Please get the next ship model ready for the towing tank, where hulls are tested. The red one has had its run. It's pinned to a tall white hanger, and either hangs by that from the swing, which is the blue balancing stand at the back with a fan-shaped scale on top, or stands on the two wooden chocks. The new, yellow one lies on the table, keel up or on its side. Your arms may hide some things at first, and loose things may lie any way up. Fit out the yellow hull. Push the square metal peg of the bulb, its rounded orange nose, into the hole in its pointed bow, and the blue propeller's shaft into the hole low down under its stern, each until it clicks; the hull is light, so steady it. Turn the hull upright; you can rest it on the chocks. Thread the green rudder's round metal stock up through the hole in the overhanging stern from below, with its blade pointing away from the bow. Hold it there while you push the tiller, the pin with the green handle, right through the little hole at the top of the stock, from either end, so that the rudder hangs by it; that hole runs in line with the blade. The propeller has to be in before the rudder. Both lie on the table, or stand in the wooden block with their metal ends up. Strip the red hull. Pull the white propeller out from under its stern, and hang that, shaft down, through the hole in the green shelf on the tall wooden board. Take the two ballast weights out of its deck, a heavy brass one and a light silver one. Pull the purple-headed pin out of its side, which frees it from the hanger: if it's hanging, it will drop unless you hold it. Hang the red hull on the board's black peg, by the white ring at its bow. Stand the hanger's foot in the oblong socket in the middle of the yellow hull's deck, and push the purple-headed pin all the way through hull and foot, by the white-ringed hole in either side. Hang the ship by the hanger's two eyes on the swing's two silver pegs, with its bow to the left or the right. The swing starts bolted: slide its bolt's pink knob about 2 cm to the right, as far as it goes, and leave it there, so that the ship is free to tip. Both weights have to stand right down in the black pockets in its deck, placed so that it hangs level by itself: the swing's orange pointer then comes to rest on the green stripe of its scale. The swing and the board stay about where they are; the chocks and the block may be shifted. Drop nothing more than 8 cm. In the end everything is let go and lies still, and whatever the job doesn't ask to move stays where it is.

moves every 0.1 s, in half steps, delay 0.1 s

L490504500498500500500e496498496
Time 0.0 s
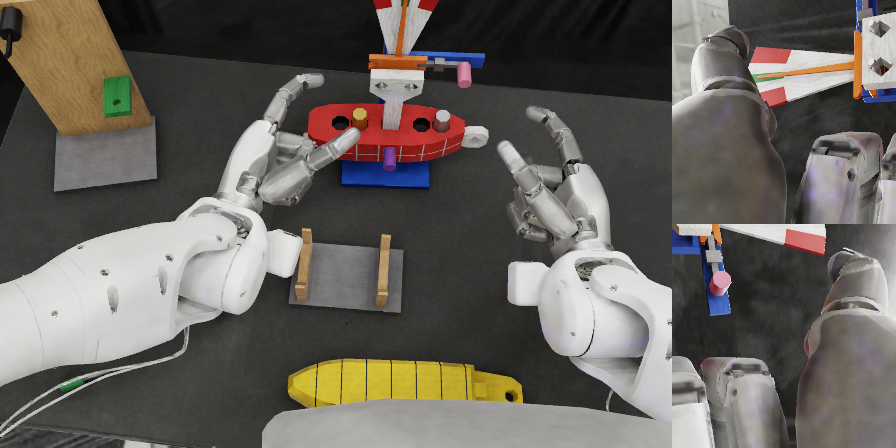C565 R549655344424476561456449426096e616625242 L500652349592489537469536588098e414614264

L464516500490498502500e481492487
L430532499478494507500e463484472
L396546493470492509500e448474456
L371552482465490512500e437466443
L352556467459488512500e433458429
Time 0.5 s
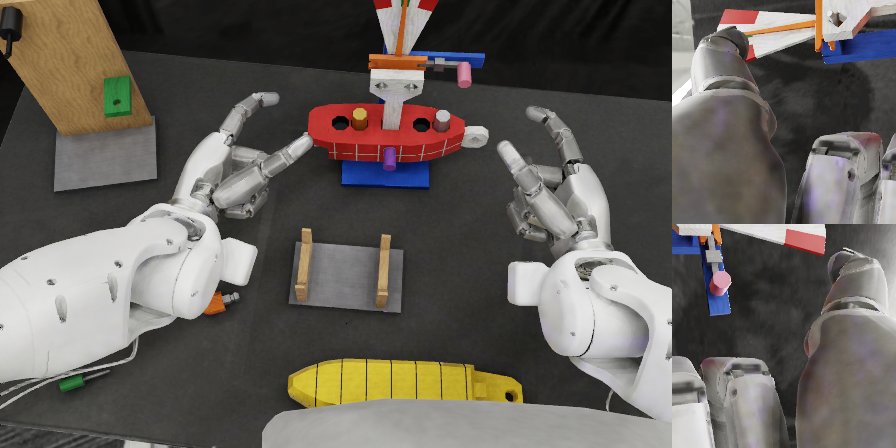C565 R549655344424476561456449426096e616625242 L479661347591504542462552577098e405608254

L339554449455488512500e434448417
L335548430453488512500e440442407
L340540411451488512500e449438400
L349530397452486510500e461434400
L365520390454486508500e473434401
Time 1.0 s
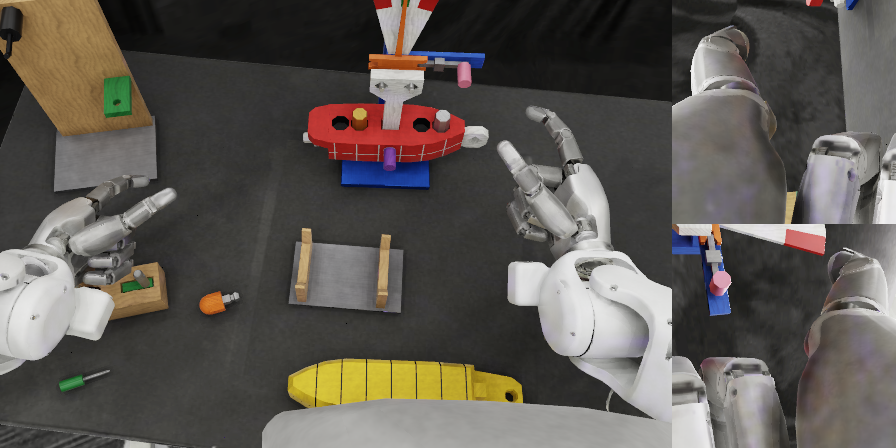C565 R549655344424476561456449426096e616625242 L442672330585530544450573547098e391596234

L385512387458488508500e484438409
L405504394464490508500e494444418
L426498409470492505500e501454432
L449496430478494503500e504466450
L470496457486496503500e503480470
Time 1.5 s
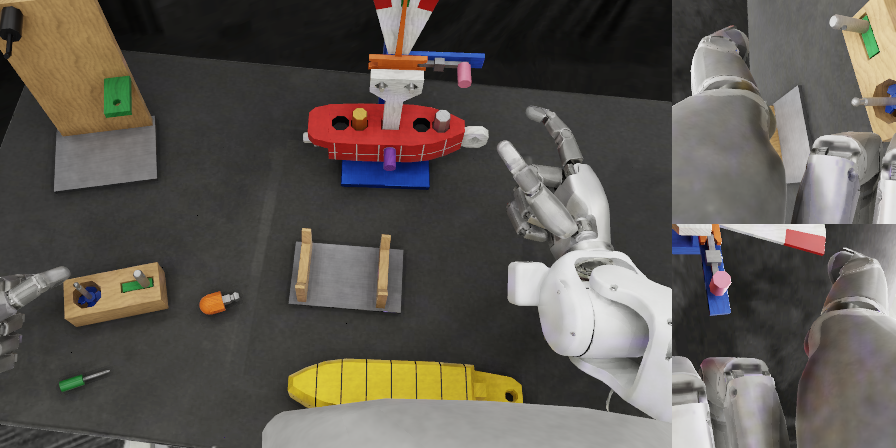C565 R549655344424476561456449426096e616625242 L416674302579549538443581515098e388582213

L489498482e501492488
hold
hold
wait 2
L500504502e500504502
L500510504e498510504
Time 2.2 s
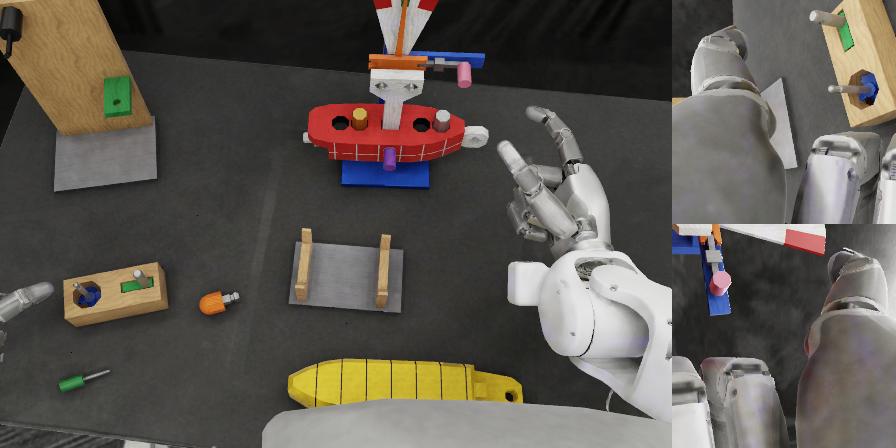C565 R549655344424476561456449426096e616625242 L415674300578551537442581512098e388581211

L500518506502502502500e496518506
L501524512502502504500e496524510
L503528518502504506500e497530514
L505530522502506508500e497530520
L505528526504506510500e499528524
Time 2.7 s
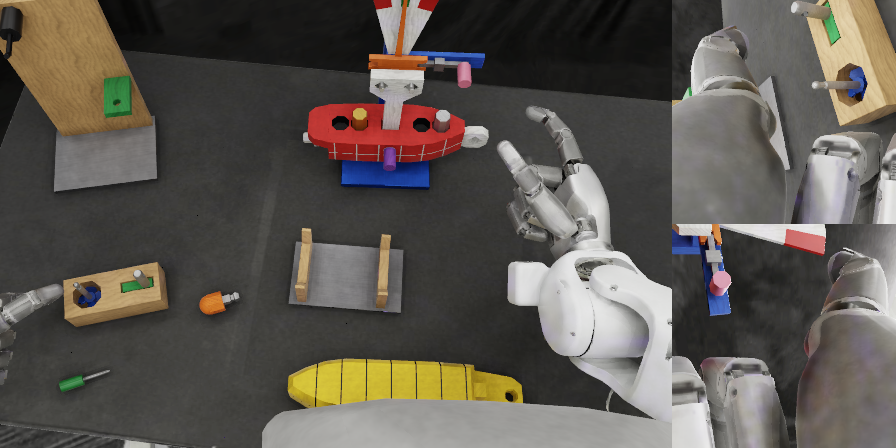C565 R549655344424476561456449426096e616625242 L415681302577554535439578515098e388586214

L503528528505508514500e499524528
L500522534505510516500e501520532
L496516536505510516500e502514534
L492510534505510518500e503508532
L487506531505508518500e503504526
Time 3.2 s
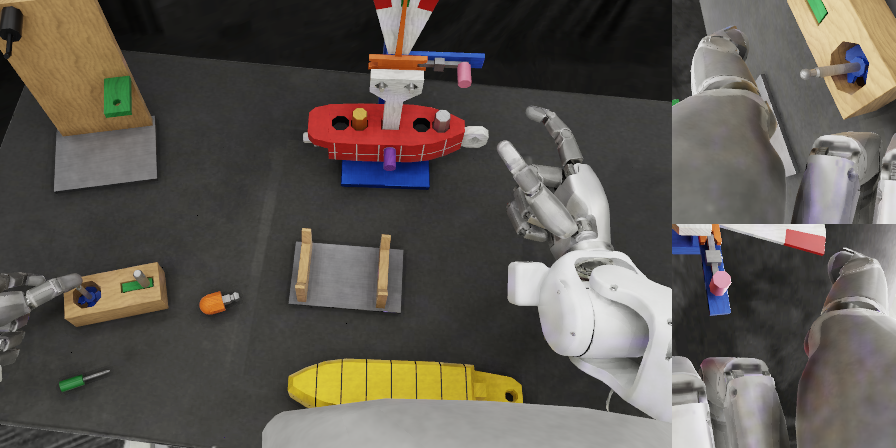C565 R549655344424476561456449426096e616625242 L414687310571563531430568523098e388591221

L485502527503506516500e503502522
L487500523503504512500e503500516
L493500512502502508500e502500510
L498500504e500500502
hold
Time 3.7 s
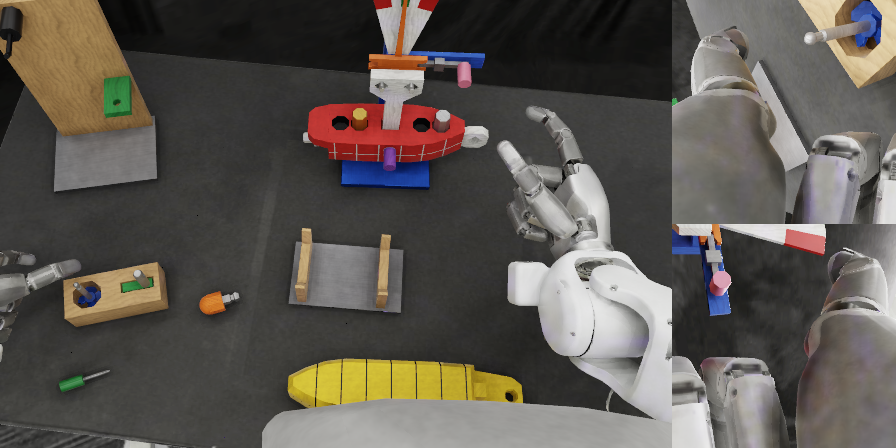C565 R549655344424476561456449426096e616625242 L411687314566569531425560526098e389591225

hold
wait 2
L508502500500504502500e500500506
L526512499498512508500e505498520
L546520498497520516500e508494538
L558524495495528524500e514486551
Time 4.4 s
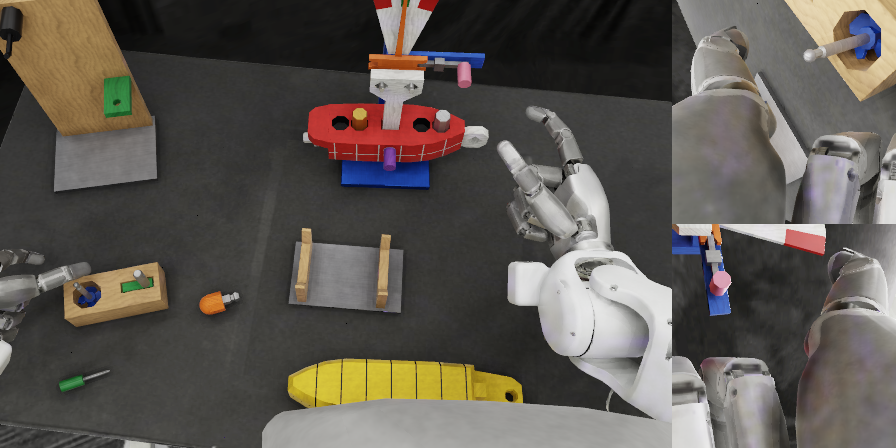C565 R549655344424476561456449426096e616625242 L416690313563574524423556531098e390589230

L558518497497534532500e521476561
L548510494502538538500e527464565
L530498495506540542500e531454561
L510486500508538544500e535446554
L490476502510534544500e536442546
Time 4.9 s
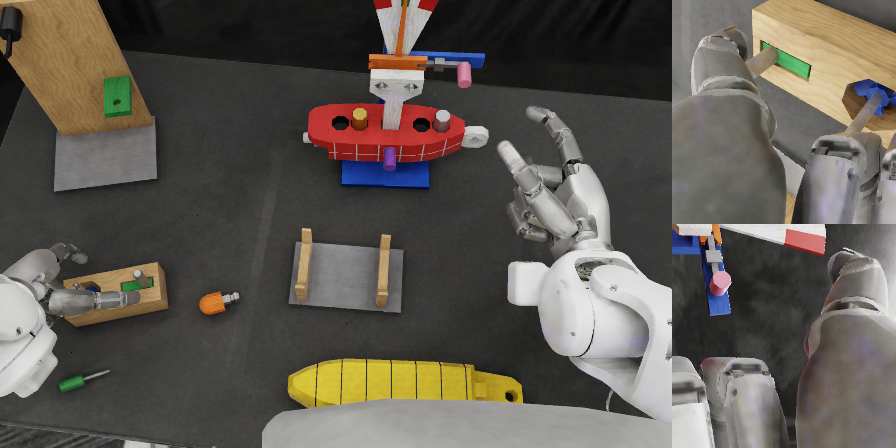C565 R549655344424476561456449426096e616625242 L426692312542590509423530556098e395582243

L476466505512530541500e536440534
L470462505512522535500e533446522
L472466505509516526500e527456513
L482478503505510516500e516474507
L494490502502504506500e506490502
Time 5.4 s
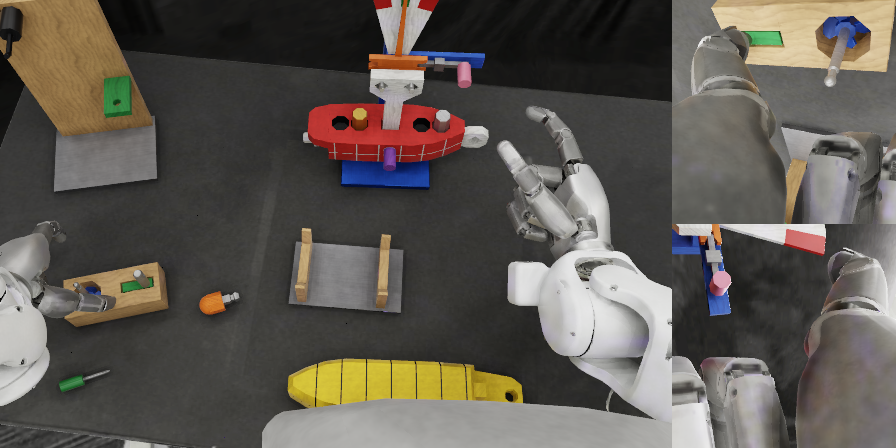C565 R549655344424476561456449426096e616625242 L419684312513599511432501573098e403569250

hold
hold
hold
hold
L498512500500500500460
L496524498500500500460
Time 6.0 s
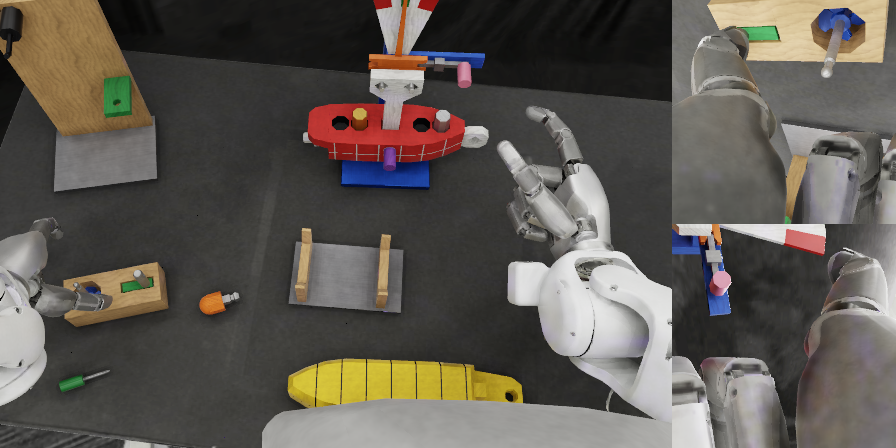C565 R549655344424476561456449426096e616625242 L419684313513599511432500574086e404568251

L494530496498500502461
L496518498500500502480e517502523
L500514500500500500492e519500525
L502520502
L502524500
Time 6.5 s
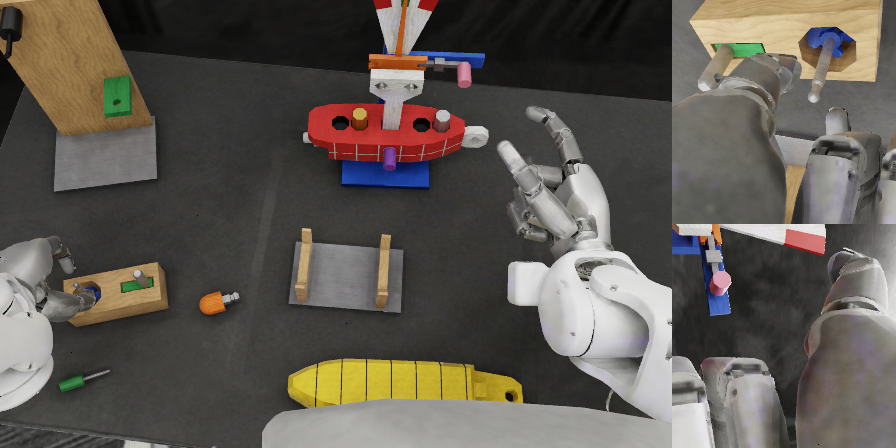C565 R549655344424476561456449426096e616625242 L419690313512599511432500574033e406571255

L502522500
L502512500500500500466
L500504500500500500466
L500502500500500500493
hold
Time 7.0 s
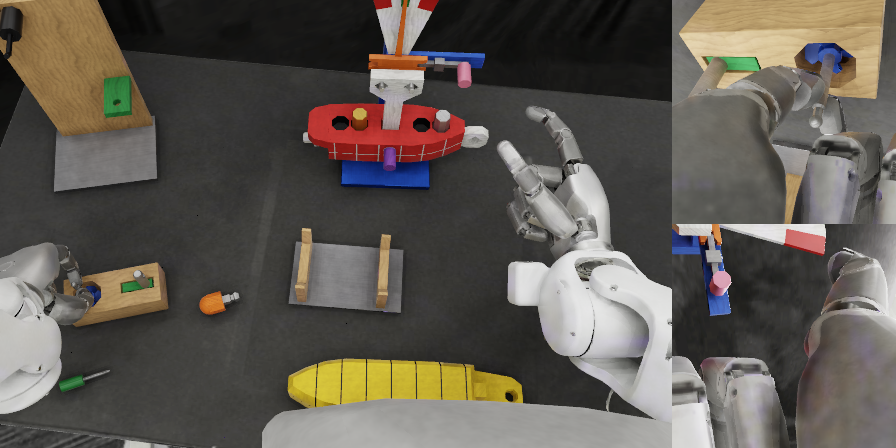C565 R549655344424476561456449426096e616625242 L419693313512599512432500574004e407573257

hold
hold
L500482498
L500464498
L500454502e512456489
L500452502e516452491
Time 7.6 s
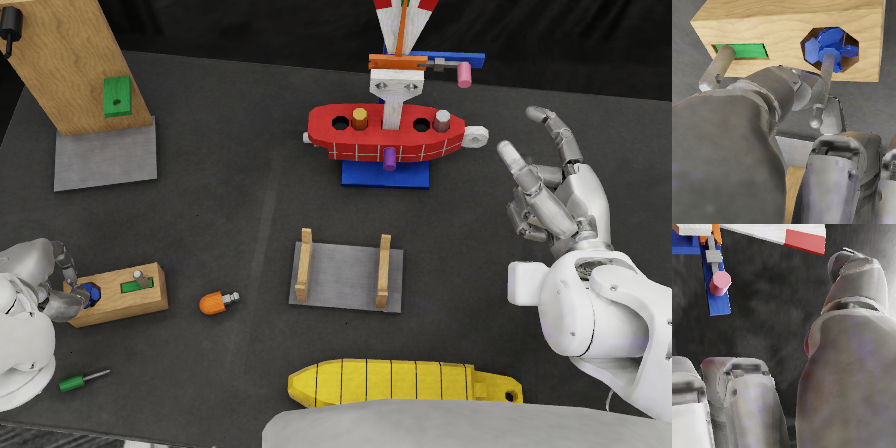C565 R549655344424476561456449426096e616625242 L419688312512599511432500573004e407569255

L502448504
L500450502
L500452502
L500456502
L500474500
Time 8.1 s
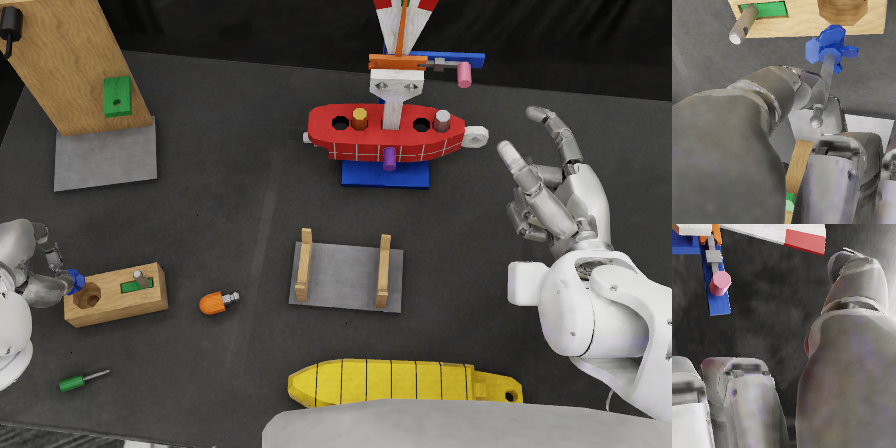C565 R549655344424476561456449426096e616625242 L419674313512599511432500574004e409559251

L500492500e512490503
Le510494508
hold
hold
hold
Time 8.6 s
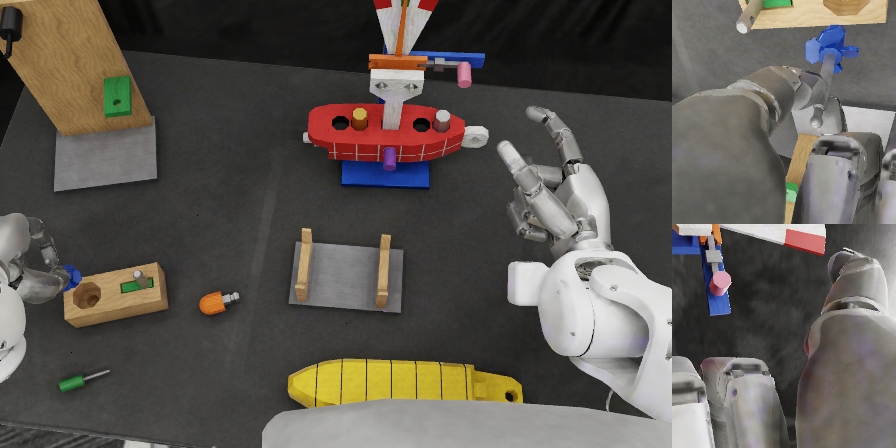C565 R549655344424476561456449426096e616625242 L419673313512599511432500574004e411556250

L508500504498498498499e502500502
L535498514494496490499e502502506
L569492527489496478499e504504508
L602480535487496469499e505506512
L634466538484498459499e505506512
L660450535480500451499e507508514
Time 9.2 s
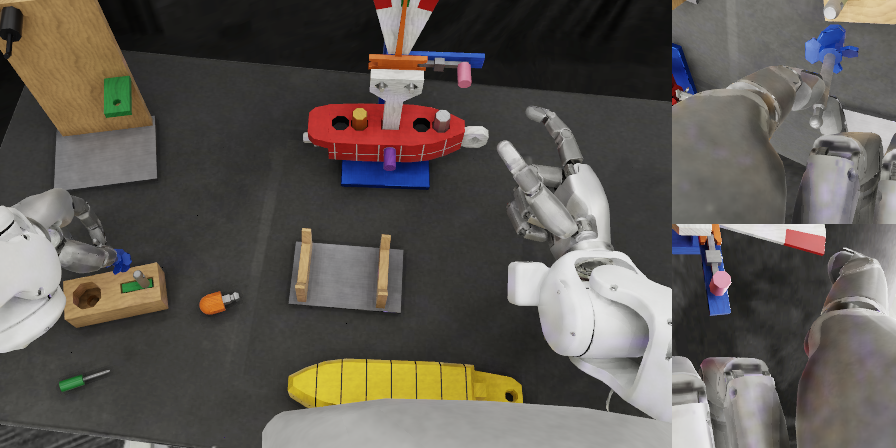C565 R549655344424476561456449426096e616625242 L437670319530595504432519571004e412557252

L675430526478506447499e507508514
L677412514477510445499e507508514
L664402502479512445499e505508512
L640400496484514451499e504506510
L606414491488512463499e502504508
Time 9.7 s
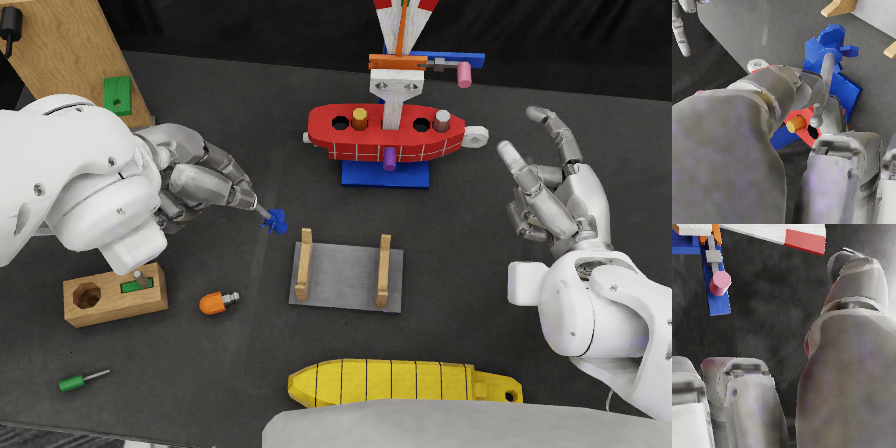C565 R549655344424476561456449426096e616625242 L484645324574565481461564566004e413559255

L562446491493508478499e502504504
L522482497498504492499e500502502
L504498500
hold
hold
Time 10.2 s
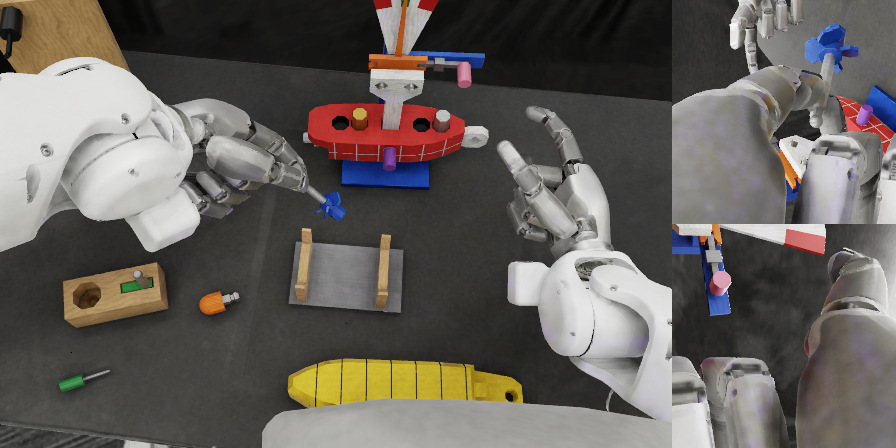C565 R549655344424476561456449426096e616625242 L492639323579557477469569566004e413560256

hold
R473494487500492500500e498498502
R408482454502470496500e496496508
R346470413506448494500e493492514
R328466384508440492500e489490519
R352470381508446490500e491488516
R408480414506464494500e494492510
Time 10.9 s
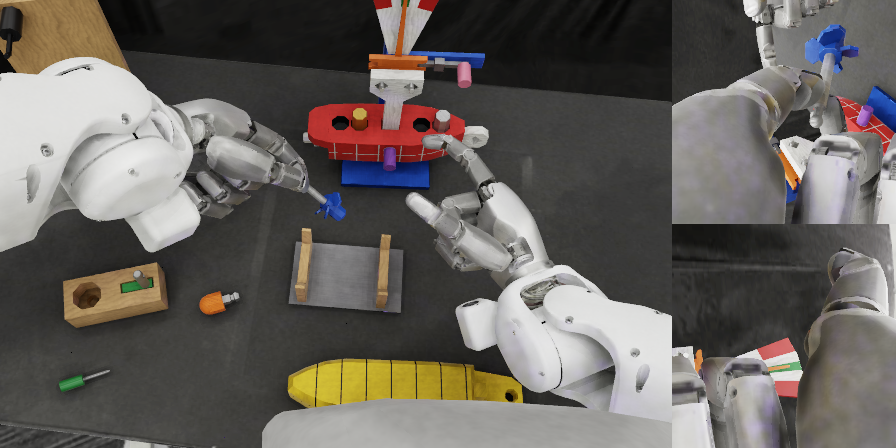C565 R514648321405480523488455411096e614623245 L492639323579557477470569566004e413560256

R464492466502486498500e498498504
R494500494
hold
hold
hold
R492500500500500500460
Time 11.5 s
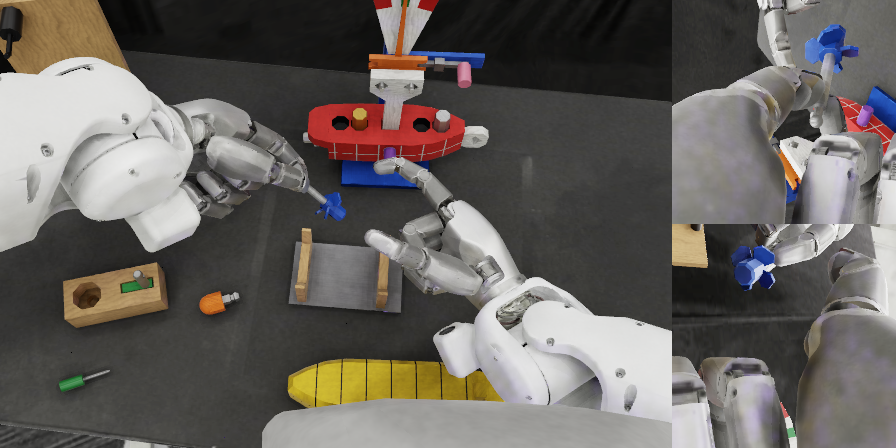C565 R509647317403481517493456410096e613623246 L492639323579557477470569566004e413560256

R486502499500500500460
R484504499500500500470
R486502501500500500488
R488502501500500500494e494520494
R488502501e494524492
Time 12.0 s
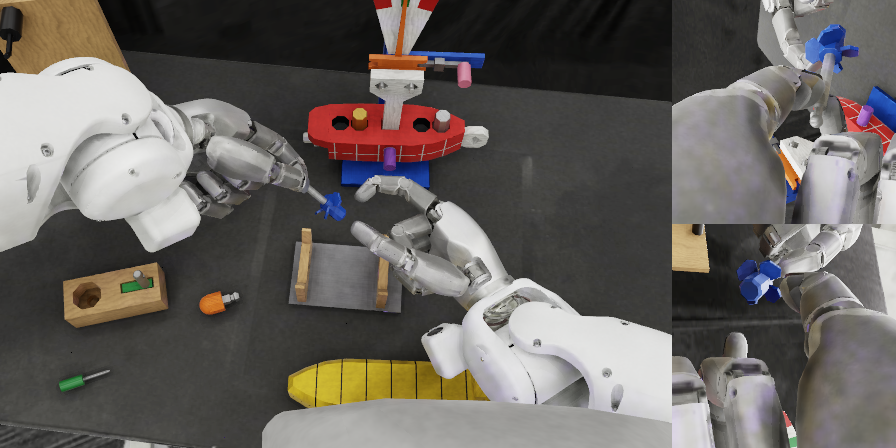C565 R506647316403481517493456410040e612624247 L492639323579557477470569566004e413560256

R492502498
R494500500
R492500500
R492500500
R492498502
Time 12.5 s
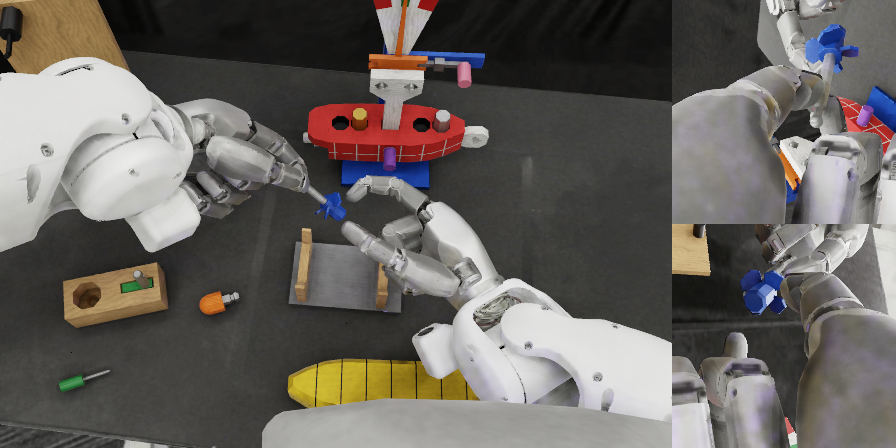C565 R504648316403481517493456410040e611627246 L492639323579557477470569566004e413560256

R492498502e494514496
R492498502e496516494
R496502500
R496500500
R494498500
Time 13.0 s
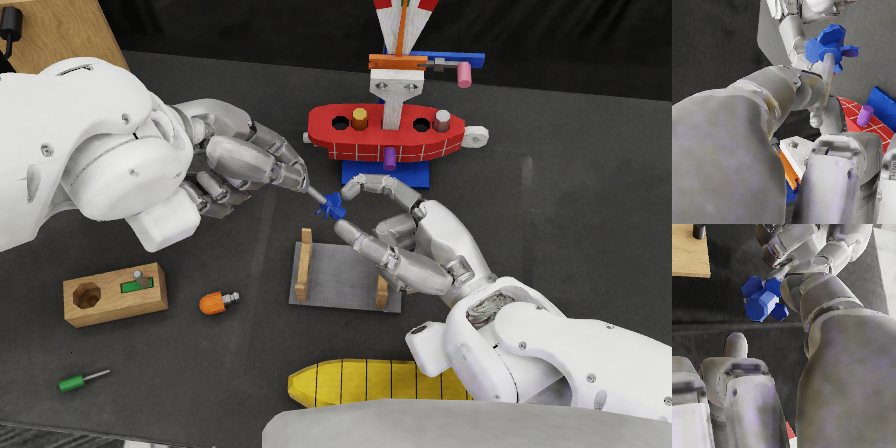C565 R502647317403481517493456410040e609629246 L492639323579557477470569566004e413560256

R492498502
R492498502
R492498502
R494498502
R496500500500500500460
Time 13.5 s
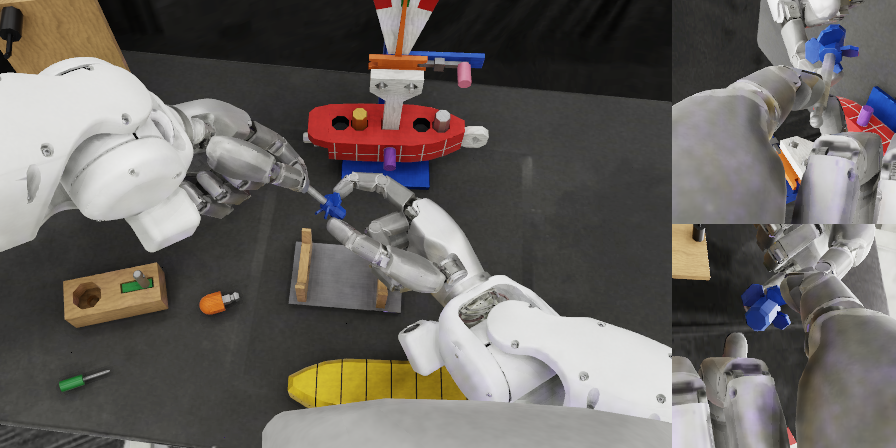C565 R500647317403481517493456410040e608629247 L492639323579557477470569566004e413560256

R500500500500500500460e498508496
R500500500500500500491
R500500500500500502492
R500500500500500502492
hold
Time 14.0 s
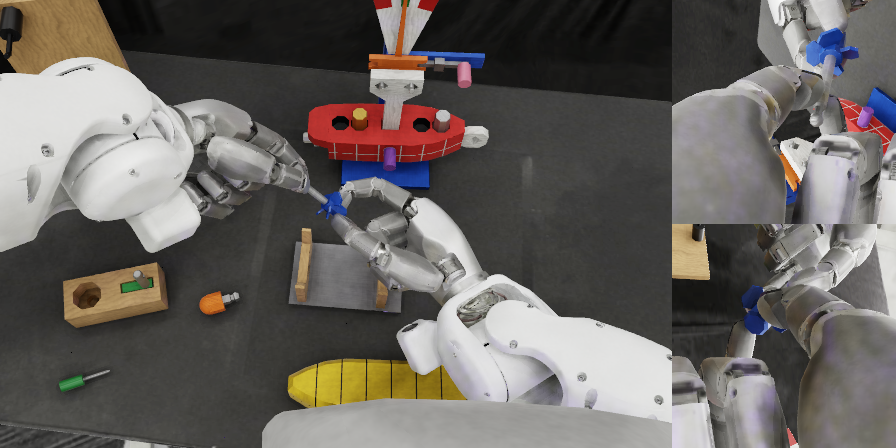C565 R500647317403480517493456410011e608630247 L492639322579557476470569566004e413560256

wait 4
L500500500500500500528
L500500500500500500528
L500500498500500500518
hold
hold
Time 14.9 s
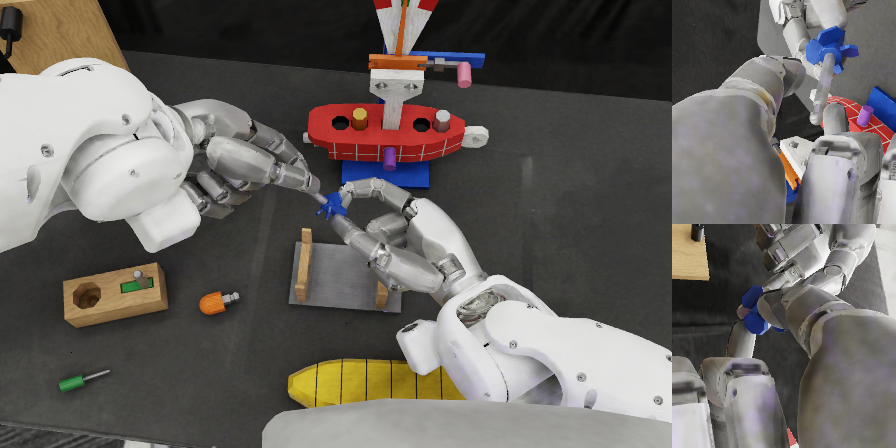C565 R500647317404480517493456410011e608631247 L492639323579557477470569566026e413560256

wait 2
L491486512
L481472525
L477466529500500500540
L477466527500500500540
L489480515500500498540e510486500
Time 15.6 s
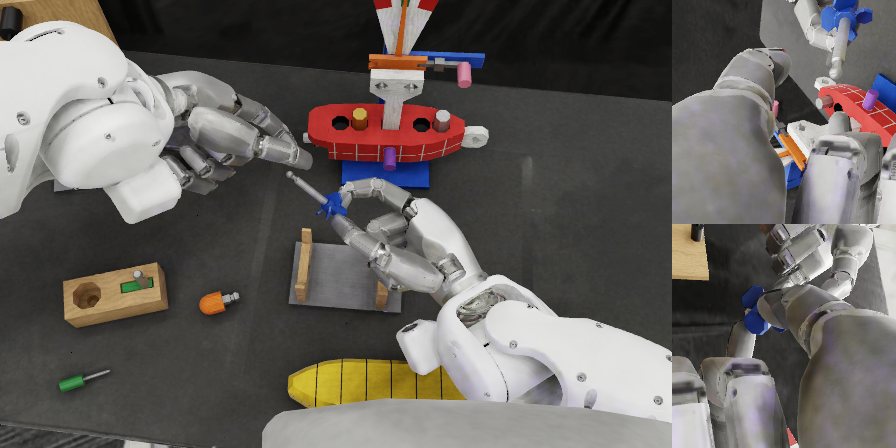C565 R500647317404480517493456410011e608631247 L488633327579557477470569566054e413559255

L498494504500500498527e510488502
L502500500500500500516
L502500500498500500505
hold
hold
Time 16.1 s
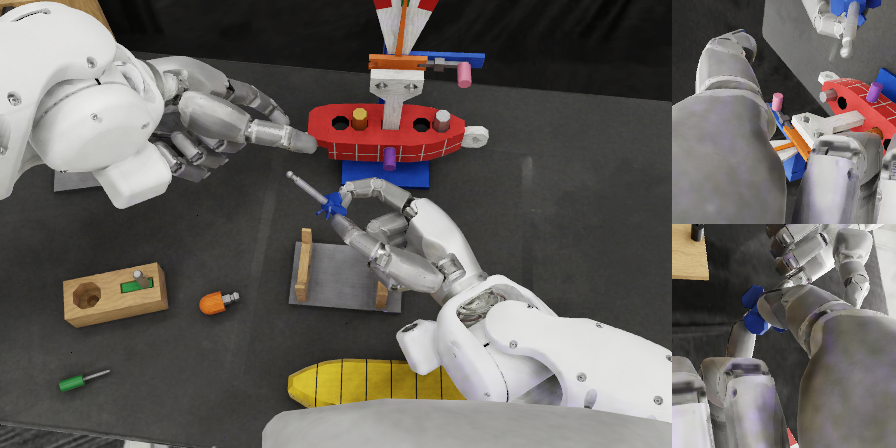C565 R500647317404480517493456410011e609630246 L487632329579557476470569566089e414557255

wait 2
R506500500504500498492e504496498
R526502501510496494492e518490491
R554506501515488487492e533482478
R580512498519484483492e545474468
R600520491519482477492e552468460
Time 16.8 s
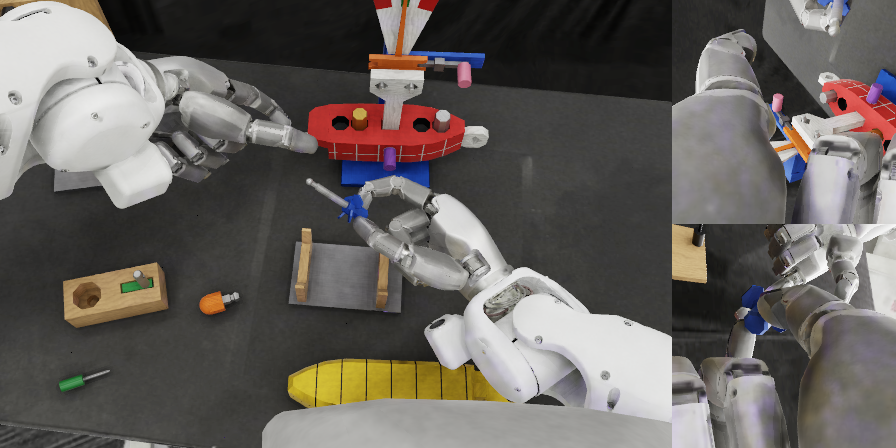C565 R508648317402485510496465407011e613628243 L487632329579557476470569565089e414557255

R613530483517478471492e554464453
R625538474513476469492e552462448
R629542466507478468492e547464444
R624542462501482468492e539466444
R612536463497484472492e532472450
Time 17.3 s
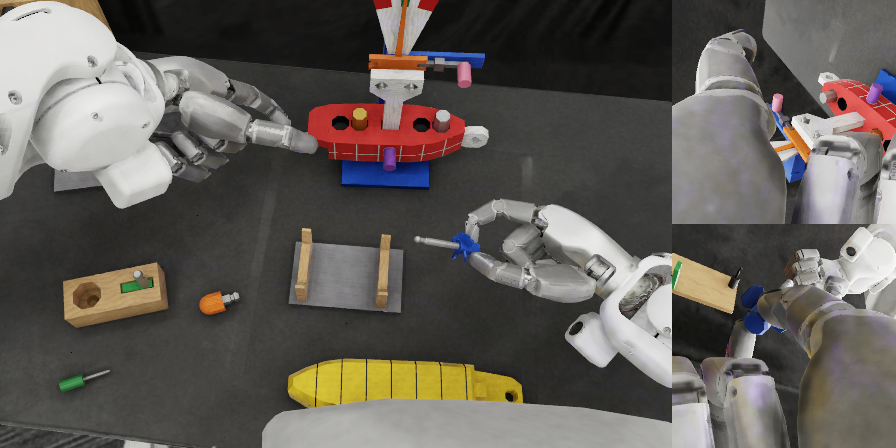C565 R539657310401512488509475404011e625619231 L487632329579557476470569565089e414557255

R589528468495488478492e522480463
R553516480497494488492e513488477
R520506493e504494492
hold
hold
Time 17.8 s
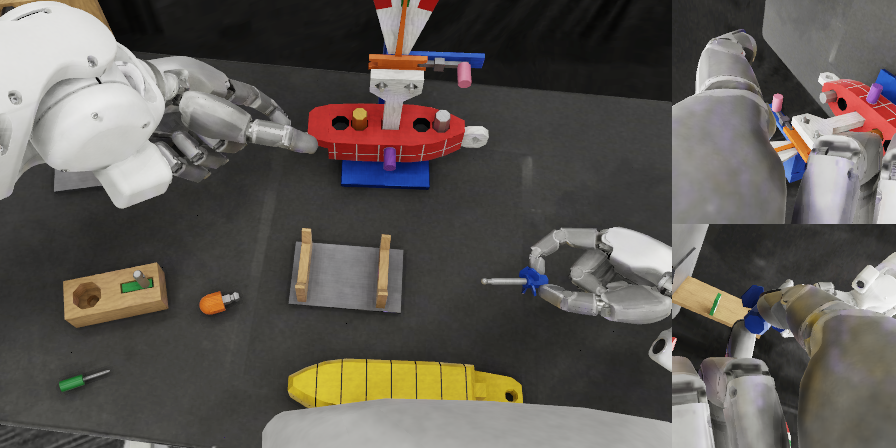C565 R554662305405524481512471405010e630615224 L487632329579557476470569565089e415557256

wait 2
L508516492502506508500e510496508
L529556473503520530500e537492526
L550594450506536550500e568490549
L561610435511546556500e587494556
L555598437512544547500e582500550
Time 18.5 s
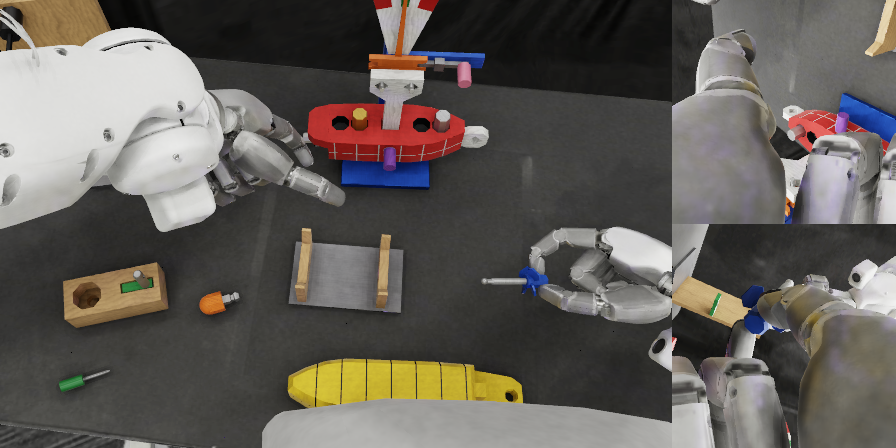C565 R554662305405524481512471405010e630615224 L496649319551578464467556576089e424556262

L538564456507532530500e558504533
L515526481503514512500e525502513
L502506498
hold
hold
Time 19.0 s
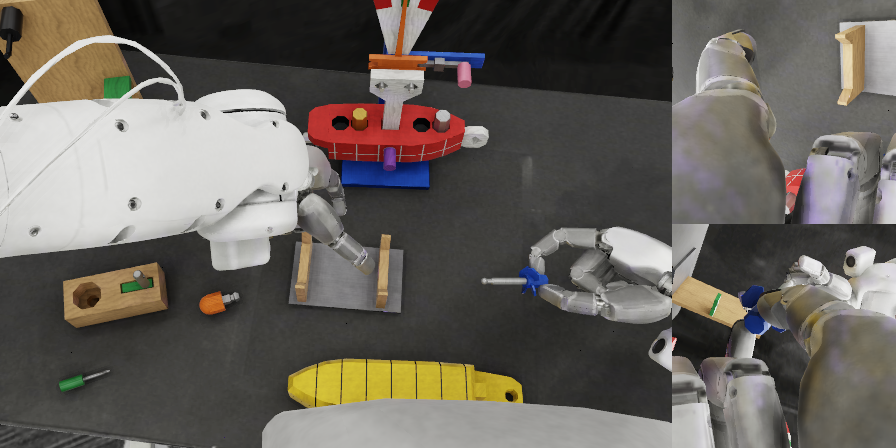C565 R554662305405524481512471405010e630615224 L501657314535585461471549582089e437558270

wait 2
L508522492504506506500e512506509
L532574462509526518500e550524534
L562624419511548524500e591548554
L587644382511562520500e611568557
L590626370506560510500e606574545
L565578401502540502500e571554525
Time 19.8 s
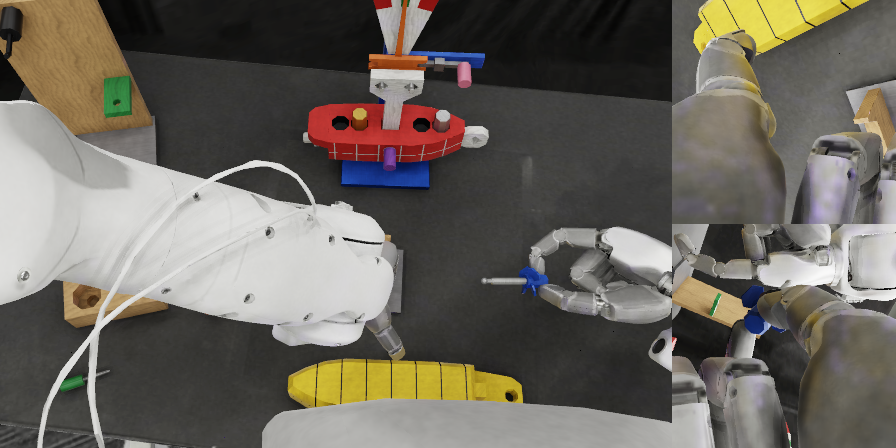C565 R554662305405524481512471405010e630615224 L515682296508592462497538592089e451566278

L528530457500516500500e528522509
L506506492
hold
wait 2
L496510494500502500505
L494520490500502500505
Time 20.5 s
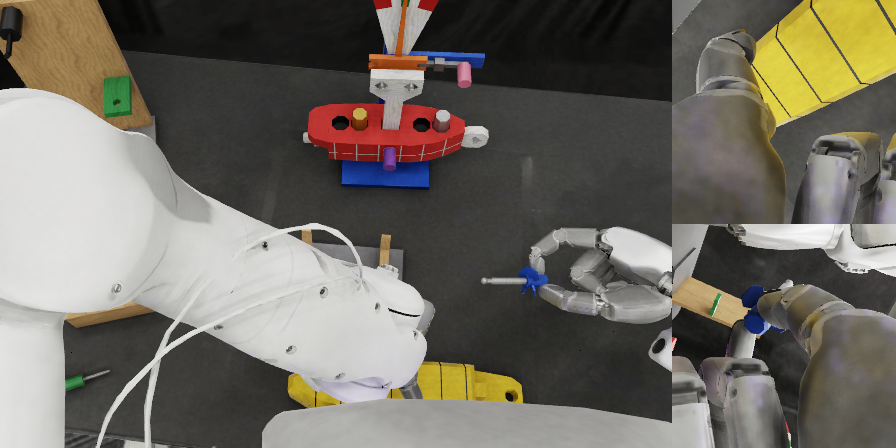C565 R554662305405524481512471405010e630615224 L521689287503592462509538592091e460572280

L493526488
L496520490e526498499
L498520492e532498499
L500522492
L500518492
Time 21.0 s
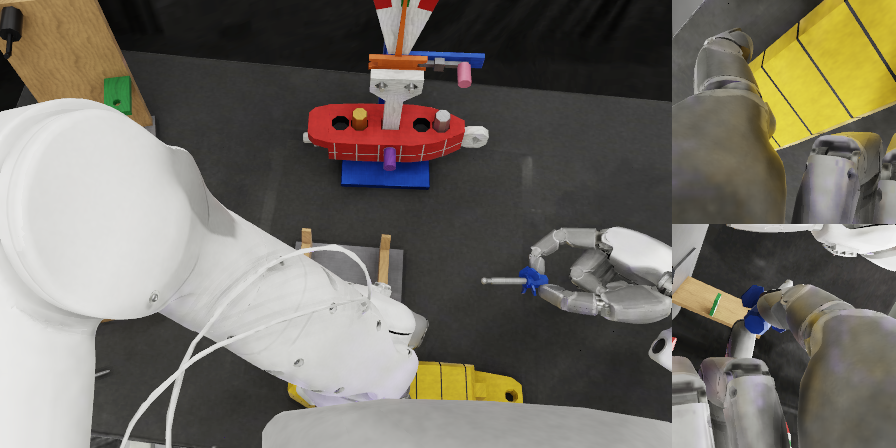C565 R554662305405524481512471405010e630615224 L520695284503592462509538592093e464574281

L500514494
L502514494
L502512494500500500493
L500510498500500500493
L500508500502500500480
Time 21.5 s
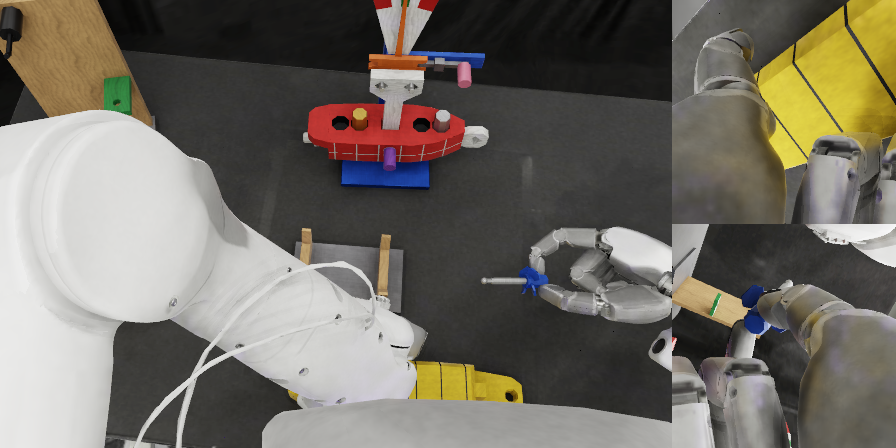C565 R554662305405524481512471405010e630615224 L520698283503592461509538592090e465577281

L500506500502500498483
L500504500500500500460
L500502500500500500460e508498498
L500502498500500500460
L498502498500500500460
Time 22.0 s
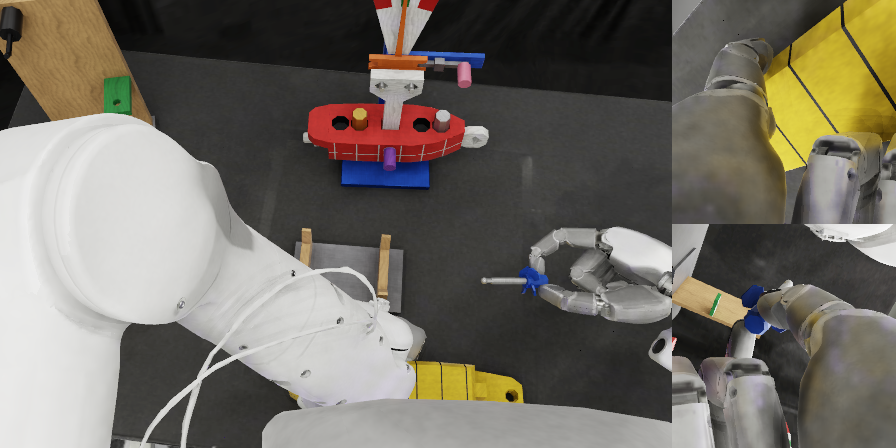C565 R554662305405524481512471405010e630615224 L520699283503593462509537592069e466577281

L498502500500500500460
L498482504
L498462508
L503448514
L503446514
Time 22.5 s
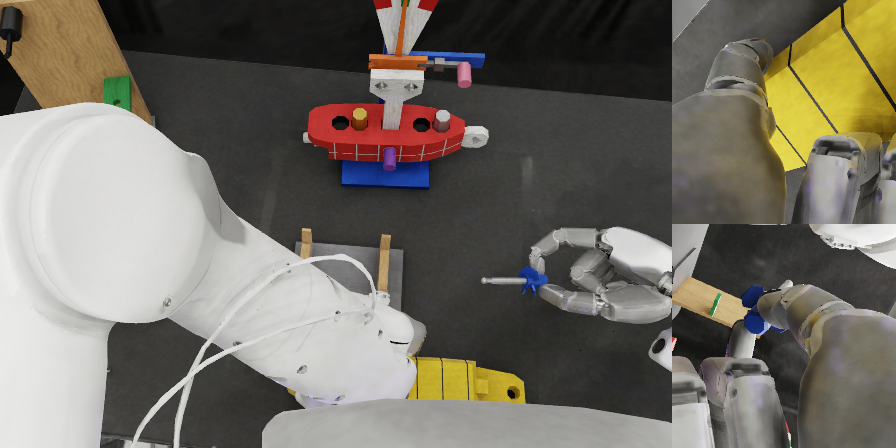C565 R554662305405524481512471405010e630615224 L520693284503593462509537592069e465572280

L501448516
L501452514
L500472508e501474488
L500492504e510488494
hold
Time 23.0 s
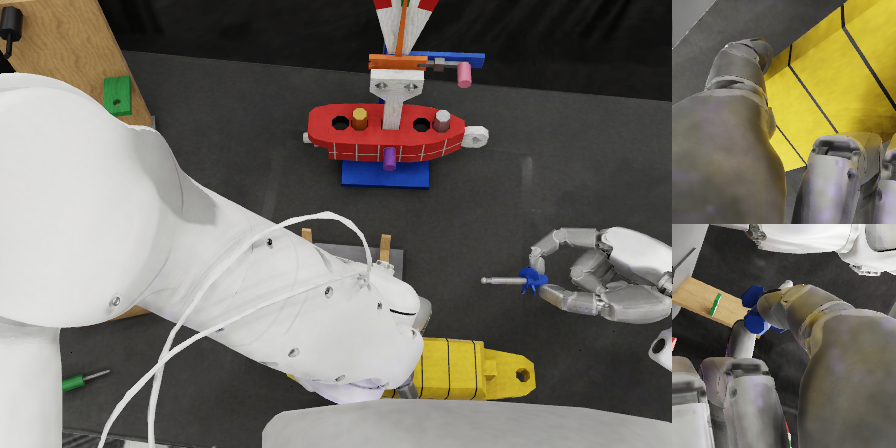C565 R554662305405524481512471405010e630615224 L520684286503593462509537592069e461564277

hold
hold
L488472537504490500490e486480491
L460420598510472502490e459442472
L455406608512468499490e452438466
L477448555508484498490e473468481
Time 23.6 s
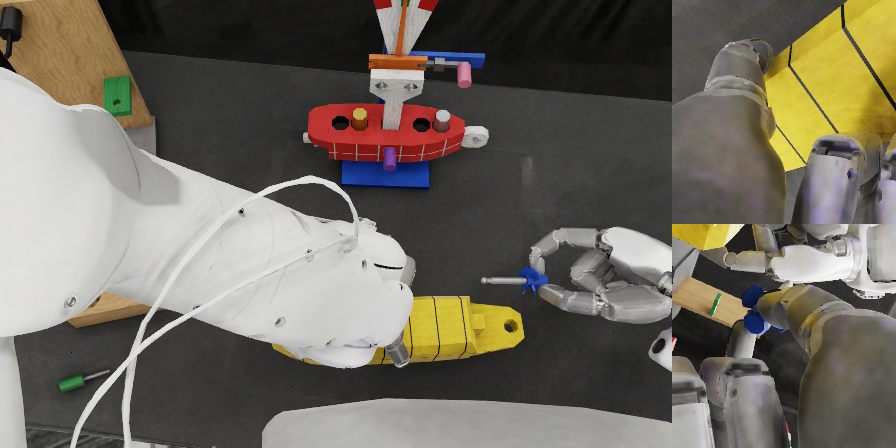C565 R554662305405524481512471405010e630615224 L514672301508595468495532595069e458558274

L494488510
hold
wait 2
R510514508503500488492e500494506
R531540525513498467492e497484518
R539544528514498465492e497482520
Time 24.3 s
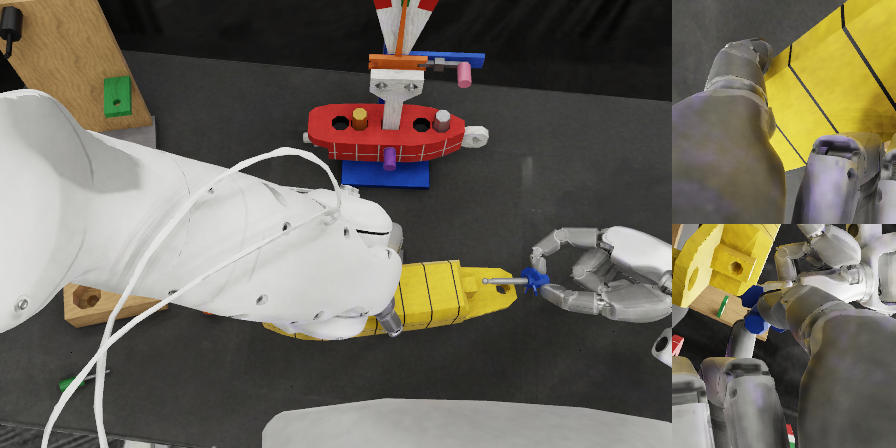C565 R558666307408536481510474404010e630614225 L513670302509595469494531595069e456555272

R521520515507500484492e498490510
R504504504
hold
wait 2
R496502500502496496492e498496504
R490508500508492490492e497492514
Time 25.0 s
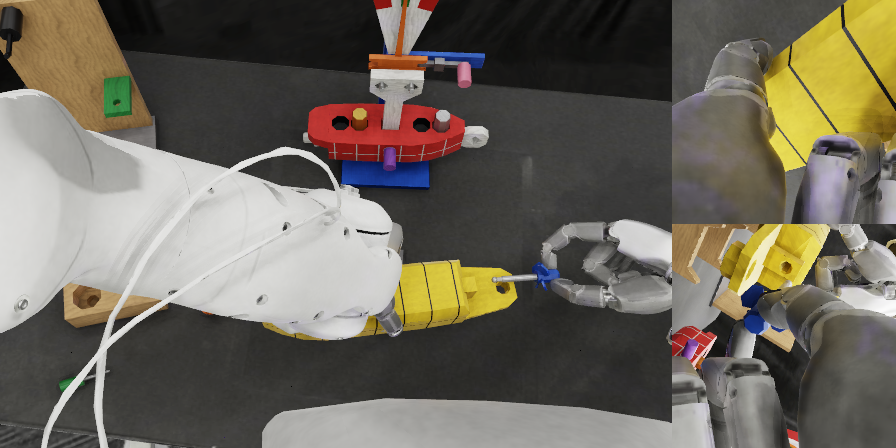C565 R560669309412543482508477403010e629612227 L513670302509595469494531595069e456555272

R488508501509490488492e495490516
R494504500504494494492e498494508
hold
hold
hold
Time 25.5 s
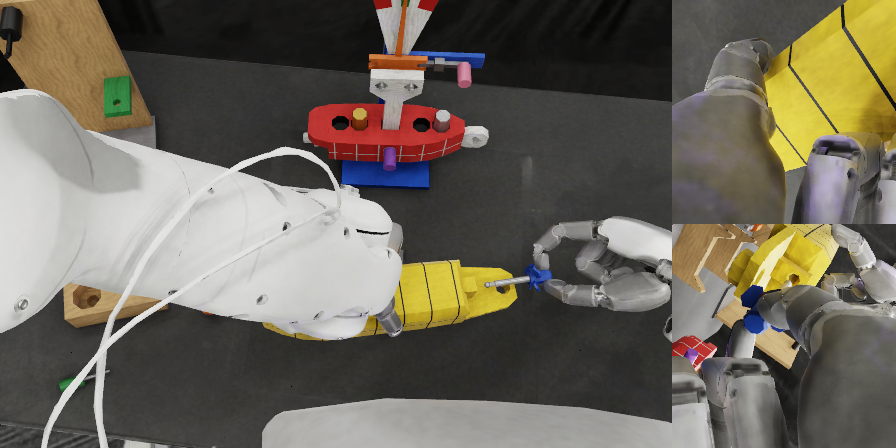C565 R558670309415549480512480403010e629610229 L513670302509595469494531595069e456555272

hold
R498500498
R494498498
R494500498
R494500498500500502492
R494498498
R494498498
R494500500
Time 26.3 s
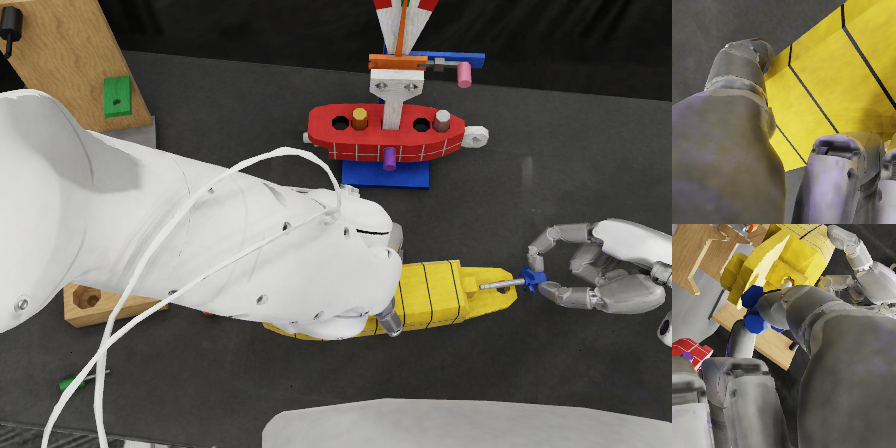C565 R557670308415548479512480403010e628611229 L513670302509595469494531595069e456555272

R494500500
R494500498
R494500498
R492500500
R492500500e500512496
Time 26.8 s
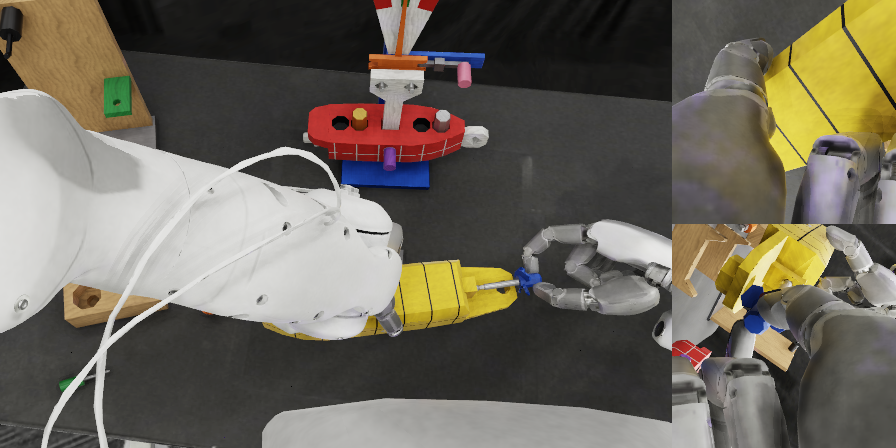C565 R555670308415548479512480403010e628611230 L513670302509595469494531595069e456555272

R492500500e500512496
R494500498
R494500498
R492500498
R492500498
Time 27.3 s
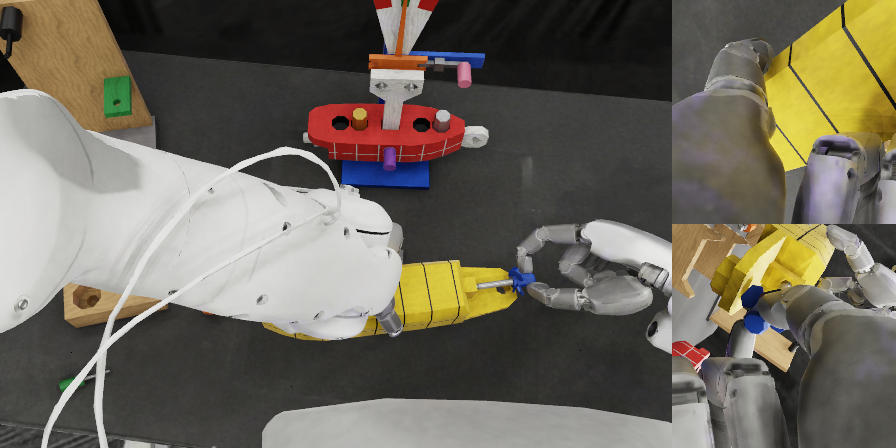C565 R553670308415548480512480403010e628612229 L513670302509595469494532595069e456555272

R492500498
R492500498
R492500498
R492500498
R492500498
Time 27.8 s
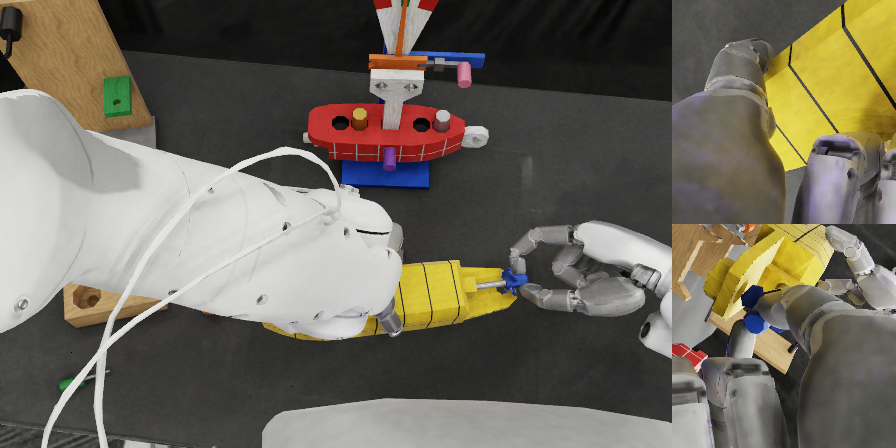C565 R551670308415548480512480403010e628612230 L513670302509595469494532595069e456555272

R492500500
R492500500
R492500498
R494498498
R494498500
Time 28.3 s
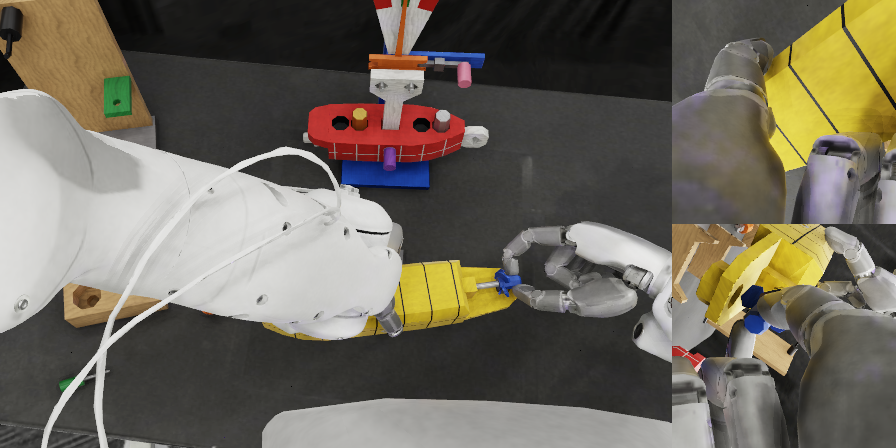C565 R549670307415548479512480403010e628613230 L513670302509595469494531595069e456555272

R494500500
R492500498
R492500498
R492500500
R492500500
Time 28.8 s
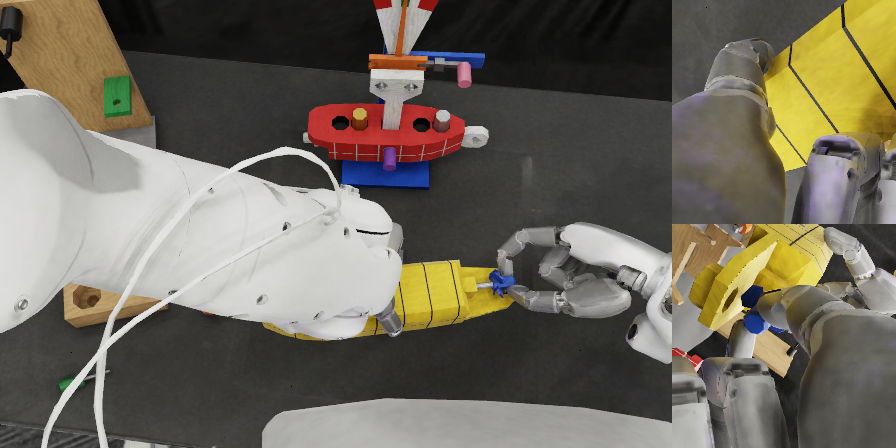C565 R548670307415548479512480403010e628613230 L513670302509595469494531595069e456555272

R492500498e500510496
R492500498e500510496
R494500498
R494500498
R492500498
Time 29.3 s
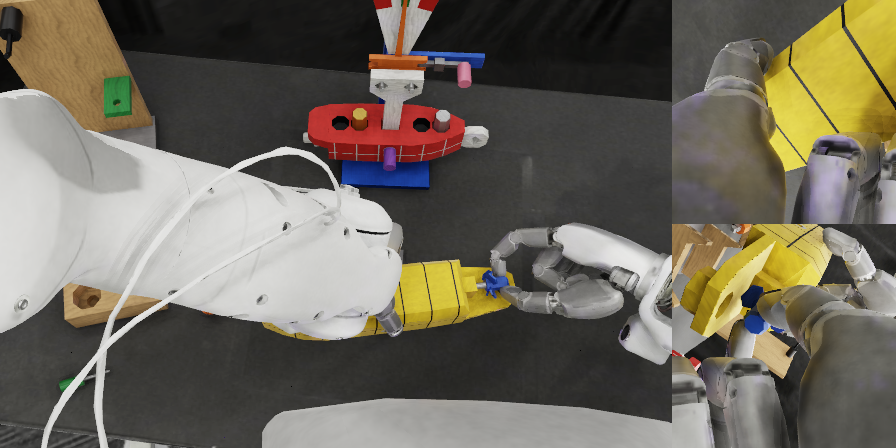C565 R546670307415548479512480403010e627614230 L513670302509595469494531595069e456555272

R492500500
R492500500
R492500498
R492500498
R492500498
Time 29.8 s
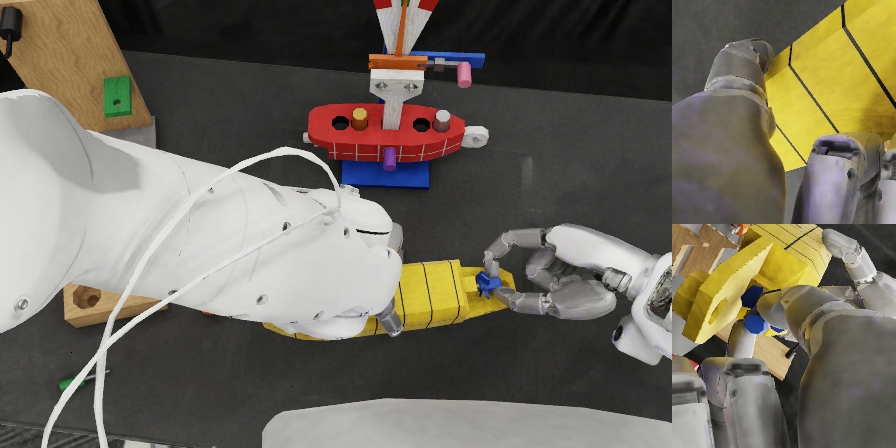C565 R544670307415548479512480403010e627614231 L513670302509595469494531595069e456555272

R492500498
R494498500
R494498500
R492500498
R494500498
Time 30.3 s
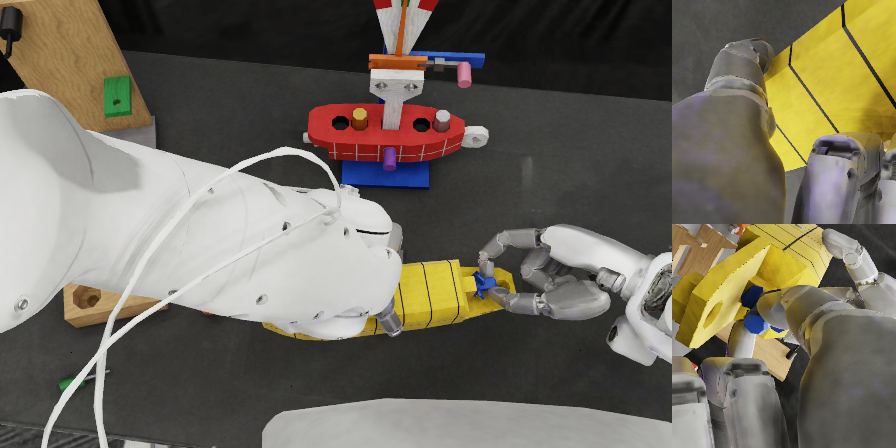C565 R543670307415549480512480403010e627615231 L513670303509595469494531595069e456555272

R500500500
hold
hold
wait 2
R498500500500500500525
R498500500500500500525
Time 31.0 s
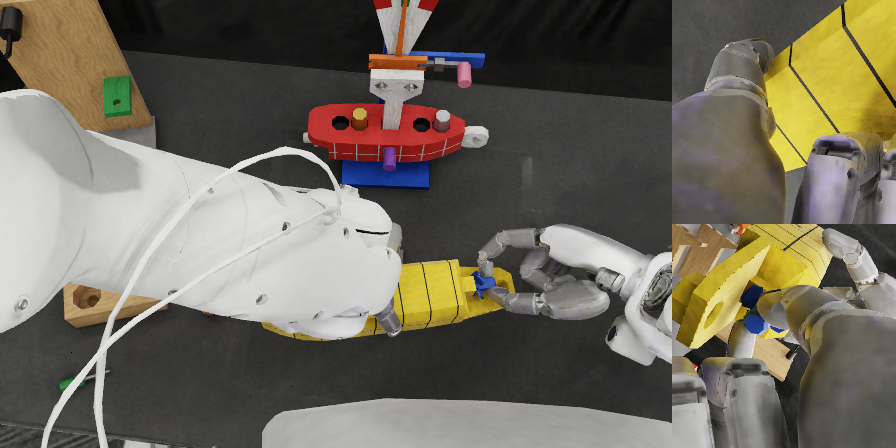C565 R543670307415548480512480403012e627615231 L513670302509595469494531595069e456555272

R498500500500500500517
hold
hold
hold
hold
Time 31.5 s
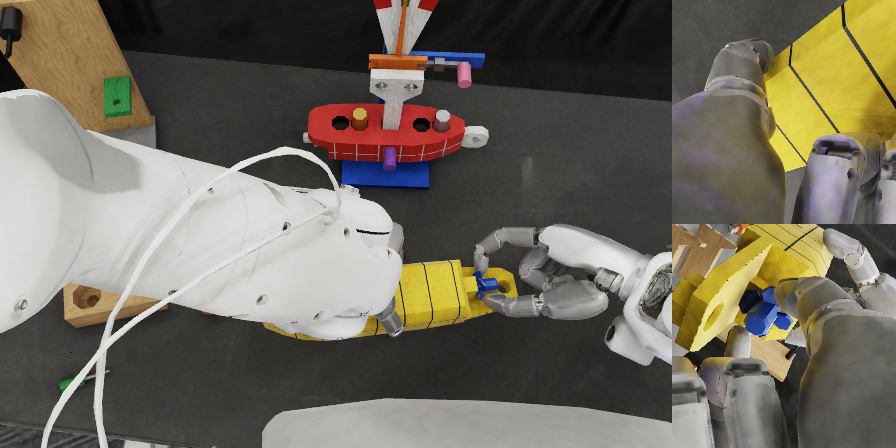C565 R542670307415548480512480403030e627614231 L513670302509595469494531595069e456555272

R516488505
R533476511
R541470514500502500521
R541472512500500500521
R524484507500500500511
R506496502
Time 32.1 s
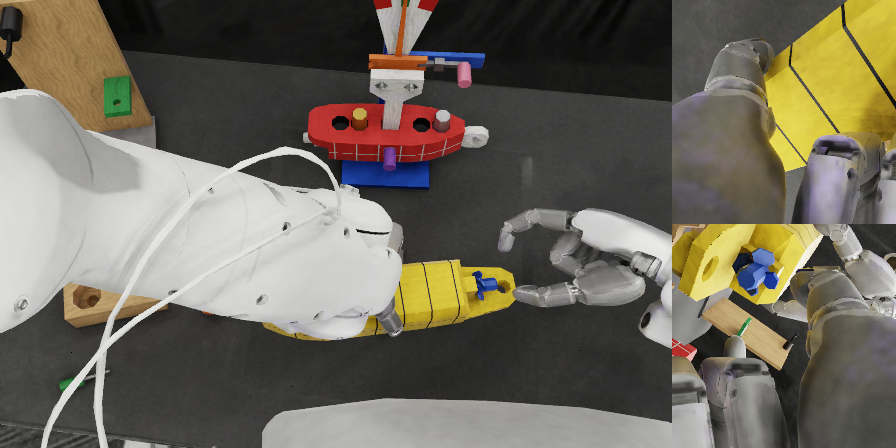C565 R550664309415548479512480403049e628612229 L513670302509595469494531595069e456555272

hold
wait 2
L500500502500502500490e498500500
L500498508504510498490e494502500
L501496514510518496490e486502501
L501494518516526493490e480502501
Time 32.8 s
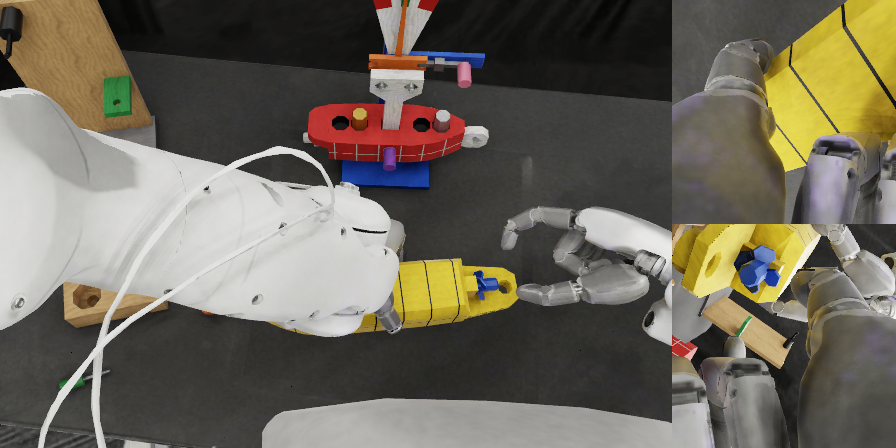C565 R550664309415548479512480403050e629612229 L513670304508596472501528596069e454555272

L501492520518534491490e476504501
L499492518518538491490e474504499
L497492512518540493490e472506499
L494494506518542493490e472506499
L494496502516542495490e474506499
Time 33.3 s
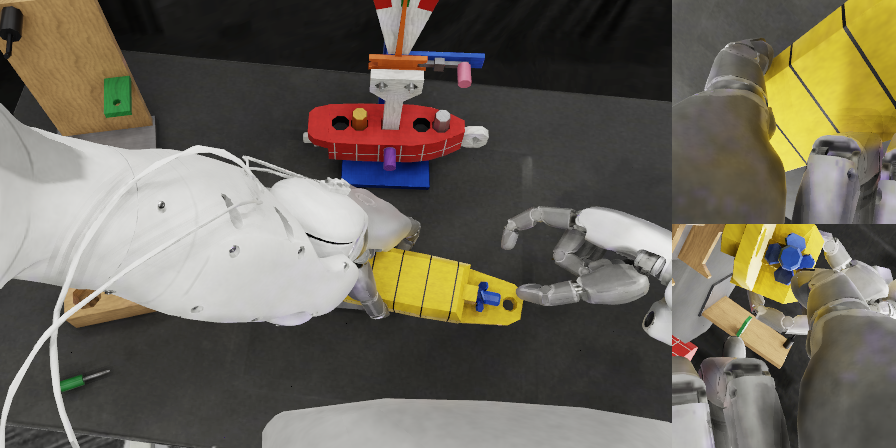C565 R550664309415548479512480403050e629612229 L513668308507599485533512594069e449556272

L492498496512538497490e476506499
L490500494510532498490e480506499
L492500494508524498490e484504499
L496500496504514500490e490502498
Le496502500
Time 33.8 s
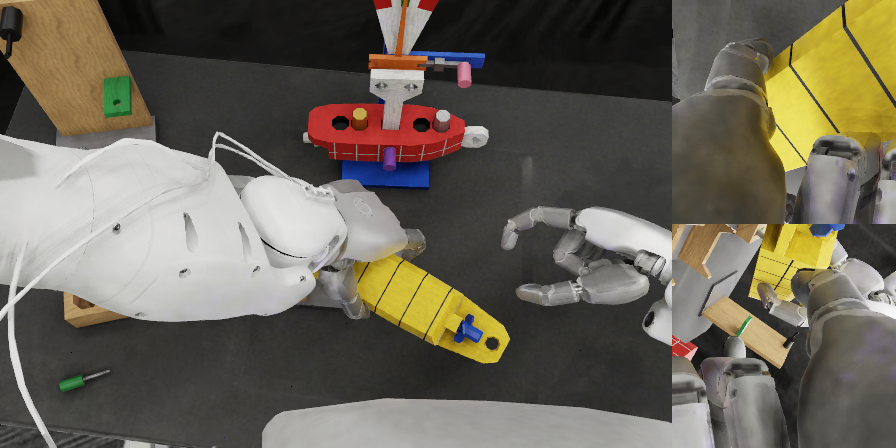C565 R550664309415548479512480403050e629612229 L511667307506600492559503581069e443557272

hold
hold
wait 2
L504496504504504496490e498500500
L521480513512514489490e494500498
L537458524519528481490e492500498
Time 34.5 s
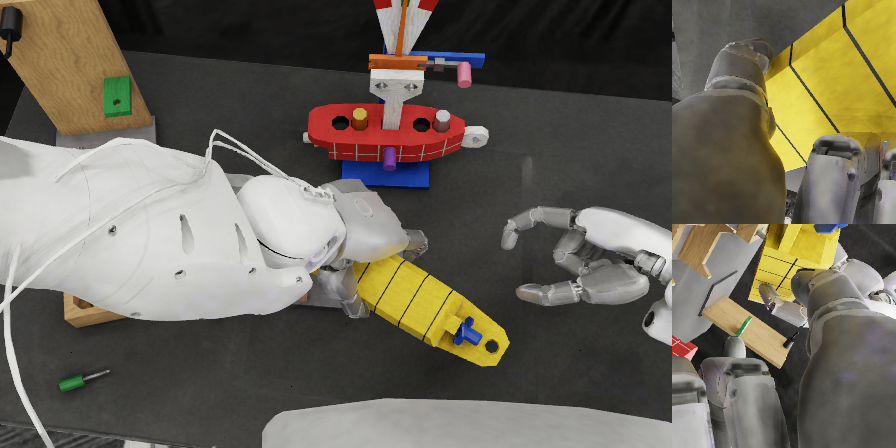C565 R550664309415548479512480403050e629612229 L512666308508600495562499578069e443558272

L549440530529542475490e490500496
L551428528535554472490e488500497
L545424516539562474490e486502497
L532428505541568478490e486502497
L516436495541570484490e486500497
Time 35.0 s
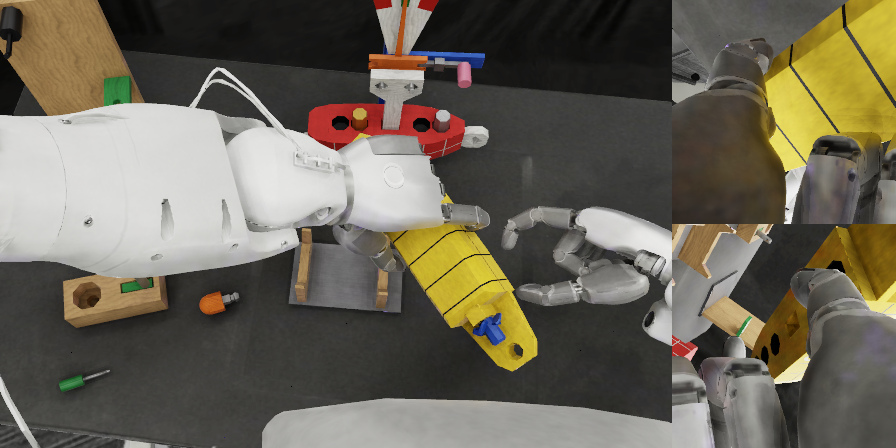C565 R550664309415548479512480403050e629612229 L524649313533593514586464536069e440558271

L498450490542568492490e486500495
L484464491538564498490e486500495
L476478491532554503490e488502497
L476488495524538503490e490500496
L484494499514522503490e494500498
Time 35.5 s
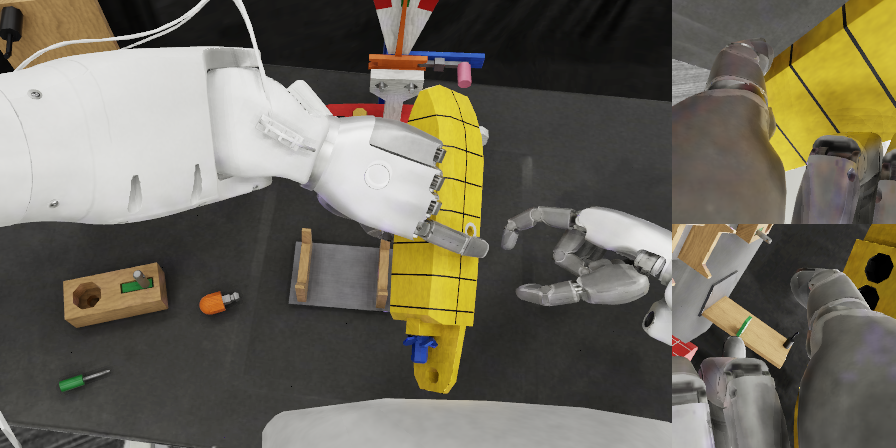C565 R550664309415548479512480403050e629612229 L521639311547586521587460471069e436558270

L496496500506508502490e498500498
hold
hold
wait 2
R496498504496502502500e498502502
R488496511486506509500e494512506
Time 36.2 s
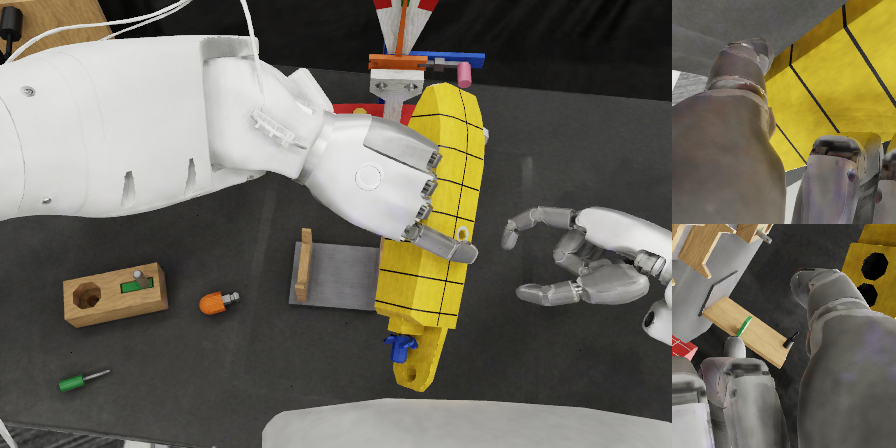C565 R550664309414547480511479403050e628613229 L520639311547585522585462464069e436558270

R475494515473512519500e488526511
R465492518459514528500e485536513
R461488516452512534500e479544513
R463484512450508538500e476548511
R466482506454506540500e476548505
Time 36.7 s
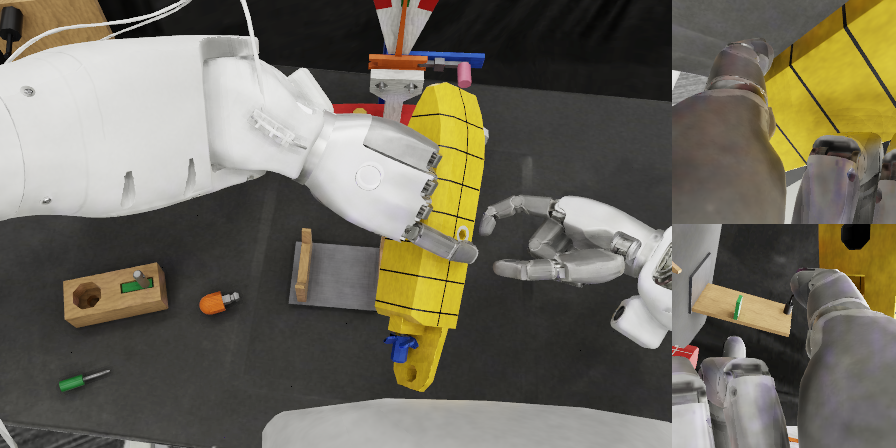C565 R543661313404519478510450414050e625620231 L520639311547585522585462464069e436558270

R472482503460504538500e478544501
R482484501469500529500e482536499
R490490498481500519500e488522499
R496496500492500508500e496508498
hold
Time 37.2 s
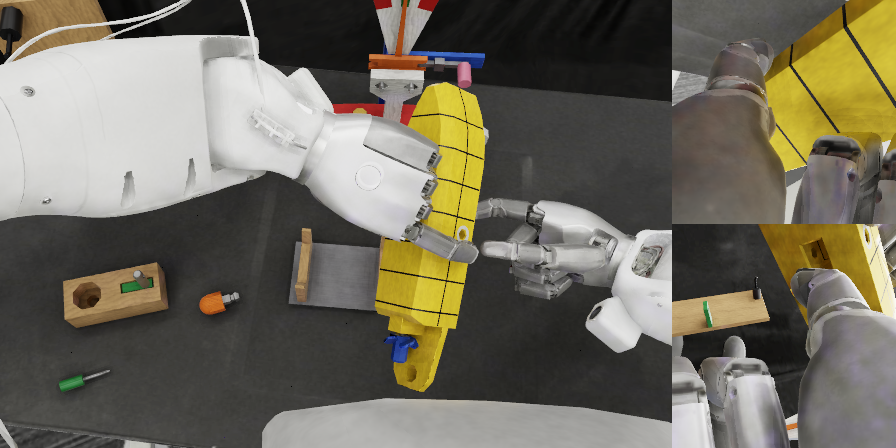C565 R538657314403487479524432431050e620630232 L520639311547585522585462464069e436558270

hold
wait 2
R496498500498500504500e498504500
R484492501487500515500e488518501
R470482499475498529500e476536499
R464476500466498542500e466550498
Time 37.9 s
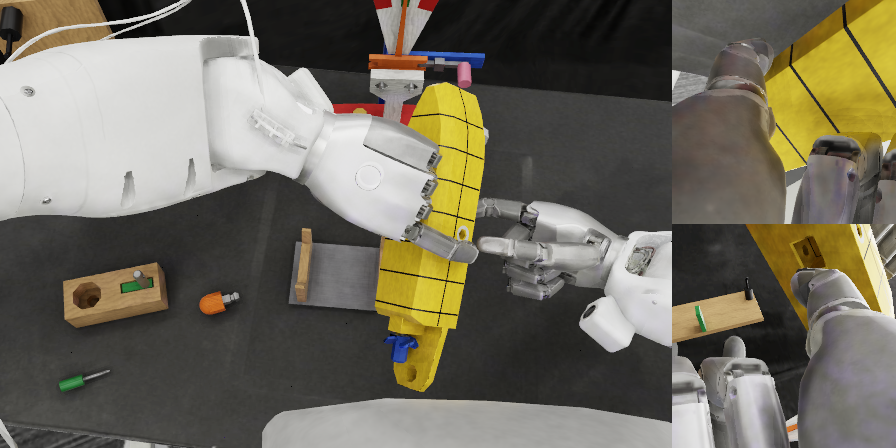C565 R535655314405474481532429437050e617634231 L520639311547585522585462464069e436558270

R470472499462496550500e460560492
R482470497462494554500e455562484
R494470496465496556500e455560478
R506476498470498551500e459552476
R514486497480498541500e465540478
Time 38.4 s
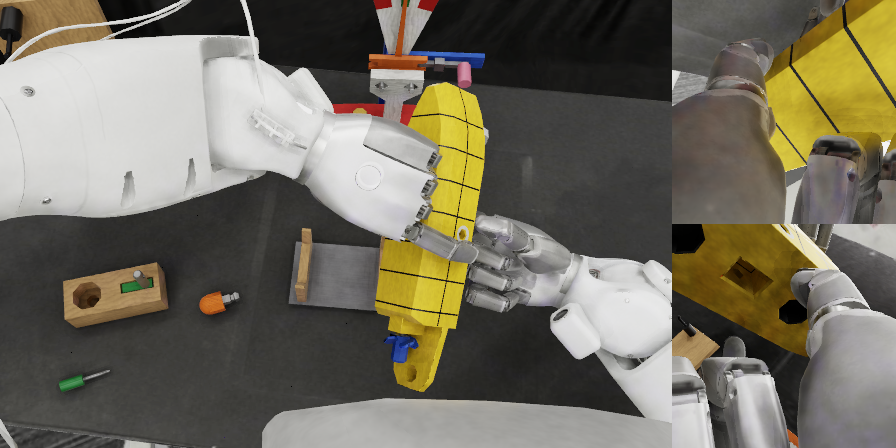C565 R531648314427432493565435460050e608647229 L520639311547585522585462464069e436558270

R512494499489500525500e477524485
R504498500496500510500e492508494
hold
hold
hold
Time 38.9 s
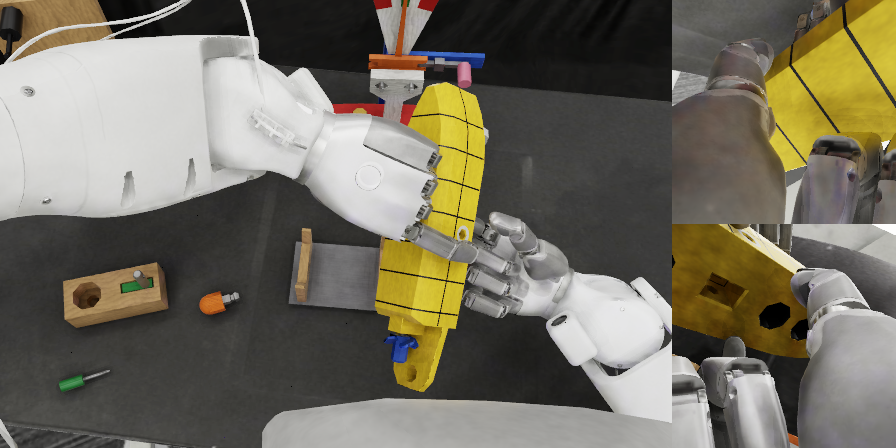C565 R533646314439421497575444465050e604652226 L520639311547585522585462464069e436558270

hold
R500500500498500500533
R500500500498500500533
R500502500500500500517
hold
hold
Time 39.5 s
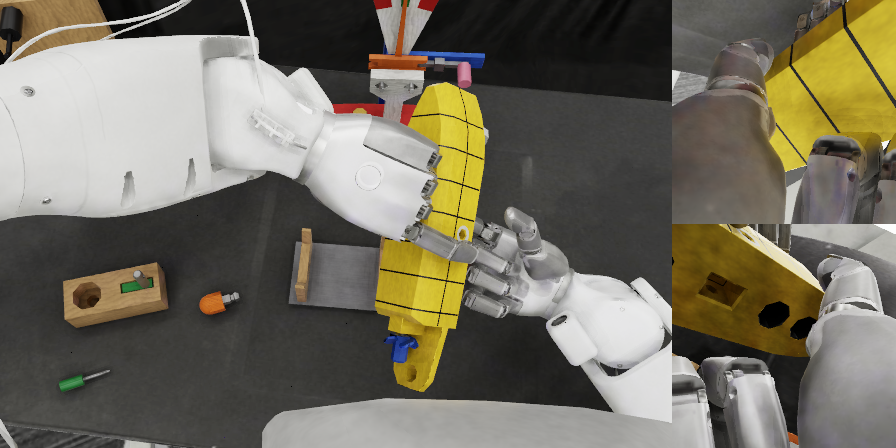C565 R533646314439421498575444465081e604652226 L520639311547585522585462464069e436558270

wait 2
R494498498
R488496495
R486498495
R486498497e510488508
R488498497e512486509
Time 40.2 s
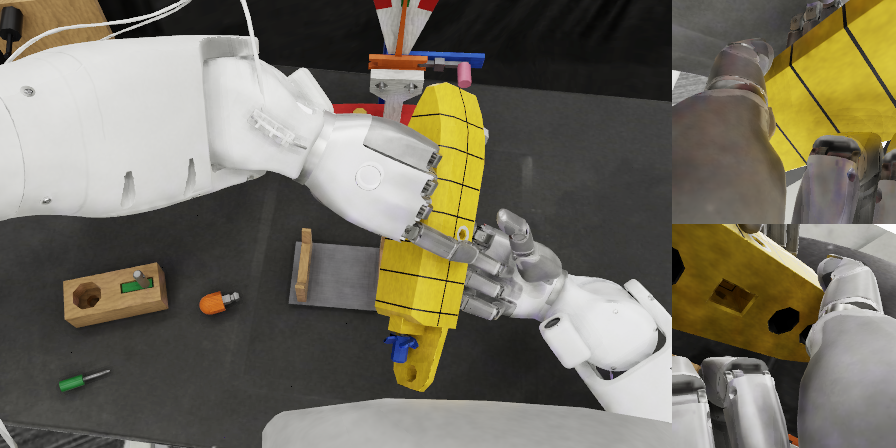C565 R530646313439421498575444465081e604652226 L520639311547585522585462464069e436558270

R492496496
R494498498
R490492498
R484486499
R484482499
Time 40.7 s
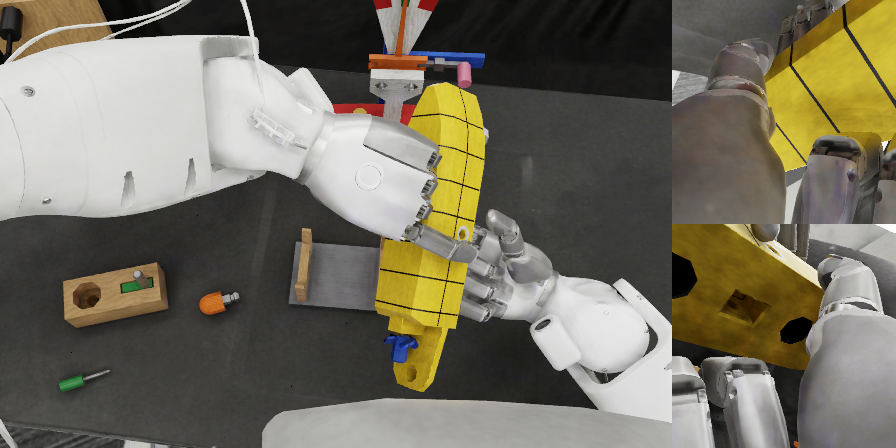C565 R527644312439421498575443465081e605650227 L520639311547585522585462464069e436558270

R488482499e508490506
R494490500500502500460e508490506
R500498502500502500460
R500500500500500500460
R500500500500500500460
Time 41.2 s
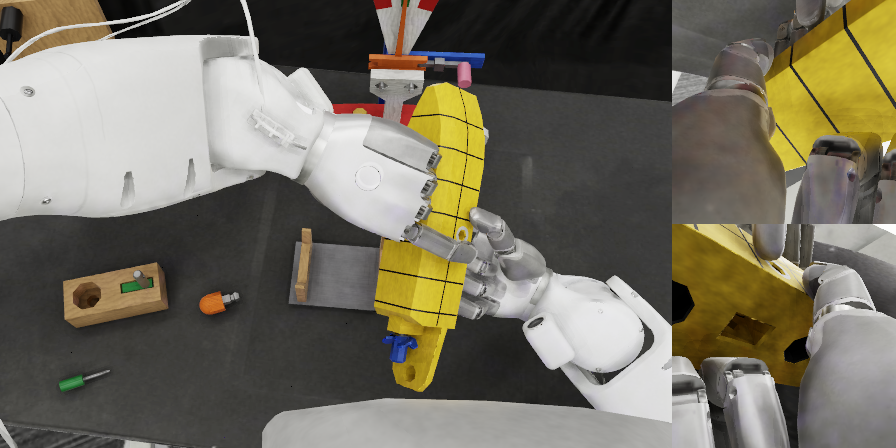C565 R525641312439421498575444465065e606649228 L520639311547585522585463463069e436558270

R500500500500500500460
hold
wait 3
L500500500500500500519
L500500500500500500519
L500500500500500500516
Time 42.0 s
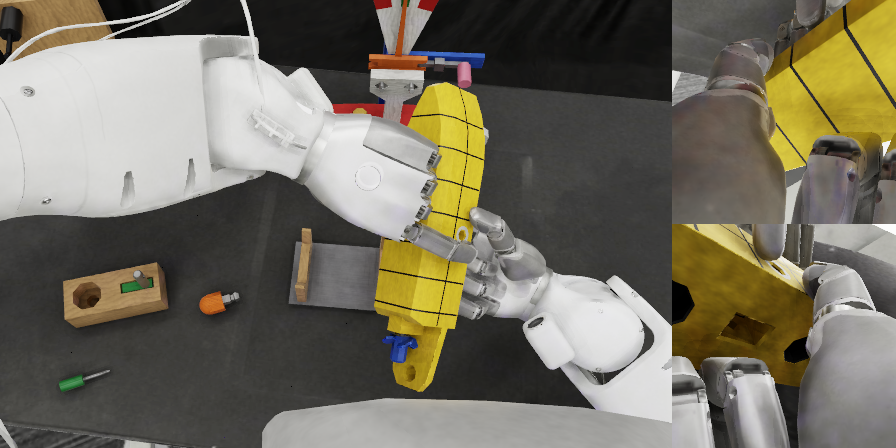C565 R525642312439421498575443465065e606649228 L520639311547585522585462464080e436558270

hold
hold
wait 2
L486484499
L474466495
L472458497
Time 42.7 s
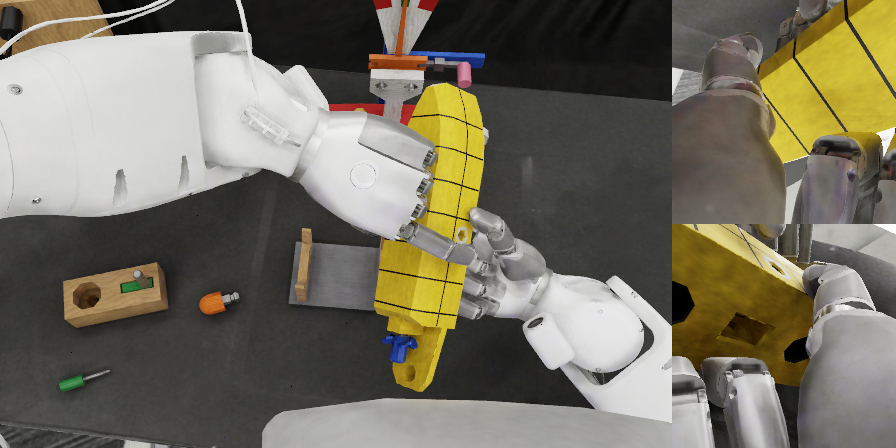C565 R525642312439421498575443465065e606649228 L517635310547585522585462463082e433557268

L472460497e457500478
L484476499e467508487
L494494502
hold
hold
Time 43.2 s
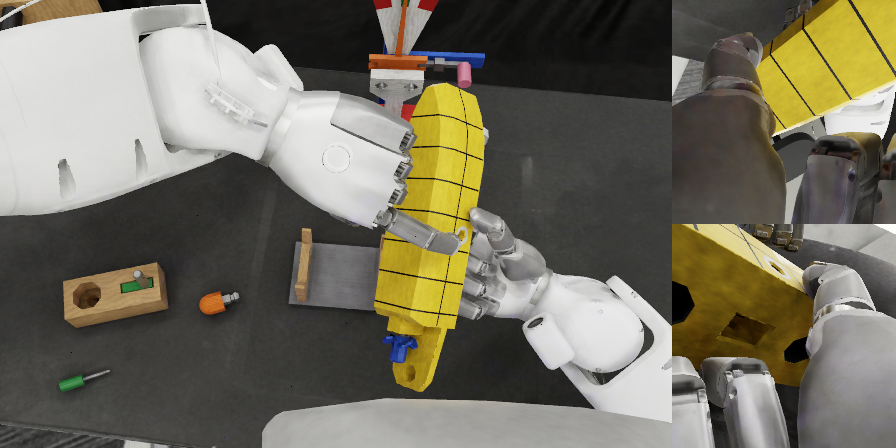C565 R525642312439421498575443465065e606649228 L514630310547585522585462463082e427557265

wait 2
L502498502494494494500e494506500
L506490508481474481500e478516497
L507484520464448466500e458530492
L496486536450430458500e445542487
L476494551442420457500e439548483
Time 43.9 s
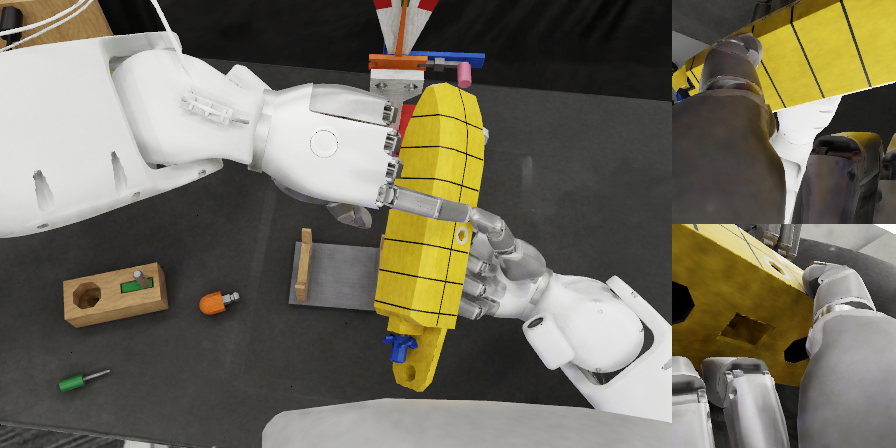C565 R525642312439421498575443465065e606649228 L515628314558579520580440504082e420562263

L457506558440418461500e439550477
L444520553444426469500e447546472
L446528539453442476500e459536476
L463522522469464487500e475522483
L484510507488486495500e490508492
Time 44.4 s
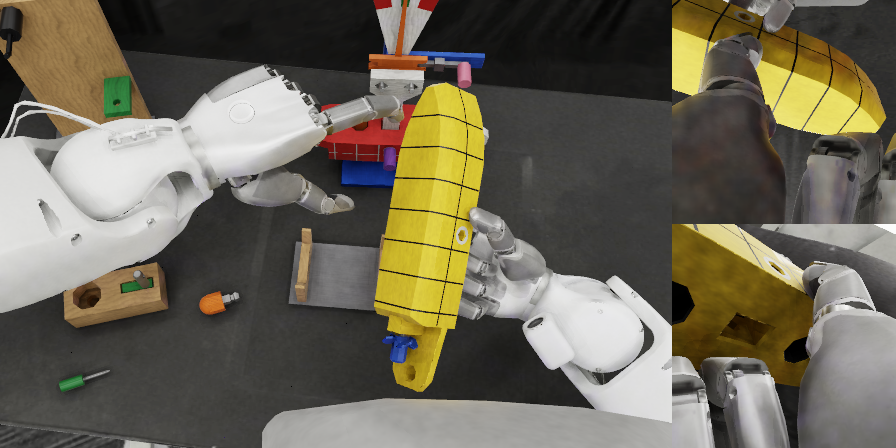C565 R525642312439421498575443465065e606649228 L504631325565572523543440567082e409572259

hold
hold
hold
hold
L492514504494492498500e498506500
L467552516478472493500e492522500
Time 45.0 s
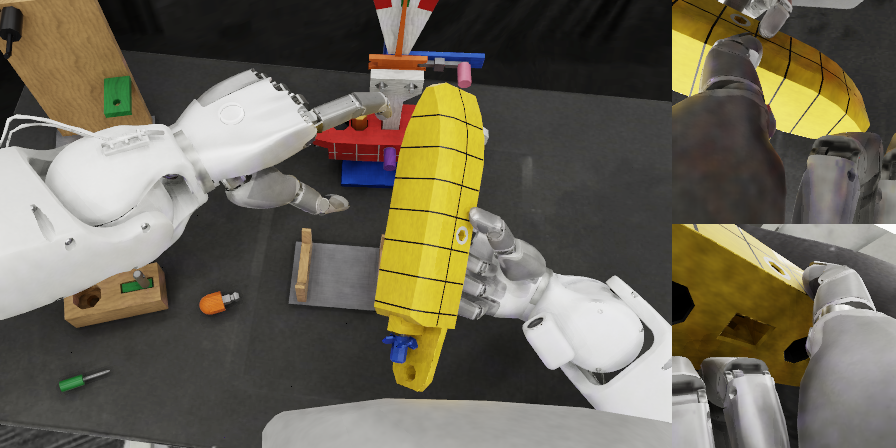C565 R525642312439421498575443465065e606649228 L502633326565572523538442572082e407575257

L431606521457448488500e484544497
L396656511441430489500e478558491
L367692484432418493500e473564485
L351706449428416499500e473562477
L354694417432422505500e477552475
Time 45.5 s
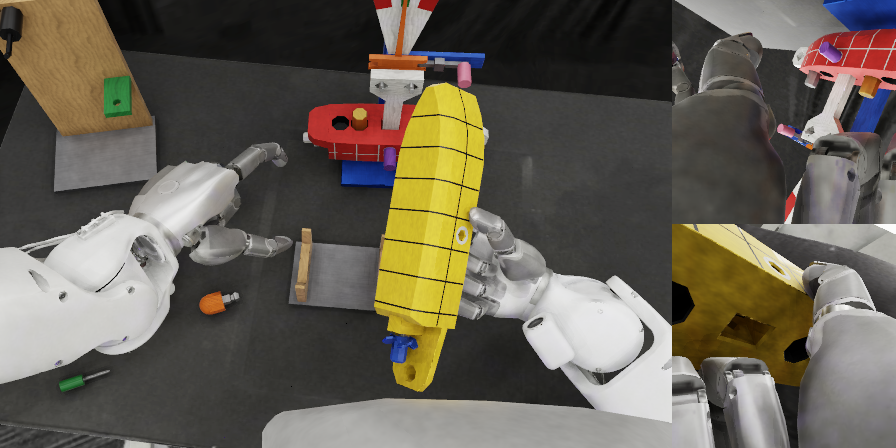C565 R525642312439421498575443465065e606649228 L477669326557579524484483597082e403585256

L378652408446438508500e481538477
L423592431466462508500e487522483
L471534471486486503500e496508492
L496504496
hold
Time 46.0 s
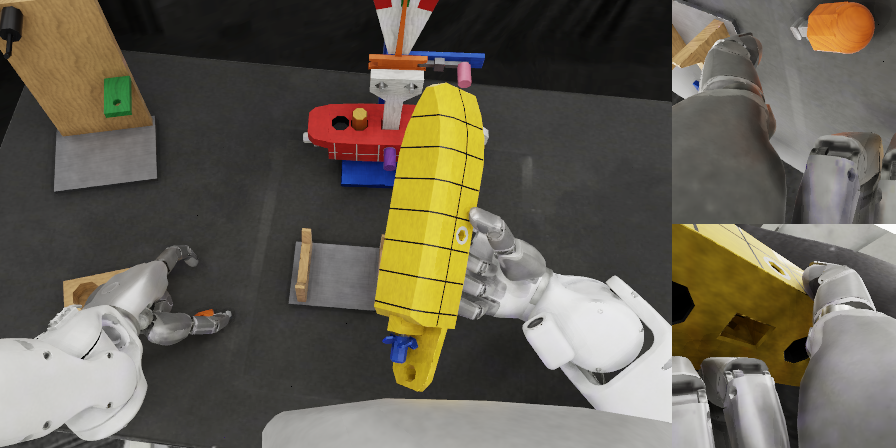C565 R525642312439421498575443465065e606649228 L456696311546588515448512585082e399593251

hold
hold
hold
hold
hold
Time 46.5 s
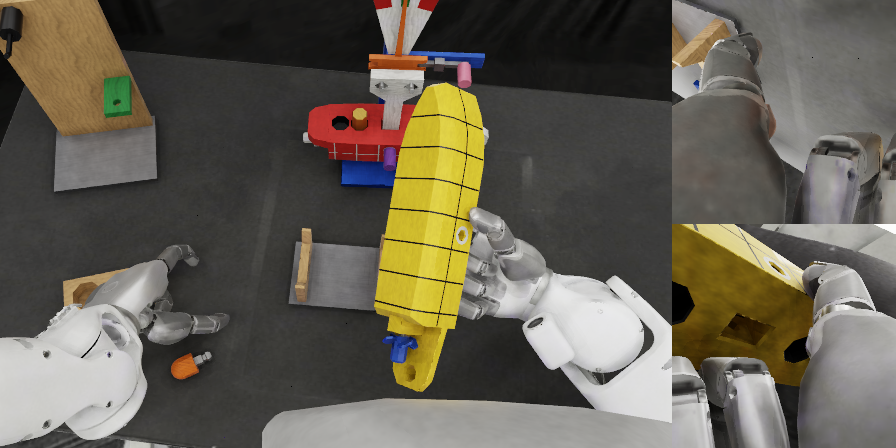C565 R525642312439421498575443465065e606649228 L456696311546588515448513585082e399593251

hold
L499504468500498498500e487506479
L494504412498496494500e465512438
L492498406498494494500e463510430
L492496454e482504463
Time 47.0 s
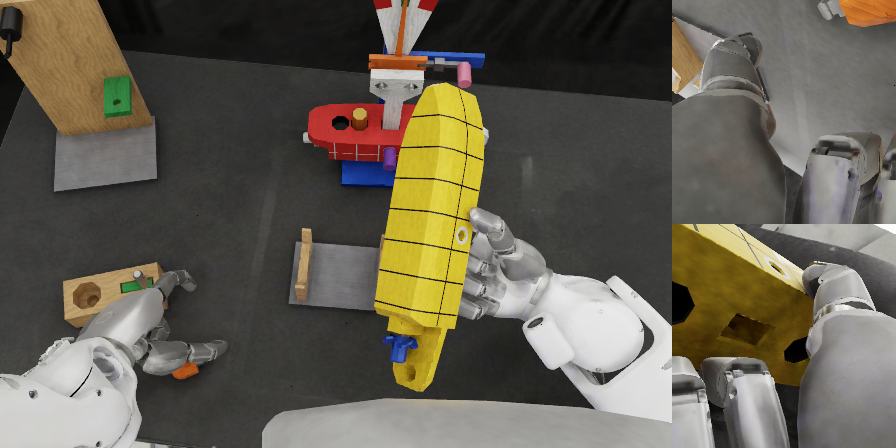C565 R525642312439421498575443465065e606649228 L456696300548587515447515584082e395594245

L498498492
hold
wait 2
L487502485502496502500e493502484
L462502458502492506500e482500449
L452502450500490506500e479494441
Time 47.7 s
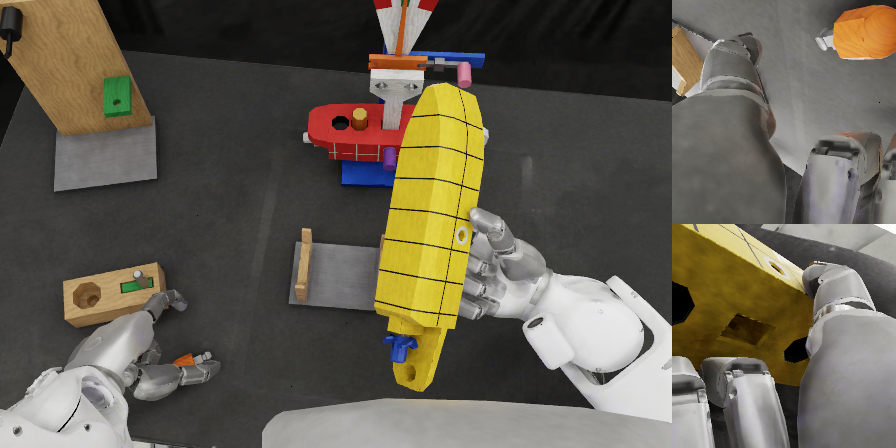C565 R525642312439421498575443465065e606649228 L453696294547587517445514582082e393594239

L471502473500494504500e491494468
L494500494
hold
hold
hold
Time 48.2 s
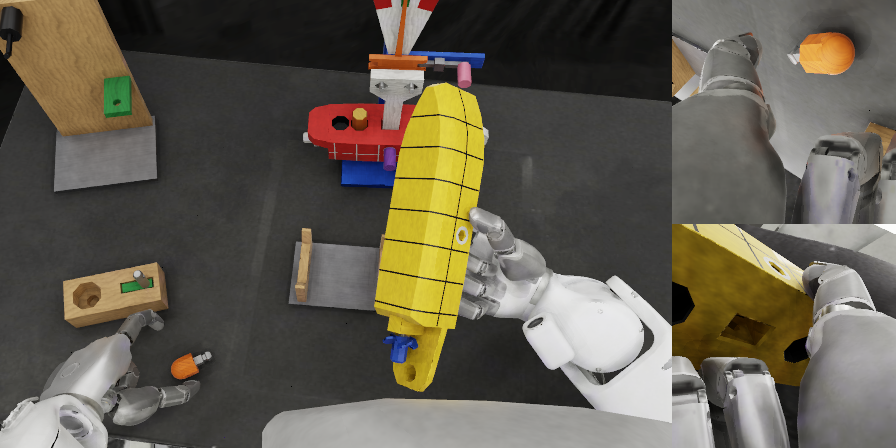C565 R525642312439421498575443465065e606649228 L449696289544588519442512580082e390594233

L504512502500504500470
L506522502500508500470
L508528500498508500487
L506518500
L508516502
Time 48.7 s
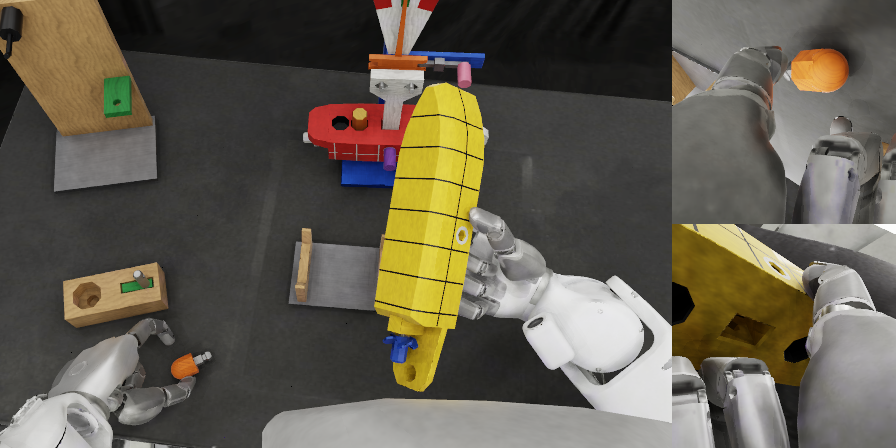C565 R525642312439421498575443465065e606649228 L450700290545588517445512583051e392596237

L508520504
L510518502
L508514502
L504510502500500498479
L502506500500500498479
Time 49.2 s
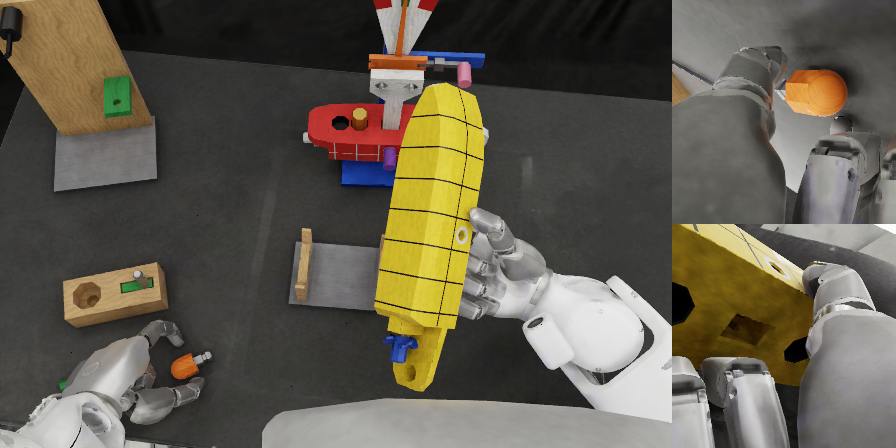C565 R525642312439421498575443465065e606649228 L451704290545588516445512583046e394598241

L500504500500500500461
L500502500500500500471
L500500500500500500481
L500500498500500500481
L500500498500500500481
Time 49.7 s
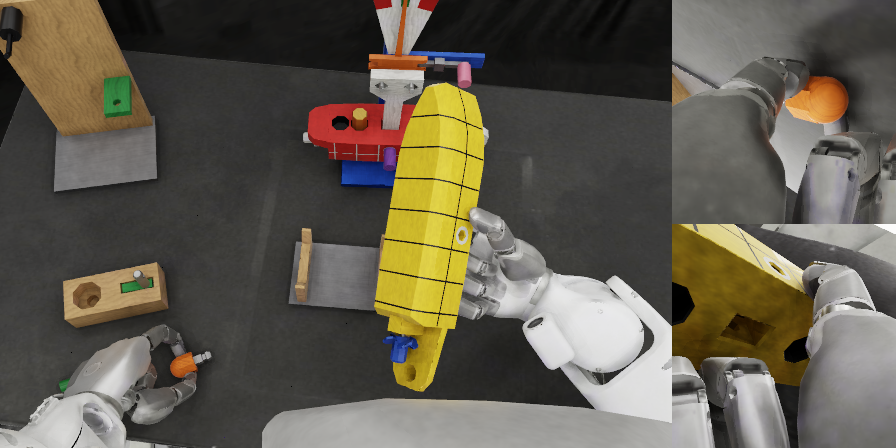C565 R525642312439421498575443465065e606649228 L452705290545588517446512583023e394598241

L500478500
L500456500
L498446502
L498446502
L498468502
L498492502
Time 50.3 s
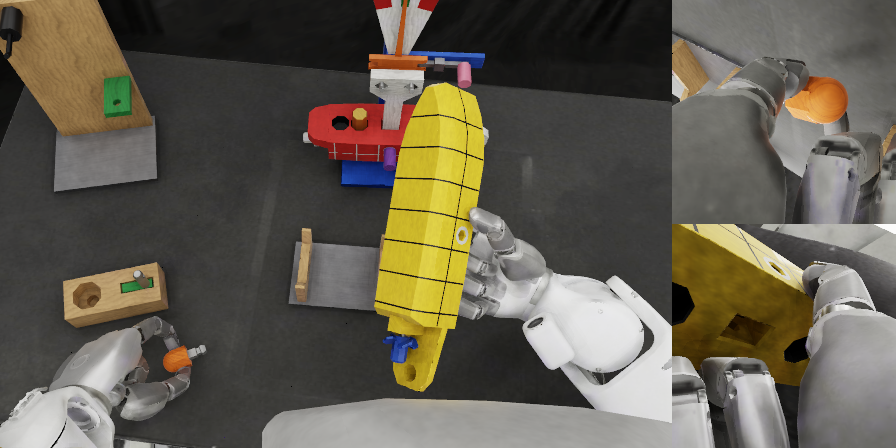C565 R525642312439421498575443465065e606649228 L452694290545588516446513583023e390594233

hold
hold
R490496498502498498490e498498506
R461482488512490491490e497490522
R425466473521478481490e494478544
R400456459531470473490e493464562
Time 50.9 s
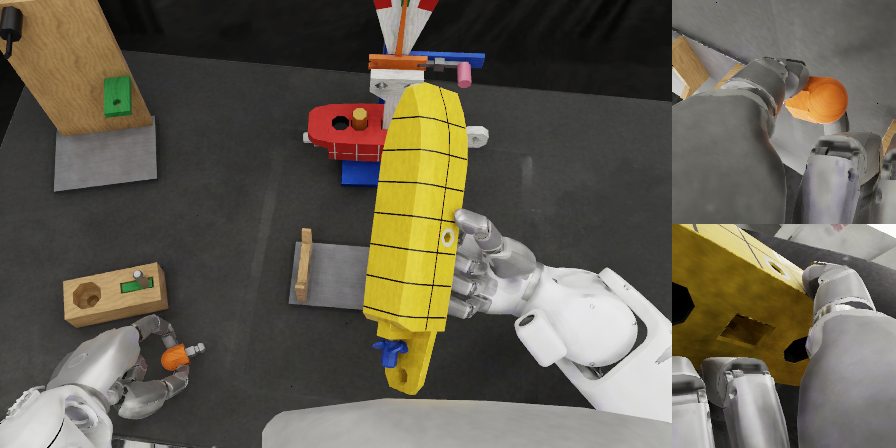C565 R517638309434426487573441466065e605645234 L452694290545588517445512583023e390593232

R389458441540464464490e491448572
R393468431546462458490e492434576
R404486426550464454490e491422574
R423508428552466452490e491414568
R447524438552470452490e491410558
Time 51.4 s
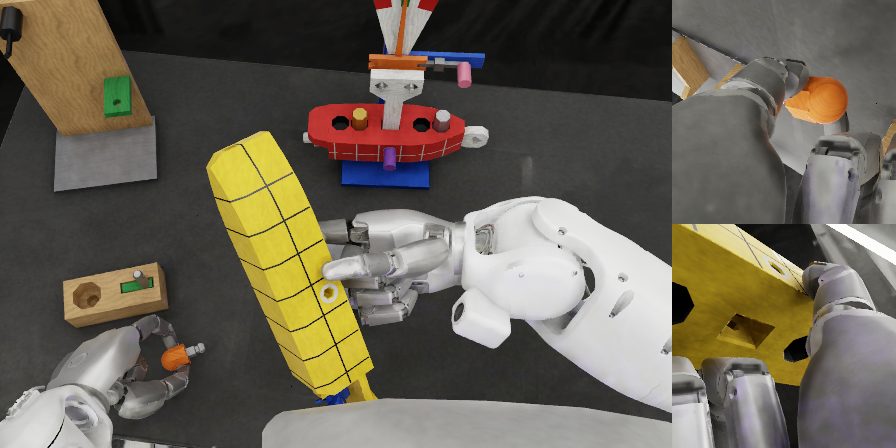C565 R491633291426472439559429461065e603629251 L452694290545588517445512583023e390593232

R470532453548476454490e492412546
R489534468540480460490e492424534
R499530482531486471490e493440522
R502518492519492483490e497464512
R500506500508498494490e498486504
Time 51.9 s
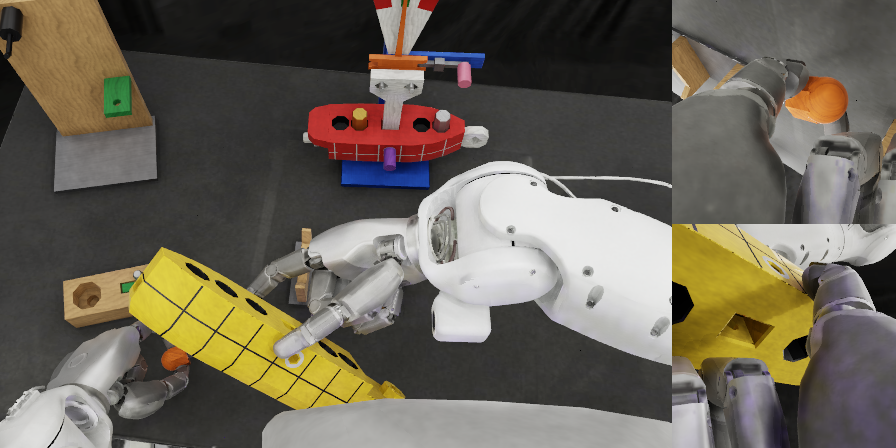C565 R487640283435517426544429445065e601612260 L452694290545588517445512583023e390593232

hold
hold
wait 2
R502504498504498496490e500492502
R506516496513494485490e496472506
R514530497527490475490e494448510
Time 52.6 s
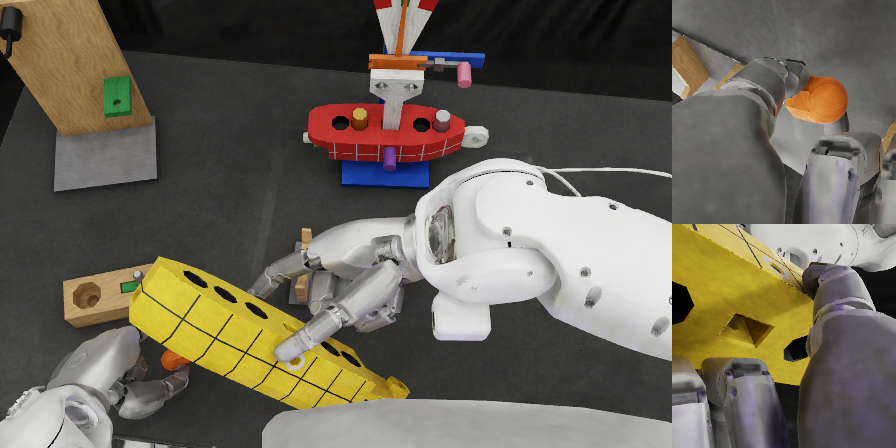C565 R488641283437522426542429444065e601608261 L452694290545588517445512583023e390593232

R530540505538488462490e492424510
R551546518546486454490e490404506
R572546535554486447490e488390499
R594536552555488443490e485384487
R613520567555490441490e485384475
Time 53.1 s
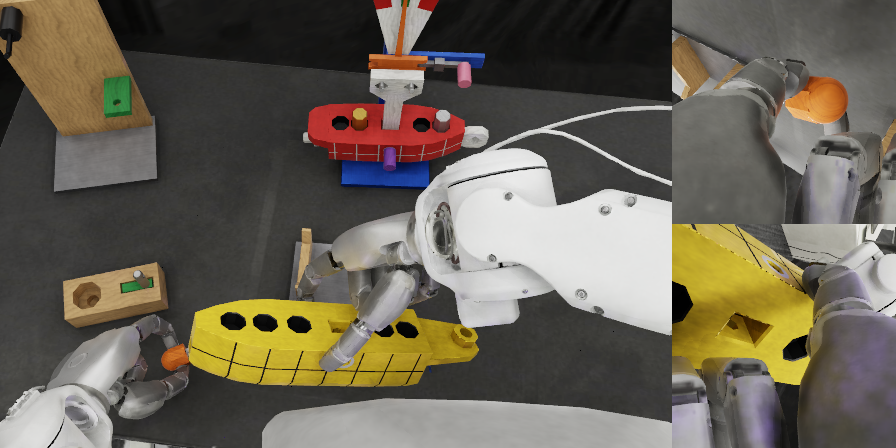C565 R504654290469576442521446418065e598583260 L452694290545588517445512583023e390593232

R624502576554492445490e484390465
R624484574548496450490e486402459
R613472565540498458490e488420459
R588470550531500469490e490442464
R553478530517500481490e493466478
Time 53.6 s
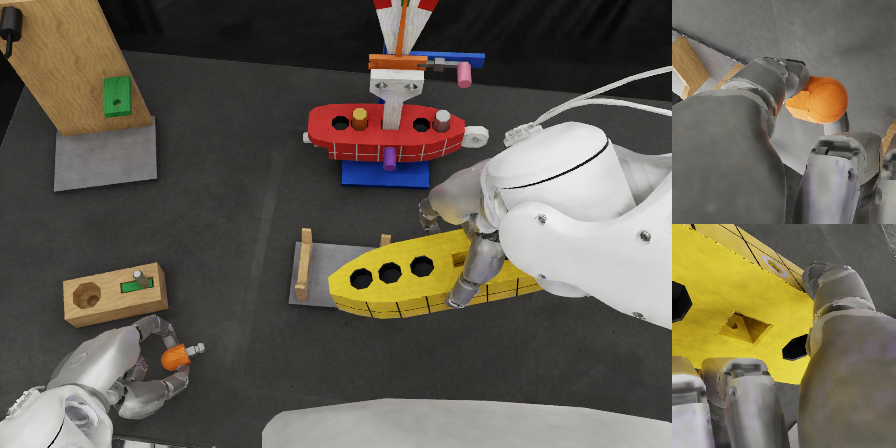C565 R532651306506597475508475404065e595561253 L452694290545588517445512583023e390593232

R521492511508500492490e498488492
hold
hold
hold
hold
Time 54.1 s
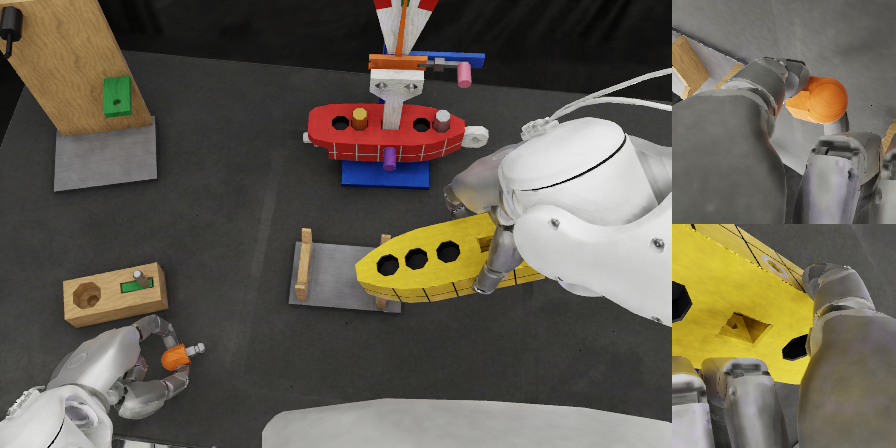C565 R536649308512597480507480402065e594557251 L452694290545588517445512583023e391593234

L525488513500504494490e502500510
L590454544503516482490e512502537
L661412567505530468490e525502565
L695382559504538460490e534496579
L680380534504538462490e535490572
L621414512503528476490e526490547
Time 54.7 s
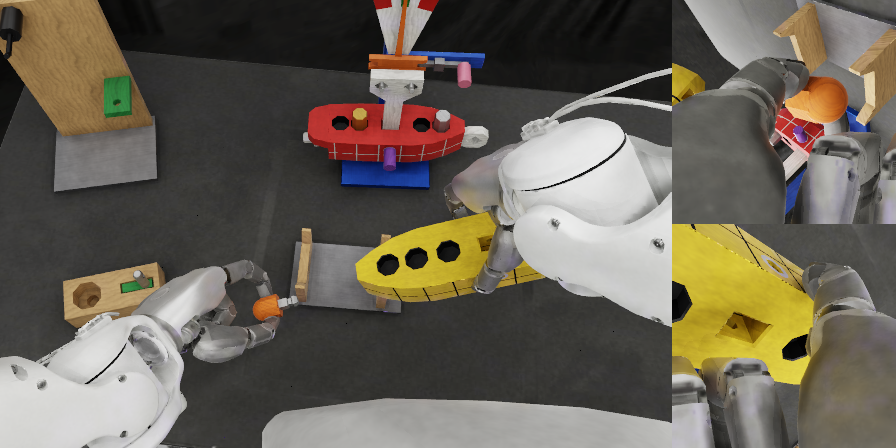C565 R536649308512597481507480402065e594557251 L485674302568573506469521593023e395593244

L548464502500512490490e511496520
L508494500
hold
hold
hold
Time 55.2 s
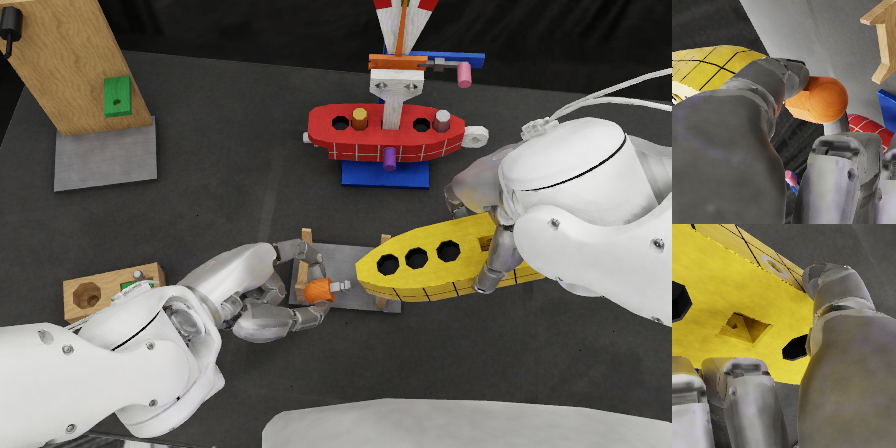C565 R536649308512597481507480402065e594557251 L496667303574568500479523595023e398592250

L502500500
L506502502502498500490
L508502502
L508502502
L506502502
L506502502502500498490
L506502502
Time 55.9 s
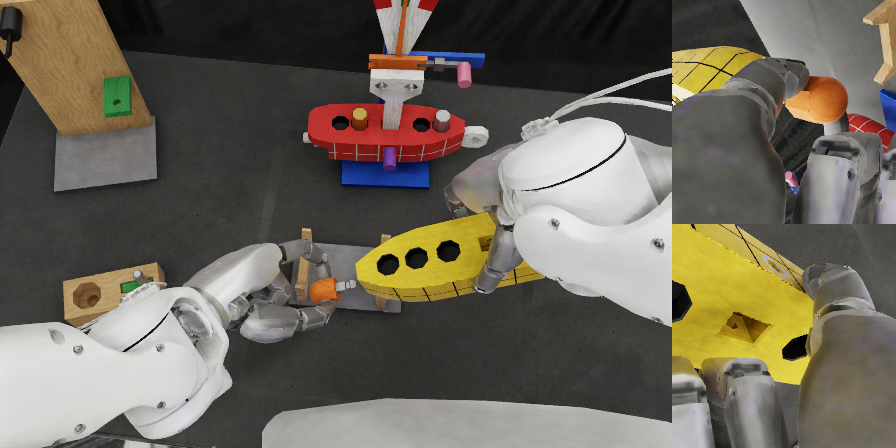C565 R536649308512597481507480402065e594557251 L497667303574567501479522595022e399593252

L504500502
L506498502
L506498502
L506498502
L508498502
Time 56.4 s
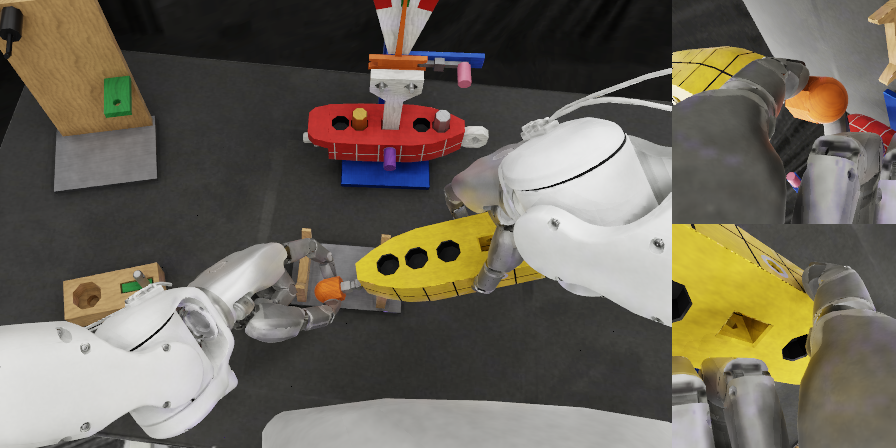C565 R536649308512597481507480402065e594557251 L499667304574567501479521595022e400593253

L508498502
L506498502
L506496502
L508496502
L508498502
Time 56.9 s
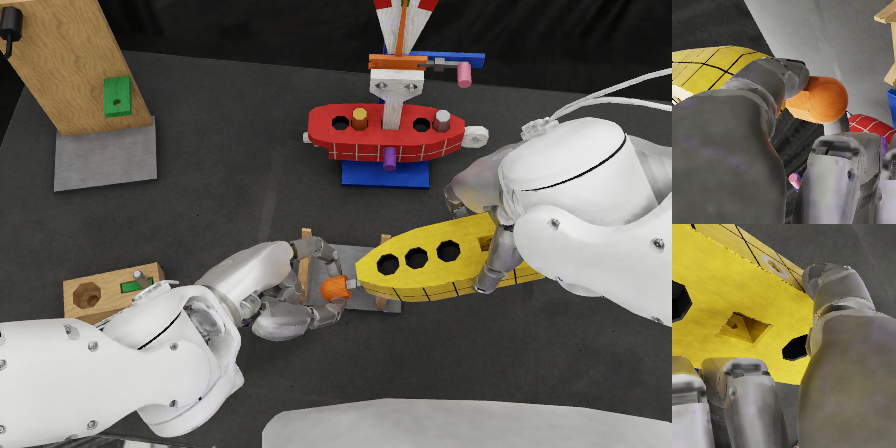C565 R536649308512597481507480402065e594557251 L501666304574567502479521595022e401593254

L506498502
L506498502
L508498502
L508498502
L506498502
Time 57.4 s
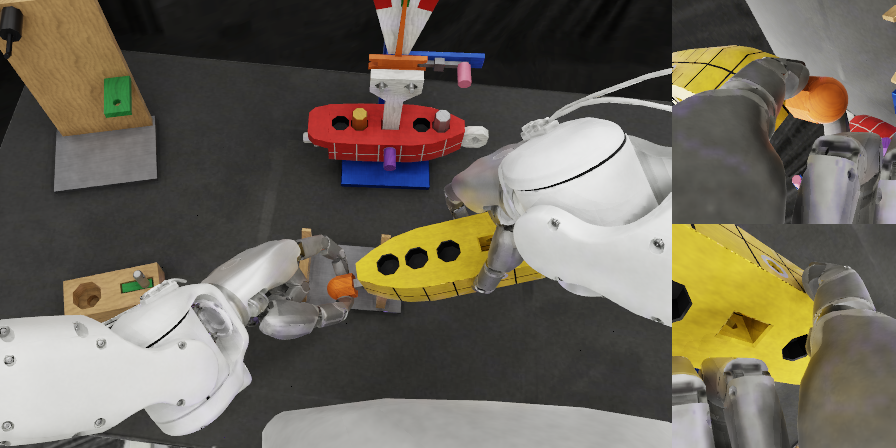C565 R536649308512597481507480402065e594557251 L502666304574567502479521595022e402593255

L506498502
L508496500
L508496500
L508496502
L508498502
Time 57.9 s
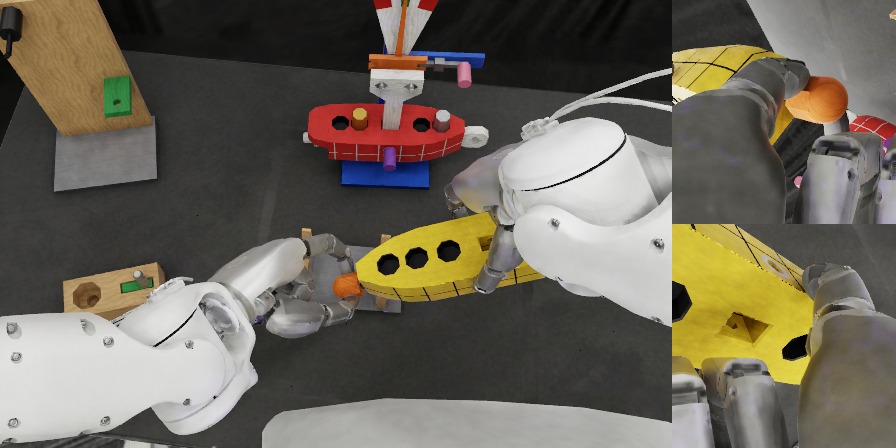C565 R536649308512597481507480402065e594557251 L504665304574567502479521595022e403593257

L508498502
L506498502
L504498500e508490510
Le506490508
L504498500
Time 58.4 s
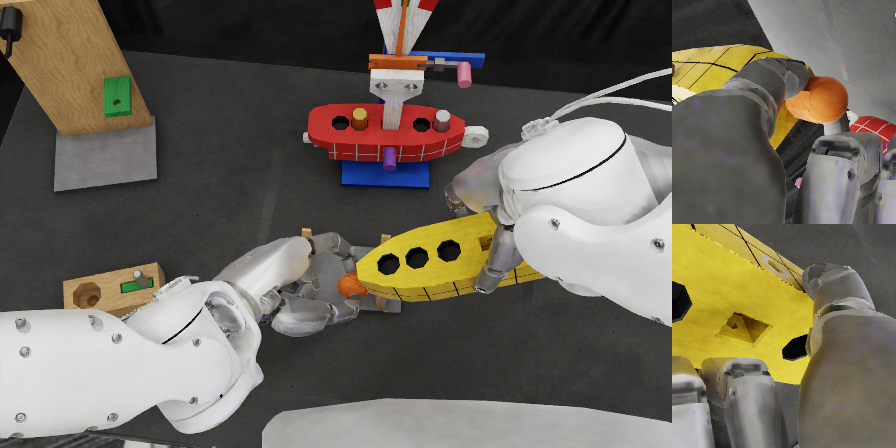C565 R536649308512597481507480402065e594557251 L505665304574567502478521595022e404592258

hold
hold
L500500500
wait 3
L502500500500500500526
L500500500500500500526
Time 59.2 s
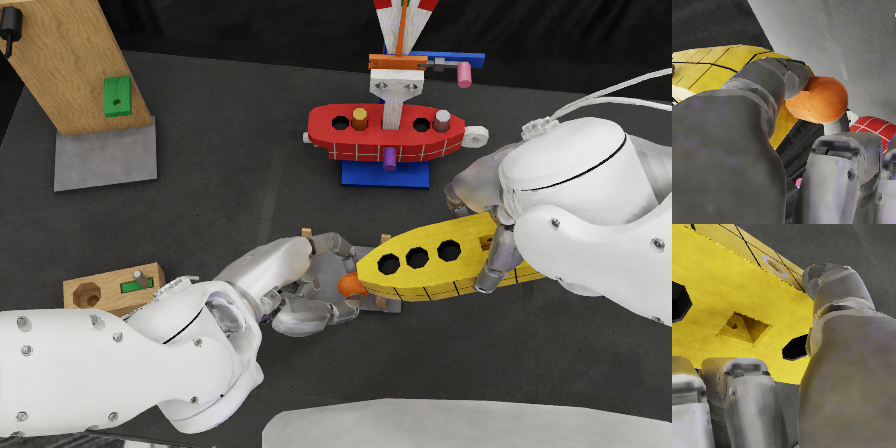C565 R537649308512597481507480402065e594557251 L505665305574567502478521595023e404592258

L500500500500500500519
hold
hold
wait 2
L484486499
L470472499
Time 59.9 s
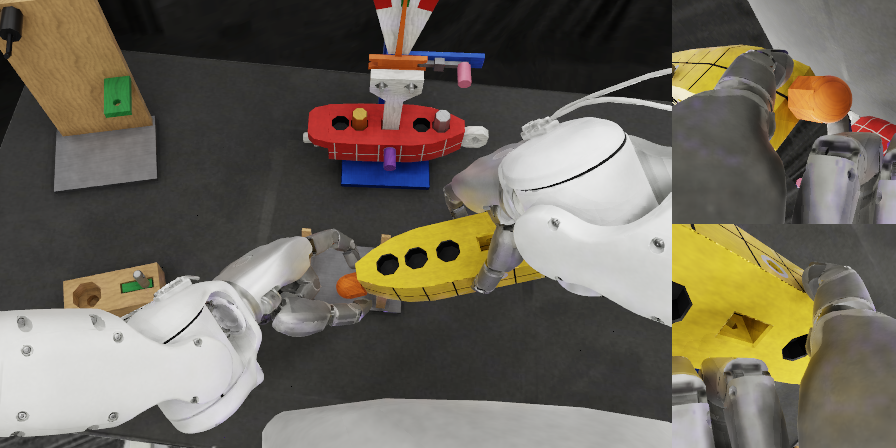C565 R536649308512597481507480402065e594557251 L504665304574567502479521595042e404592257

L462466502500500500540
L462466502500500500540
L478480501500498500521
L494492500
L498498500
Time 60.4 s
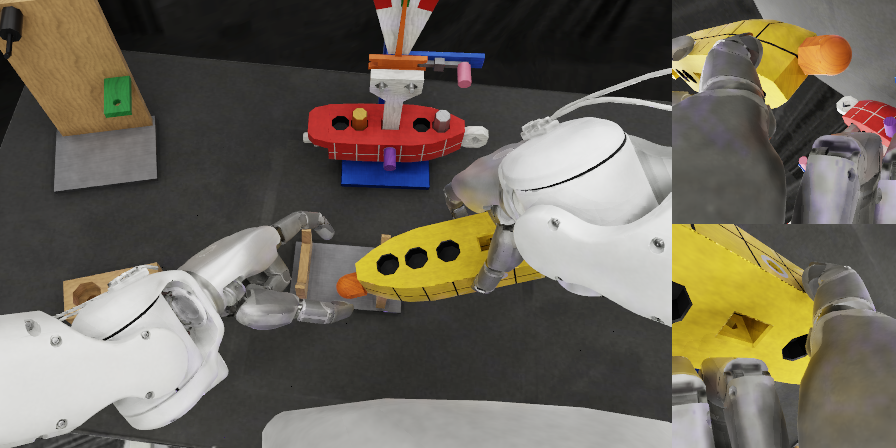C565 R536649308512597481507480402065e594557251 L497658304574567501478522595081e398589249

hold
hold
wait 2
L500516496496506508500e507496512
L495554486487518527500e524480535
L475588479478528549500e543460556
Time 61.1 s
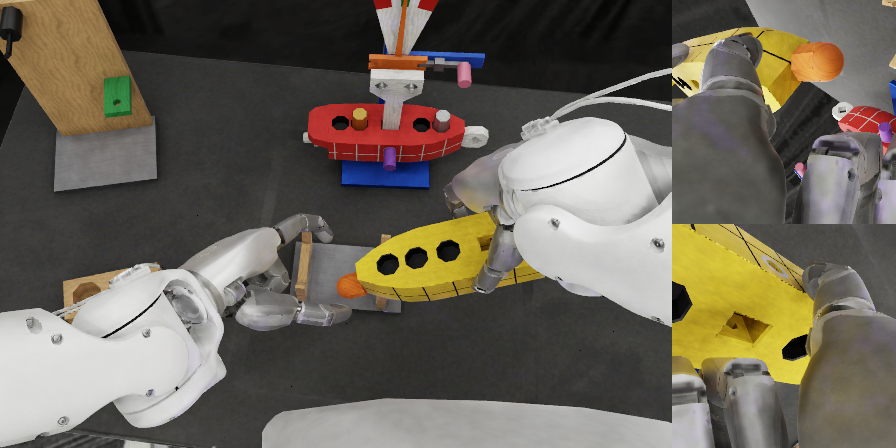C565 R536649308512597481507480402065e594557251 L497662303570571497481523595081e399587250

L441592487477528565500e555444560
L418570502483522565500e554438548
L432536509492514544500e539454528
L472510505497506518500e517480511
L496502502
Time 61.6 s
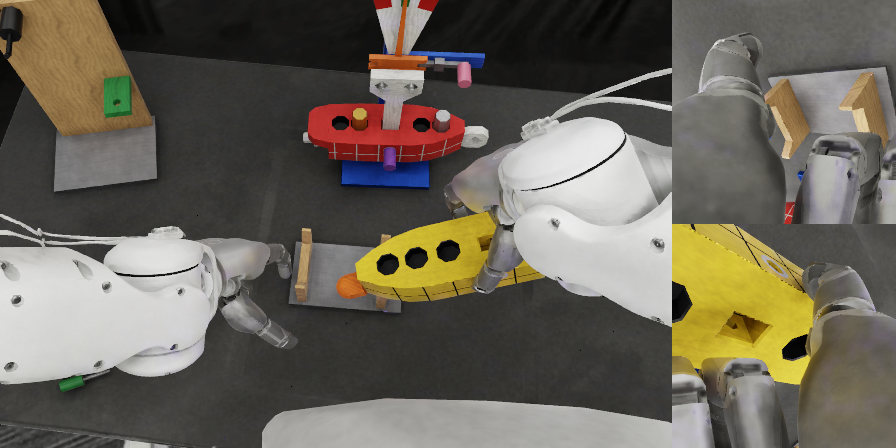C565 R536649308512597481507480402065e594557251 L482679302529592475486530594081e410576261

hold
hold
hold
L480514503498502510500e510494508
L429542517496508538500e541476528
L366554544497512568500e578458546
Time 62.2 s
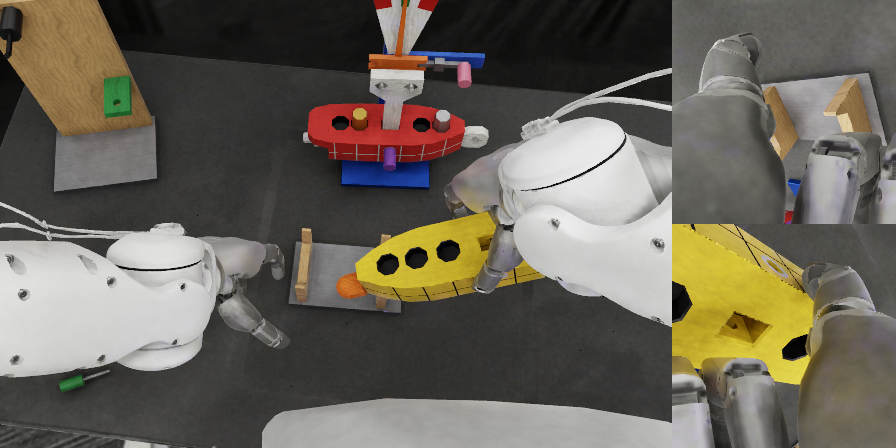C565 R536649308512597481507480402065e594557251 L478682303520594473485530594081e413574263

L327528572500514582500e600448549
L334488586506512578500e598450536
L389470569506508554500e569468521
L457482530503504522500e528488507
L492496506
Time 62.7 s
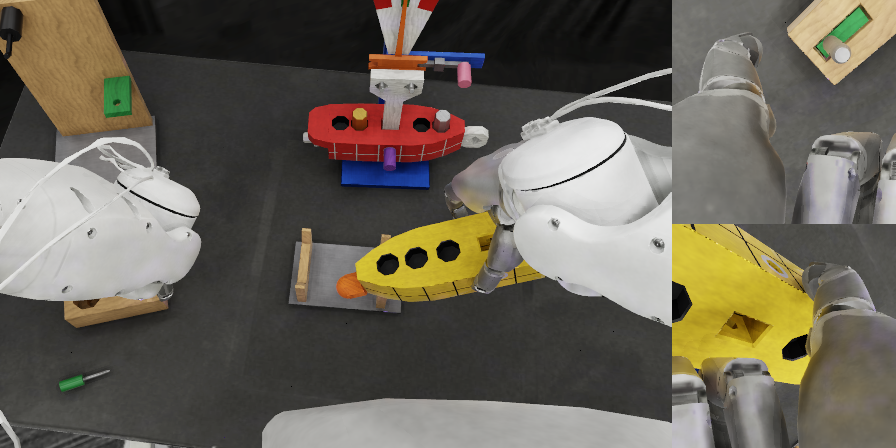C565 R536649308512597481507480402065e594557251 L443684318463589475478518596081e432564272

hold
hold
hold
L492506496500500500460
L484514493500500500460
L480520491500498500479e524498509
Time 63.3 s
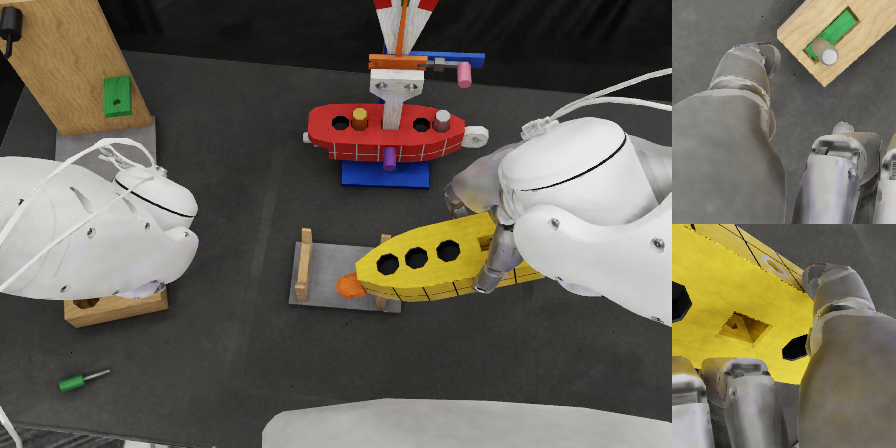C565 R536649308512597481507480402065e594557251 L441685318462589475478518596040e433565272

L488512495e537492510
L494512498
L492518496
L492520492e527506511
L492520494e535504512
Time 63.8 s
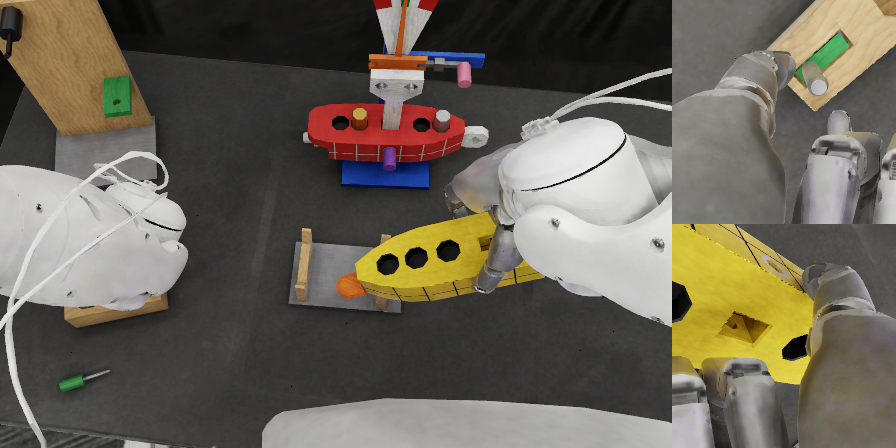C565 R536649308512597481507480402065e594557251 L437690316462589474477518596040e437565274

L498510498502502500462
L500504498500500500462
L500500500500500500492
L500500500500500500494
L500500500500500500494
L500500500500500500494
L500482500
L500466500
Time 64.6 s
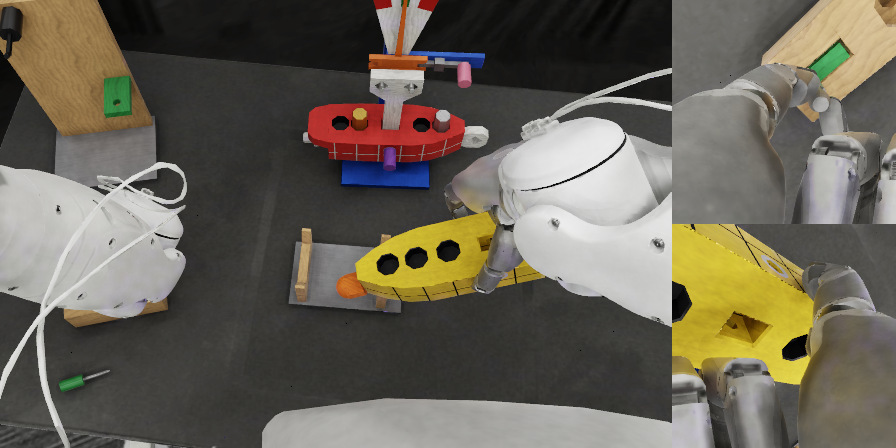C565 R536649308512597481507480402065e594557251 L437690316462589475478517596009e441565275

L500456502
L500452502e525456483
L500454502e533458484
L502456504
L500476500
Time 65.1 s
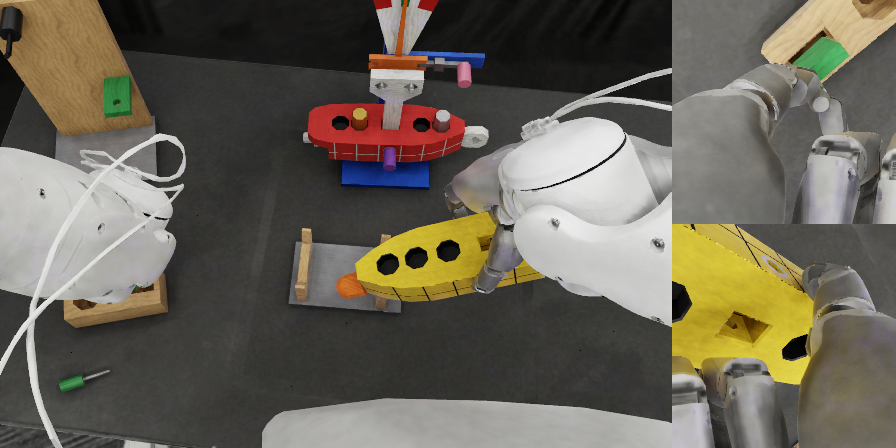C565 R536649308512597481507480402065e594558251 L437678316462589475478517596009e444556271

L500492500
hold
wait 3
R486512511500502504490e493510512
R450546534501508514490e468534542
R404586552503514524490e439566571
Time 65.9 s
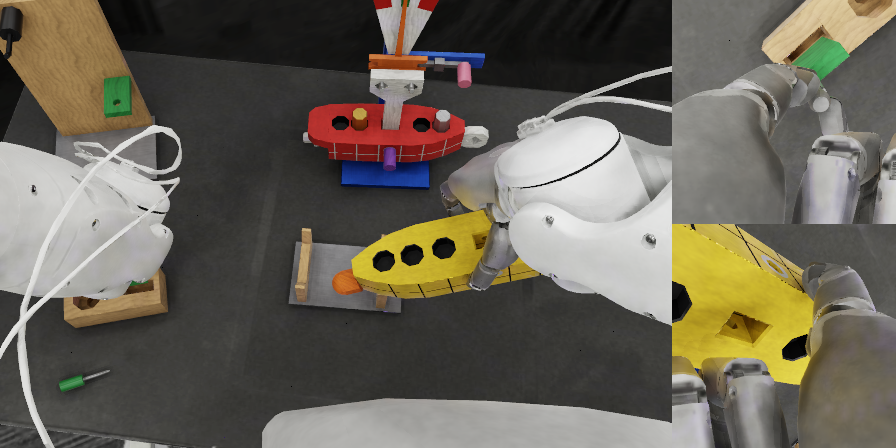C565 R534652311509598481506480402065e592561253 L437677316462589475478517596009e444554270

R372612554503518530490e422594580
R360618541503522530490e415606570
R375602522501520526490e424598550
R416566506501512518490e451566526
R466526502500506508490e480526509
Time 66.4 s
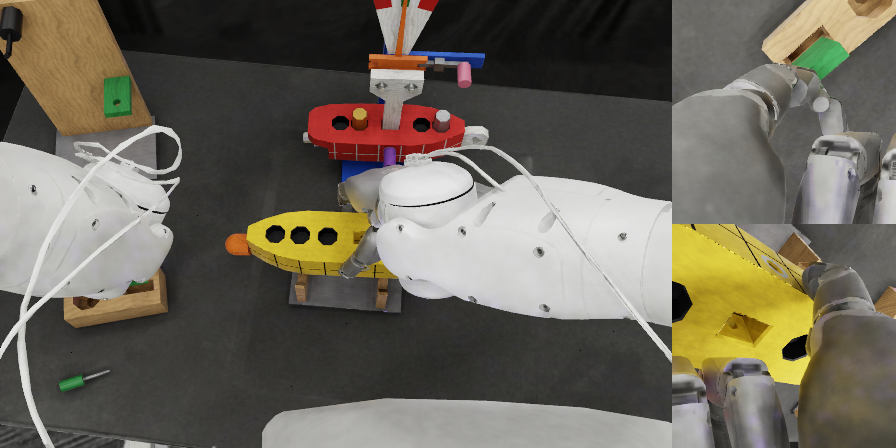C565 R503678321482597485493483402065e575582269 L437677316462589475478517596009e444554270

R494504500
hold
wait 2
R498510500
R498520500
R498522500
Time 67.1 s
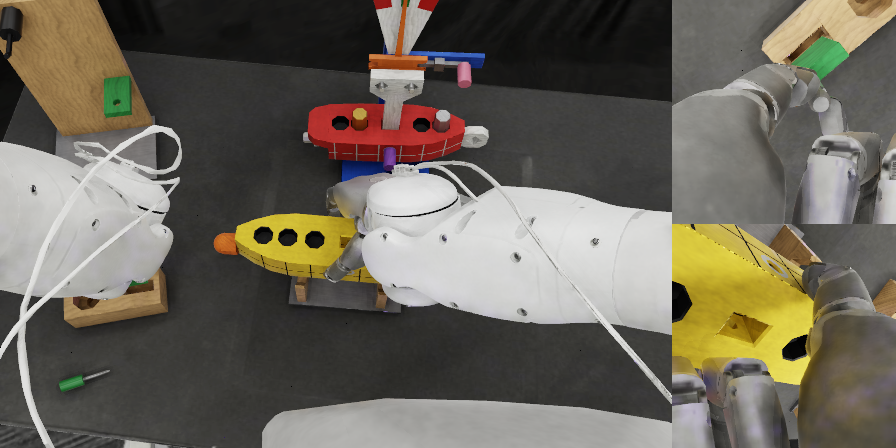C565 R501681321480597485492483402065e572585270 L437677316462589475478517596009e444554270

R498520500
R498518500
R498518500
R500510500502498500522
R500504498502498500522
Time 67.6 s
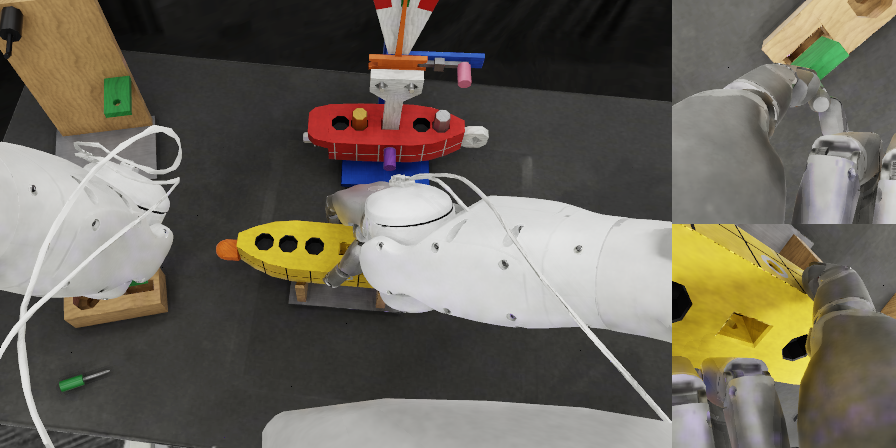C565 R500685322480597486492484402065e571589271 L437677316462589475478517596009e444554270

R500502498500500500519
hold
hold
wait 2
R504480502
R508460506
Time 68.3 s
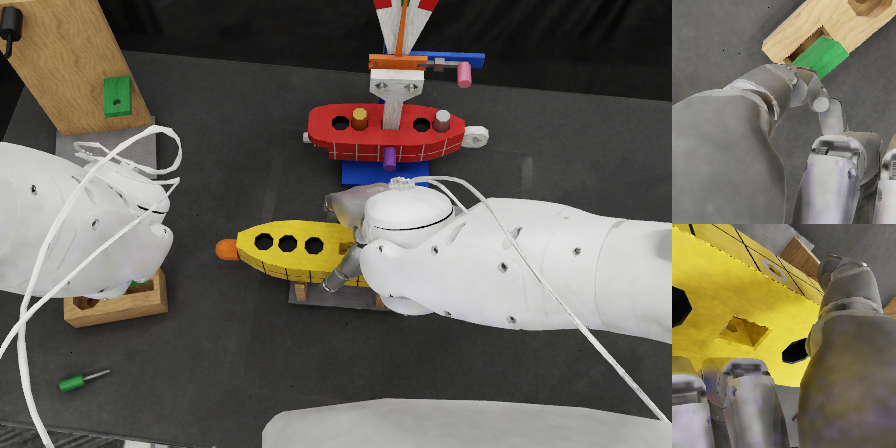C565 R501684321480597486492484402081e571587271 L437677316462589475478517596009e444554270

R508452508e504458492
R508452506e502458490
R504472504
R502492502
hold
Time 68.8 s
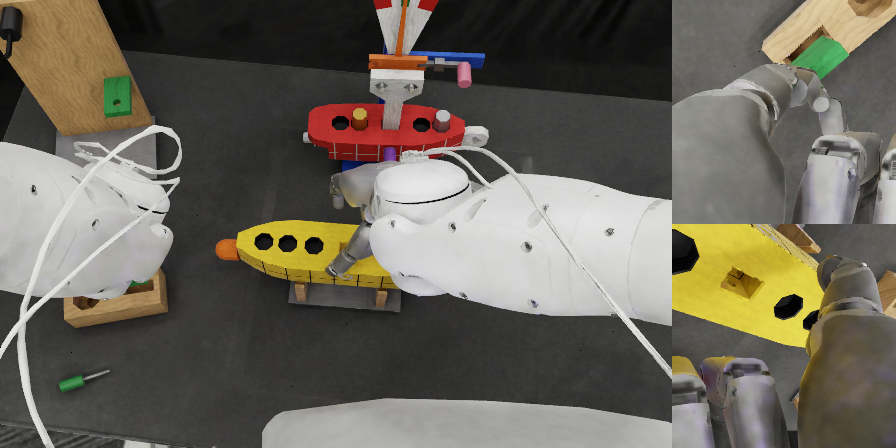C565 R502676323480597486492484402081e573581269 L437677316462589475478517596009e444554270

hold
R494498496498496502500e504502500
R483490487494486508500e516508499
R475478475491476516500e534516498
R472464467489468523500e550524496
R480452461487460527500e560530493
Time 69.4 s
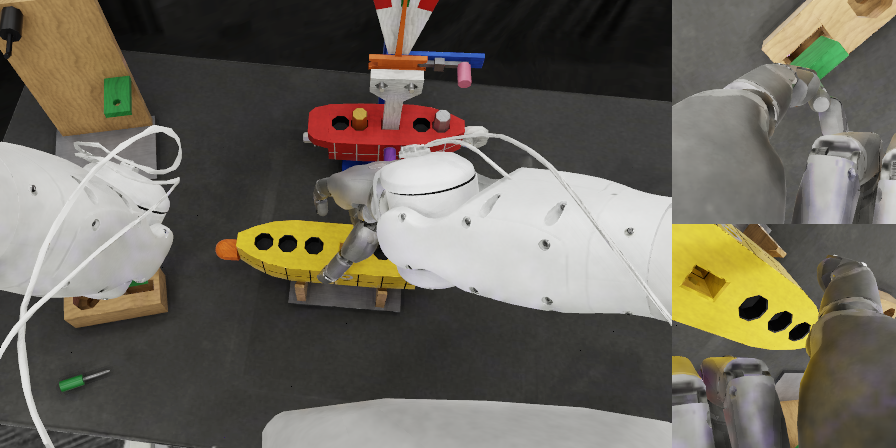C565 R498672319474594478507479403081e578583269 L437677316462589475478517596009e444554270

R496440458487456529500e569536487
R516432461487458527500e575540481
R540428464489460525500e577542474
R565430467491464520500e577540466
R583438470491470516500e572538463
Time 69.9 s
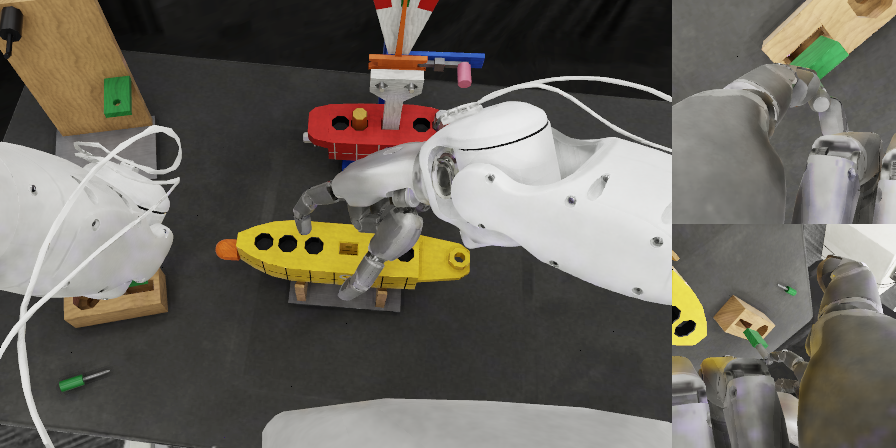C565 R504653307466582454553476419081e597594263 L437677316462589475478517596009e444554270

R593446474491478512500e564534461
R593454478490484506500e556528461
R583464480490488504500e544522466
R563476485492494502500e533516472
R538486492e519510483
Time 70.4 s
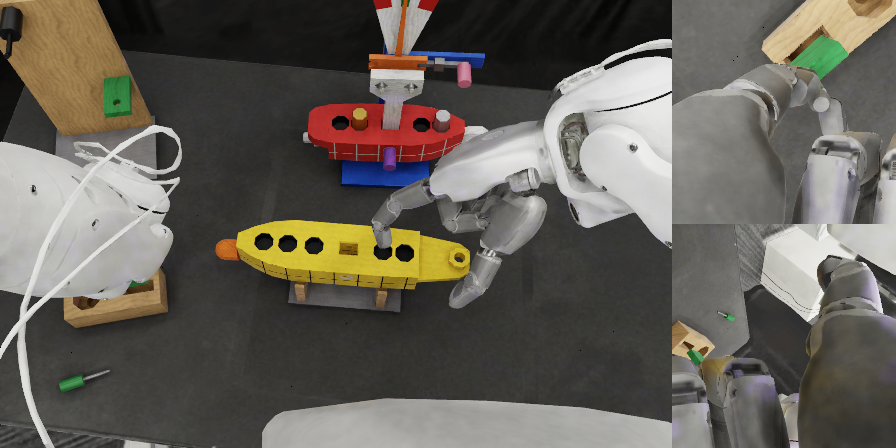C565 R526642301468575442565473429081e611600255 L437677316462589475478517596009e444554270

R516494497e508504494
hold
hold
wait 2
L506500504500504498494e500500500
L523496513504516492494e498496498
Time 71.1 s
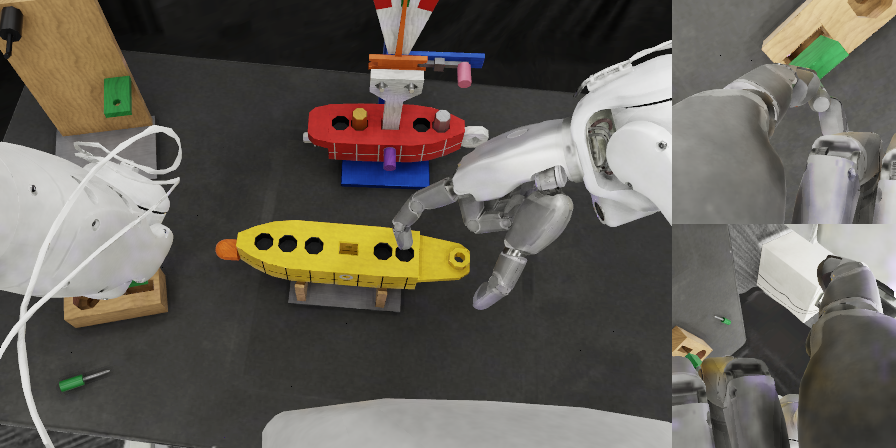C565 R528641301468575442565473429081e613601253 L437677316462589475479518596009e444553270

L543490524505532484494e496492494
L561486527505546478494e494490490
L575480521505558476494e491488488
L582474506503568474494e489486486
L582470488501574476494e489484484
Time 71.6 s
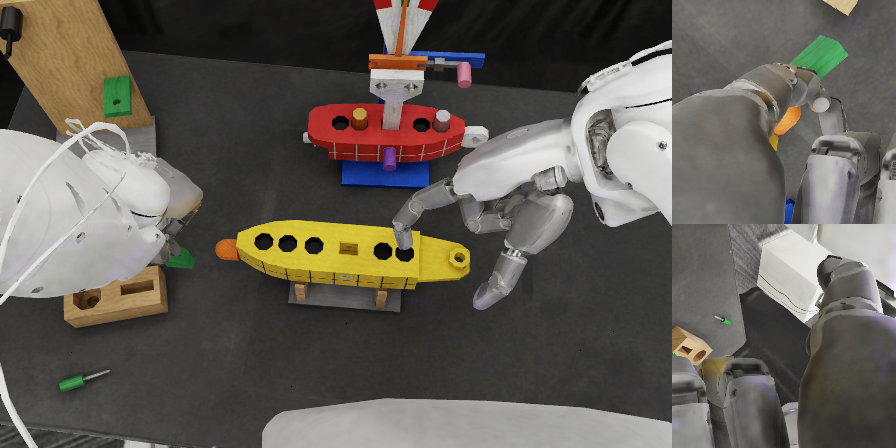C565 R528641301468575442565473429081e613601253 L452674321472596492521514597009e443552268

L573468473497578480494e489484484
L560470459493576484494e489486484
L542474452493568488494e491488486
L524480451494558494494e493490488
L512484459494546498494e494492490
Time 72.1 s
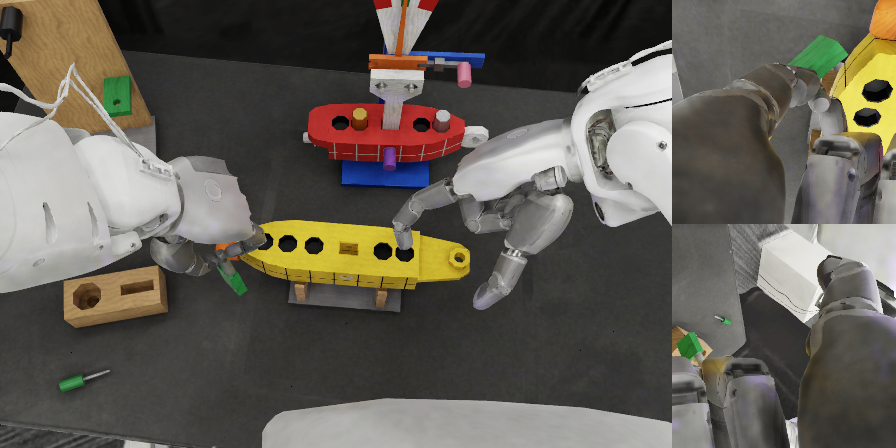C565 R528641301468575442565473429081e613601253 L468666312486599501578511561009e440548264

L505490476496528498494e496496494
L502496492498510498494e498500498
hold
hold
hold
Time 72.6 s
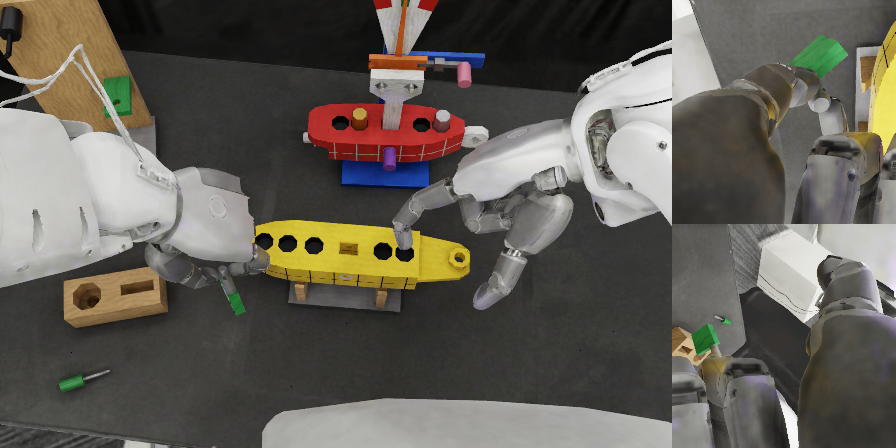C565 R528641301468575442565473429081e613601253 L469665307487599501588511547009e440547263

hold
L518494501504508498494e502498500
L562474501512530489494e504494498
L612448495519558479494e508490494
L643428481525578475494e510488492
L652414463529590475494e512486489
L642410445529592475494e511484487
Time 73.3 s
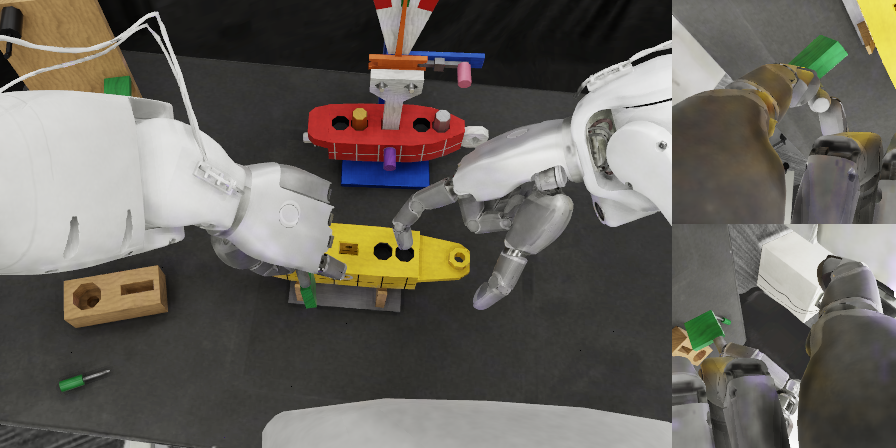C565 R528641301468575442565473429081e613601253 L495652304507598518600492501009e441545262

L615418439527586479494e510486490
L582436444523568485494e508488490
L546462464516542493494e504492494
L517486487506516498494e502498498
hold
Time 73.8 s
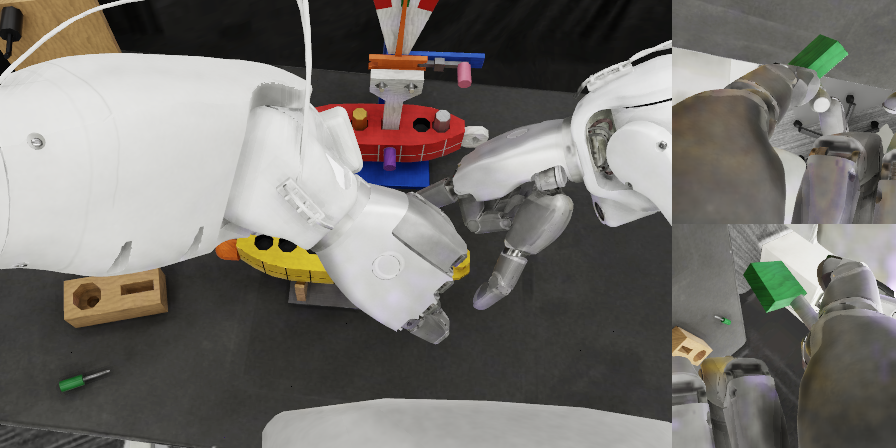C565 R528641301468575442565473429081e613601253 L518636292534591524581485443009e443542259

hold
hold
hold
R494502494500498502460
R489504488500498504460
R489504488502500504473
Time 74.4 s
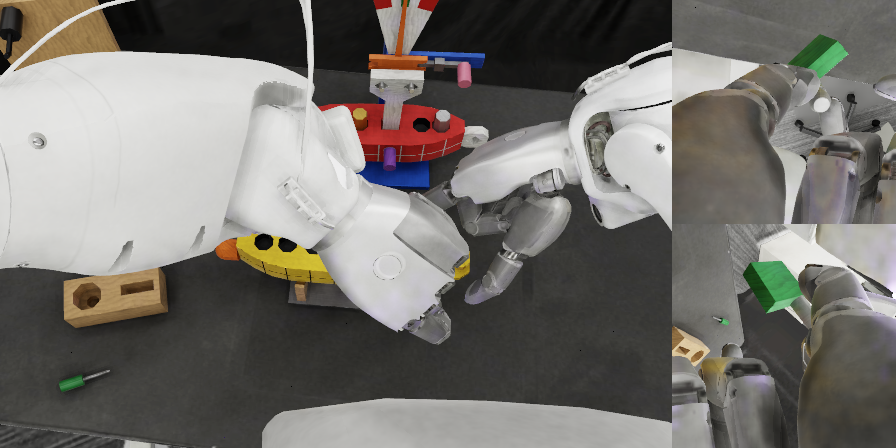C565 R527642300468575441566473430050e613602253 L518636292534591524581485443009e443542259

R492504490502502502492
R492504492
R492502492500500502500e502488498
R494500494e502486498
R498502496
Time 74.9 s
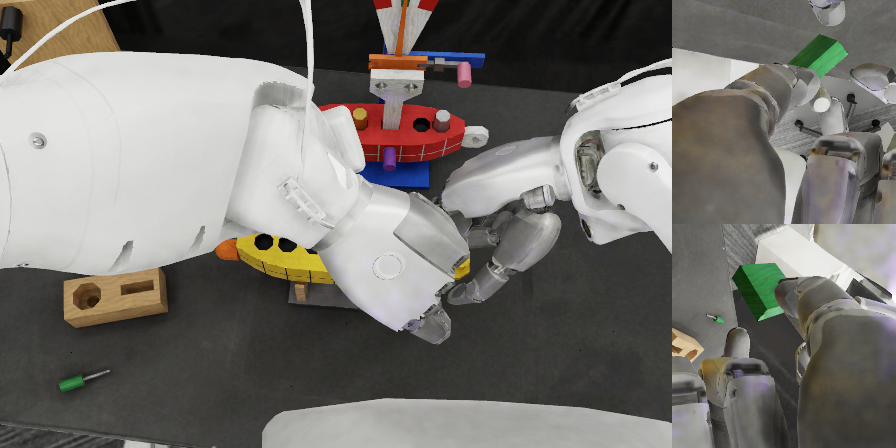C565 R525642297467574442567475430031e614602252 L518636292534591524581485443009e443542259

R498506496
R496506496502500502500
R496506496
R498506496
R498506496
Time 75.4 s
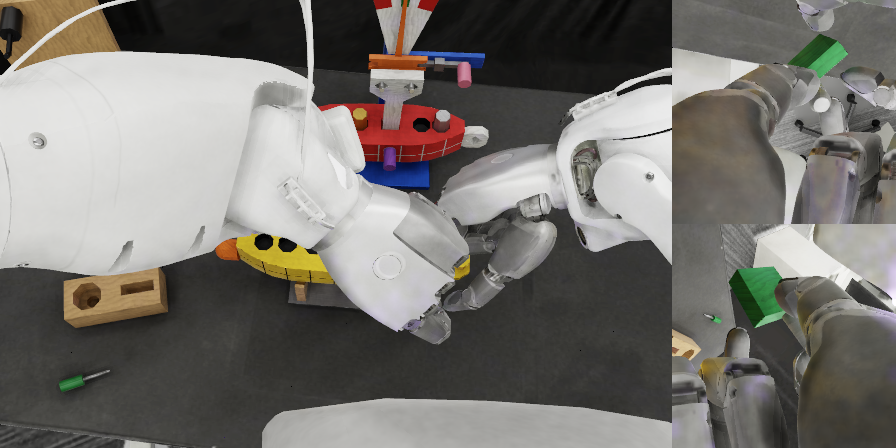C565 R524644296466575443567477430031e614602252 L518636292534591524581485443009e443542259

R498504498
R498504498
R498506496
R498506496
R498506496
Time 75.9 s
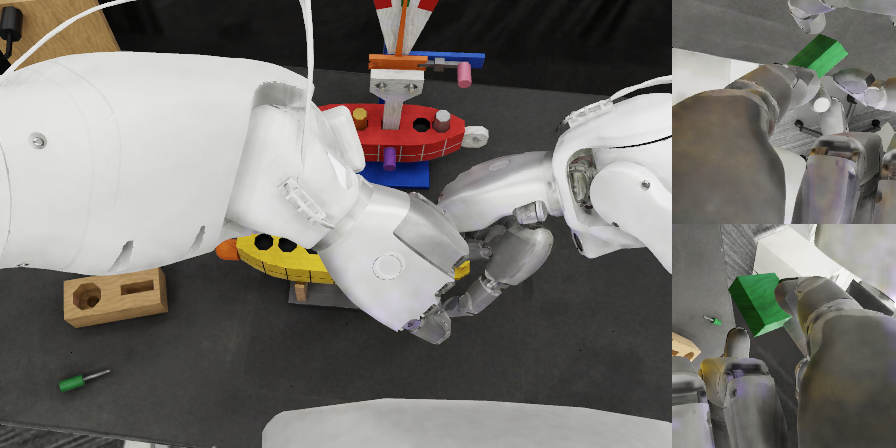C565 R523645295466575443567477430031e614602251 L518636292534591524581485443009e443542259

R498506496e500492500
R498506496e500492500
R498502498500500500469
R498500500500500500469
R500500500500502500493
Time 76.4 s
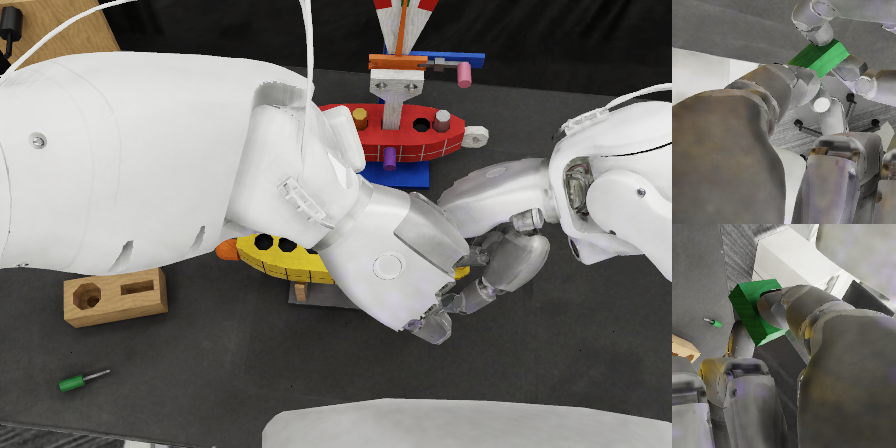C565 R523646294466575443567477430010e614601251 L518636292535591524581484443009e443542259

R500500500500502500493
R500500502500500500493
hold
hold
hold
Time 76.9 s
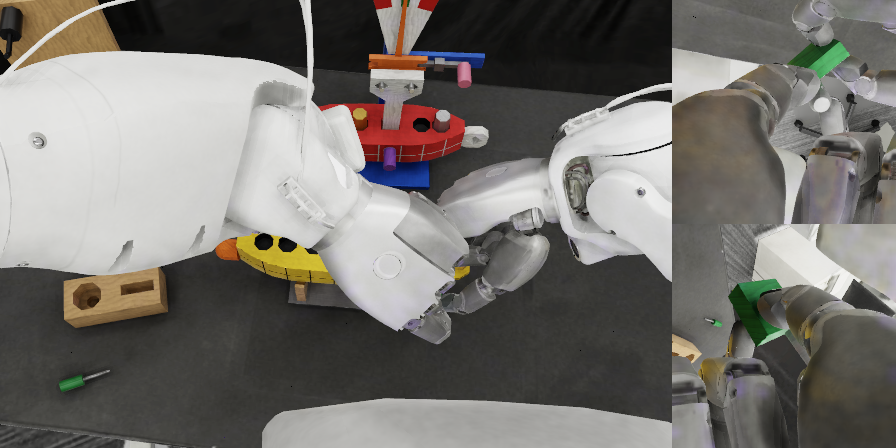C565 R523646294466575443567477429010e614601251 L518636292534591524581485443009e443542259

hold
L500500500500500500520
L500500500500500500520
L500500500500500500513
hold
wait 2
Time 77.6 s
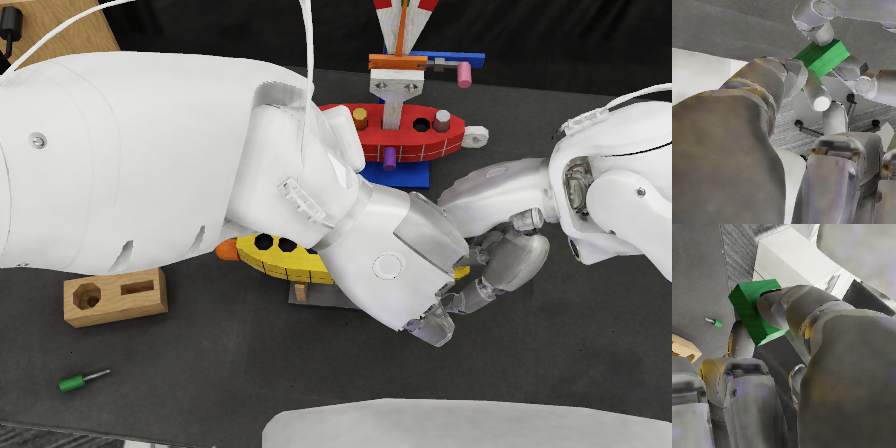C565 R523646294466575443567477429010e614601251 L518636292534591524581485443023e442542258

hold
L490482490
L481466483
L479458483500500500526
L479458483500500500526e443502473
L490474490502500498515e453510488
L498492498
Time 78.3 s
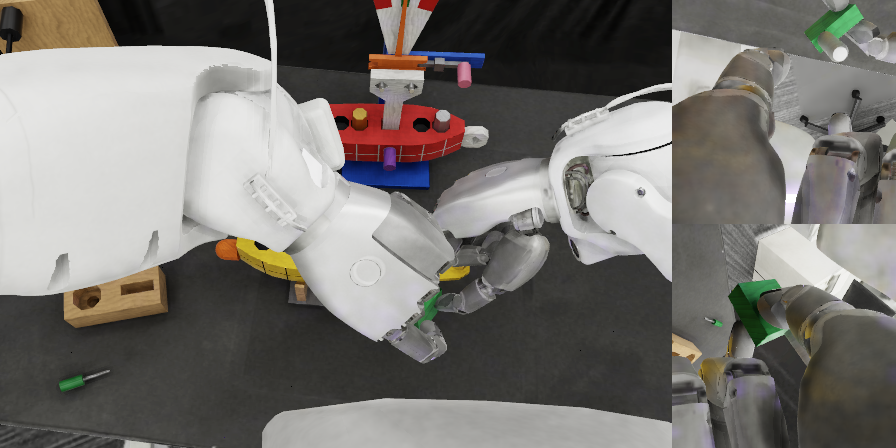C565 R523646294466575443567477429010e614601251 L513628288534591524580485442047e435540253

hold
hold
hold
L496500506498494498500e496502500
L485502523490476490500e482508499
L468506546481454481500e464518498
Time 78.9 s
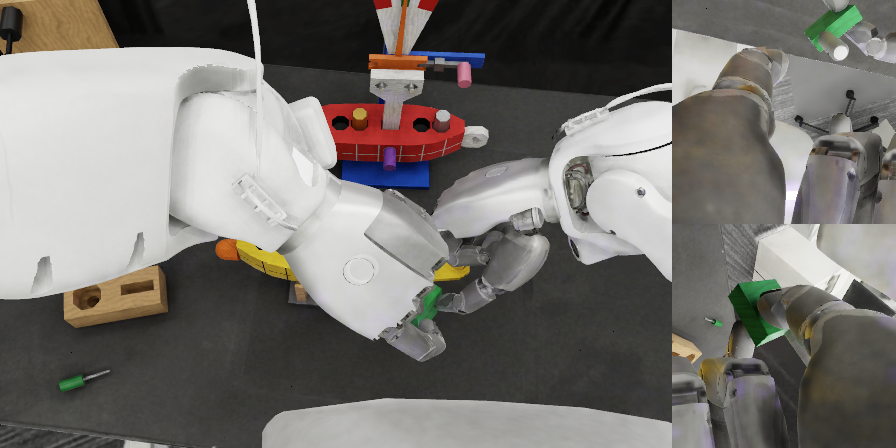C565 R523646294466575443567477429010e614601251 L512628290535590524584481449049e430542253

L445514567475434473500e448526494
L418528582469416469500e436536491
L388546591464402468500e427546485
L356568589460392466500e423554482
L325596570456386468500e423560474
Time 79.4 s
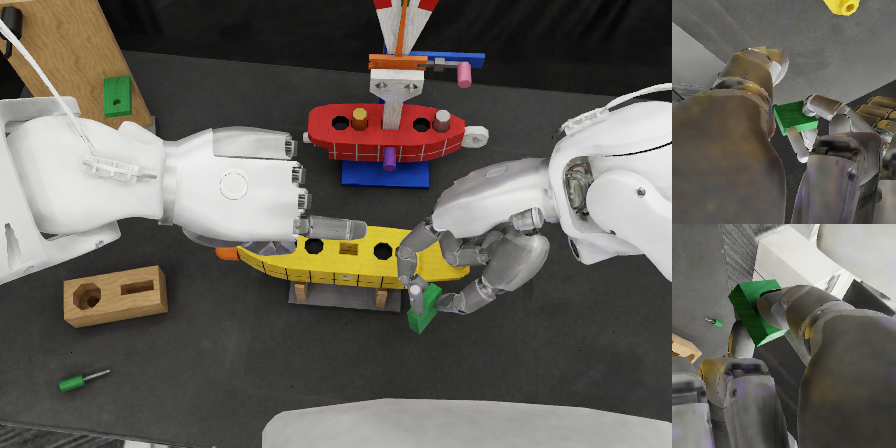C565 R523646294466575443567477429010e614601251 L486638312539587529582453533049e415552249

L304626537455382474500e424566467
L294648496453384480500e432568463
L299662449449390486500e440566461
L322664408450400492500e450564460
L354648383454416496500e458558462
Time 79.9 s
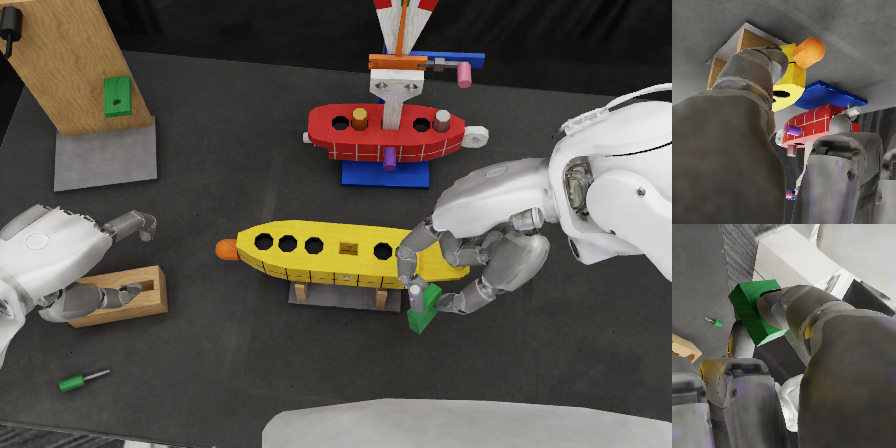C565 R523646294466575443567477429010e614601251 L438672309526593525508473596049e400566242

L388624375460432498500e468548465
L425590393468450499500e479536475
L461552434480472499500e489522484
L487520475492490498500e496508494
L496504494
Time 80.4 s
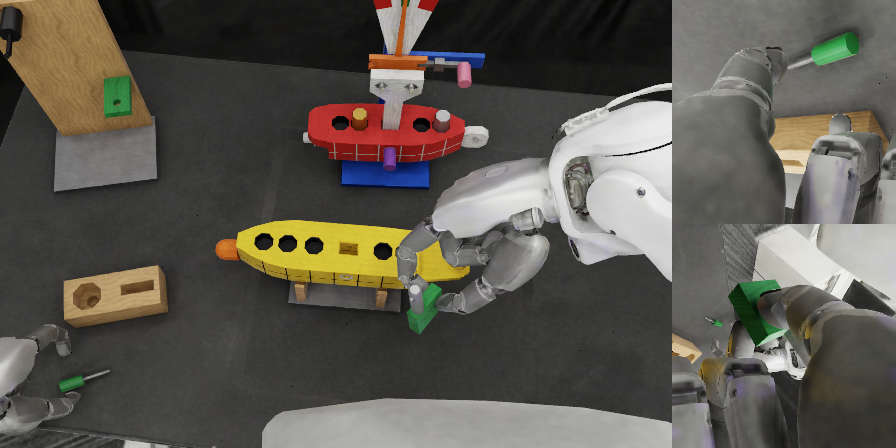C565 R523646294466575443567477429010e614601251 L416697285519598508462500593049e393576235

hold
hold
hold
hold
L496510502502500500490
L494522504502500498490
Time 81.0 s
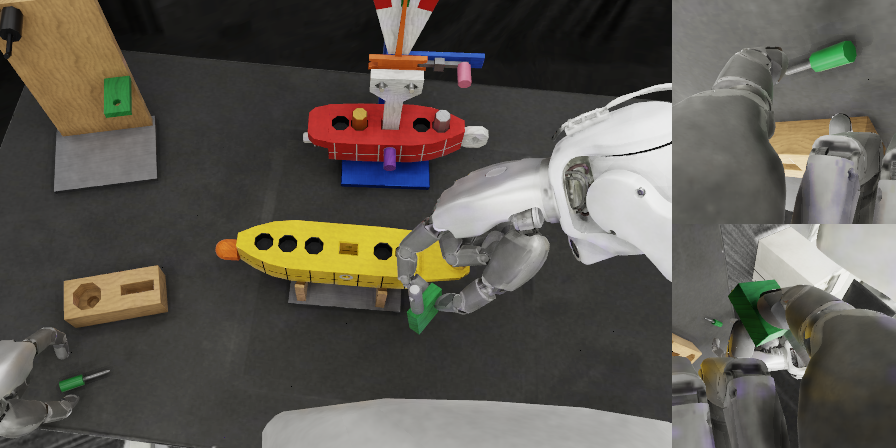C565 R523646294466575443567477429010e614601251 L416698285519598508462500593047e393578234

L492528500
L498526500
L504524500
L504518500
L504514500
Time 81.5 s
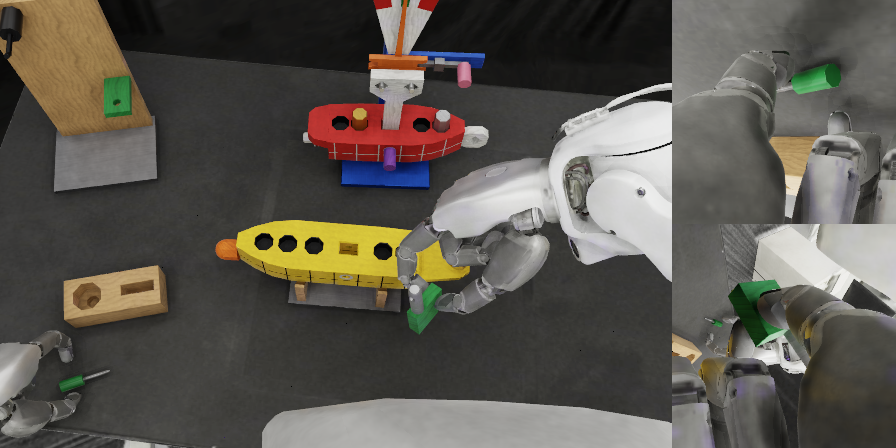C565 R523646294466575443567477429010e614601251 L415703285520598508462500593041e390585229

L502510500500500500488
L500508498500500500488
L500508498500500500485
L500508498500500500490
L500504498500500500479
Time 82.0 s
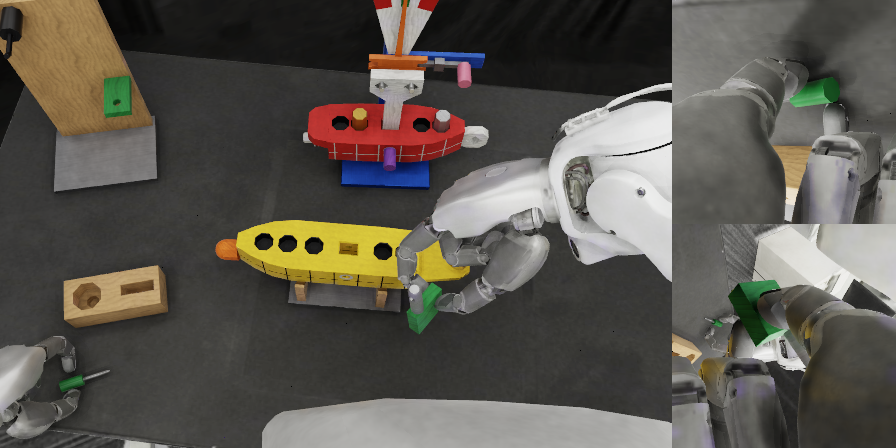C565 R523646294466575443567477429010e614601251 L415706285521598508462500592017e389589227

L500502500500500500484
L500500500500500500493
L500498498498500500493
L500498498498500500493
L500478498
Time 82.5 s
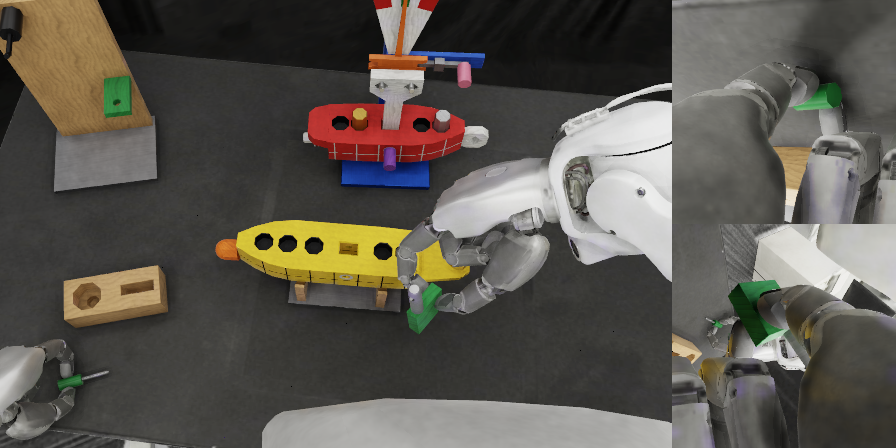C565 R523646294466575443567477429010e614601251 L415706285520598508462500592010e389587228

L500456500e522434551
L498446502
L498446502
L498468502
L500490502
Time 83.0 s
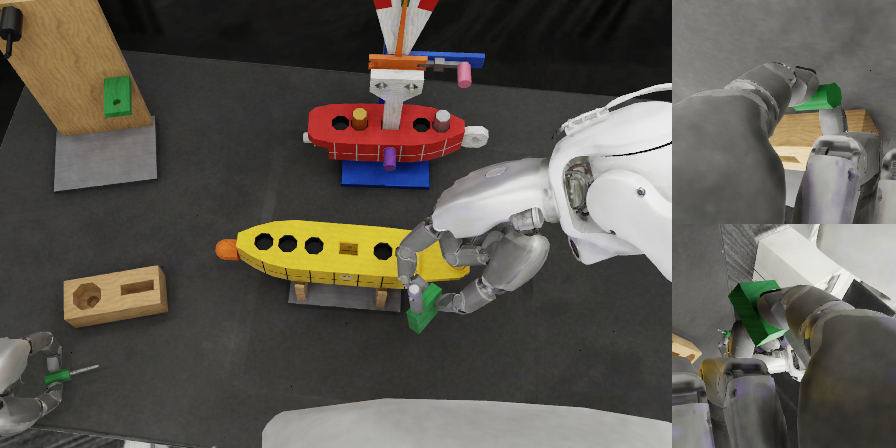C565 R523646294466575443567477429010e614601251 L415695285521598508462501592010e394574237

hold
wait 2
L498496508502500502493e502498504
L493486528504502506493e509488514
L489472555504502510493e519478527
L494458580507504512493e532468541
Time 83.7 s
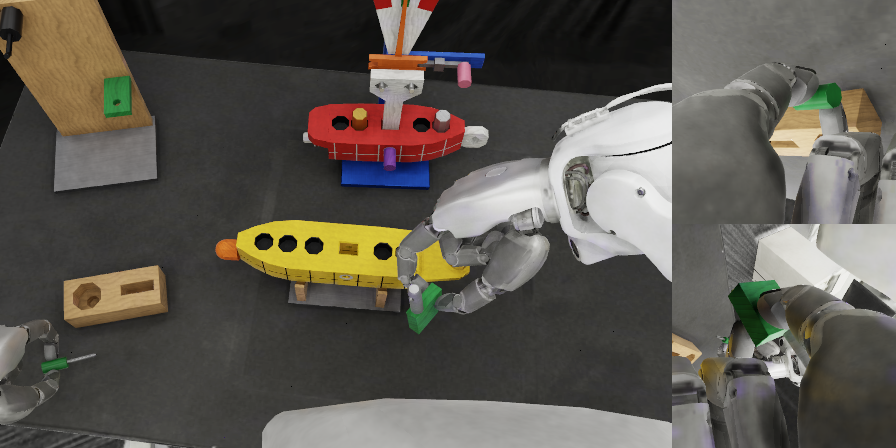C565 R523646294466575443567477429010e614601251 L414691291517598510463497593010e398570241

L509448600509508514493e545462554
L535444612511512514493e557462563
L568444621510516510493e569466573
L608450619508518506493e582472576
L649462605506520502493e592482578
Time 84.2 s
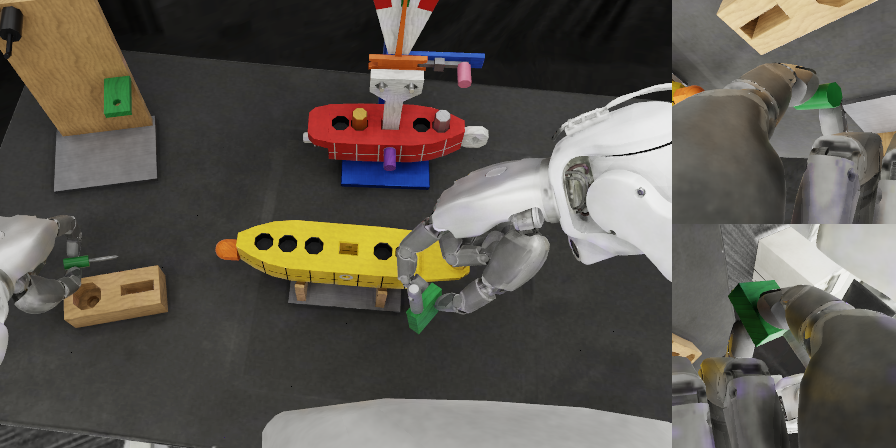C565 R523646294466575443567477429010e614601251 L425678319510598518472485595010e411563255

L684478584502524496493e602494575
L713494554498526492493e605506571
L727508520493524488493e605516561
L730518487489524484493e602524551
L718522462487522483493e596528542
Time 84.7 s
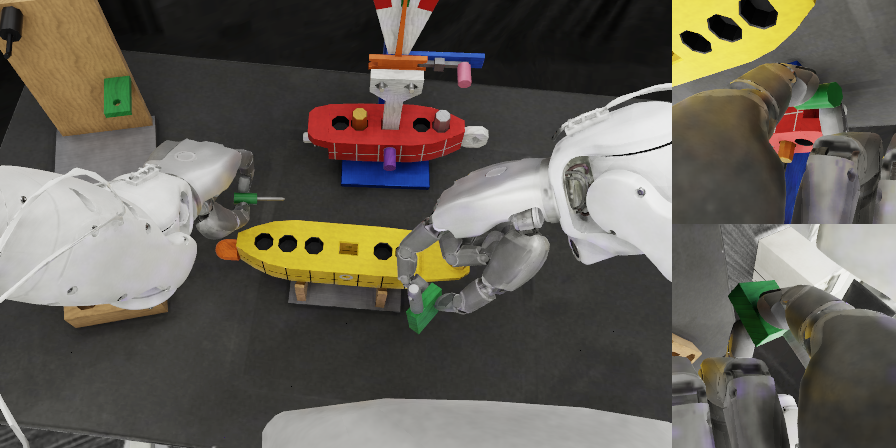C565 R523646294466575443567477429010e614601251 L484674334523596513493488599010e439563273

L696522445485520483493e583530530
L659518439485516487493e569526521
L618514447488512491493e551520514
L568510465492506494493e530514507
L523504485e510506504
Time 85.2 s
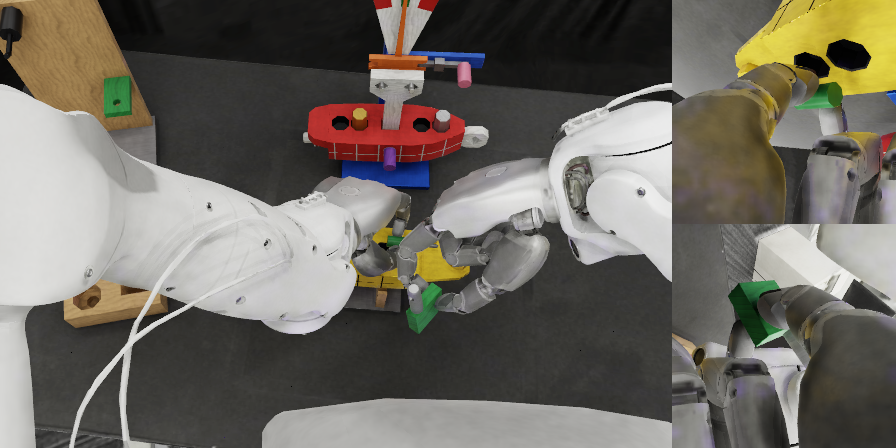C565 R523646294466575443567477429010e615602251 L520678322534594500504498600010e455569279

L504502498
hold
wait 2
R507512512500508504493e506512494
R526548543504530510493e521540473
R562596575511556512493e538566446
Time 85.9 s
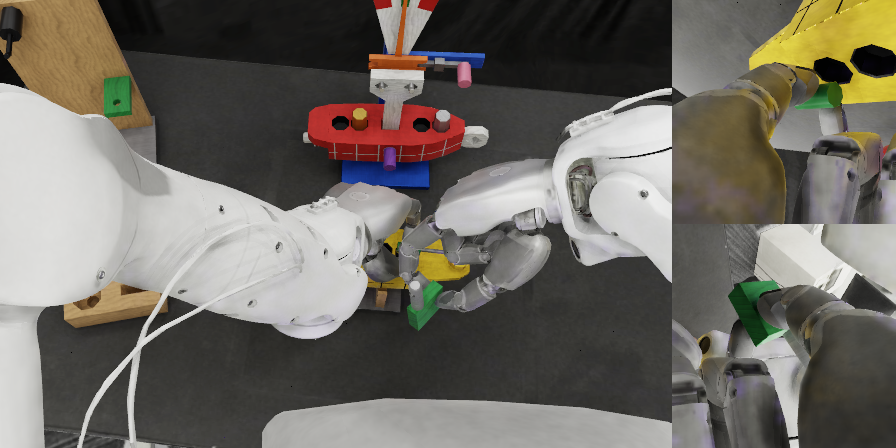C565 R525650299458574448561480423009e617606247 L522678321535594499505500600010e456570280

R604628585510572508493e545574424
R635638570508576502493e544564414
R638622544508568496493e536544420
R599580519504544494493e522522447
R542532506500516496493e507508480
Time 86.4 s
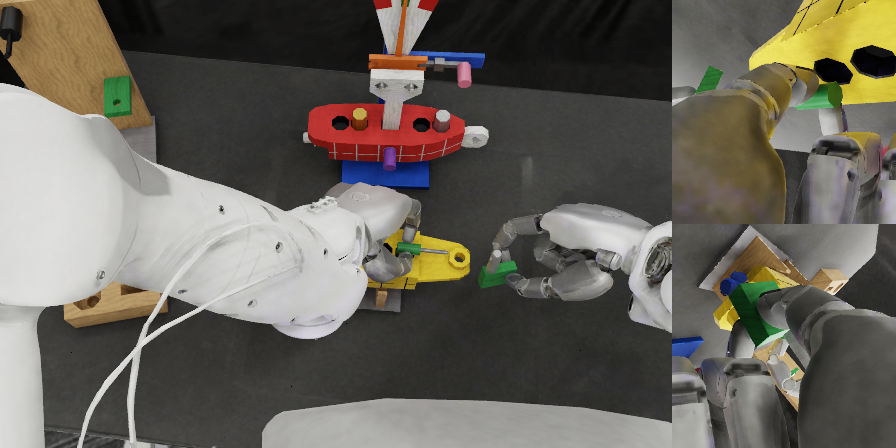C565 R552679314437576484510488401009e625618232 L522678321535594499505500600010e456570280

R508506502
hold
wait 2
R496512504504504500493e498508498
R491540514508514500493e490528498
R485570523514526499493e482550495
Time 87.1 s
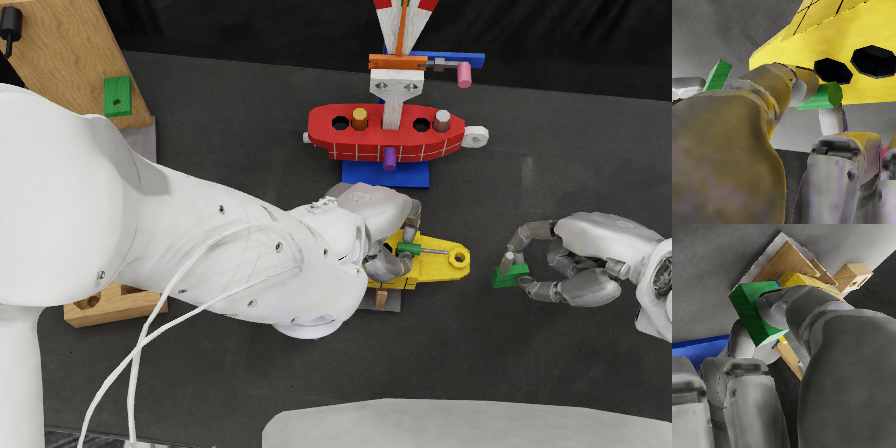C565 R554685316437577493501491400009e625623229 L522678321535594499505500600010e456570280

R483582521516532499493e475562489
R487572513512532501493e475558485
R494548504506522502493e483538489
R498520500502508502493e494514496
hold
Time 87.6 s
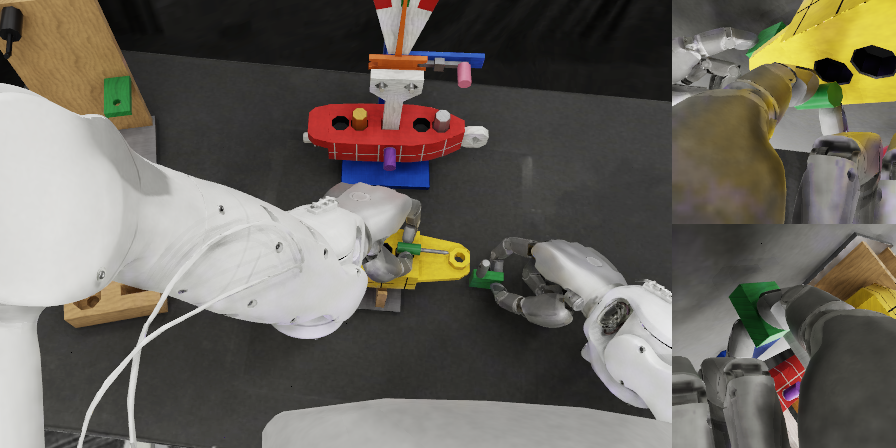C565 R552699319438577513480500402009e621633227 L522678321535594499505500600010e456570280

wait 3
R498500502
R494502502
R492502500500498500493
R494504500500496500493
R494504500
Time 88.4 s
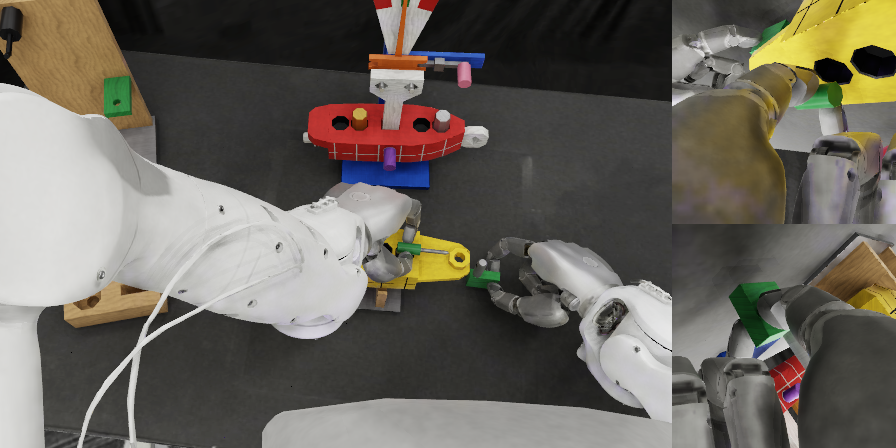C565 R551700319437577513481501402009e620634228 L522678321535594499505500600010e456570280

R494504500502498498493
R494504502502496498493
R494504502
R492502500
R494504500500498500493
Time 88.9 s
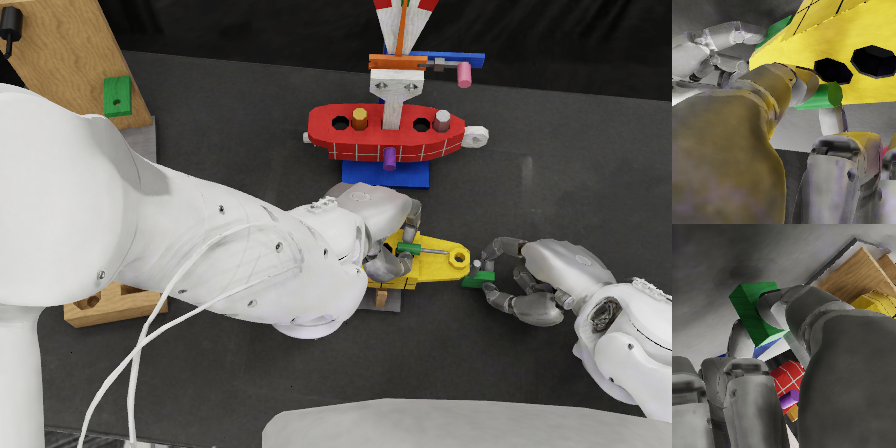C565 R549701319437577512483502401009e619634229 L522678321535594499505500600010e456570280

R494504502
R496502500
R496502500
R494502500
R492500500
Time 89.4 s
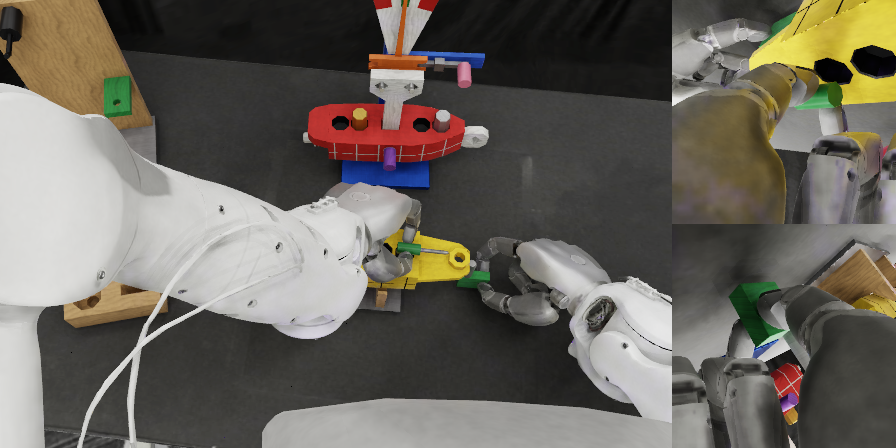C565 R548701319437577511484502401009e618635230 L522678321535594499505500600010e456570280

R492500500
R494502500
R494502500
R494500500
R492500500
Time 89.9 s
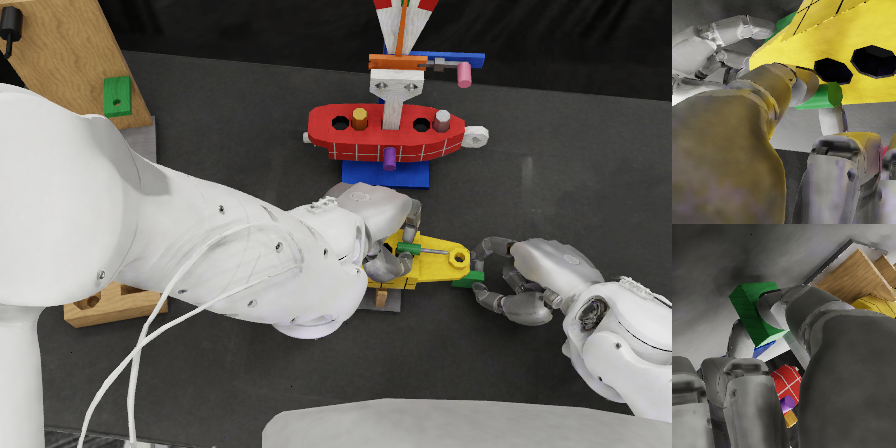C565 R546701320437577511484502401009e617635230 L522678321535594499505500600010e456570280

R492502502
R492502502
R494500500
R494500500
R494500500
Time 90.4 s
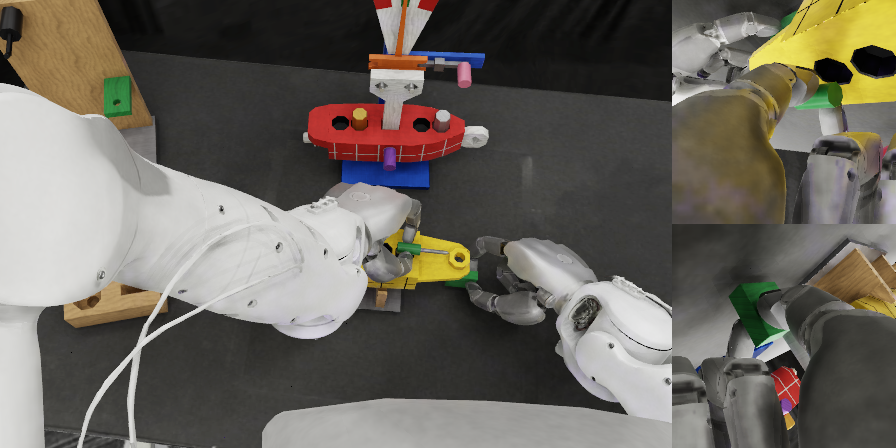C565 R544701320437577511484501401009e617636231 L522678321535594499505500600010e456570280

R496500500
R498498500
R500494502
R500494502
R500494500
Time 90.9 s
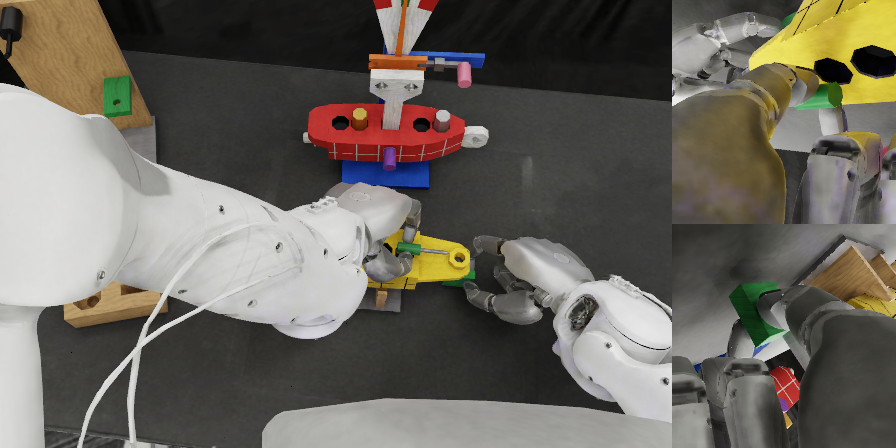C565 R543700320437577511484502401009e617636231 L522678321535594499505500600010e456570280

R500494500
R502492500
R502492500
R502494502
R502494502
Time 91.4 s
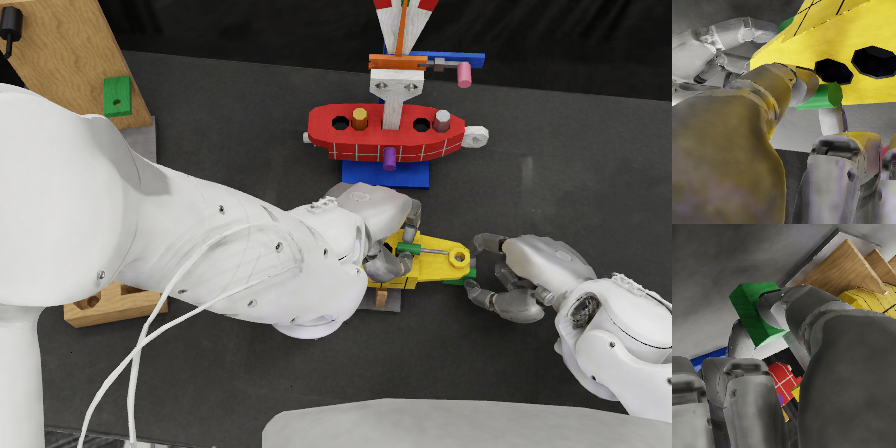C565 R543698320437577511484502401009e617635231 L522678321535594499505500600010e456570280

R500492500
R500492500
R502494500
R502494500
R502494502
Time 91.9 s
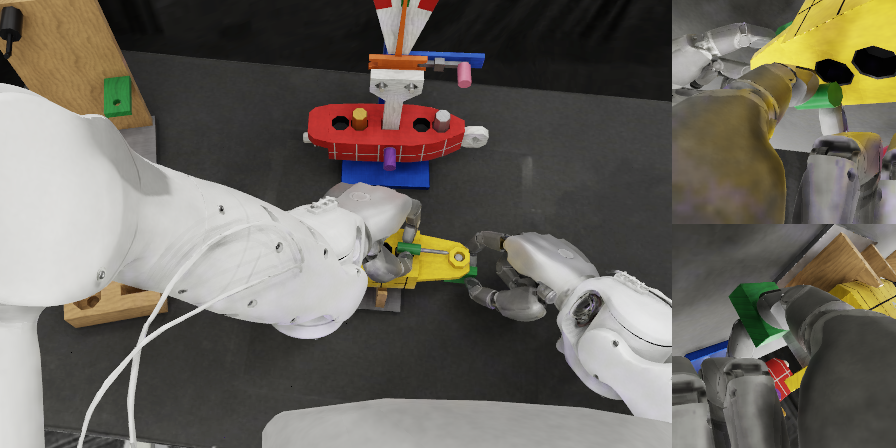C565 R543697320437577511484502401009e618634230 L522678321535594499505500600010e456570280

R500492502
R500492500
R502494500
R502494500
R500494500
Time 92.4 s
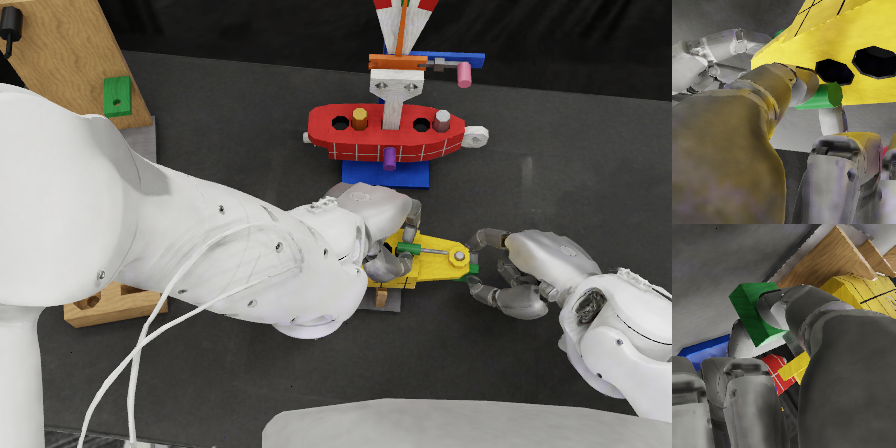C565 R543694320437577511484502401009e619633230 L522678321535594499505500600010e456570280

R500494502
R502492502
R502492500
R502494500
R502494500
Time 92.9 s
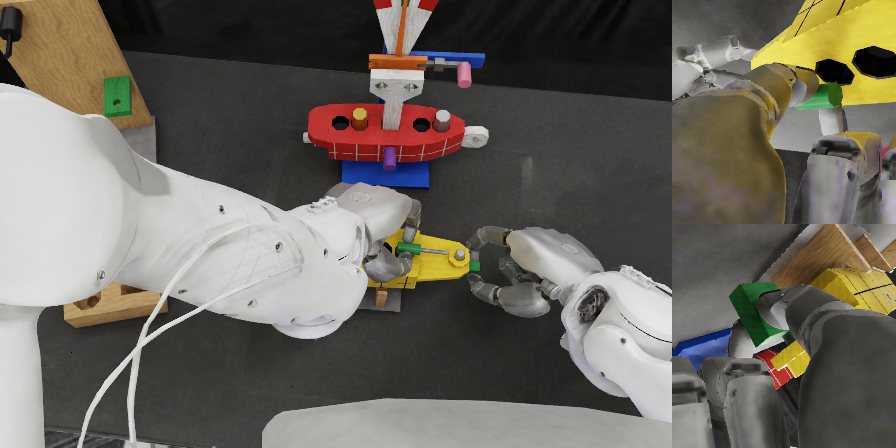C565 R543693320437577511484502401009e619633230 L522678321535594499505500600010e456570280

R500492500
R500492502
R502494502
hold
hold
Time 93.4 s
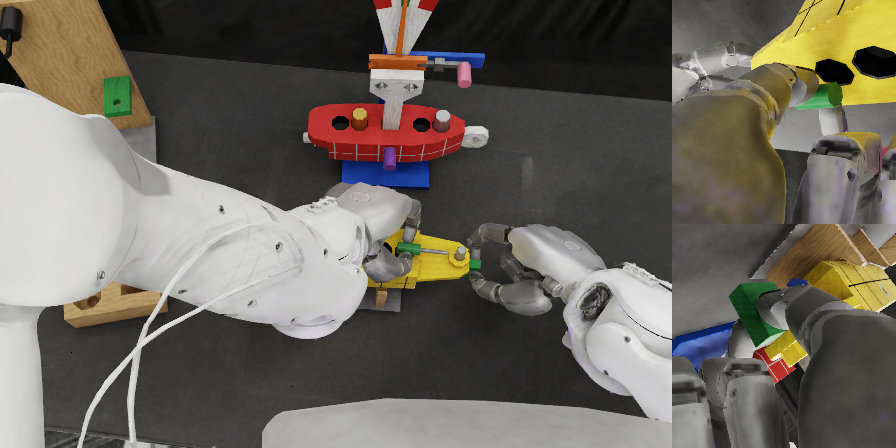C565 R543691320437577511484502401009e620632230 L522678321535594499505500600010e456570280

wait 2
L502502500
L504504500
L504504502
L504504502
L506504502500498498493
L506504502
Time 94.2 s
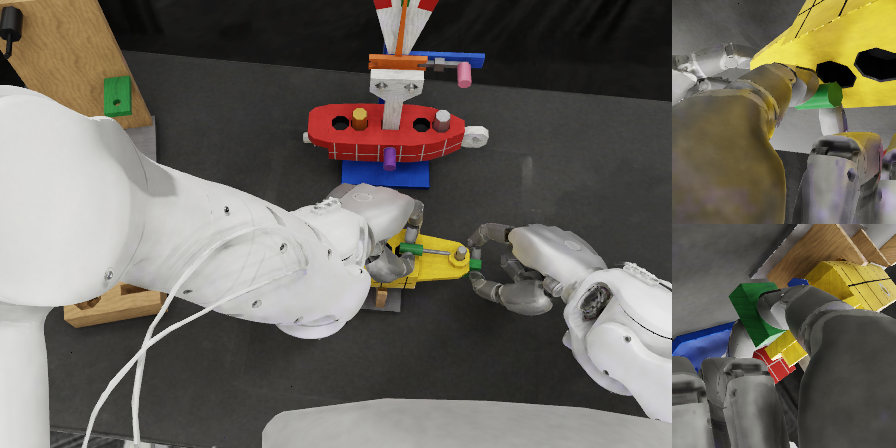C565 R543691320437577511484502401009e620632230 L523679321535594499505500600010e457571280

L504504502
L504504502
L506504502502498500493
L504504502
L504502500
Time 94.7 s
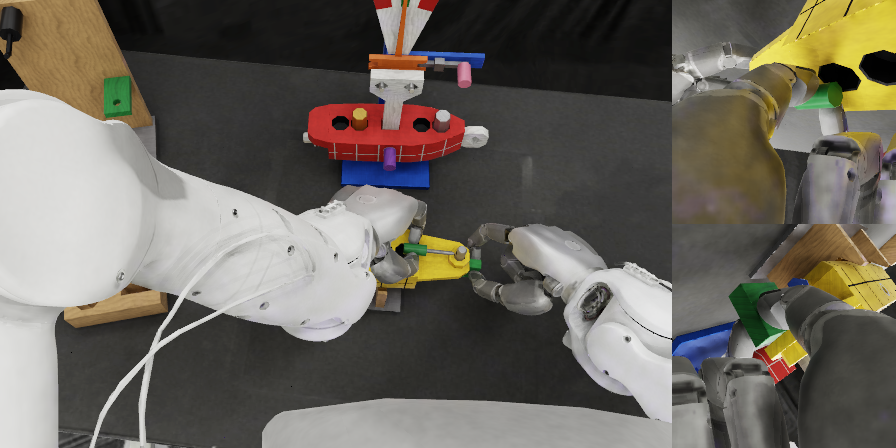C565 R543691320437577511484502401009e620632230 L524680322535594500504499600010e458572280

L506500500
L508500500
L508500500
L508500500
L500500500
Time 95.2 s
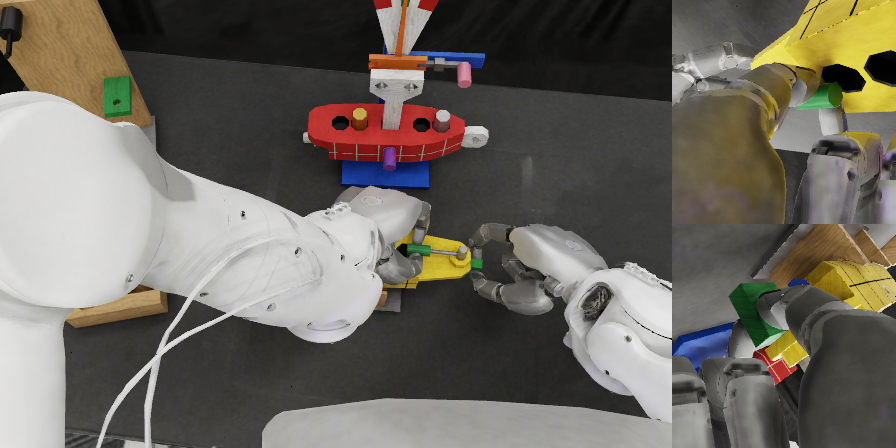C565 R543691320437577512484501401009e620632230 L525680322535594500503499600010e459572280

L500500500
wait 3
L498500500
L496500500
L494500500
L492500500
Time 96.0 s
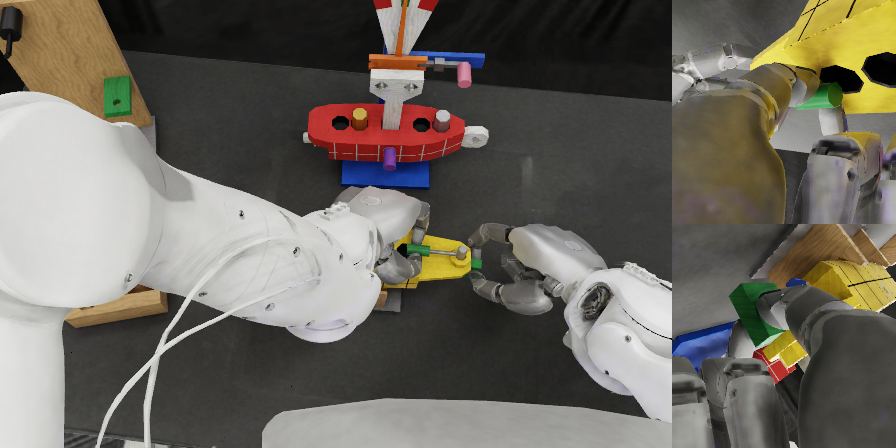C565 R543691320437577511484502401009e620632230 L524681322535594500503499600010e458572280

L494498502
L496498502
hold
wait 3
L502500502
L506498502500502502493
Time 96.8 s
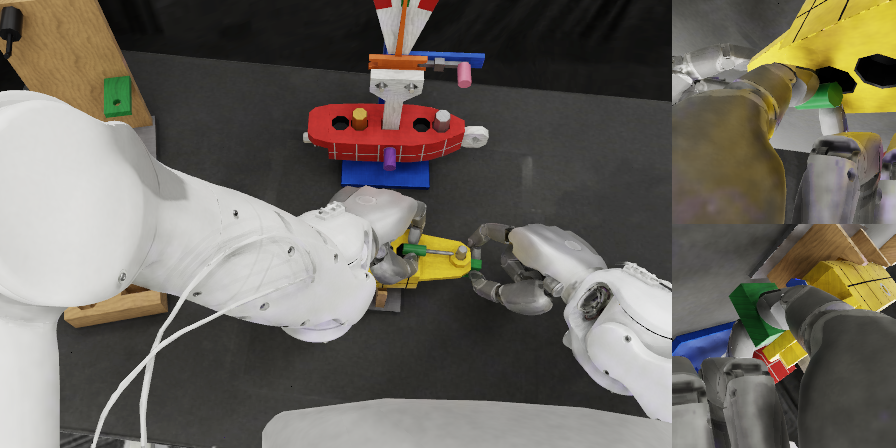C565 R543691320437577511484502401009e620632230 L524680322535594500503499600010e458572280

L506498500
L506498502
L506500500
L508502500
L510500500
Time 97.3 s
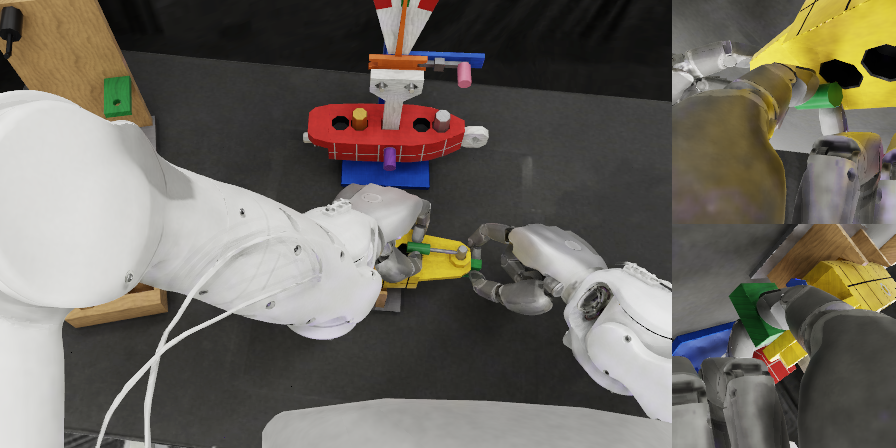C565 R543691320437577511484502401009e620632230 L525680322534594500504499600010e459572280

L508500498
L500500500
hold
hold
hold
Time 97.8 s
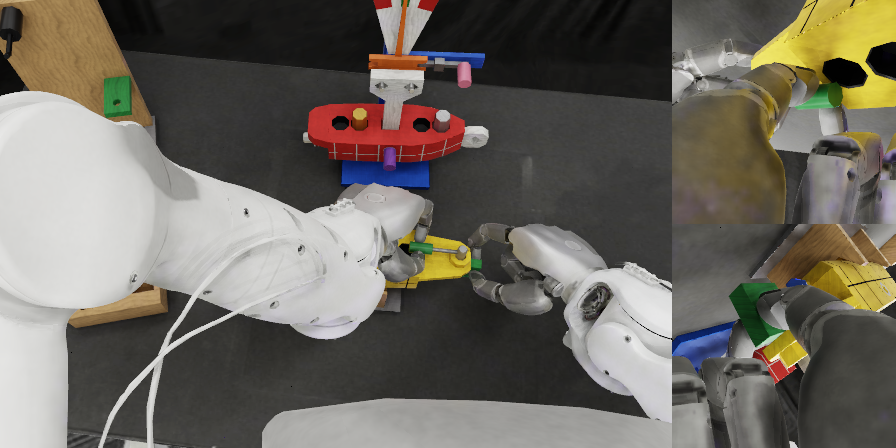C565 R543691320437577511484502401009e620632230 L525680322534594500504499600010e459572280

hold
L498500500
L496500500
L494500500
L492500500
L494500500
hold
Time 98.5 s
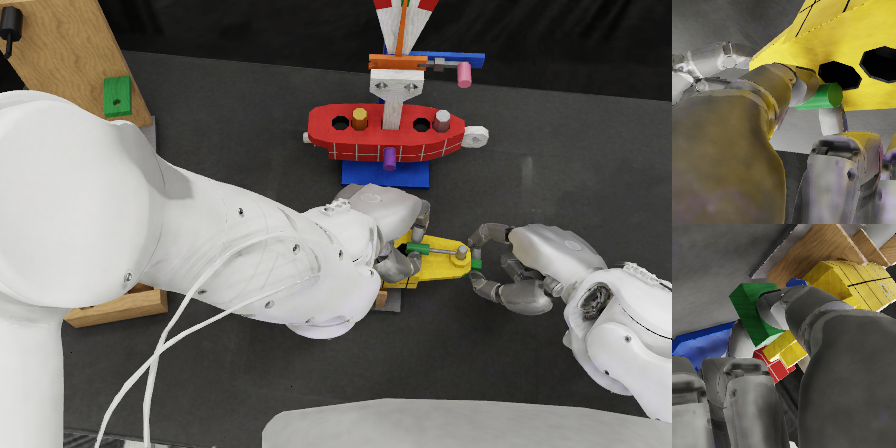C565 R543691320437577511484502401009e620632230 L524680322534594500504499600010e459572280

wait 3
L500498500500496500493
L500496496500494500493
L500498496
L504500500
L506500500
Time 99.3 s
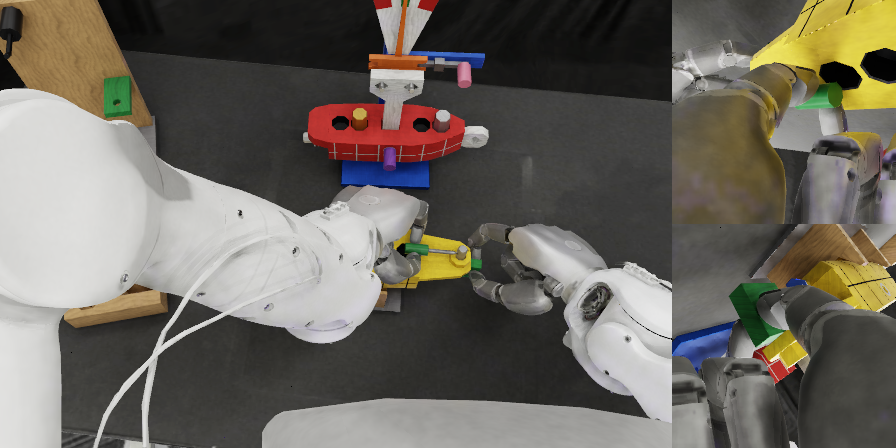C565 R543691320437577511484502401009e620632230 L524680322535594501502499600010e459571280

L506500498
L508500498
L510500498
L500500500
L500500500
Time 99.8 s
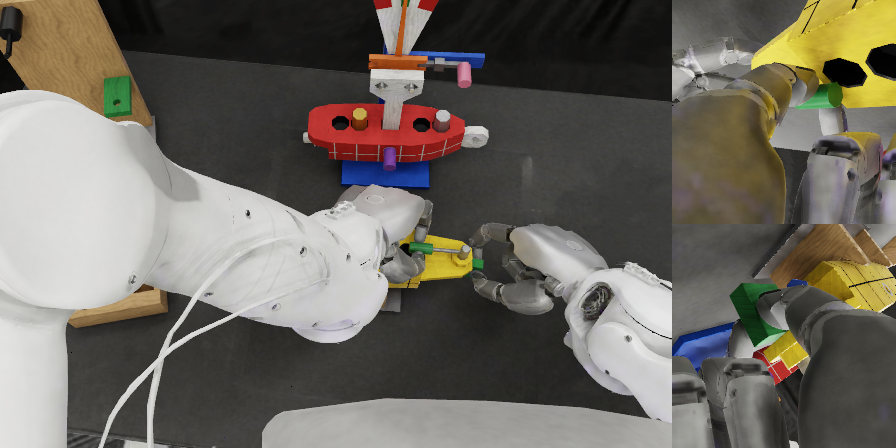C565 R543691320437577512484501401009e620632230 L525680322534594501502499600010e460572280

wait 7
L502502498
hold
L502500500
L506500500
L508502498
L508502498
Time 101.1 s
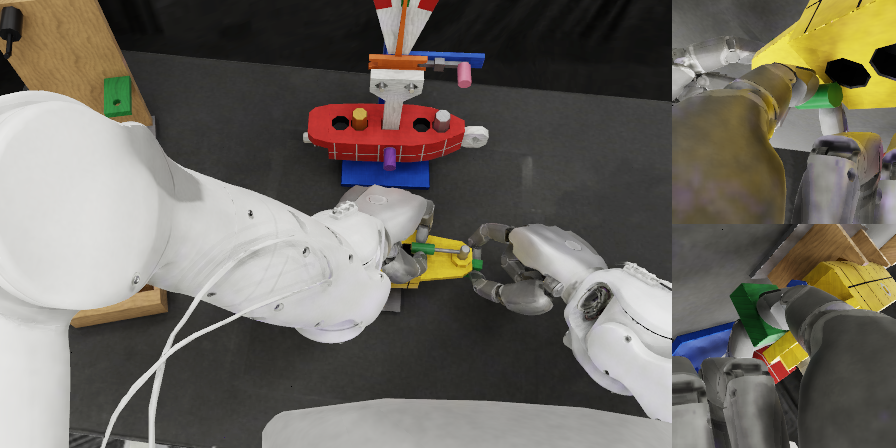C565 R543691320437577511484502401009e620632230 L526680322534594501501499600010e460572280

L508500498
L500500500
L500500500
hold
hold
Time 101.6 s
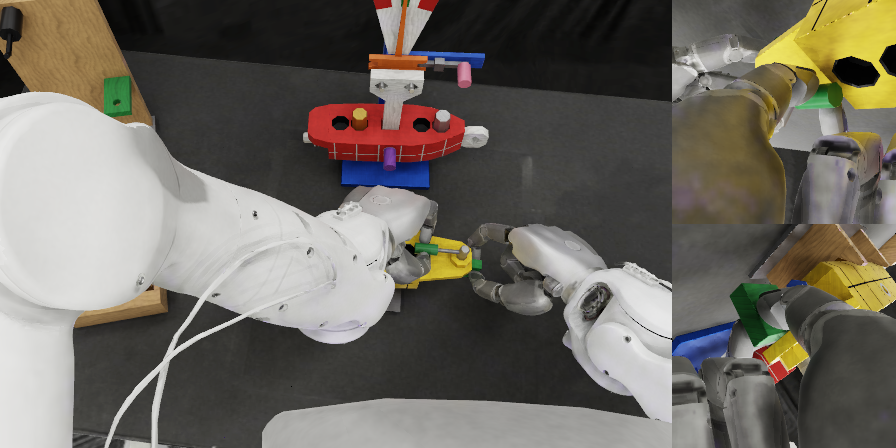C565 R543691320437577511484502401009e620632230 L527680322535594501501499600010e461572280

hold
L502500502
L502502502
L504502502
L506500500
L506500500
L506500500
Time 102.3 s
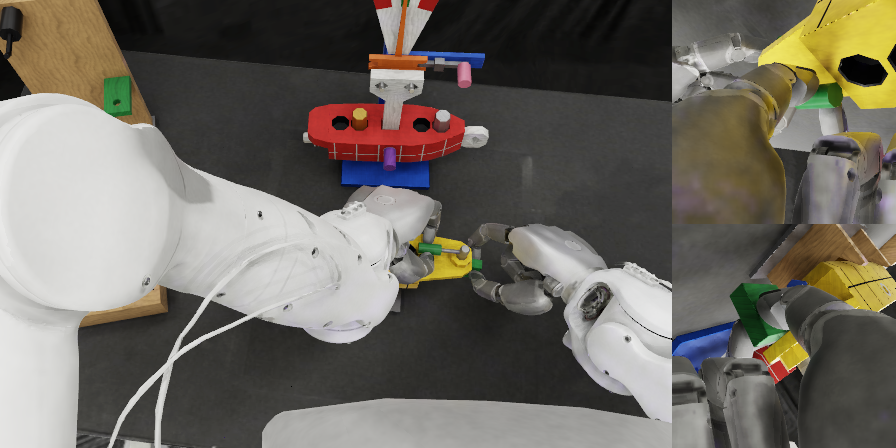C565 R543691320437577511484502401009e620632230 L528680322535594501502499600010e461573281

L506500500
L506502500e494508502
L508502500e494510502
L506500500
L506500500
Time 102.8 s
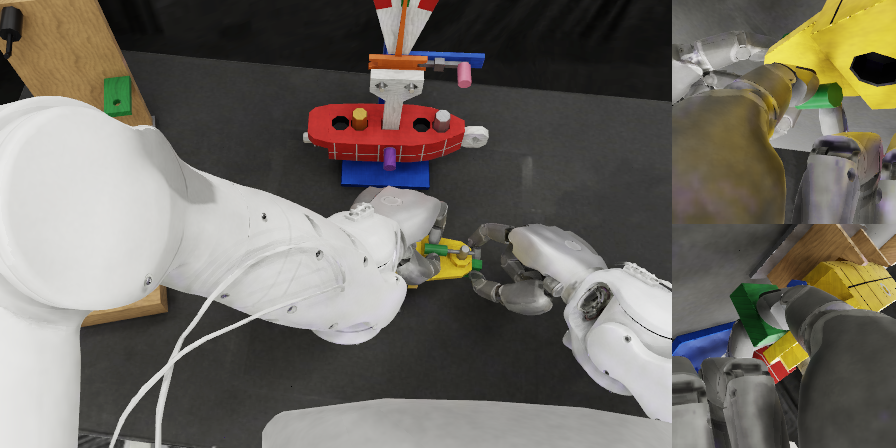C565 R543691320437577511484502401009e620632230 L530680322535594501502499600010e461574281

L506500502
L506502500
L506502500
L506500500
L508500500
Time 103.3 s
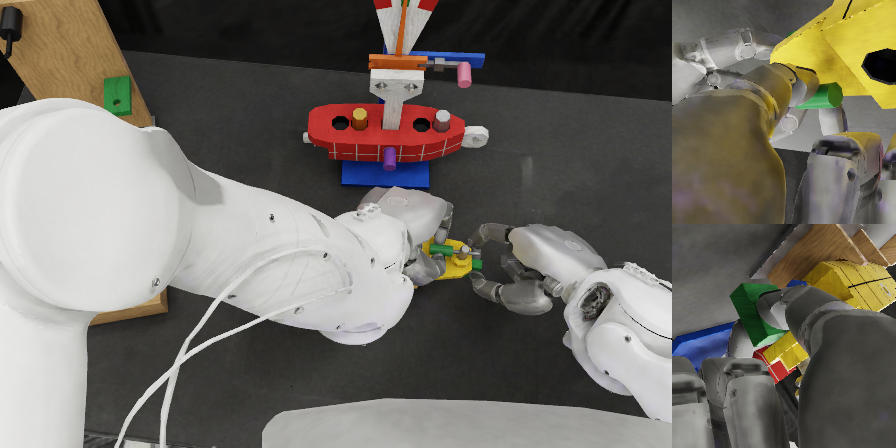C565 R543691320437577511484502401009e620632230 L532680322534594501502499600010e462574281

L506500502
hold
hold
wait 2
L500500500500500500524
L500500500500500500524
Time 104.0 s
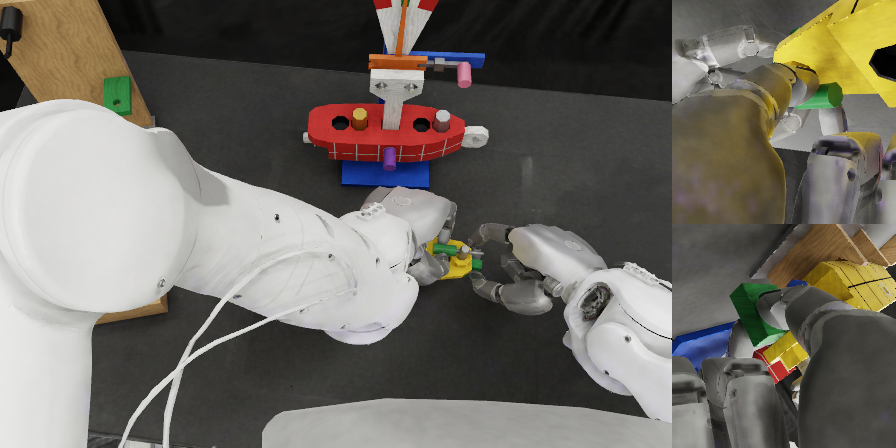C565 R543691320437577511484502401009e620632230 L533680322535594501502499600011e463574281

L500500500500500500517
hold
hold
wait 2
L492480500
L486460499
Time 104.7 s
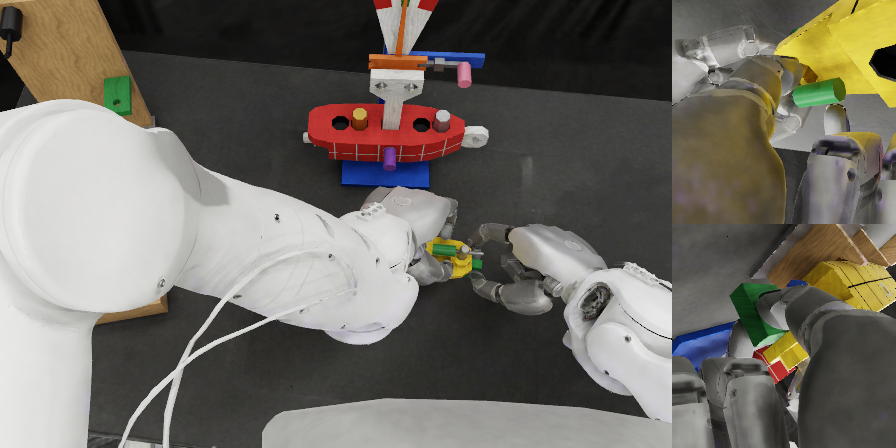C565 R543691320437577511484502401009e620632230 L532679321534594500502499600029e462573280

L482452503502498500520
L482452503500498500520
L490472502500500500511
L496490502
hold
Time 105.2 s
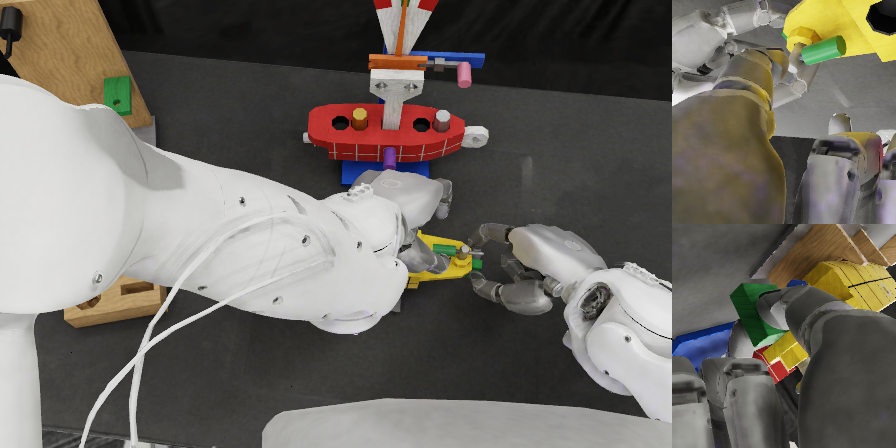C565 R543691320437577511484502401009e620632230 L529670321534594501501499600048e458566278

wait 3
R500502500
R500504500
R498504498500498500529
R498502498500498500529
R500500500500500500520
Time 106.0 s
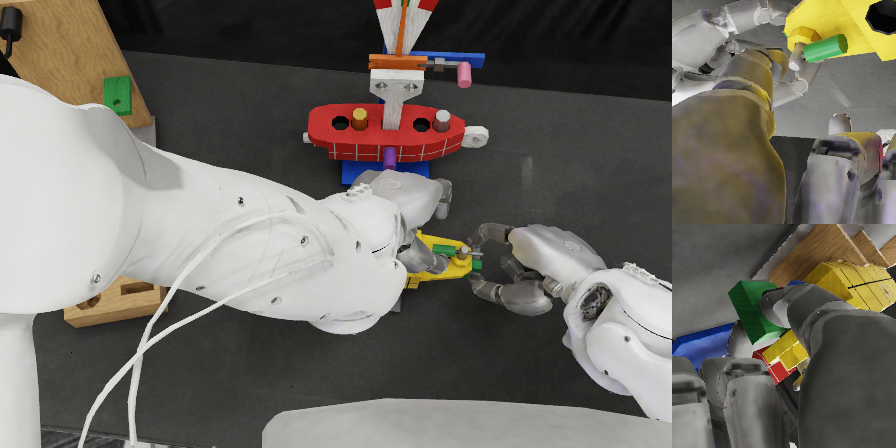C565 R543691320437577511485502401021e620632230 L529670321534594501502499600048e458566278

hold
hold
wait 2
R512498497
R522496497
R524496497
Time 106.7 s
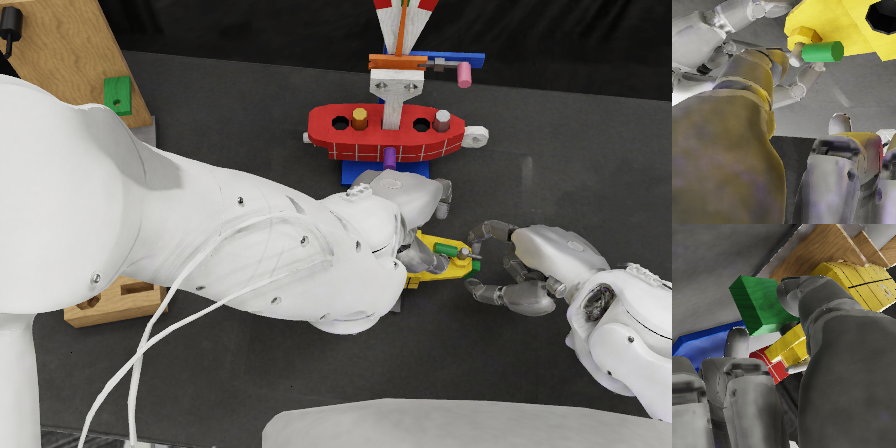C565 R544691319437577511484502401033e620632229 L529670321534594501502499600048e458566278

R516496495
R514494495500498500540
R516494497500498500540
R516494499500500500530
R514494497500500500512
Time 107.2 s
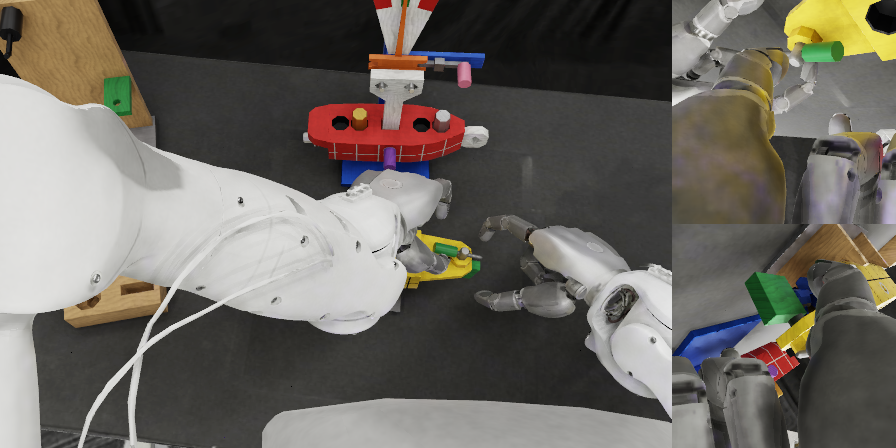C565 R549690319437577511485502401076e623630227 L529670321534594501502499600048e458566278

R512496497500500500506
R512496497
R510496498
R508496498
R506480498
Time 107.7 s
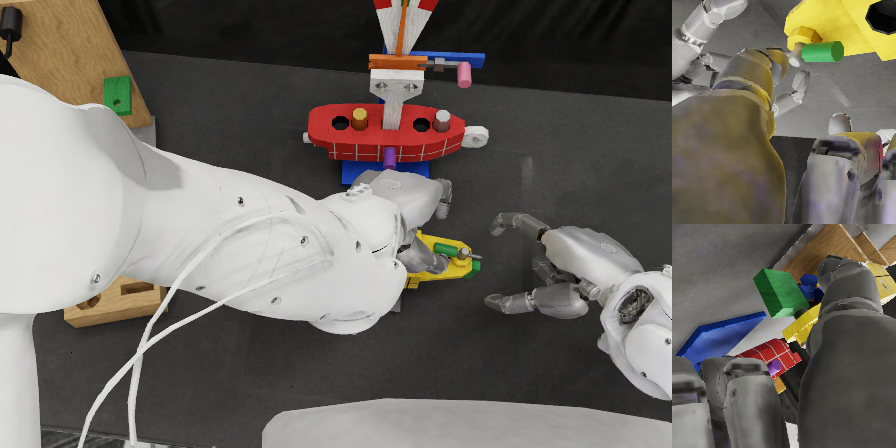C565 R552689318437577511485502401081e624628226 L529670321534594501502499600048e458566278

R506462500
R504476500
R502494500
hold
hold
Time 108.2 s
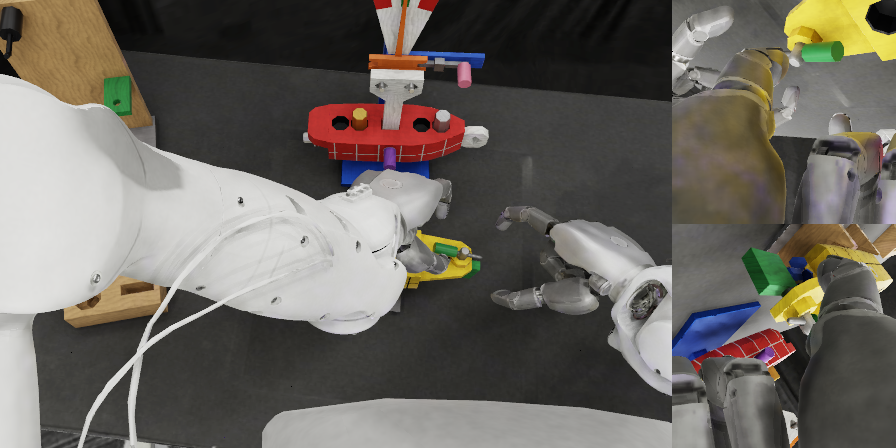C565 R553684318437577511485502401081e625627225 L529670321534594501502499600048e457564277

hold
L489504486494498504500e498494496
L458510450481496517500e491472488
L422514410465494532500e485452477
L403508388460494540500e481444469
L407500390464496536500e481448469
L436494425477498523500e487466477
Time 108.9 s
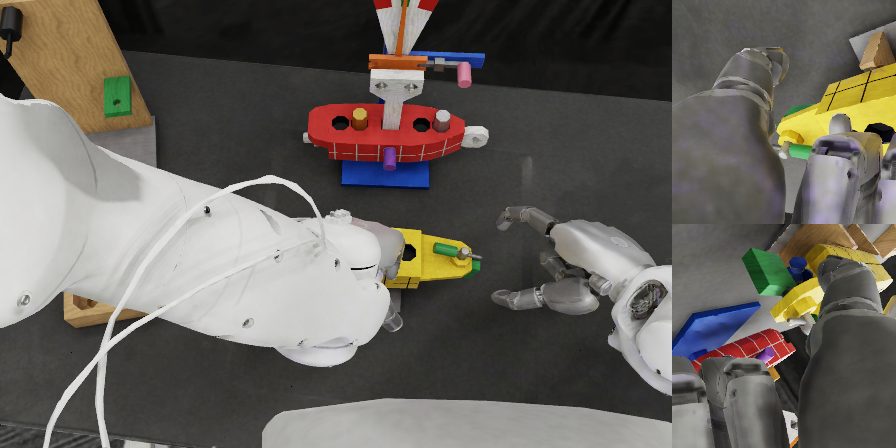C565 R553684318437577511485502401081e625627225 L510673298509596474494526596048e454557273

L475496471490498510500e494486490
L496500494
hold
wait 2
R492496504504498500500e498498506
R473484515512490493500e493494522
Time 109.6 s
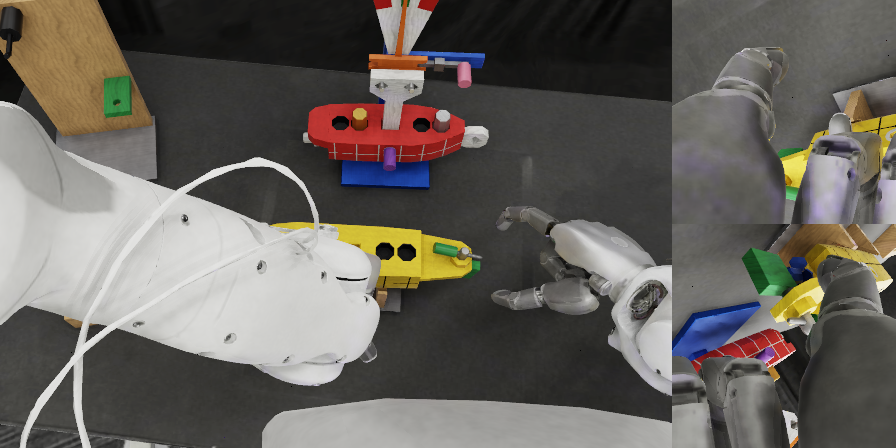C565 R553684318437577511485503401081e625626227 L507672295505595470492530595048e453553271

R449468526519482487500e486486543
R433456533527476483500e483474559
R432450537533472476500e479464565
R436446535535470474500e477456563
R447450530533472474500e479450557
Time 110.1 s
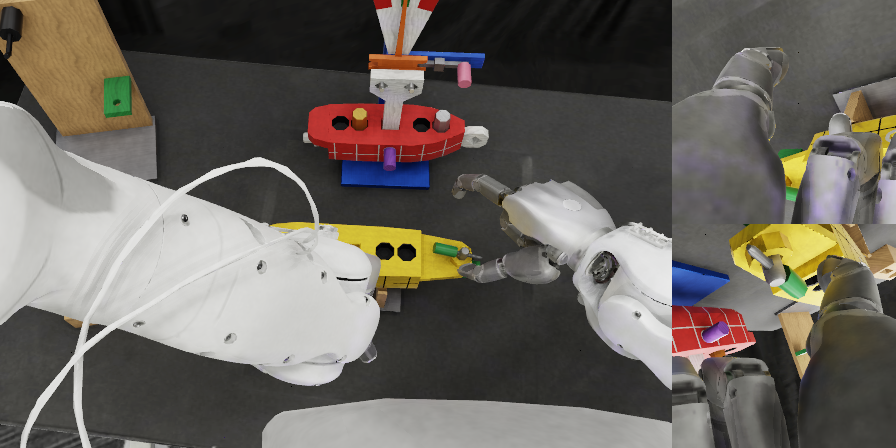C565 R539674326447583518507525403081e621620237 L507672295505595470492530595048e453553271

R461462522527478479500e482456543
R477476513517486487500e489472525
R492490504506494494500e494488510
hold
hold
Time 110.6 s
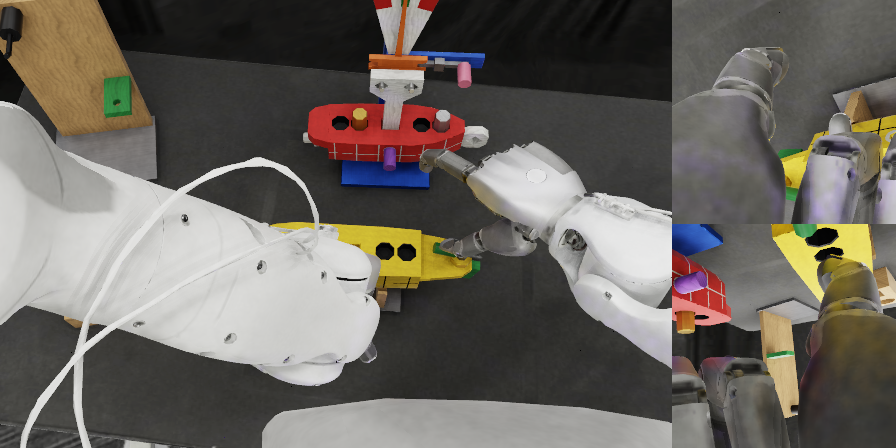C565 R532667330455586525524538411081e618612246 L507672295505595470492530595048e453553271

hold
hold
R492502502504498496500e494498508
R477506513513488487500e479488527
R457510526525476473500e458472550
R444510535536466458500e439454567
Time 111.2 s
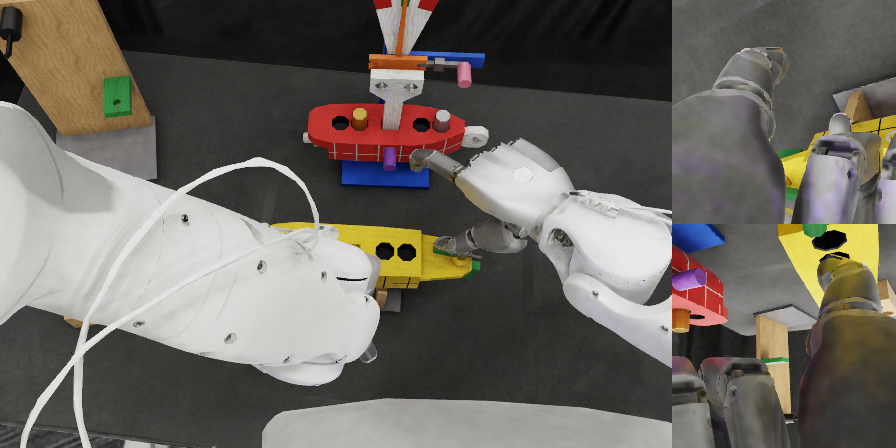C565 R527669332463588529537543417081e612608251 L507672295505595470492530595048e453553271

R442504545548456446500e421438572
R451492556555450435500e407422568
R463476566559448429500e399410557
R479460573561448427500e394406541
R493444574557450427500e399412523
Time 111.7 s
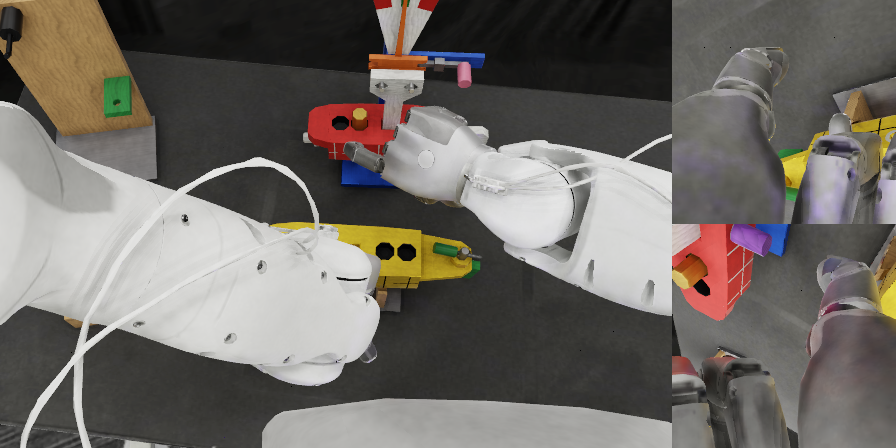C565 R517666348494577563589533469081e591590265 L507672295505595470492530595048e453553271

R501434570549458434500e412424508
R502438554540470448500e430442501
R501458532525482469500e458466498
R499482512508494490500e484488499
R500496502
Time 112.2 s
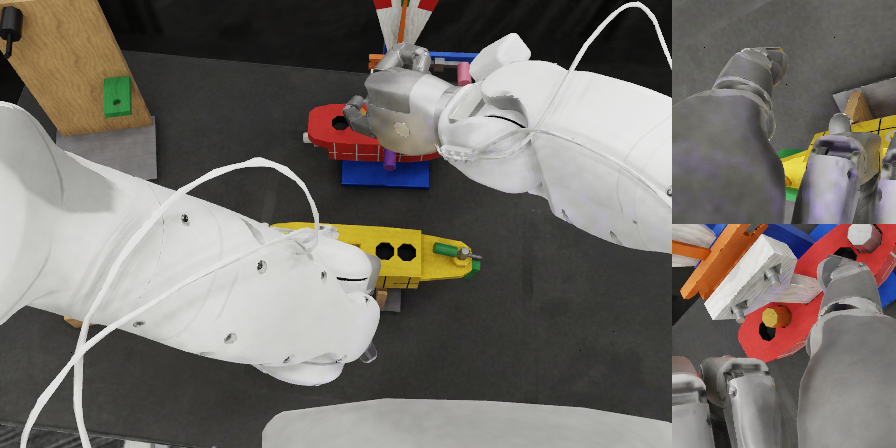C565 R518654360502556583600501497081e575576268 L507672295505595470492530595048e453553271

hold
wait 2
R499502512
R497506524
R497508526500498498500
R497504516e472504503
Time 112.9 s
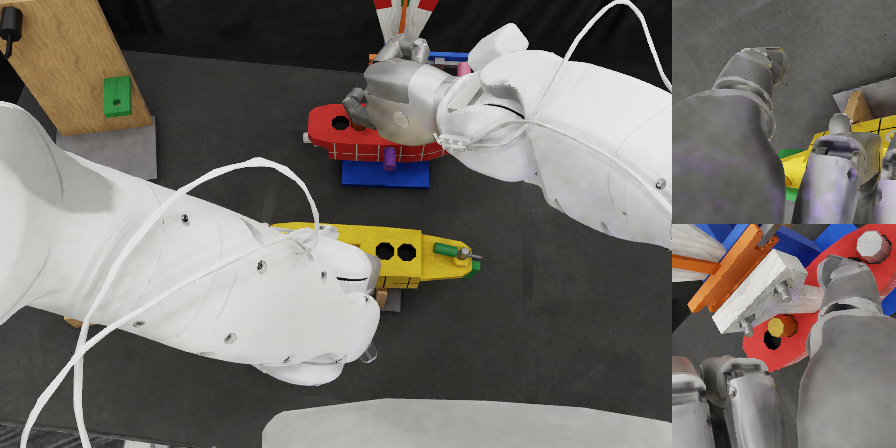C565 R518654363503556583600500497081e573578268 L507672295505595470492530595048e453553271

R499508514e472504503
R499510520
R499514518
R499512516
R498508510500500500460
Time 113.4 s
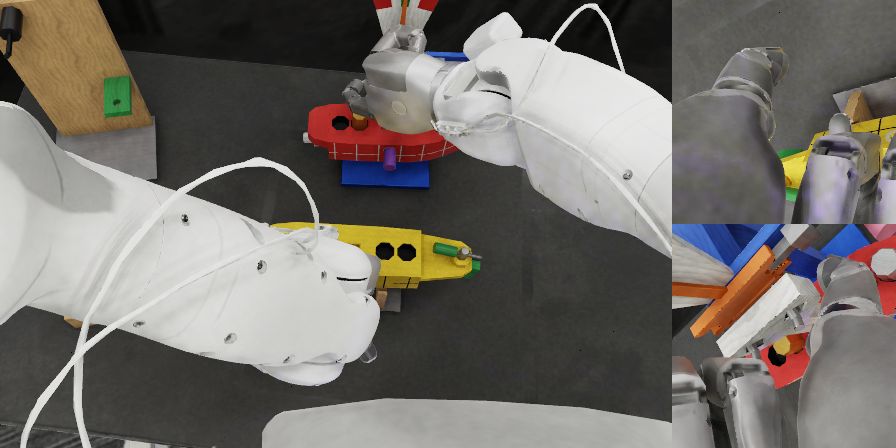C565 R518656369502556583600500497081e568582270 L507672295505595470492530595048e453553271

R500504502500500500460
R500500500500500500460
R500500498500500500460
R500500500500500500460
R498494500
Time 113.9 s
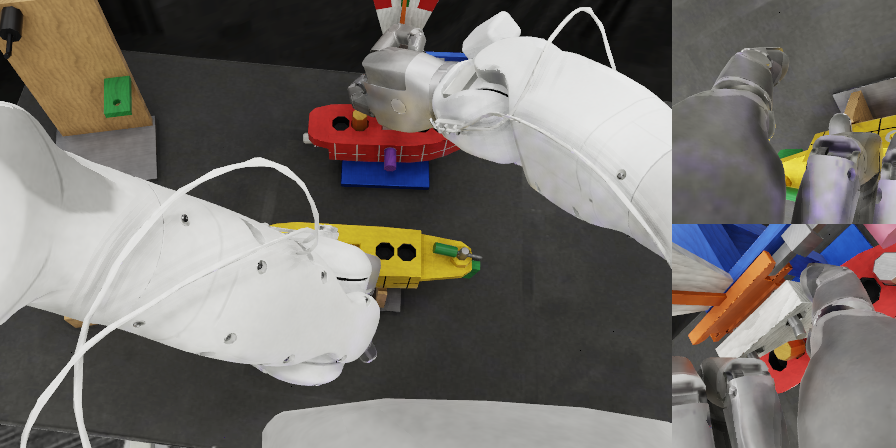C565 R518657369503556583600500497062e567583270 L507672295505595470492530595048e453553271

R500490498
R500490490
R499494484
R499494482
R501494482
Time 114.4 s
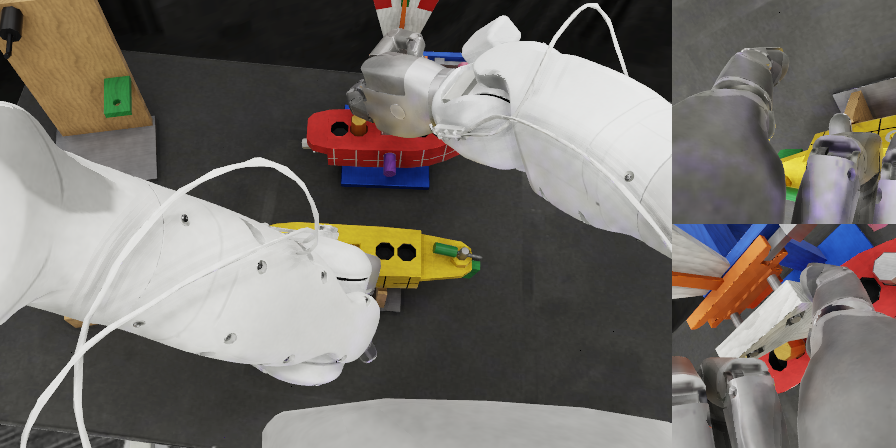C565 R517656366502556583600499497062e568580269 L507672295505595470492530595048e453553271

R501492482e498474492
R501490484e498474492
R498492490
R499478488
R499460484
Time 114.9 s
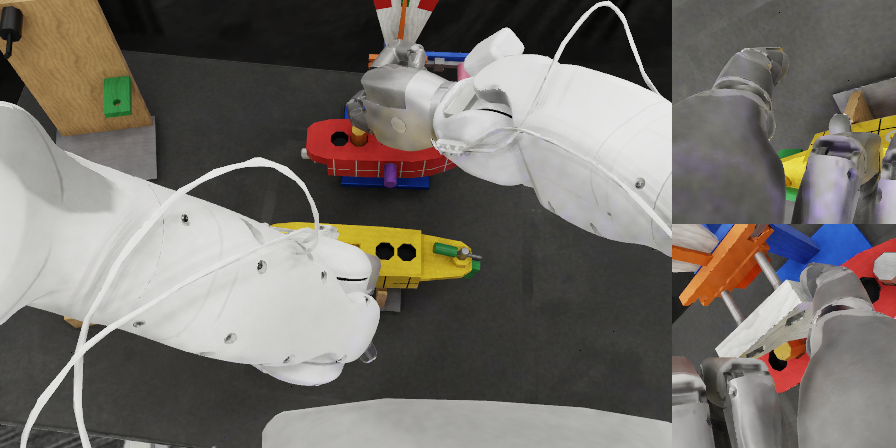C565 R517654361502557582600499498062e569574267 L507672295505595470492530595048e453553271

R501452486
R501456488
R502474494
R500492500
hold
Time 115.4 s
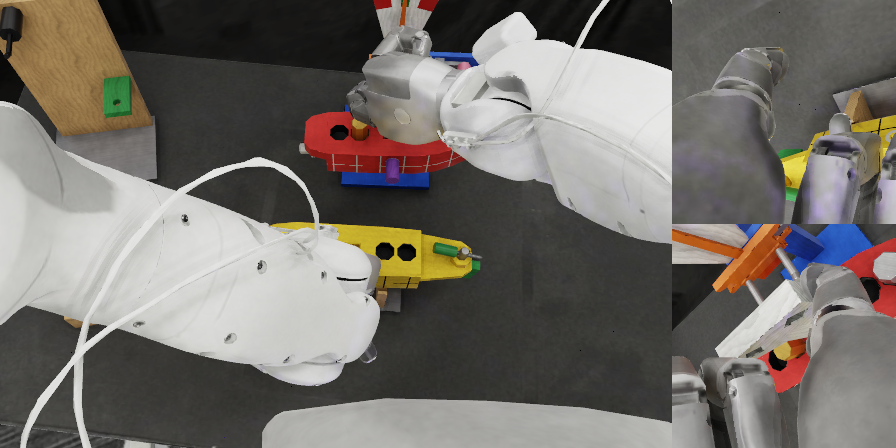C565 R517646358502556583600499497062e571568265 L507672295505595470492530595048e453553271

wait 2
R508500500500502502490e508500500
R532508497500510502490e522500497
R562520493498520502490e542502494
R583528484498530504490e560506491
R601534473498536504490e573508485
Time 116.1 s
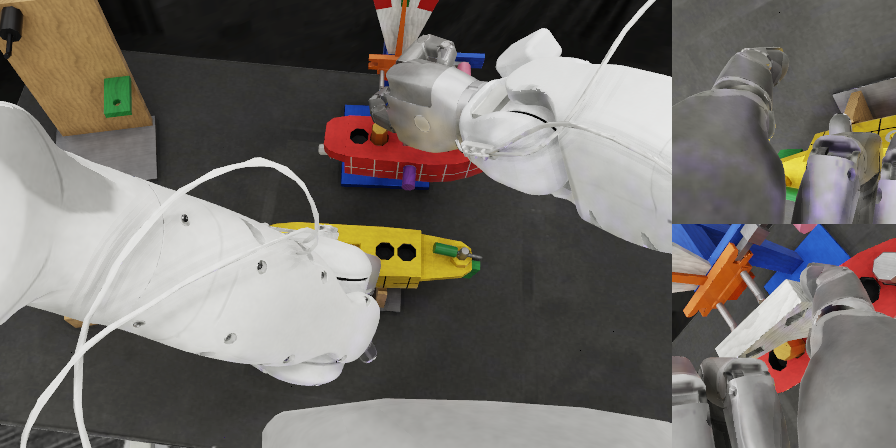C565 R526649357511557581599501487062e578568263 L507672295505595470492530595048e453553271

R610536461498538502490e583510478
R612532449500540502490e589514470
R605528437500540502490e590518464
R597522429500538502490e588522458
R585514426502536500490e582524454
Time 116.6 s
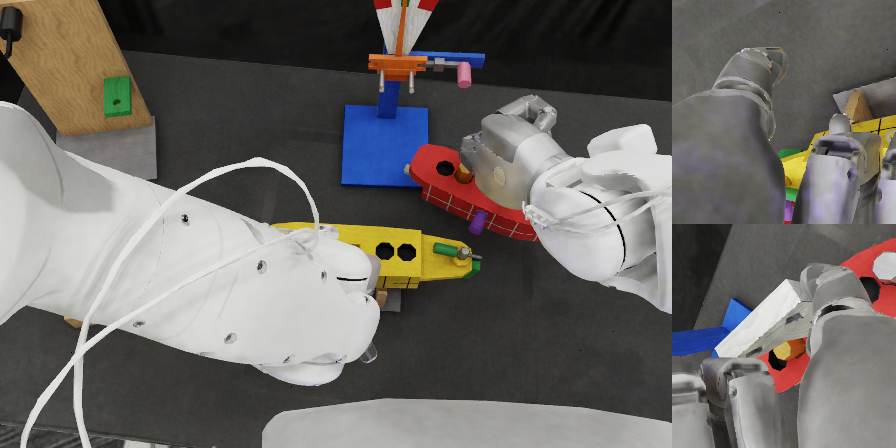C565 R554658343538559572588502452062e599572256 L507672295505595470492530595048e453553271

R571506427502532500490e574526453
R557500431502526500490e562524453
R545494442502522500490e550520460
R532492456504516500490e535516468
R517494475502508500490e519510481
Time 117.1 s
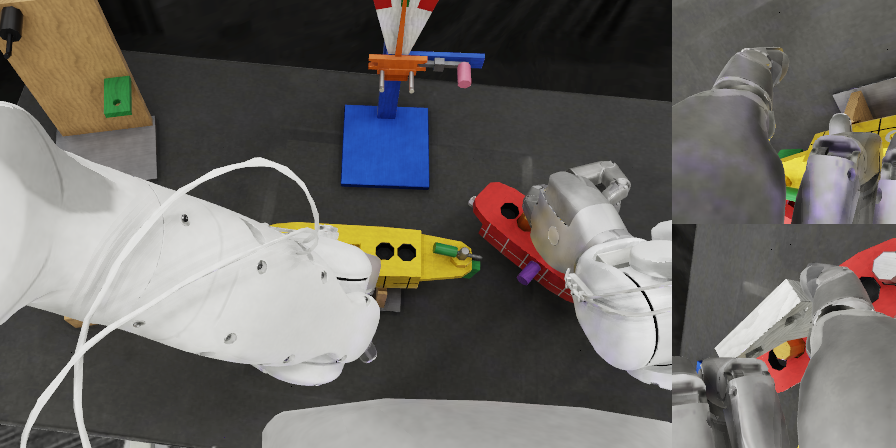C565 R570660325555558561573502432062e616578246 L507672295505595470492530595048e453553271

R506496492e508504494
R502498500
hold
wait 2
R498504492502502500490e502508502
R495516472500510500490e510528500
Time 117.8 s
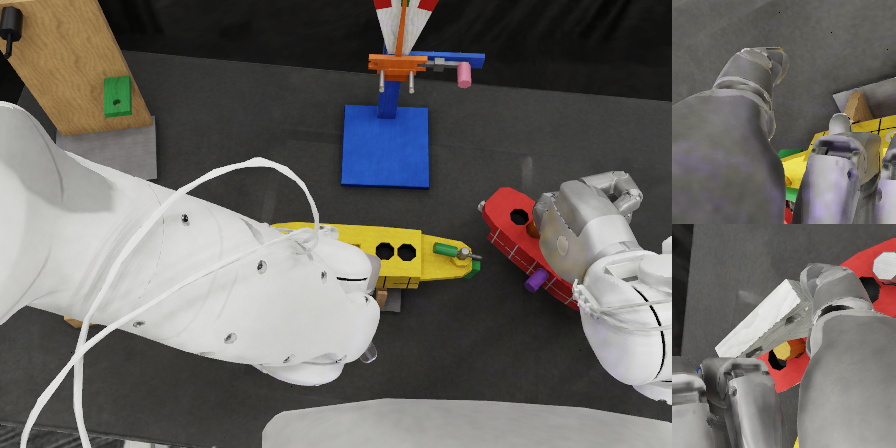C565 R572659323557557560571502430062e618580243 L507672295505595470492530595048e453553271

R496526448498516500490e520550495
R501526432498520500490e525562487
R507520428500522498490e525564481
R511512437500518496490e519554481
R510504461500512496490e511532485
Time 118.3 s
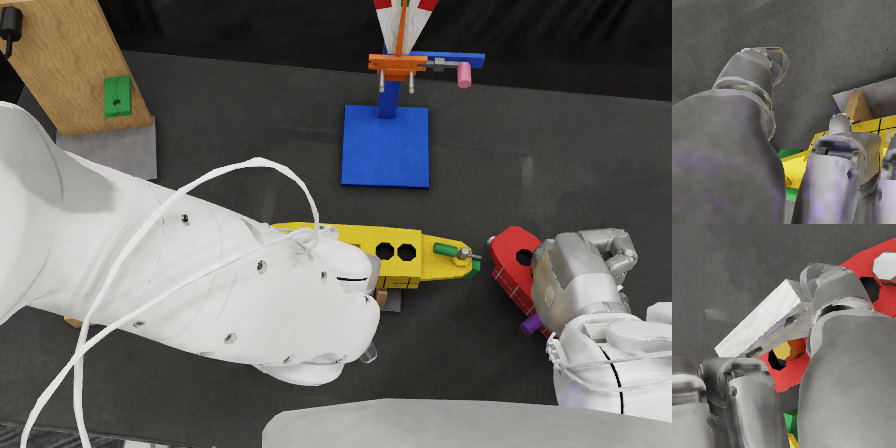C565 R572665306567557548558500419062e623592241 L507672295505595470492530595048e453553271

R503500486e504512496
hold
hold
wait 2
R500502500
R500506500
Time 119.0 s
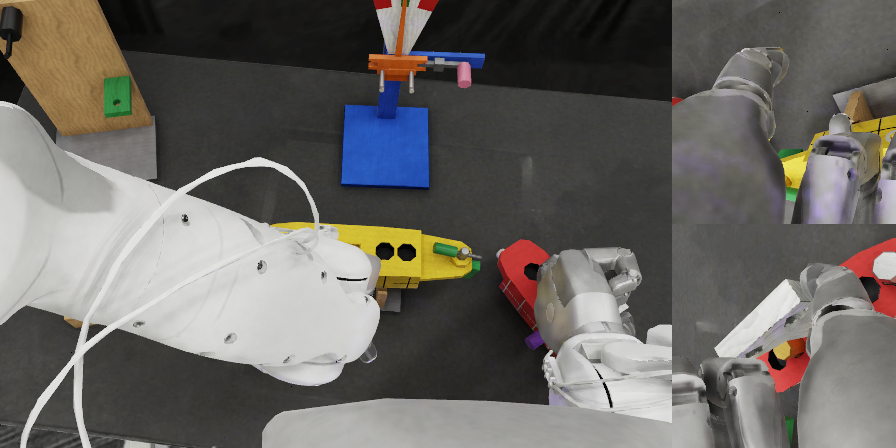C565 R573665304569556547556500417062e624595240 L507672295505595470492530595048e453553271

R500508500
R500508500e491480512
R500506502e489476515
R500502502
R500506500
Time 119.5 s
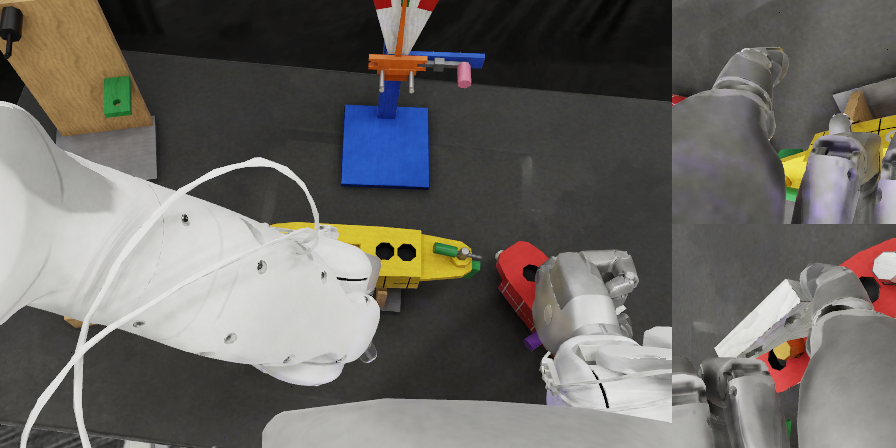C565 R573667304569556547556500417062e623593242 L507672295505595470492530595048e453553271

R500508500
R500508500
R500508500
R500508500e494492506
R500506500e494490506
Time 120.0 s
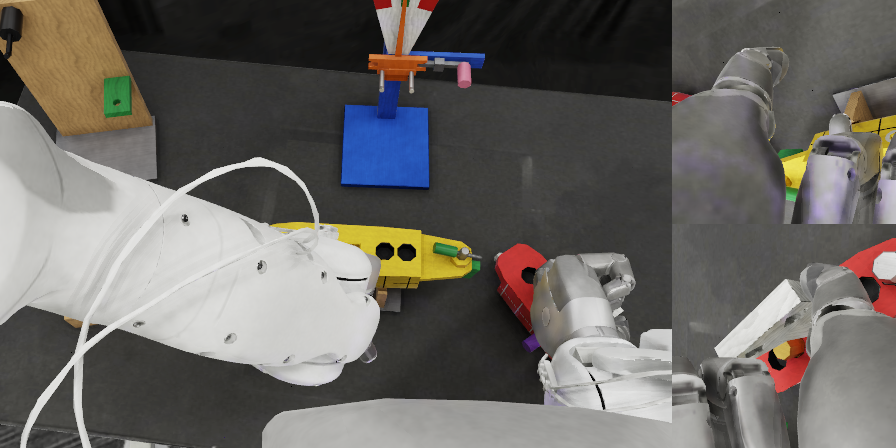C565 R573669304569556547556500417062e622593242 L507672295505595470492530595048e453553271

hold
hold
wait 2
L510504500498498496500e498506504
L538512496493492486500e501524516
L576522492487482473500e501550530
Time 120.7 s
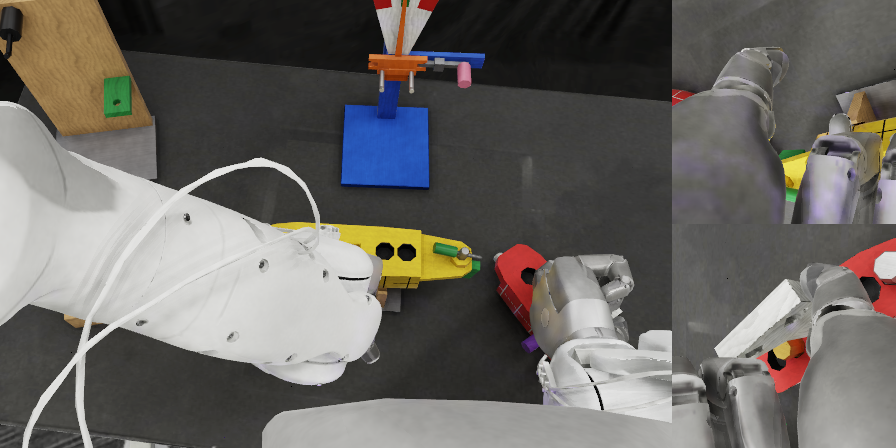C565 R573669304569556547556500417062e621593243 L509673294508595469492532595048e453556272

L604530489480470463500e502574540
L620534490474460457500e504594542
L624534496468452455500e504610538
L618534505466444456500e501620530
L599536515464438460500e499624518
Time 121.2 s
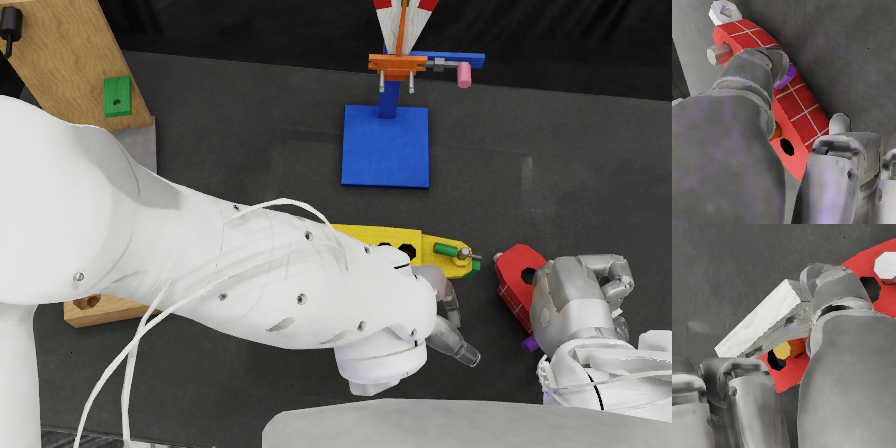C565 R573669304569556547556500417062e621593243 L541681294558572462475560576048e454580281

L575540523462438468500e496620506
L549546526465440476500e496610496
L527548525467446482500e496592490
L513540519473458487500e495568488
L505526512486474495500e498540492
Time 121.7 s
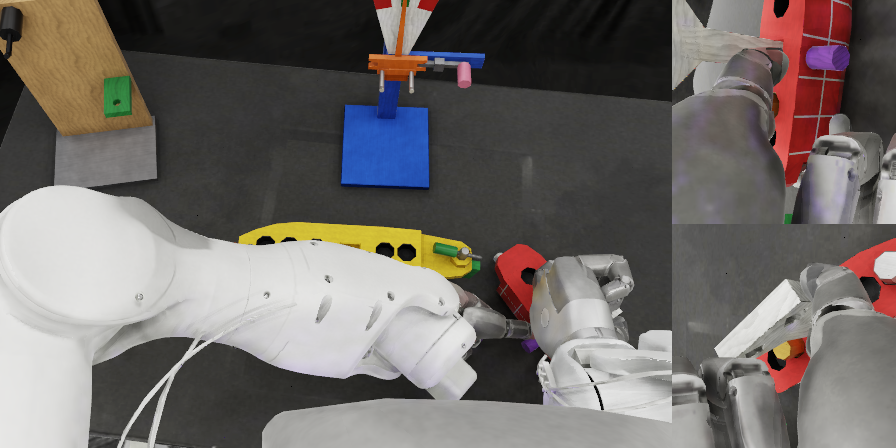C565 R573669304569556547556500417062e621593243 L553691300585548480462584539048e453604282

L500512504496490498500e498516496
hold
hold
hold
hold
L510504496500502500490
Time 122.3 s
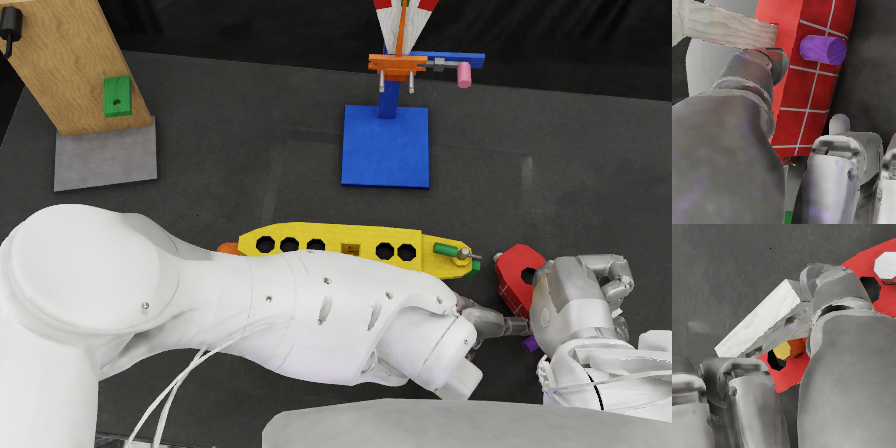C565 R573669304569556547556500417062e621593243 L554693301588546485461586533048e453609281

L520508489500502500490
L523510483500502500495
L516506489
L516508493
L520510495
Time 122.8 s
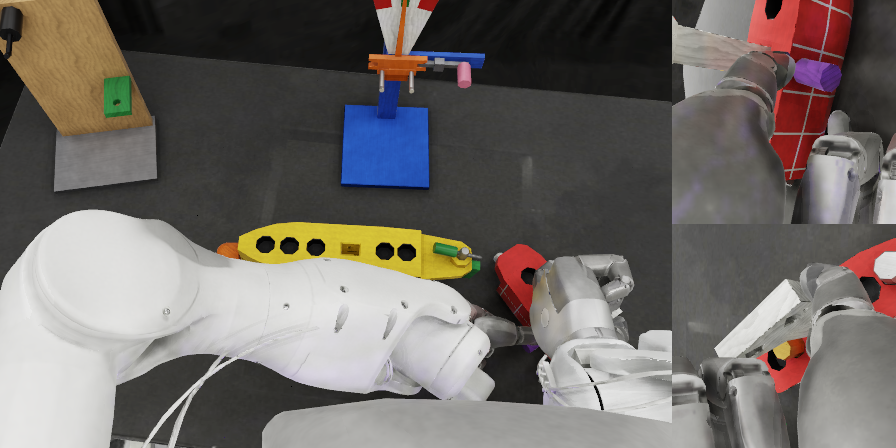C565 R573669304569556547556500417062e621593243 L558695298587546484461586534040e456611281

L520510495
L514508497
L508506498500500500480
L506506498500500500480
L504504500500500500474
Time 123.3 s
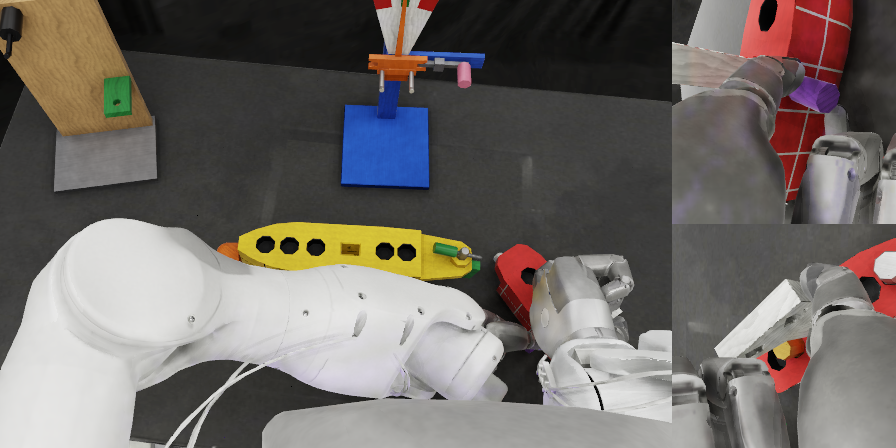C565 R573669304569556547556500417062e621593243 L561697298587546484461586534023e460613280

L502500498500500500483
L500500498500500500489
L500500500500500500489
L500500500500500500489
L490500492
L479500487
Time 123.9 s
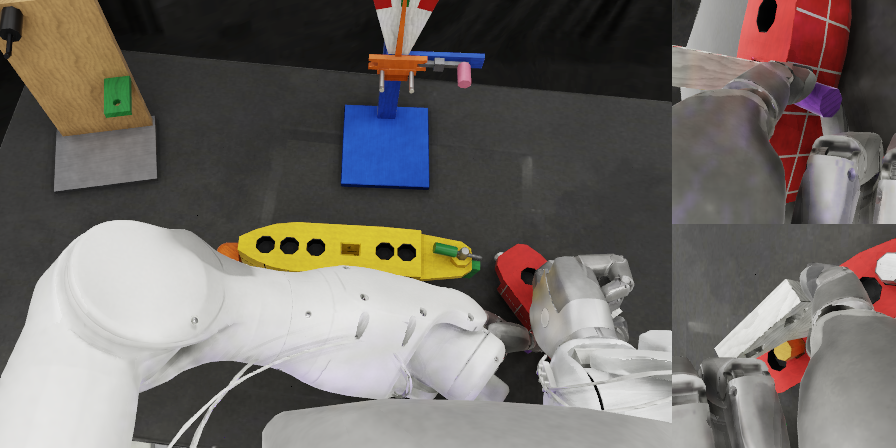C565 R573669304568556547556500417062e621593243 L561697297588546484461586534014e459613280

L479502487
L477502487
L473504485
L473506483
R502498502 L473508483
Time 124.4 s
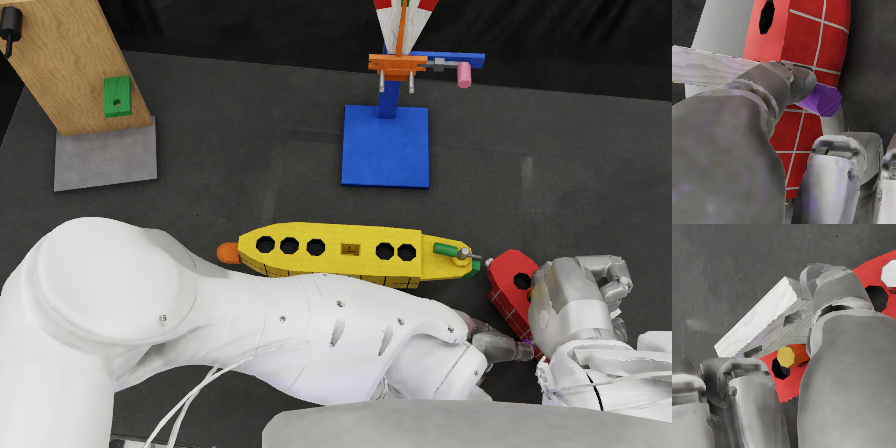C565 R572669304568556547557500418062e621593243 L557696294588545485463586535013e455613280

R504498502 L473508483
R504498502 L473510483
R506498504 L473512483496500504490
R508498504 L479516487496500506490
R508498504 L477518487494498506490
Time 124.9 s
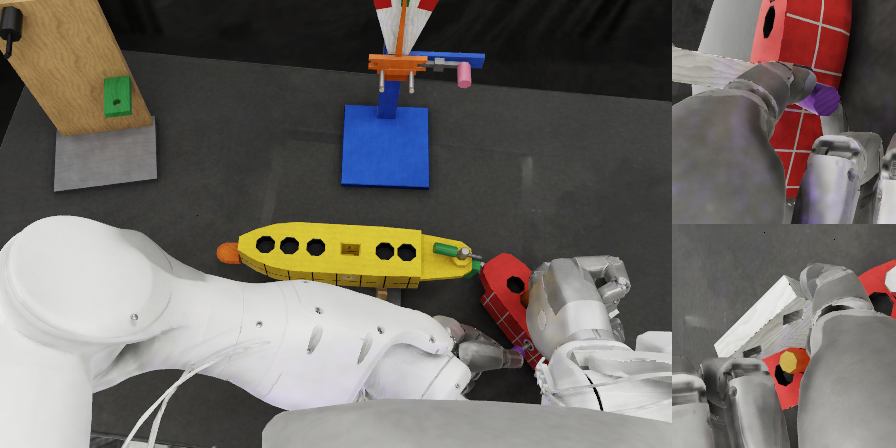C565 R571669304567557547557500418062e621592243 L553695292589543485464586536013e450612280

R508498504 L475518483494498506490
R508498504 L473518483494498506490
R508498504 L500500500500500500490
R510498504 L500500500
R508498504 L496494496
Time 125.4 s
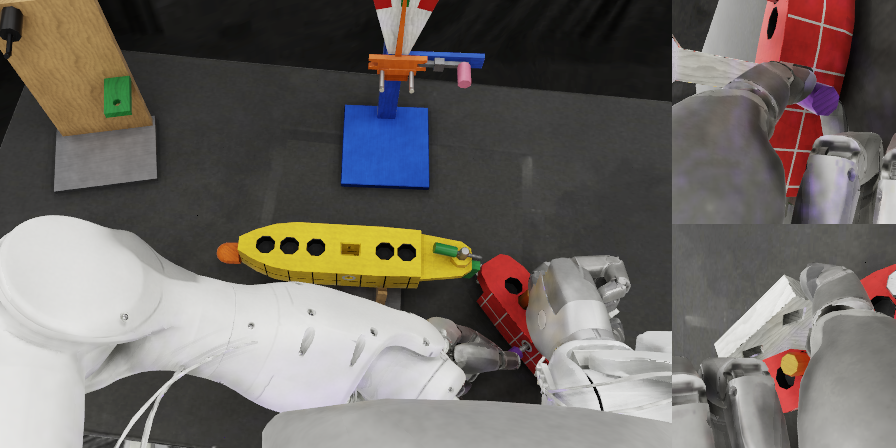C565 R572669304567557547557500418062e621592243 L553694291589542485465586537013e449612280

R506498502 L496496498
R506498502
R504498502 L500502500
R504498502 L502502502
R504498502
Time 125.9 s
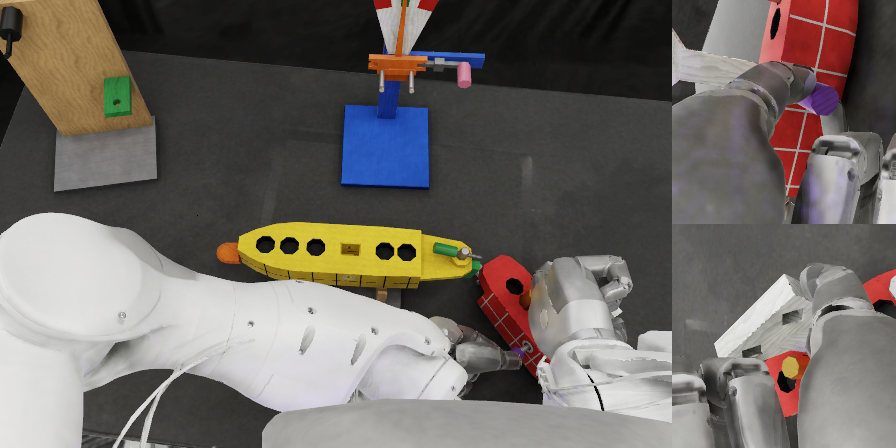C565 R572669304568556547557500418062e621592243 L553693291589543485465586536013e449611280

hold
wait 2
L500506502
L504510504
L506512504498498502490
L504510504
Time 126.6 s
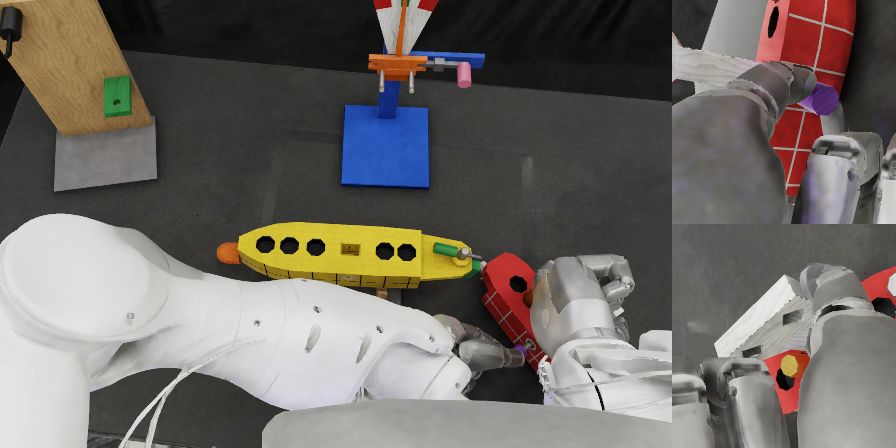C565 R573669304569556547556500417062e621592243 L554694292589543485465586536013e451612280

L504510504498498504490
L504510502
L502508502
L500508502498498502490
L502508502
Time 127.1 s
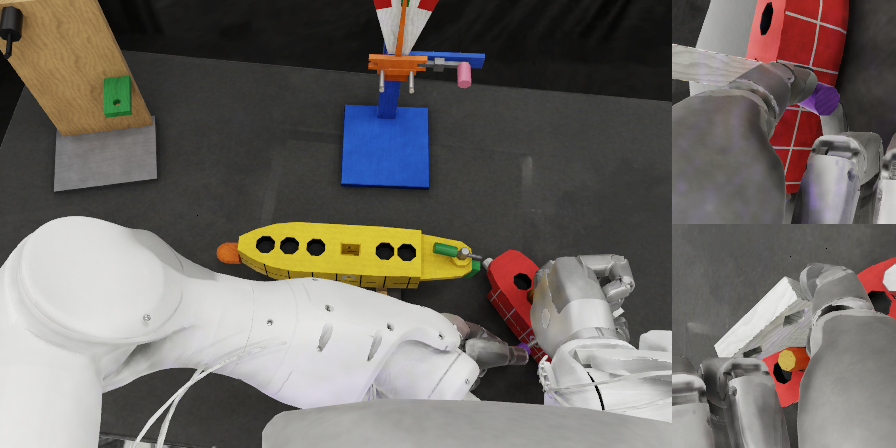C565 R573669304569556547556500417061e622592243 L555695293589544485463586535013e453612280

L502508502
L502506502498500502490
L502506502496500504490e512492503
L502508502
L502508502
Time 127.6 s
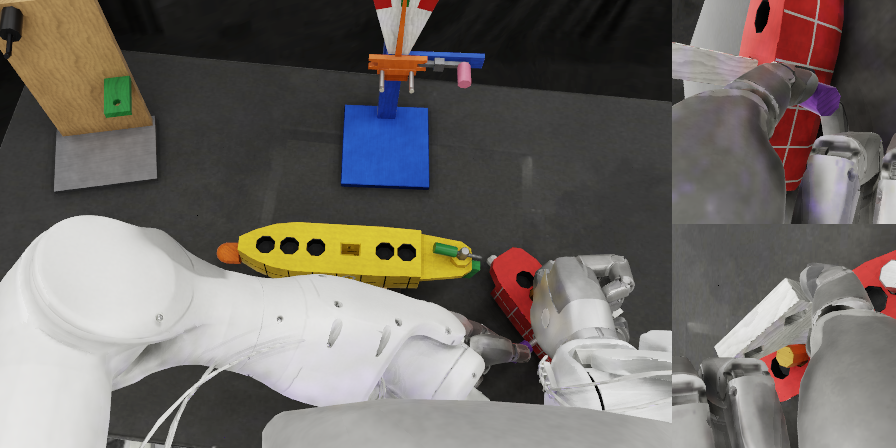C565 R573669304569556547556500417061e622592243 L557696294588545485462586534012e455612281

L502506502
L502506500498498502491
L502508500
L502508502
L500506500
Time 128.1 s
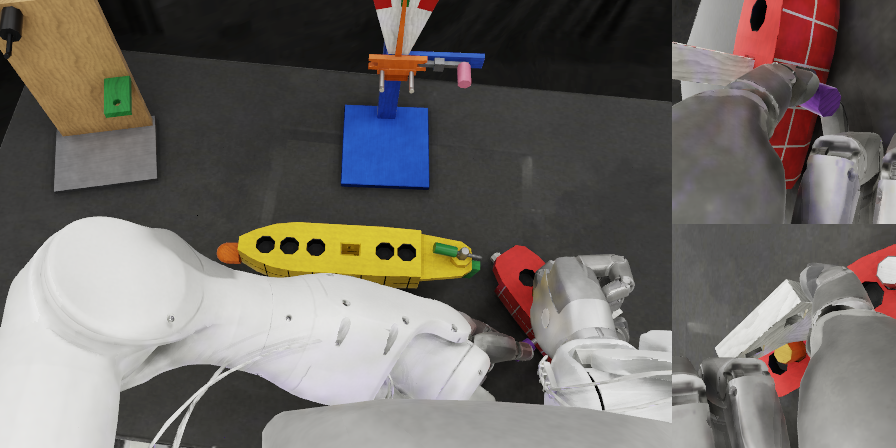C565 R573669304569556547556500417061e622592243 L558697295588545485461586533011e456612281

L498504498
L498504498
L498504498
L496504498
L496502498
L498502498
L498504498
L498504498
L498502498498500502531
L498502498498500502531
L498502500500500500522
hold
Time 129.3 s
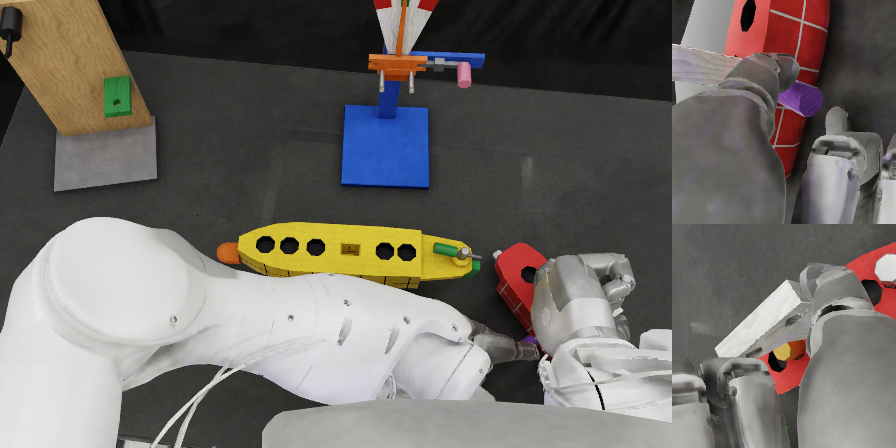C565 R573669304569555547556501417061e622592243 L557698294587546485460586532035e457613281

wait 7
R500502500
R500504500
hold
hold
hold
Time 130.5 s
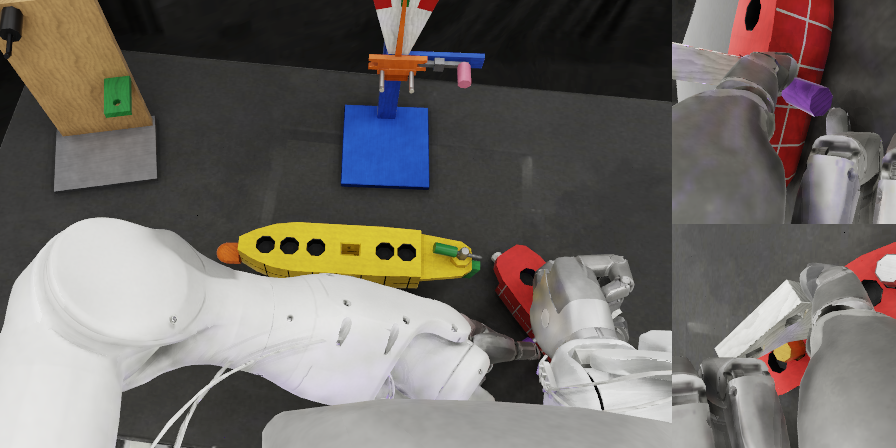C565 R573669304569556547556500417061e621593243 L557698295588546485461586532036e457613281

hold
L500500500500504500500
L500500502502510498500
L500500502502512498500
L500500502502514498500
L500500502502514496500
L500500502500514496500
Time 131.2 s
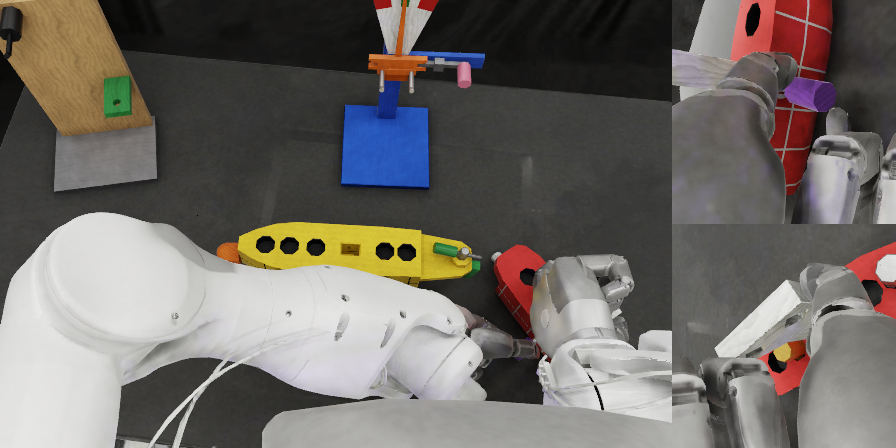C565 R573669304569556547556500417061e621593243 L557698295587544478466586537037e457611281

L500500500500508500462
L500500500500502500462
L500502498500500500490
L500502498500500500489
L500502500500500502489
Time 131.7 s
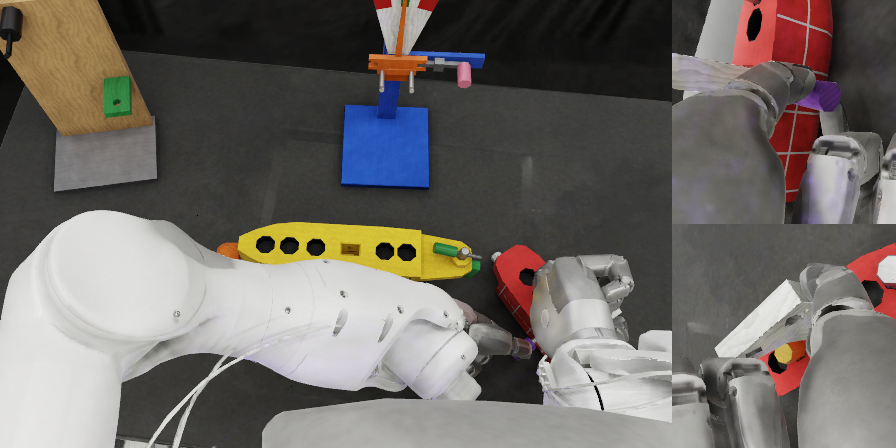C565 R573669304569556547556500417061e621593243 L558698296586543474468587539013e457611281

hold
hold
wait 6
L496500498
L496498496
L494500496
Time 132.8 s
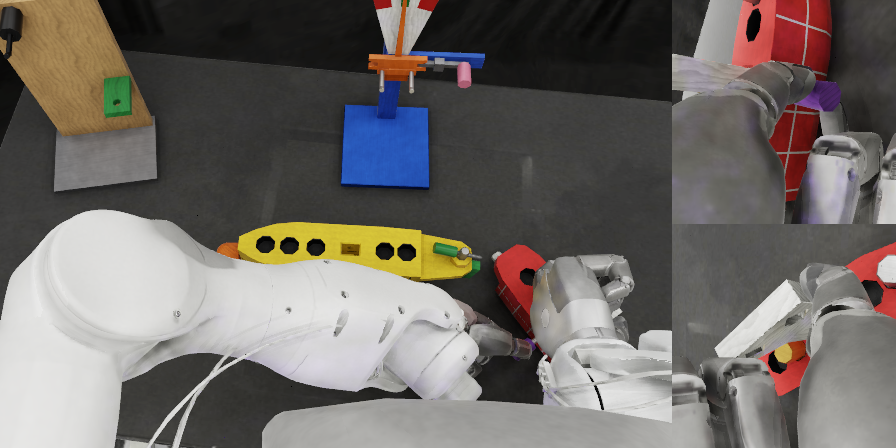C565 R573669304569556547556500417061e621593243 L557698295586544474468586539013e457610281

L494500496
L494500496
L494500496
L494500496
L494500496
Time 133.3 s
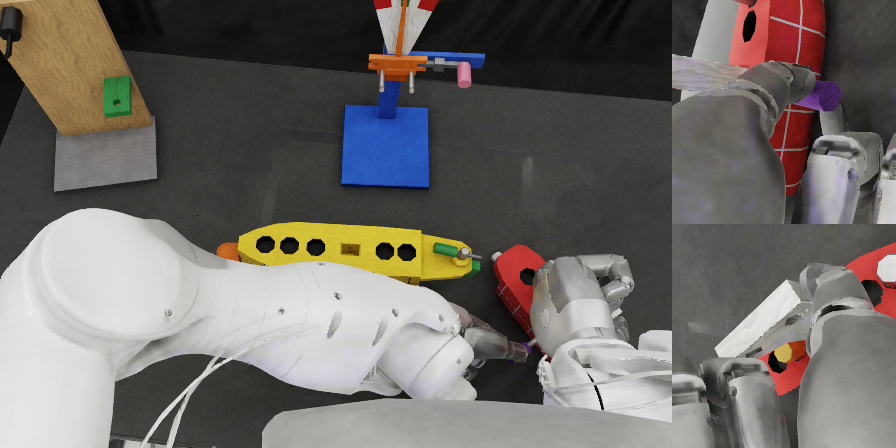C565 R573669304569556547556500417061e621593243 L556698294586544474468586539013e455610281

L494500496
L496500498
hold
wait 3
L490500492
L479500487
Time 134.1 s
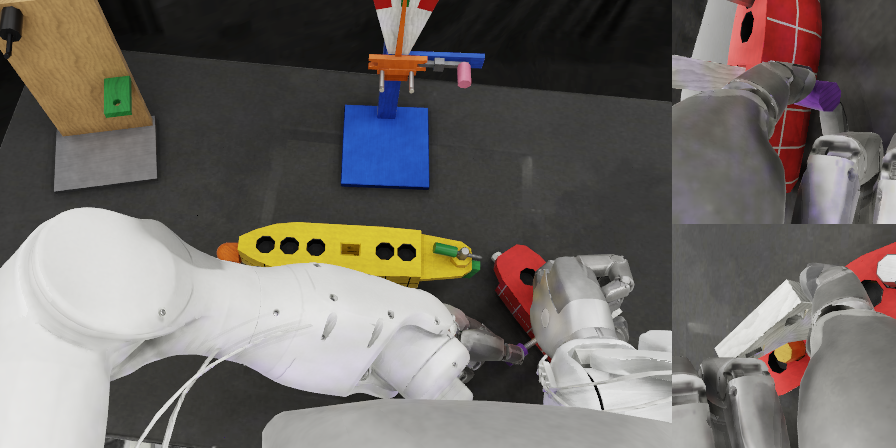C565 R573669304569556547556500417061e621593243 L554698293586544474468586539013e454610281

L486500493
L486500491
L479500487
L486500491
L486500491
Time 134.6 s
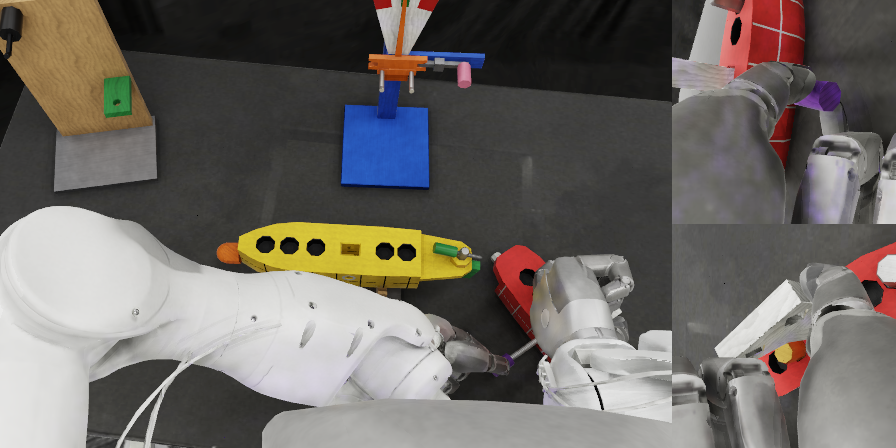C565 R573669304569556547556500417061e621593243 L550698290586544474468586539013e450609281

L479500487
L484500493
L484500493
L481500489
L484500491
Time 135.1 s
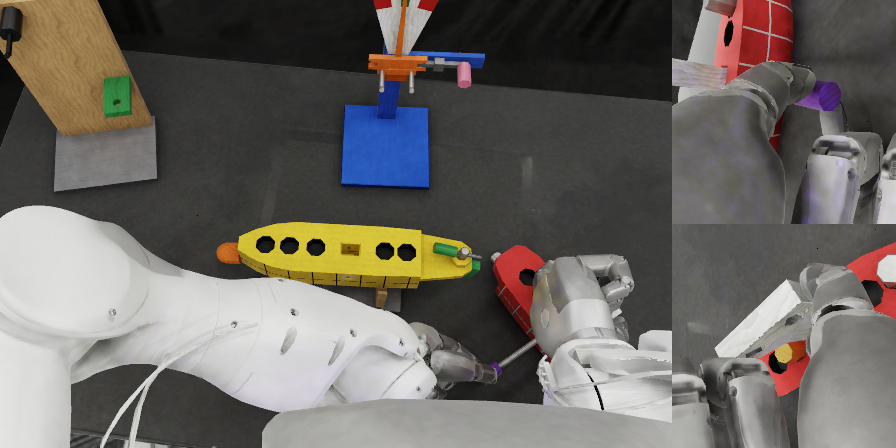C565 R573669304569556547556500417061e621593243 L546698287586544474468586539013e446608281

L488482493
L486466493
L492452498
L498444500
L498466502
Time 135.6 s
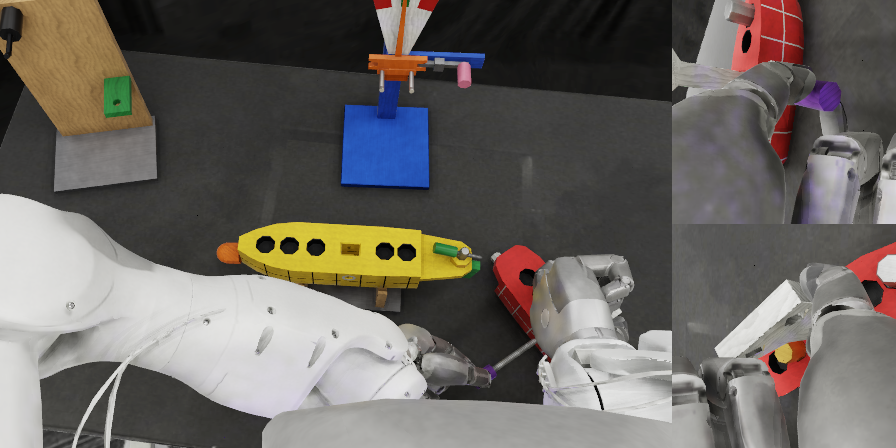C565 R573669304569556547556500417061e621593243 L543690285586544474468586539013e442604281

L498492502
hold
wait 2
R500478500
R498456500
R500438500
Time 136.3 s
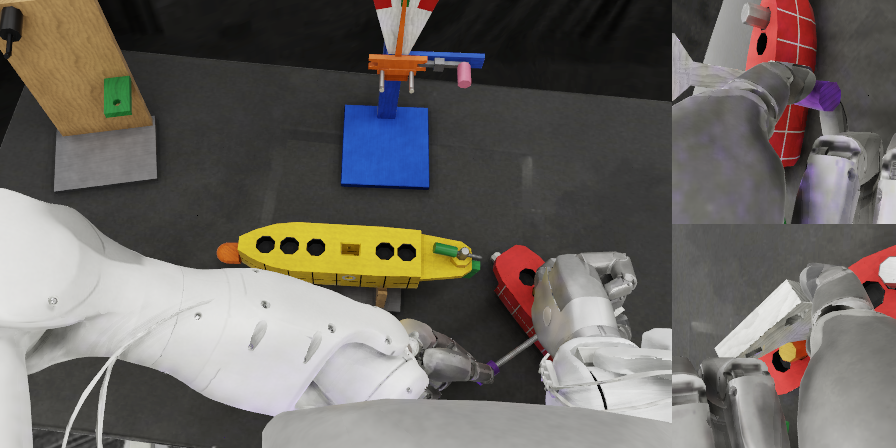C565 R573666304569556547556500417061e622591242 L543687286586544474468586539013e441601281

R500430500
R502436500
R502446500e501456482
R500472500e498470492
R498492500
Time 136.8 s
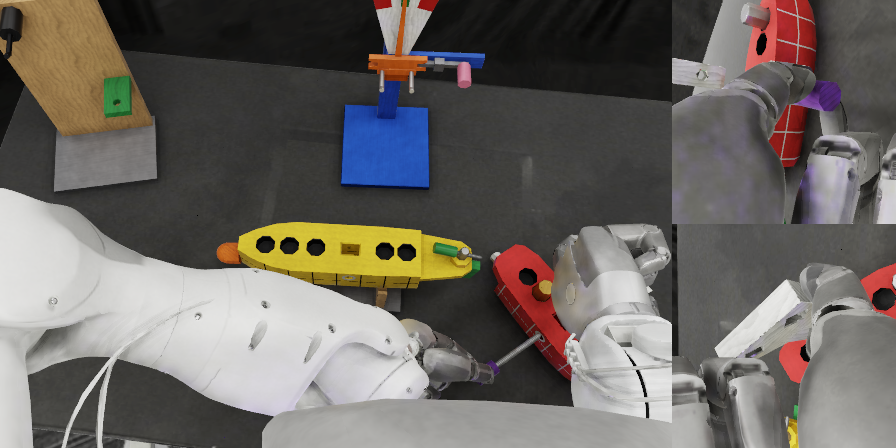C565 R573651304569556547556501417061e623582237 L543687286586544474468586539013e441602281

hold
hold
L502500498498500498490e496506498
L506498490492498492490e486518493
L507494484485494485490e473534487
L507492480479490479490e461550478
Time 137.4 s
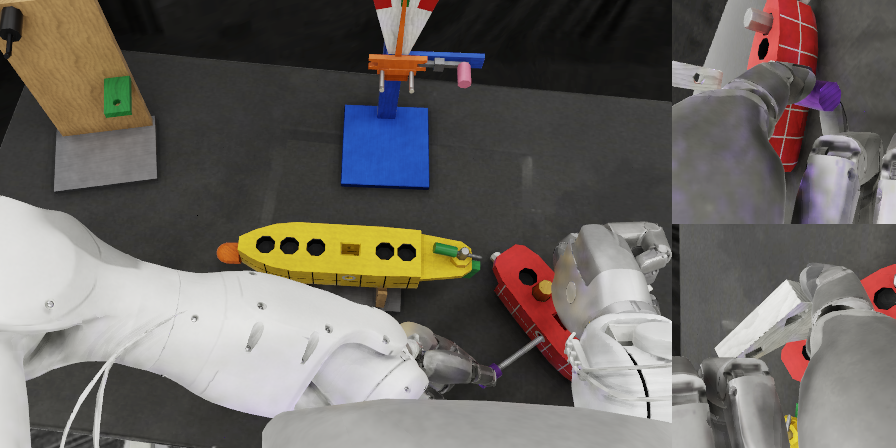C565 R573650304569556547556501417061e623581237 L544687284588539473471589535013e438605279

L503490482475486475490e452560466
L493490488473482473490e444564457
L478492499471478471490e437564443
L462496508473476473490e433562433
L445502515475474477490e430554423
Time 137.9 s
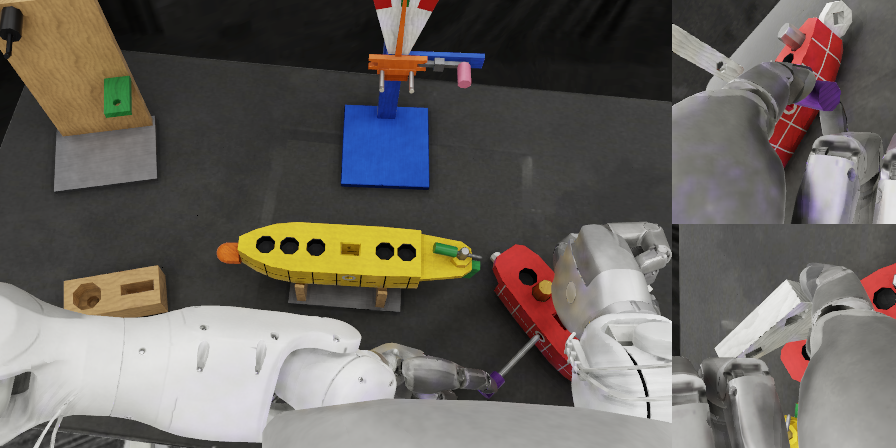C565 R573650304569556547556500417061e623581237 L542683282598511482491599509013e425619268

L429510519479472479490e432542417
L415518520483472483490e436528417
L405522518485474489490e440514417
L401522515488478493490e444502422
L404524508492482496490e453494430
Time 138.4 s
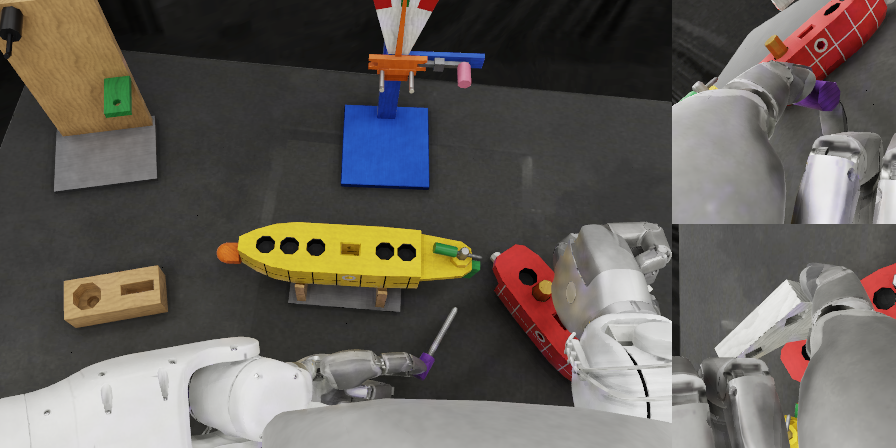C565 R573650304569556547556500417061e623581237 L522686287600493506507599492013e409628248

L414522502494484498490e461488442
L428518497496488500490e470484453
L444512499498492502490e478486467
L466506498e487490481
L488502499e496496492
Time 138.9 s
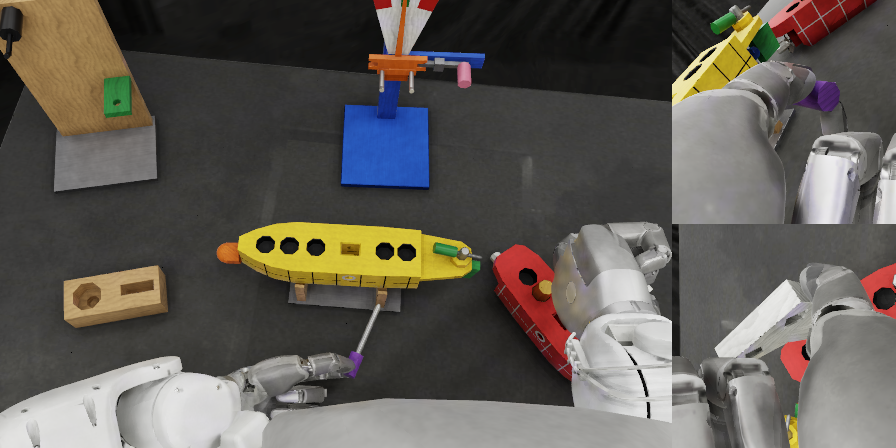C565 R573650304569556547556500417061e623581237 L503690287598493518509599489013e400625235

hold
hold
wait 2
L504498498500498496490e502506496
L516494497500494490490e505520484
L528488495497490482490e513536469
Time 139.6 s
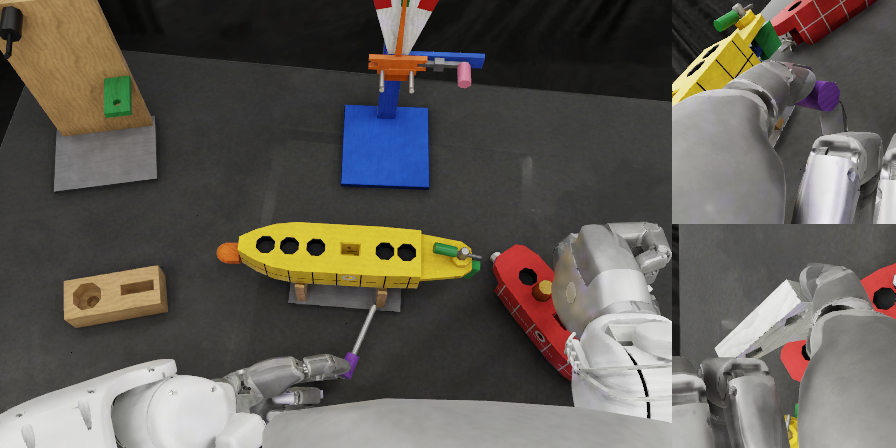C565 R573650304569556547556500417061e623581237 L504690287598491519511599489013e400626233

L528484495495484476490e518546453
L520484501495476474490e521550437
L504488504495472476490e525548425
L484496507495470480490e524540419
L470504507493468484490e522528423
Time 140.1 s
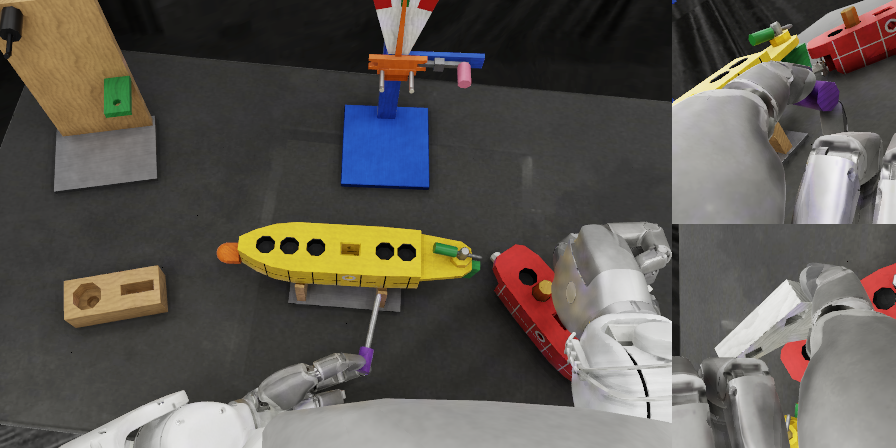C565 R573650304569556547556500417061e623581237 L507686288588473538533594490013e405637219

L468506505493474488490e517518437
L476506503496484494490e512508459
L490504500500494498490e505504484
hold
hold
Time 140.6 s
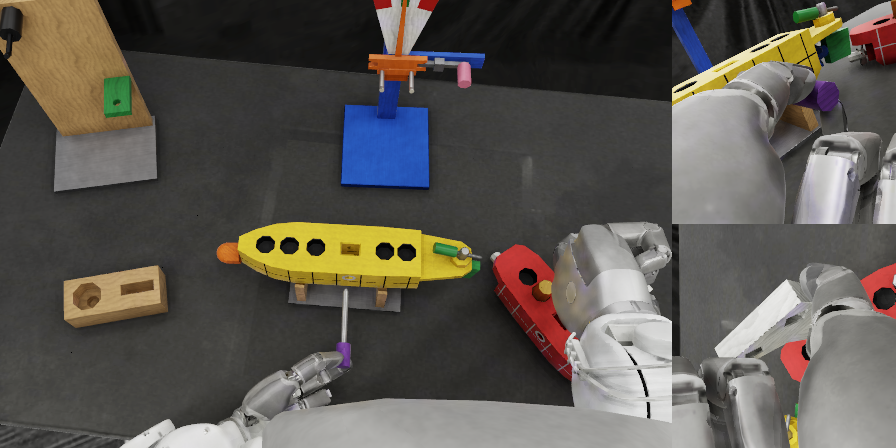C565 R573650304569556547556500417061e622580238 L502687289579468552541591493013e408641207

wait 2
R488496511500494500490e492492506
R454486536504480504490e473470525
R411472562506466506490e450448542
R383460569506456504490e430436549
R375458562506452502490e422432544
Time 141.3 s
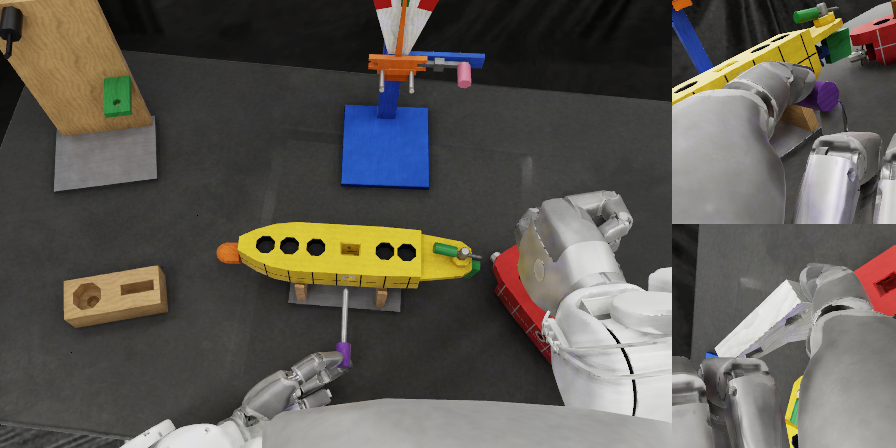C565 R560646313557556560570504429061e616574242 L502687289579468552541591493013e408641207

R390464545504458500490e427442531
R427476523502474498490e451464518
R470490507502490498490e478486507
R494500502
hold
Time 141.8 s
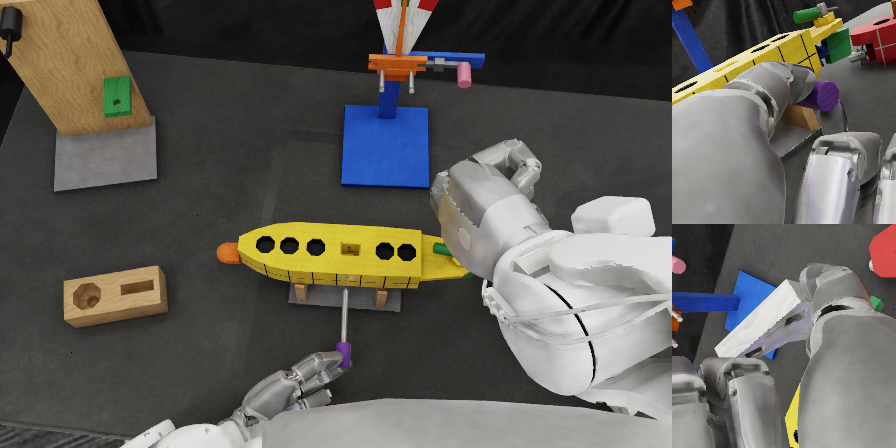C565 R540640321541555573585506448061e603563249 L502687289579468552541591493013e408641207

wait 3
R484502505500494500490e488494505
R445508513500478498490e459486520
R399516519500460494490e423478534
R368526512500450492490e396476539
R362532500498446490490e388480535
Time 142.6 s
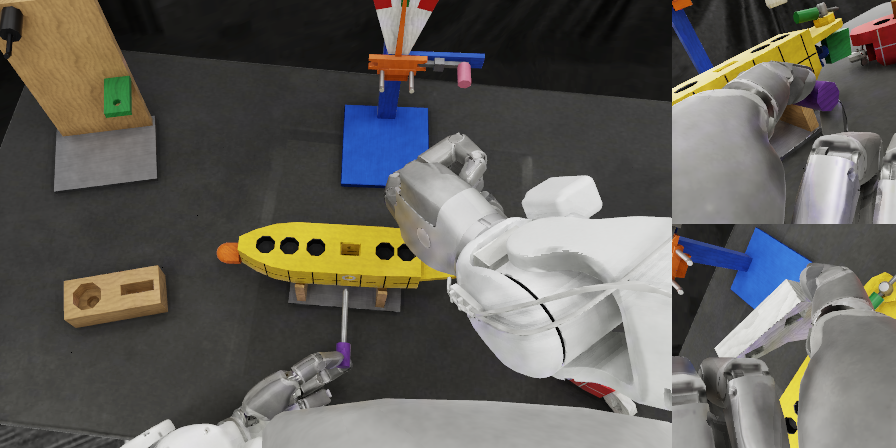C565 R525642324526554580594504467061e593560253 L502687289579468552541591493013e408641207

R381530489498452490490e403488523
R425522487498470492490e437494513
R472510493498488496490e474498505
R494502498
hold
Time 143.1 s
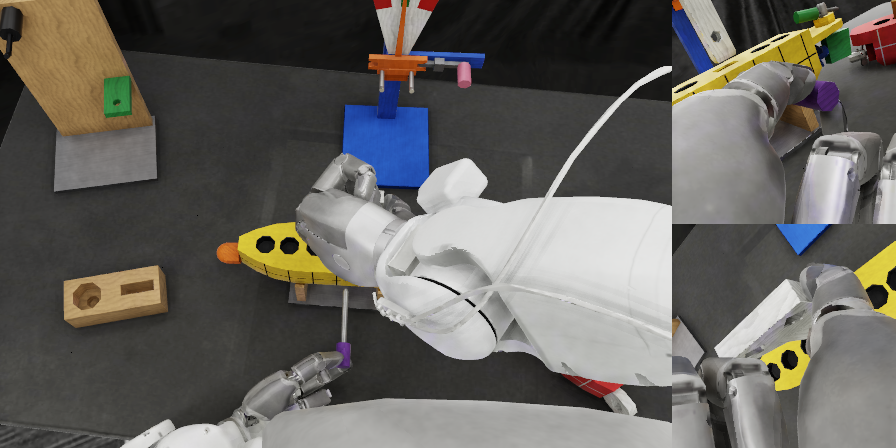C565 R504648323505554584600498495061e575558258 L502687289579468552541591493013e408641207

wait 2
R502504500500500502490
R502506502500500504490
R502506502500500506490
R500506502
R500508500
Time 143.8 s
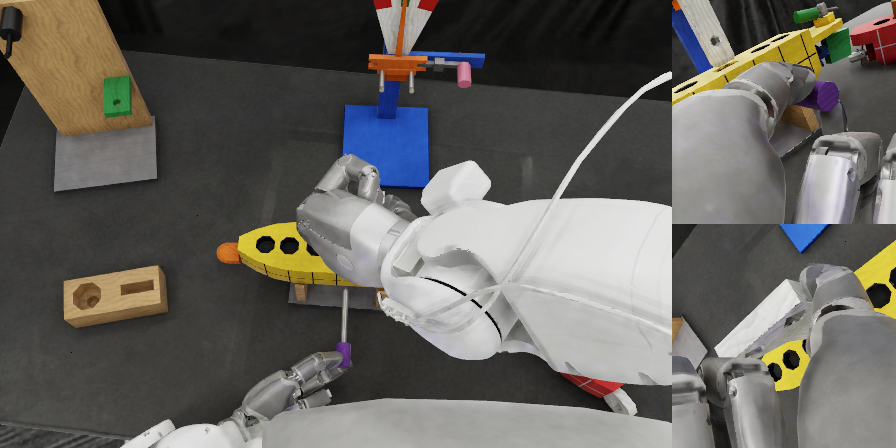C565 R505649323503554584600501495061e576559259 L502687289579468552541591493013e408641207

R500508500
R500506500e490498500
R500506500e490498500
R500506500
R500508500
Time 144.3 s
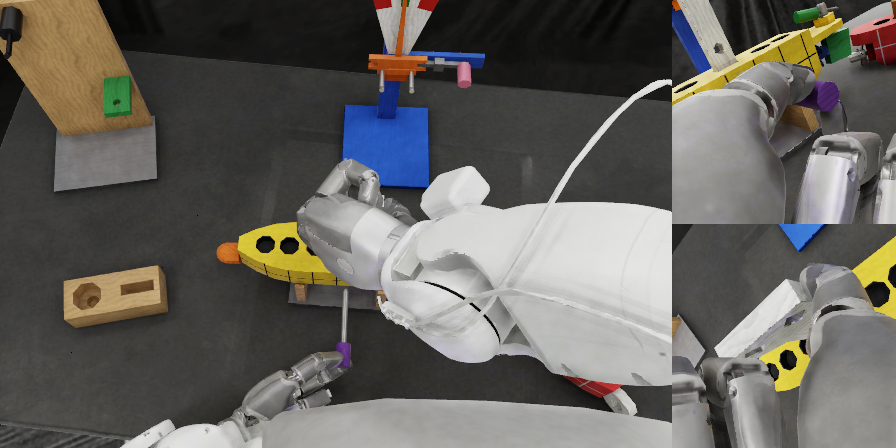C565 R505651323503554584600501495061e574560259 L502687289579468552541591493013e408641207

R500508500
R500508500
R500508500
R500508500
R500508500
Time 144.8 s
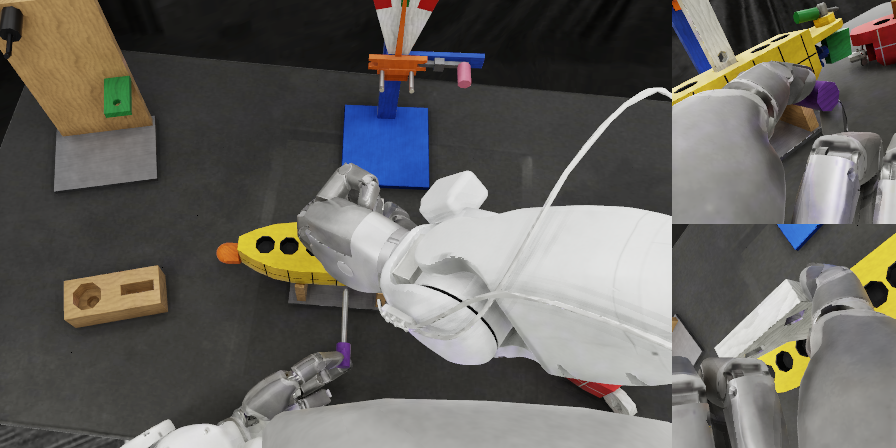C565 R505652323503554584600501495061e574561260 L502687289579468552541591493013e408641207

R500506500
R500506500
R500508500
R500508500
R500508500
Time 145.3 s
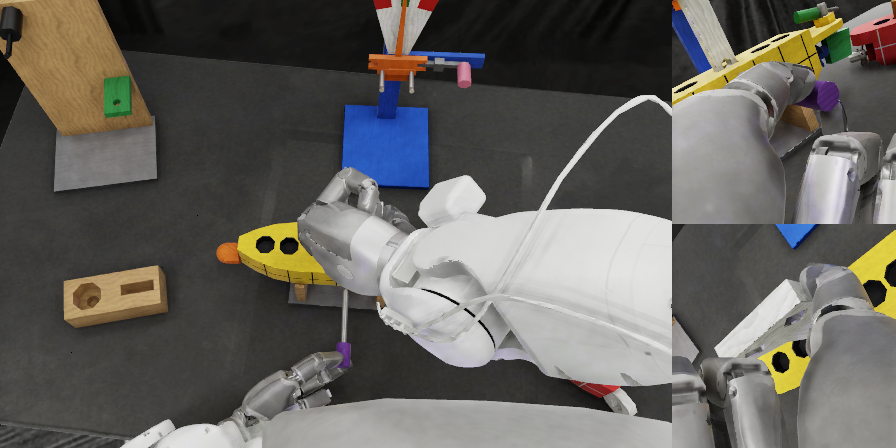C565 R505654323503554584600501495061e573562261 L502687289579468552541591493013e408641207

R500508502
R500506502
R500506500
R500508500
R500508500
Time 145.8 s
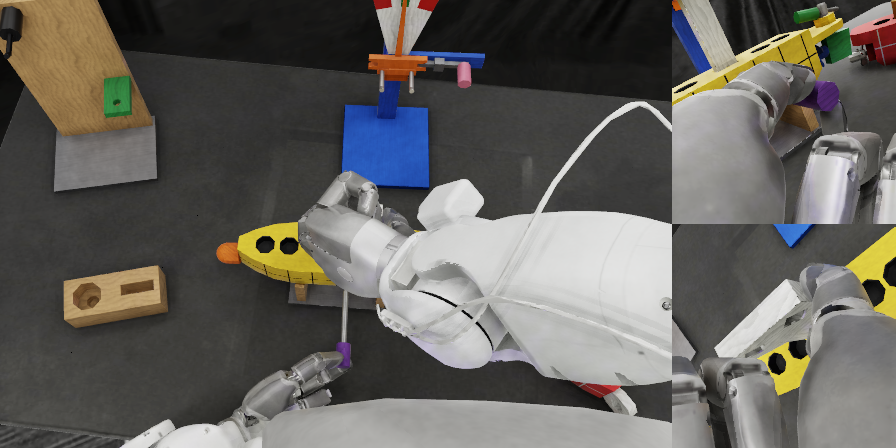C565 R505657323503554584600501496061e573563262 L502687289579468552541591493013e408641207

R500506500
R500506500
R500508500
R500506500
hold
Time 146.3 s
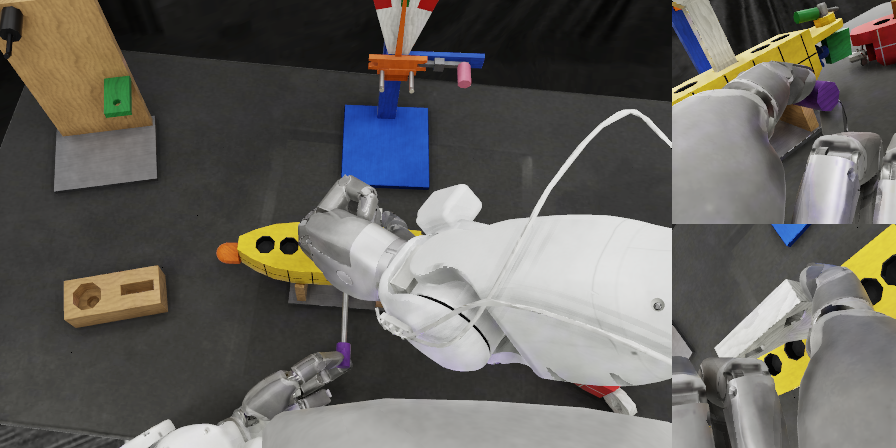C565 R505658323503554584600501495061e573564263 L502687289579468552541591493013e408641207

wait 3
L500498502
L502498506498500502490
L502498506
L500498506
L500498508498502502490
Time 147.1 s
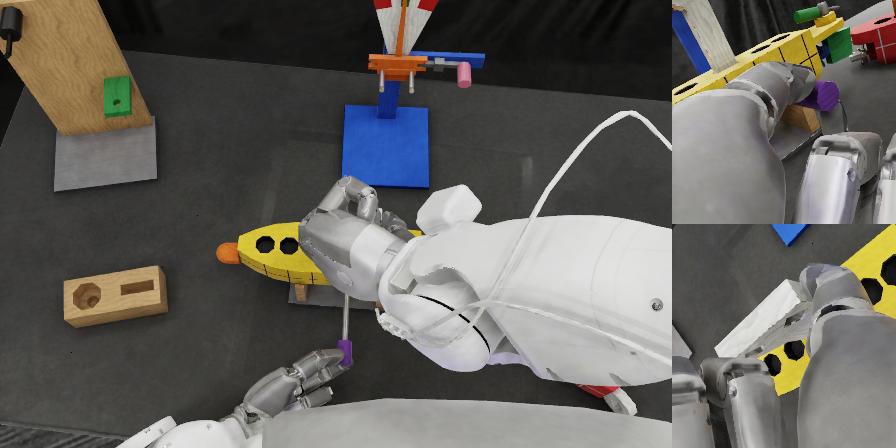C565 R505658323503554584600501495061e572564263 L502687290580469552540591493013e408641208

L502498508
L502498506
L500500506
L500500508
L500500508
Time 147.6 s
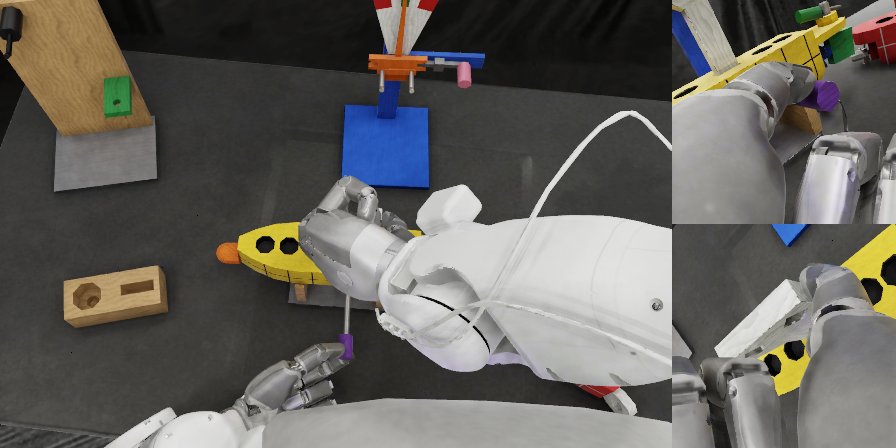C565 R505658323503554584600501495061e572564263 L502687292580470552539592492013e408641209

L500500506
L500500506
L500500508
L500500508
L500500508
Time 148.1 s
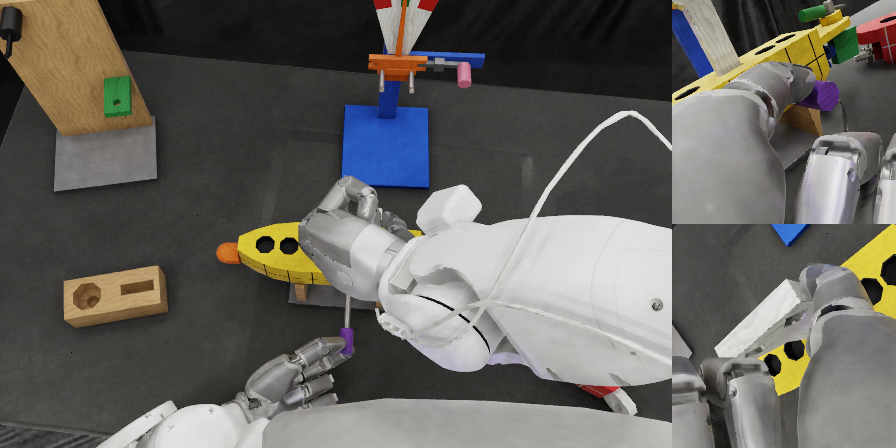C565 R505658323503554584600501495061e572564263 L503687294580470552539592492013e409642210

L500500508
L500500508
L500500508
L500500508
L500500506
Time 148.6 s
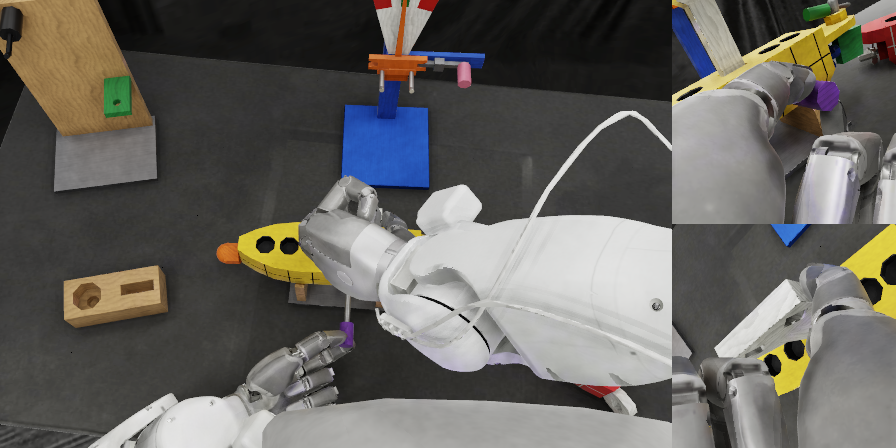C565 R505658323503554584600501495061e572564263 L503687296580470552539592492013e410643211

L500500506
L500500508
L500500508
L500500508
L500500508
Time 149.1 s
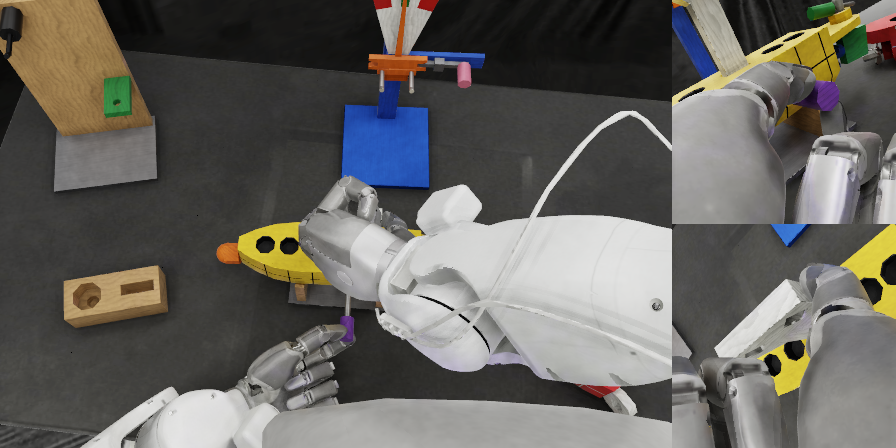C565 R505658323503554584600501495061e572564263 L503687297580470552539592492013e410643212

L500500506
L500500506
L500500508
L500500508
L498500508
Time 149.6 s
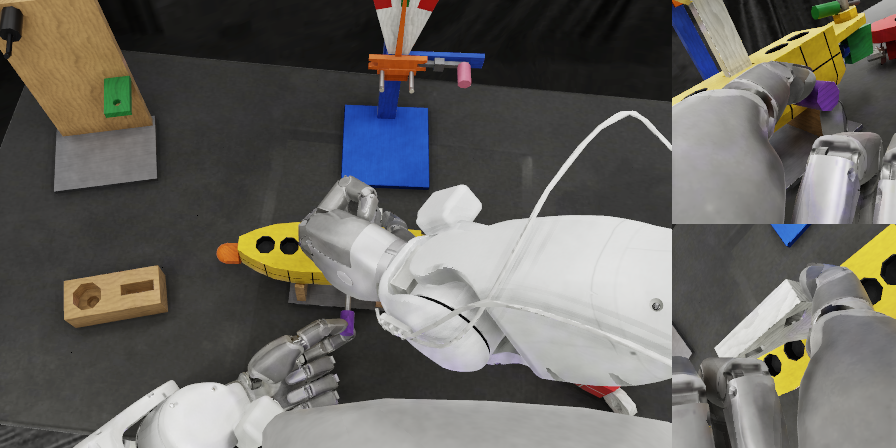C565 R505658323503554584600501495061e572564263 L503687299580470552539592492013e411644213

L498500508
L500500508
L500500504
L500500504
L500500506
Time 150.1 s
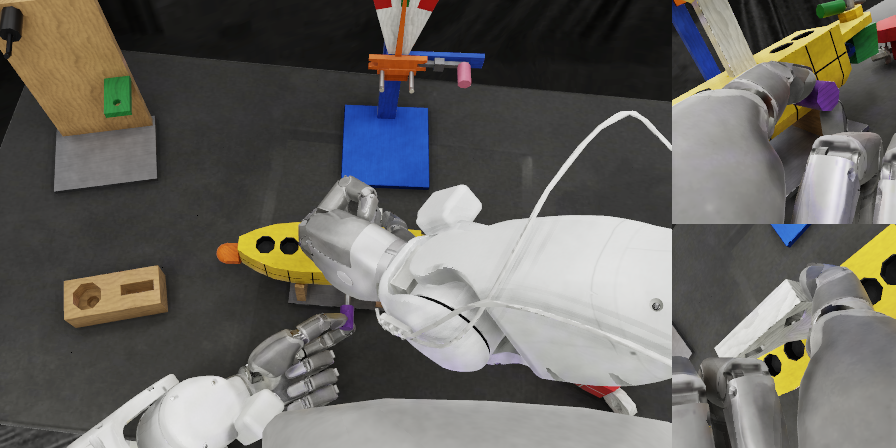C565 R505658323503554584600501495061e572564263 L503687301580470552539592492013e411644214

L500500508
L500500508
L500500508
L500500508
L500500508
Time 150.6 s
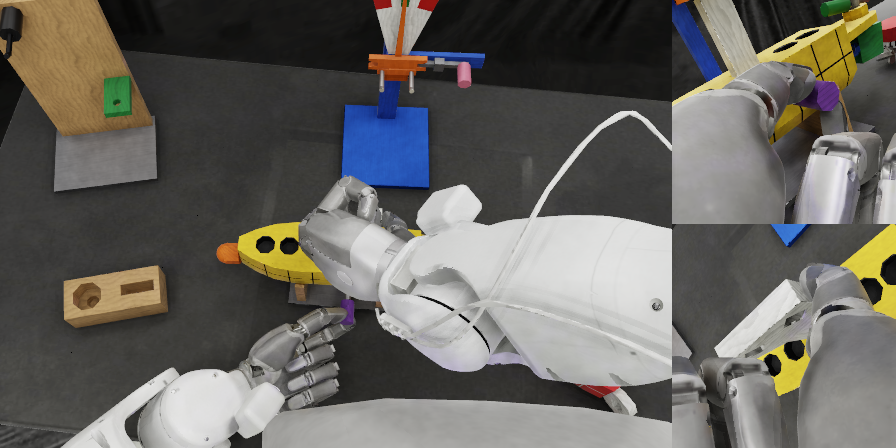C565 R505658323503554584600501495061e572564263 L503687303580470552539592492013e412645215

L500500506
L500500506
L500500508
L500500508
L500500508
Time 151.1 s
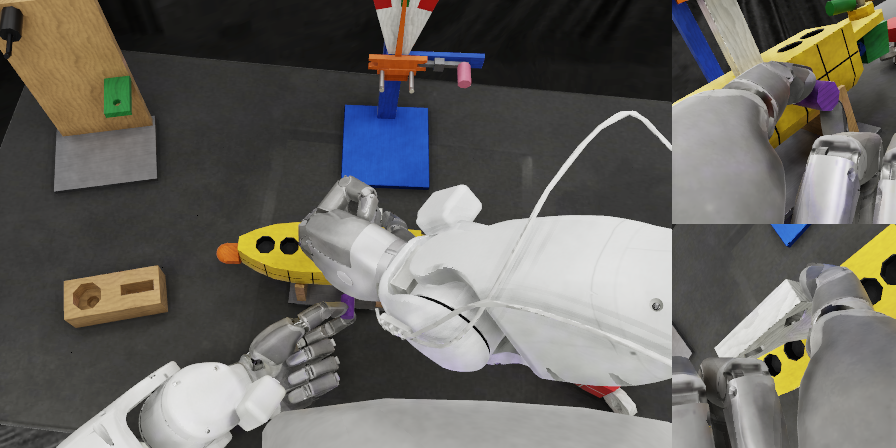C565 R505658323503554584600501495061e572564263 L503687305580470552539592492013e412645216

L500500508
L500500506
L500500506
L500500508
L500500508
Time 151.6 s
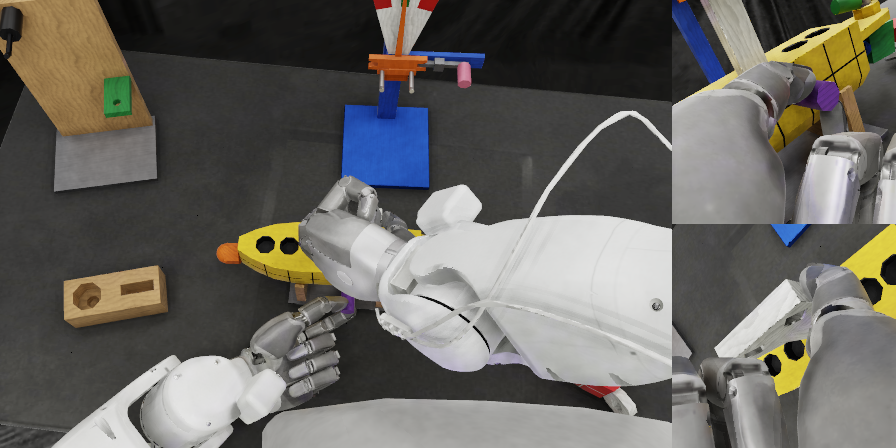C565 R505658323503554584600501495061e572564263 L503687306580470552539592492013e413646217

L500500508
L500500506
L500500506
L500500508
L500500508e497496514
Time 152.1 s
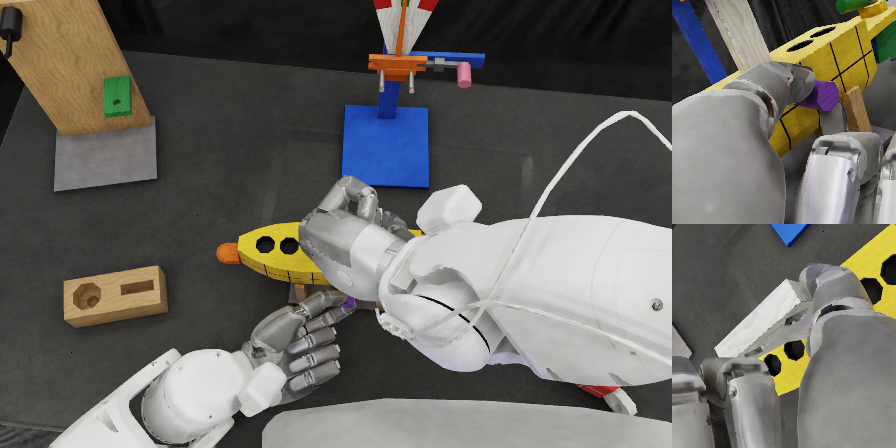C565 R505658323503554584600501495061e572564263 L503687308580470552539592492013e414646218

L500500508e495494514
L500500508
L500500506
L500500504
hold
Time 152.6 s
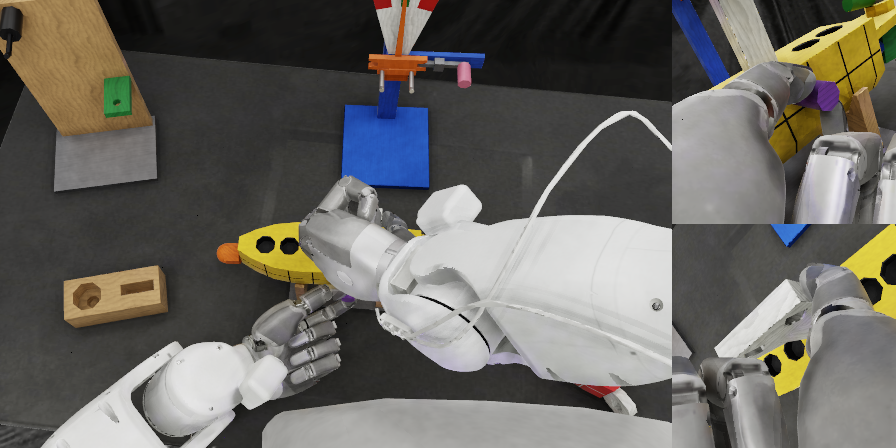C565 R505658323503554584600501495061e572564263 L503687310580470552539592492013e413646221

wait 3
L500500500500500502533
L500500500500500502533
L500500500500500500525
hold
hold
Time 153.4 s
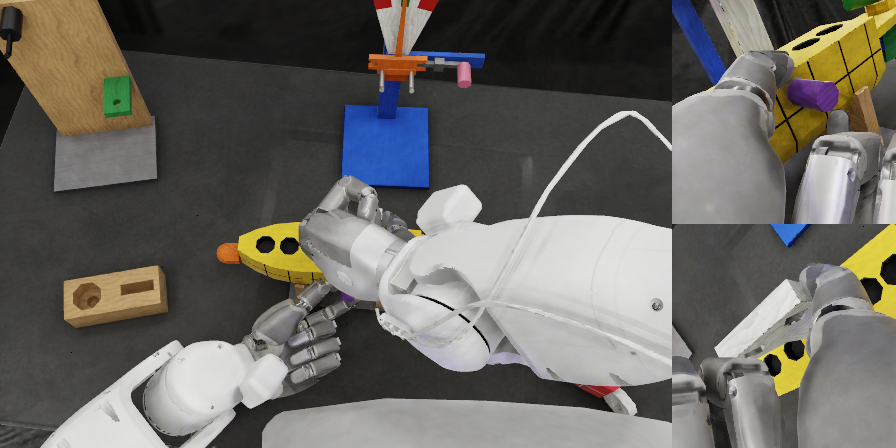C565 R505658323503554584600501495061e572564263 L503687310580471552539592492041e413645220

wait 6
L485502485e487490489
L460506452e466472466
L455508444e462468462
L479508469e481482481
L496502494
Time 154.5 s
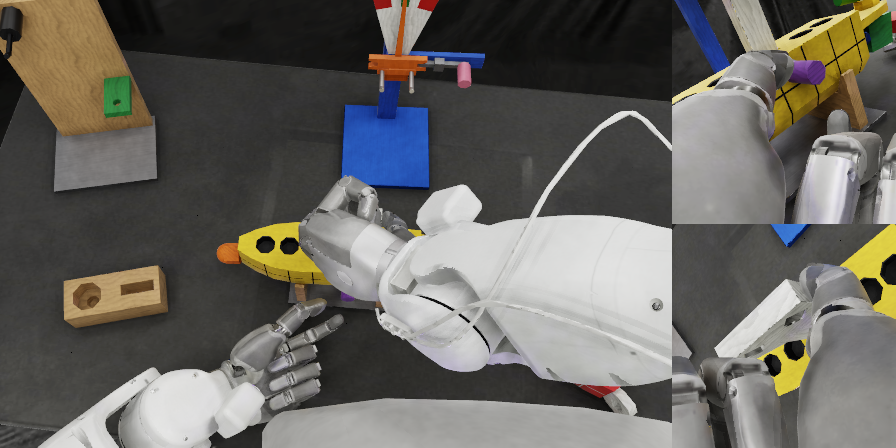C565 R505658323503554584600501495061e573564262 L497688302580471552539592492041e408641216

hold
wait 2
R500484500
R500468500
R500458502
R500456502
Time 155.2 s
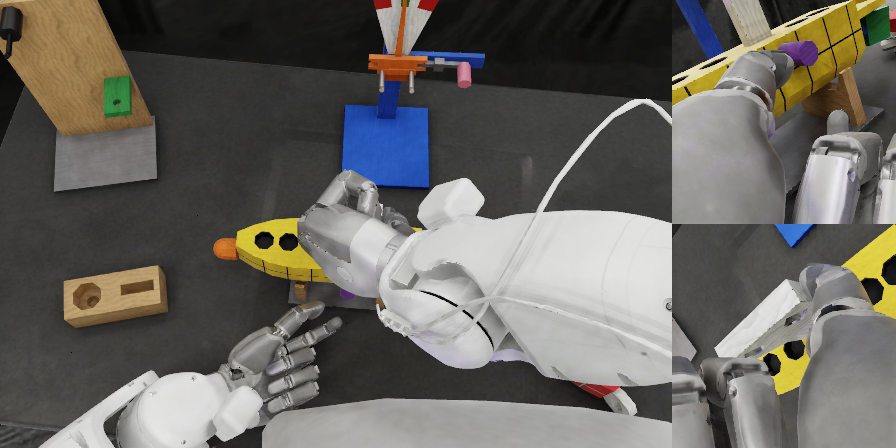C565 R505654323503555584600501496061e573562261 L497687302580471552539592492041e408641215

R500456502
R502460502
R502478500
R500494500
hold
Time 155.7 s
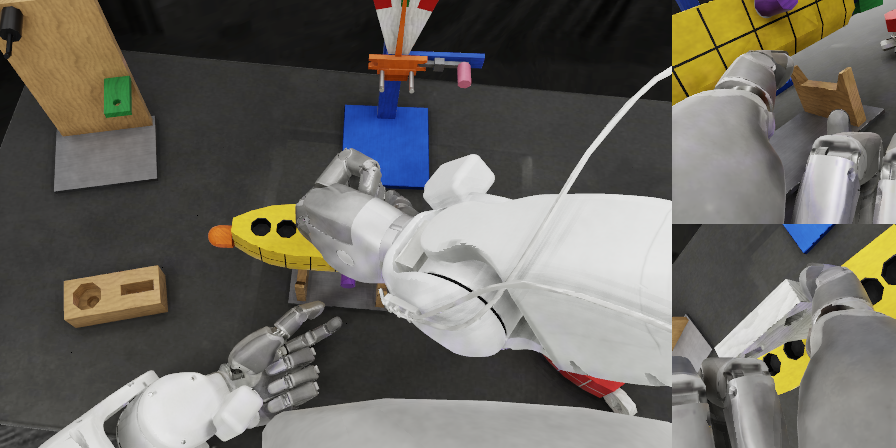C565 R505646323503555584600501496061e575557258 L497687302580471552539592492041e408641215

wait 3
R503500512e498502502
R506506538e496514510
R513516567498502502490e493528520
R520522589e491540526
R529526601e489548531
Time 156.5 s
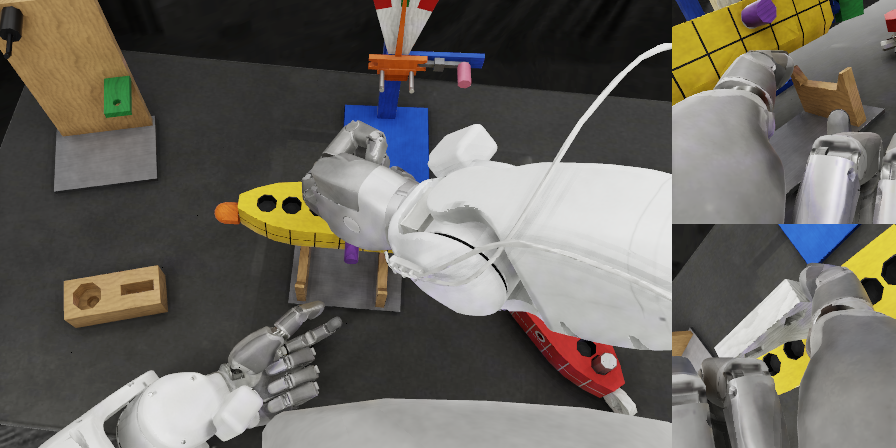C565 R507648334503555583600502495061e574561260 L497687302580471552539592492041e408641215

R537530602e487552529
R540530592502498498490e487552527
R538526576502496496490e489546521
R531520557e491538516
R520512533502498498490e494522508
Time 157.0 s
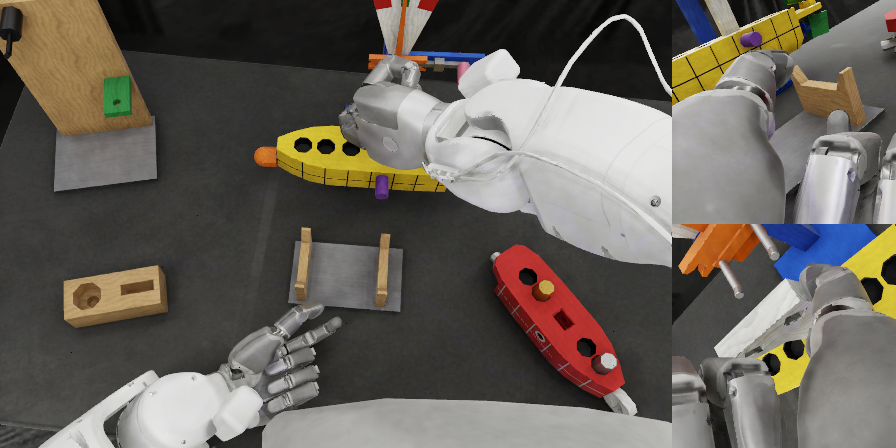C565 R517655359503554584600501496061e572573267 L497687302580471552539592492041e408641215

R507504512e498508504
hold
hold
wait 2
R502500504
R500500506
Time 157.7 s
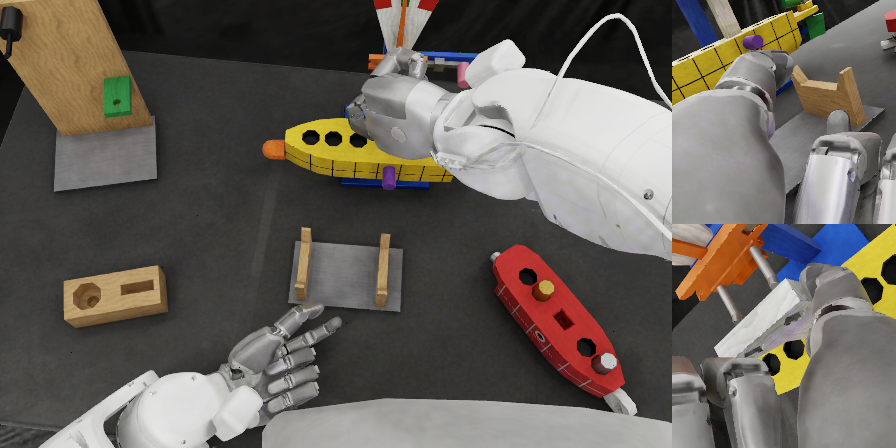C565 R518655361503554584600500497061e571576268 L497687302580471552539592492041e408641215

R498500506
R498500506498498500490
R498500504e484496501
R498500504e484496501
R498498506
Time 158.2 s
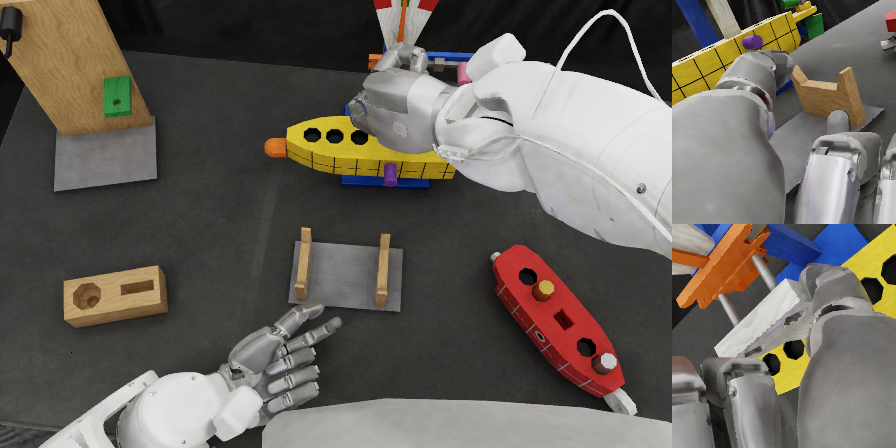C565 R518656362502554584600500497061e569576268 L497687302580471552539592492041e408641215

R500500508
R498500508
R498500506
R500500506
R500500506
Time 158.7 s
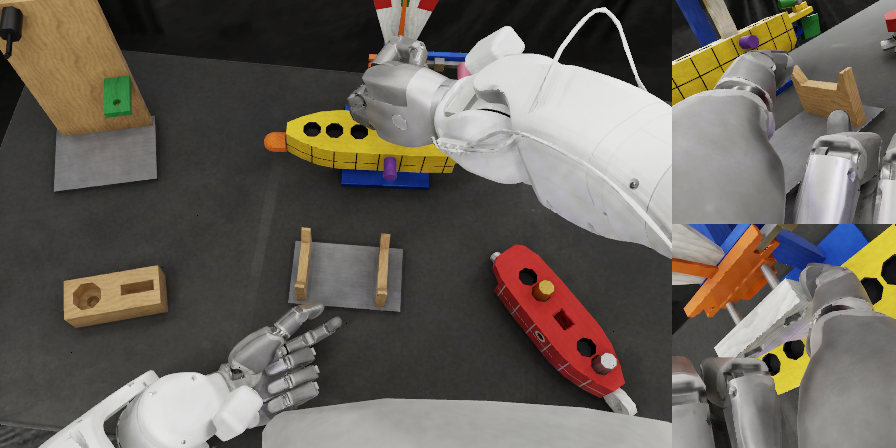C565 R518655364502554584600500497061e568577269 L497687302580471552539592492041e408641215

R498502506
R498502506
R498500506
R500500506
R500502506
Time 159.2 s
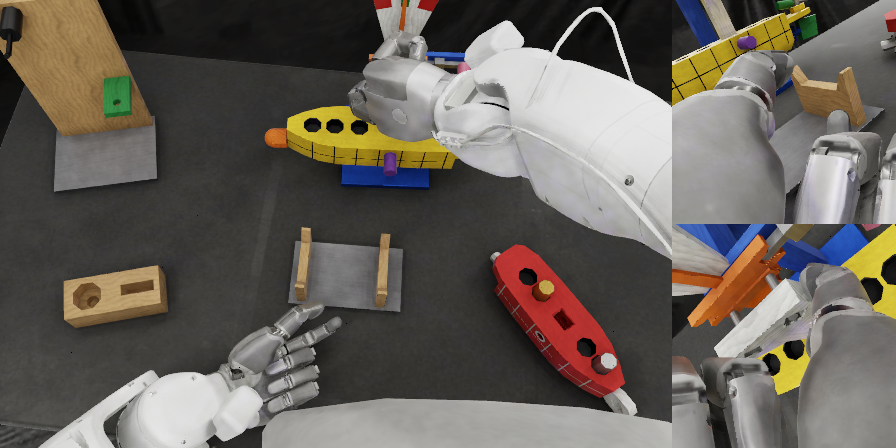C565 R518656366502554584600500497061e567579269 L497687302580471552539592492041e408641215

R498502506
R498500506
R498500506
R498502506
R498502506
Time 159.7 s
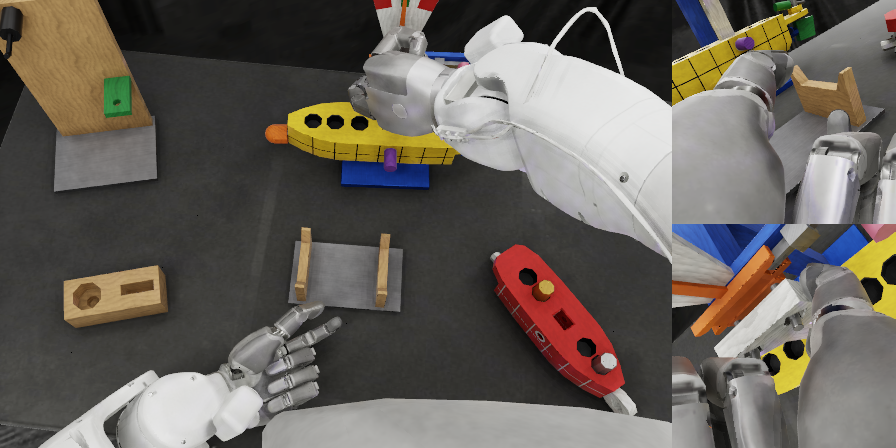C565 R518656368502554584600500497061e567581270 L497687302580471552539592492041e408641215

R500500506
R500500504
hold
hold
hold
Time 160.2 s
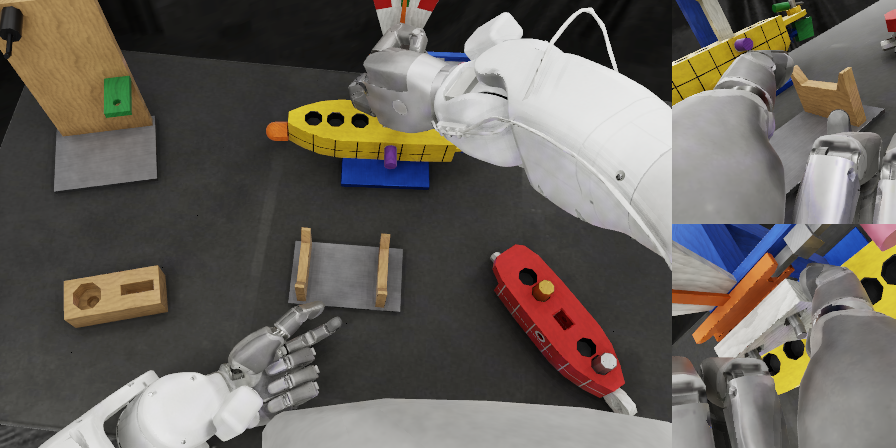C565 R518656369502554584600500497061e567582270 L497687302580471552539592492041e408641215

hold
R498504500
R498510500
R500508500500500500531
R500502500500500498531
R500502500500500498524
hold
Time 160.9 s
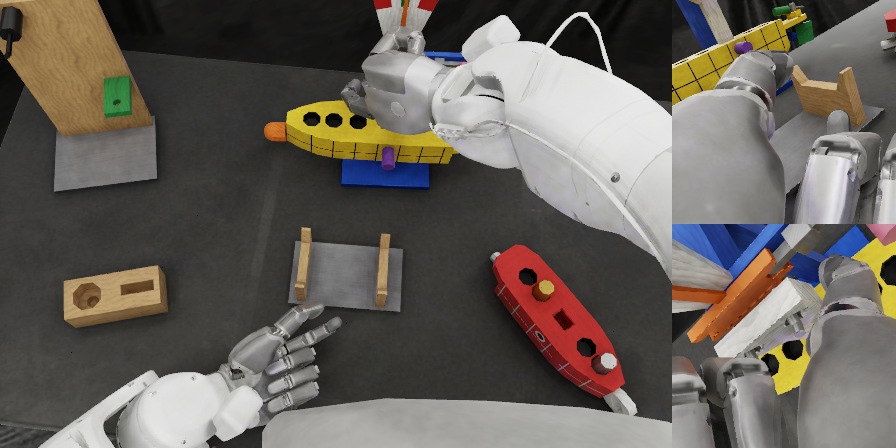C565 R518657369503554584600499497086e566582270 L497687302580471552539592492041e408641215

hold
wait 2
R501498488
R503496478
R505494478
R503496484
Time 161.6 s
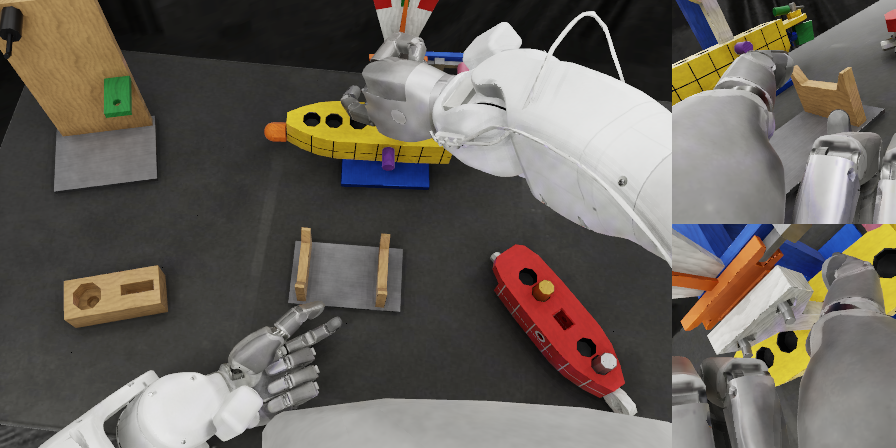C565 R518657365503554584600499497086e567579269 L497687302580471552539592492041e408641215

R501494486
R501492484
R503492484
R503494486
R501494488
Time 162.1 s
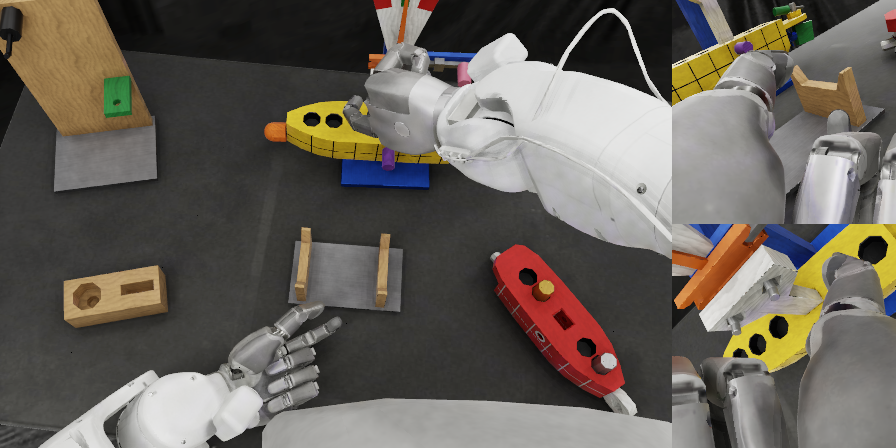C565 R518655361503554584600499497086e569575268 L497687302580471552539592492041e408641215

R502494490
R502496490
R500496494
R500478496
R500462496
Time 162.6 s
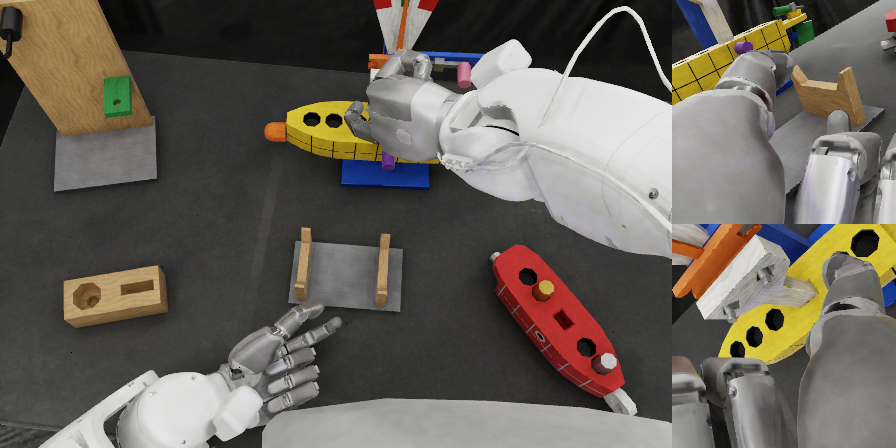C565 R519653359503554584600499497086e570572267 L497687302580471552539592492041e408641215

R502474500
R500492500
hold
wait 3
R552492496494514502500e528484489
R641480479482538505500e575458467
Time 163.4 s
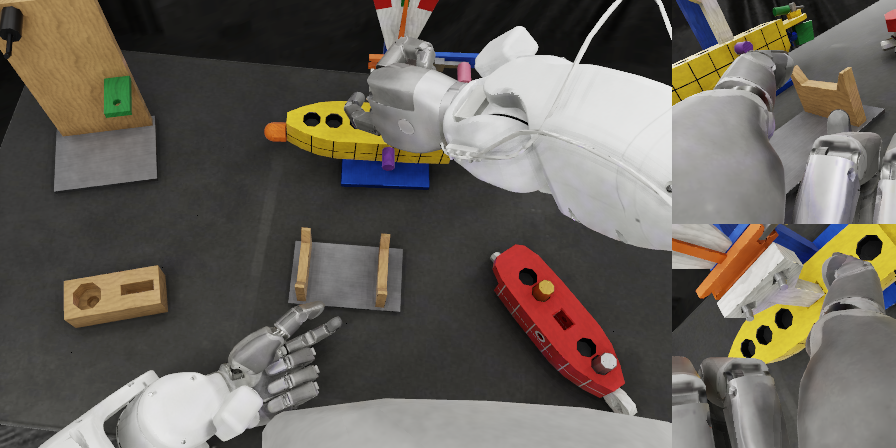C565 R521649358504555583600500495086e572569265 L497687302580471552539592492041e408641215

R653476473480542507500e582456458
R573486485490522504500e541480476
R514498495
hold
hold
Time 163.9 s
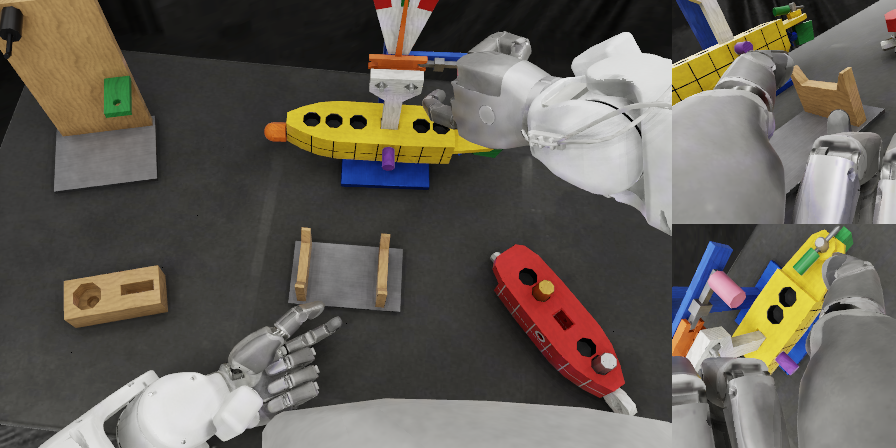C565 R542646354519563575597501475086e585563259 L497687302580471552539592492041e408641215

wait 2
R518502501498506502500e510502498
R568512497490520506500e534504490
R627528482477538513500e563510479
R670544462465552522500e587516468
R687560433457562532500e600524455
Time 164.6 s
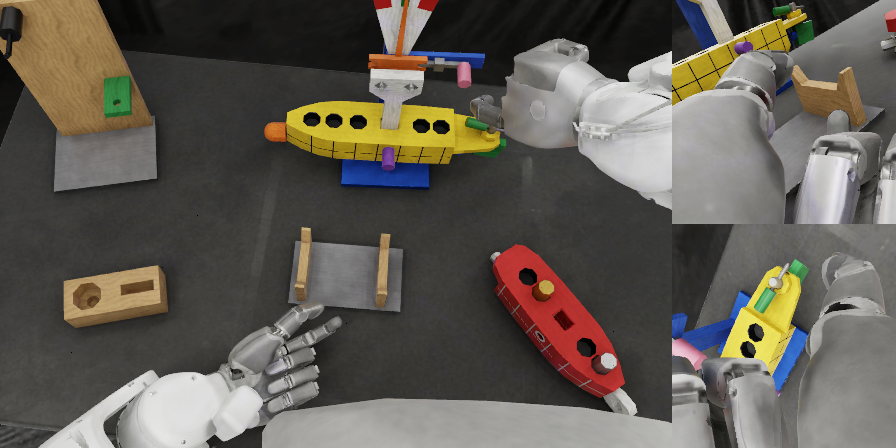C565 R561651352528574562589504455086e593565256 L497687302580471552539592492041e408641215

R680572406452564540500e607532443
R653576383450562548500e605542433
R616574372452558554500e595546426
R578564376459550556500e581548426
R547548394466540554500e563546433
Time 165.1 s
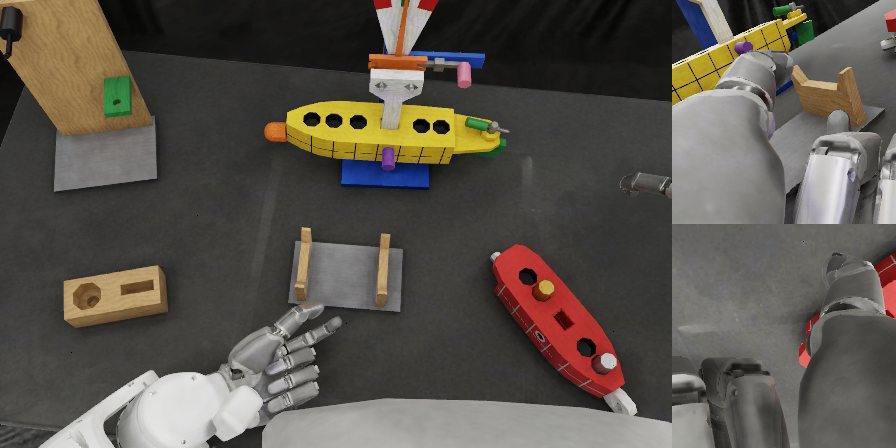C565 R599669324510599509549503413086e618574241 L497687302580471552539592492041e408641215

R524532421476530543500e544536446
R510516453487518527500e524522467
R503506484496506510500e509508488
hold
hold
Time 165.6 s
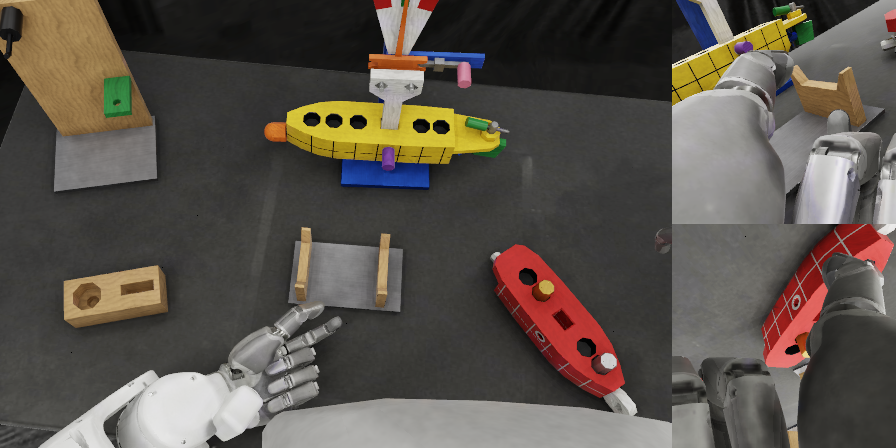C565 R604675309484599495531500405086e627581230 L497687302580471552539592492041e409642217

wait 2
L527466515500506492500e507506516
L588386538501522474500e526522549
L628318542504536462500e544528576
L603340525507534468500e537520566
L544428508503516486500e517508531
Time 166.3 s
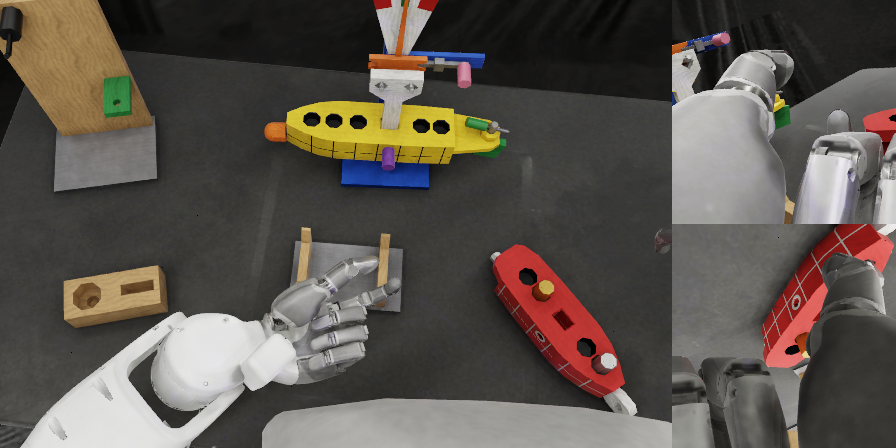C565 R604675309483598495531500405086e627581230 L515662308581455537553583485041e413645225

L508486502
hold
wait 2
L503506514498498504500e504502508
L506516552496492510500e521508529
L515520597495486518500e543512558
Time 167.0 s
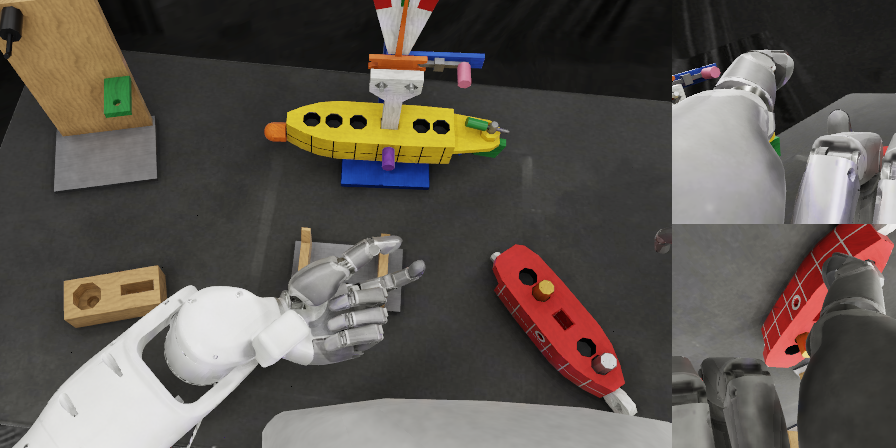C565 R604675309483598495531500405086e627581230 L518659313582455536553583483041e419645233

L522518633493482524500e562508583
L529508651491480526500e577496601
L537494650491478528500e583482606
L538478638491480528500e585468602
L535466614491482524500e576460589
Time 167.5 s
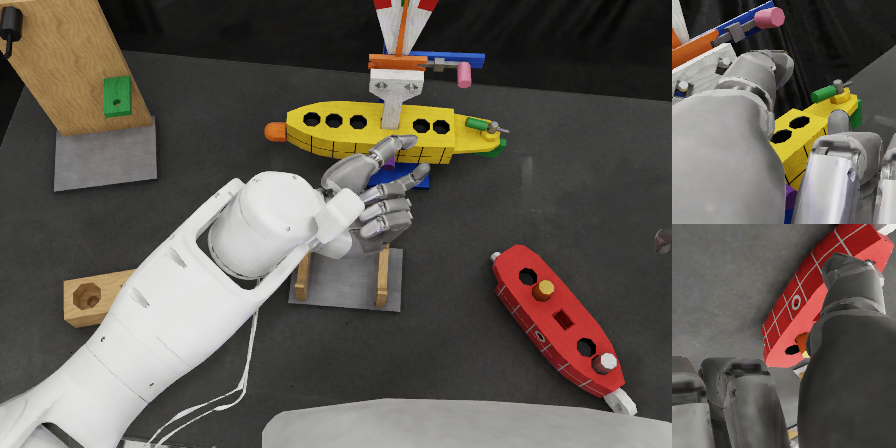C565 R604675309483598495532500405087e627581230 L524662348582479553535592484041e433645252

L530464583493486518500e561460565
L520474547497492512500e538472538
L509488516e515488513
hold
hold
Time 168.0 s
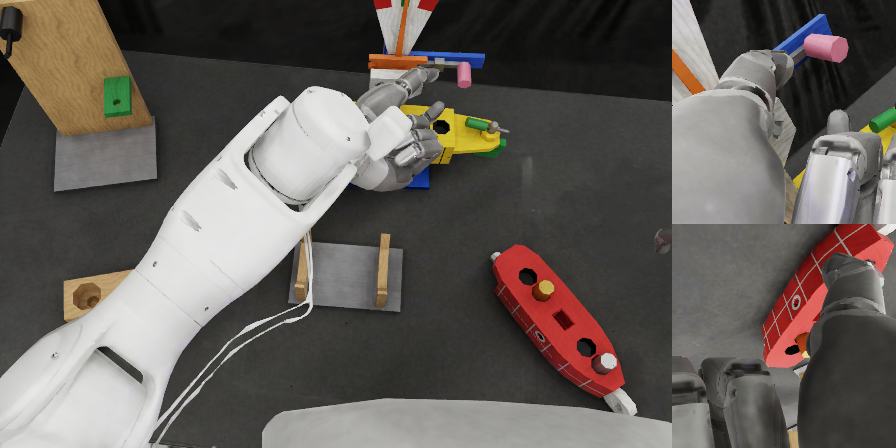C565 R604675309483598495532500405087e627581230 L529656362579491561525595482041e445638265

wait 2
L508500502
L514496503
L516494503
L514494503e497480516
L514496503e495478516
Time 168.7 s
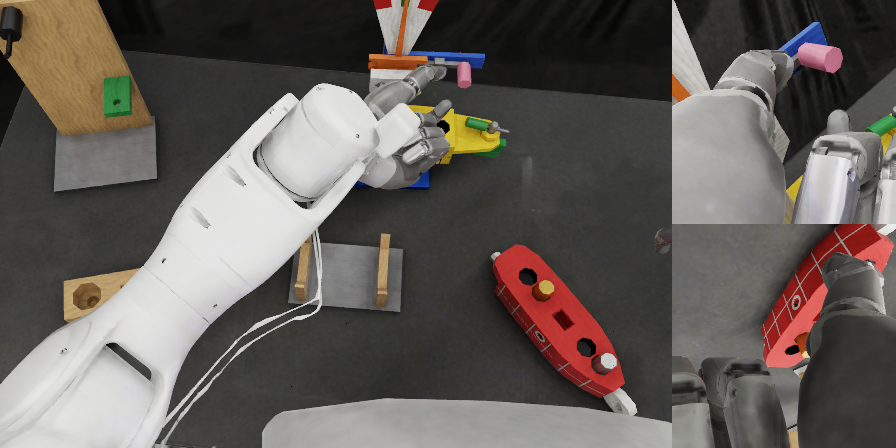C565 R604675309483598495532500405087e627581230 L532656363579491561525595482041e446637266

L508492506
L508496502
L508498504
L506498506e499484512
L508496504e497480512
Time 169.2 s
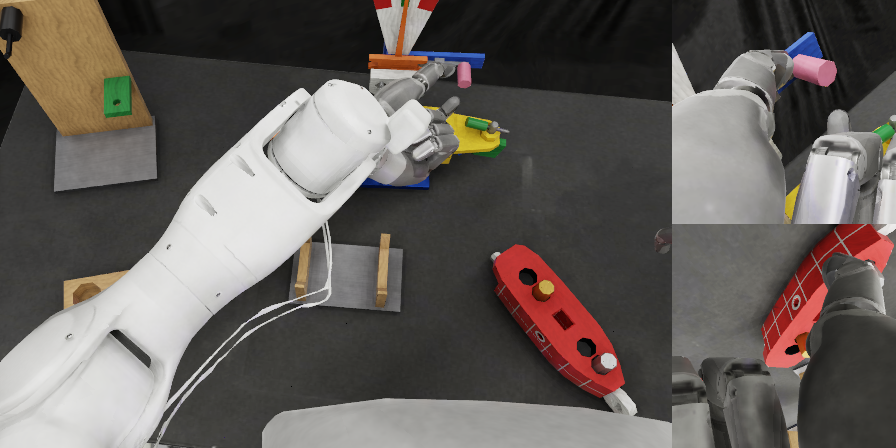C565 R604675309483598495532500405087e627581230 L534656364579491561525595482041e447634268

L504496506
L506498506
L506496504
L506496502
L506498504
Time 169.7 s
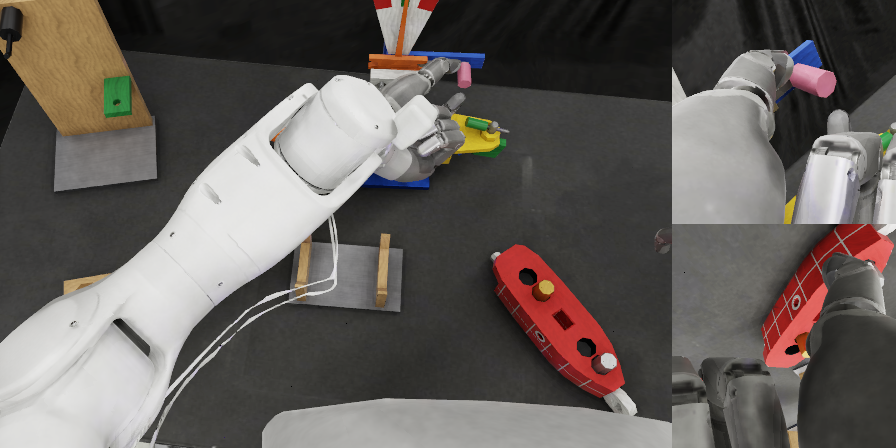C565 R604675309483598495532500405087e627581230 L535655365579491561525595482041e447631271

L506498504e498484510
L506498504e499482512
L502496508
L506498506
L508496504
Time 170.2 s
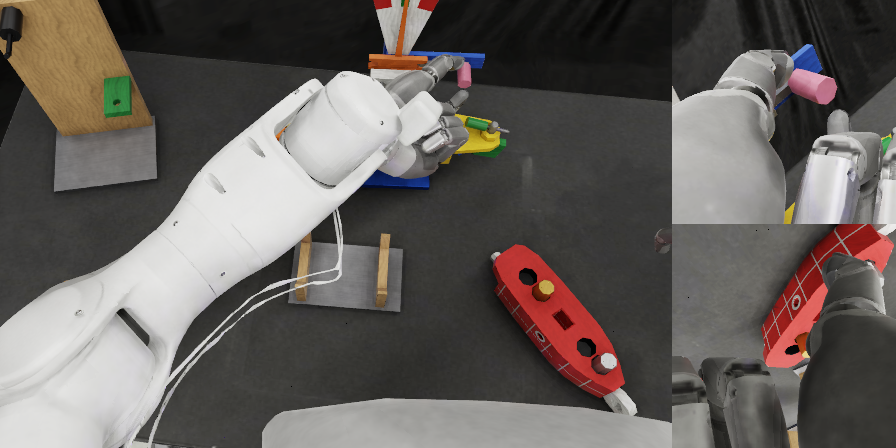C565 R604675309483598495532500405087e627581230 L537655366579491561525595482041e448629272

L506498502
L504498502500500500460
L502498500500500500460
L500498500500502500487
L500500498500502498489
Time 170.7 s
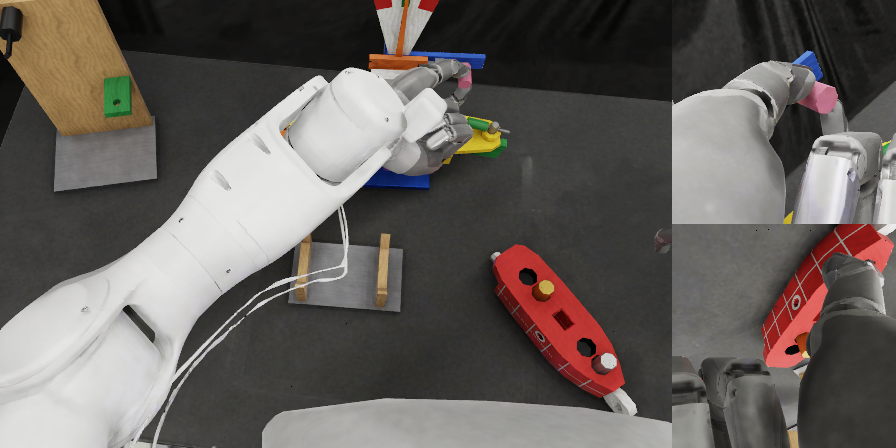C565 R604675309483598495532500405087e627581230 L537655367579491561525595482013e449629273

L500500500500500498489
L500500500500500500489
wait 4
L504500500
L506500500
L508500500
L508500500
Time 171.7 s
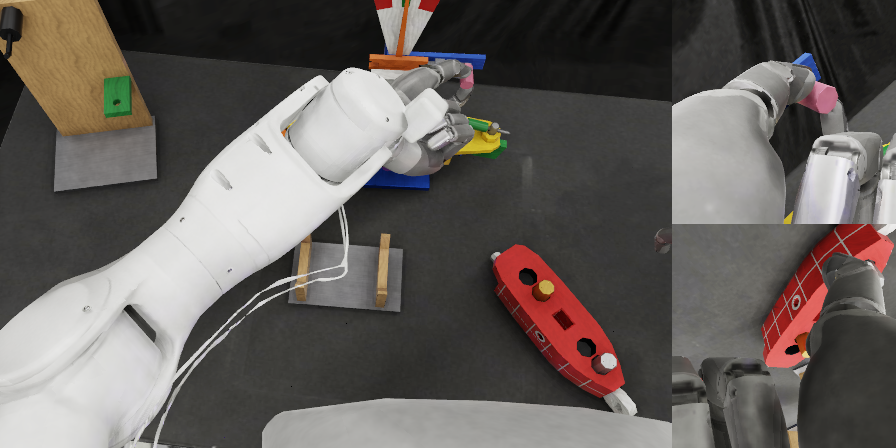C565 R604675309483598495532500405087e627581230 L538655366579491561525595482013e449629273

L508500500
L508500500
L508500500
L506500500e500488506
L506500500e498488508
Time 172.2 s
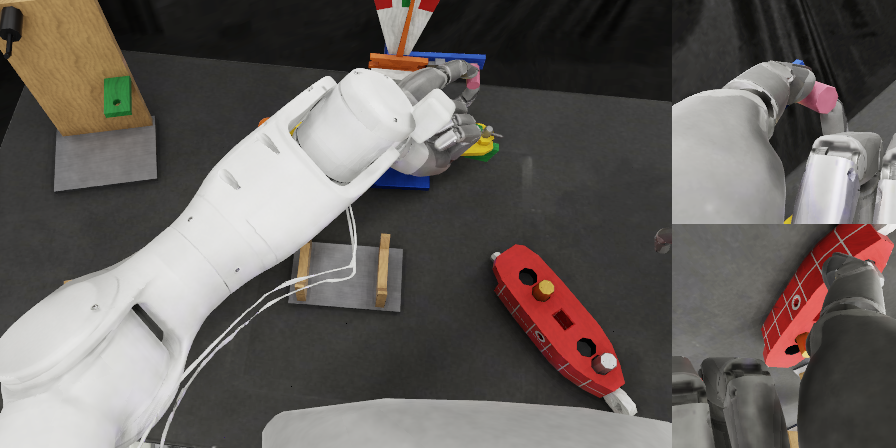C565 R604675309483598495532500405087e627581230 L540655366579491561525595482013e451628273

L506500500
L508500500
L508500500
L508500500
L508500502
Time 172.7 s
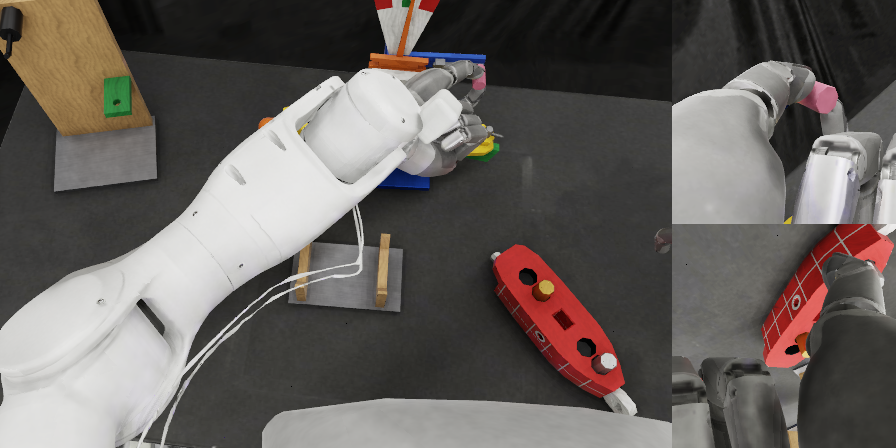C565 R604675309483598495532500405087e627581230 L542655366579491561525595482013e451627274

L504500500
L500500500
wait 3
L500500500500500500533
L500500500500500500533
L500500500500500500524
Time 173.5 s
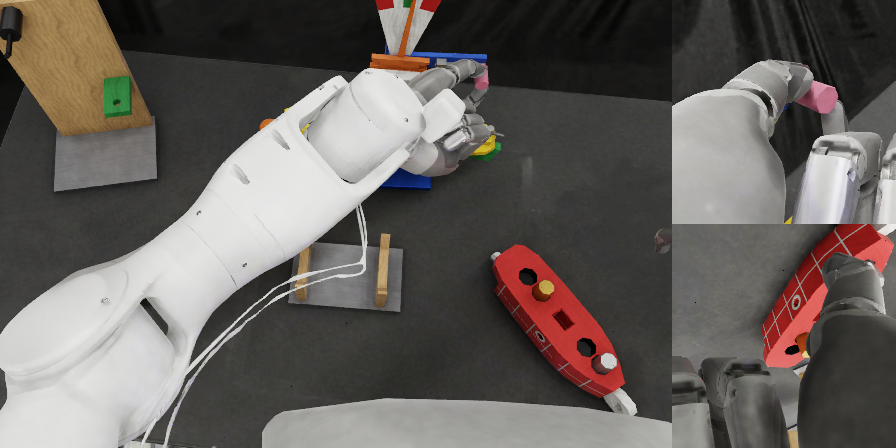C565 R604675309483598495532500405087e627581230 L542655366579491561525595482027e452627274

hold
hold
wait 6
L492502490e490510492
L471508473e465528478
L448510464e446540464
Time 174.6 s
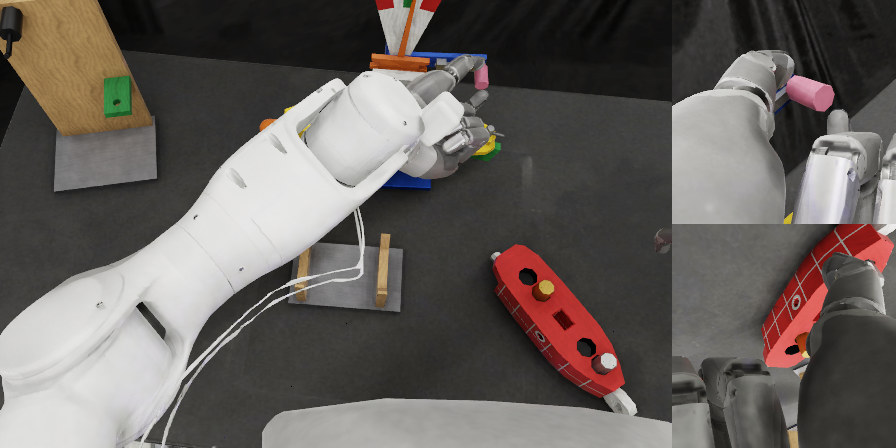C565 R604675309483598495532500405087e627581230 L540655363579490560525595482040e449629272

L451506470e454532468
L475504487e479514485
L494502498
hold
hold
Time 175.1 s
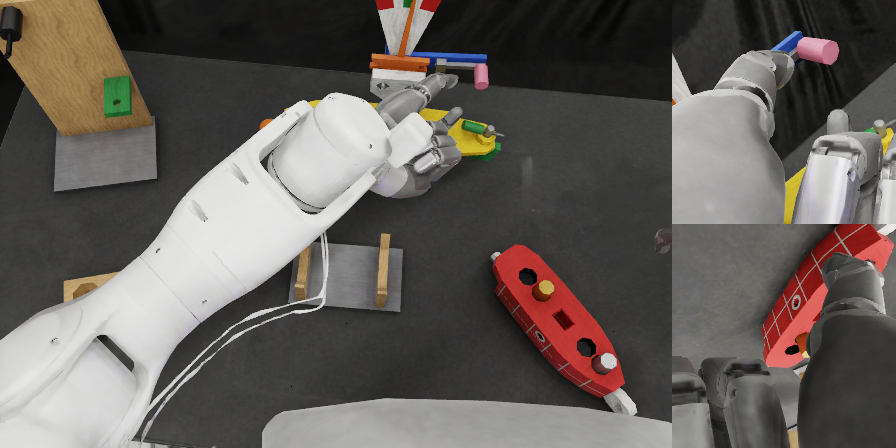C565 R604675309483598495532500405087e627581230 L534656360579491561525595482040e443634268

hold
L504500498502502502500e500498502
L514498493508506508500e504496504
L528496489517510515500e506492508
L543496480527516523500e511486514
L555496471535522528500e513482515
L562496465540528532500e515478517
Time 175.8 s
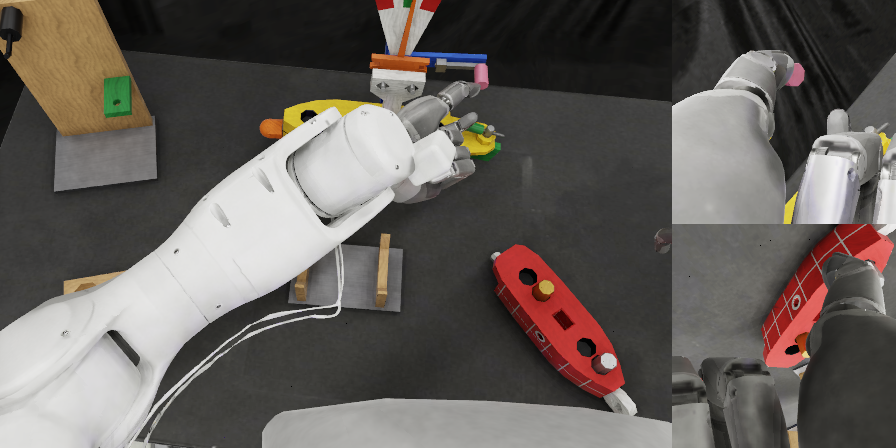C565 R604675309483598495532500405087e627581230 L541656356586494551510599495040e445631270

L566496457546532536500e517474519
L570500449552538540500e519472521
L569506443556542541500e519470521
L565512437558544543500e521466521
L559520431560546543500e519464521
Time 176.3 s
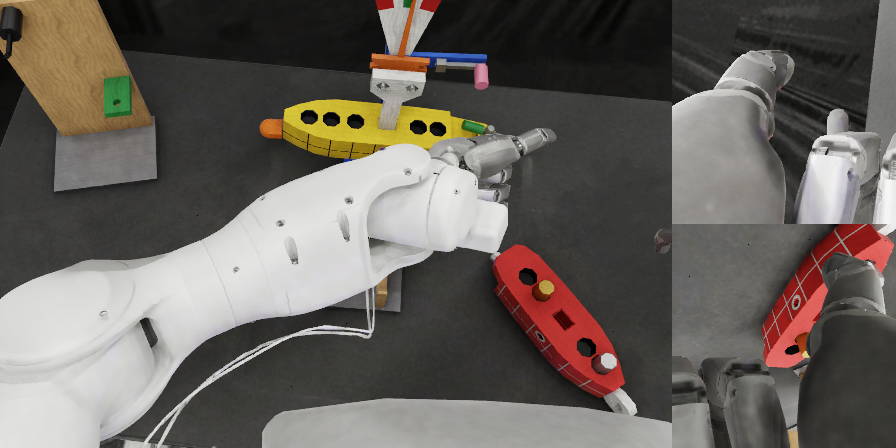C565 R604675309483598495532500405087e627581230 L560658341597514517479585549040e450623276

L549528430560550545500e519462519
L537536430560552545500e519462517
L525544433558552543500e519462515
L511550437554550544500e517464513
L500552446548546542500e515464511
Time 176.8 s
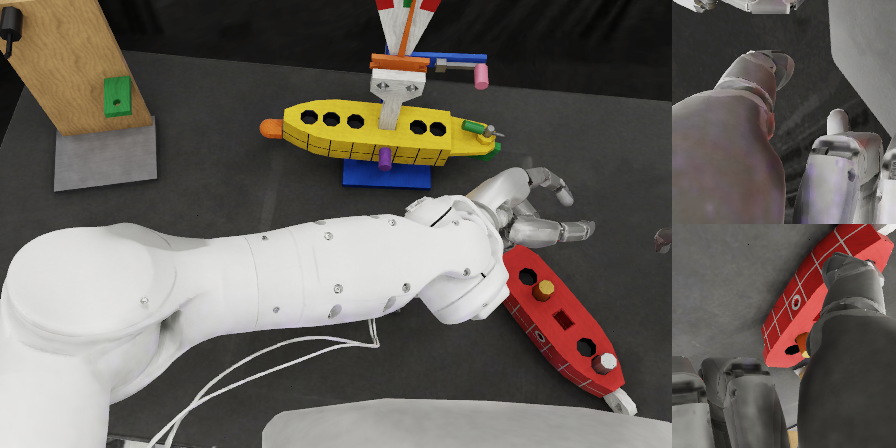C565 R604675309483598495532500405087e627581230 L568667325587549492485541590040e454615280

L490554454544544538500e514466509
L482550463540540534500e512470507
L477544473533534530500e510474506
L477536481525526525500e508478506
L481526487519520517500e506484504
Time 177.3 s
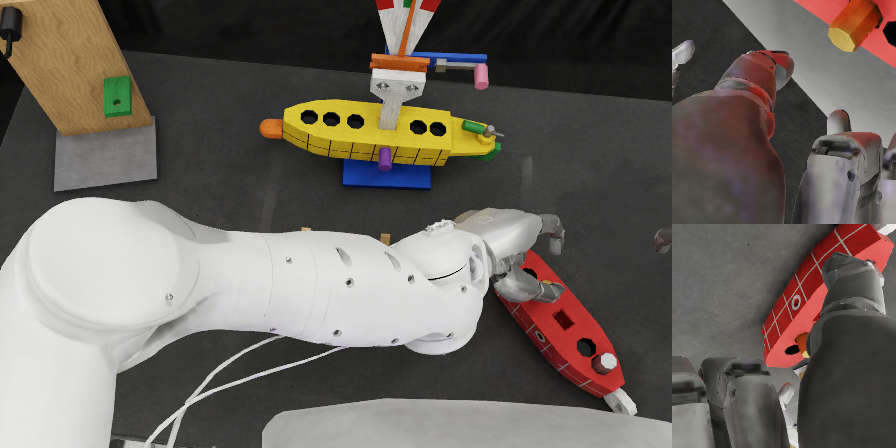C565 R604675309483598495532500405087e627581230 L564680315562577488513505599040e457607282

L490514492511512512500e504490502
L496504498504504504500e502496500
hold
hold
hold
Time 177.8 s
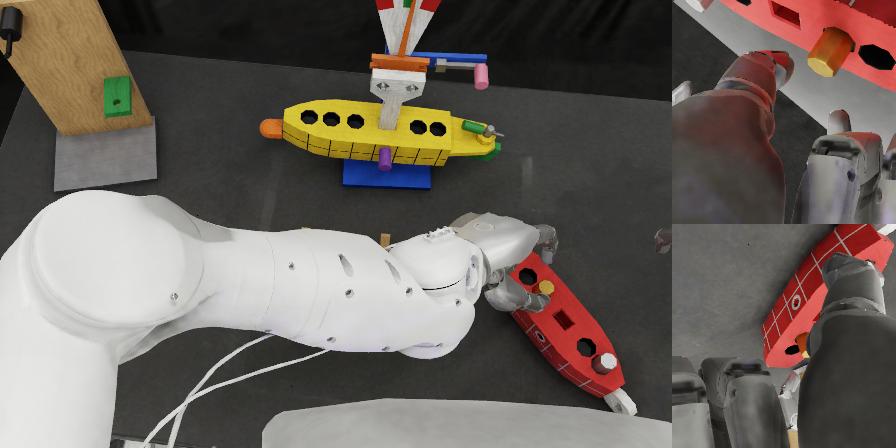C565 R604675309483598495532500405087e627581230 L562683314556582489520500598040e458605282

hold
L504512500
L506522500
L506522496498498500500
L508518498
L510518498
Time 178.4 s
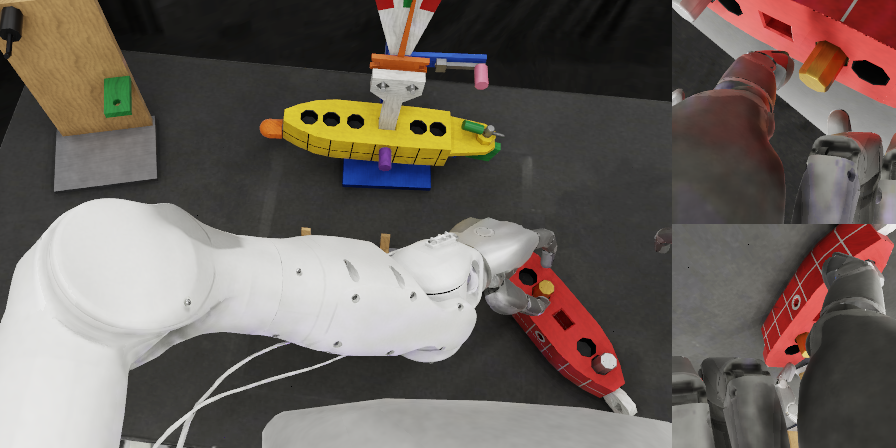C565 R604675309483598495532500405087e627581230 L563686314556582489519500598040e460607282

L512516495
L510516496
L506508498
L502502500500500500460
L502500500500500500460
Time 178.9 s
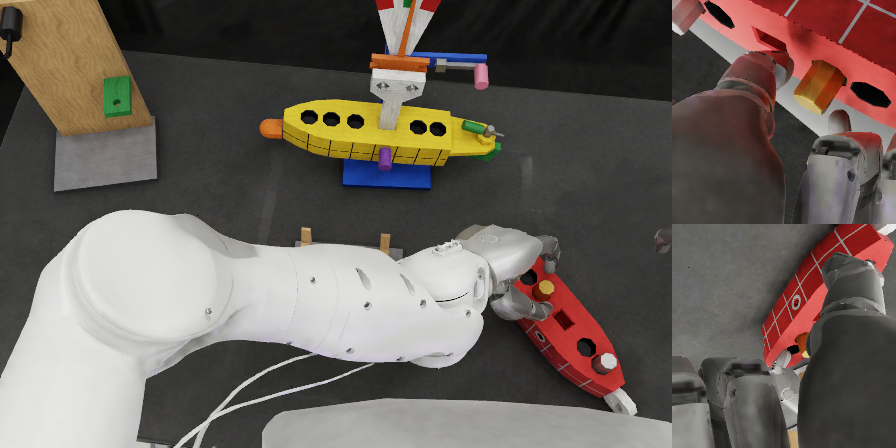C565 R604675309483598495532500405087e627581230 L565690313556582489518500598028e462610281

L502500500500500500486
L500500500500500500486
L500500498500500500486
L500492498
L500484500
L500478502
L500478502
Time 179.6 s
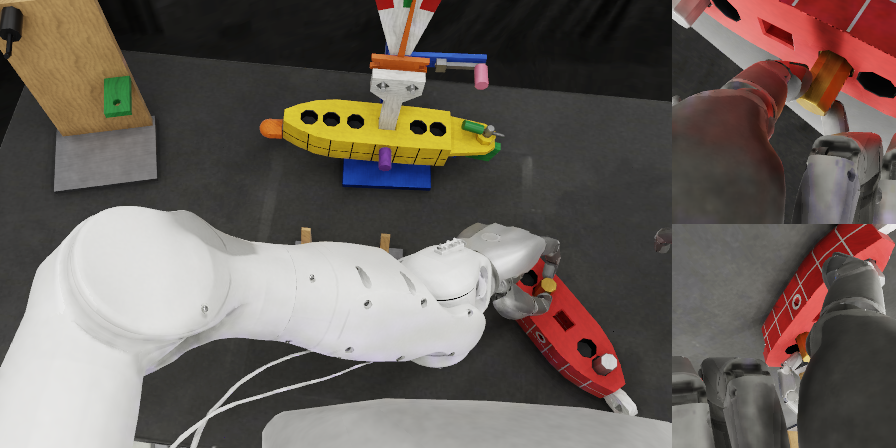C565 R604675309483598495532500405087e627581230 L565687313556582489519500598017e462609282

L500472502
L498466500
L498480500
L498494502
hold
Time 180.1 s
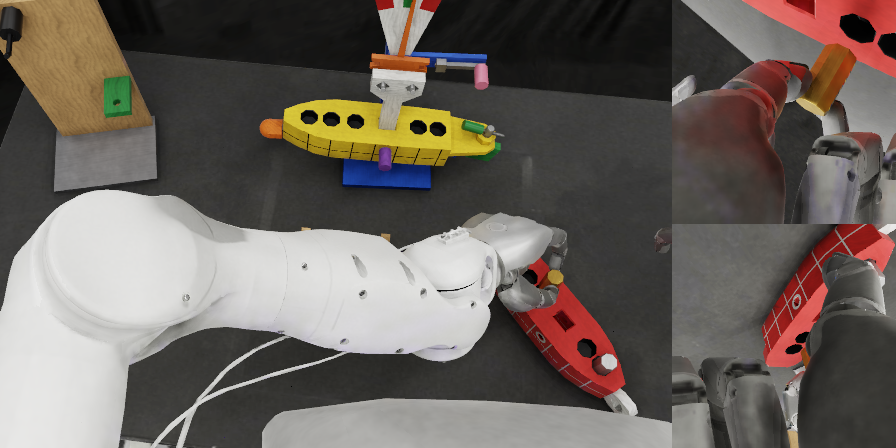C565 R604675309483598495532500405087e627581230 L565681313556582489519500598017e459605282

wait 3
L485498515500500502490e490496500
L442494555502498506490e462490502
L387484601502492510490e426480499
L336472630503488514490e397472491
L304462631501486516490e385468479
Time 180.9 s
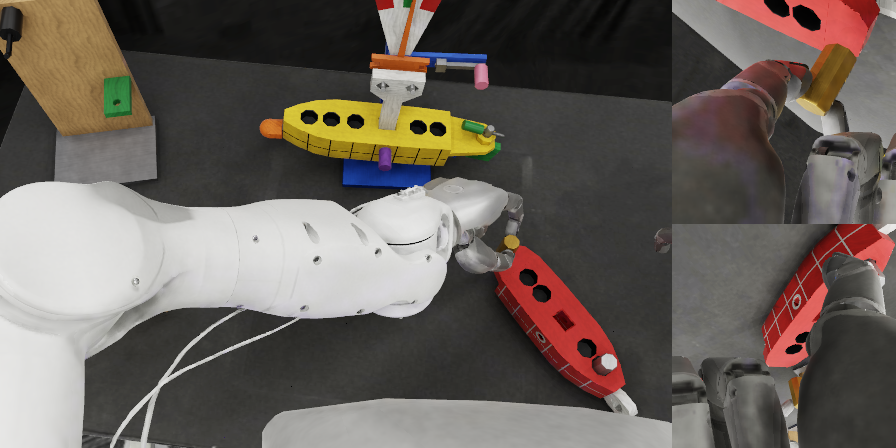C565 R604675309483598495532500405087e627581230 L548679327552585491516500599017e449602282

L287456616497486514490e384468469
L296456590496486510490e394472461
L332462558496486508490e418478464
L395476531496490506490e451486474
L461490512e481494489
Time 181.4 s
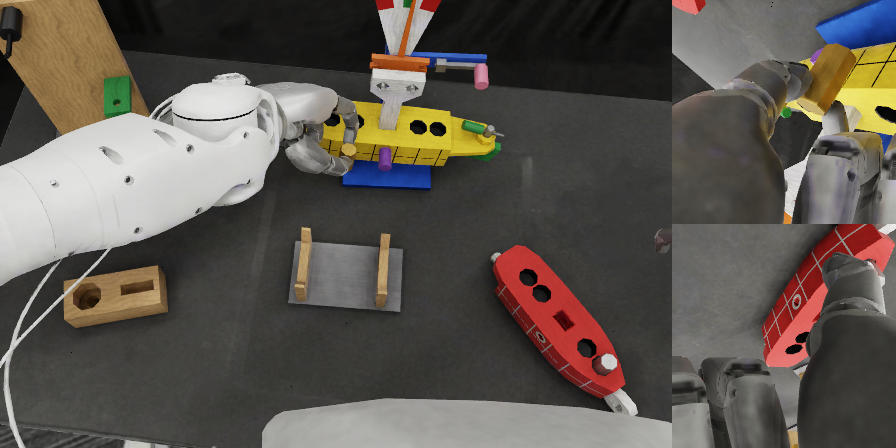C565 R604675309483598495532500405087e627581230 L499669351543590494503505600017e424595275

L494498500
hold
hold
hold
L505500514504500498490e508506504
L518504541508500496490e529522515
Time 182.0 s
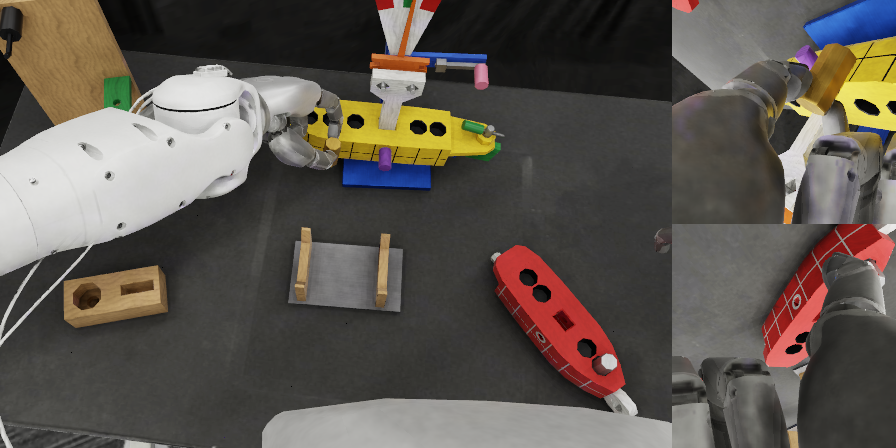C565 R604675309483598495532500405087e627581230 L498668352543590495502505600017e424595274

L533510565510498494490e551540524
L541516570512496493490e563550523
L539520556510496494490e559546517
L528518533504498494490e541532510
L513508511e518514503
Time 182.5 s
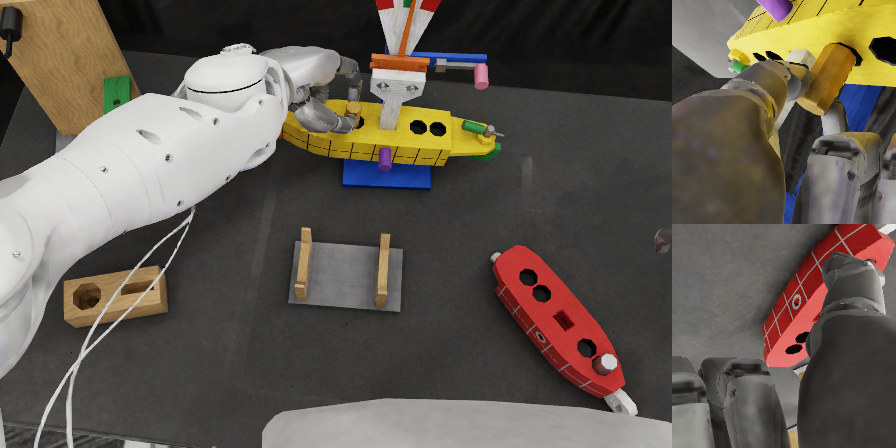C565 R604675309483598495532500405087e627581230 L505671367548588504499496600017e434604278

L504502500
hold
hold
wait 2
L500502502502498500490
L500504506
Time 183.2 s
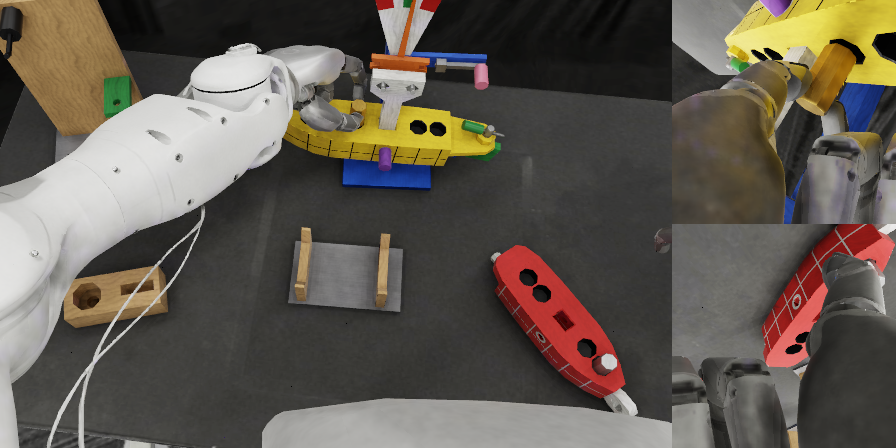C565 R604675309483598495532500405087e627581230 L506672368549587505499495600017e437606279

L500502504
L502504500
L502506500
L502506500
L500504500
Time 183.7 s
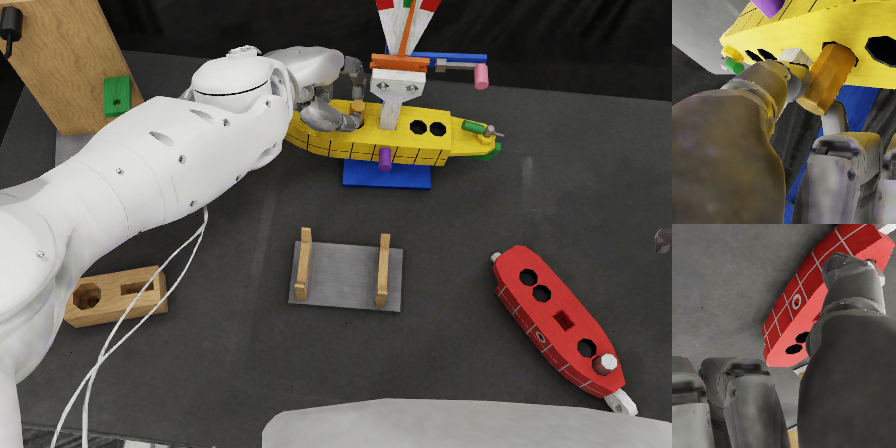C565 R604675309483598495532500405087e627581230 L506673368549587505498495600017e437606279

L500506500
L500506500
L502506500
L500506500
L500506500
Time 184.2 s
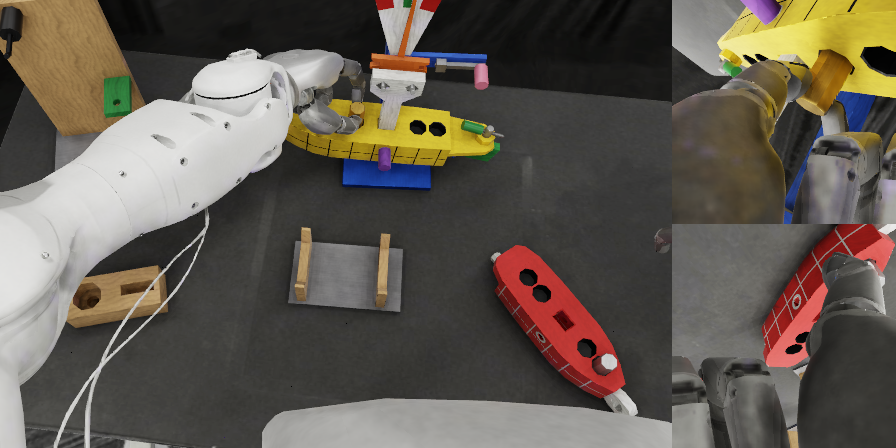C565 R604675309483598495532500405087e627581230 L506674368549587505498495600017e438607279

L500504500
hold
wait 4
L502500500500500502517
L502500500500500502517
L500500500500500500513
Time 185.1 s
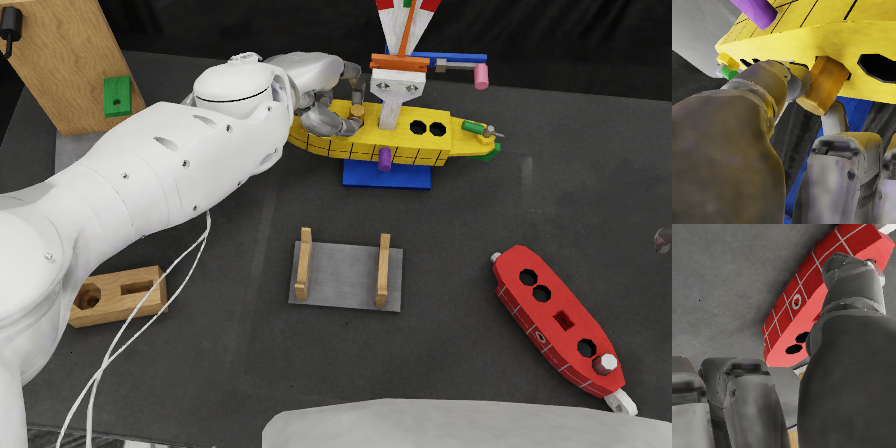C565 R604675309483598495532500405087e627581230 L506675368548588505498495600022e438607279

L500500500
hold
hold
hold
L484486497
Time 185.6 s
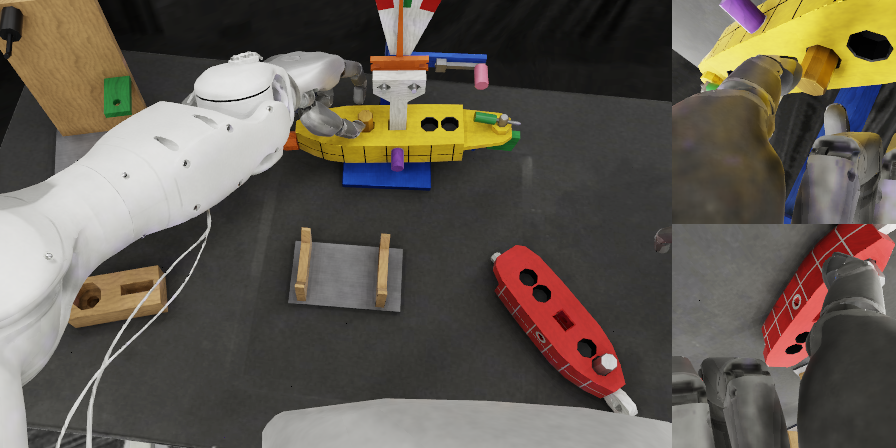C565 R604675309483598495532500405087e627581230 L506675368548587505498495600029e437607279

L470472493
L460466494502500500520
L462466494500500500520
L476482497500498500511
L492494500
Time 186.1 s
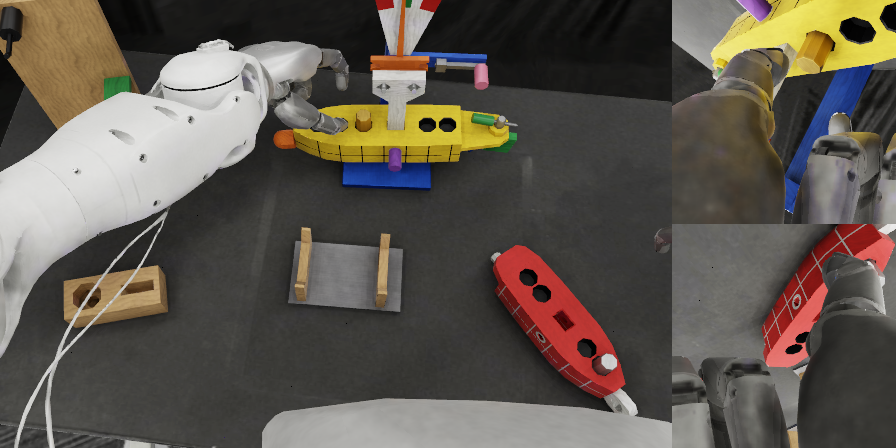C565 R604675309483598495532500405087e627581230 L499668367548587505499495600047e430603277

hold
hold
hold
R480508491498502510500e506512494
R434524469494510534500e521542477
R400528449491518560500e532572454
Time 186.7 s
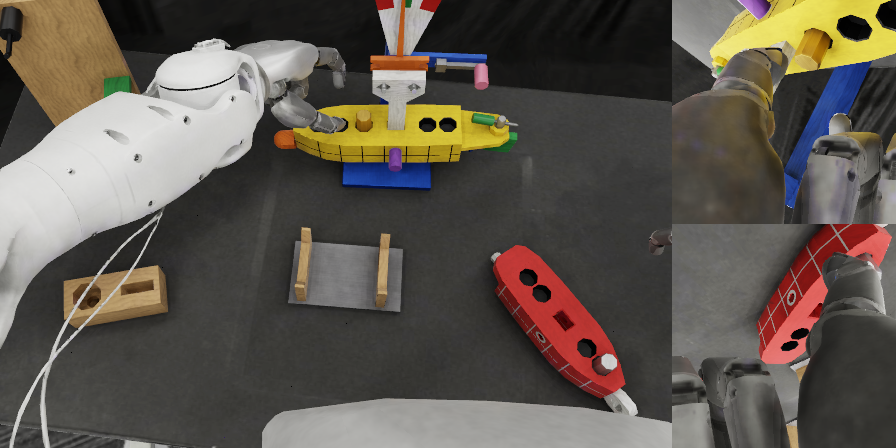C565 R600677308476597494530502405087e628583229 L498668367548587506498495600048e429602276

R401512443491526568500e535582436
R430494453495528560500e527568431
R465490472498520538500e516542449
R489496488499508514500e505516478
hold
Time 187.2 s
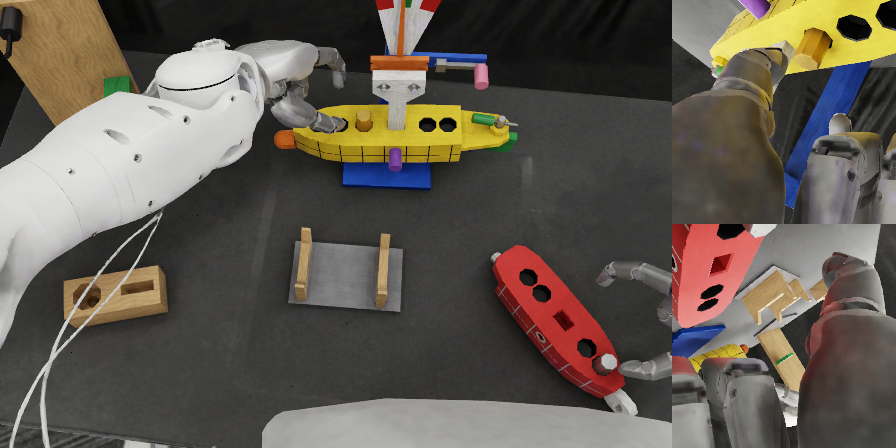C565 R582678297434575499509506401087e634599216 L498668367548587506498495600048e429602276

hold
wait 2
R498502498500502504500e500504498
R492506490499508514500e502514492
R489514482497516524500e503524482
R497520478497524530500e503530474
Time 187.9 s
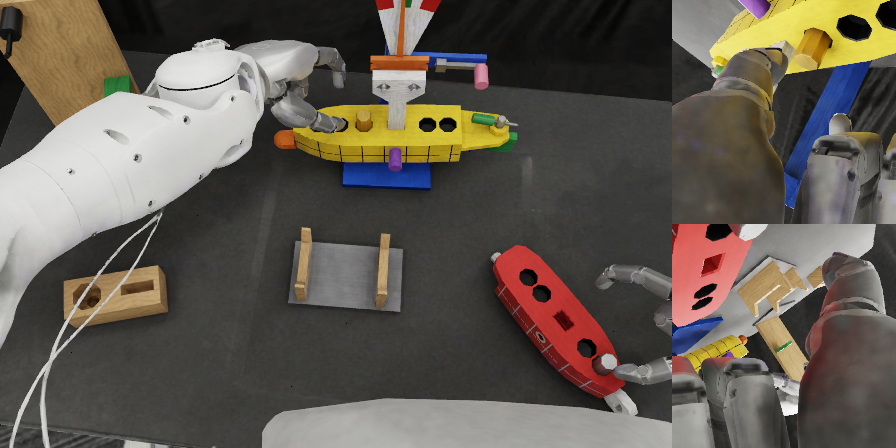C565 R580679295427568502502506400087e635601213 L498668367548587506498495600048e429602276

R507522474497530530500e502530466
R519522473495532526500e502524462
R529520475495530522500e502518464
R529516477497524514500e501510470
R521512485498516508500e501504482
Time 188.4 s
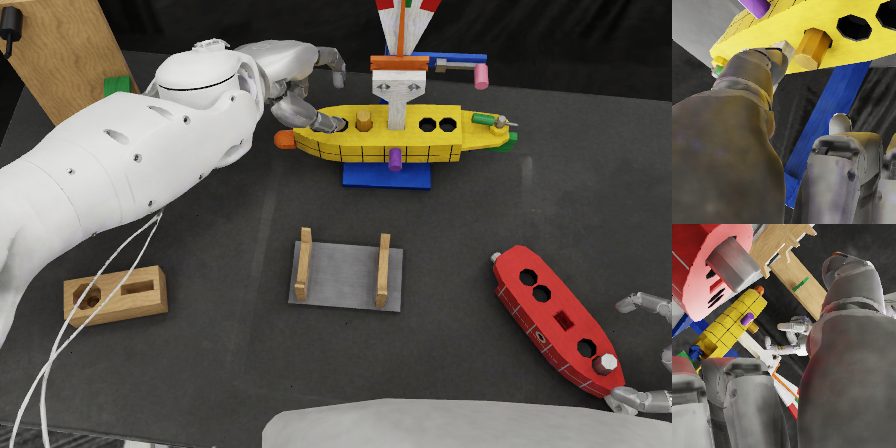C565 R585684290417552520477501403087e635607206 L498668367548587506498495600048e429602276

R508504494500506504500e500502494
hold
hold
hold
hold
R492510502500496498460
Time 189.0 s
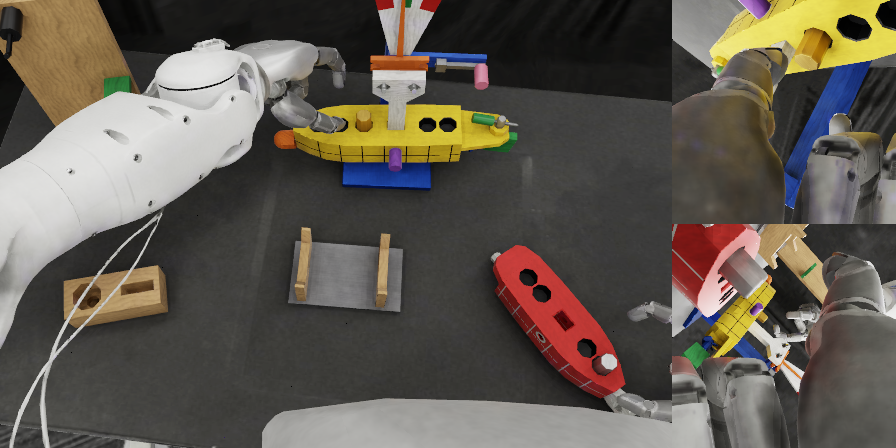C565 R586685288417550524472500404087e635608205 L498668367548587506498495600048e429602276

R486518505500494498460
R484518503500494500475
R484514503500496502494
R482512503
R482510505
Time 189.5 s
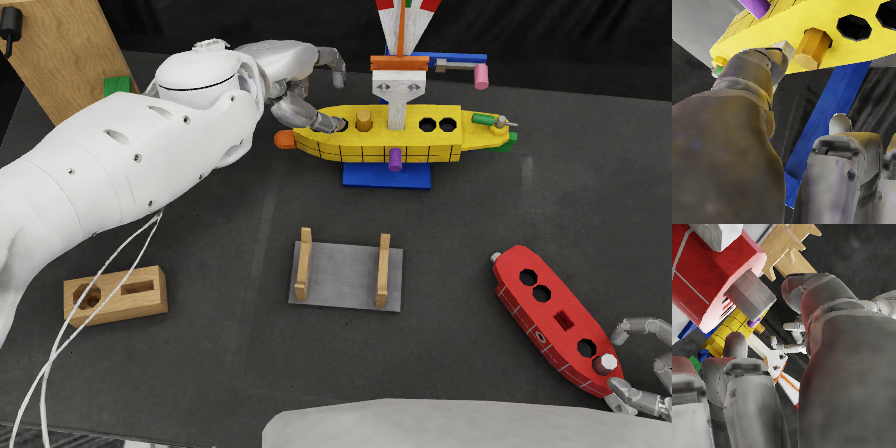C565 R583688289416550521476500403039e634609209 L498668367548587506498495600048e429602276

R484510505
R492506502
R498504500500500500461
R500502500500500500461
R500500500498500500486
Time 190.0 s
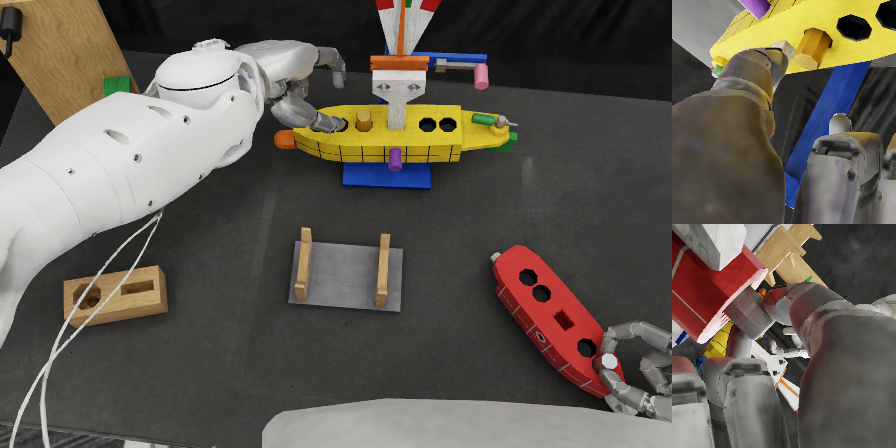C565 R580690290416550521476500403017e634610212 L498668367548587506498495600048e429602276

R500500500498500498486
R500500500500500498486
R502492500
R500484500
R500480500
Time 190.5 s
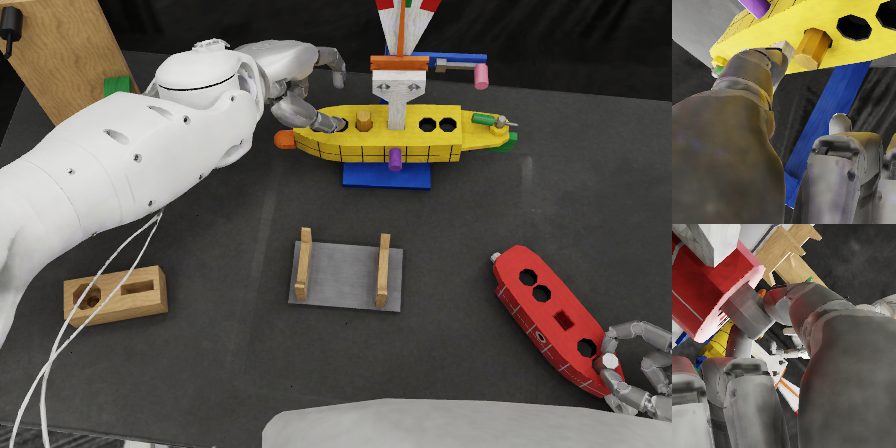C565 R580689289416550520476500403017e634609210 L498668367548587506498495600048e429602276

R500478502
R502470502
R500466500e504494466
R502480500
R502496498
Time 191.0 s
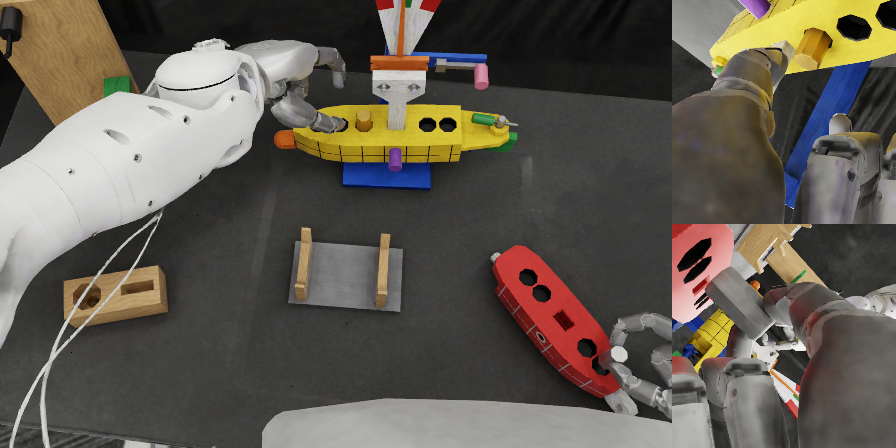C565 R580682290416550520476500403017e635608205 L498668367548587506498495600048e429602276

hold
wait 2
R497500512500502498490e498502508
R490502545504506494490e495506532
R478502585508510490490e491514560
R462496620511514485490e482518585
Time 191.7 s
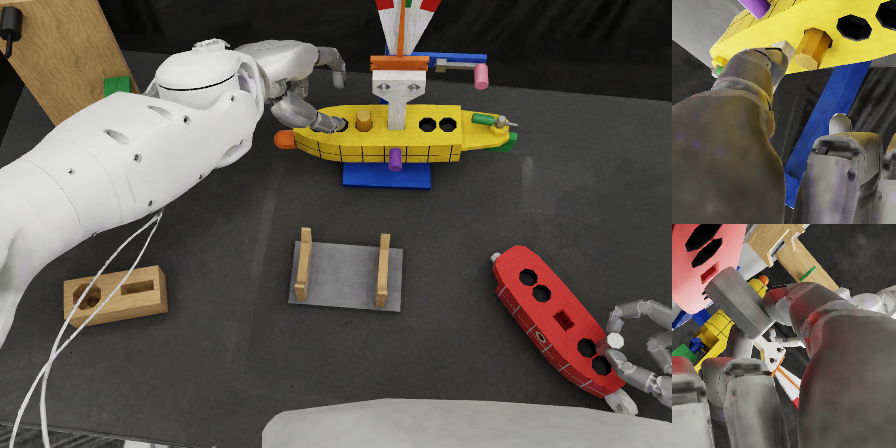C565 R579682296418553524473502404017e634609210 L498668367548587506498495600048e429602276

R444486641513518485490e471520601
R429472649516522489490e459518610
R413458646516526495490e447516613
R404446635514526501490e437514605
R403444613512524507490e434510593
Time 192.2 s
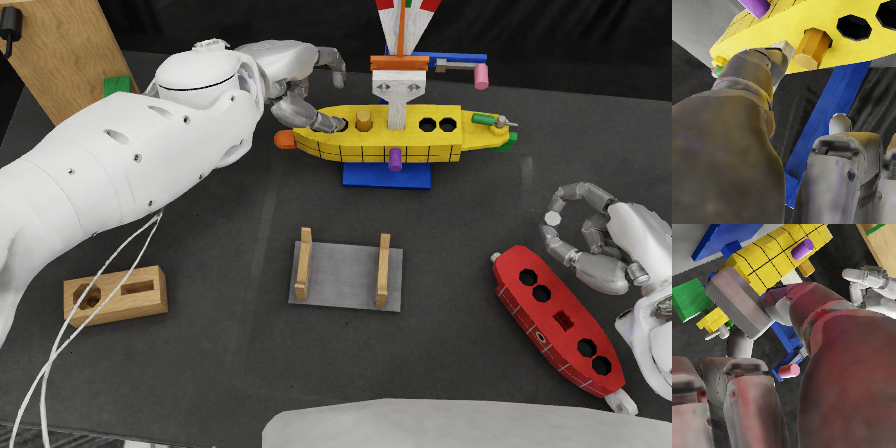C565 R563676334431555547454517413017e625613235 L498668367548587506498495600048e429602276

R410446586510520510490e437506575
R429458557506516508490e450504554
R457474532502510506490e469502529
R482490511e488500511
R498498502
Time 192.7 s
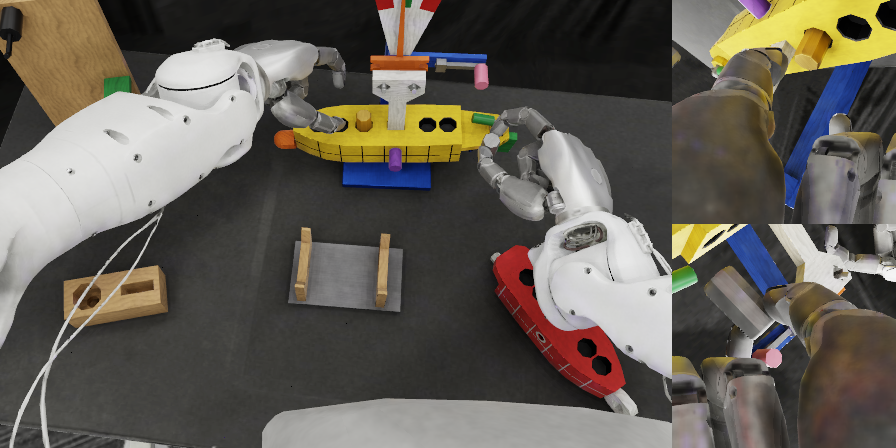C565 R545665351436548560441519422017e612615251 L498668367548587506498495600048e429602276

hold
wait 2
R495504512498504500490e488502511
R484516543492516500490e459508532
R467526568488530503490e424516552
R453528568484536505490e405520556
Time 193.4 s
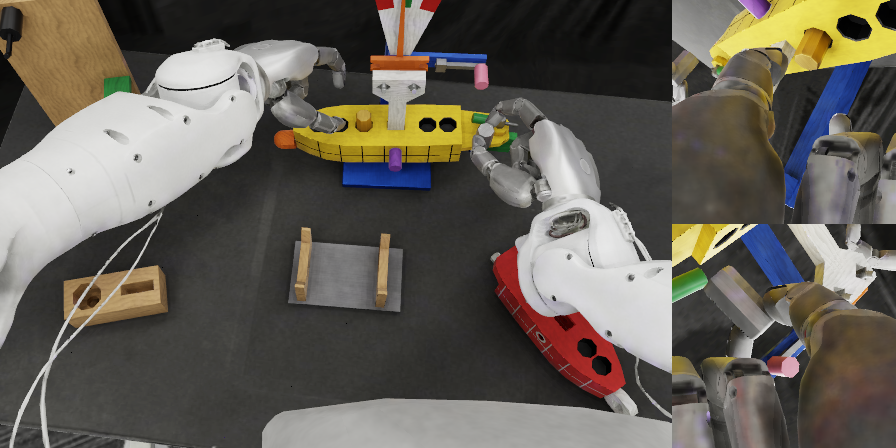C565 R543669359444551566431515429017e605616256 L498668367548587506498495600048e429602276

R448524552484532507490e408516546
R461514530490520506490e435510527
R480506511496508504490e474504509
R496502502
hold
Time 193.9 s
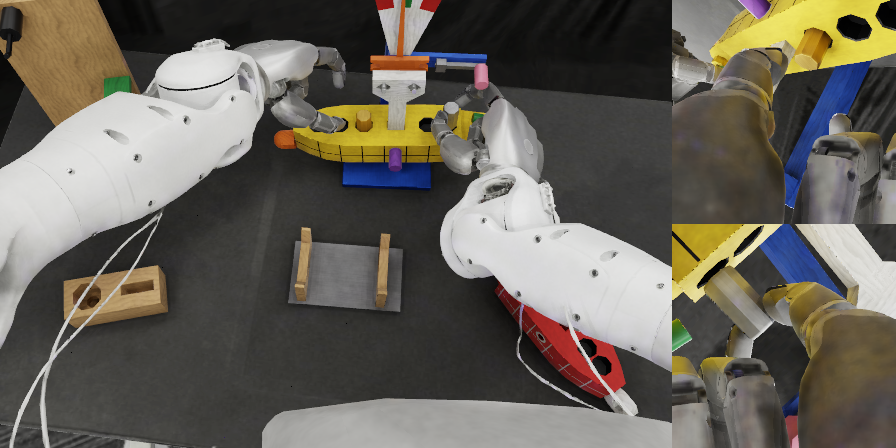C565 R535672367453554570420507441017e590619264 L498668367548587506498495600048e429602276

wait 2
R500502502500498498490
R498504502
R498506500
R500506500
R500506502
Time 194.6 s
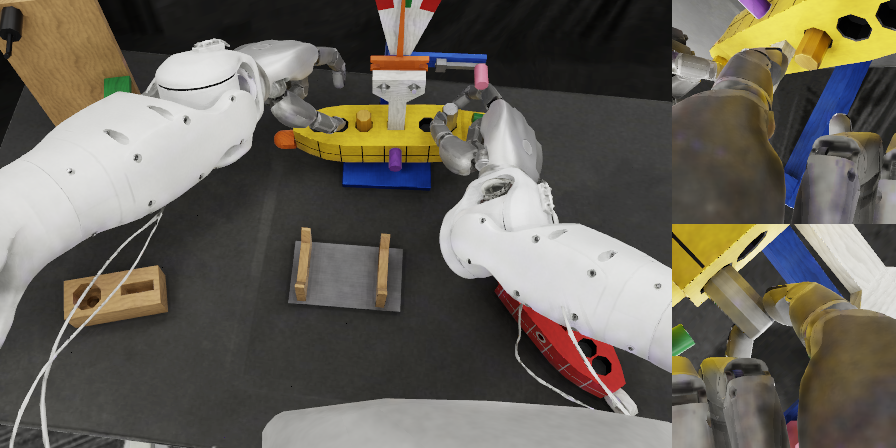C565 R535673367453554569420507440017e590620264 L498668367548587506498495600048e429602276

R500508502
R500506500
R500506500
R500506500
R500506500
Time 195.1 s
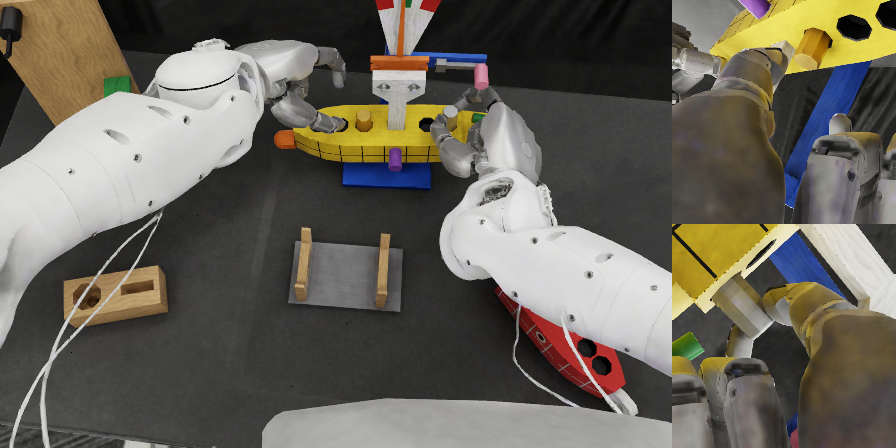C565 R535675367453554570420507440017e589621264 L498668367548587506498495600048e429602276

hold
hold
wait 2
R498500500500500500529
R500500500500500500529
R500500500500500500521
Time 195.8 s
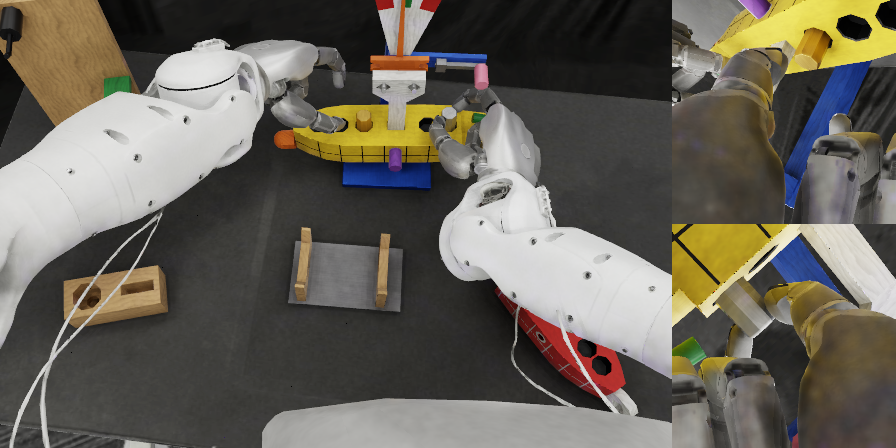C565 R535675367453554569420507440038e589621263 L498668367548587506498495600048e429602276

hold
hold
hold
hold
hold
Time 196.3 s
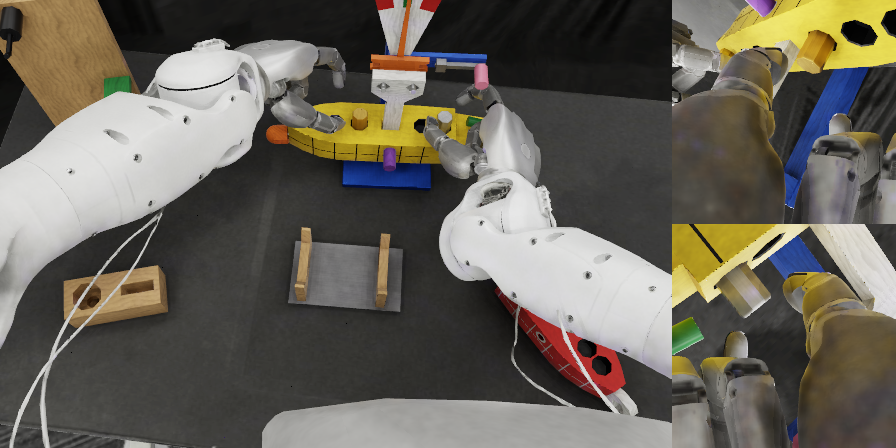C565 R535675367453554570420507440040e589621263 L498668367548587506498495600048e429602276

hold
hold
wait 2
R508494492e514494497
R525480473e542478490
R538470458e559466483
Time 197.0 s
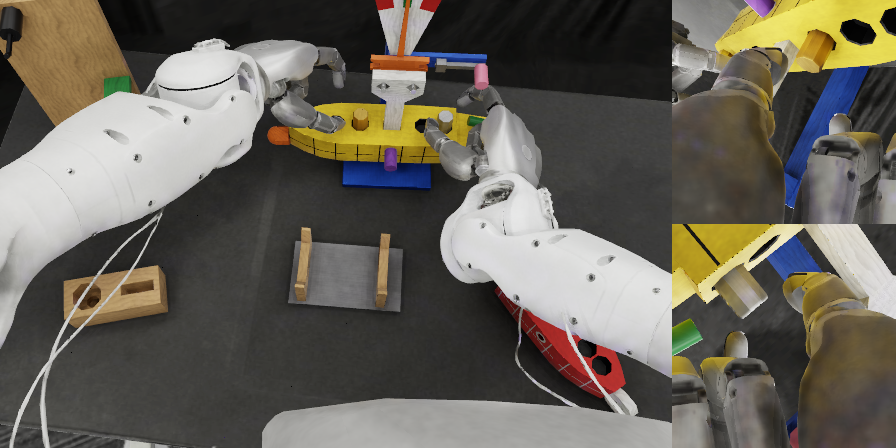C565 R537673364452554569421507440040e592620263 L498668367548587506498495600048e429602276

R532476464e549472484
R517490485e522488491
R506498498
hold
hold
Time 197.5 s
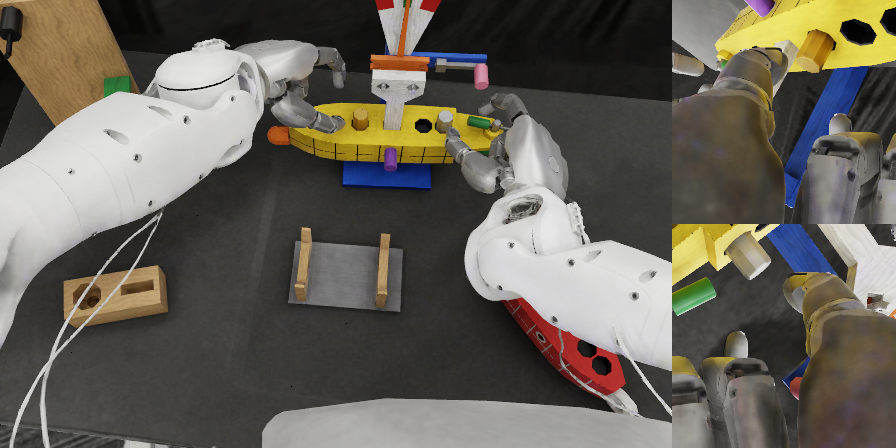C565 R541670360453554569420507440040e598614261 L498668367548587506498495600048e429602276

hold
R488500493496496498500e500488504
R461502472482486495500e497456512
R443508445465476488500e491418520
R458516420455476480500e489394519
R492524406451482474500e486388509
R522524415457488474500e488402501
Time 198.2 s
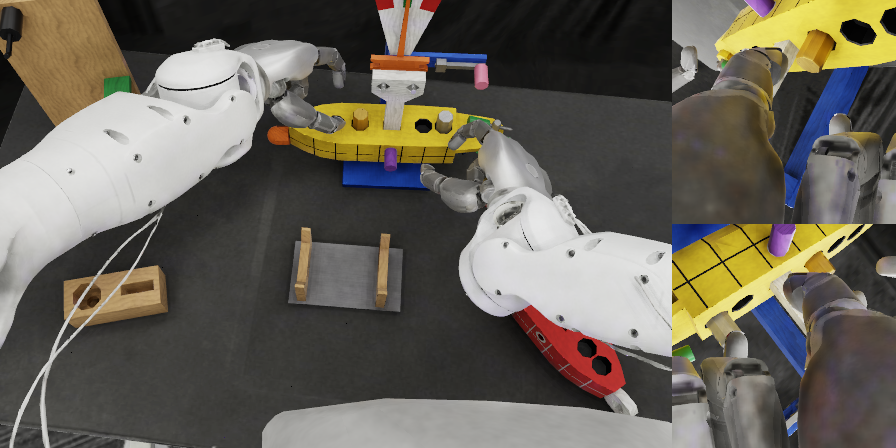C565 R532674346451576543431496428040e597599264 L498668367548587506498495600048e429602276

R527514445473496483500e492438496
R513504477490500494500e498476498
R502500496
hold
hold
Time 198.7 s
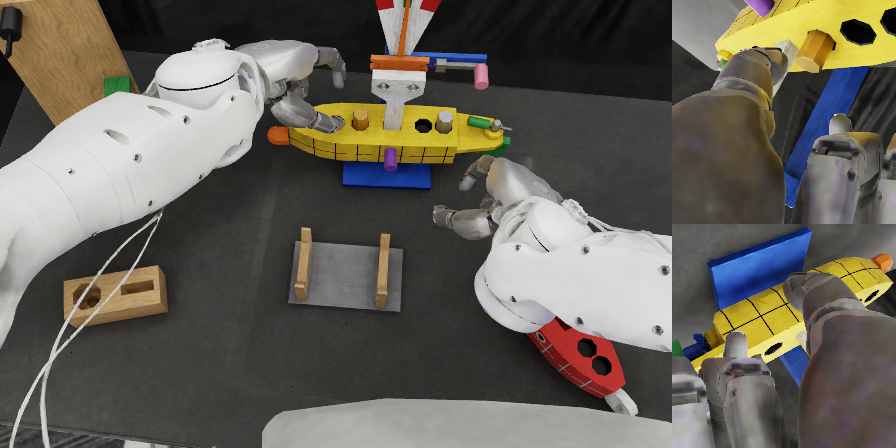C565 R536676336458586528433491427040e595584263 L498668367548587506498495600048e429602276

hold
R509510488494500496500e496490500
R538534454479500485500e488468499
R578554416463504474500e480444495
R619552392452512468500e475428489
R641534389452520468500e473424483
R632512406463522474500e475434481
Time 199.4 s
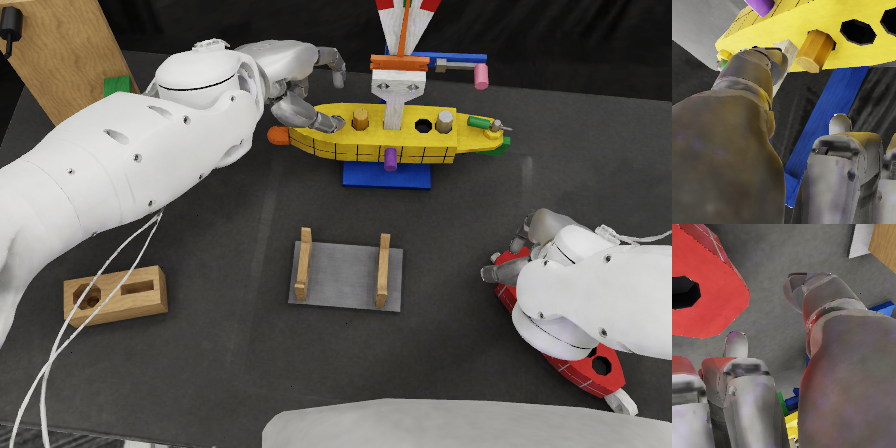C565 R556686317476597502425483435040e592575262 L498668367548587506498495600048e429602276

R587500440477516485500e483458487
R533498478492508494500e494484494
R506500496
R500500500
hold
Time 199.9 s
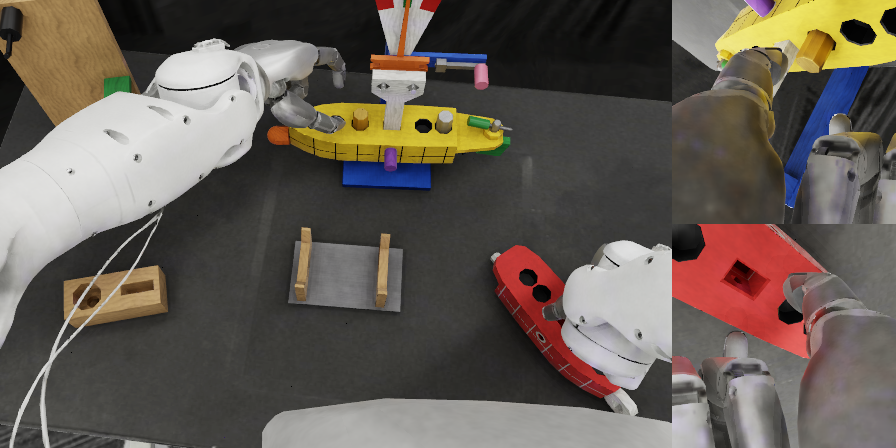C565 R571687306485598490418483446040e588567260 L498668367548587506498495600048e429602276

hold
R500500498500500500540
R500500500500500500540
R500500500500500500530
R500500500500500500512
R500500500500500500506
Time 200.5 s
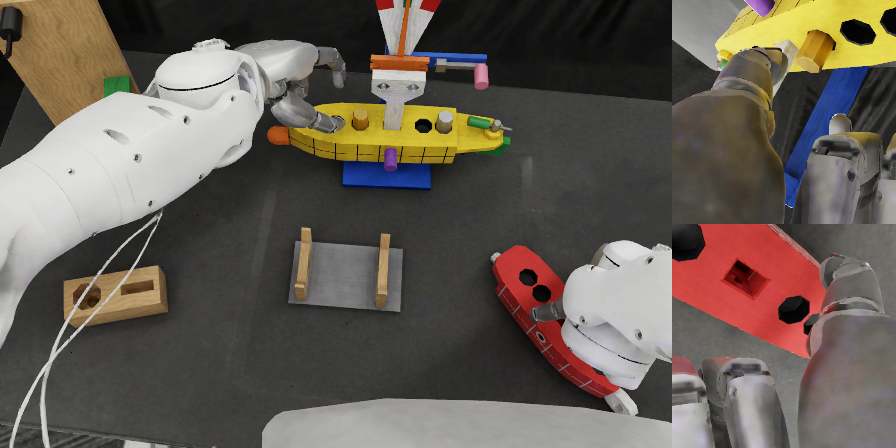C565 R571687306485598490418483446086e588567260 L498668367548587506498495600048e429602276

hold
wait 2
R500512496
R500522492
R500526492500498500500e469506515
R500528492e459504518
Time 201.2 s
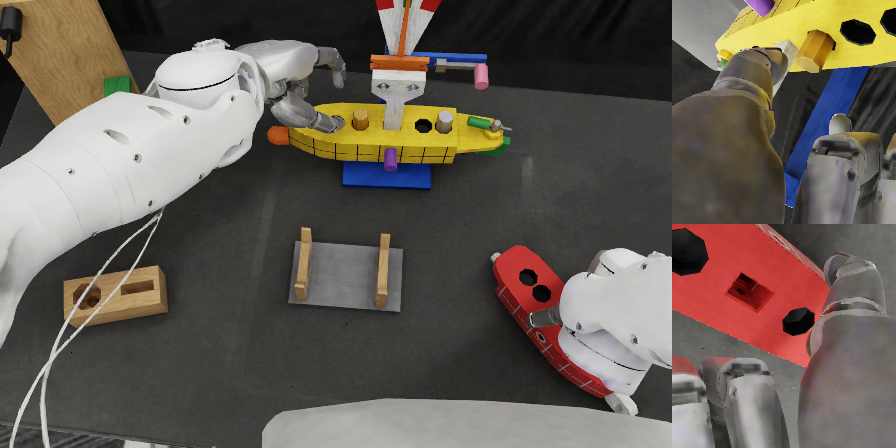C565 R571690305485598490418482446089e588569261 L498668367548587506498495600048e429602276

R500526494
R498528496
R498520498e472510511
R498518496e466506512
R496520498
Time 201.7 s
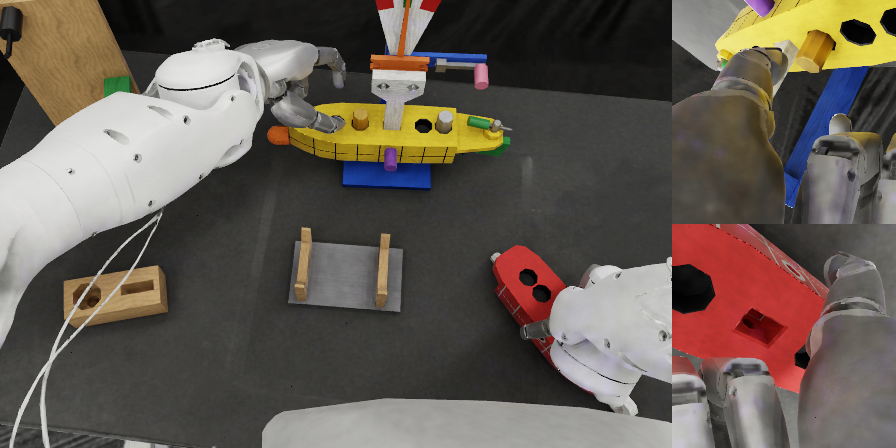C565 R571697304485598490418482445089e581571264 L498668367548587506498495600048e429602276

R498514498500498500460
R500504500500498500460
R500500502500500500460
R500500500500500500460
R500500500500500500460
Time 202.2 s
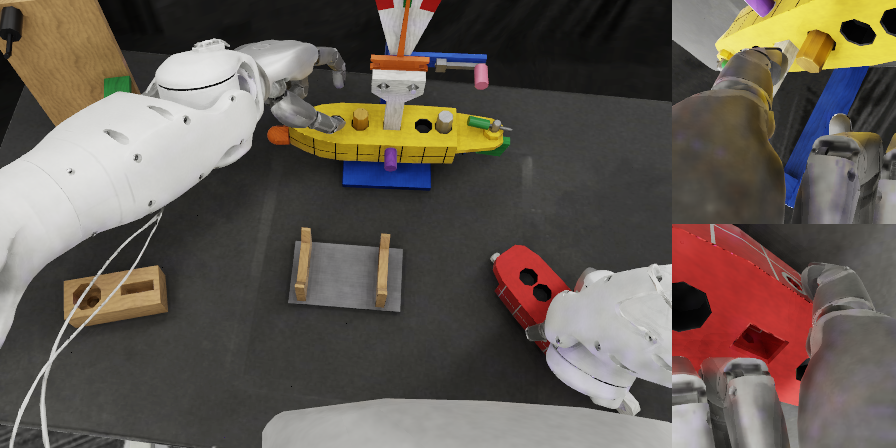C565 R570699304486598490419483444064e579572265 L498668367548587506498495600048e429602276

R500500500500500500460
R500480500
R500460500
R500450502
R500448502
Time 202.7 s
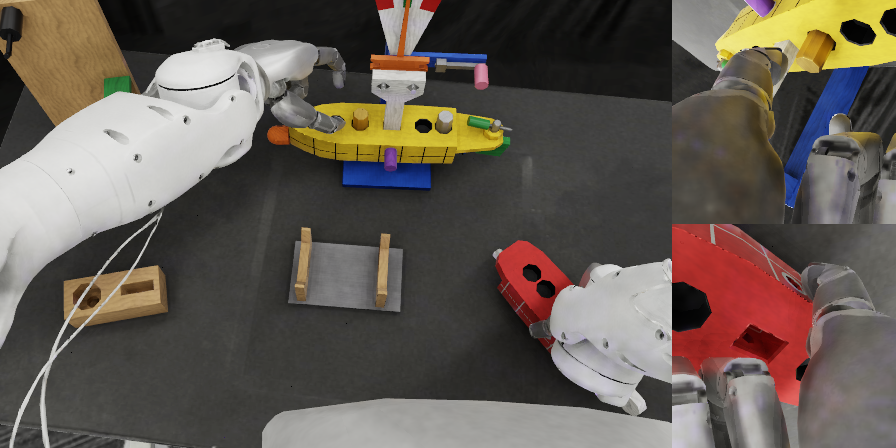C565 R570693304486598490419483444064e579568263 L498668367548587506498495600048e429602276

R500450502e485456479
R500452502e481458479
R500472502
R500492500
hold
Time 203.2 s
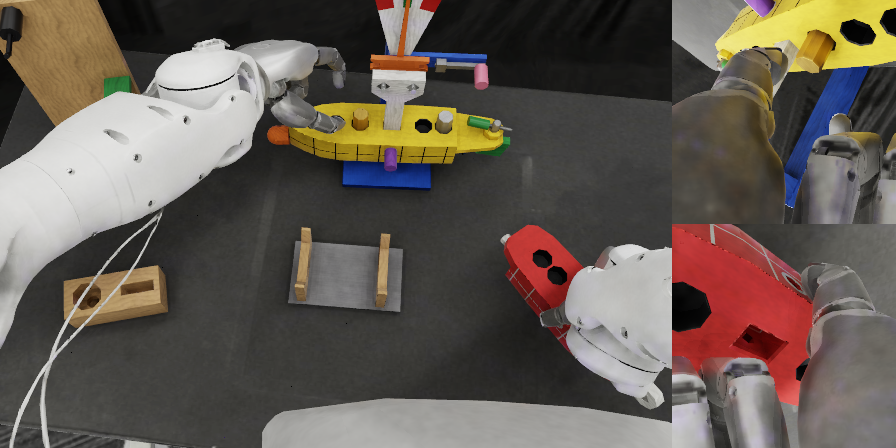C565 R570683304486598490419483444064e577560259 L498668367548587506498495600048e429602276

hold
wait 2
R443516489497492520490e522514505
R320528466495474566490e569548511
R248498454499466600490e600574507
R308464469504478582490e584564500
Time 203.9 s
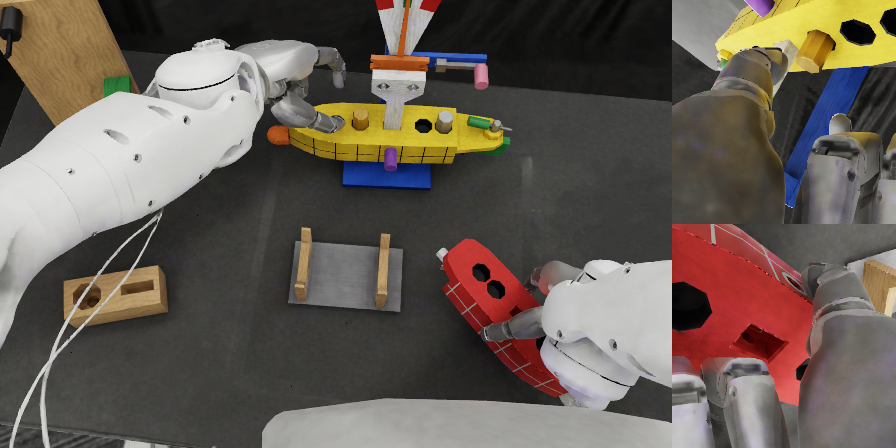C565 R537685298448584483443451434064e585565260 L498668367548587506498495600048e429602276

R425474489502494534490e538528496
R486494499500500506490
hold
hold
hold
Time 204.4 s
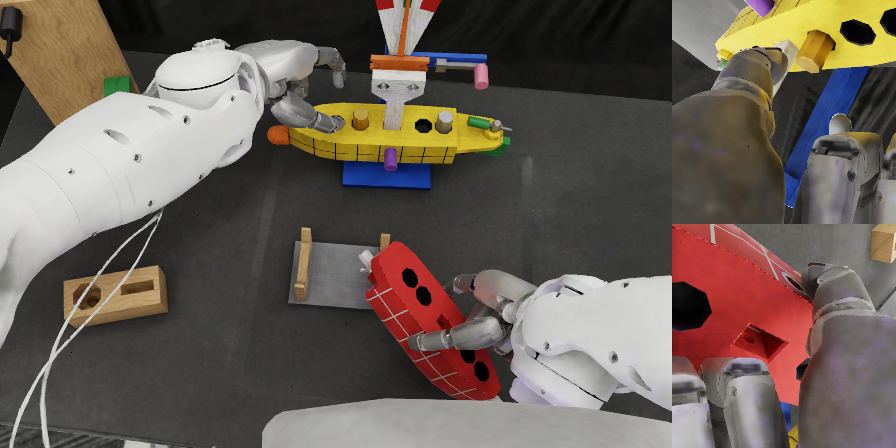C565 R528682297437575482453444432064e594573260 L498668367548587506498495600048e429602276

hold
R480500499500498510490e508516502
R434492497506494536490e528552507
R400478499511494560490e546590504
R404464506513500567490e554606496
R435460513515506559490e547598486
R469472513512506537490e531564487
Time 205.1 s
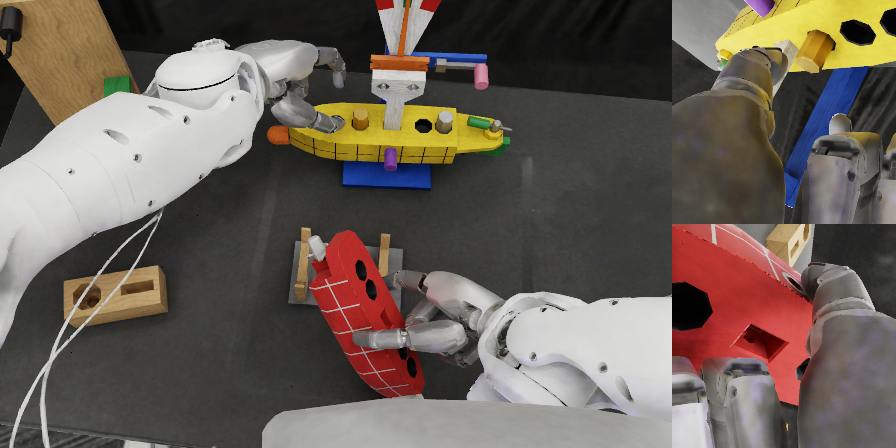C565 R509676297411543486481436425064e602589260 L498668367548587506498495600049e429602276

R492488506505502514490e514526493
hold
hold
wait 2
L500504494496498496500e496504498
L501512478487494487500e483514489
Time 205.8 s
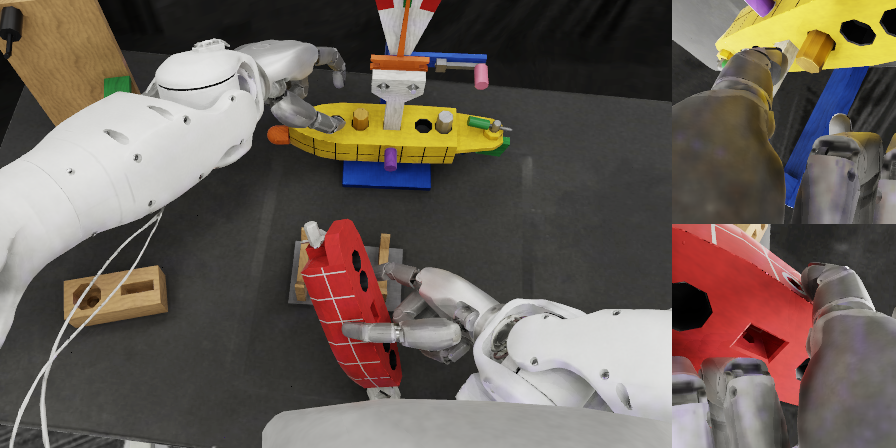C565 R506674298407534489487437424064e606596259 L498668366549587505498495600049e427604275

L498520456477486473500e465526478
L491522438468476463500e448536464
L483516431460470456500e438540451
L475504425456470452500e433538439
L464488422454470454500e429530429
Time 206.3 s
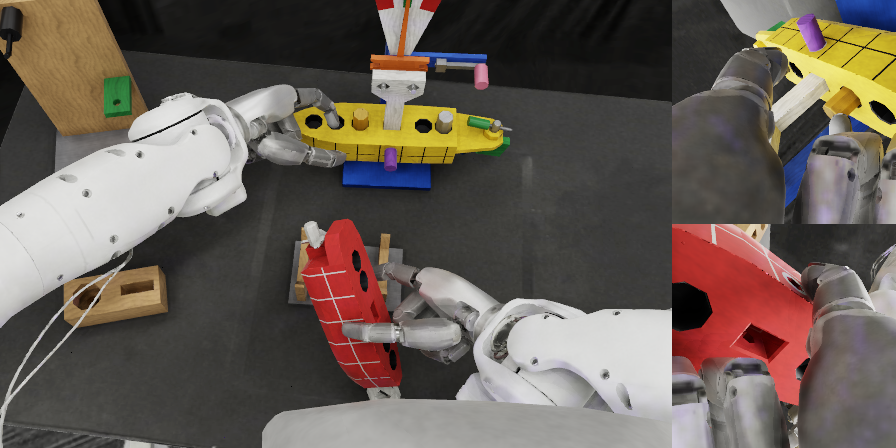C565 R506674298407534488487437424064e606596259 L497671352574567496483525595049e417610267

L456472422454470456500e428518421
L454460420456472460500e432504419
L456454422460478466500e438492421
L463452426465484472500e449482428
L473454429469490479500e459476438
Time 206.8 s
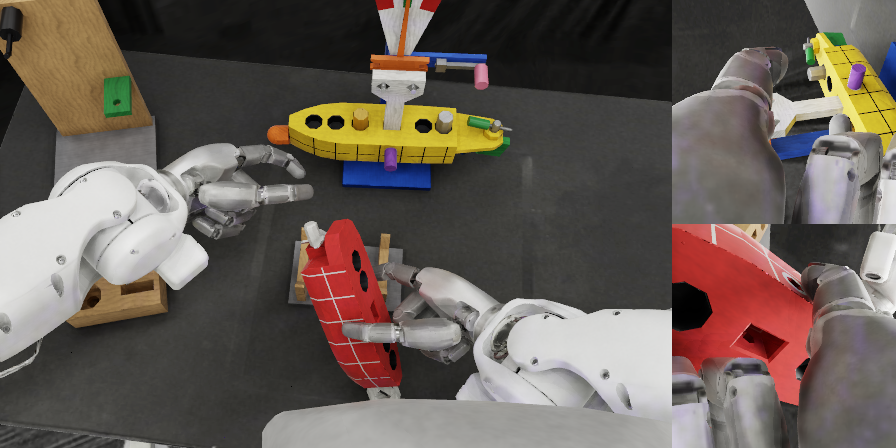C565 R506674298407534488487437424064e606596259 L487659330595530496481569569049e400612247

L483458439475494485500e468474449
L490468452481498489500e478476465
L493484472490498494500e487484481
L497494488e496494492
hold
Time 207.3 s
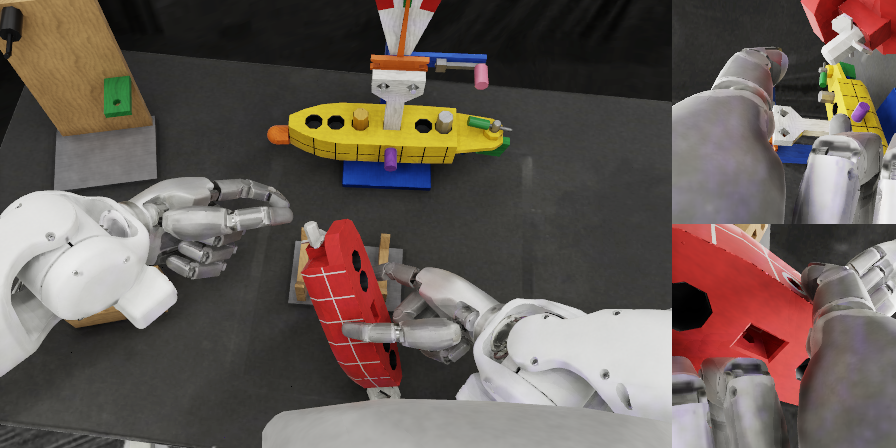C565 R506674298407534488487437424064e606596259 L485652319598521495486580559049e394607237

hold
hold
hold
L510508498500500500486
L520514493498500500485
L524514491498500500493
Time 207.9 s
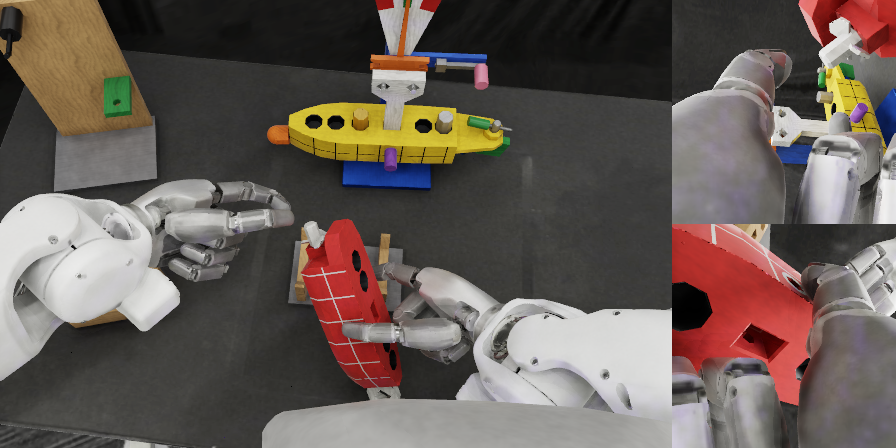C565 R506674298407534488487437424064e606596259 L486653319598521495485580558040e394608237

L516508493
L516506495
L522506499
L524506499
L522504499
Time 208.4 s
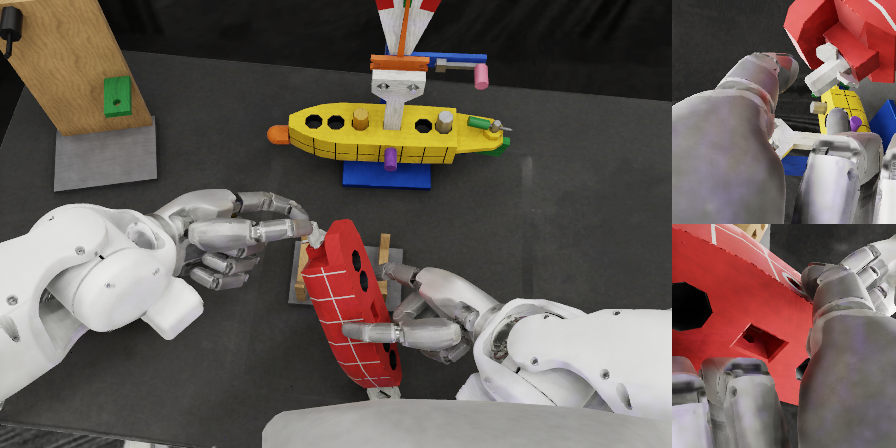C565 R506674298407534488487437424064e606596259 L491656318598521495485580558035e395611239

L514502499500500500465e502496510
L504500500500500500465e500490508
L500498502500500500492
L500498500500500500492
L500498500500500500492
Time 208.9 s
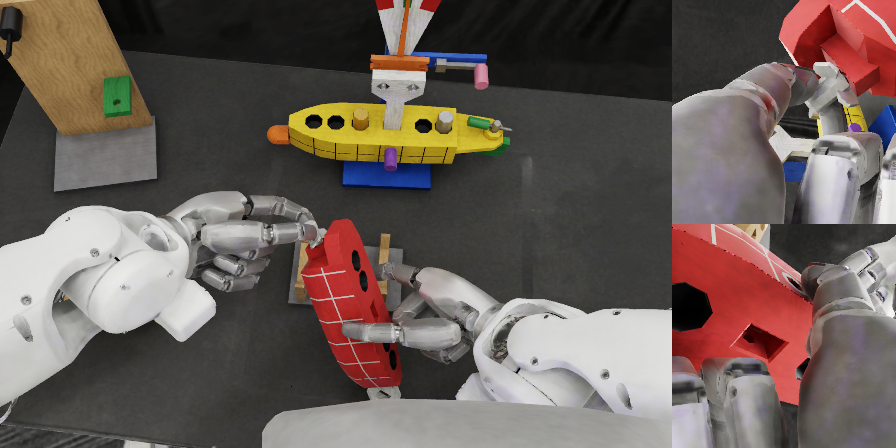C565 R506674298407534488487437424064e606596259 L493656317598522495485580557011e396611241

L498496504
L496492506
L496490508
L494488510
R502504500 L493484514
R502506498 L491480518
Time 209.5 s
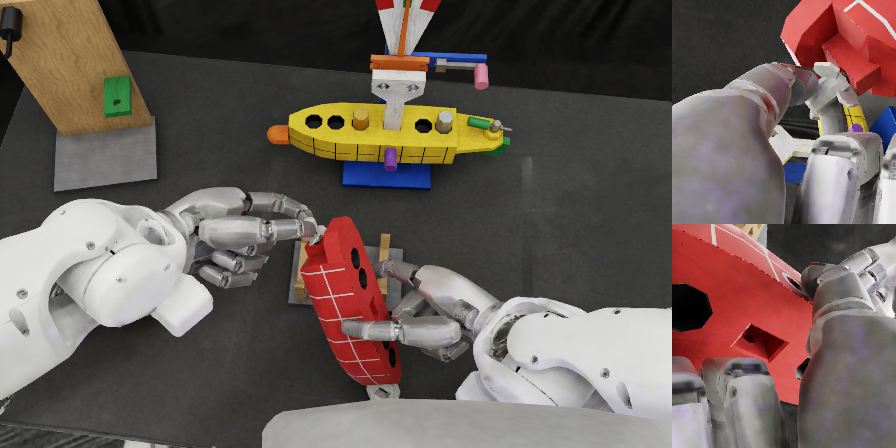C565 R506673298406534489487437423064e606596259 L492654319598521495485581557011e396610241

L491480518
L489474523
L489472523e498480510
L489472521e499478512
L487470523
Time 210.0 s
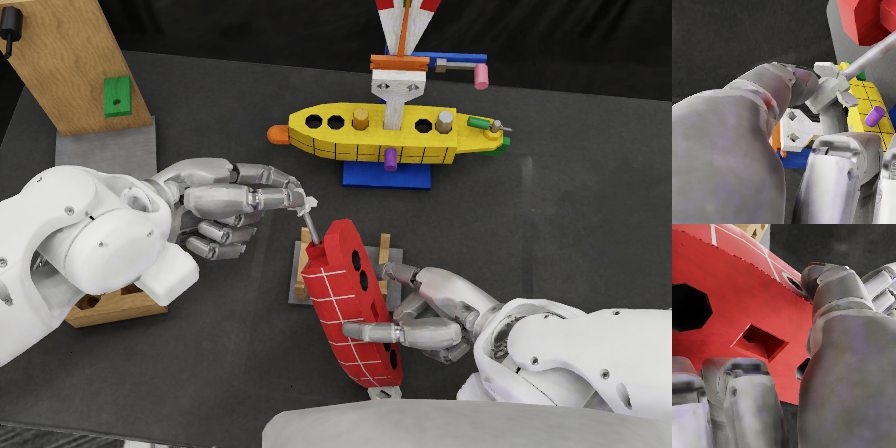C565 R507674298407534489487437423064e606596259 L489648324598521495485581557011e396608243

L489476521
L495486512
L500496502
hold
hold
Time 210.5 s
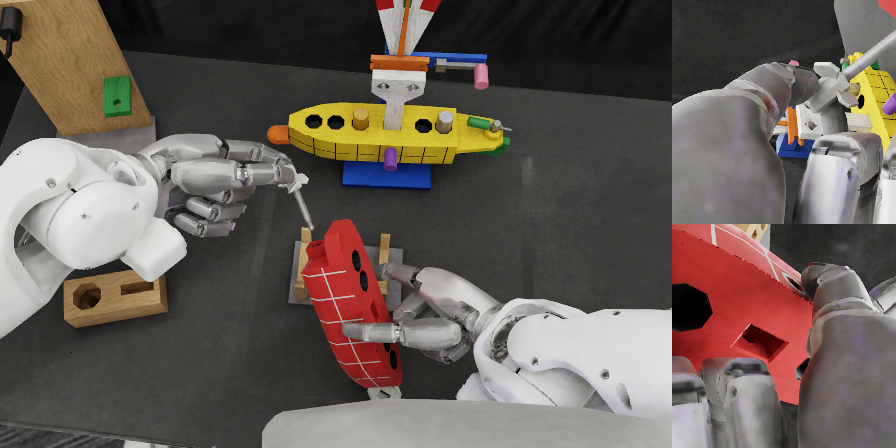C565 R506674298407534488487437423064e606596259 L487644328598521495485580557011e396606244

L492506510502496504492e500500500
L466524542507482516492e502500504
L430544577515466529492e504500508
L397550601522456541492e507500512
L371540614528450547492e507498514
L357520611532448547492e509498516
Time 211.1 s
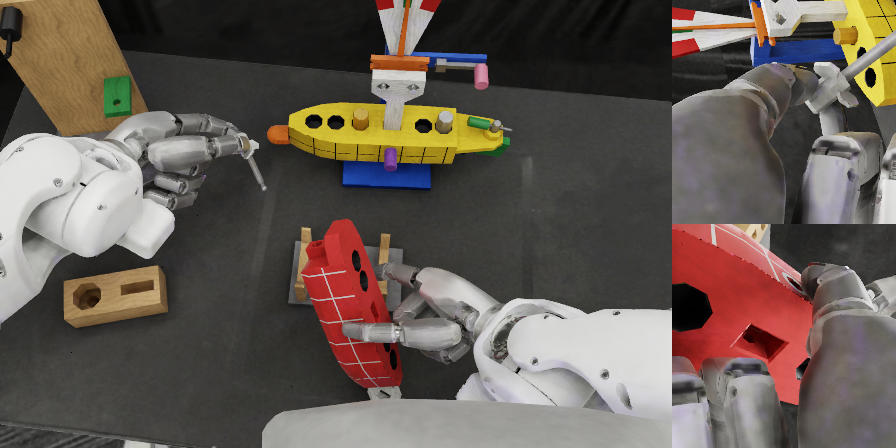C565 R506674298407534488487437423064e606596259 L465654349583546531445561557011e397606246

L356498597534450544492e507498514
L371482576534456540492e507498512
L400476553530468533492e504498510
L443480529517482519492e504498506
L480490511506494506492e502500504
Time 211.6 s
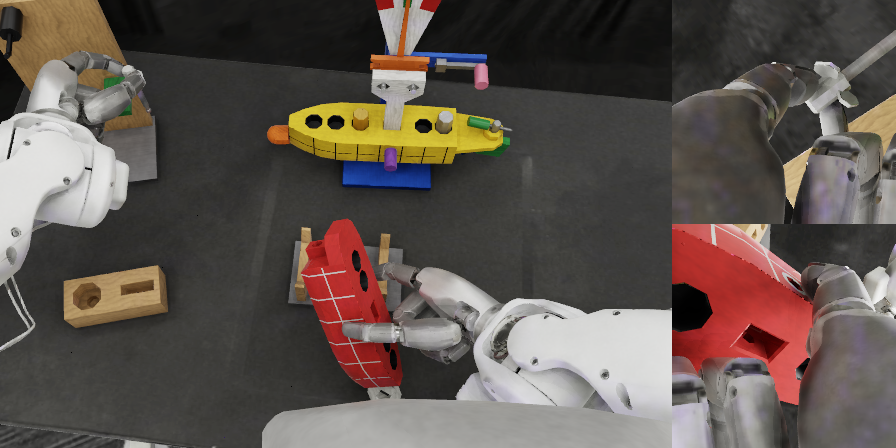C565 R506674298407534488487437423064e606596259 L437652366550555567414526544011e399606248

L498498502
hold
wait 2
L480510509506494508492e504508506
L447528522519484519492e513520513
L445532523519484521492e515522513
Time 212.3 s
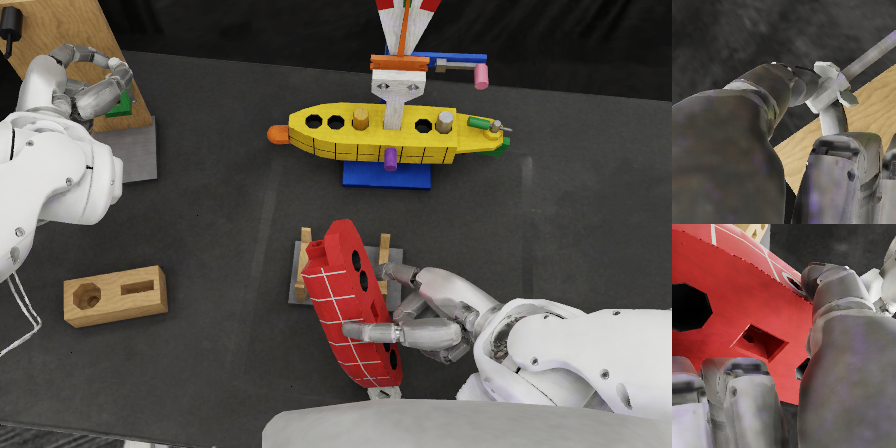C565 R506674298407534488487437423064e606596259 L432652369543553573410518540011e400607249

L476516509509494512492e508512508
hold
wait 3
L500502500
L500506500
L500508502
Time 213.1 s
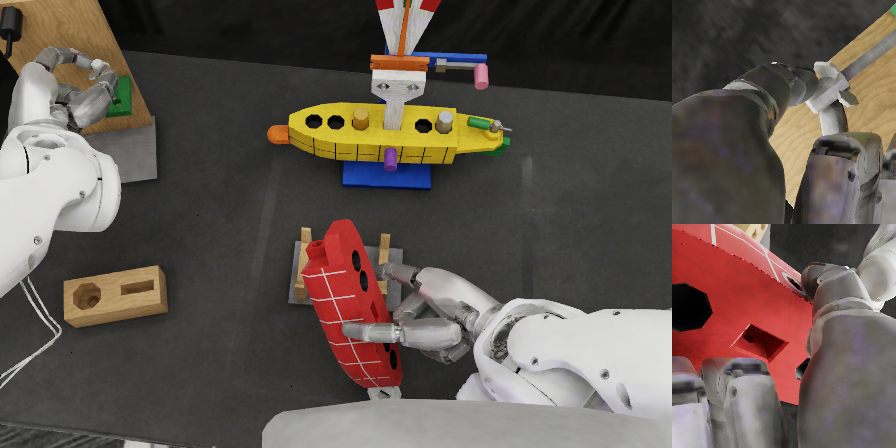C565 R506674298407534488487437423064e606596259 L427656370536551578408509537011e401609251

L502508502
L502508500500500502492
L500506500
L500506500
L500506500
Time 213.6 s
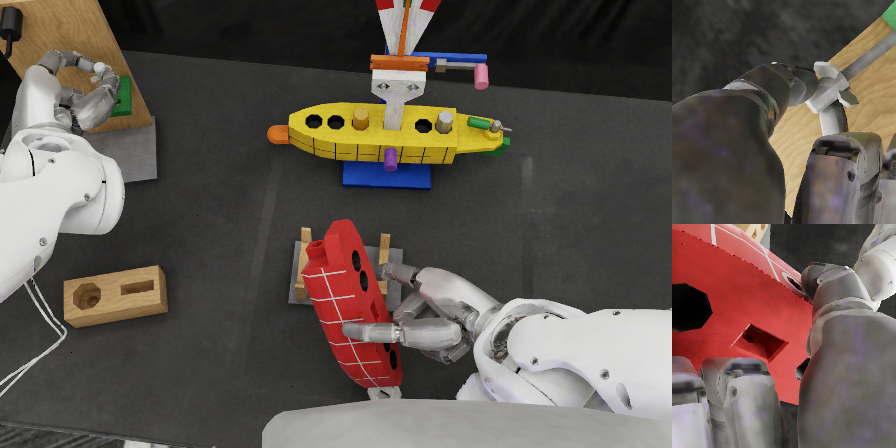C565 R506674298407534488487437423064e606596259 L427657371536552578407508537011e402610251

L500508500
L500508500
L500508500
L500508500
L500508500
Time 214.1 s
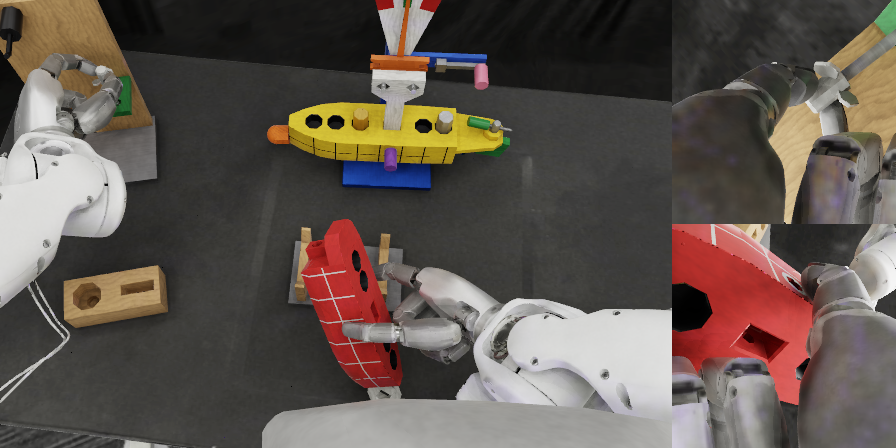C565 R506674298407534488487437423064e606596259 L427659371536552578407508537011e402611252

L500508500
L500508500
L500508500
L500508500
L500508502
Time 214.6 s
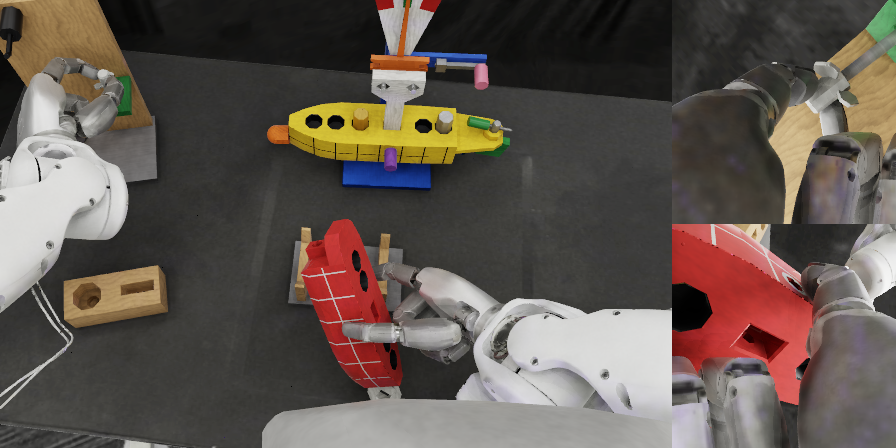C565 R506674298407534488487437423064e606596259 L427661371536552578407508537011e403612252

L500508502
L500508500
L500508500
L500504500
hold
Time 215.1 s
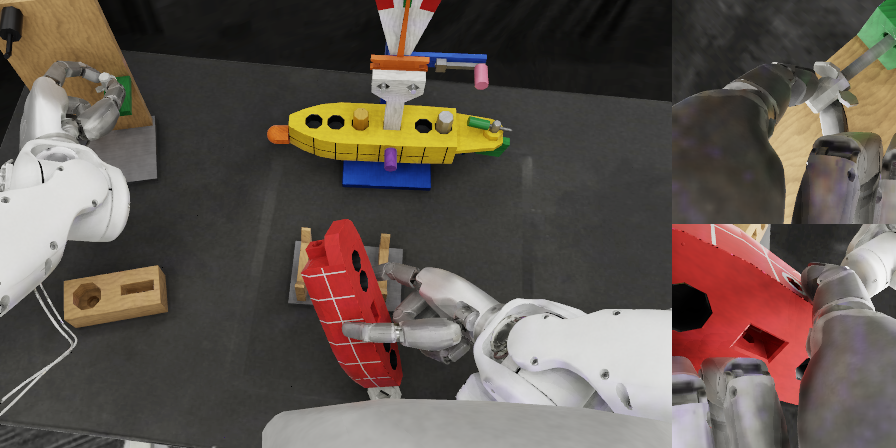C565 R506674298407534488487437423064e606596259 L427663371535552578407508537011e403613252

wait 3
L500510500
L498520500
L500524500
L500522502
L500522502
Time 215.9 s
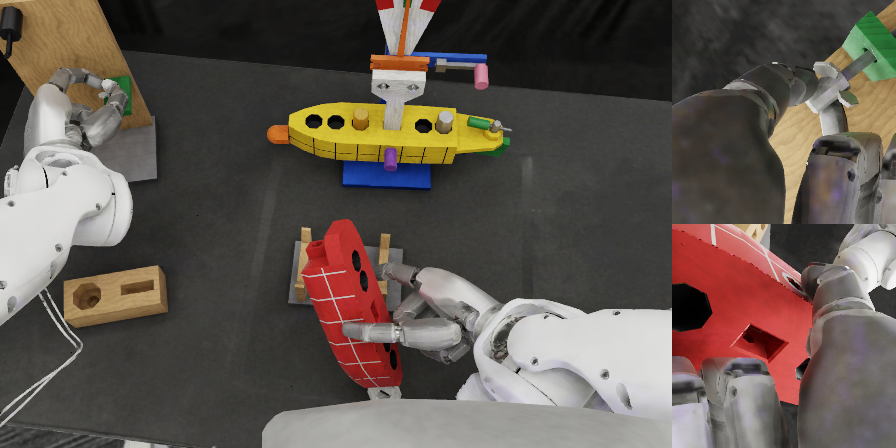C565 R506674298407534488487437423064e606596259 L426667371535552578407508537011e405615253

L500522500
L500514500
L502504500500500500528
L502500500500500500528
L500500500500500500519
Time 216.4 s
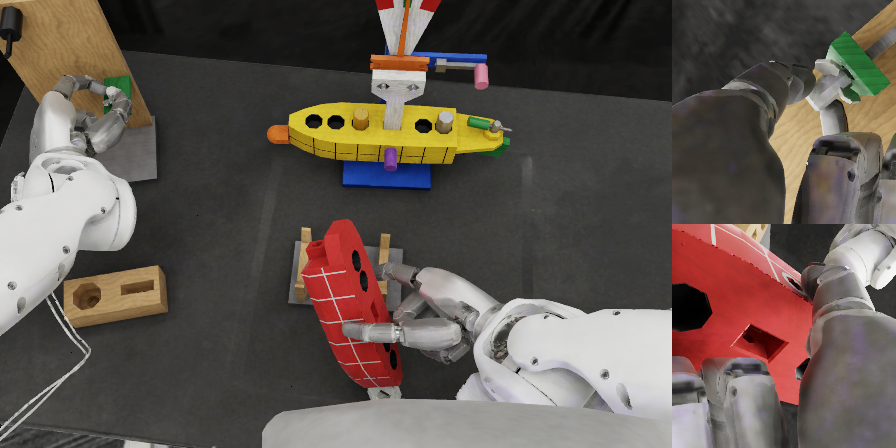C565 R506674298407534488487437423064e606596259 L426670371535551578407508537031e405616253

hold
hold
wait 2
L493488484
L489474470
L478468465500498500540
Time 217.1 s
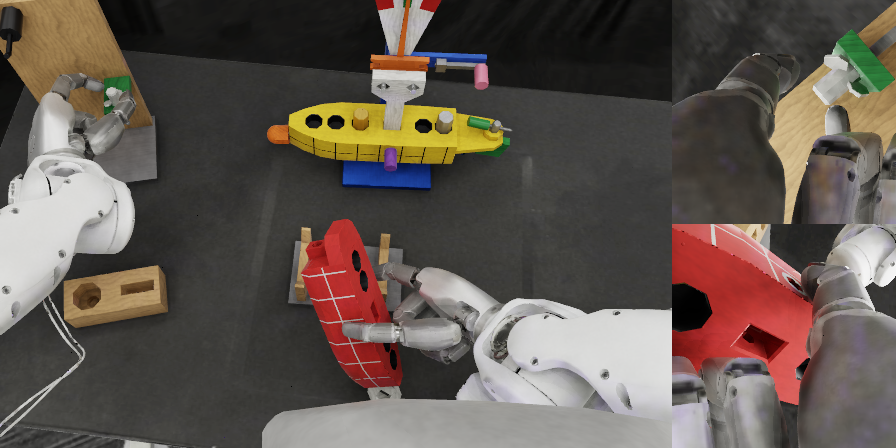C565 R506674298407534488487437423064e606596259 L426668369536551578408508537033e404615252

L480470465500498500540
L485482479500498500540
L494496494500500500524
L500500500500500500513
hold
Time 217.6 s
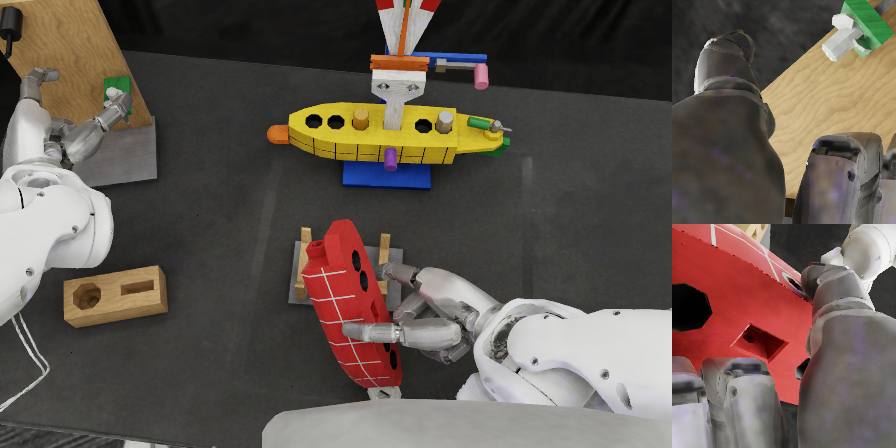C565 R506674298407534488487437423064e606596259 L423663364535551578407508537091e399610247

hold
hold
R496498498498502502490e500504500
R486496495496502504490e500510500
R472492491492502508490e498522500
R459486488489504513490e498532500
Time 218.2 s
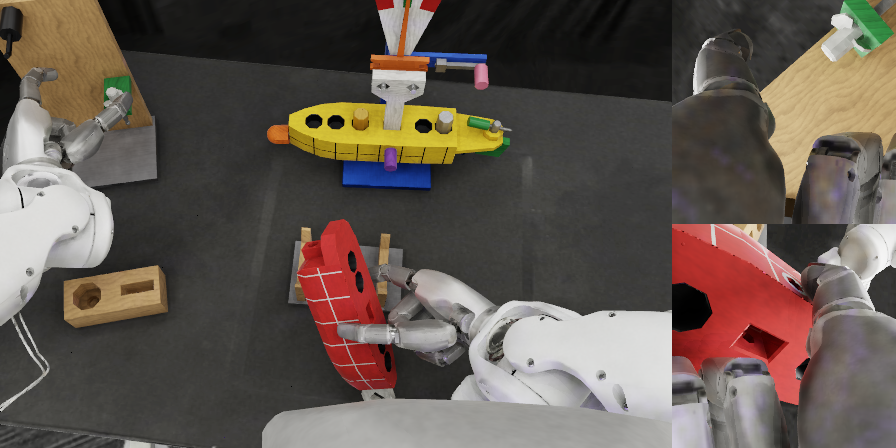C565 R504673297406531489487435425064e606598259 L423663364535551578407508537092e399610247

R449482484487504517490e498542500
R443476483483506521490e498552496
R441470483479508525490e498558494
R443464485475510527490e497564488
R447456488473512527490e497570484
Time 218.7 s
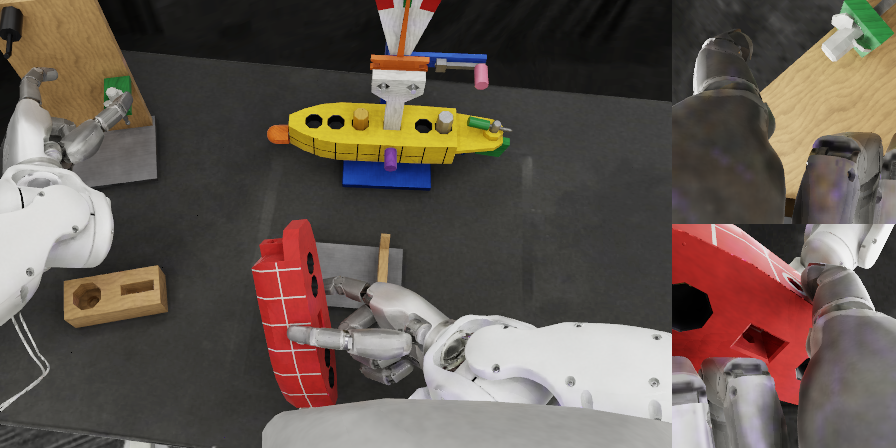C565 R490667293401511491497423437064e605611257 L423663364535551578407508537092e399610247

R454452494471512527490e497572478
R464450502467514530490e497574472
R478450511465516532490e496574464
R493454518465518532490e496574458
R507458526465520530490e496572450
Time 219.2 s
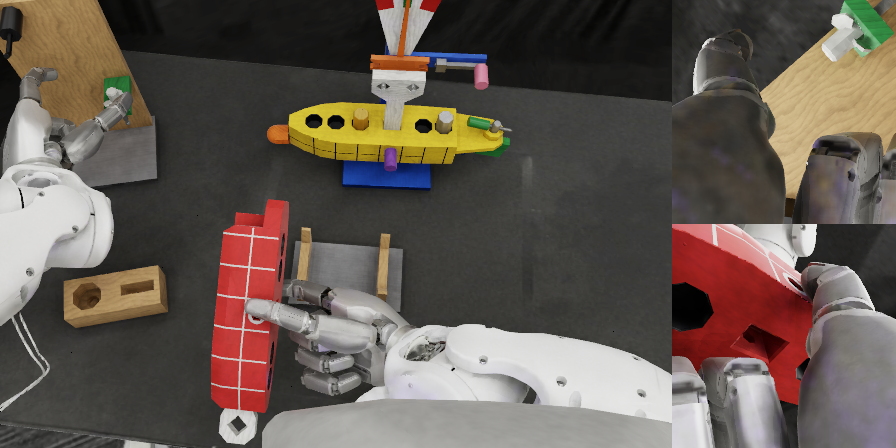C565 R480652295402480507516408464064e604632248 L423663364535551578407508537092e399610247

R522464533465520530490e497568444
R538474536465520530490e497562440
R552484538465520528490e499556436
R562494539467520524490e499548434
R570502537469520521490e499542434
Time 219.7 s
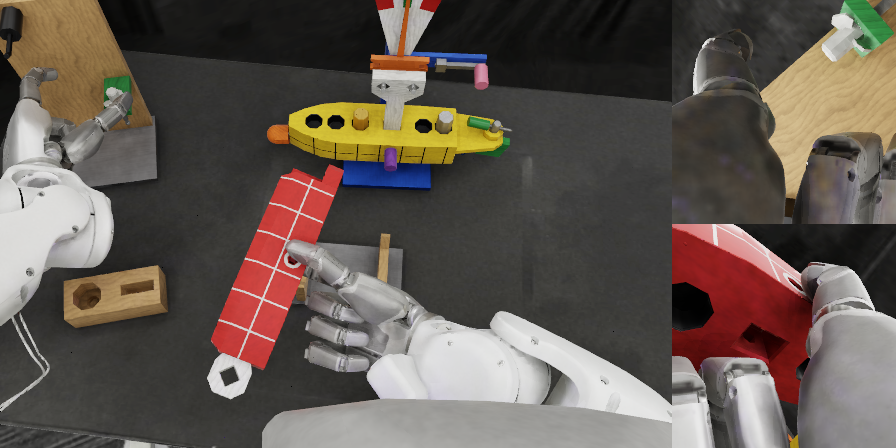C565 R491646304414463534535407489064e603648233 L423663364535551578407508537092e399610247

R576510533469520521490e499536434
R577516528471520519490e499530436
R577520522475518517490e501522438
R575522515479516515490e501516442
R569524511482514511490e502512448
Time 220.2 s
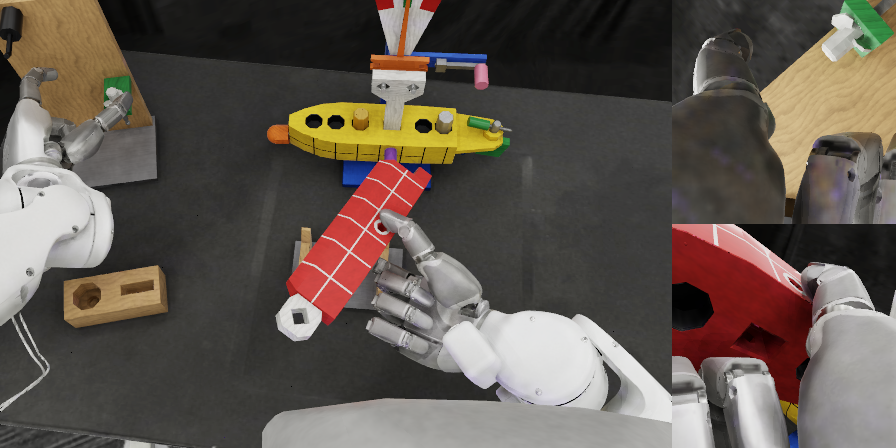C565 R512650312429461558550414503064e603655217 L423663364535551578407508537092e399610247

R560522507484512509490e502508456
R550518504488510507490e500506466
R536512500492508504490e501504474
R520506501494504504490e501502486
R506502500e500500496
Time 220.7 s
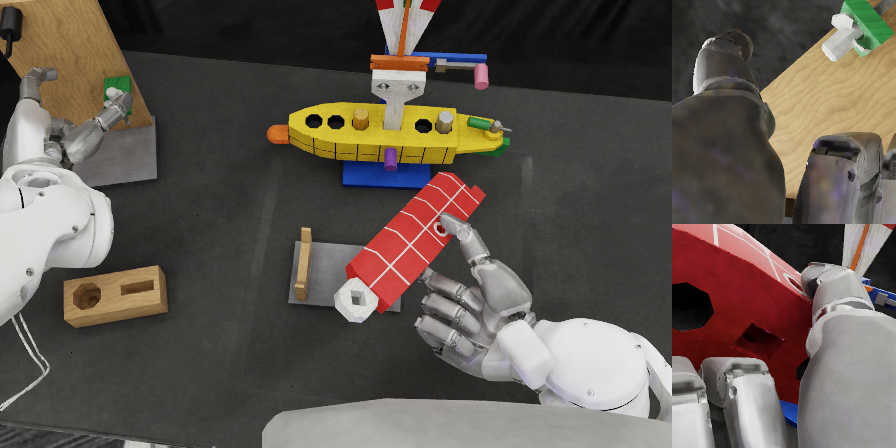C565 R523654313436463567555417507064e603657208 L423663364535551578407508537092e399610247

hold
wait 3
L506498502502504502500e500500500
L526488503510512510500e502504502
L554474505519524517500e504508502
L584464502527536523500e506512504
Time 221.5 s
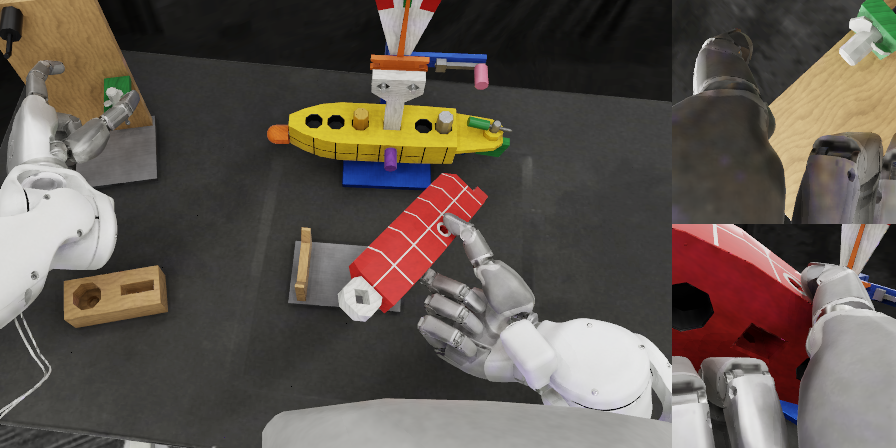C565 R523654313436463567556417508064e603657208 L429660365539548579411498545092e400611247

L612458491535548526500e508514504
L635458474541556530500e508516506
L652460453546562532500e510518506
L663466430548566532500e512520505
L662478406550568532500e512522505
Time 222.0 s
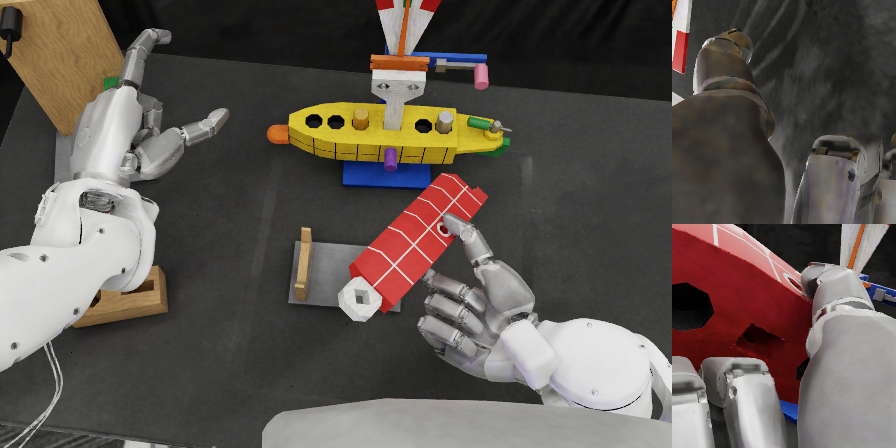C565 R523654313436463567556417508064e603657208 L462649357564535568446458572092e402615248

L653490387548570532500e512522503
L636504374543568530500e510520502
L614516371541562526500e510518502
L588522378537556520500e510516502
L565524397529546517500e508514502
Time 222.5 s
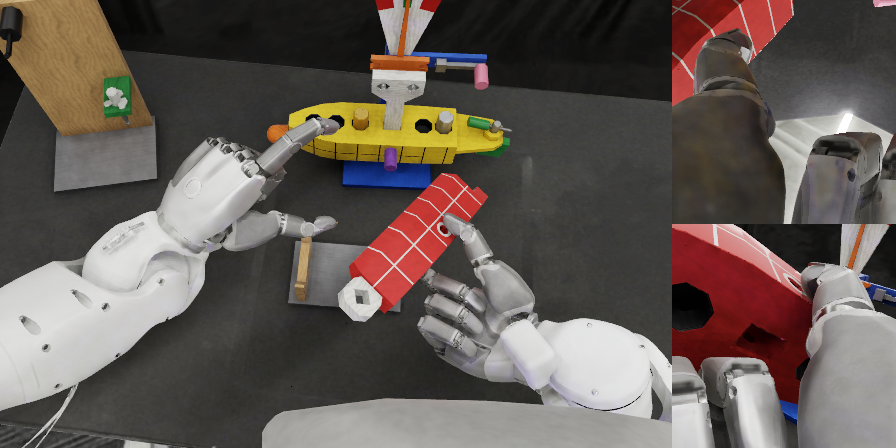C565 R523654313436463567556417508064e603657208 L498649326588533534507421560092e404620249

L542522422521534513500e506510500
L522514453512520507500e502506500
L507504482504508504500e500502500
L502500496
hold
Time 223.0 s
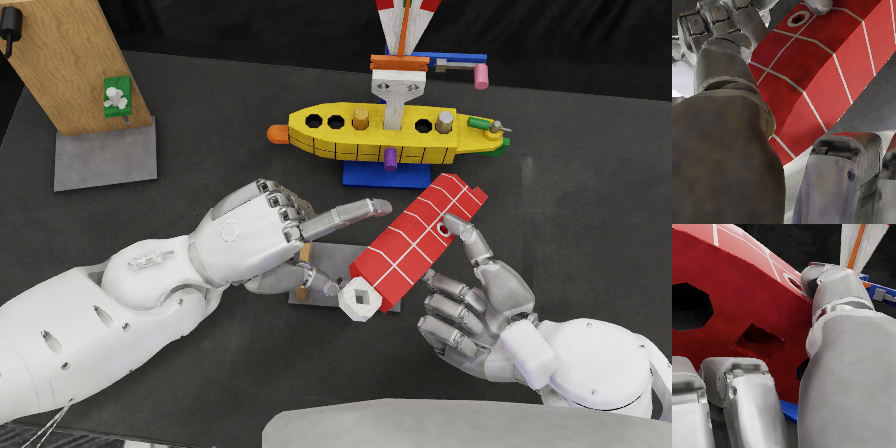C565 R523654313436463567556417508064e603657208 L506652312591537519525415546092e406622249

hold
hold
L508500502500500502491
L514498501500500502491
L516494499500500502495
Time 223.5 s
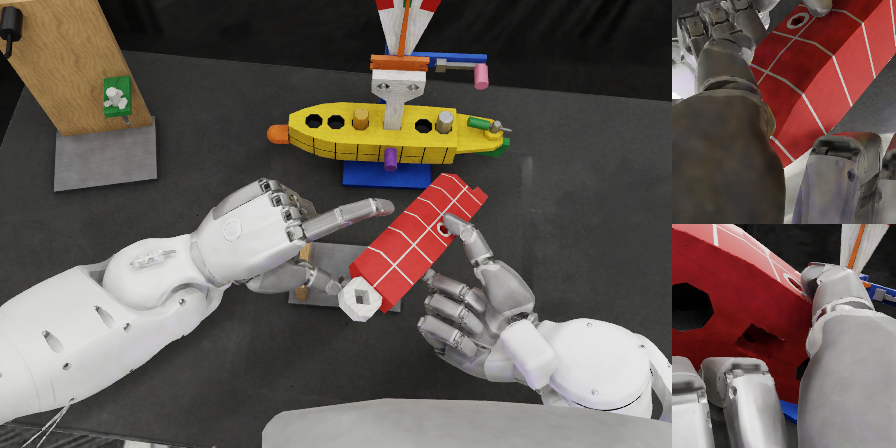C565 R523654313436463567556417508064e603657208 L507652312590538519526415546086e406622249

L514494499
L514496501
L512496499e504514496
L508498500e502514492
L508502500
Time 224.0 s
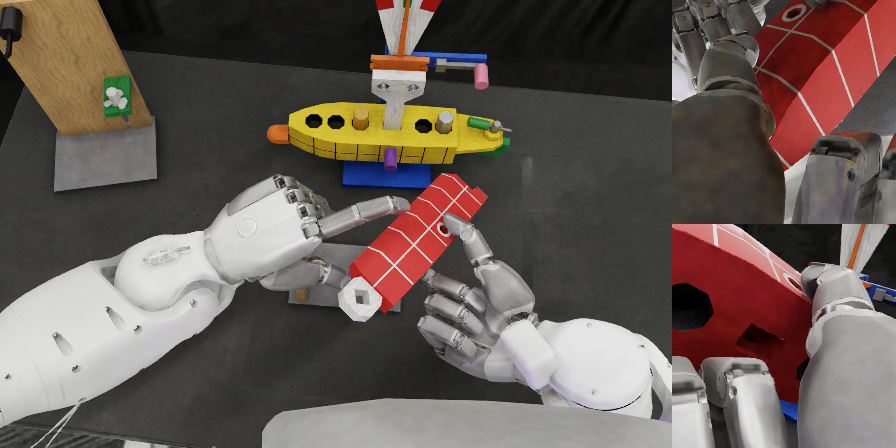C565 R523654313436463567556417508064e603657208 L510651312590539519527415546086e407623250

L508502502
L508502502
L508502502
L508502502498500502500
L508502502
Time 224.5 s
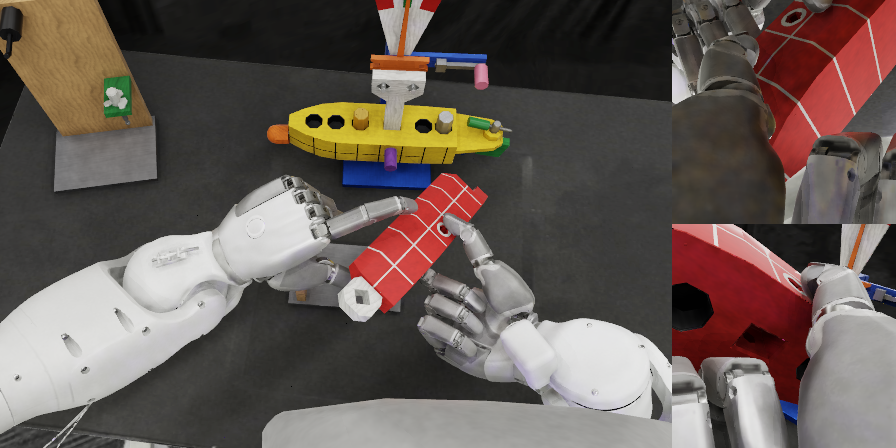C565 R523654313436463567556417508064e603657208 L512652312590539519527416546085e408625250

L506502500e504512496
L506502500e506514494
L506504500
L506504502
L506504502
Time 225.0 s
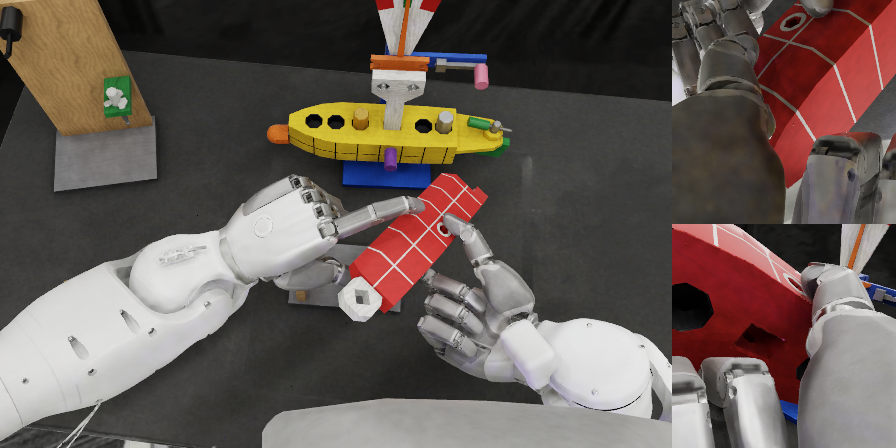C565 R523654313436463567556417508064e603657208 L514652313590539519527416546085e409627250

L508502502
L508502502
L504502500
L502502500500500500460
L500500500500500500460
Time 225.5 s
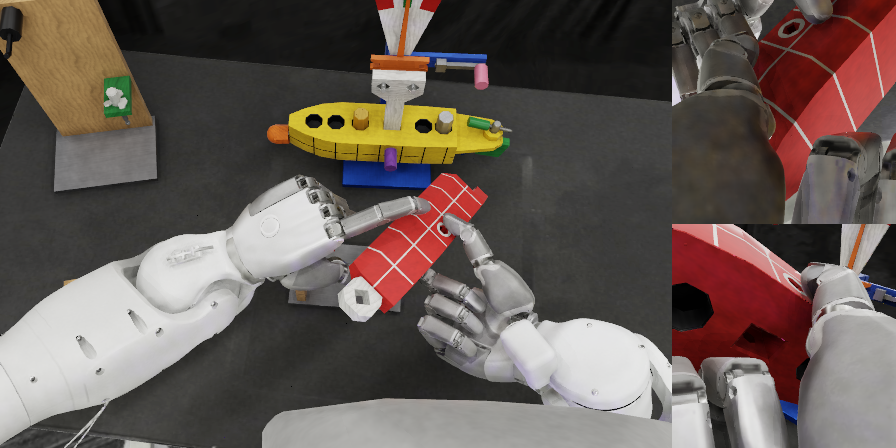C565 R523654313436463568556417507064e603657208 L515653313590540519527416546068e410627250

L500500500500500500460
L500500502500500500460
L500500502500500500460
hold
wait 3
R500500500500500500519
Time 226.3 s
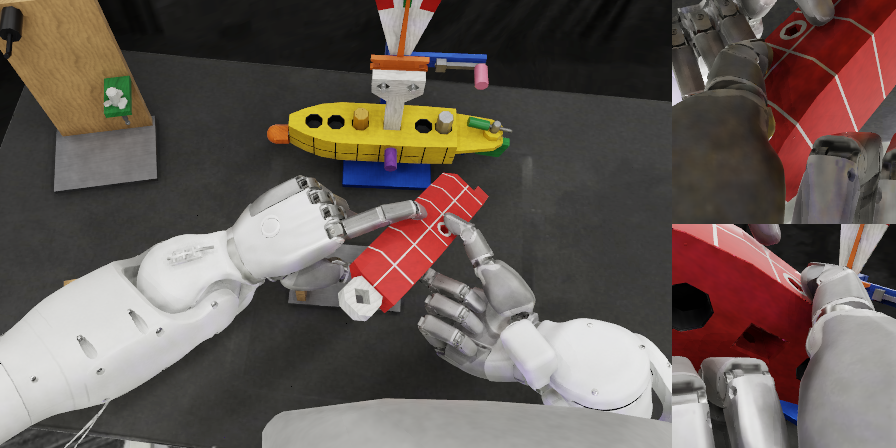C565 R523654313436463568556417508064e603657208 L515653313590540519528416546068e410627250

R500500500500500500519
R500500500500500500516
hold
hold
hold
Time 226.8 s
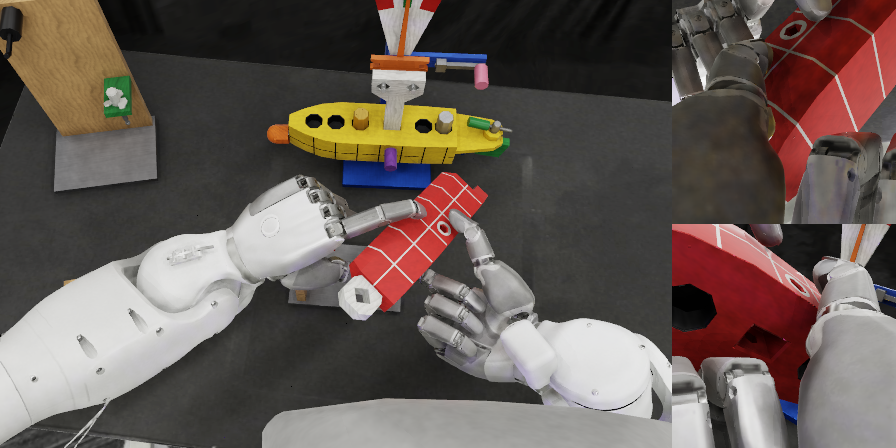C565 R523654313436463567556417508076e604657207 L515653313590540519527416546068e410627250

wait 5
R515508485e513494481
R538520454e536478448
R542520448e539472444
R521512473e521484471
R504504494
hold
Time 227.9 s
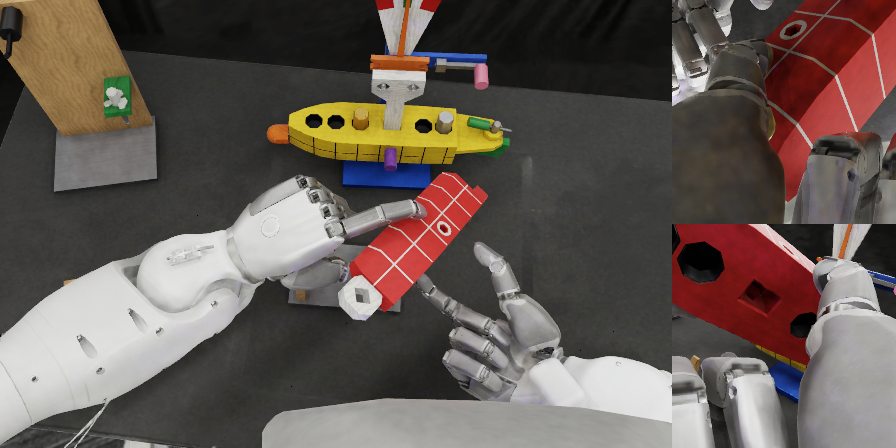C565 R529657305436463568556417508076e609653199 L515653313590540519527416546068e410627250

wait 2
L484500509496498504490e492490498
L445496533487494513490e474464497
L400490555475488519490e456434492
L375476560471486521490e449420484
L380466550473486515490e455426478
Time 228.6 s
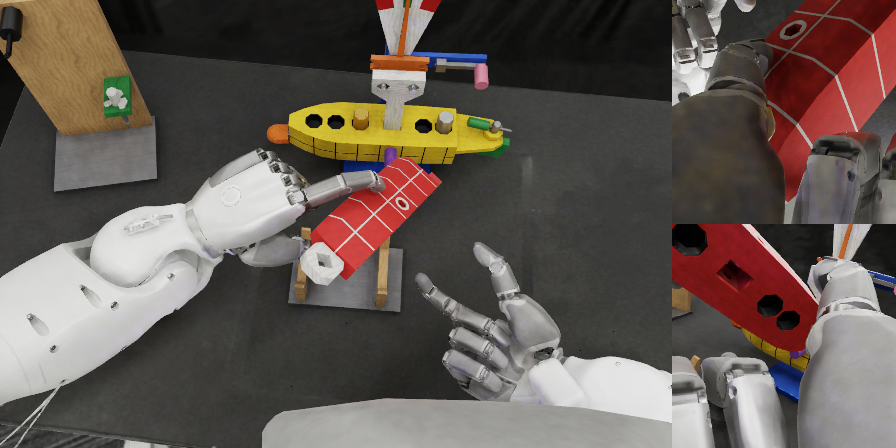C565 R529657305436463568556417508076e609653199 L498651322583553517533428562068e404618249

L419472530482490509490e471452481
L466488512494496504490e490480490
L494498502
hold
hold
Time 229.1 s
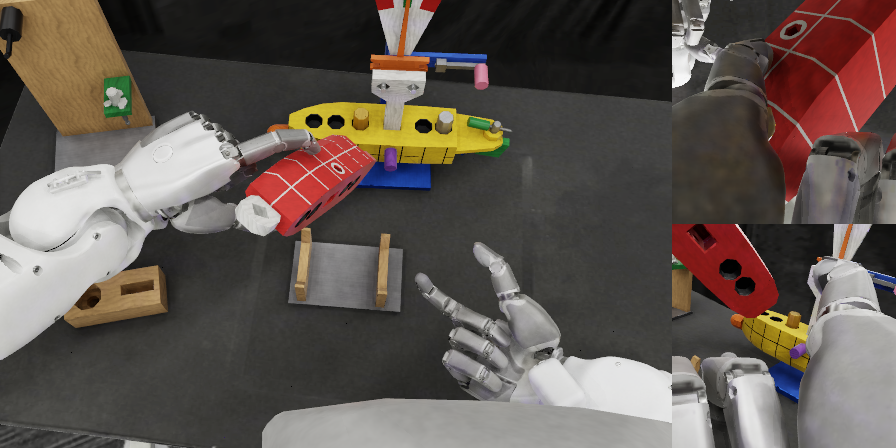C565 R529657305436463568556417508076e609653199 L488647326580557516533435568068e399610247

hold
L492506506496498500490e500498500
L477522523484490505490e500494504
L454542542468480509490e502488508
L427558557457472512490e503482514
L399568567449464514490e503476516
L377566568443458515490e505472518
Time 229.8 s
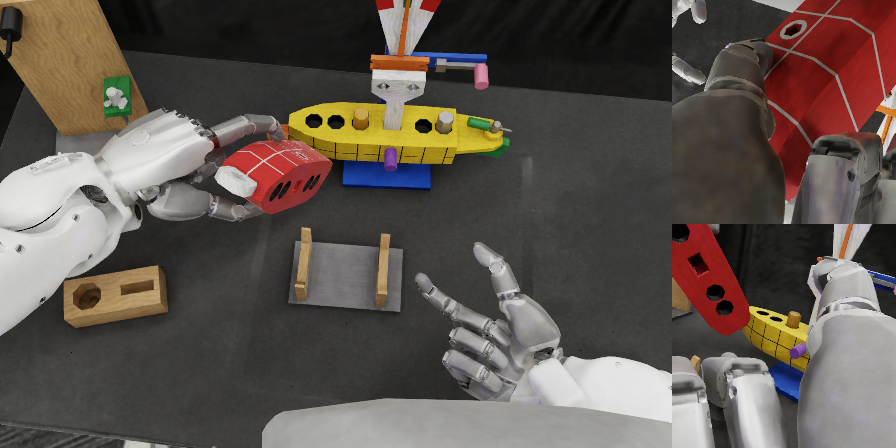C565 R529657305436463568556417508076e609653199 L475658336573567512523458588068e399607249

L357558561441454513490e505468516
L342544549443452513490e505466514
L336526538446452510490e503464512
L339506525452454506490e502464510
L352486513458456502490e502466506
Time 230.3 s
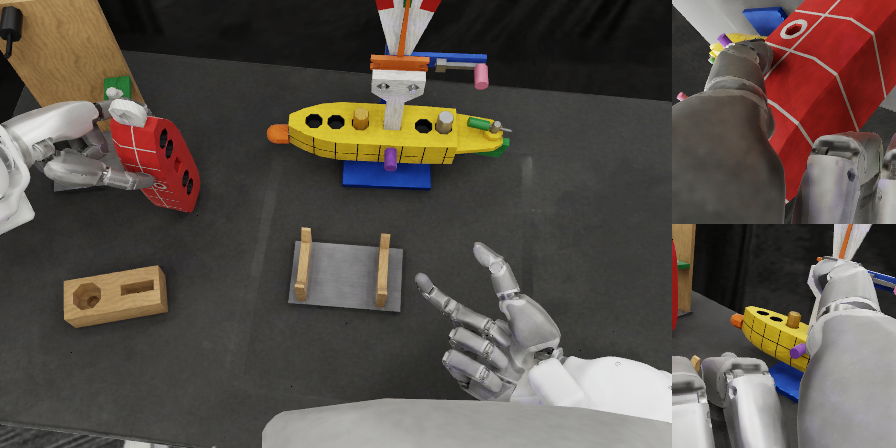C565 R529657305436463568556417508076e609653199 L434671349562578502483511598068e400598252

L372472504466462500490e500470504
L394466501476470499490e500474502
L424470498484478499490e500482502
L458480498490488498490e500488500
L484492499496496500490e500496500
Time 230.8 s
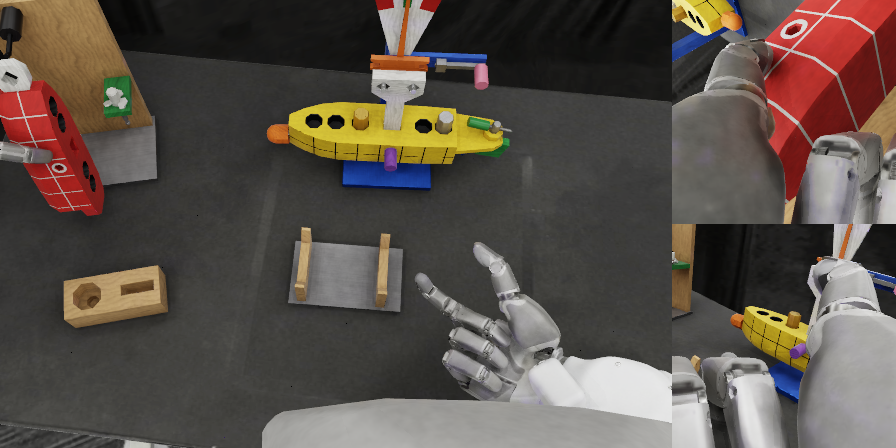C565 R529657305436463568556417508076e609653199 L406664349562578500456535583068e400592253

hold
hold
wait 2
L500500504
L500498506
L502500506
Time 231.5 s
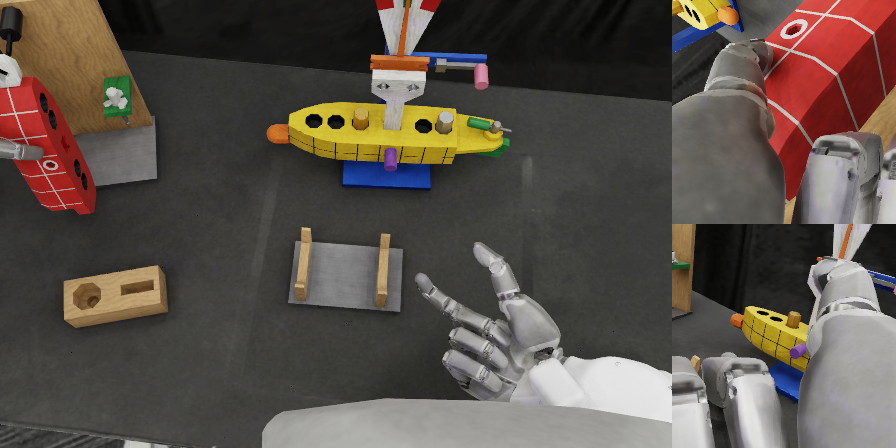C565 R529657305436463568556417508076e609653199 L405664350562579500456535582068e401592254

L502500506
L502500506
L502498506
L502498506
L502500504
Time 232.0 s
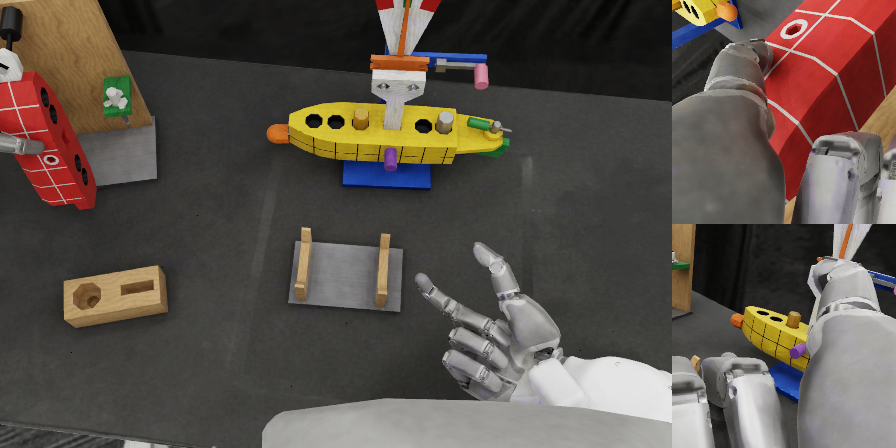C565 R529657305436463568556417508076e609653199 L405664351562579500455535582068e402592255

L502502504
L502502506
L502500506
L502500504
L502502506
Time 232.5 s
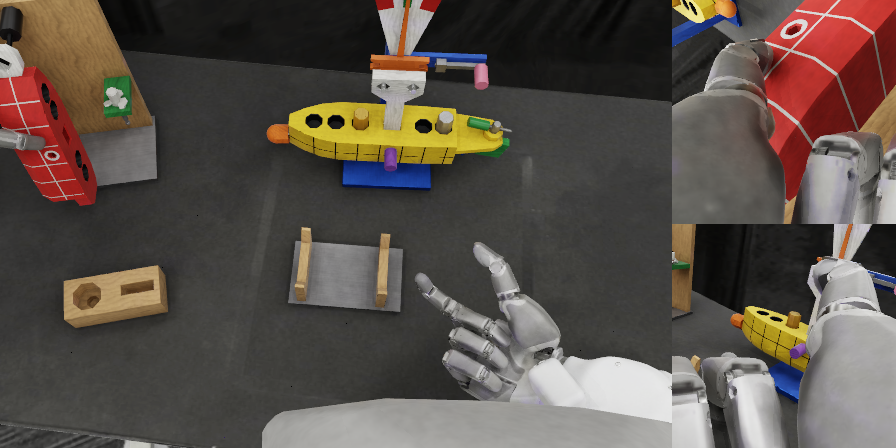C565 R529657305436463568556417508076e609653199 L405664353562579500455535582068e403593257

L500502506
L502502506
L502502506
L502502506
L500504506
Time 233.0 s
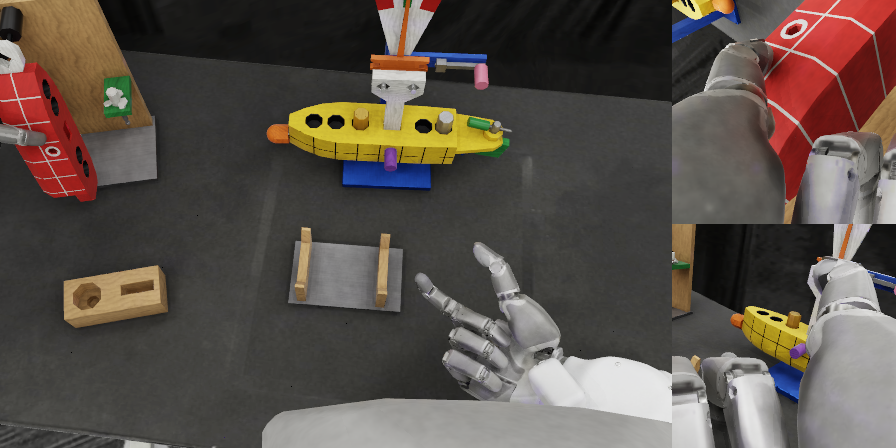C565 R529657305436463568556417508076e609653199 L405664354562579500455535582068e405594259

L502504506
L502502506
L502502506
L502502506
L500502506
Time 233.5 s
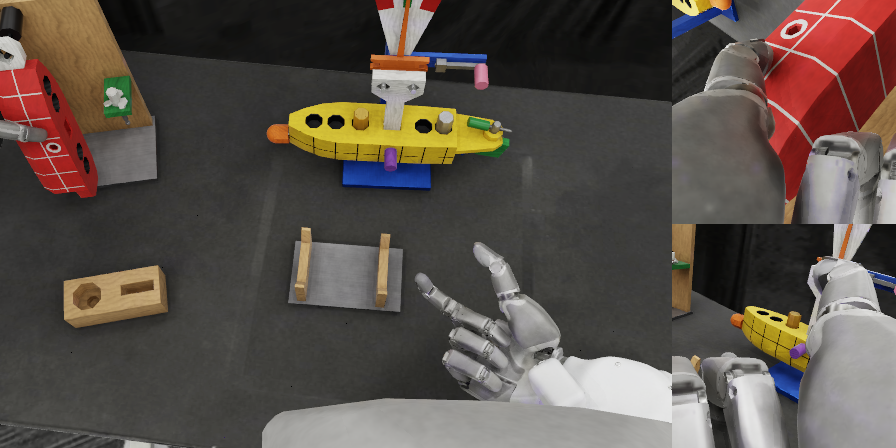C565 R529657305436463568556417508076e609653199 L404665356562579500455535582068e407595261

L500502506
L502502506
L502502506
L502502506
L502500506
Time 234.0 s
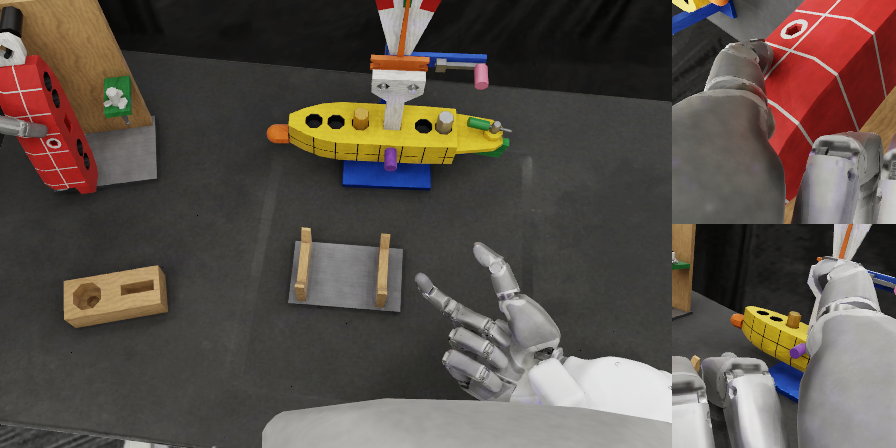C565 R529657305436463568556417508076e609653199 L404665358562579500455535582068e409597263

L502500506
L502502506
L502502504
hold
hold
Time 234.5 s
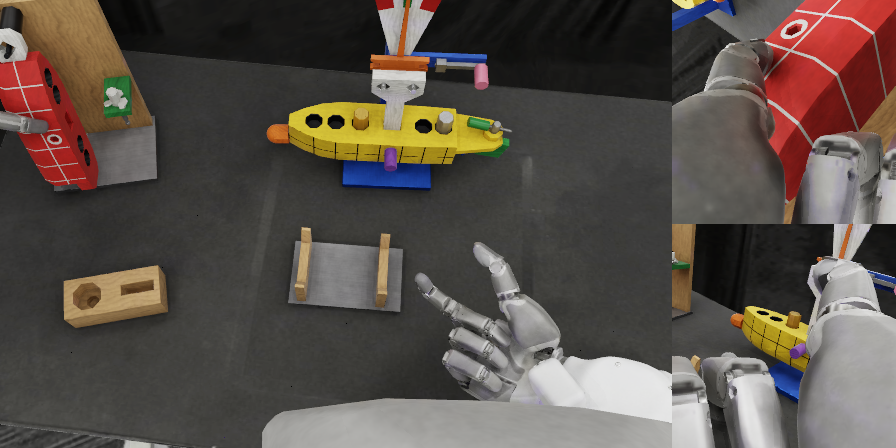C565 R529657305436463568556417508076e609653199 L404665359562579500456535582068e412599265

hold
L502502498
L502504498
L500506500
L500506500
L500504500500500500520
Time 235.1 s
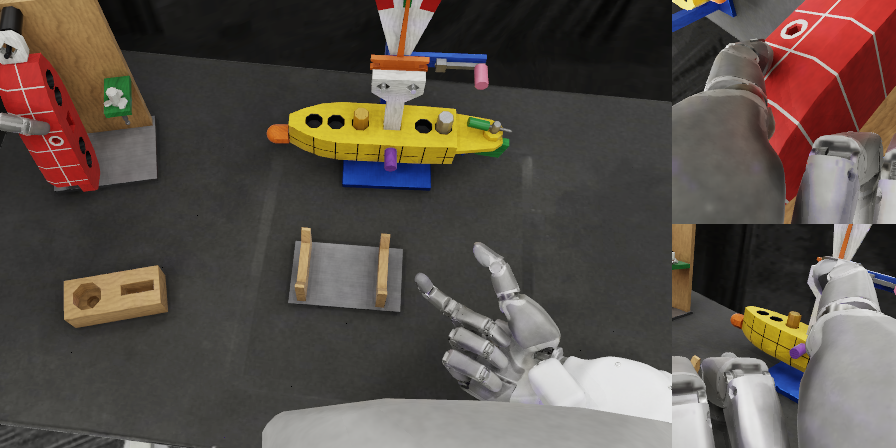C565 R529657305436463568556417508076e609653199 L404666359562578500456536582068e412599265

L498502500500500500520
L500502500500500500518
hold
hold
hold
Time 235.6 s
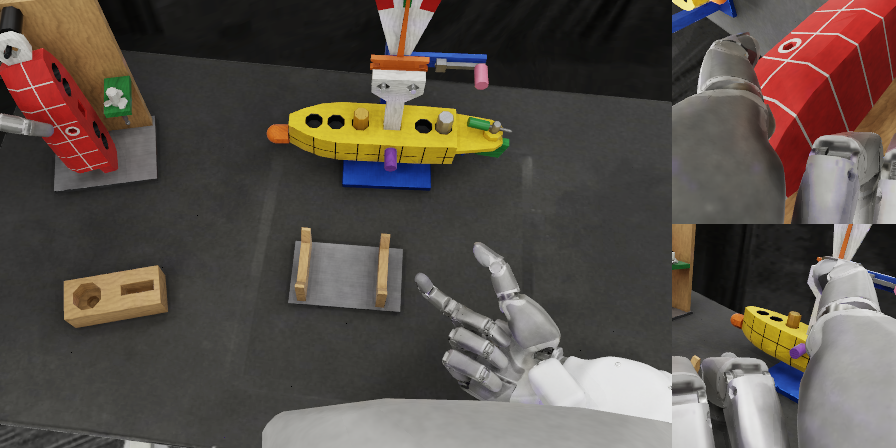C565 R529657305436463568556417508076e609653199 L405666359562578500456536582083e412600266

hold
L490502494
L479502487
L475504483
L479504485
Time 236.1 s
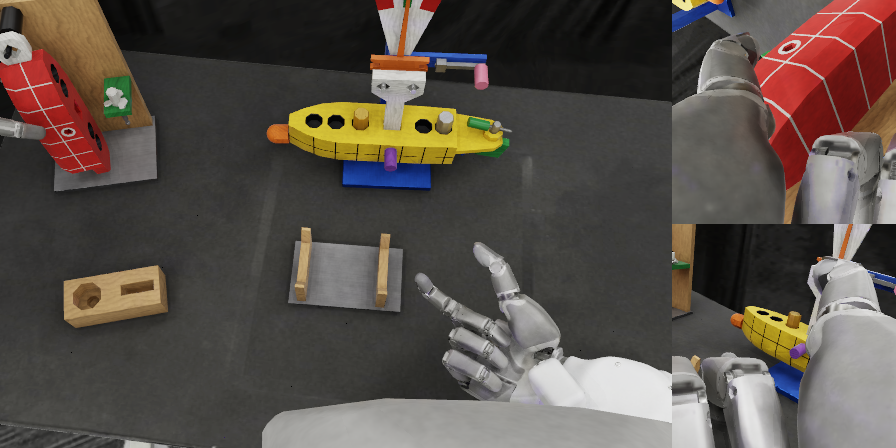C565 R529657305436463568556417508076e609653199 L402666358562578500456535583083e411600265

L483500487
L483496489
L486492491
L488494491
L490494490
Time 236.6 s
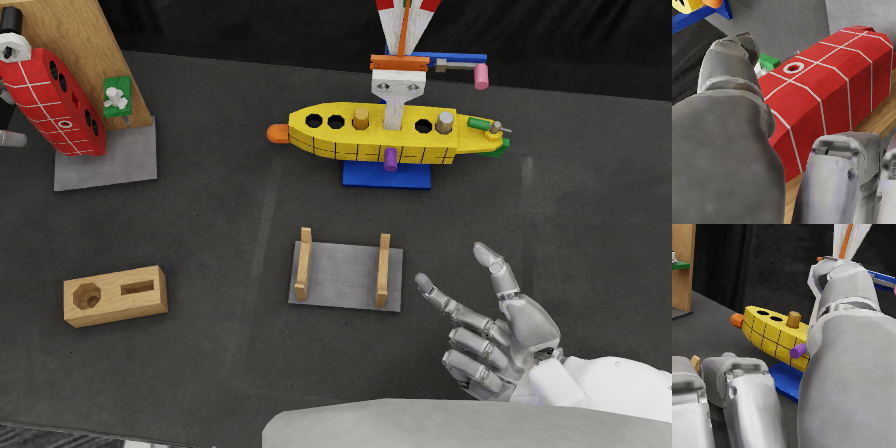C565 R529657305436463568556417508076e609653199 L397665355562578500456535582083e410600263

L490494492
L492496494
L498476496
L500454500
L498468500
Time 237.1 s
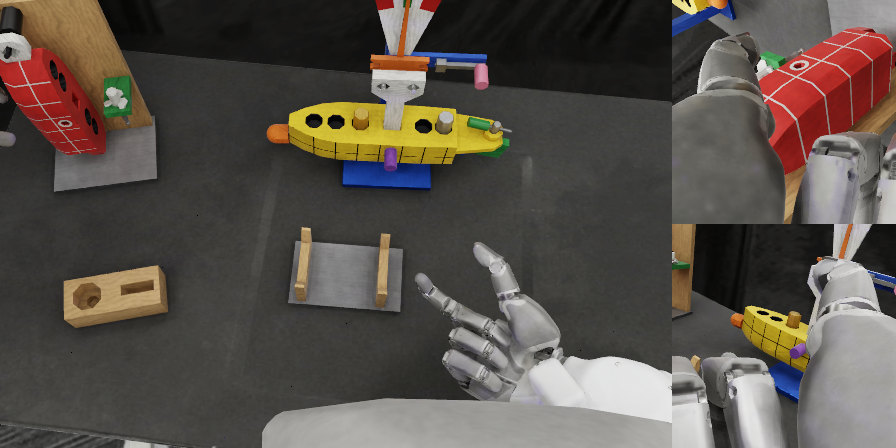C565 R529657305436463568556417508076e609653199 L396660354562578500456535582083e408597262

L498492498
hold
hold
hold
hold
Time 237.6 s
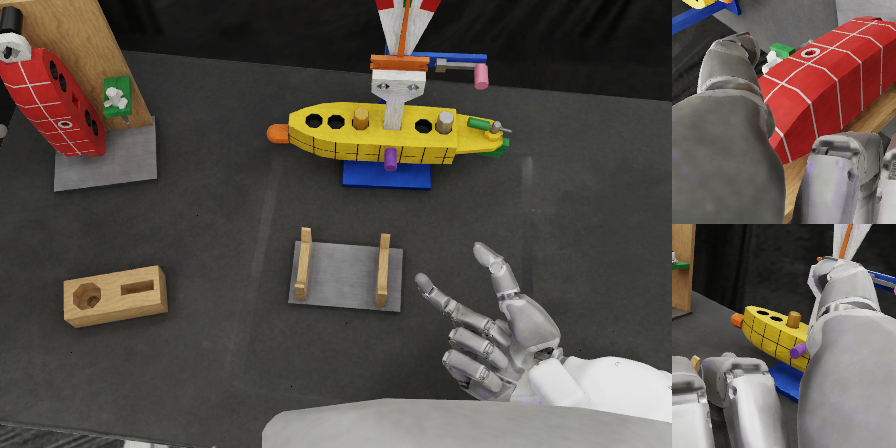C565 R529657305436463568556417508076e609653199 L395658354562578500456535582083e407595261

hold
hold
hold
hold
hold
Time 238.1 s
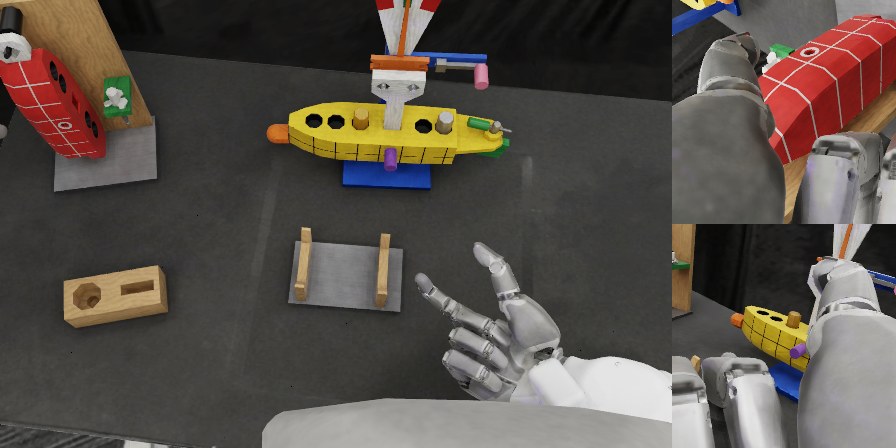C565 R529657305436463568556417508076e609653199 L395658353562578500456535582083e407595261

hold
hold
hold
hold
hold
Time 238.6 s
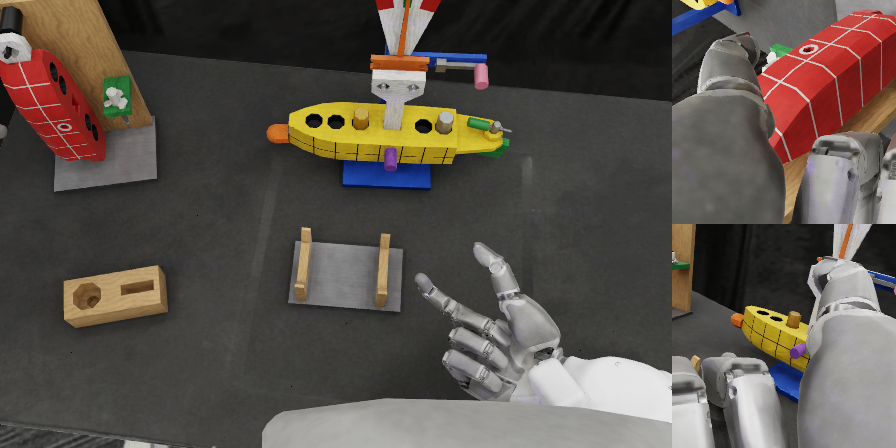C565 R529657305436463568556417508076e609653199 L395658353562578500456535582083e407595261

hold
hold
hold
hold
hold
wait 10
done
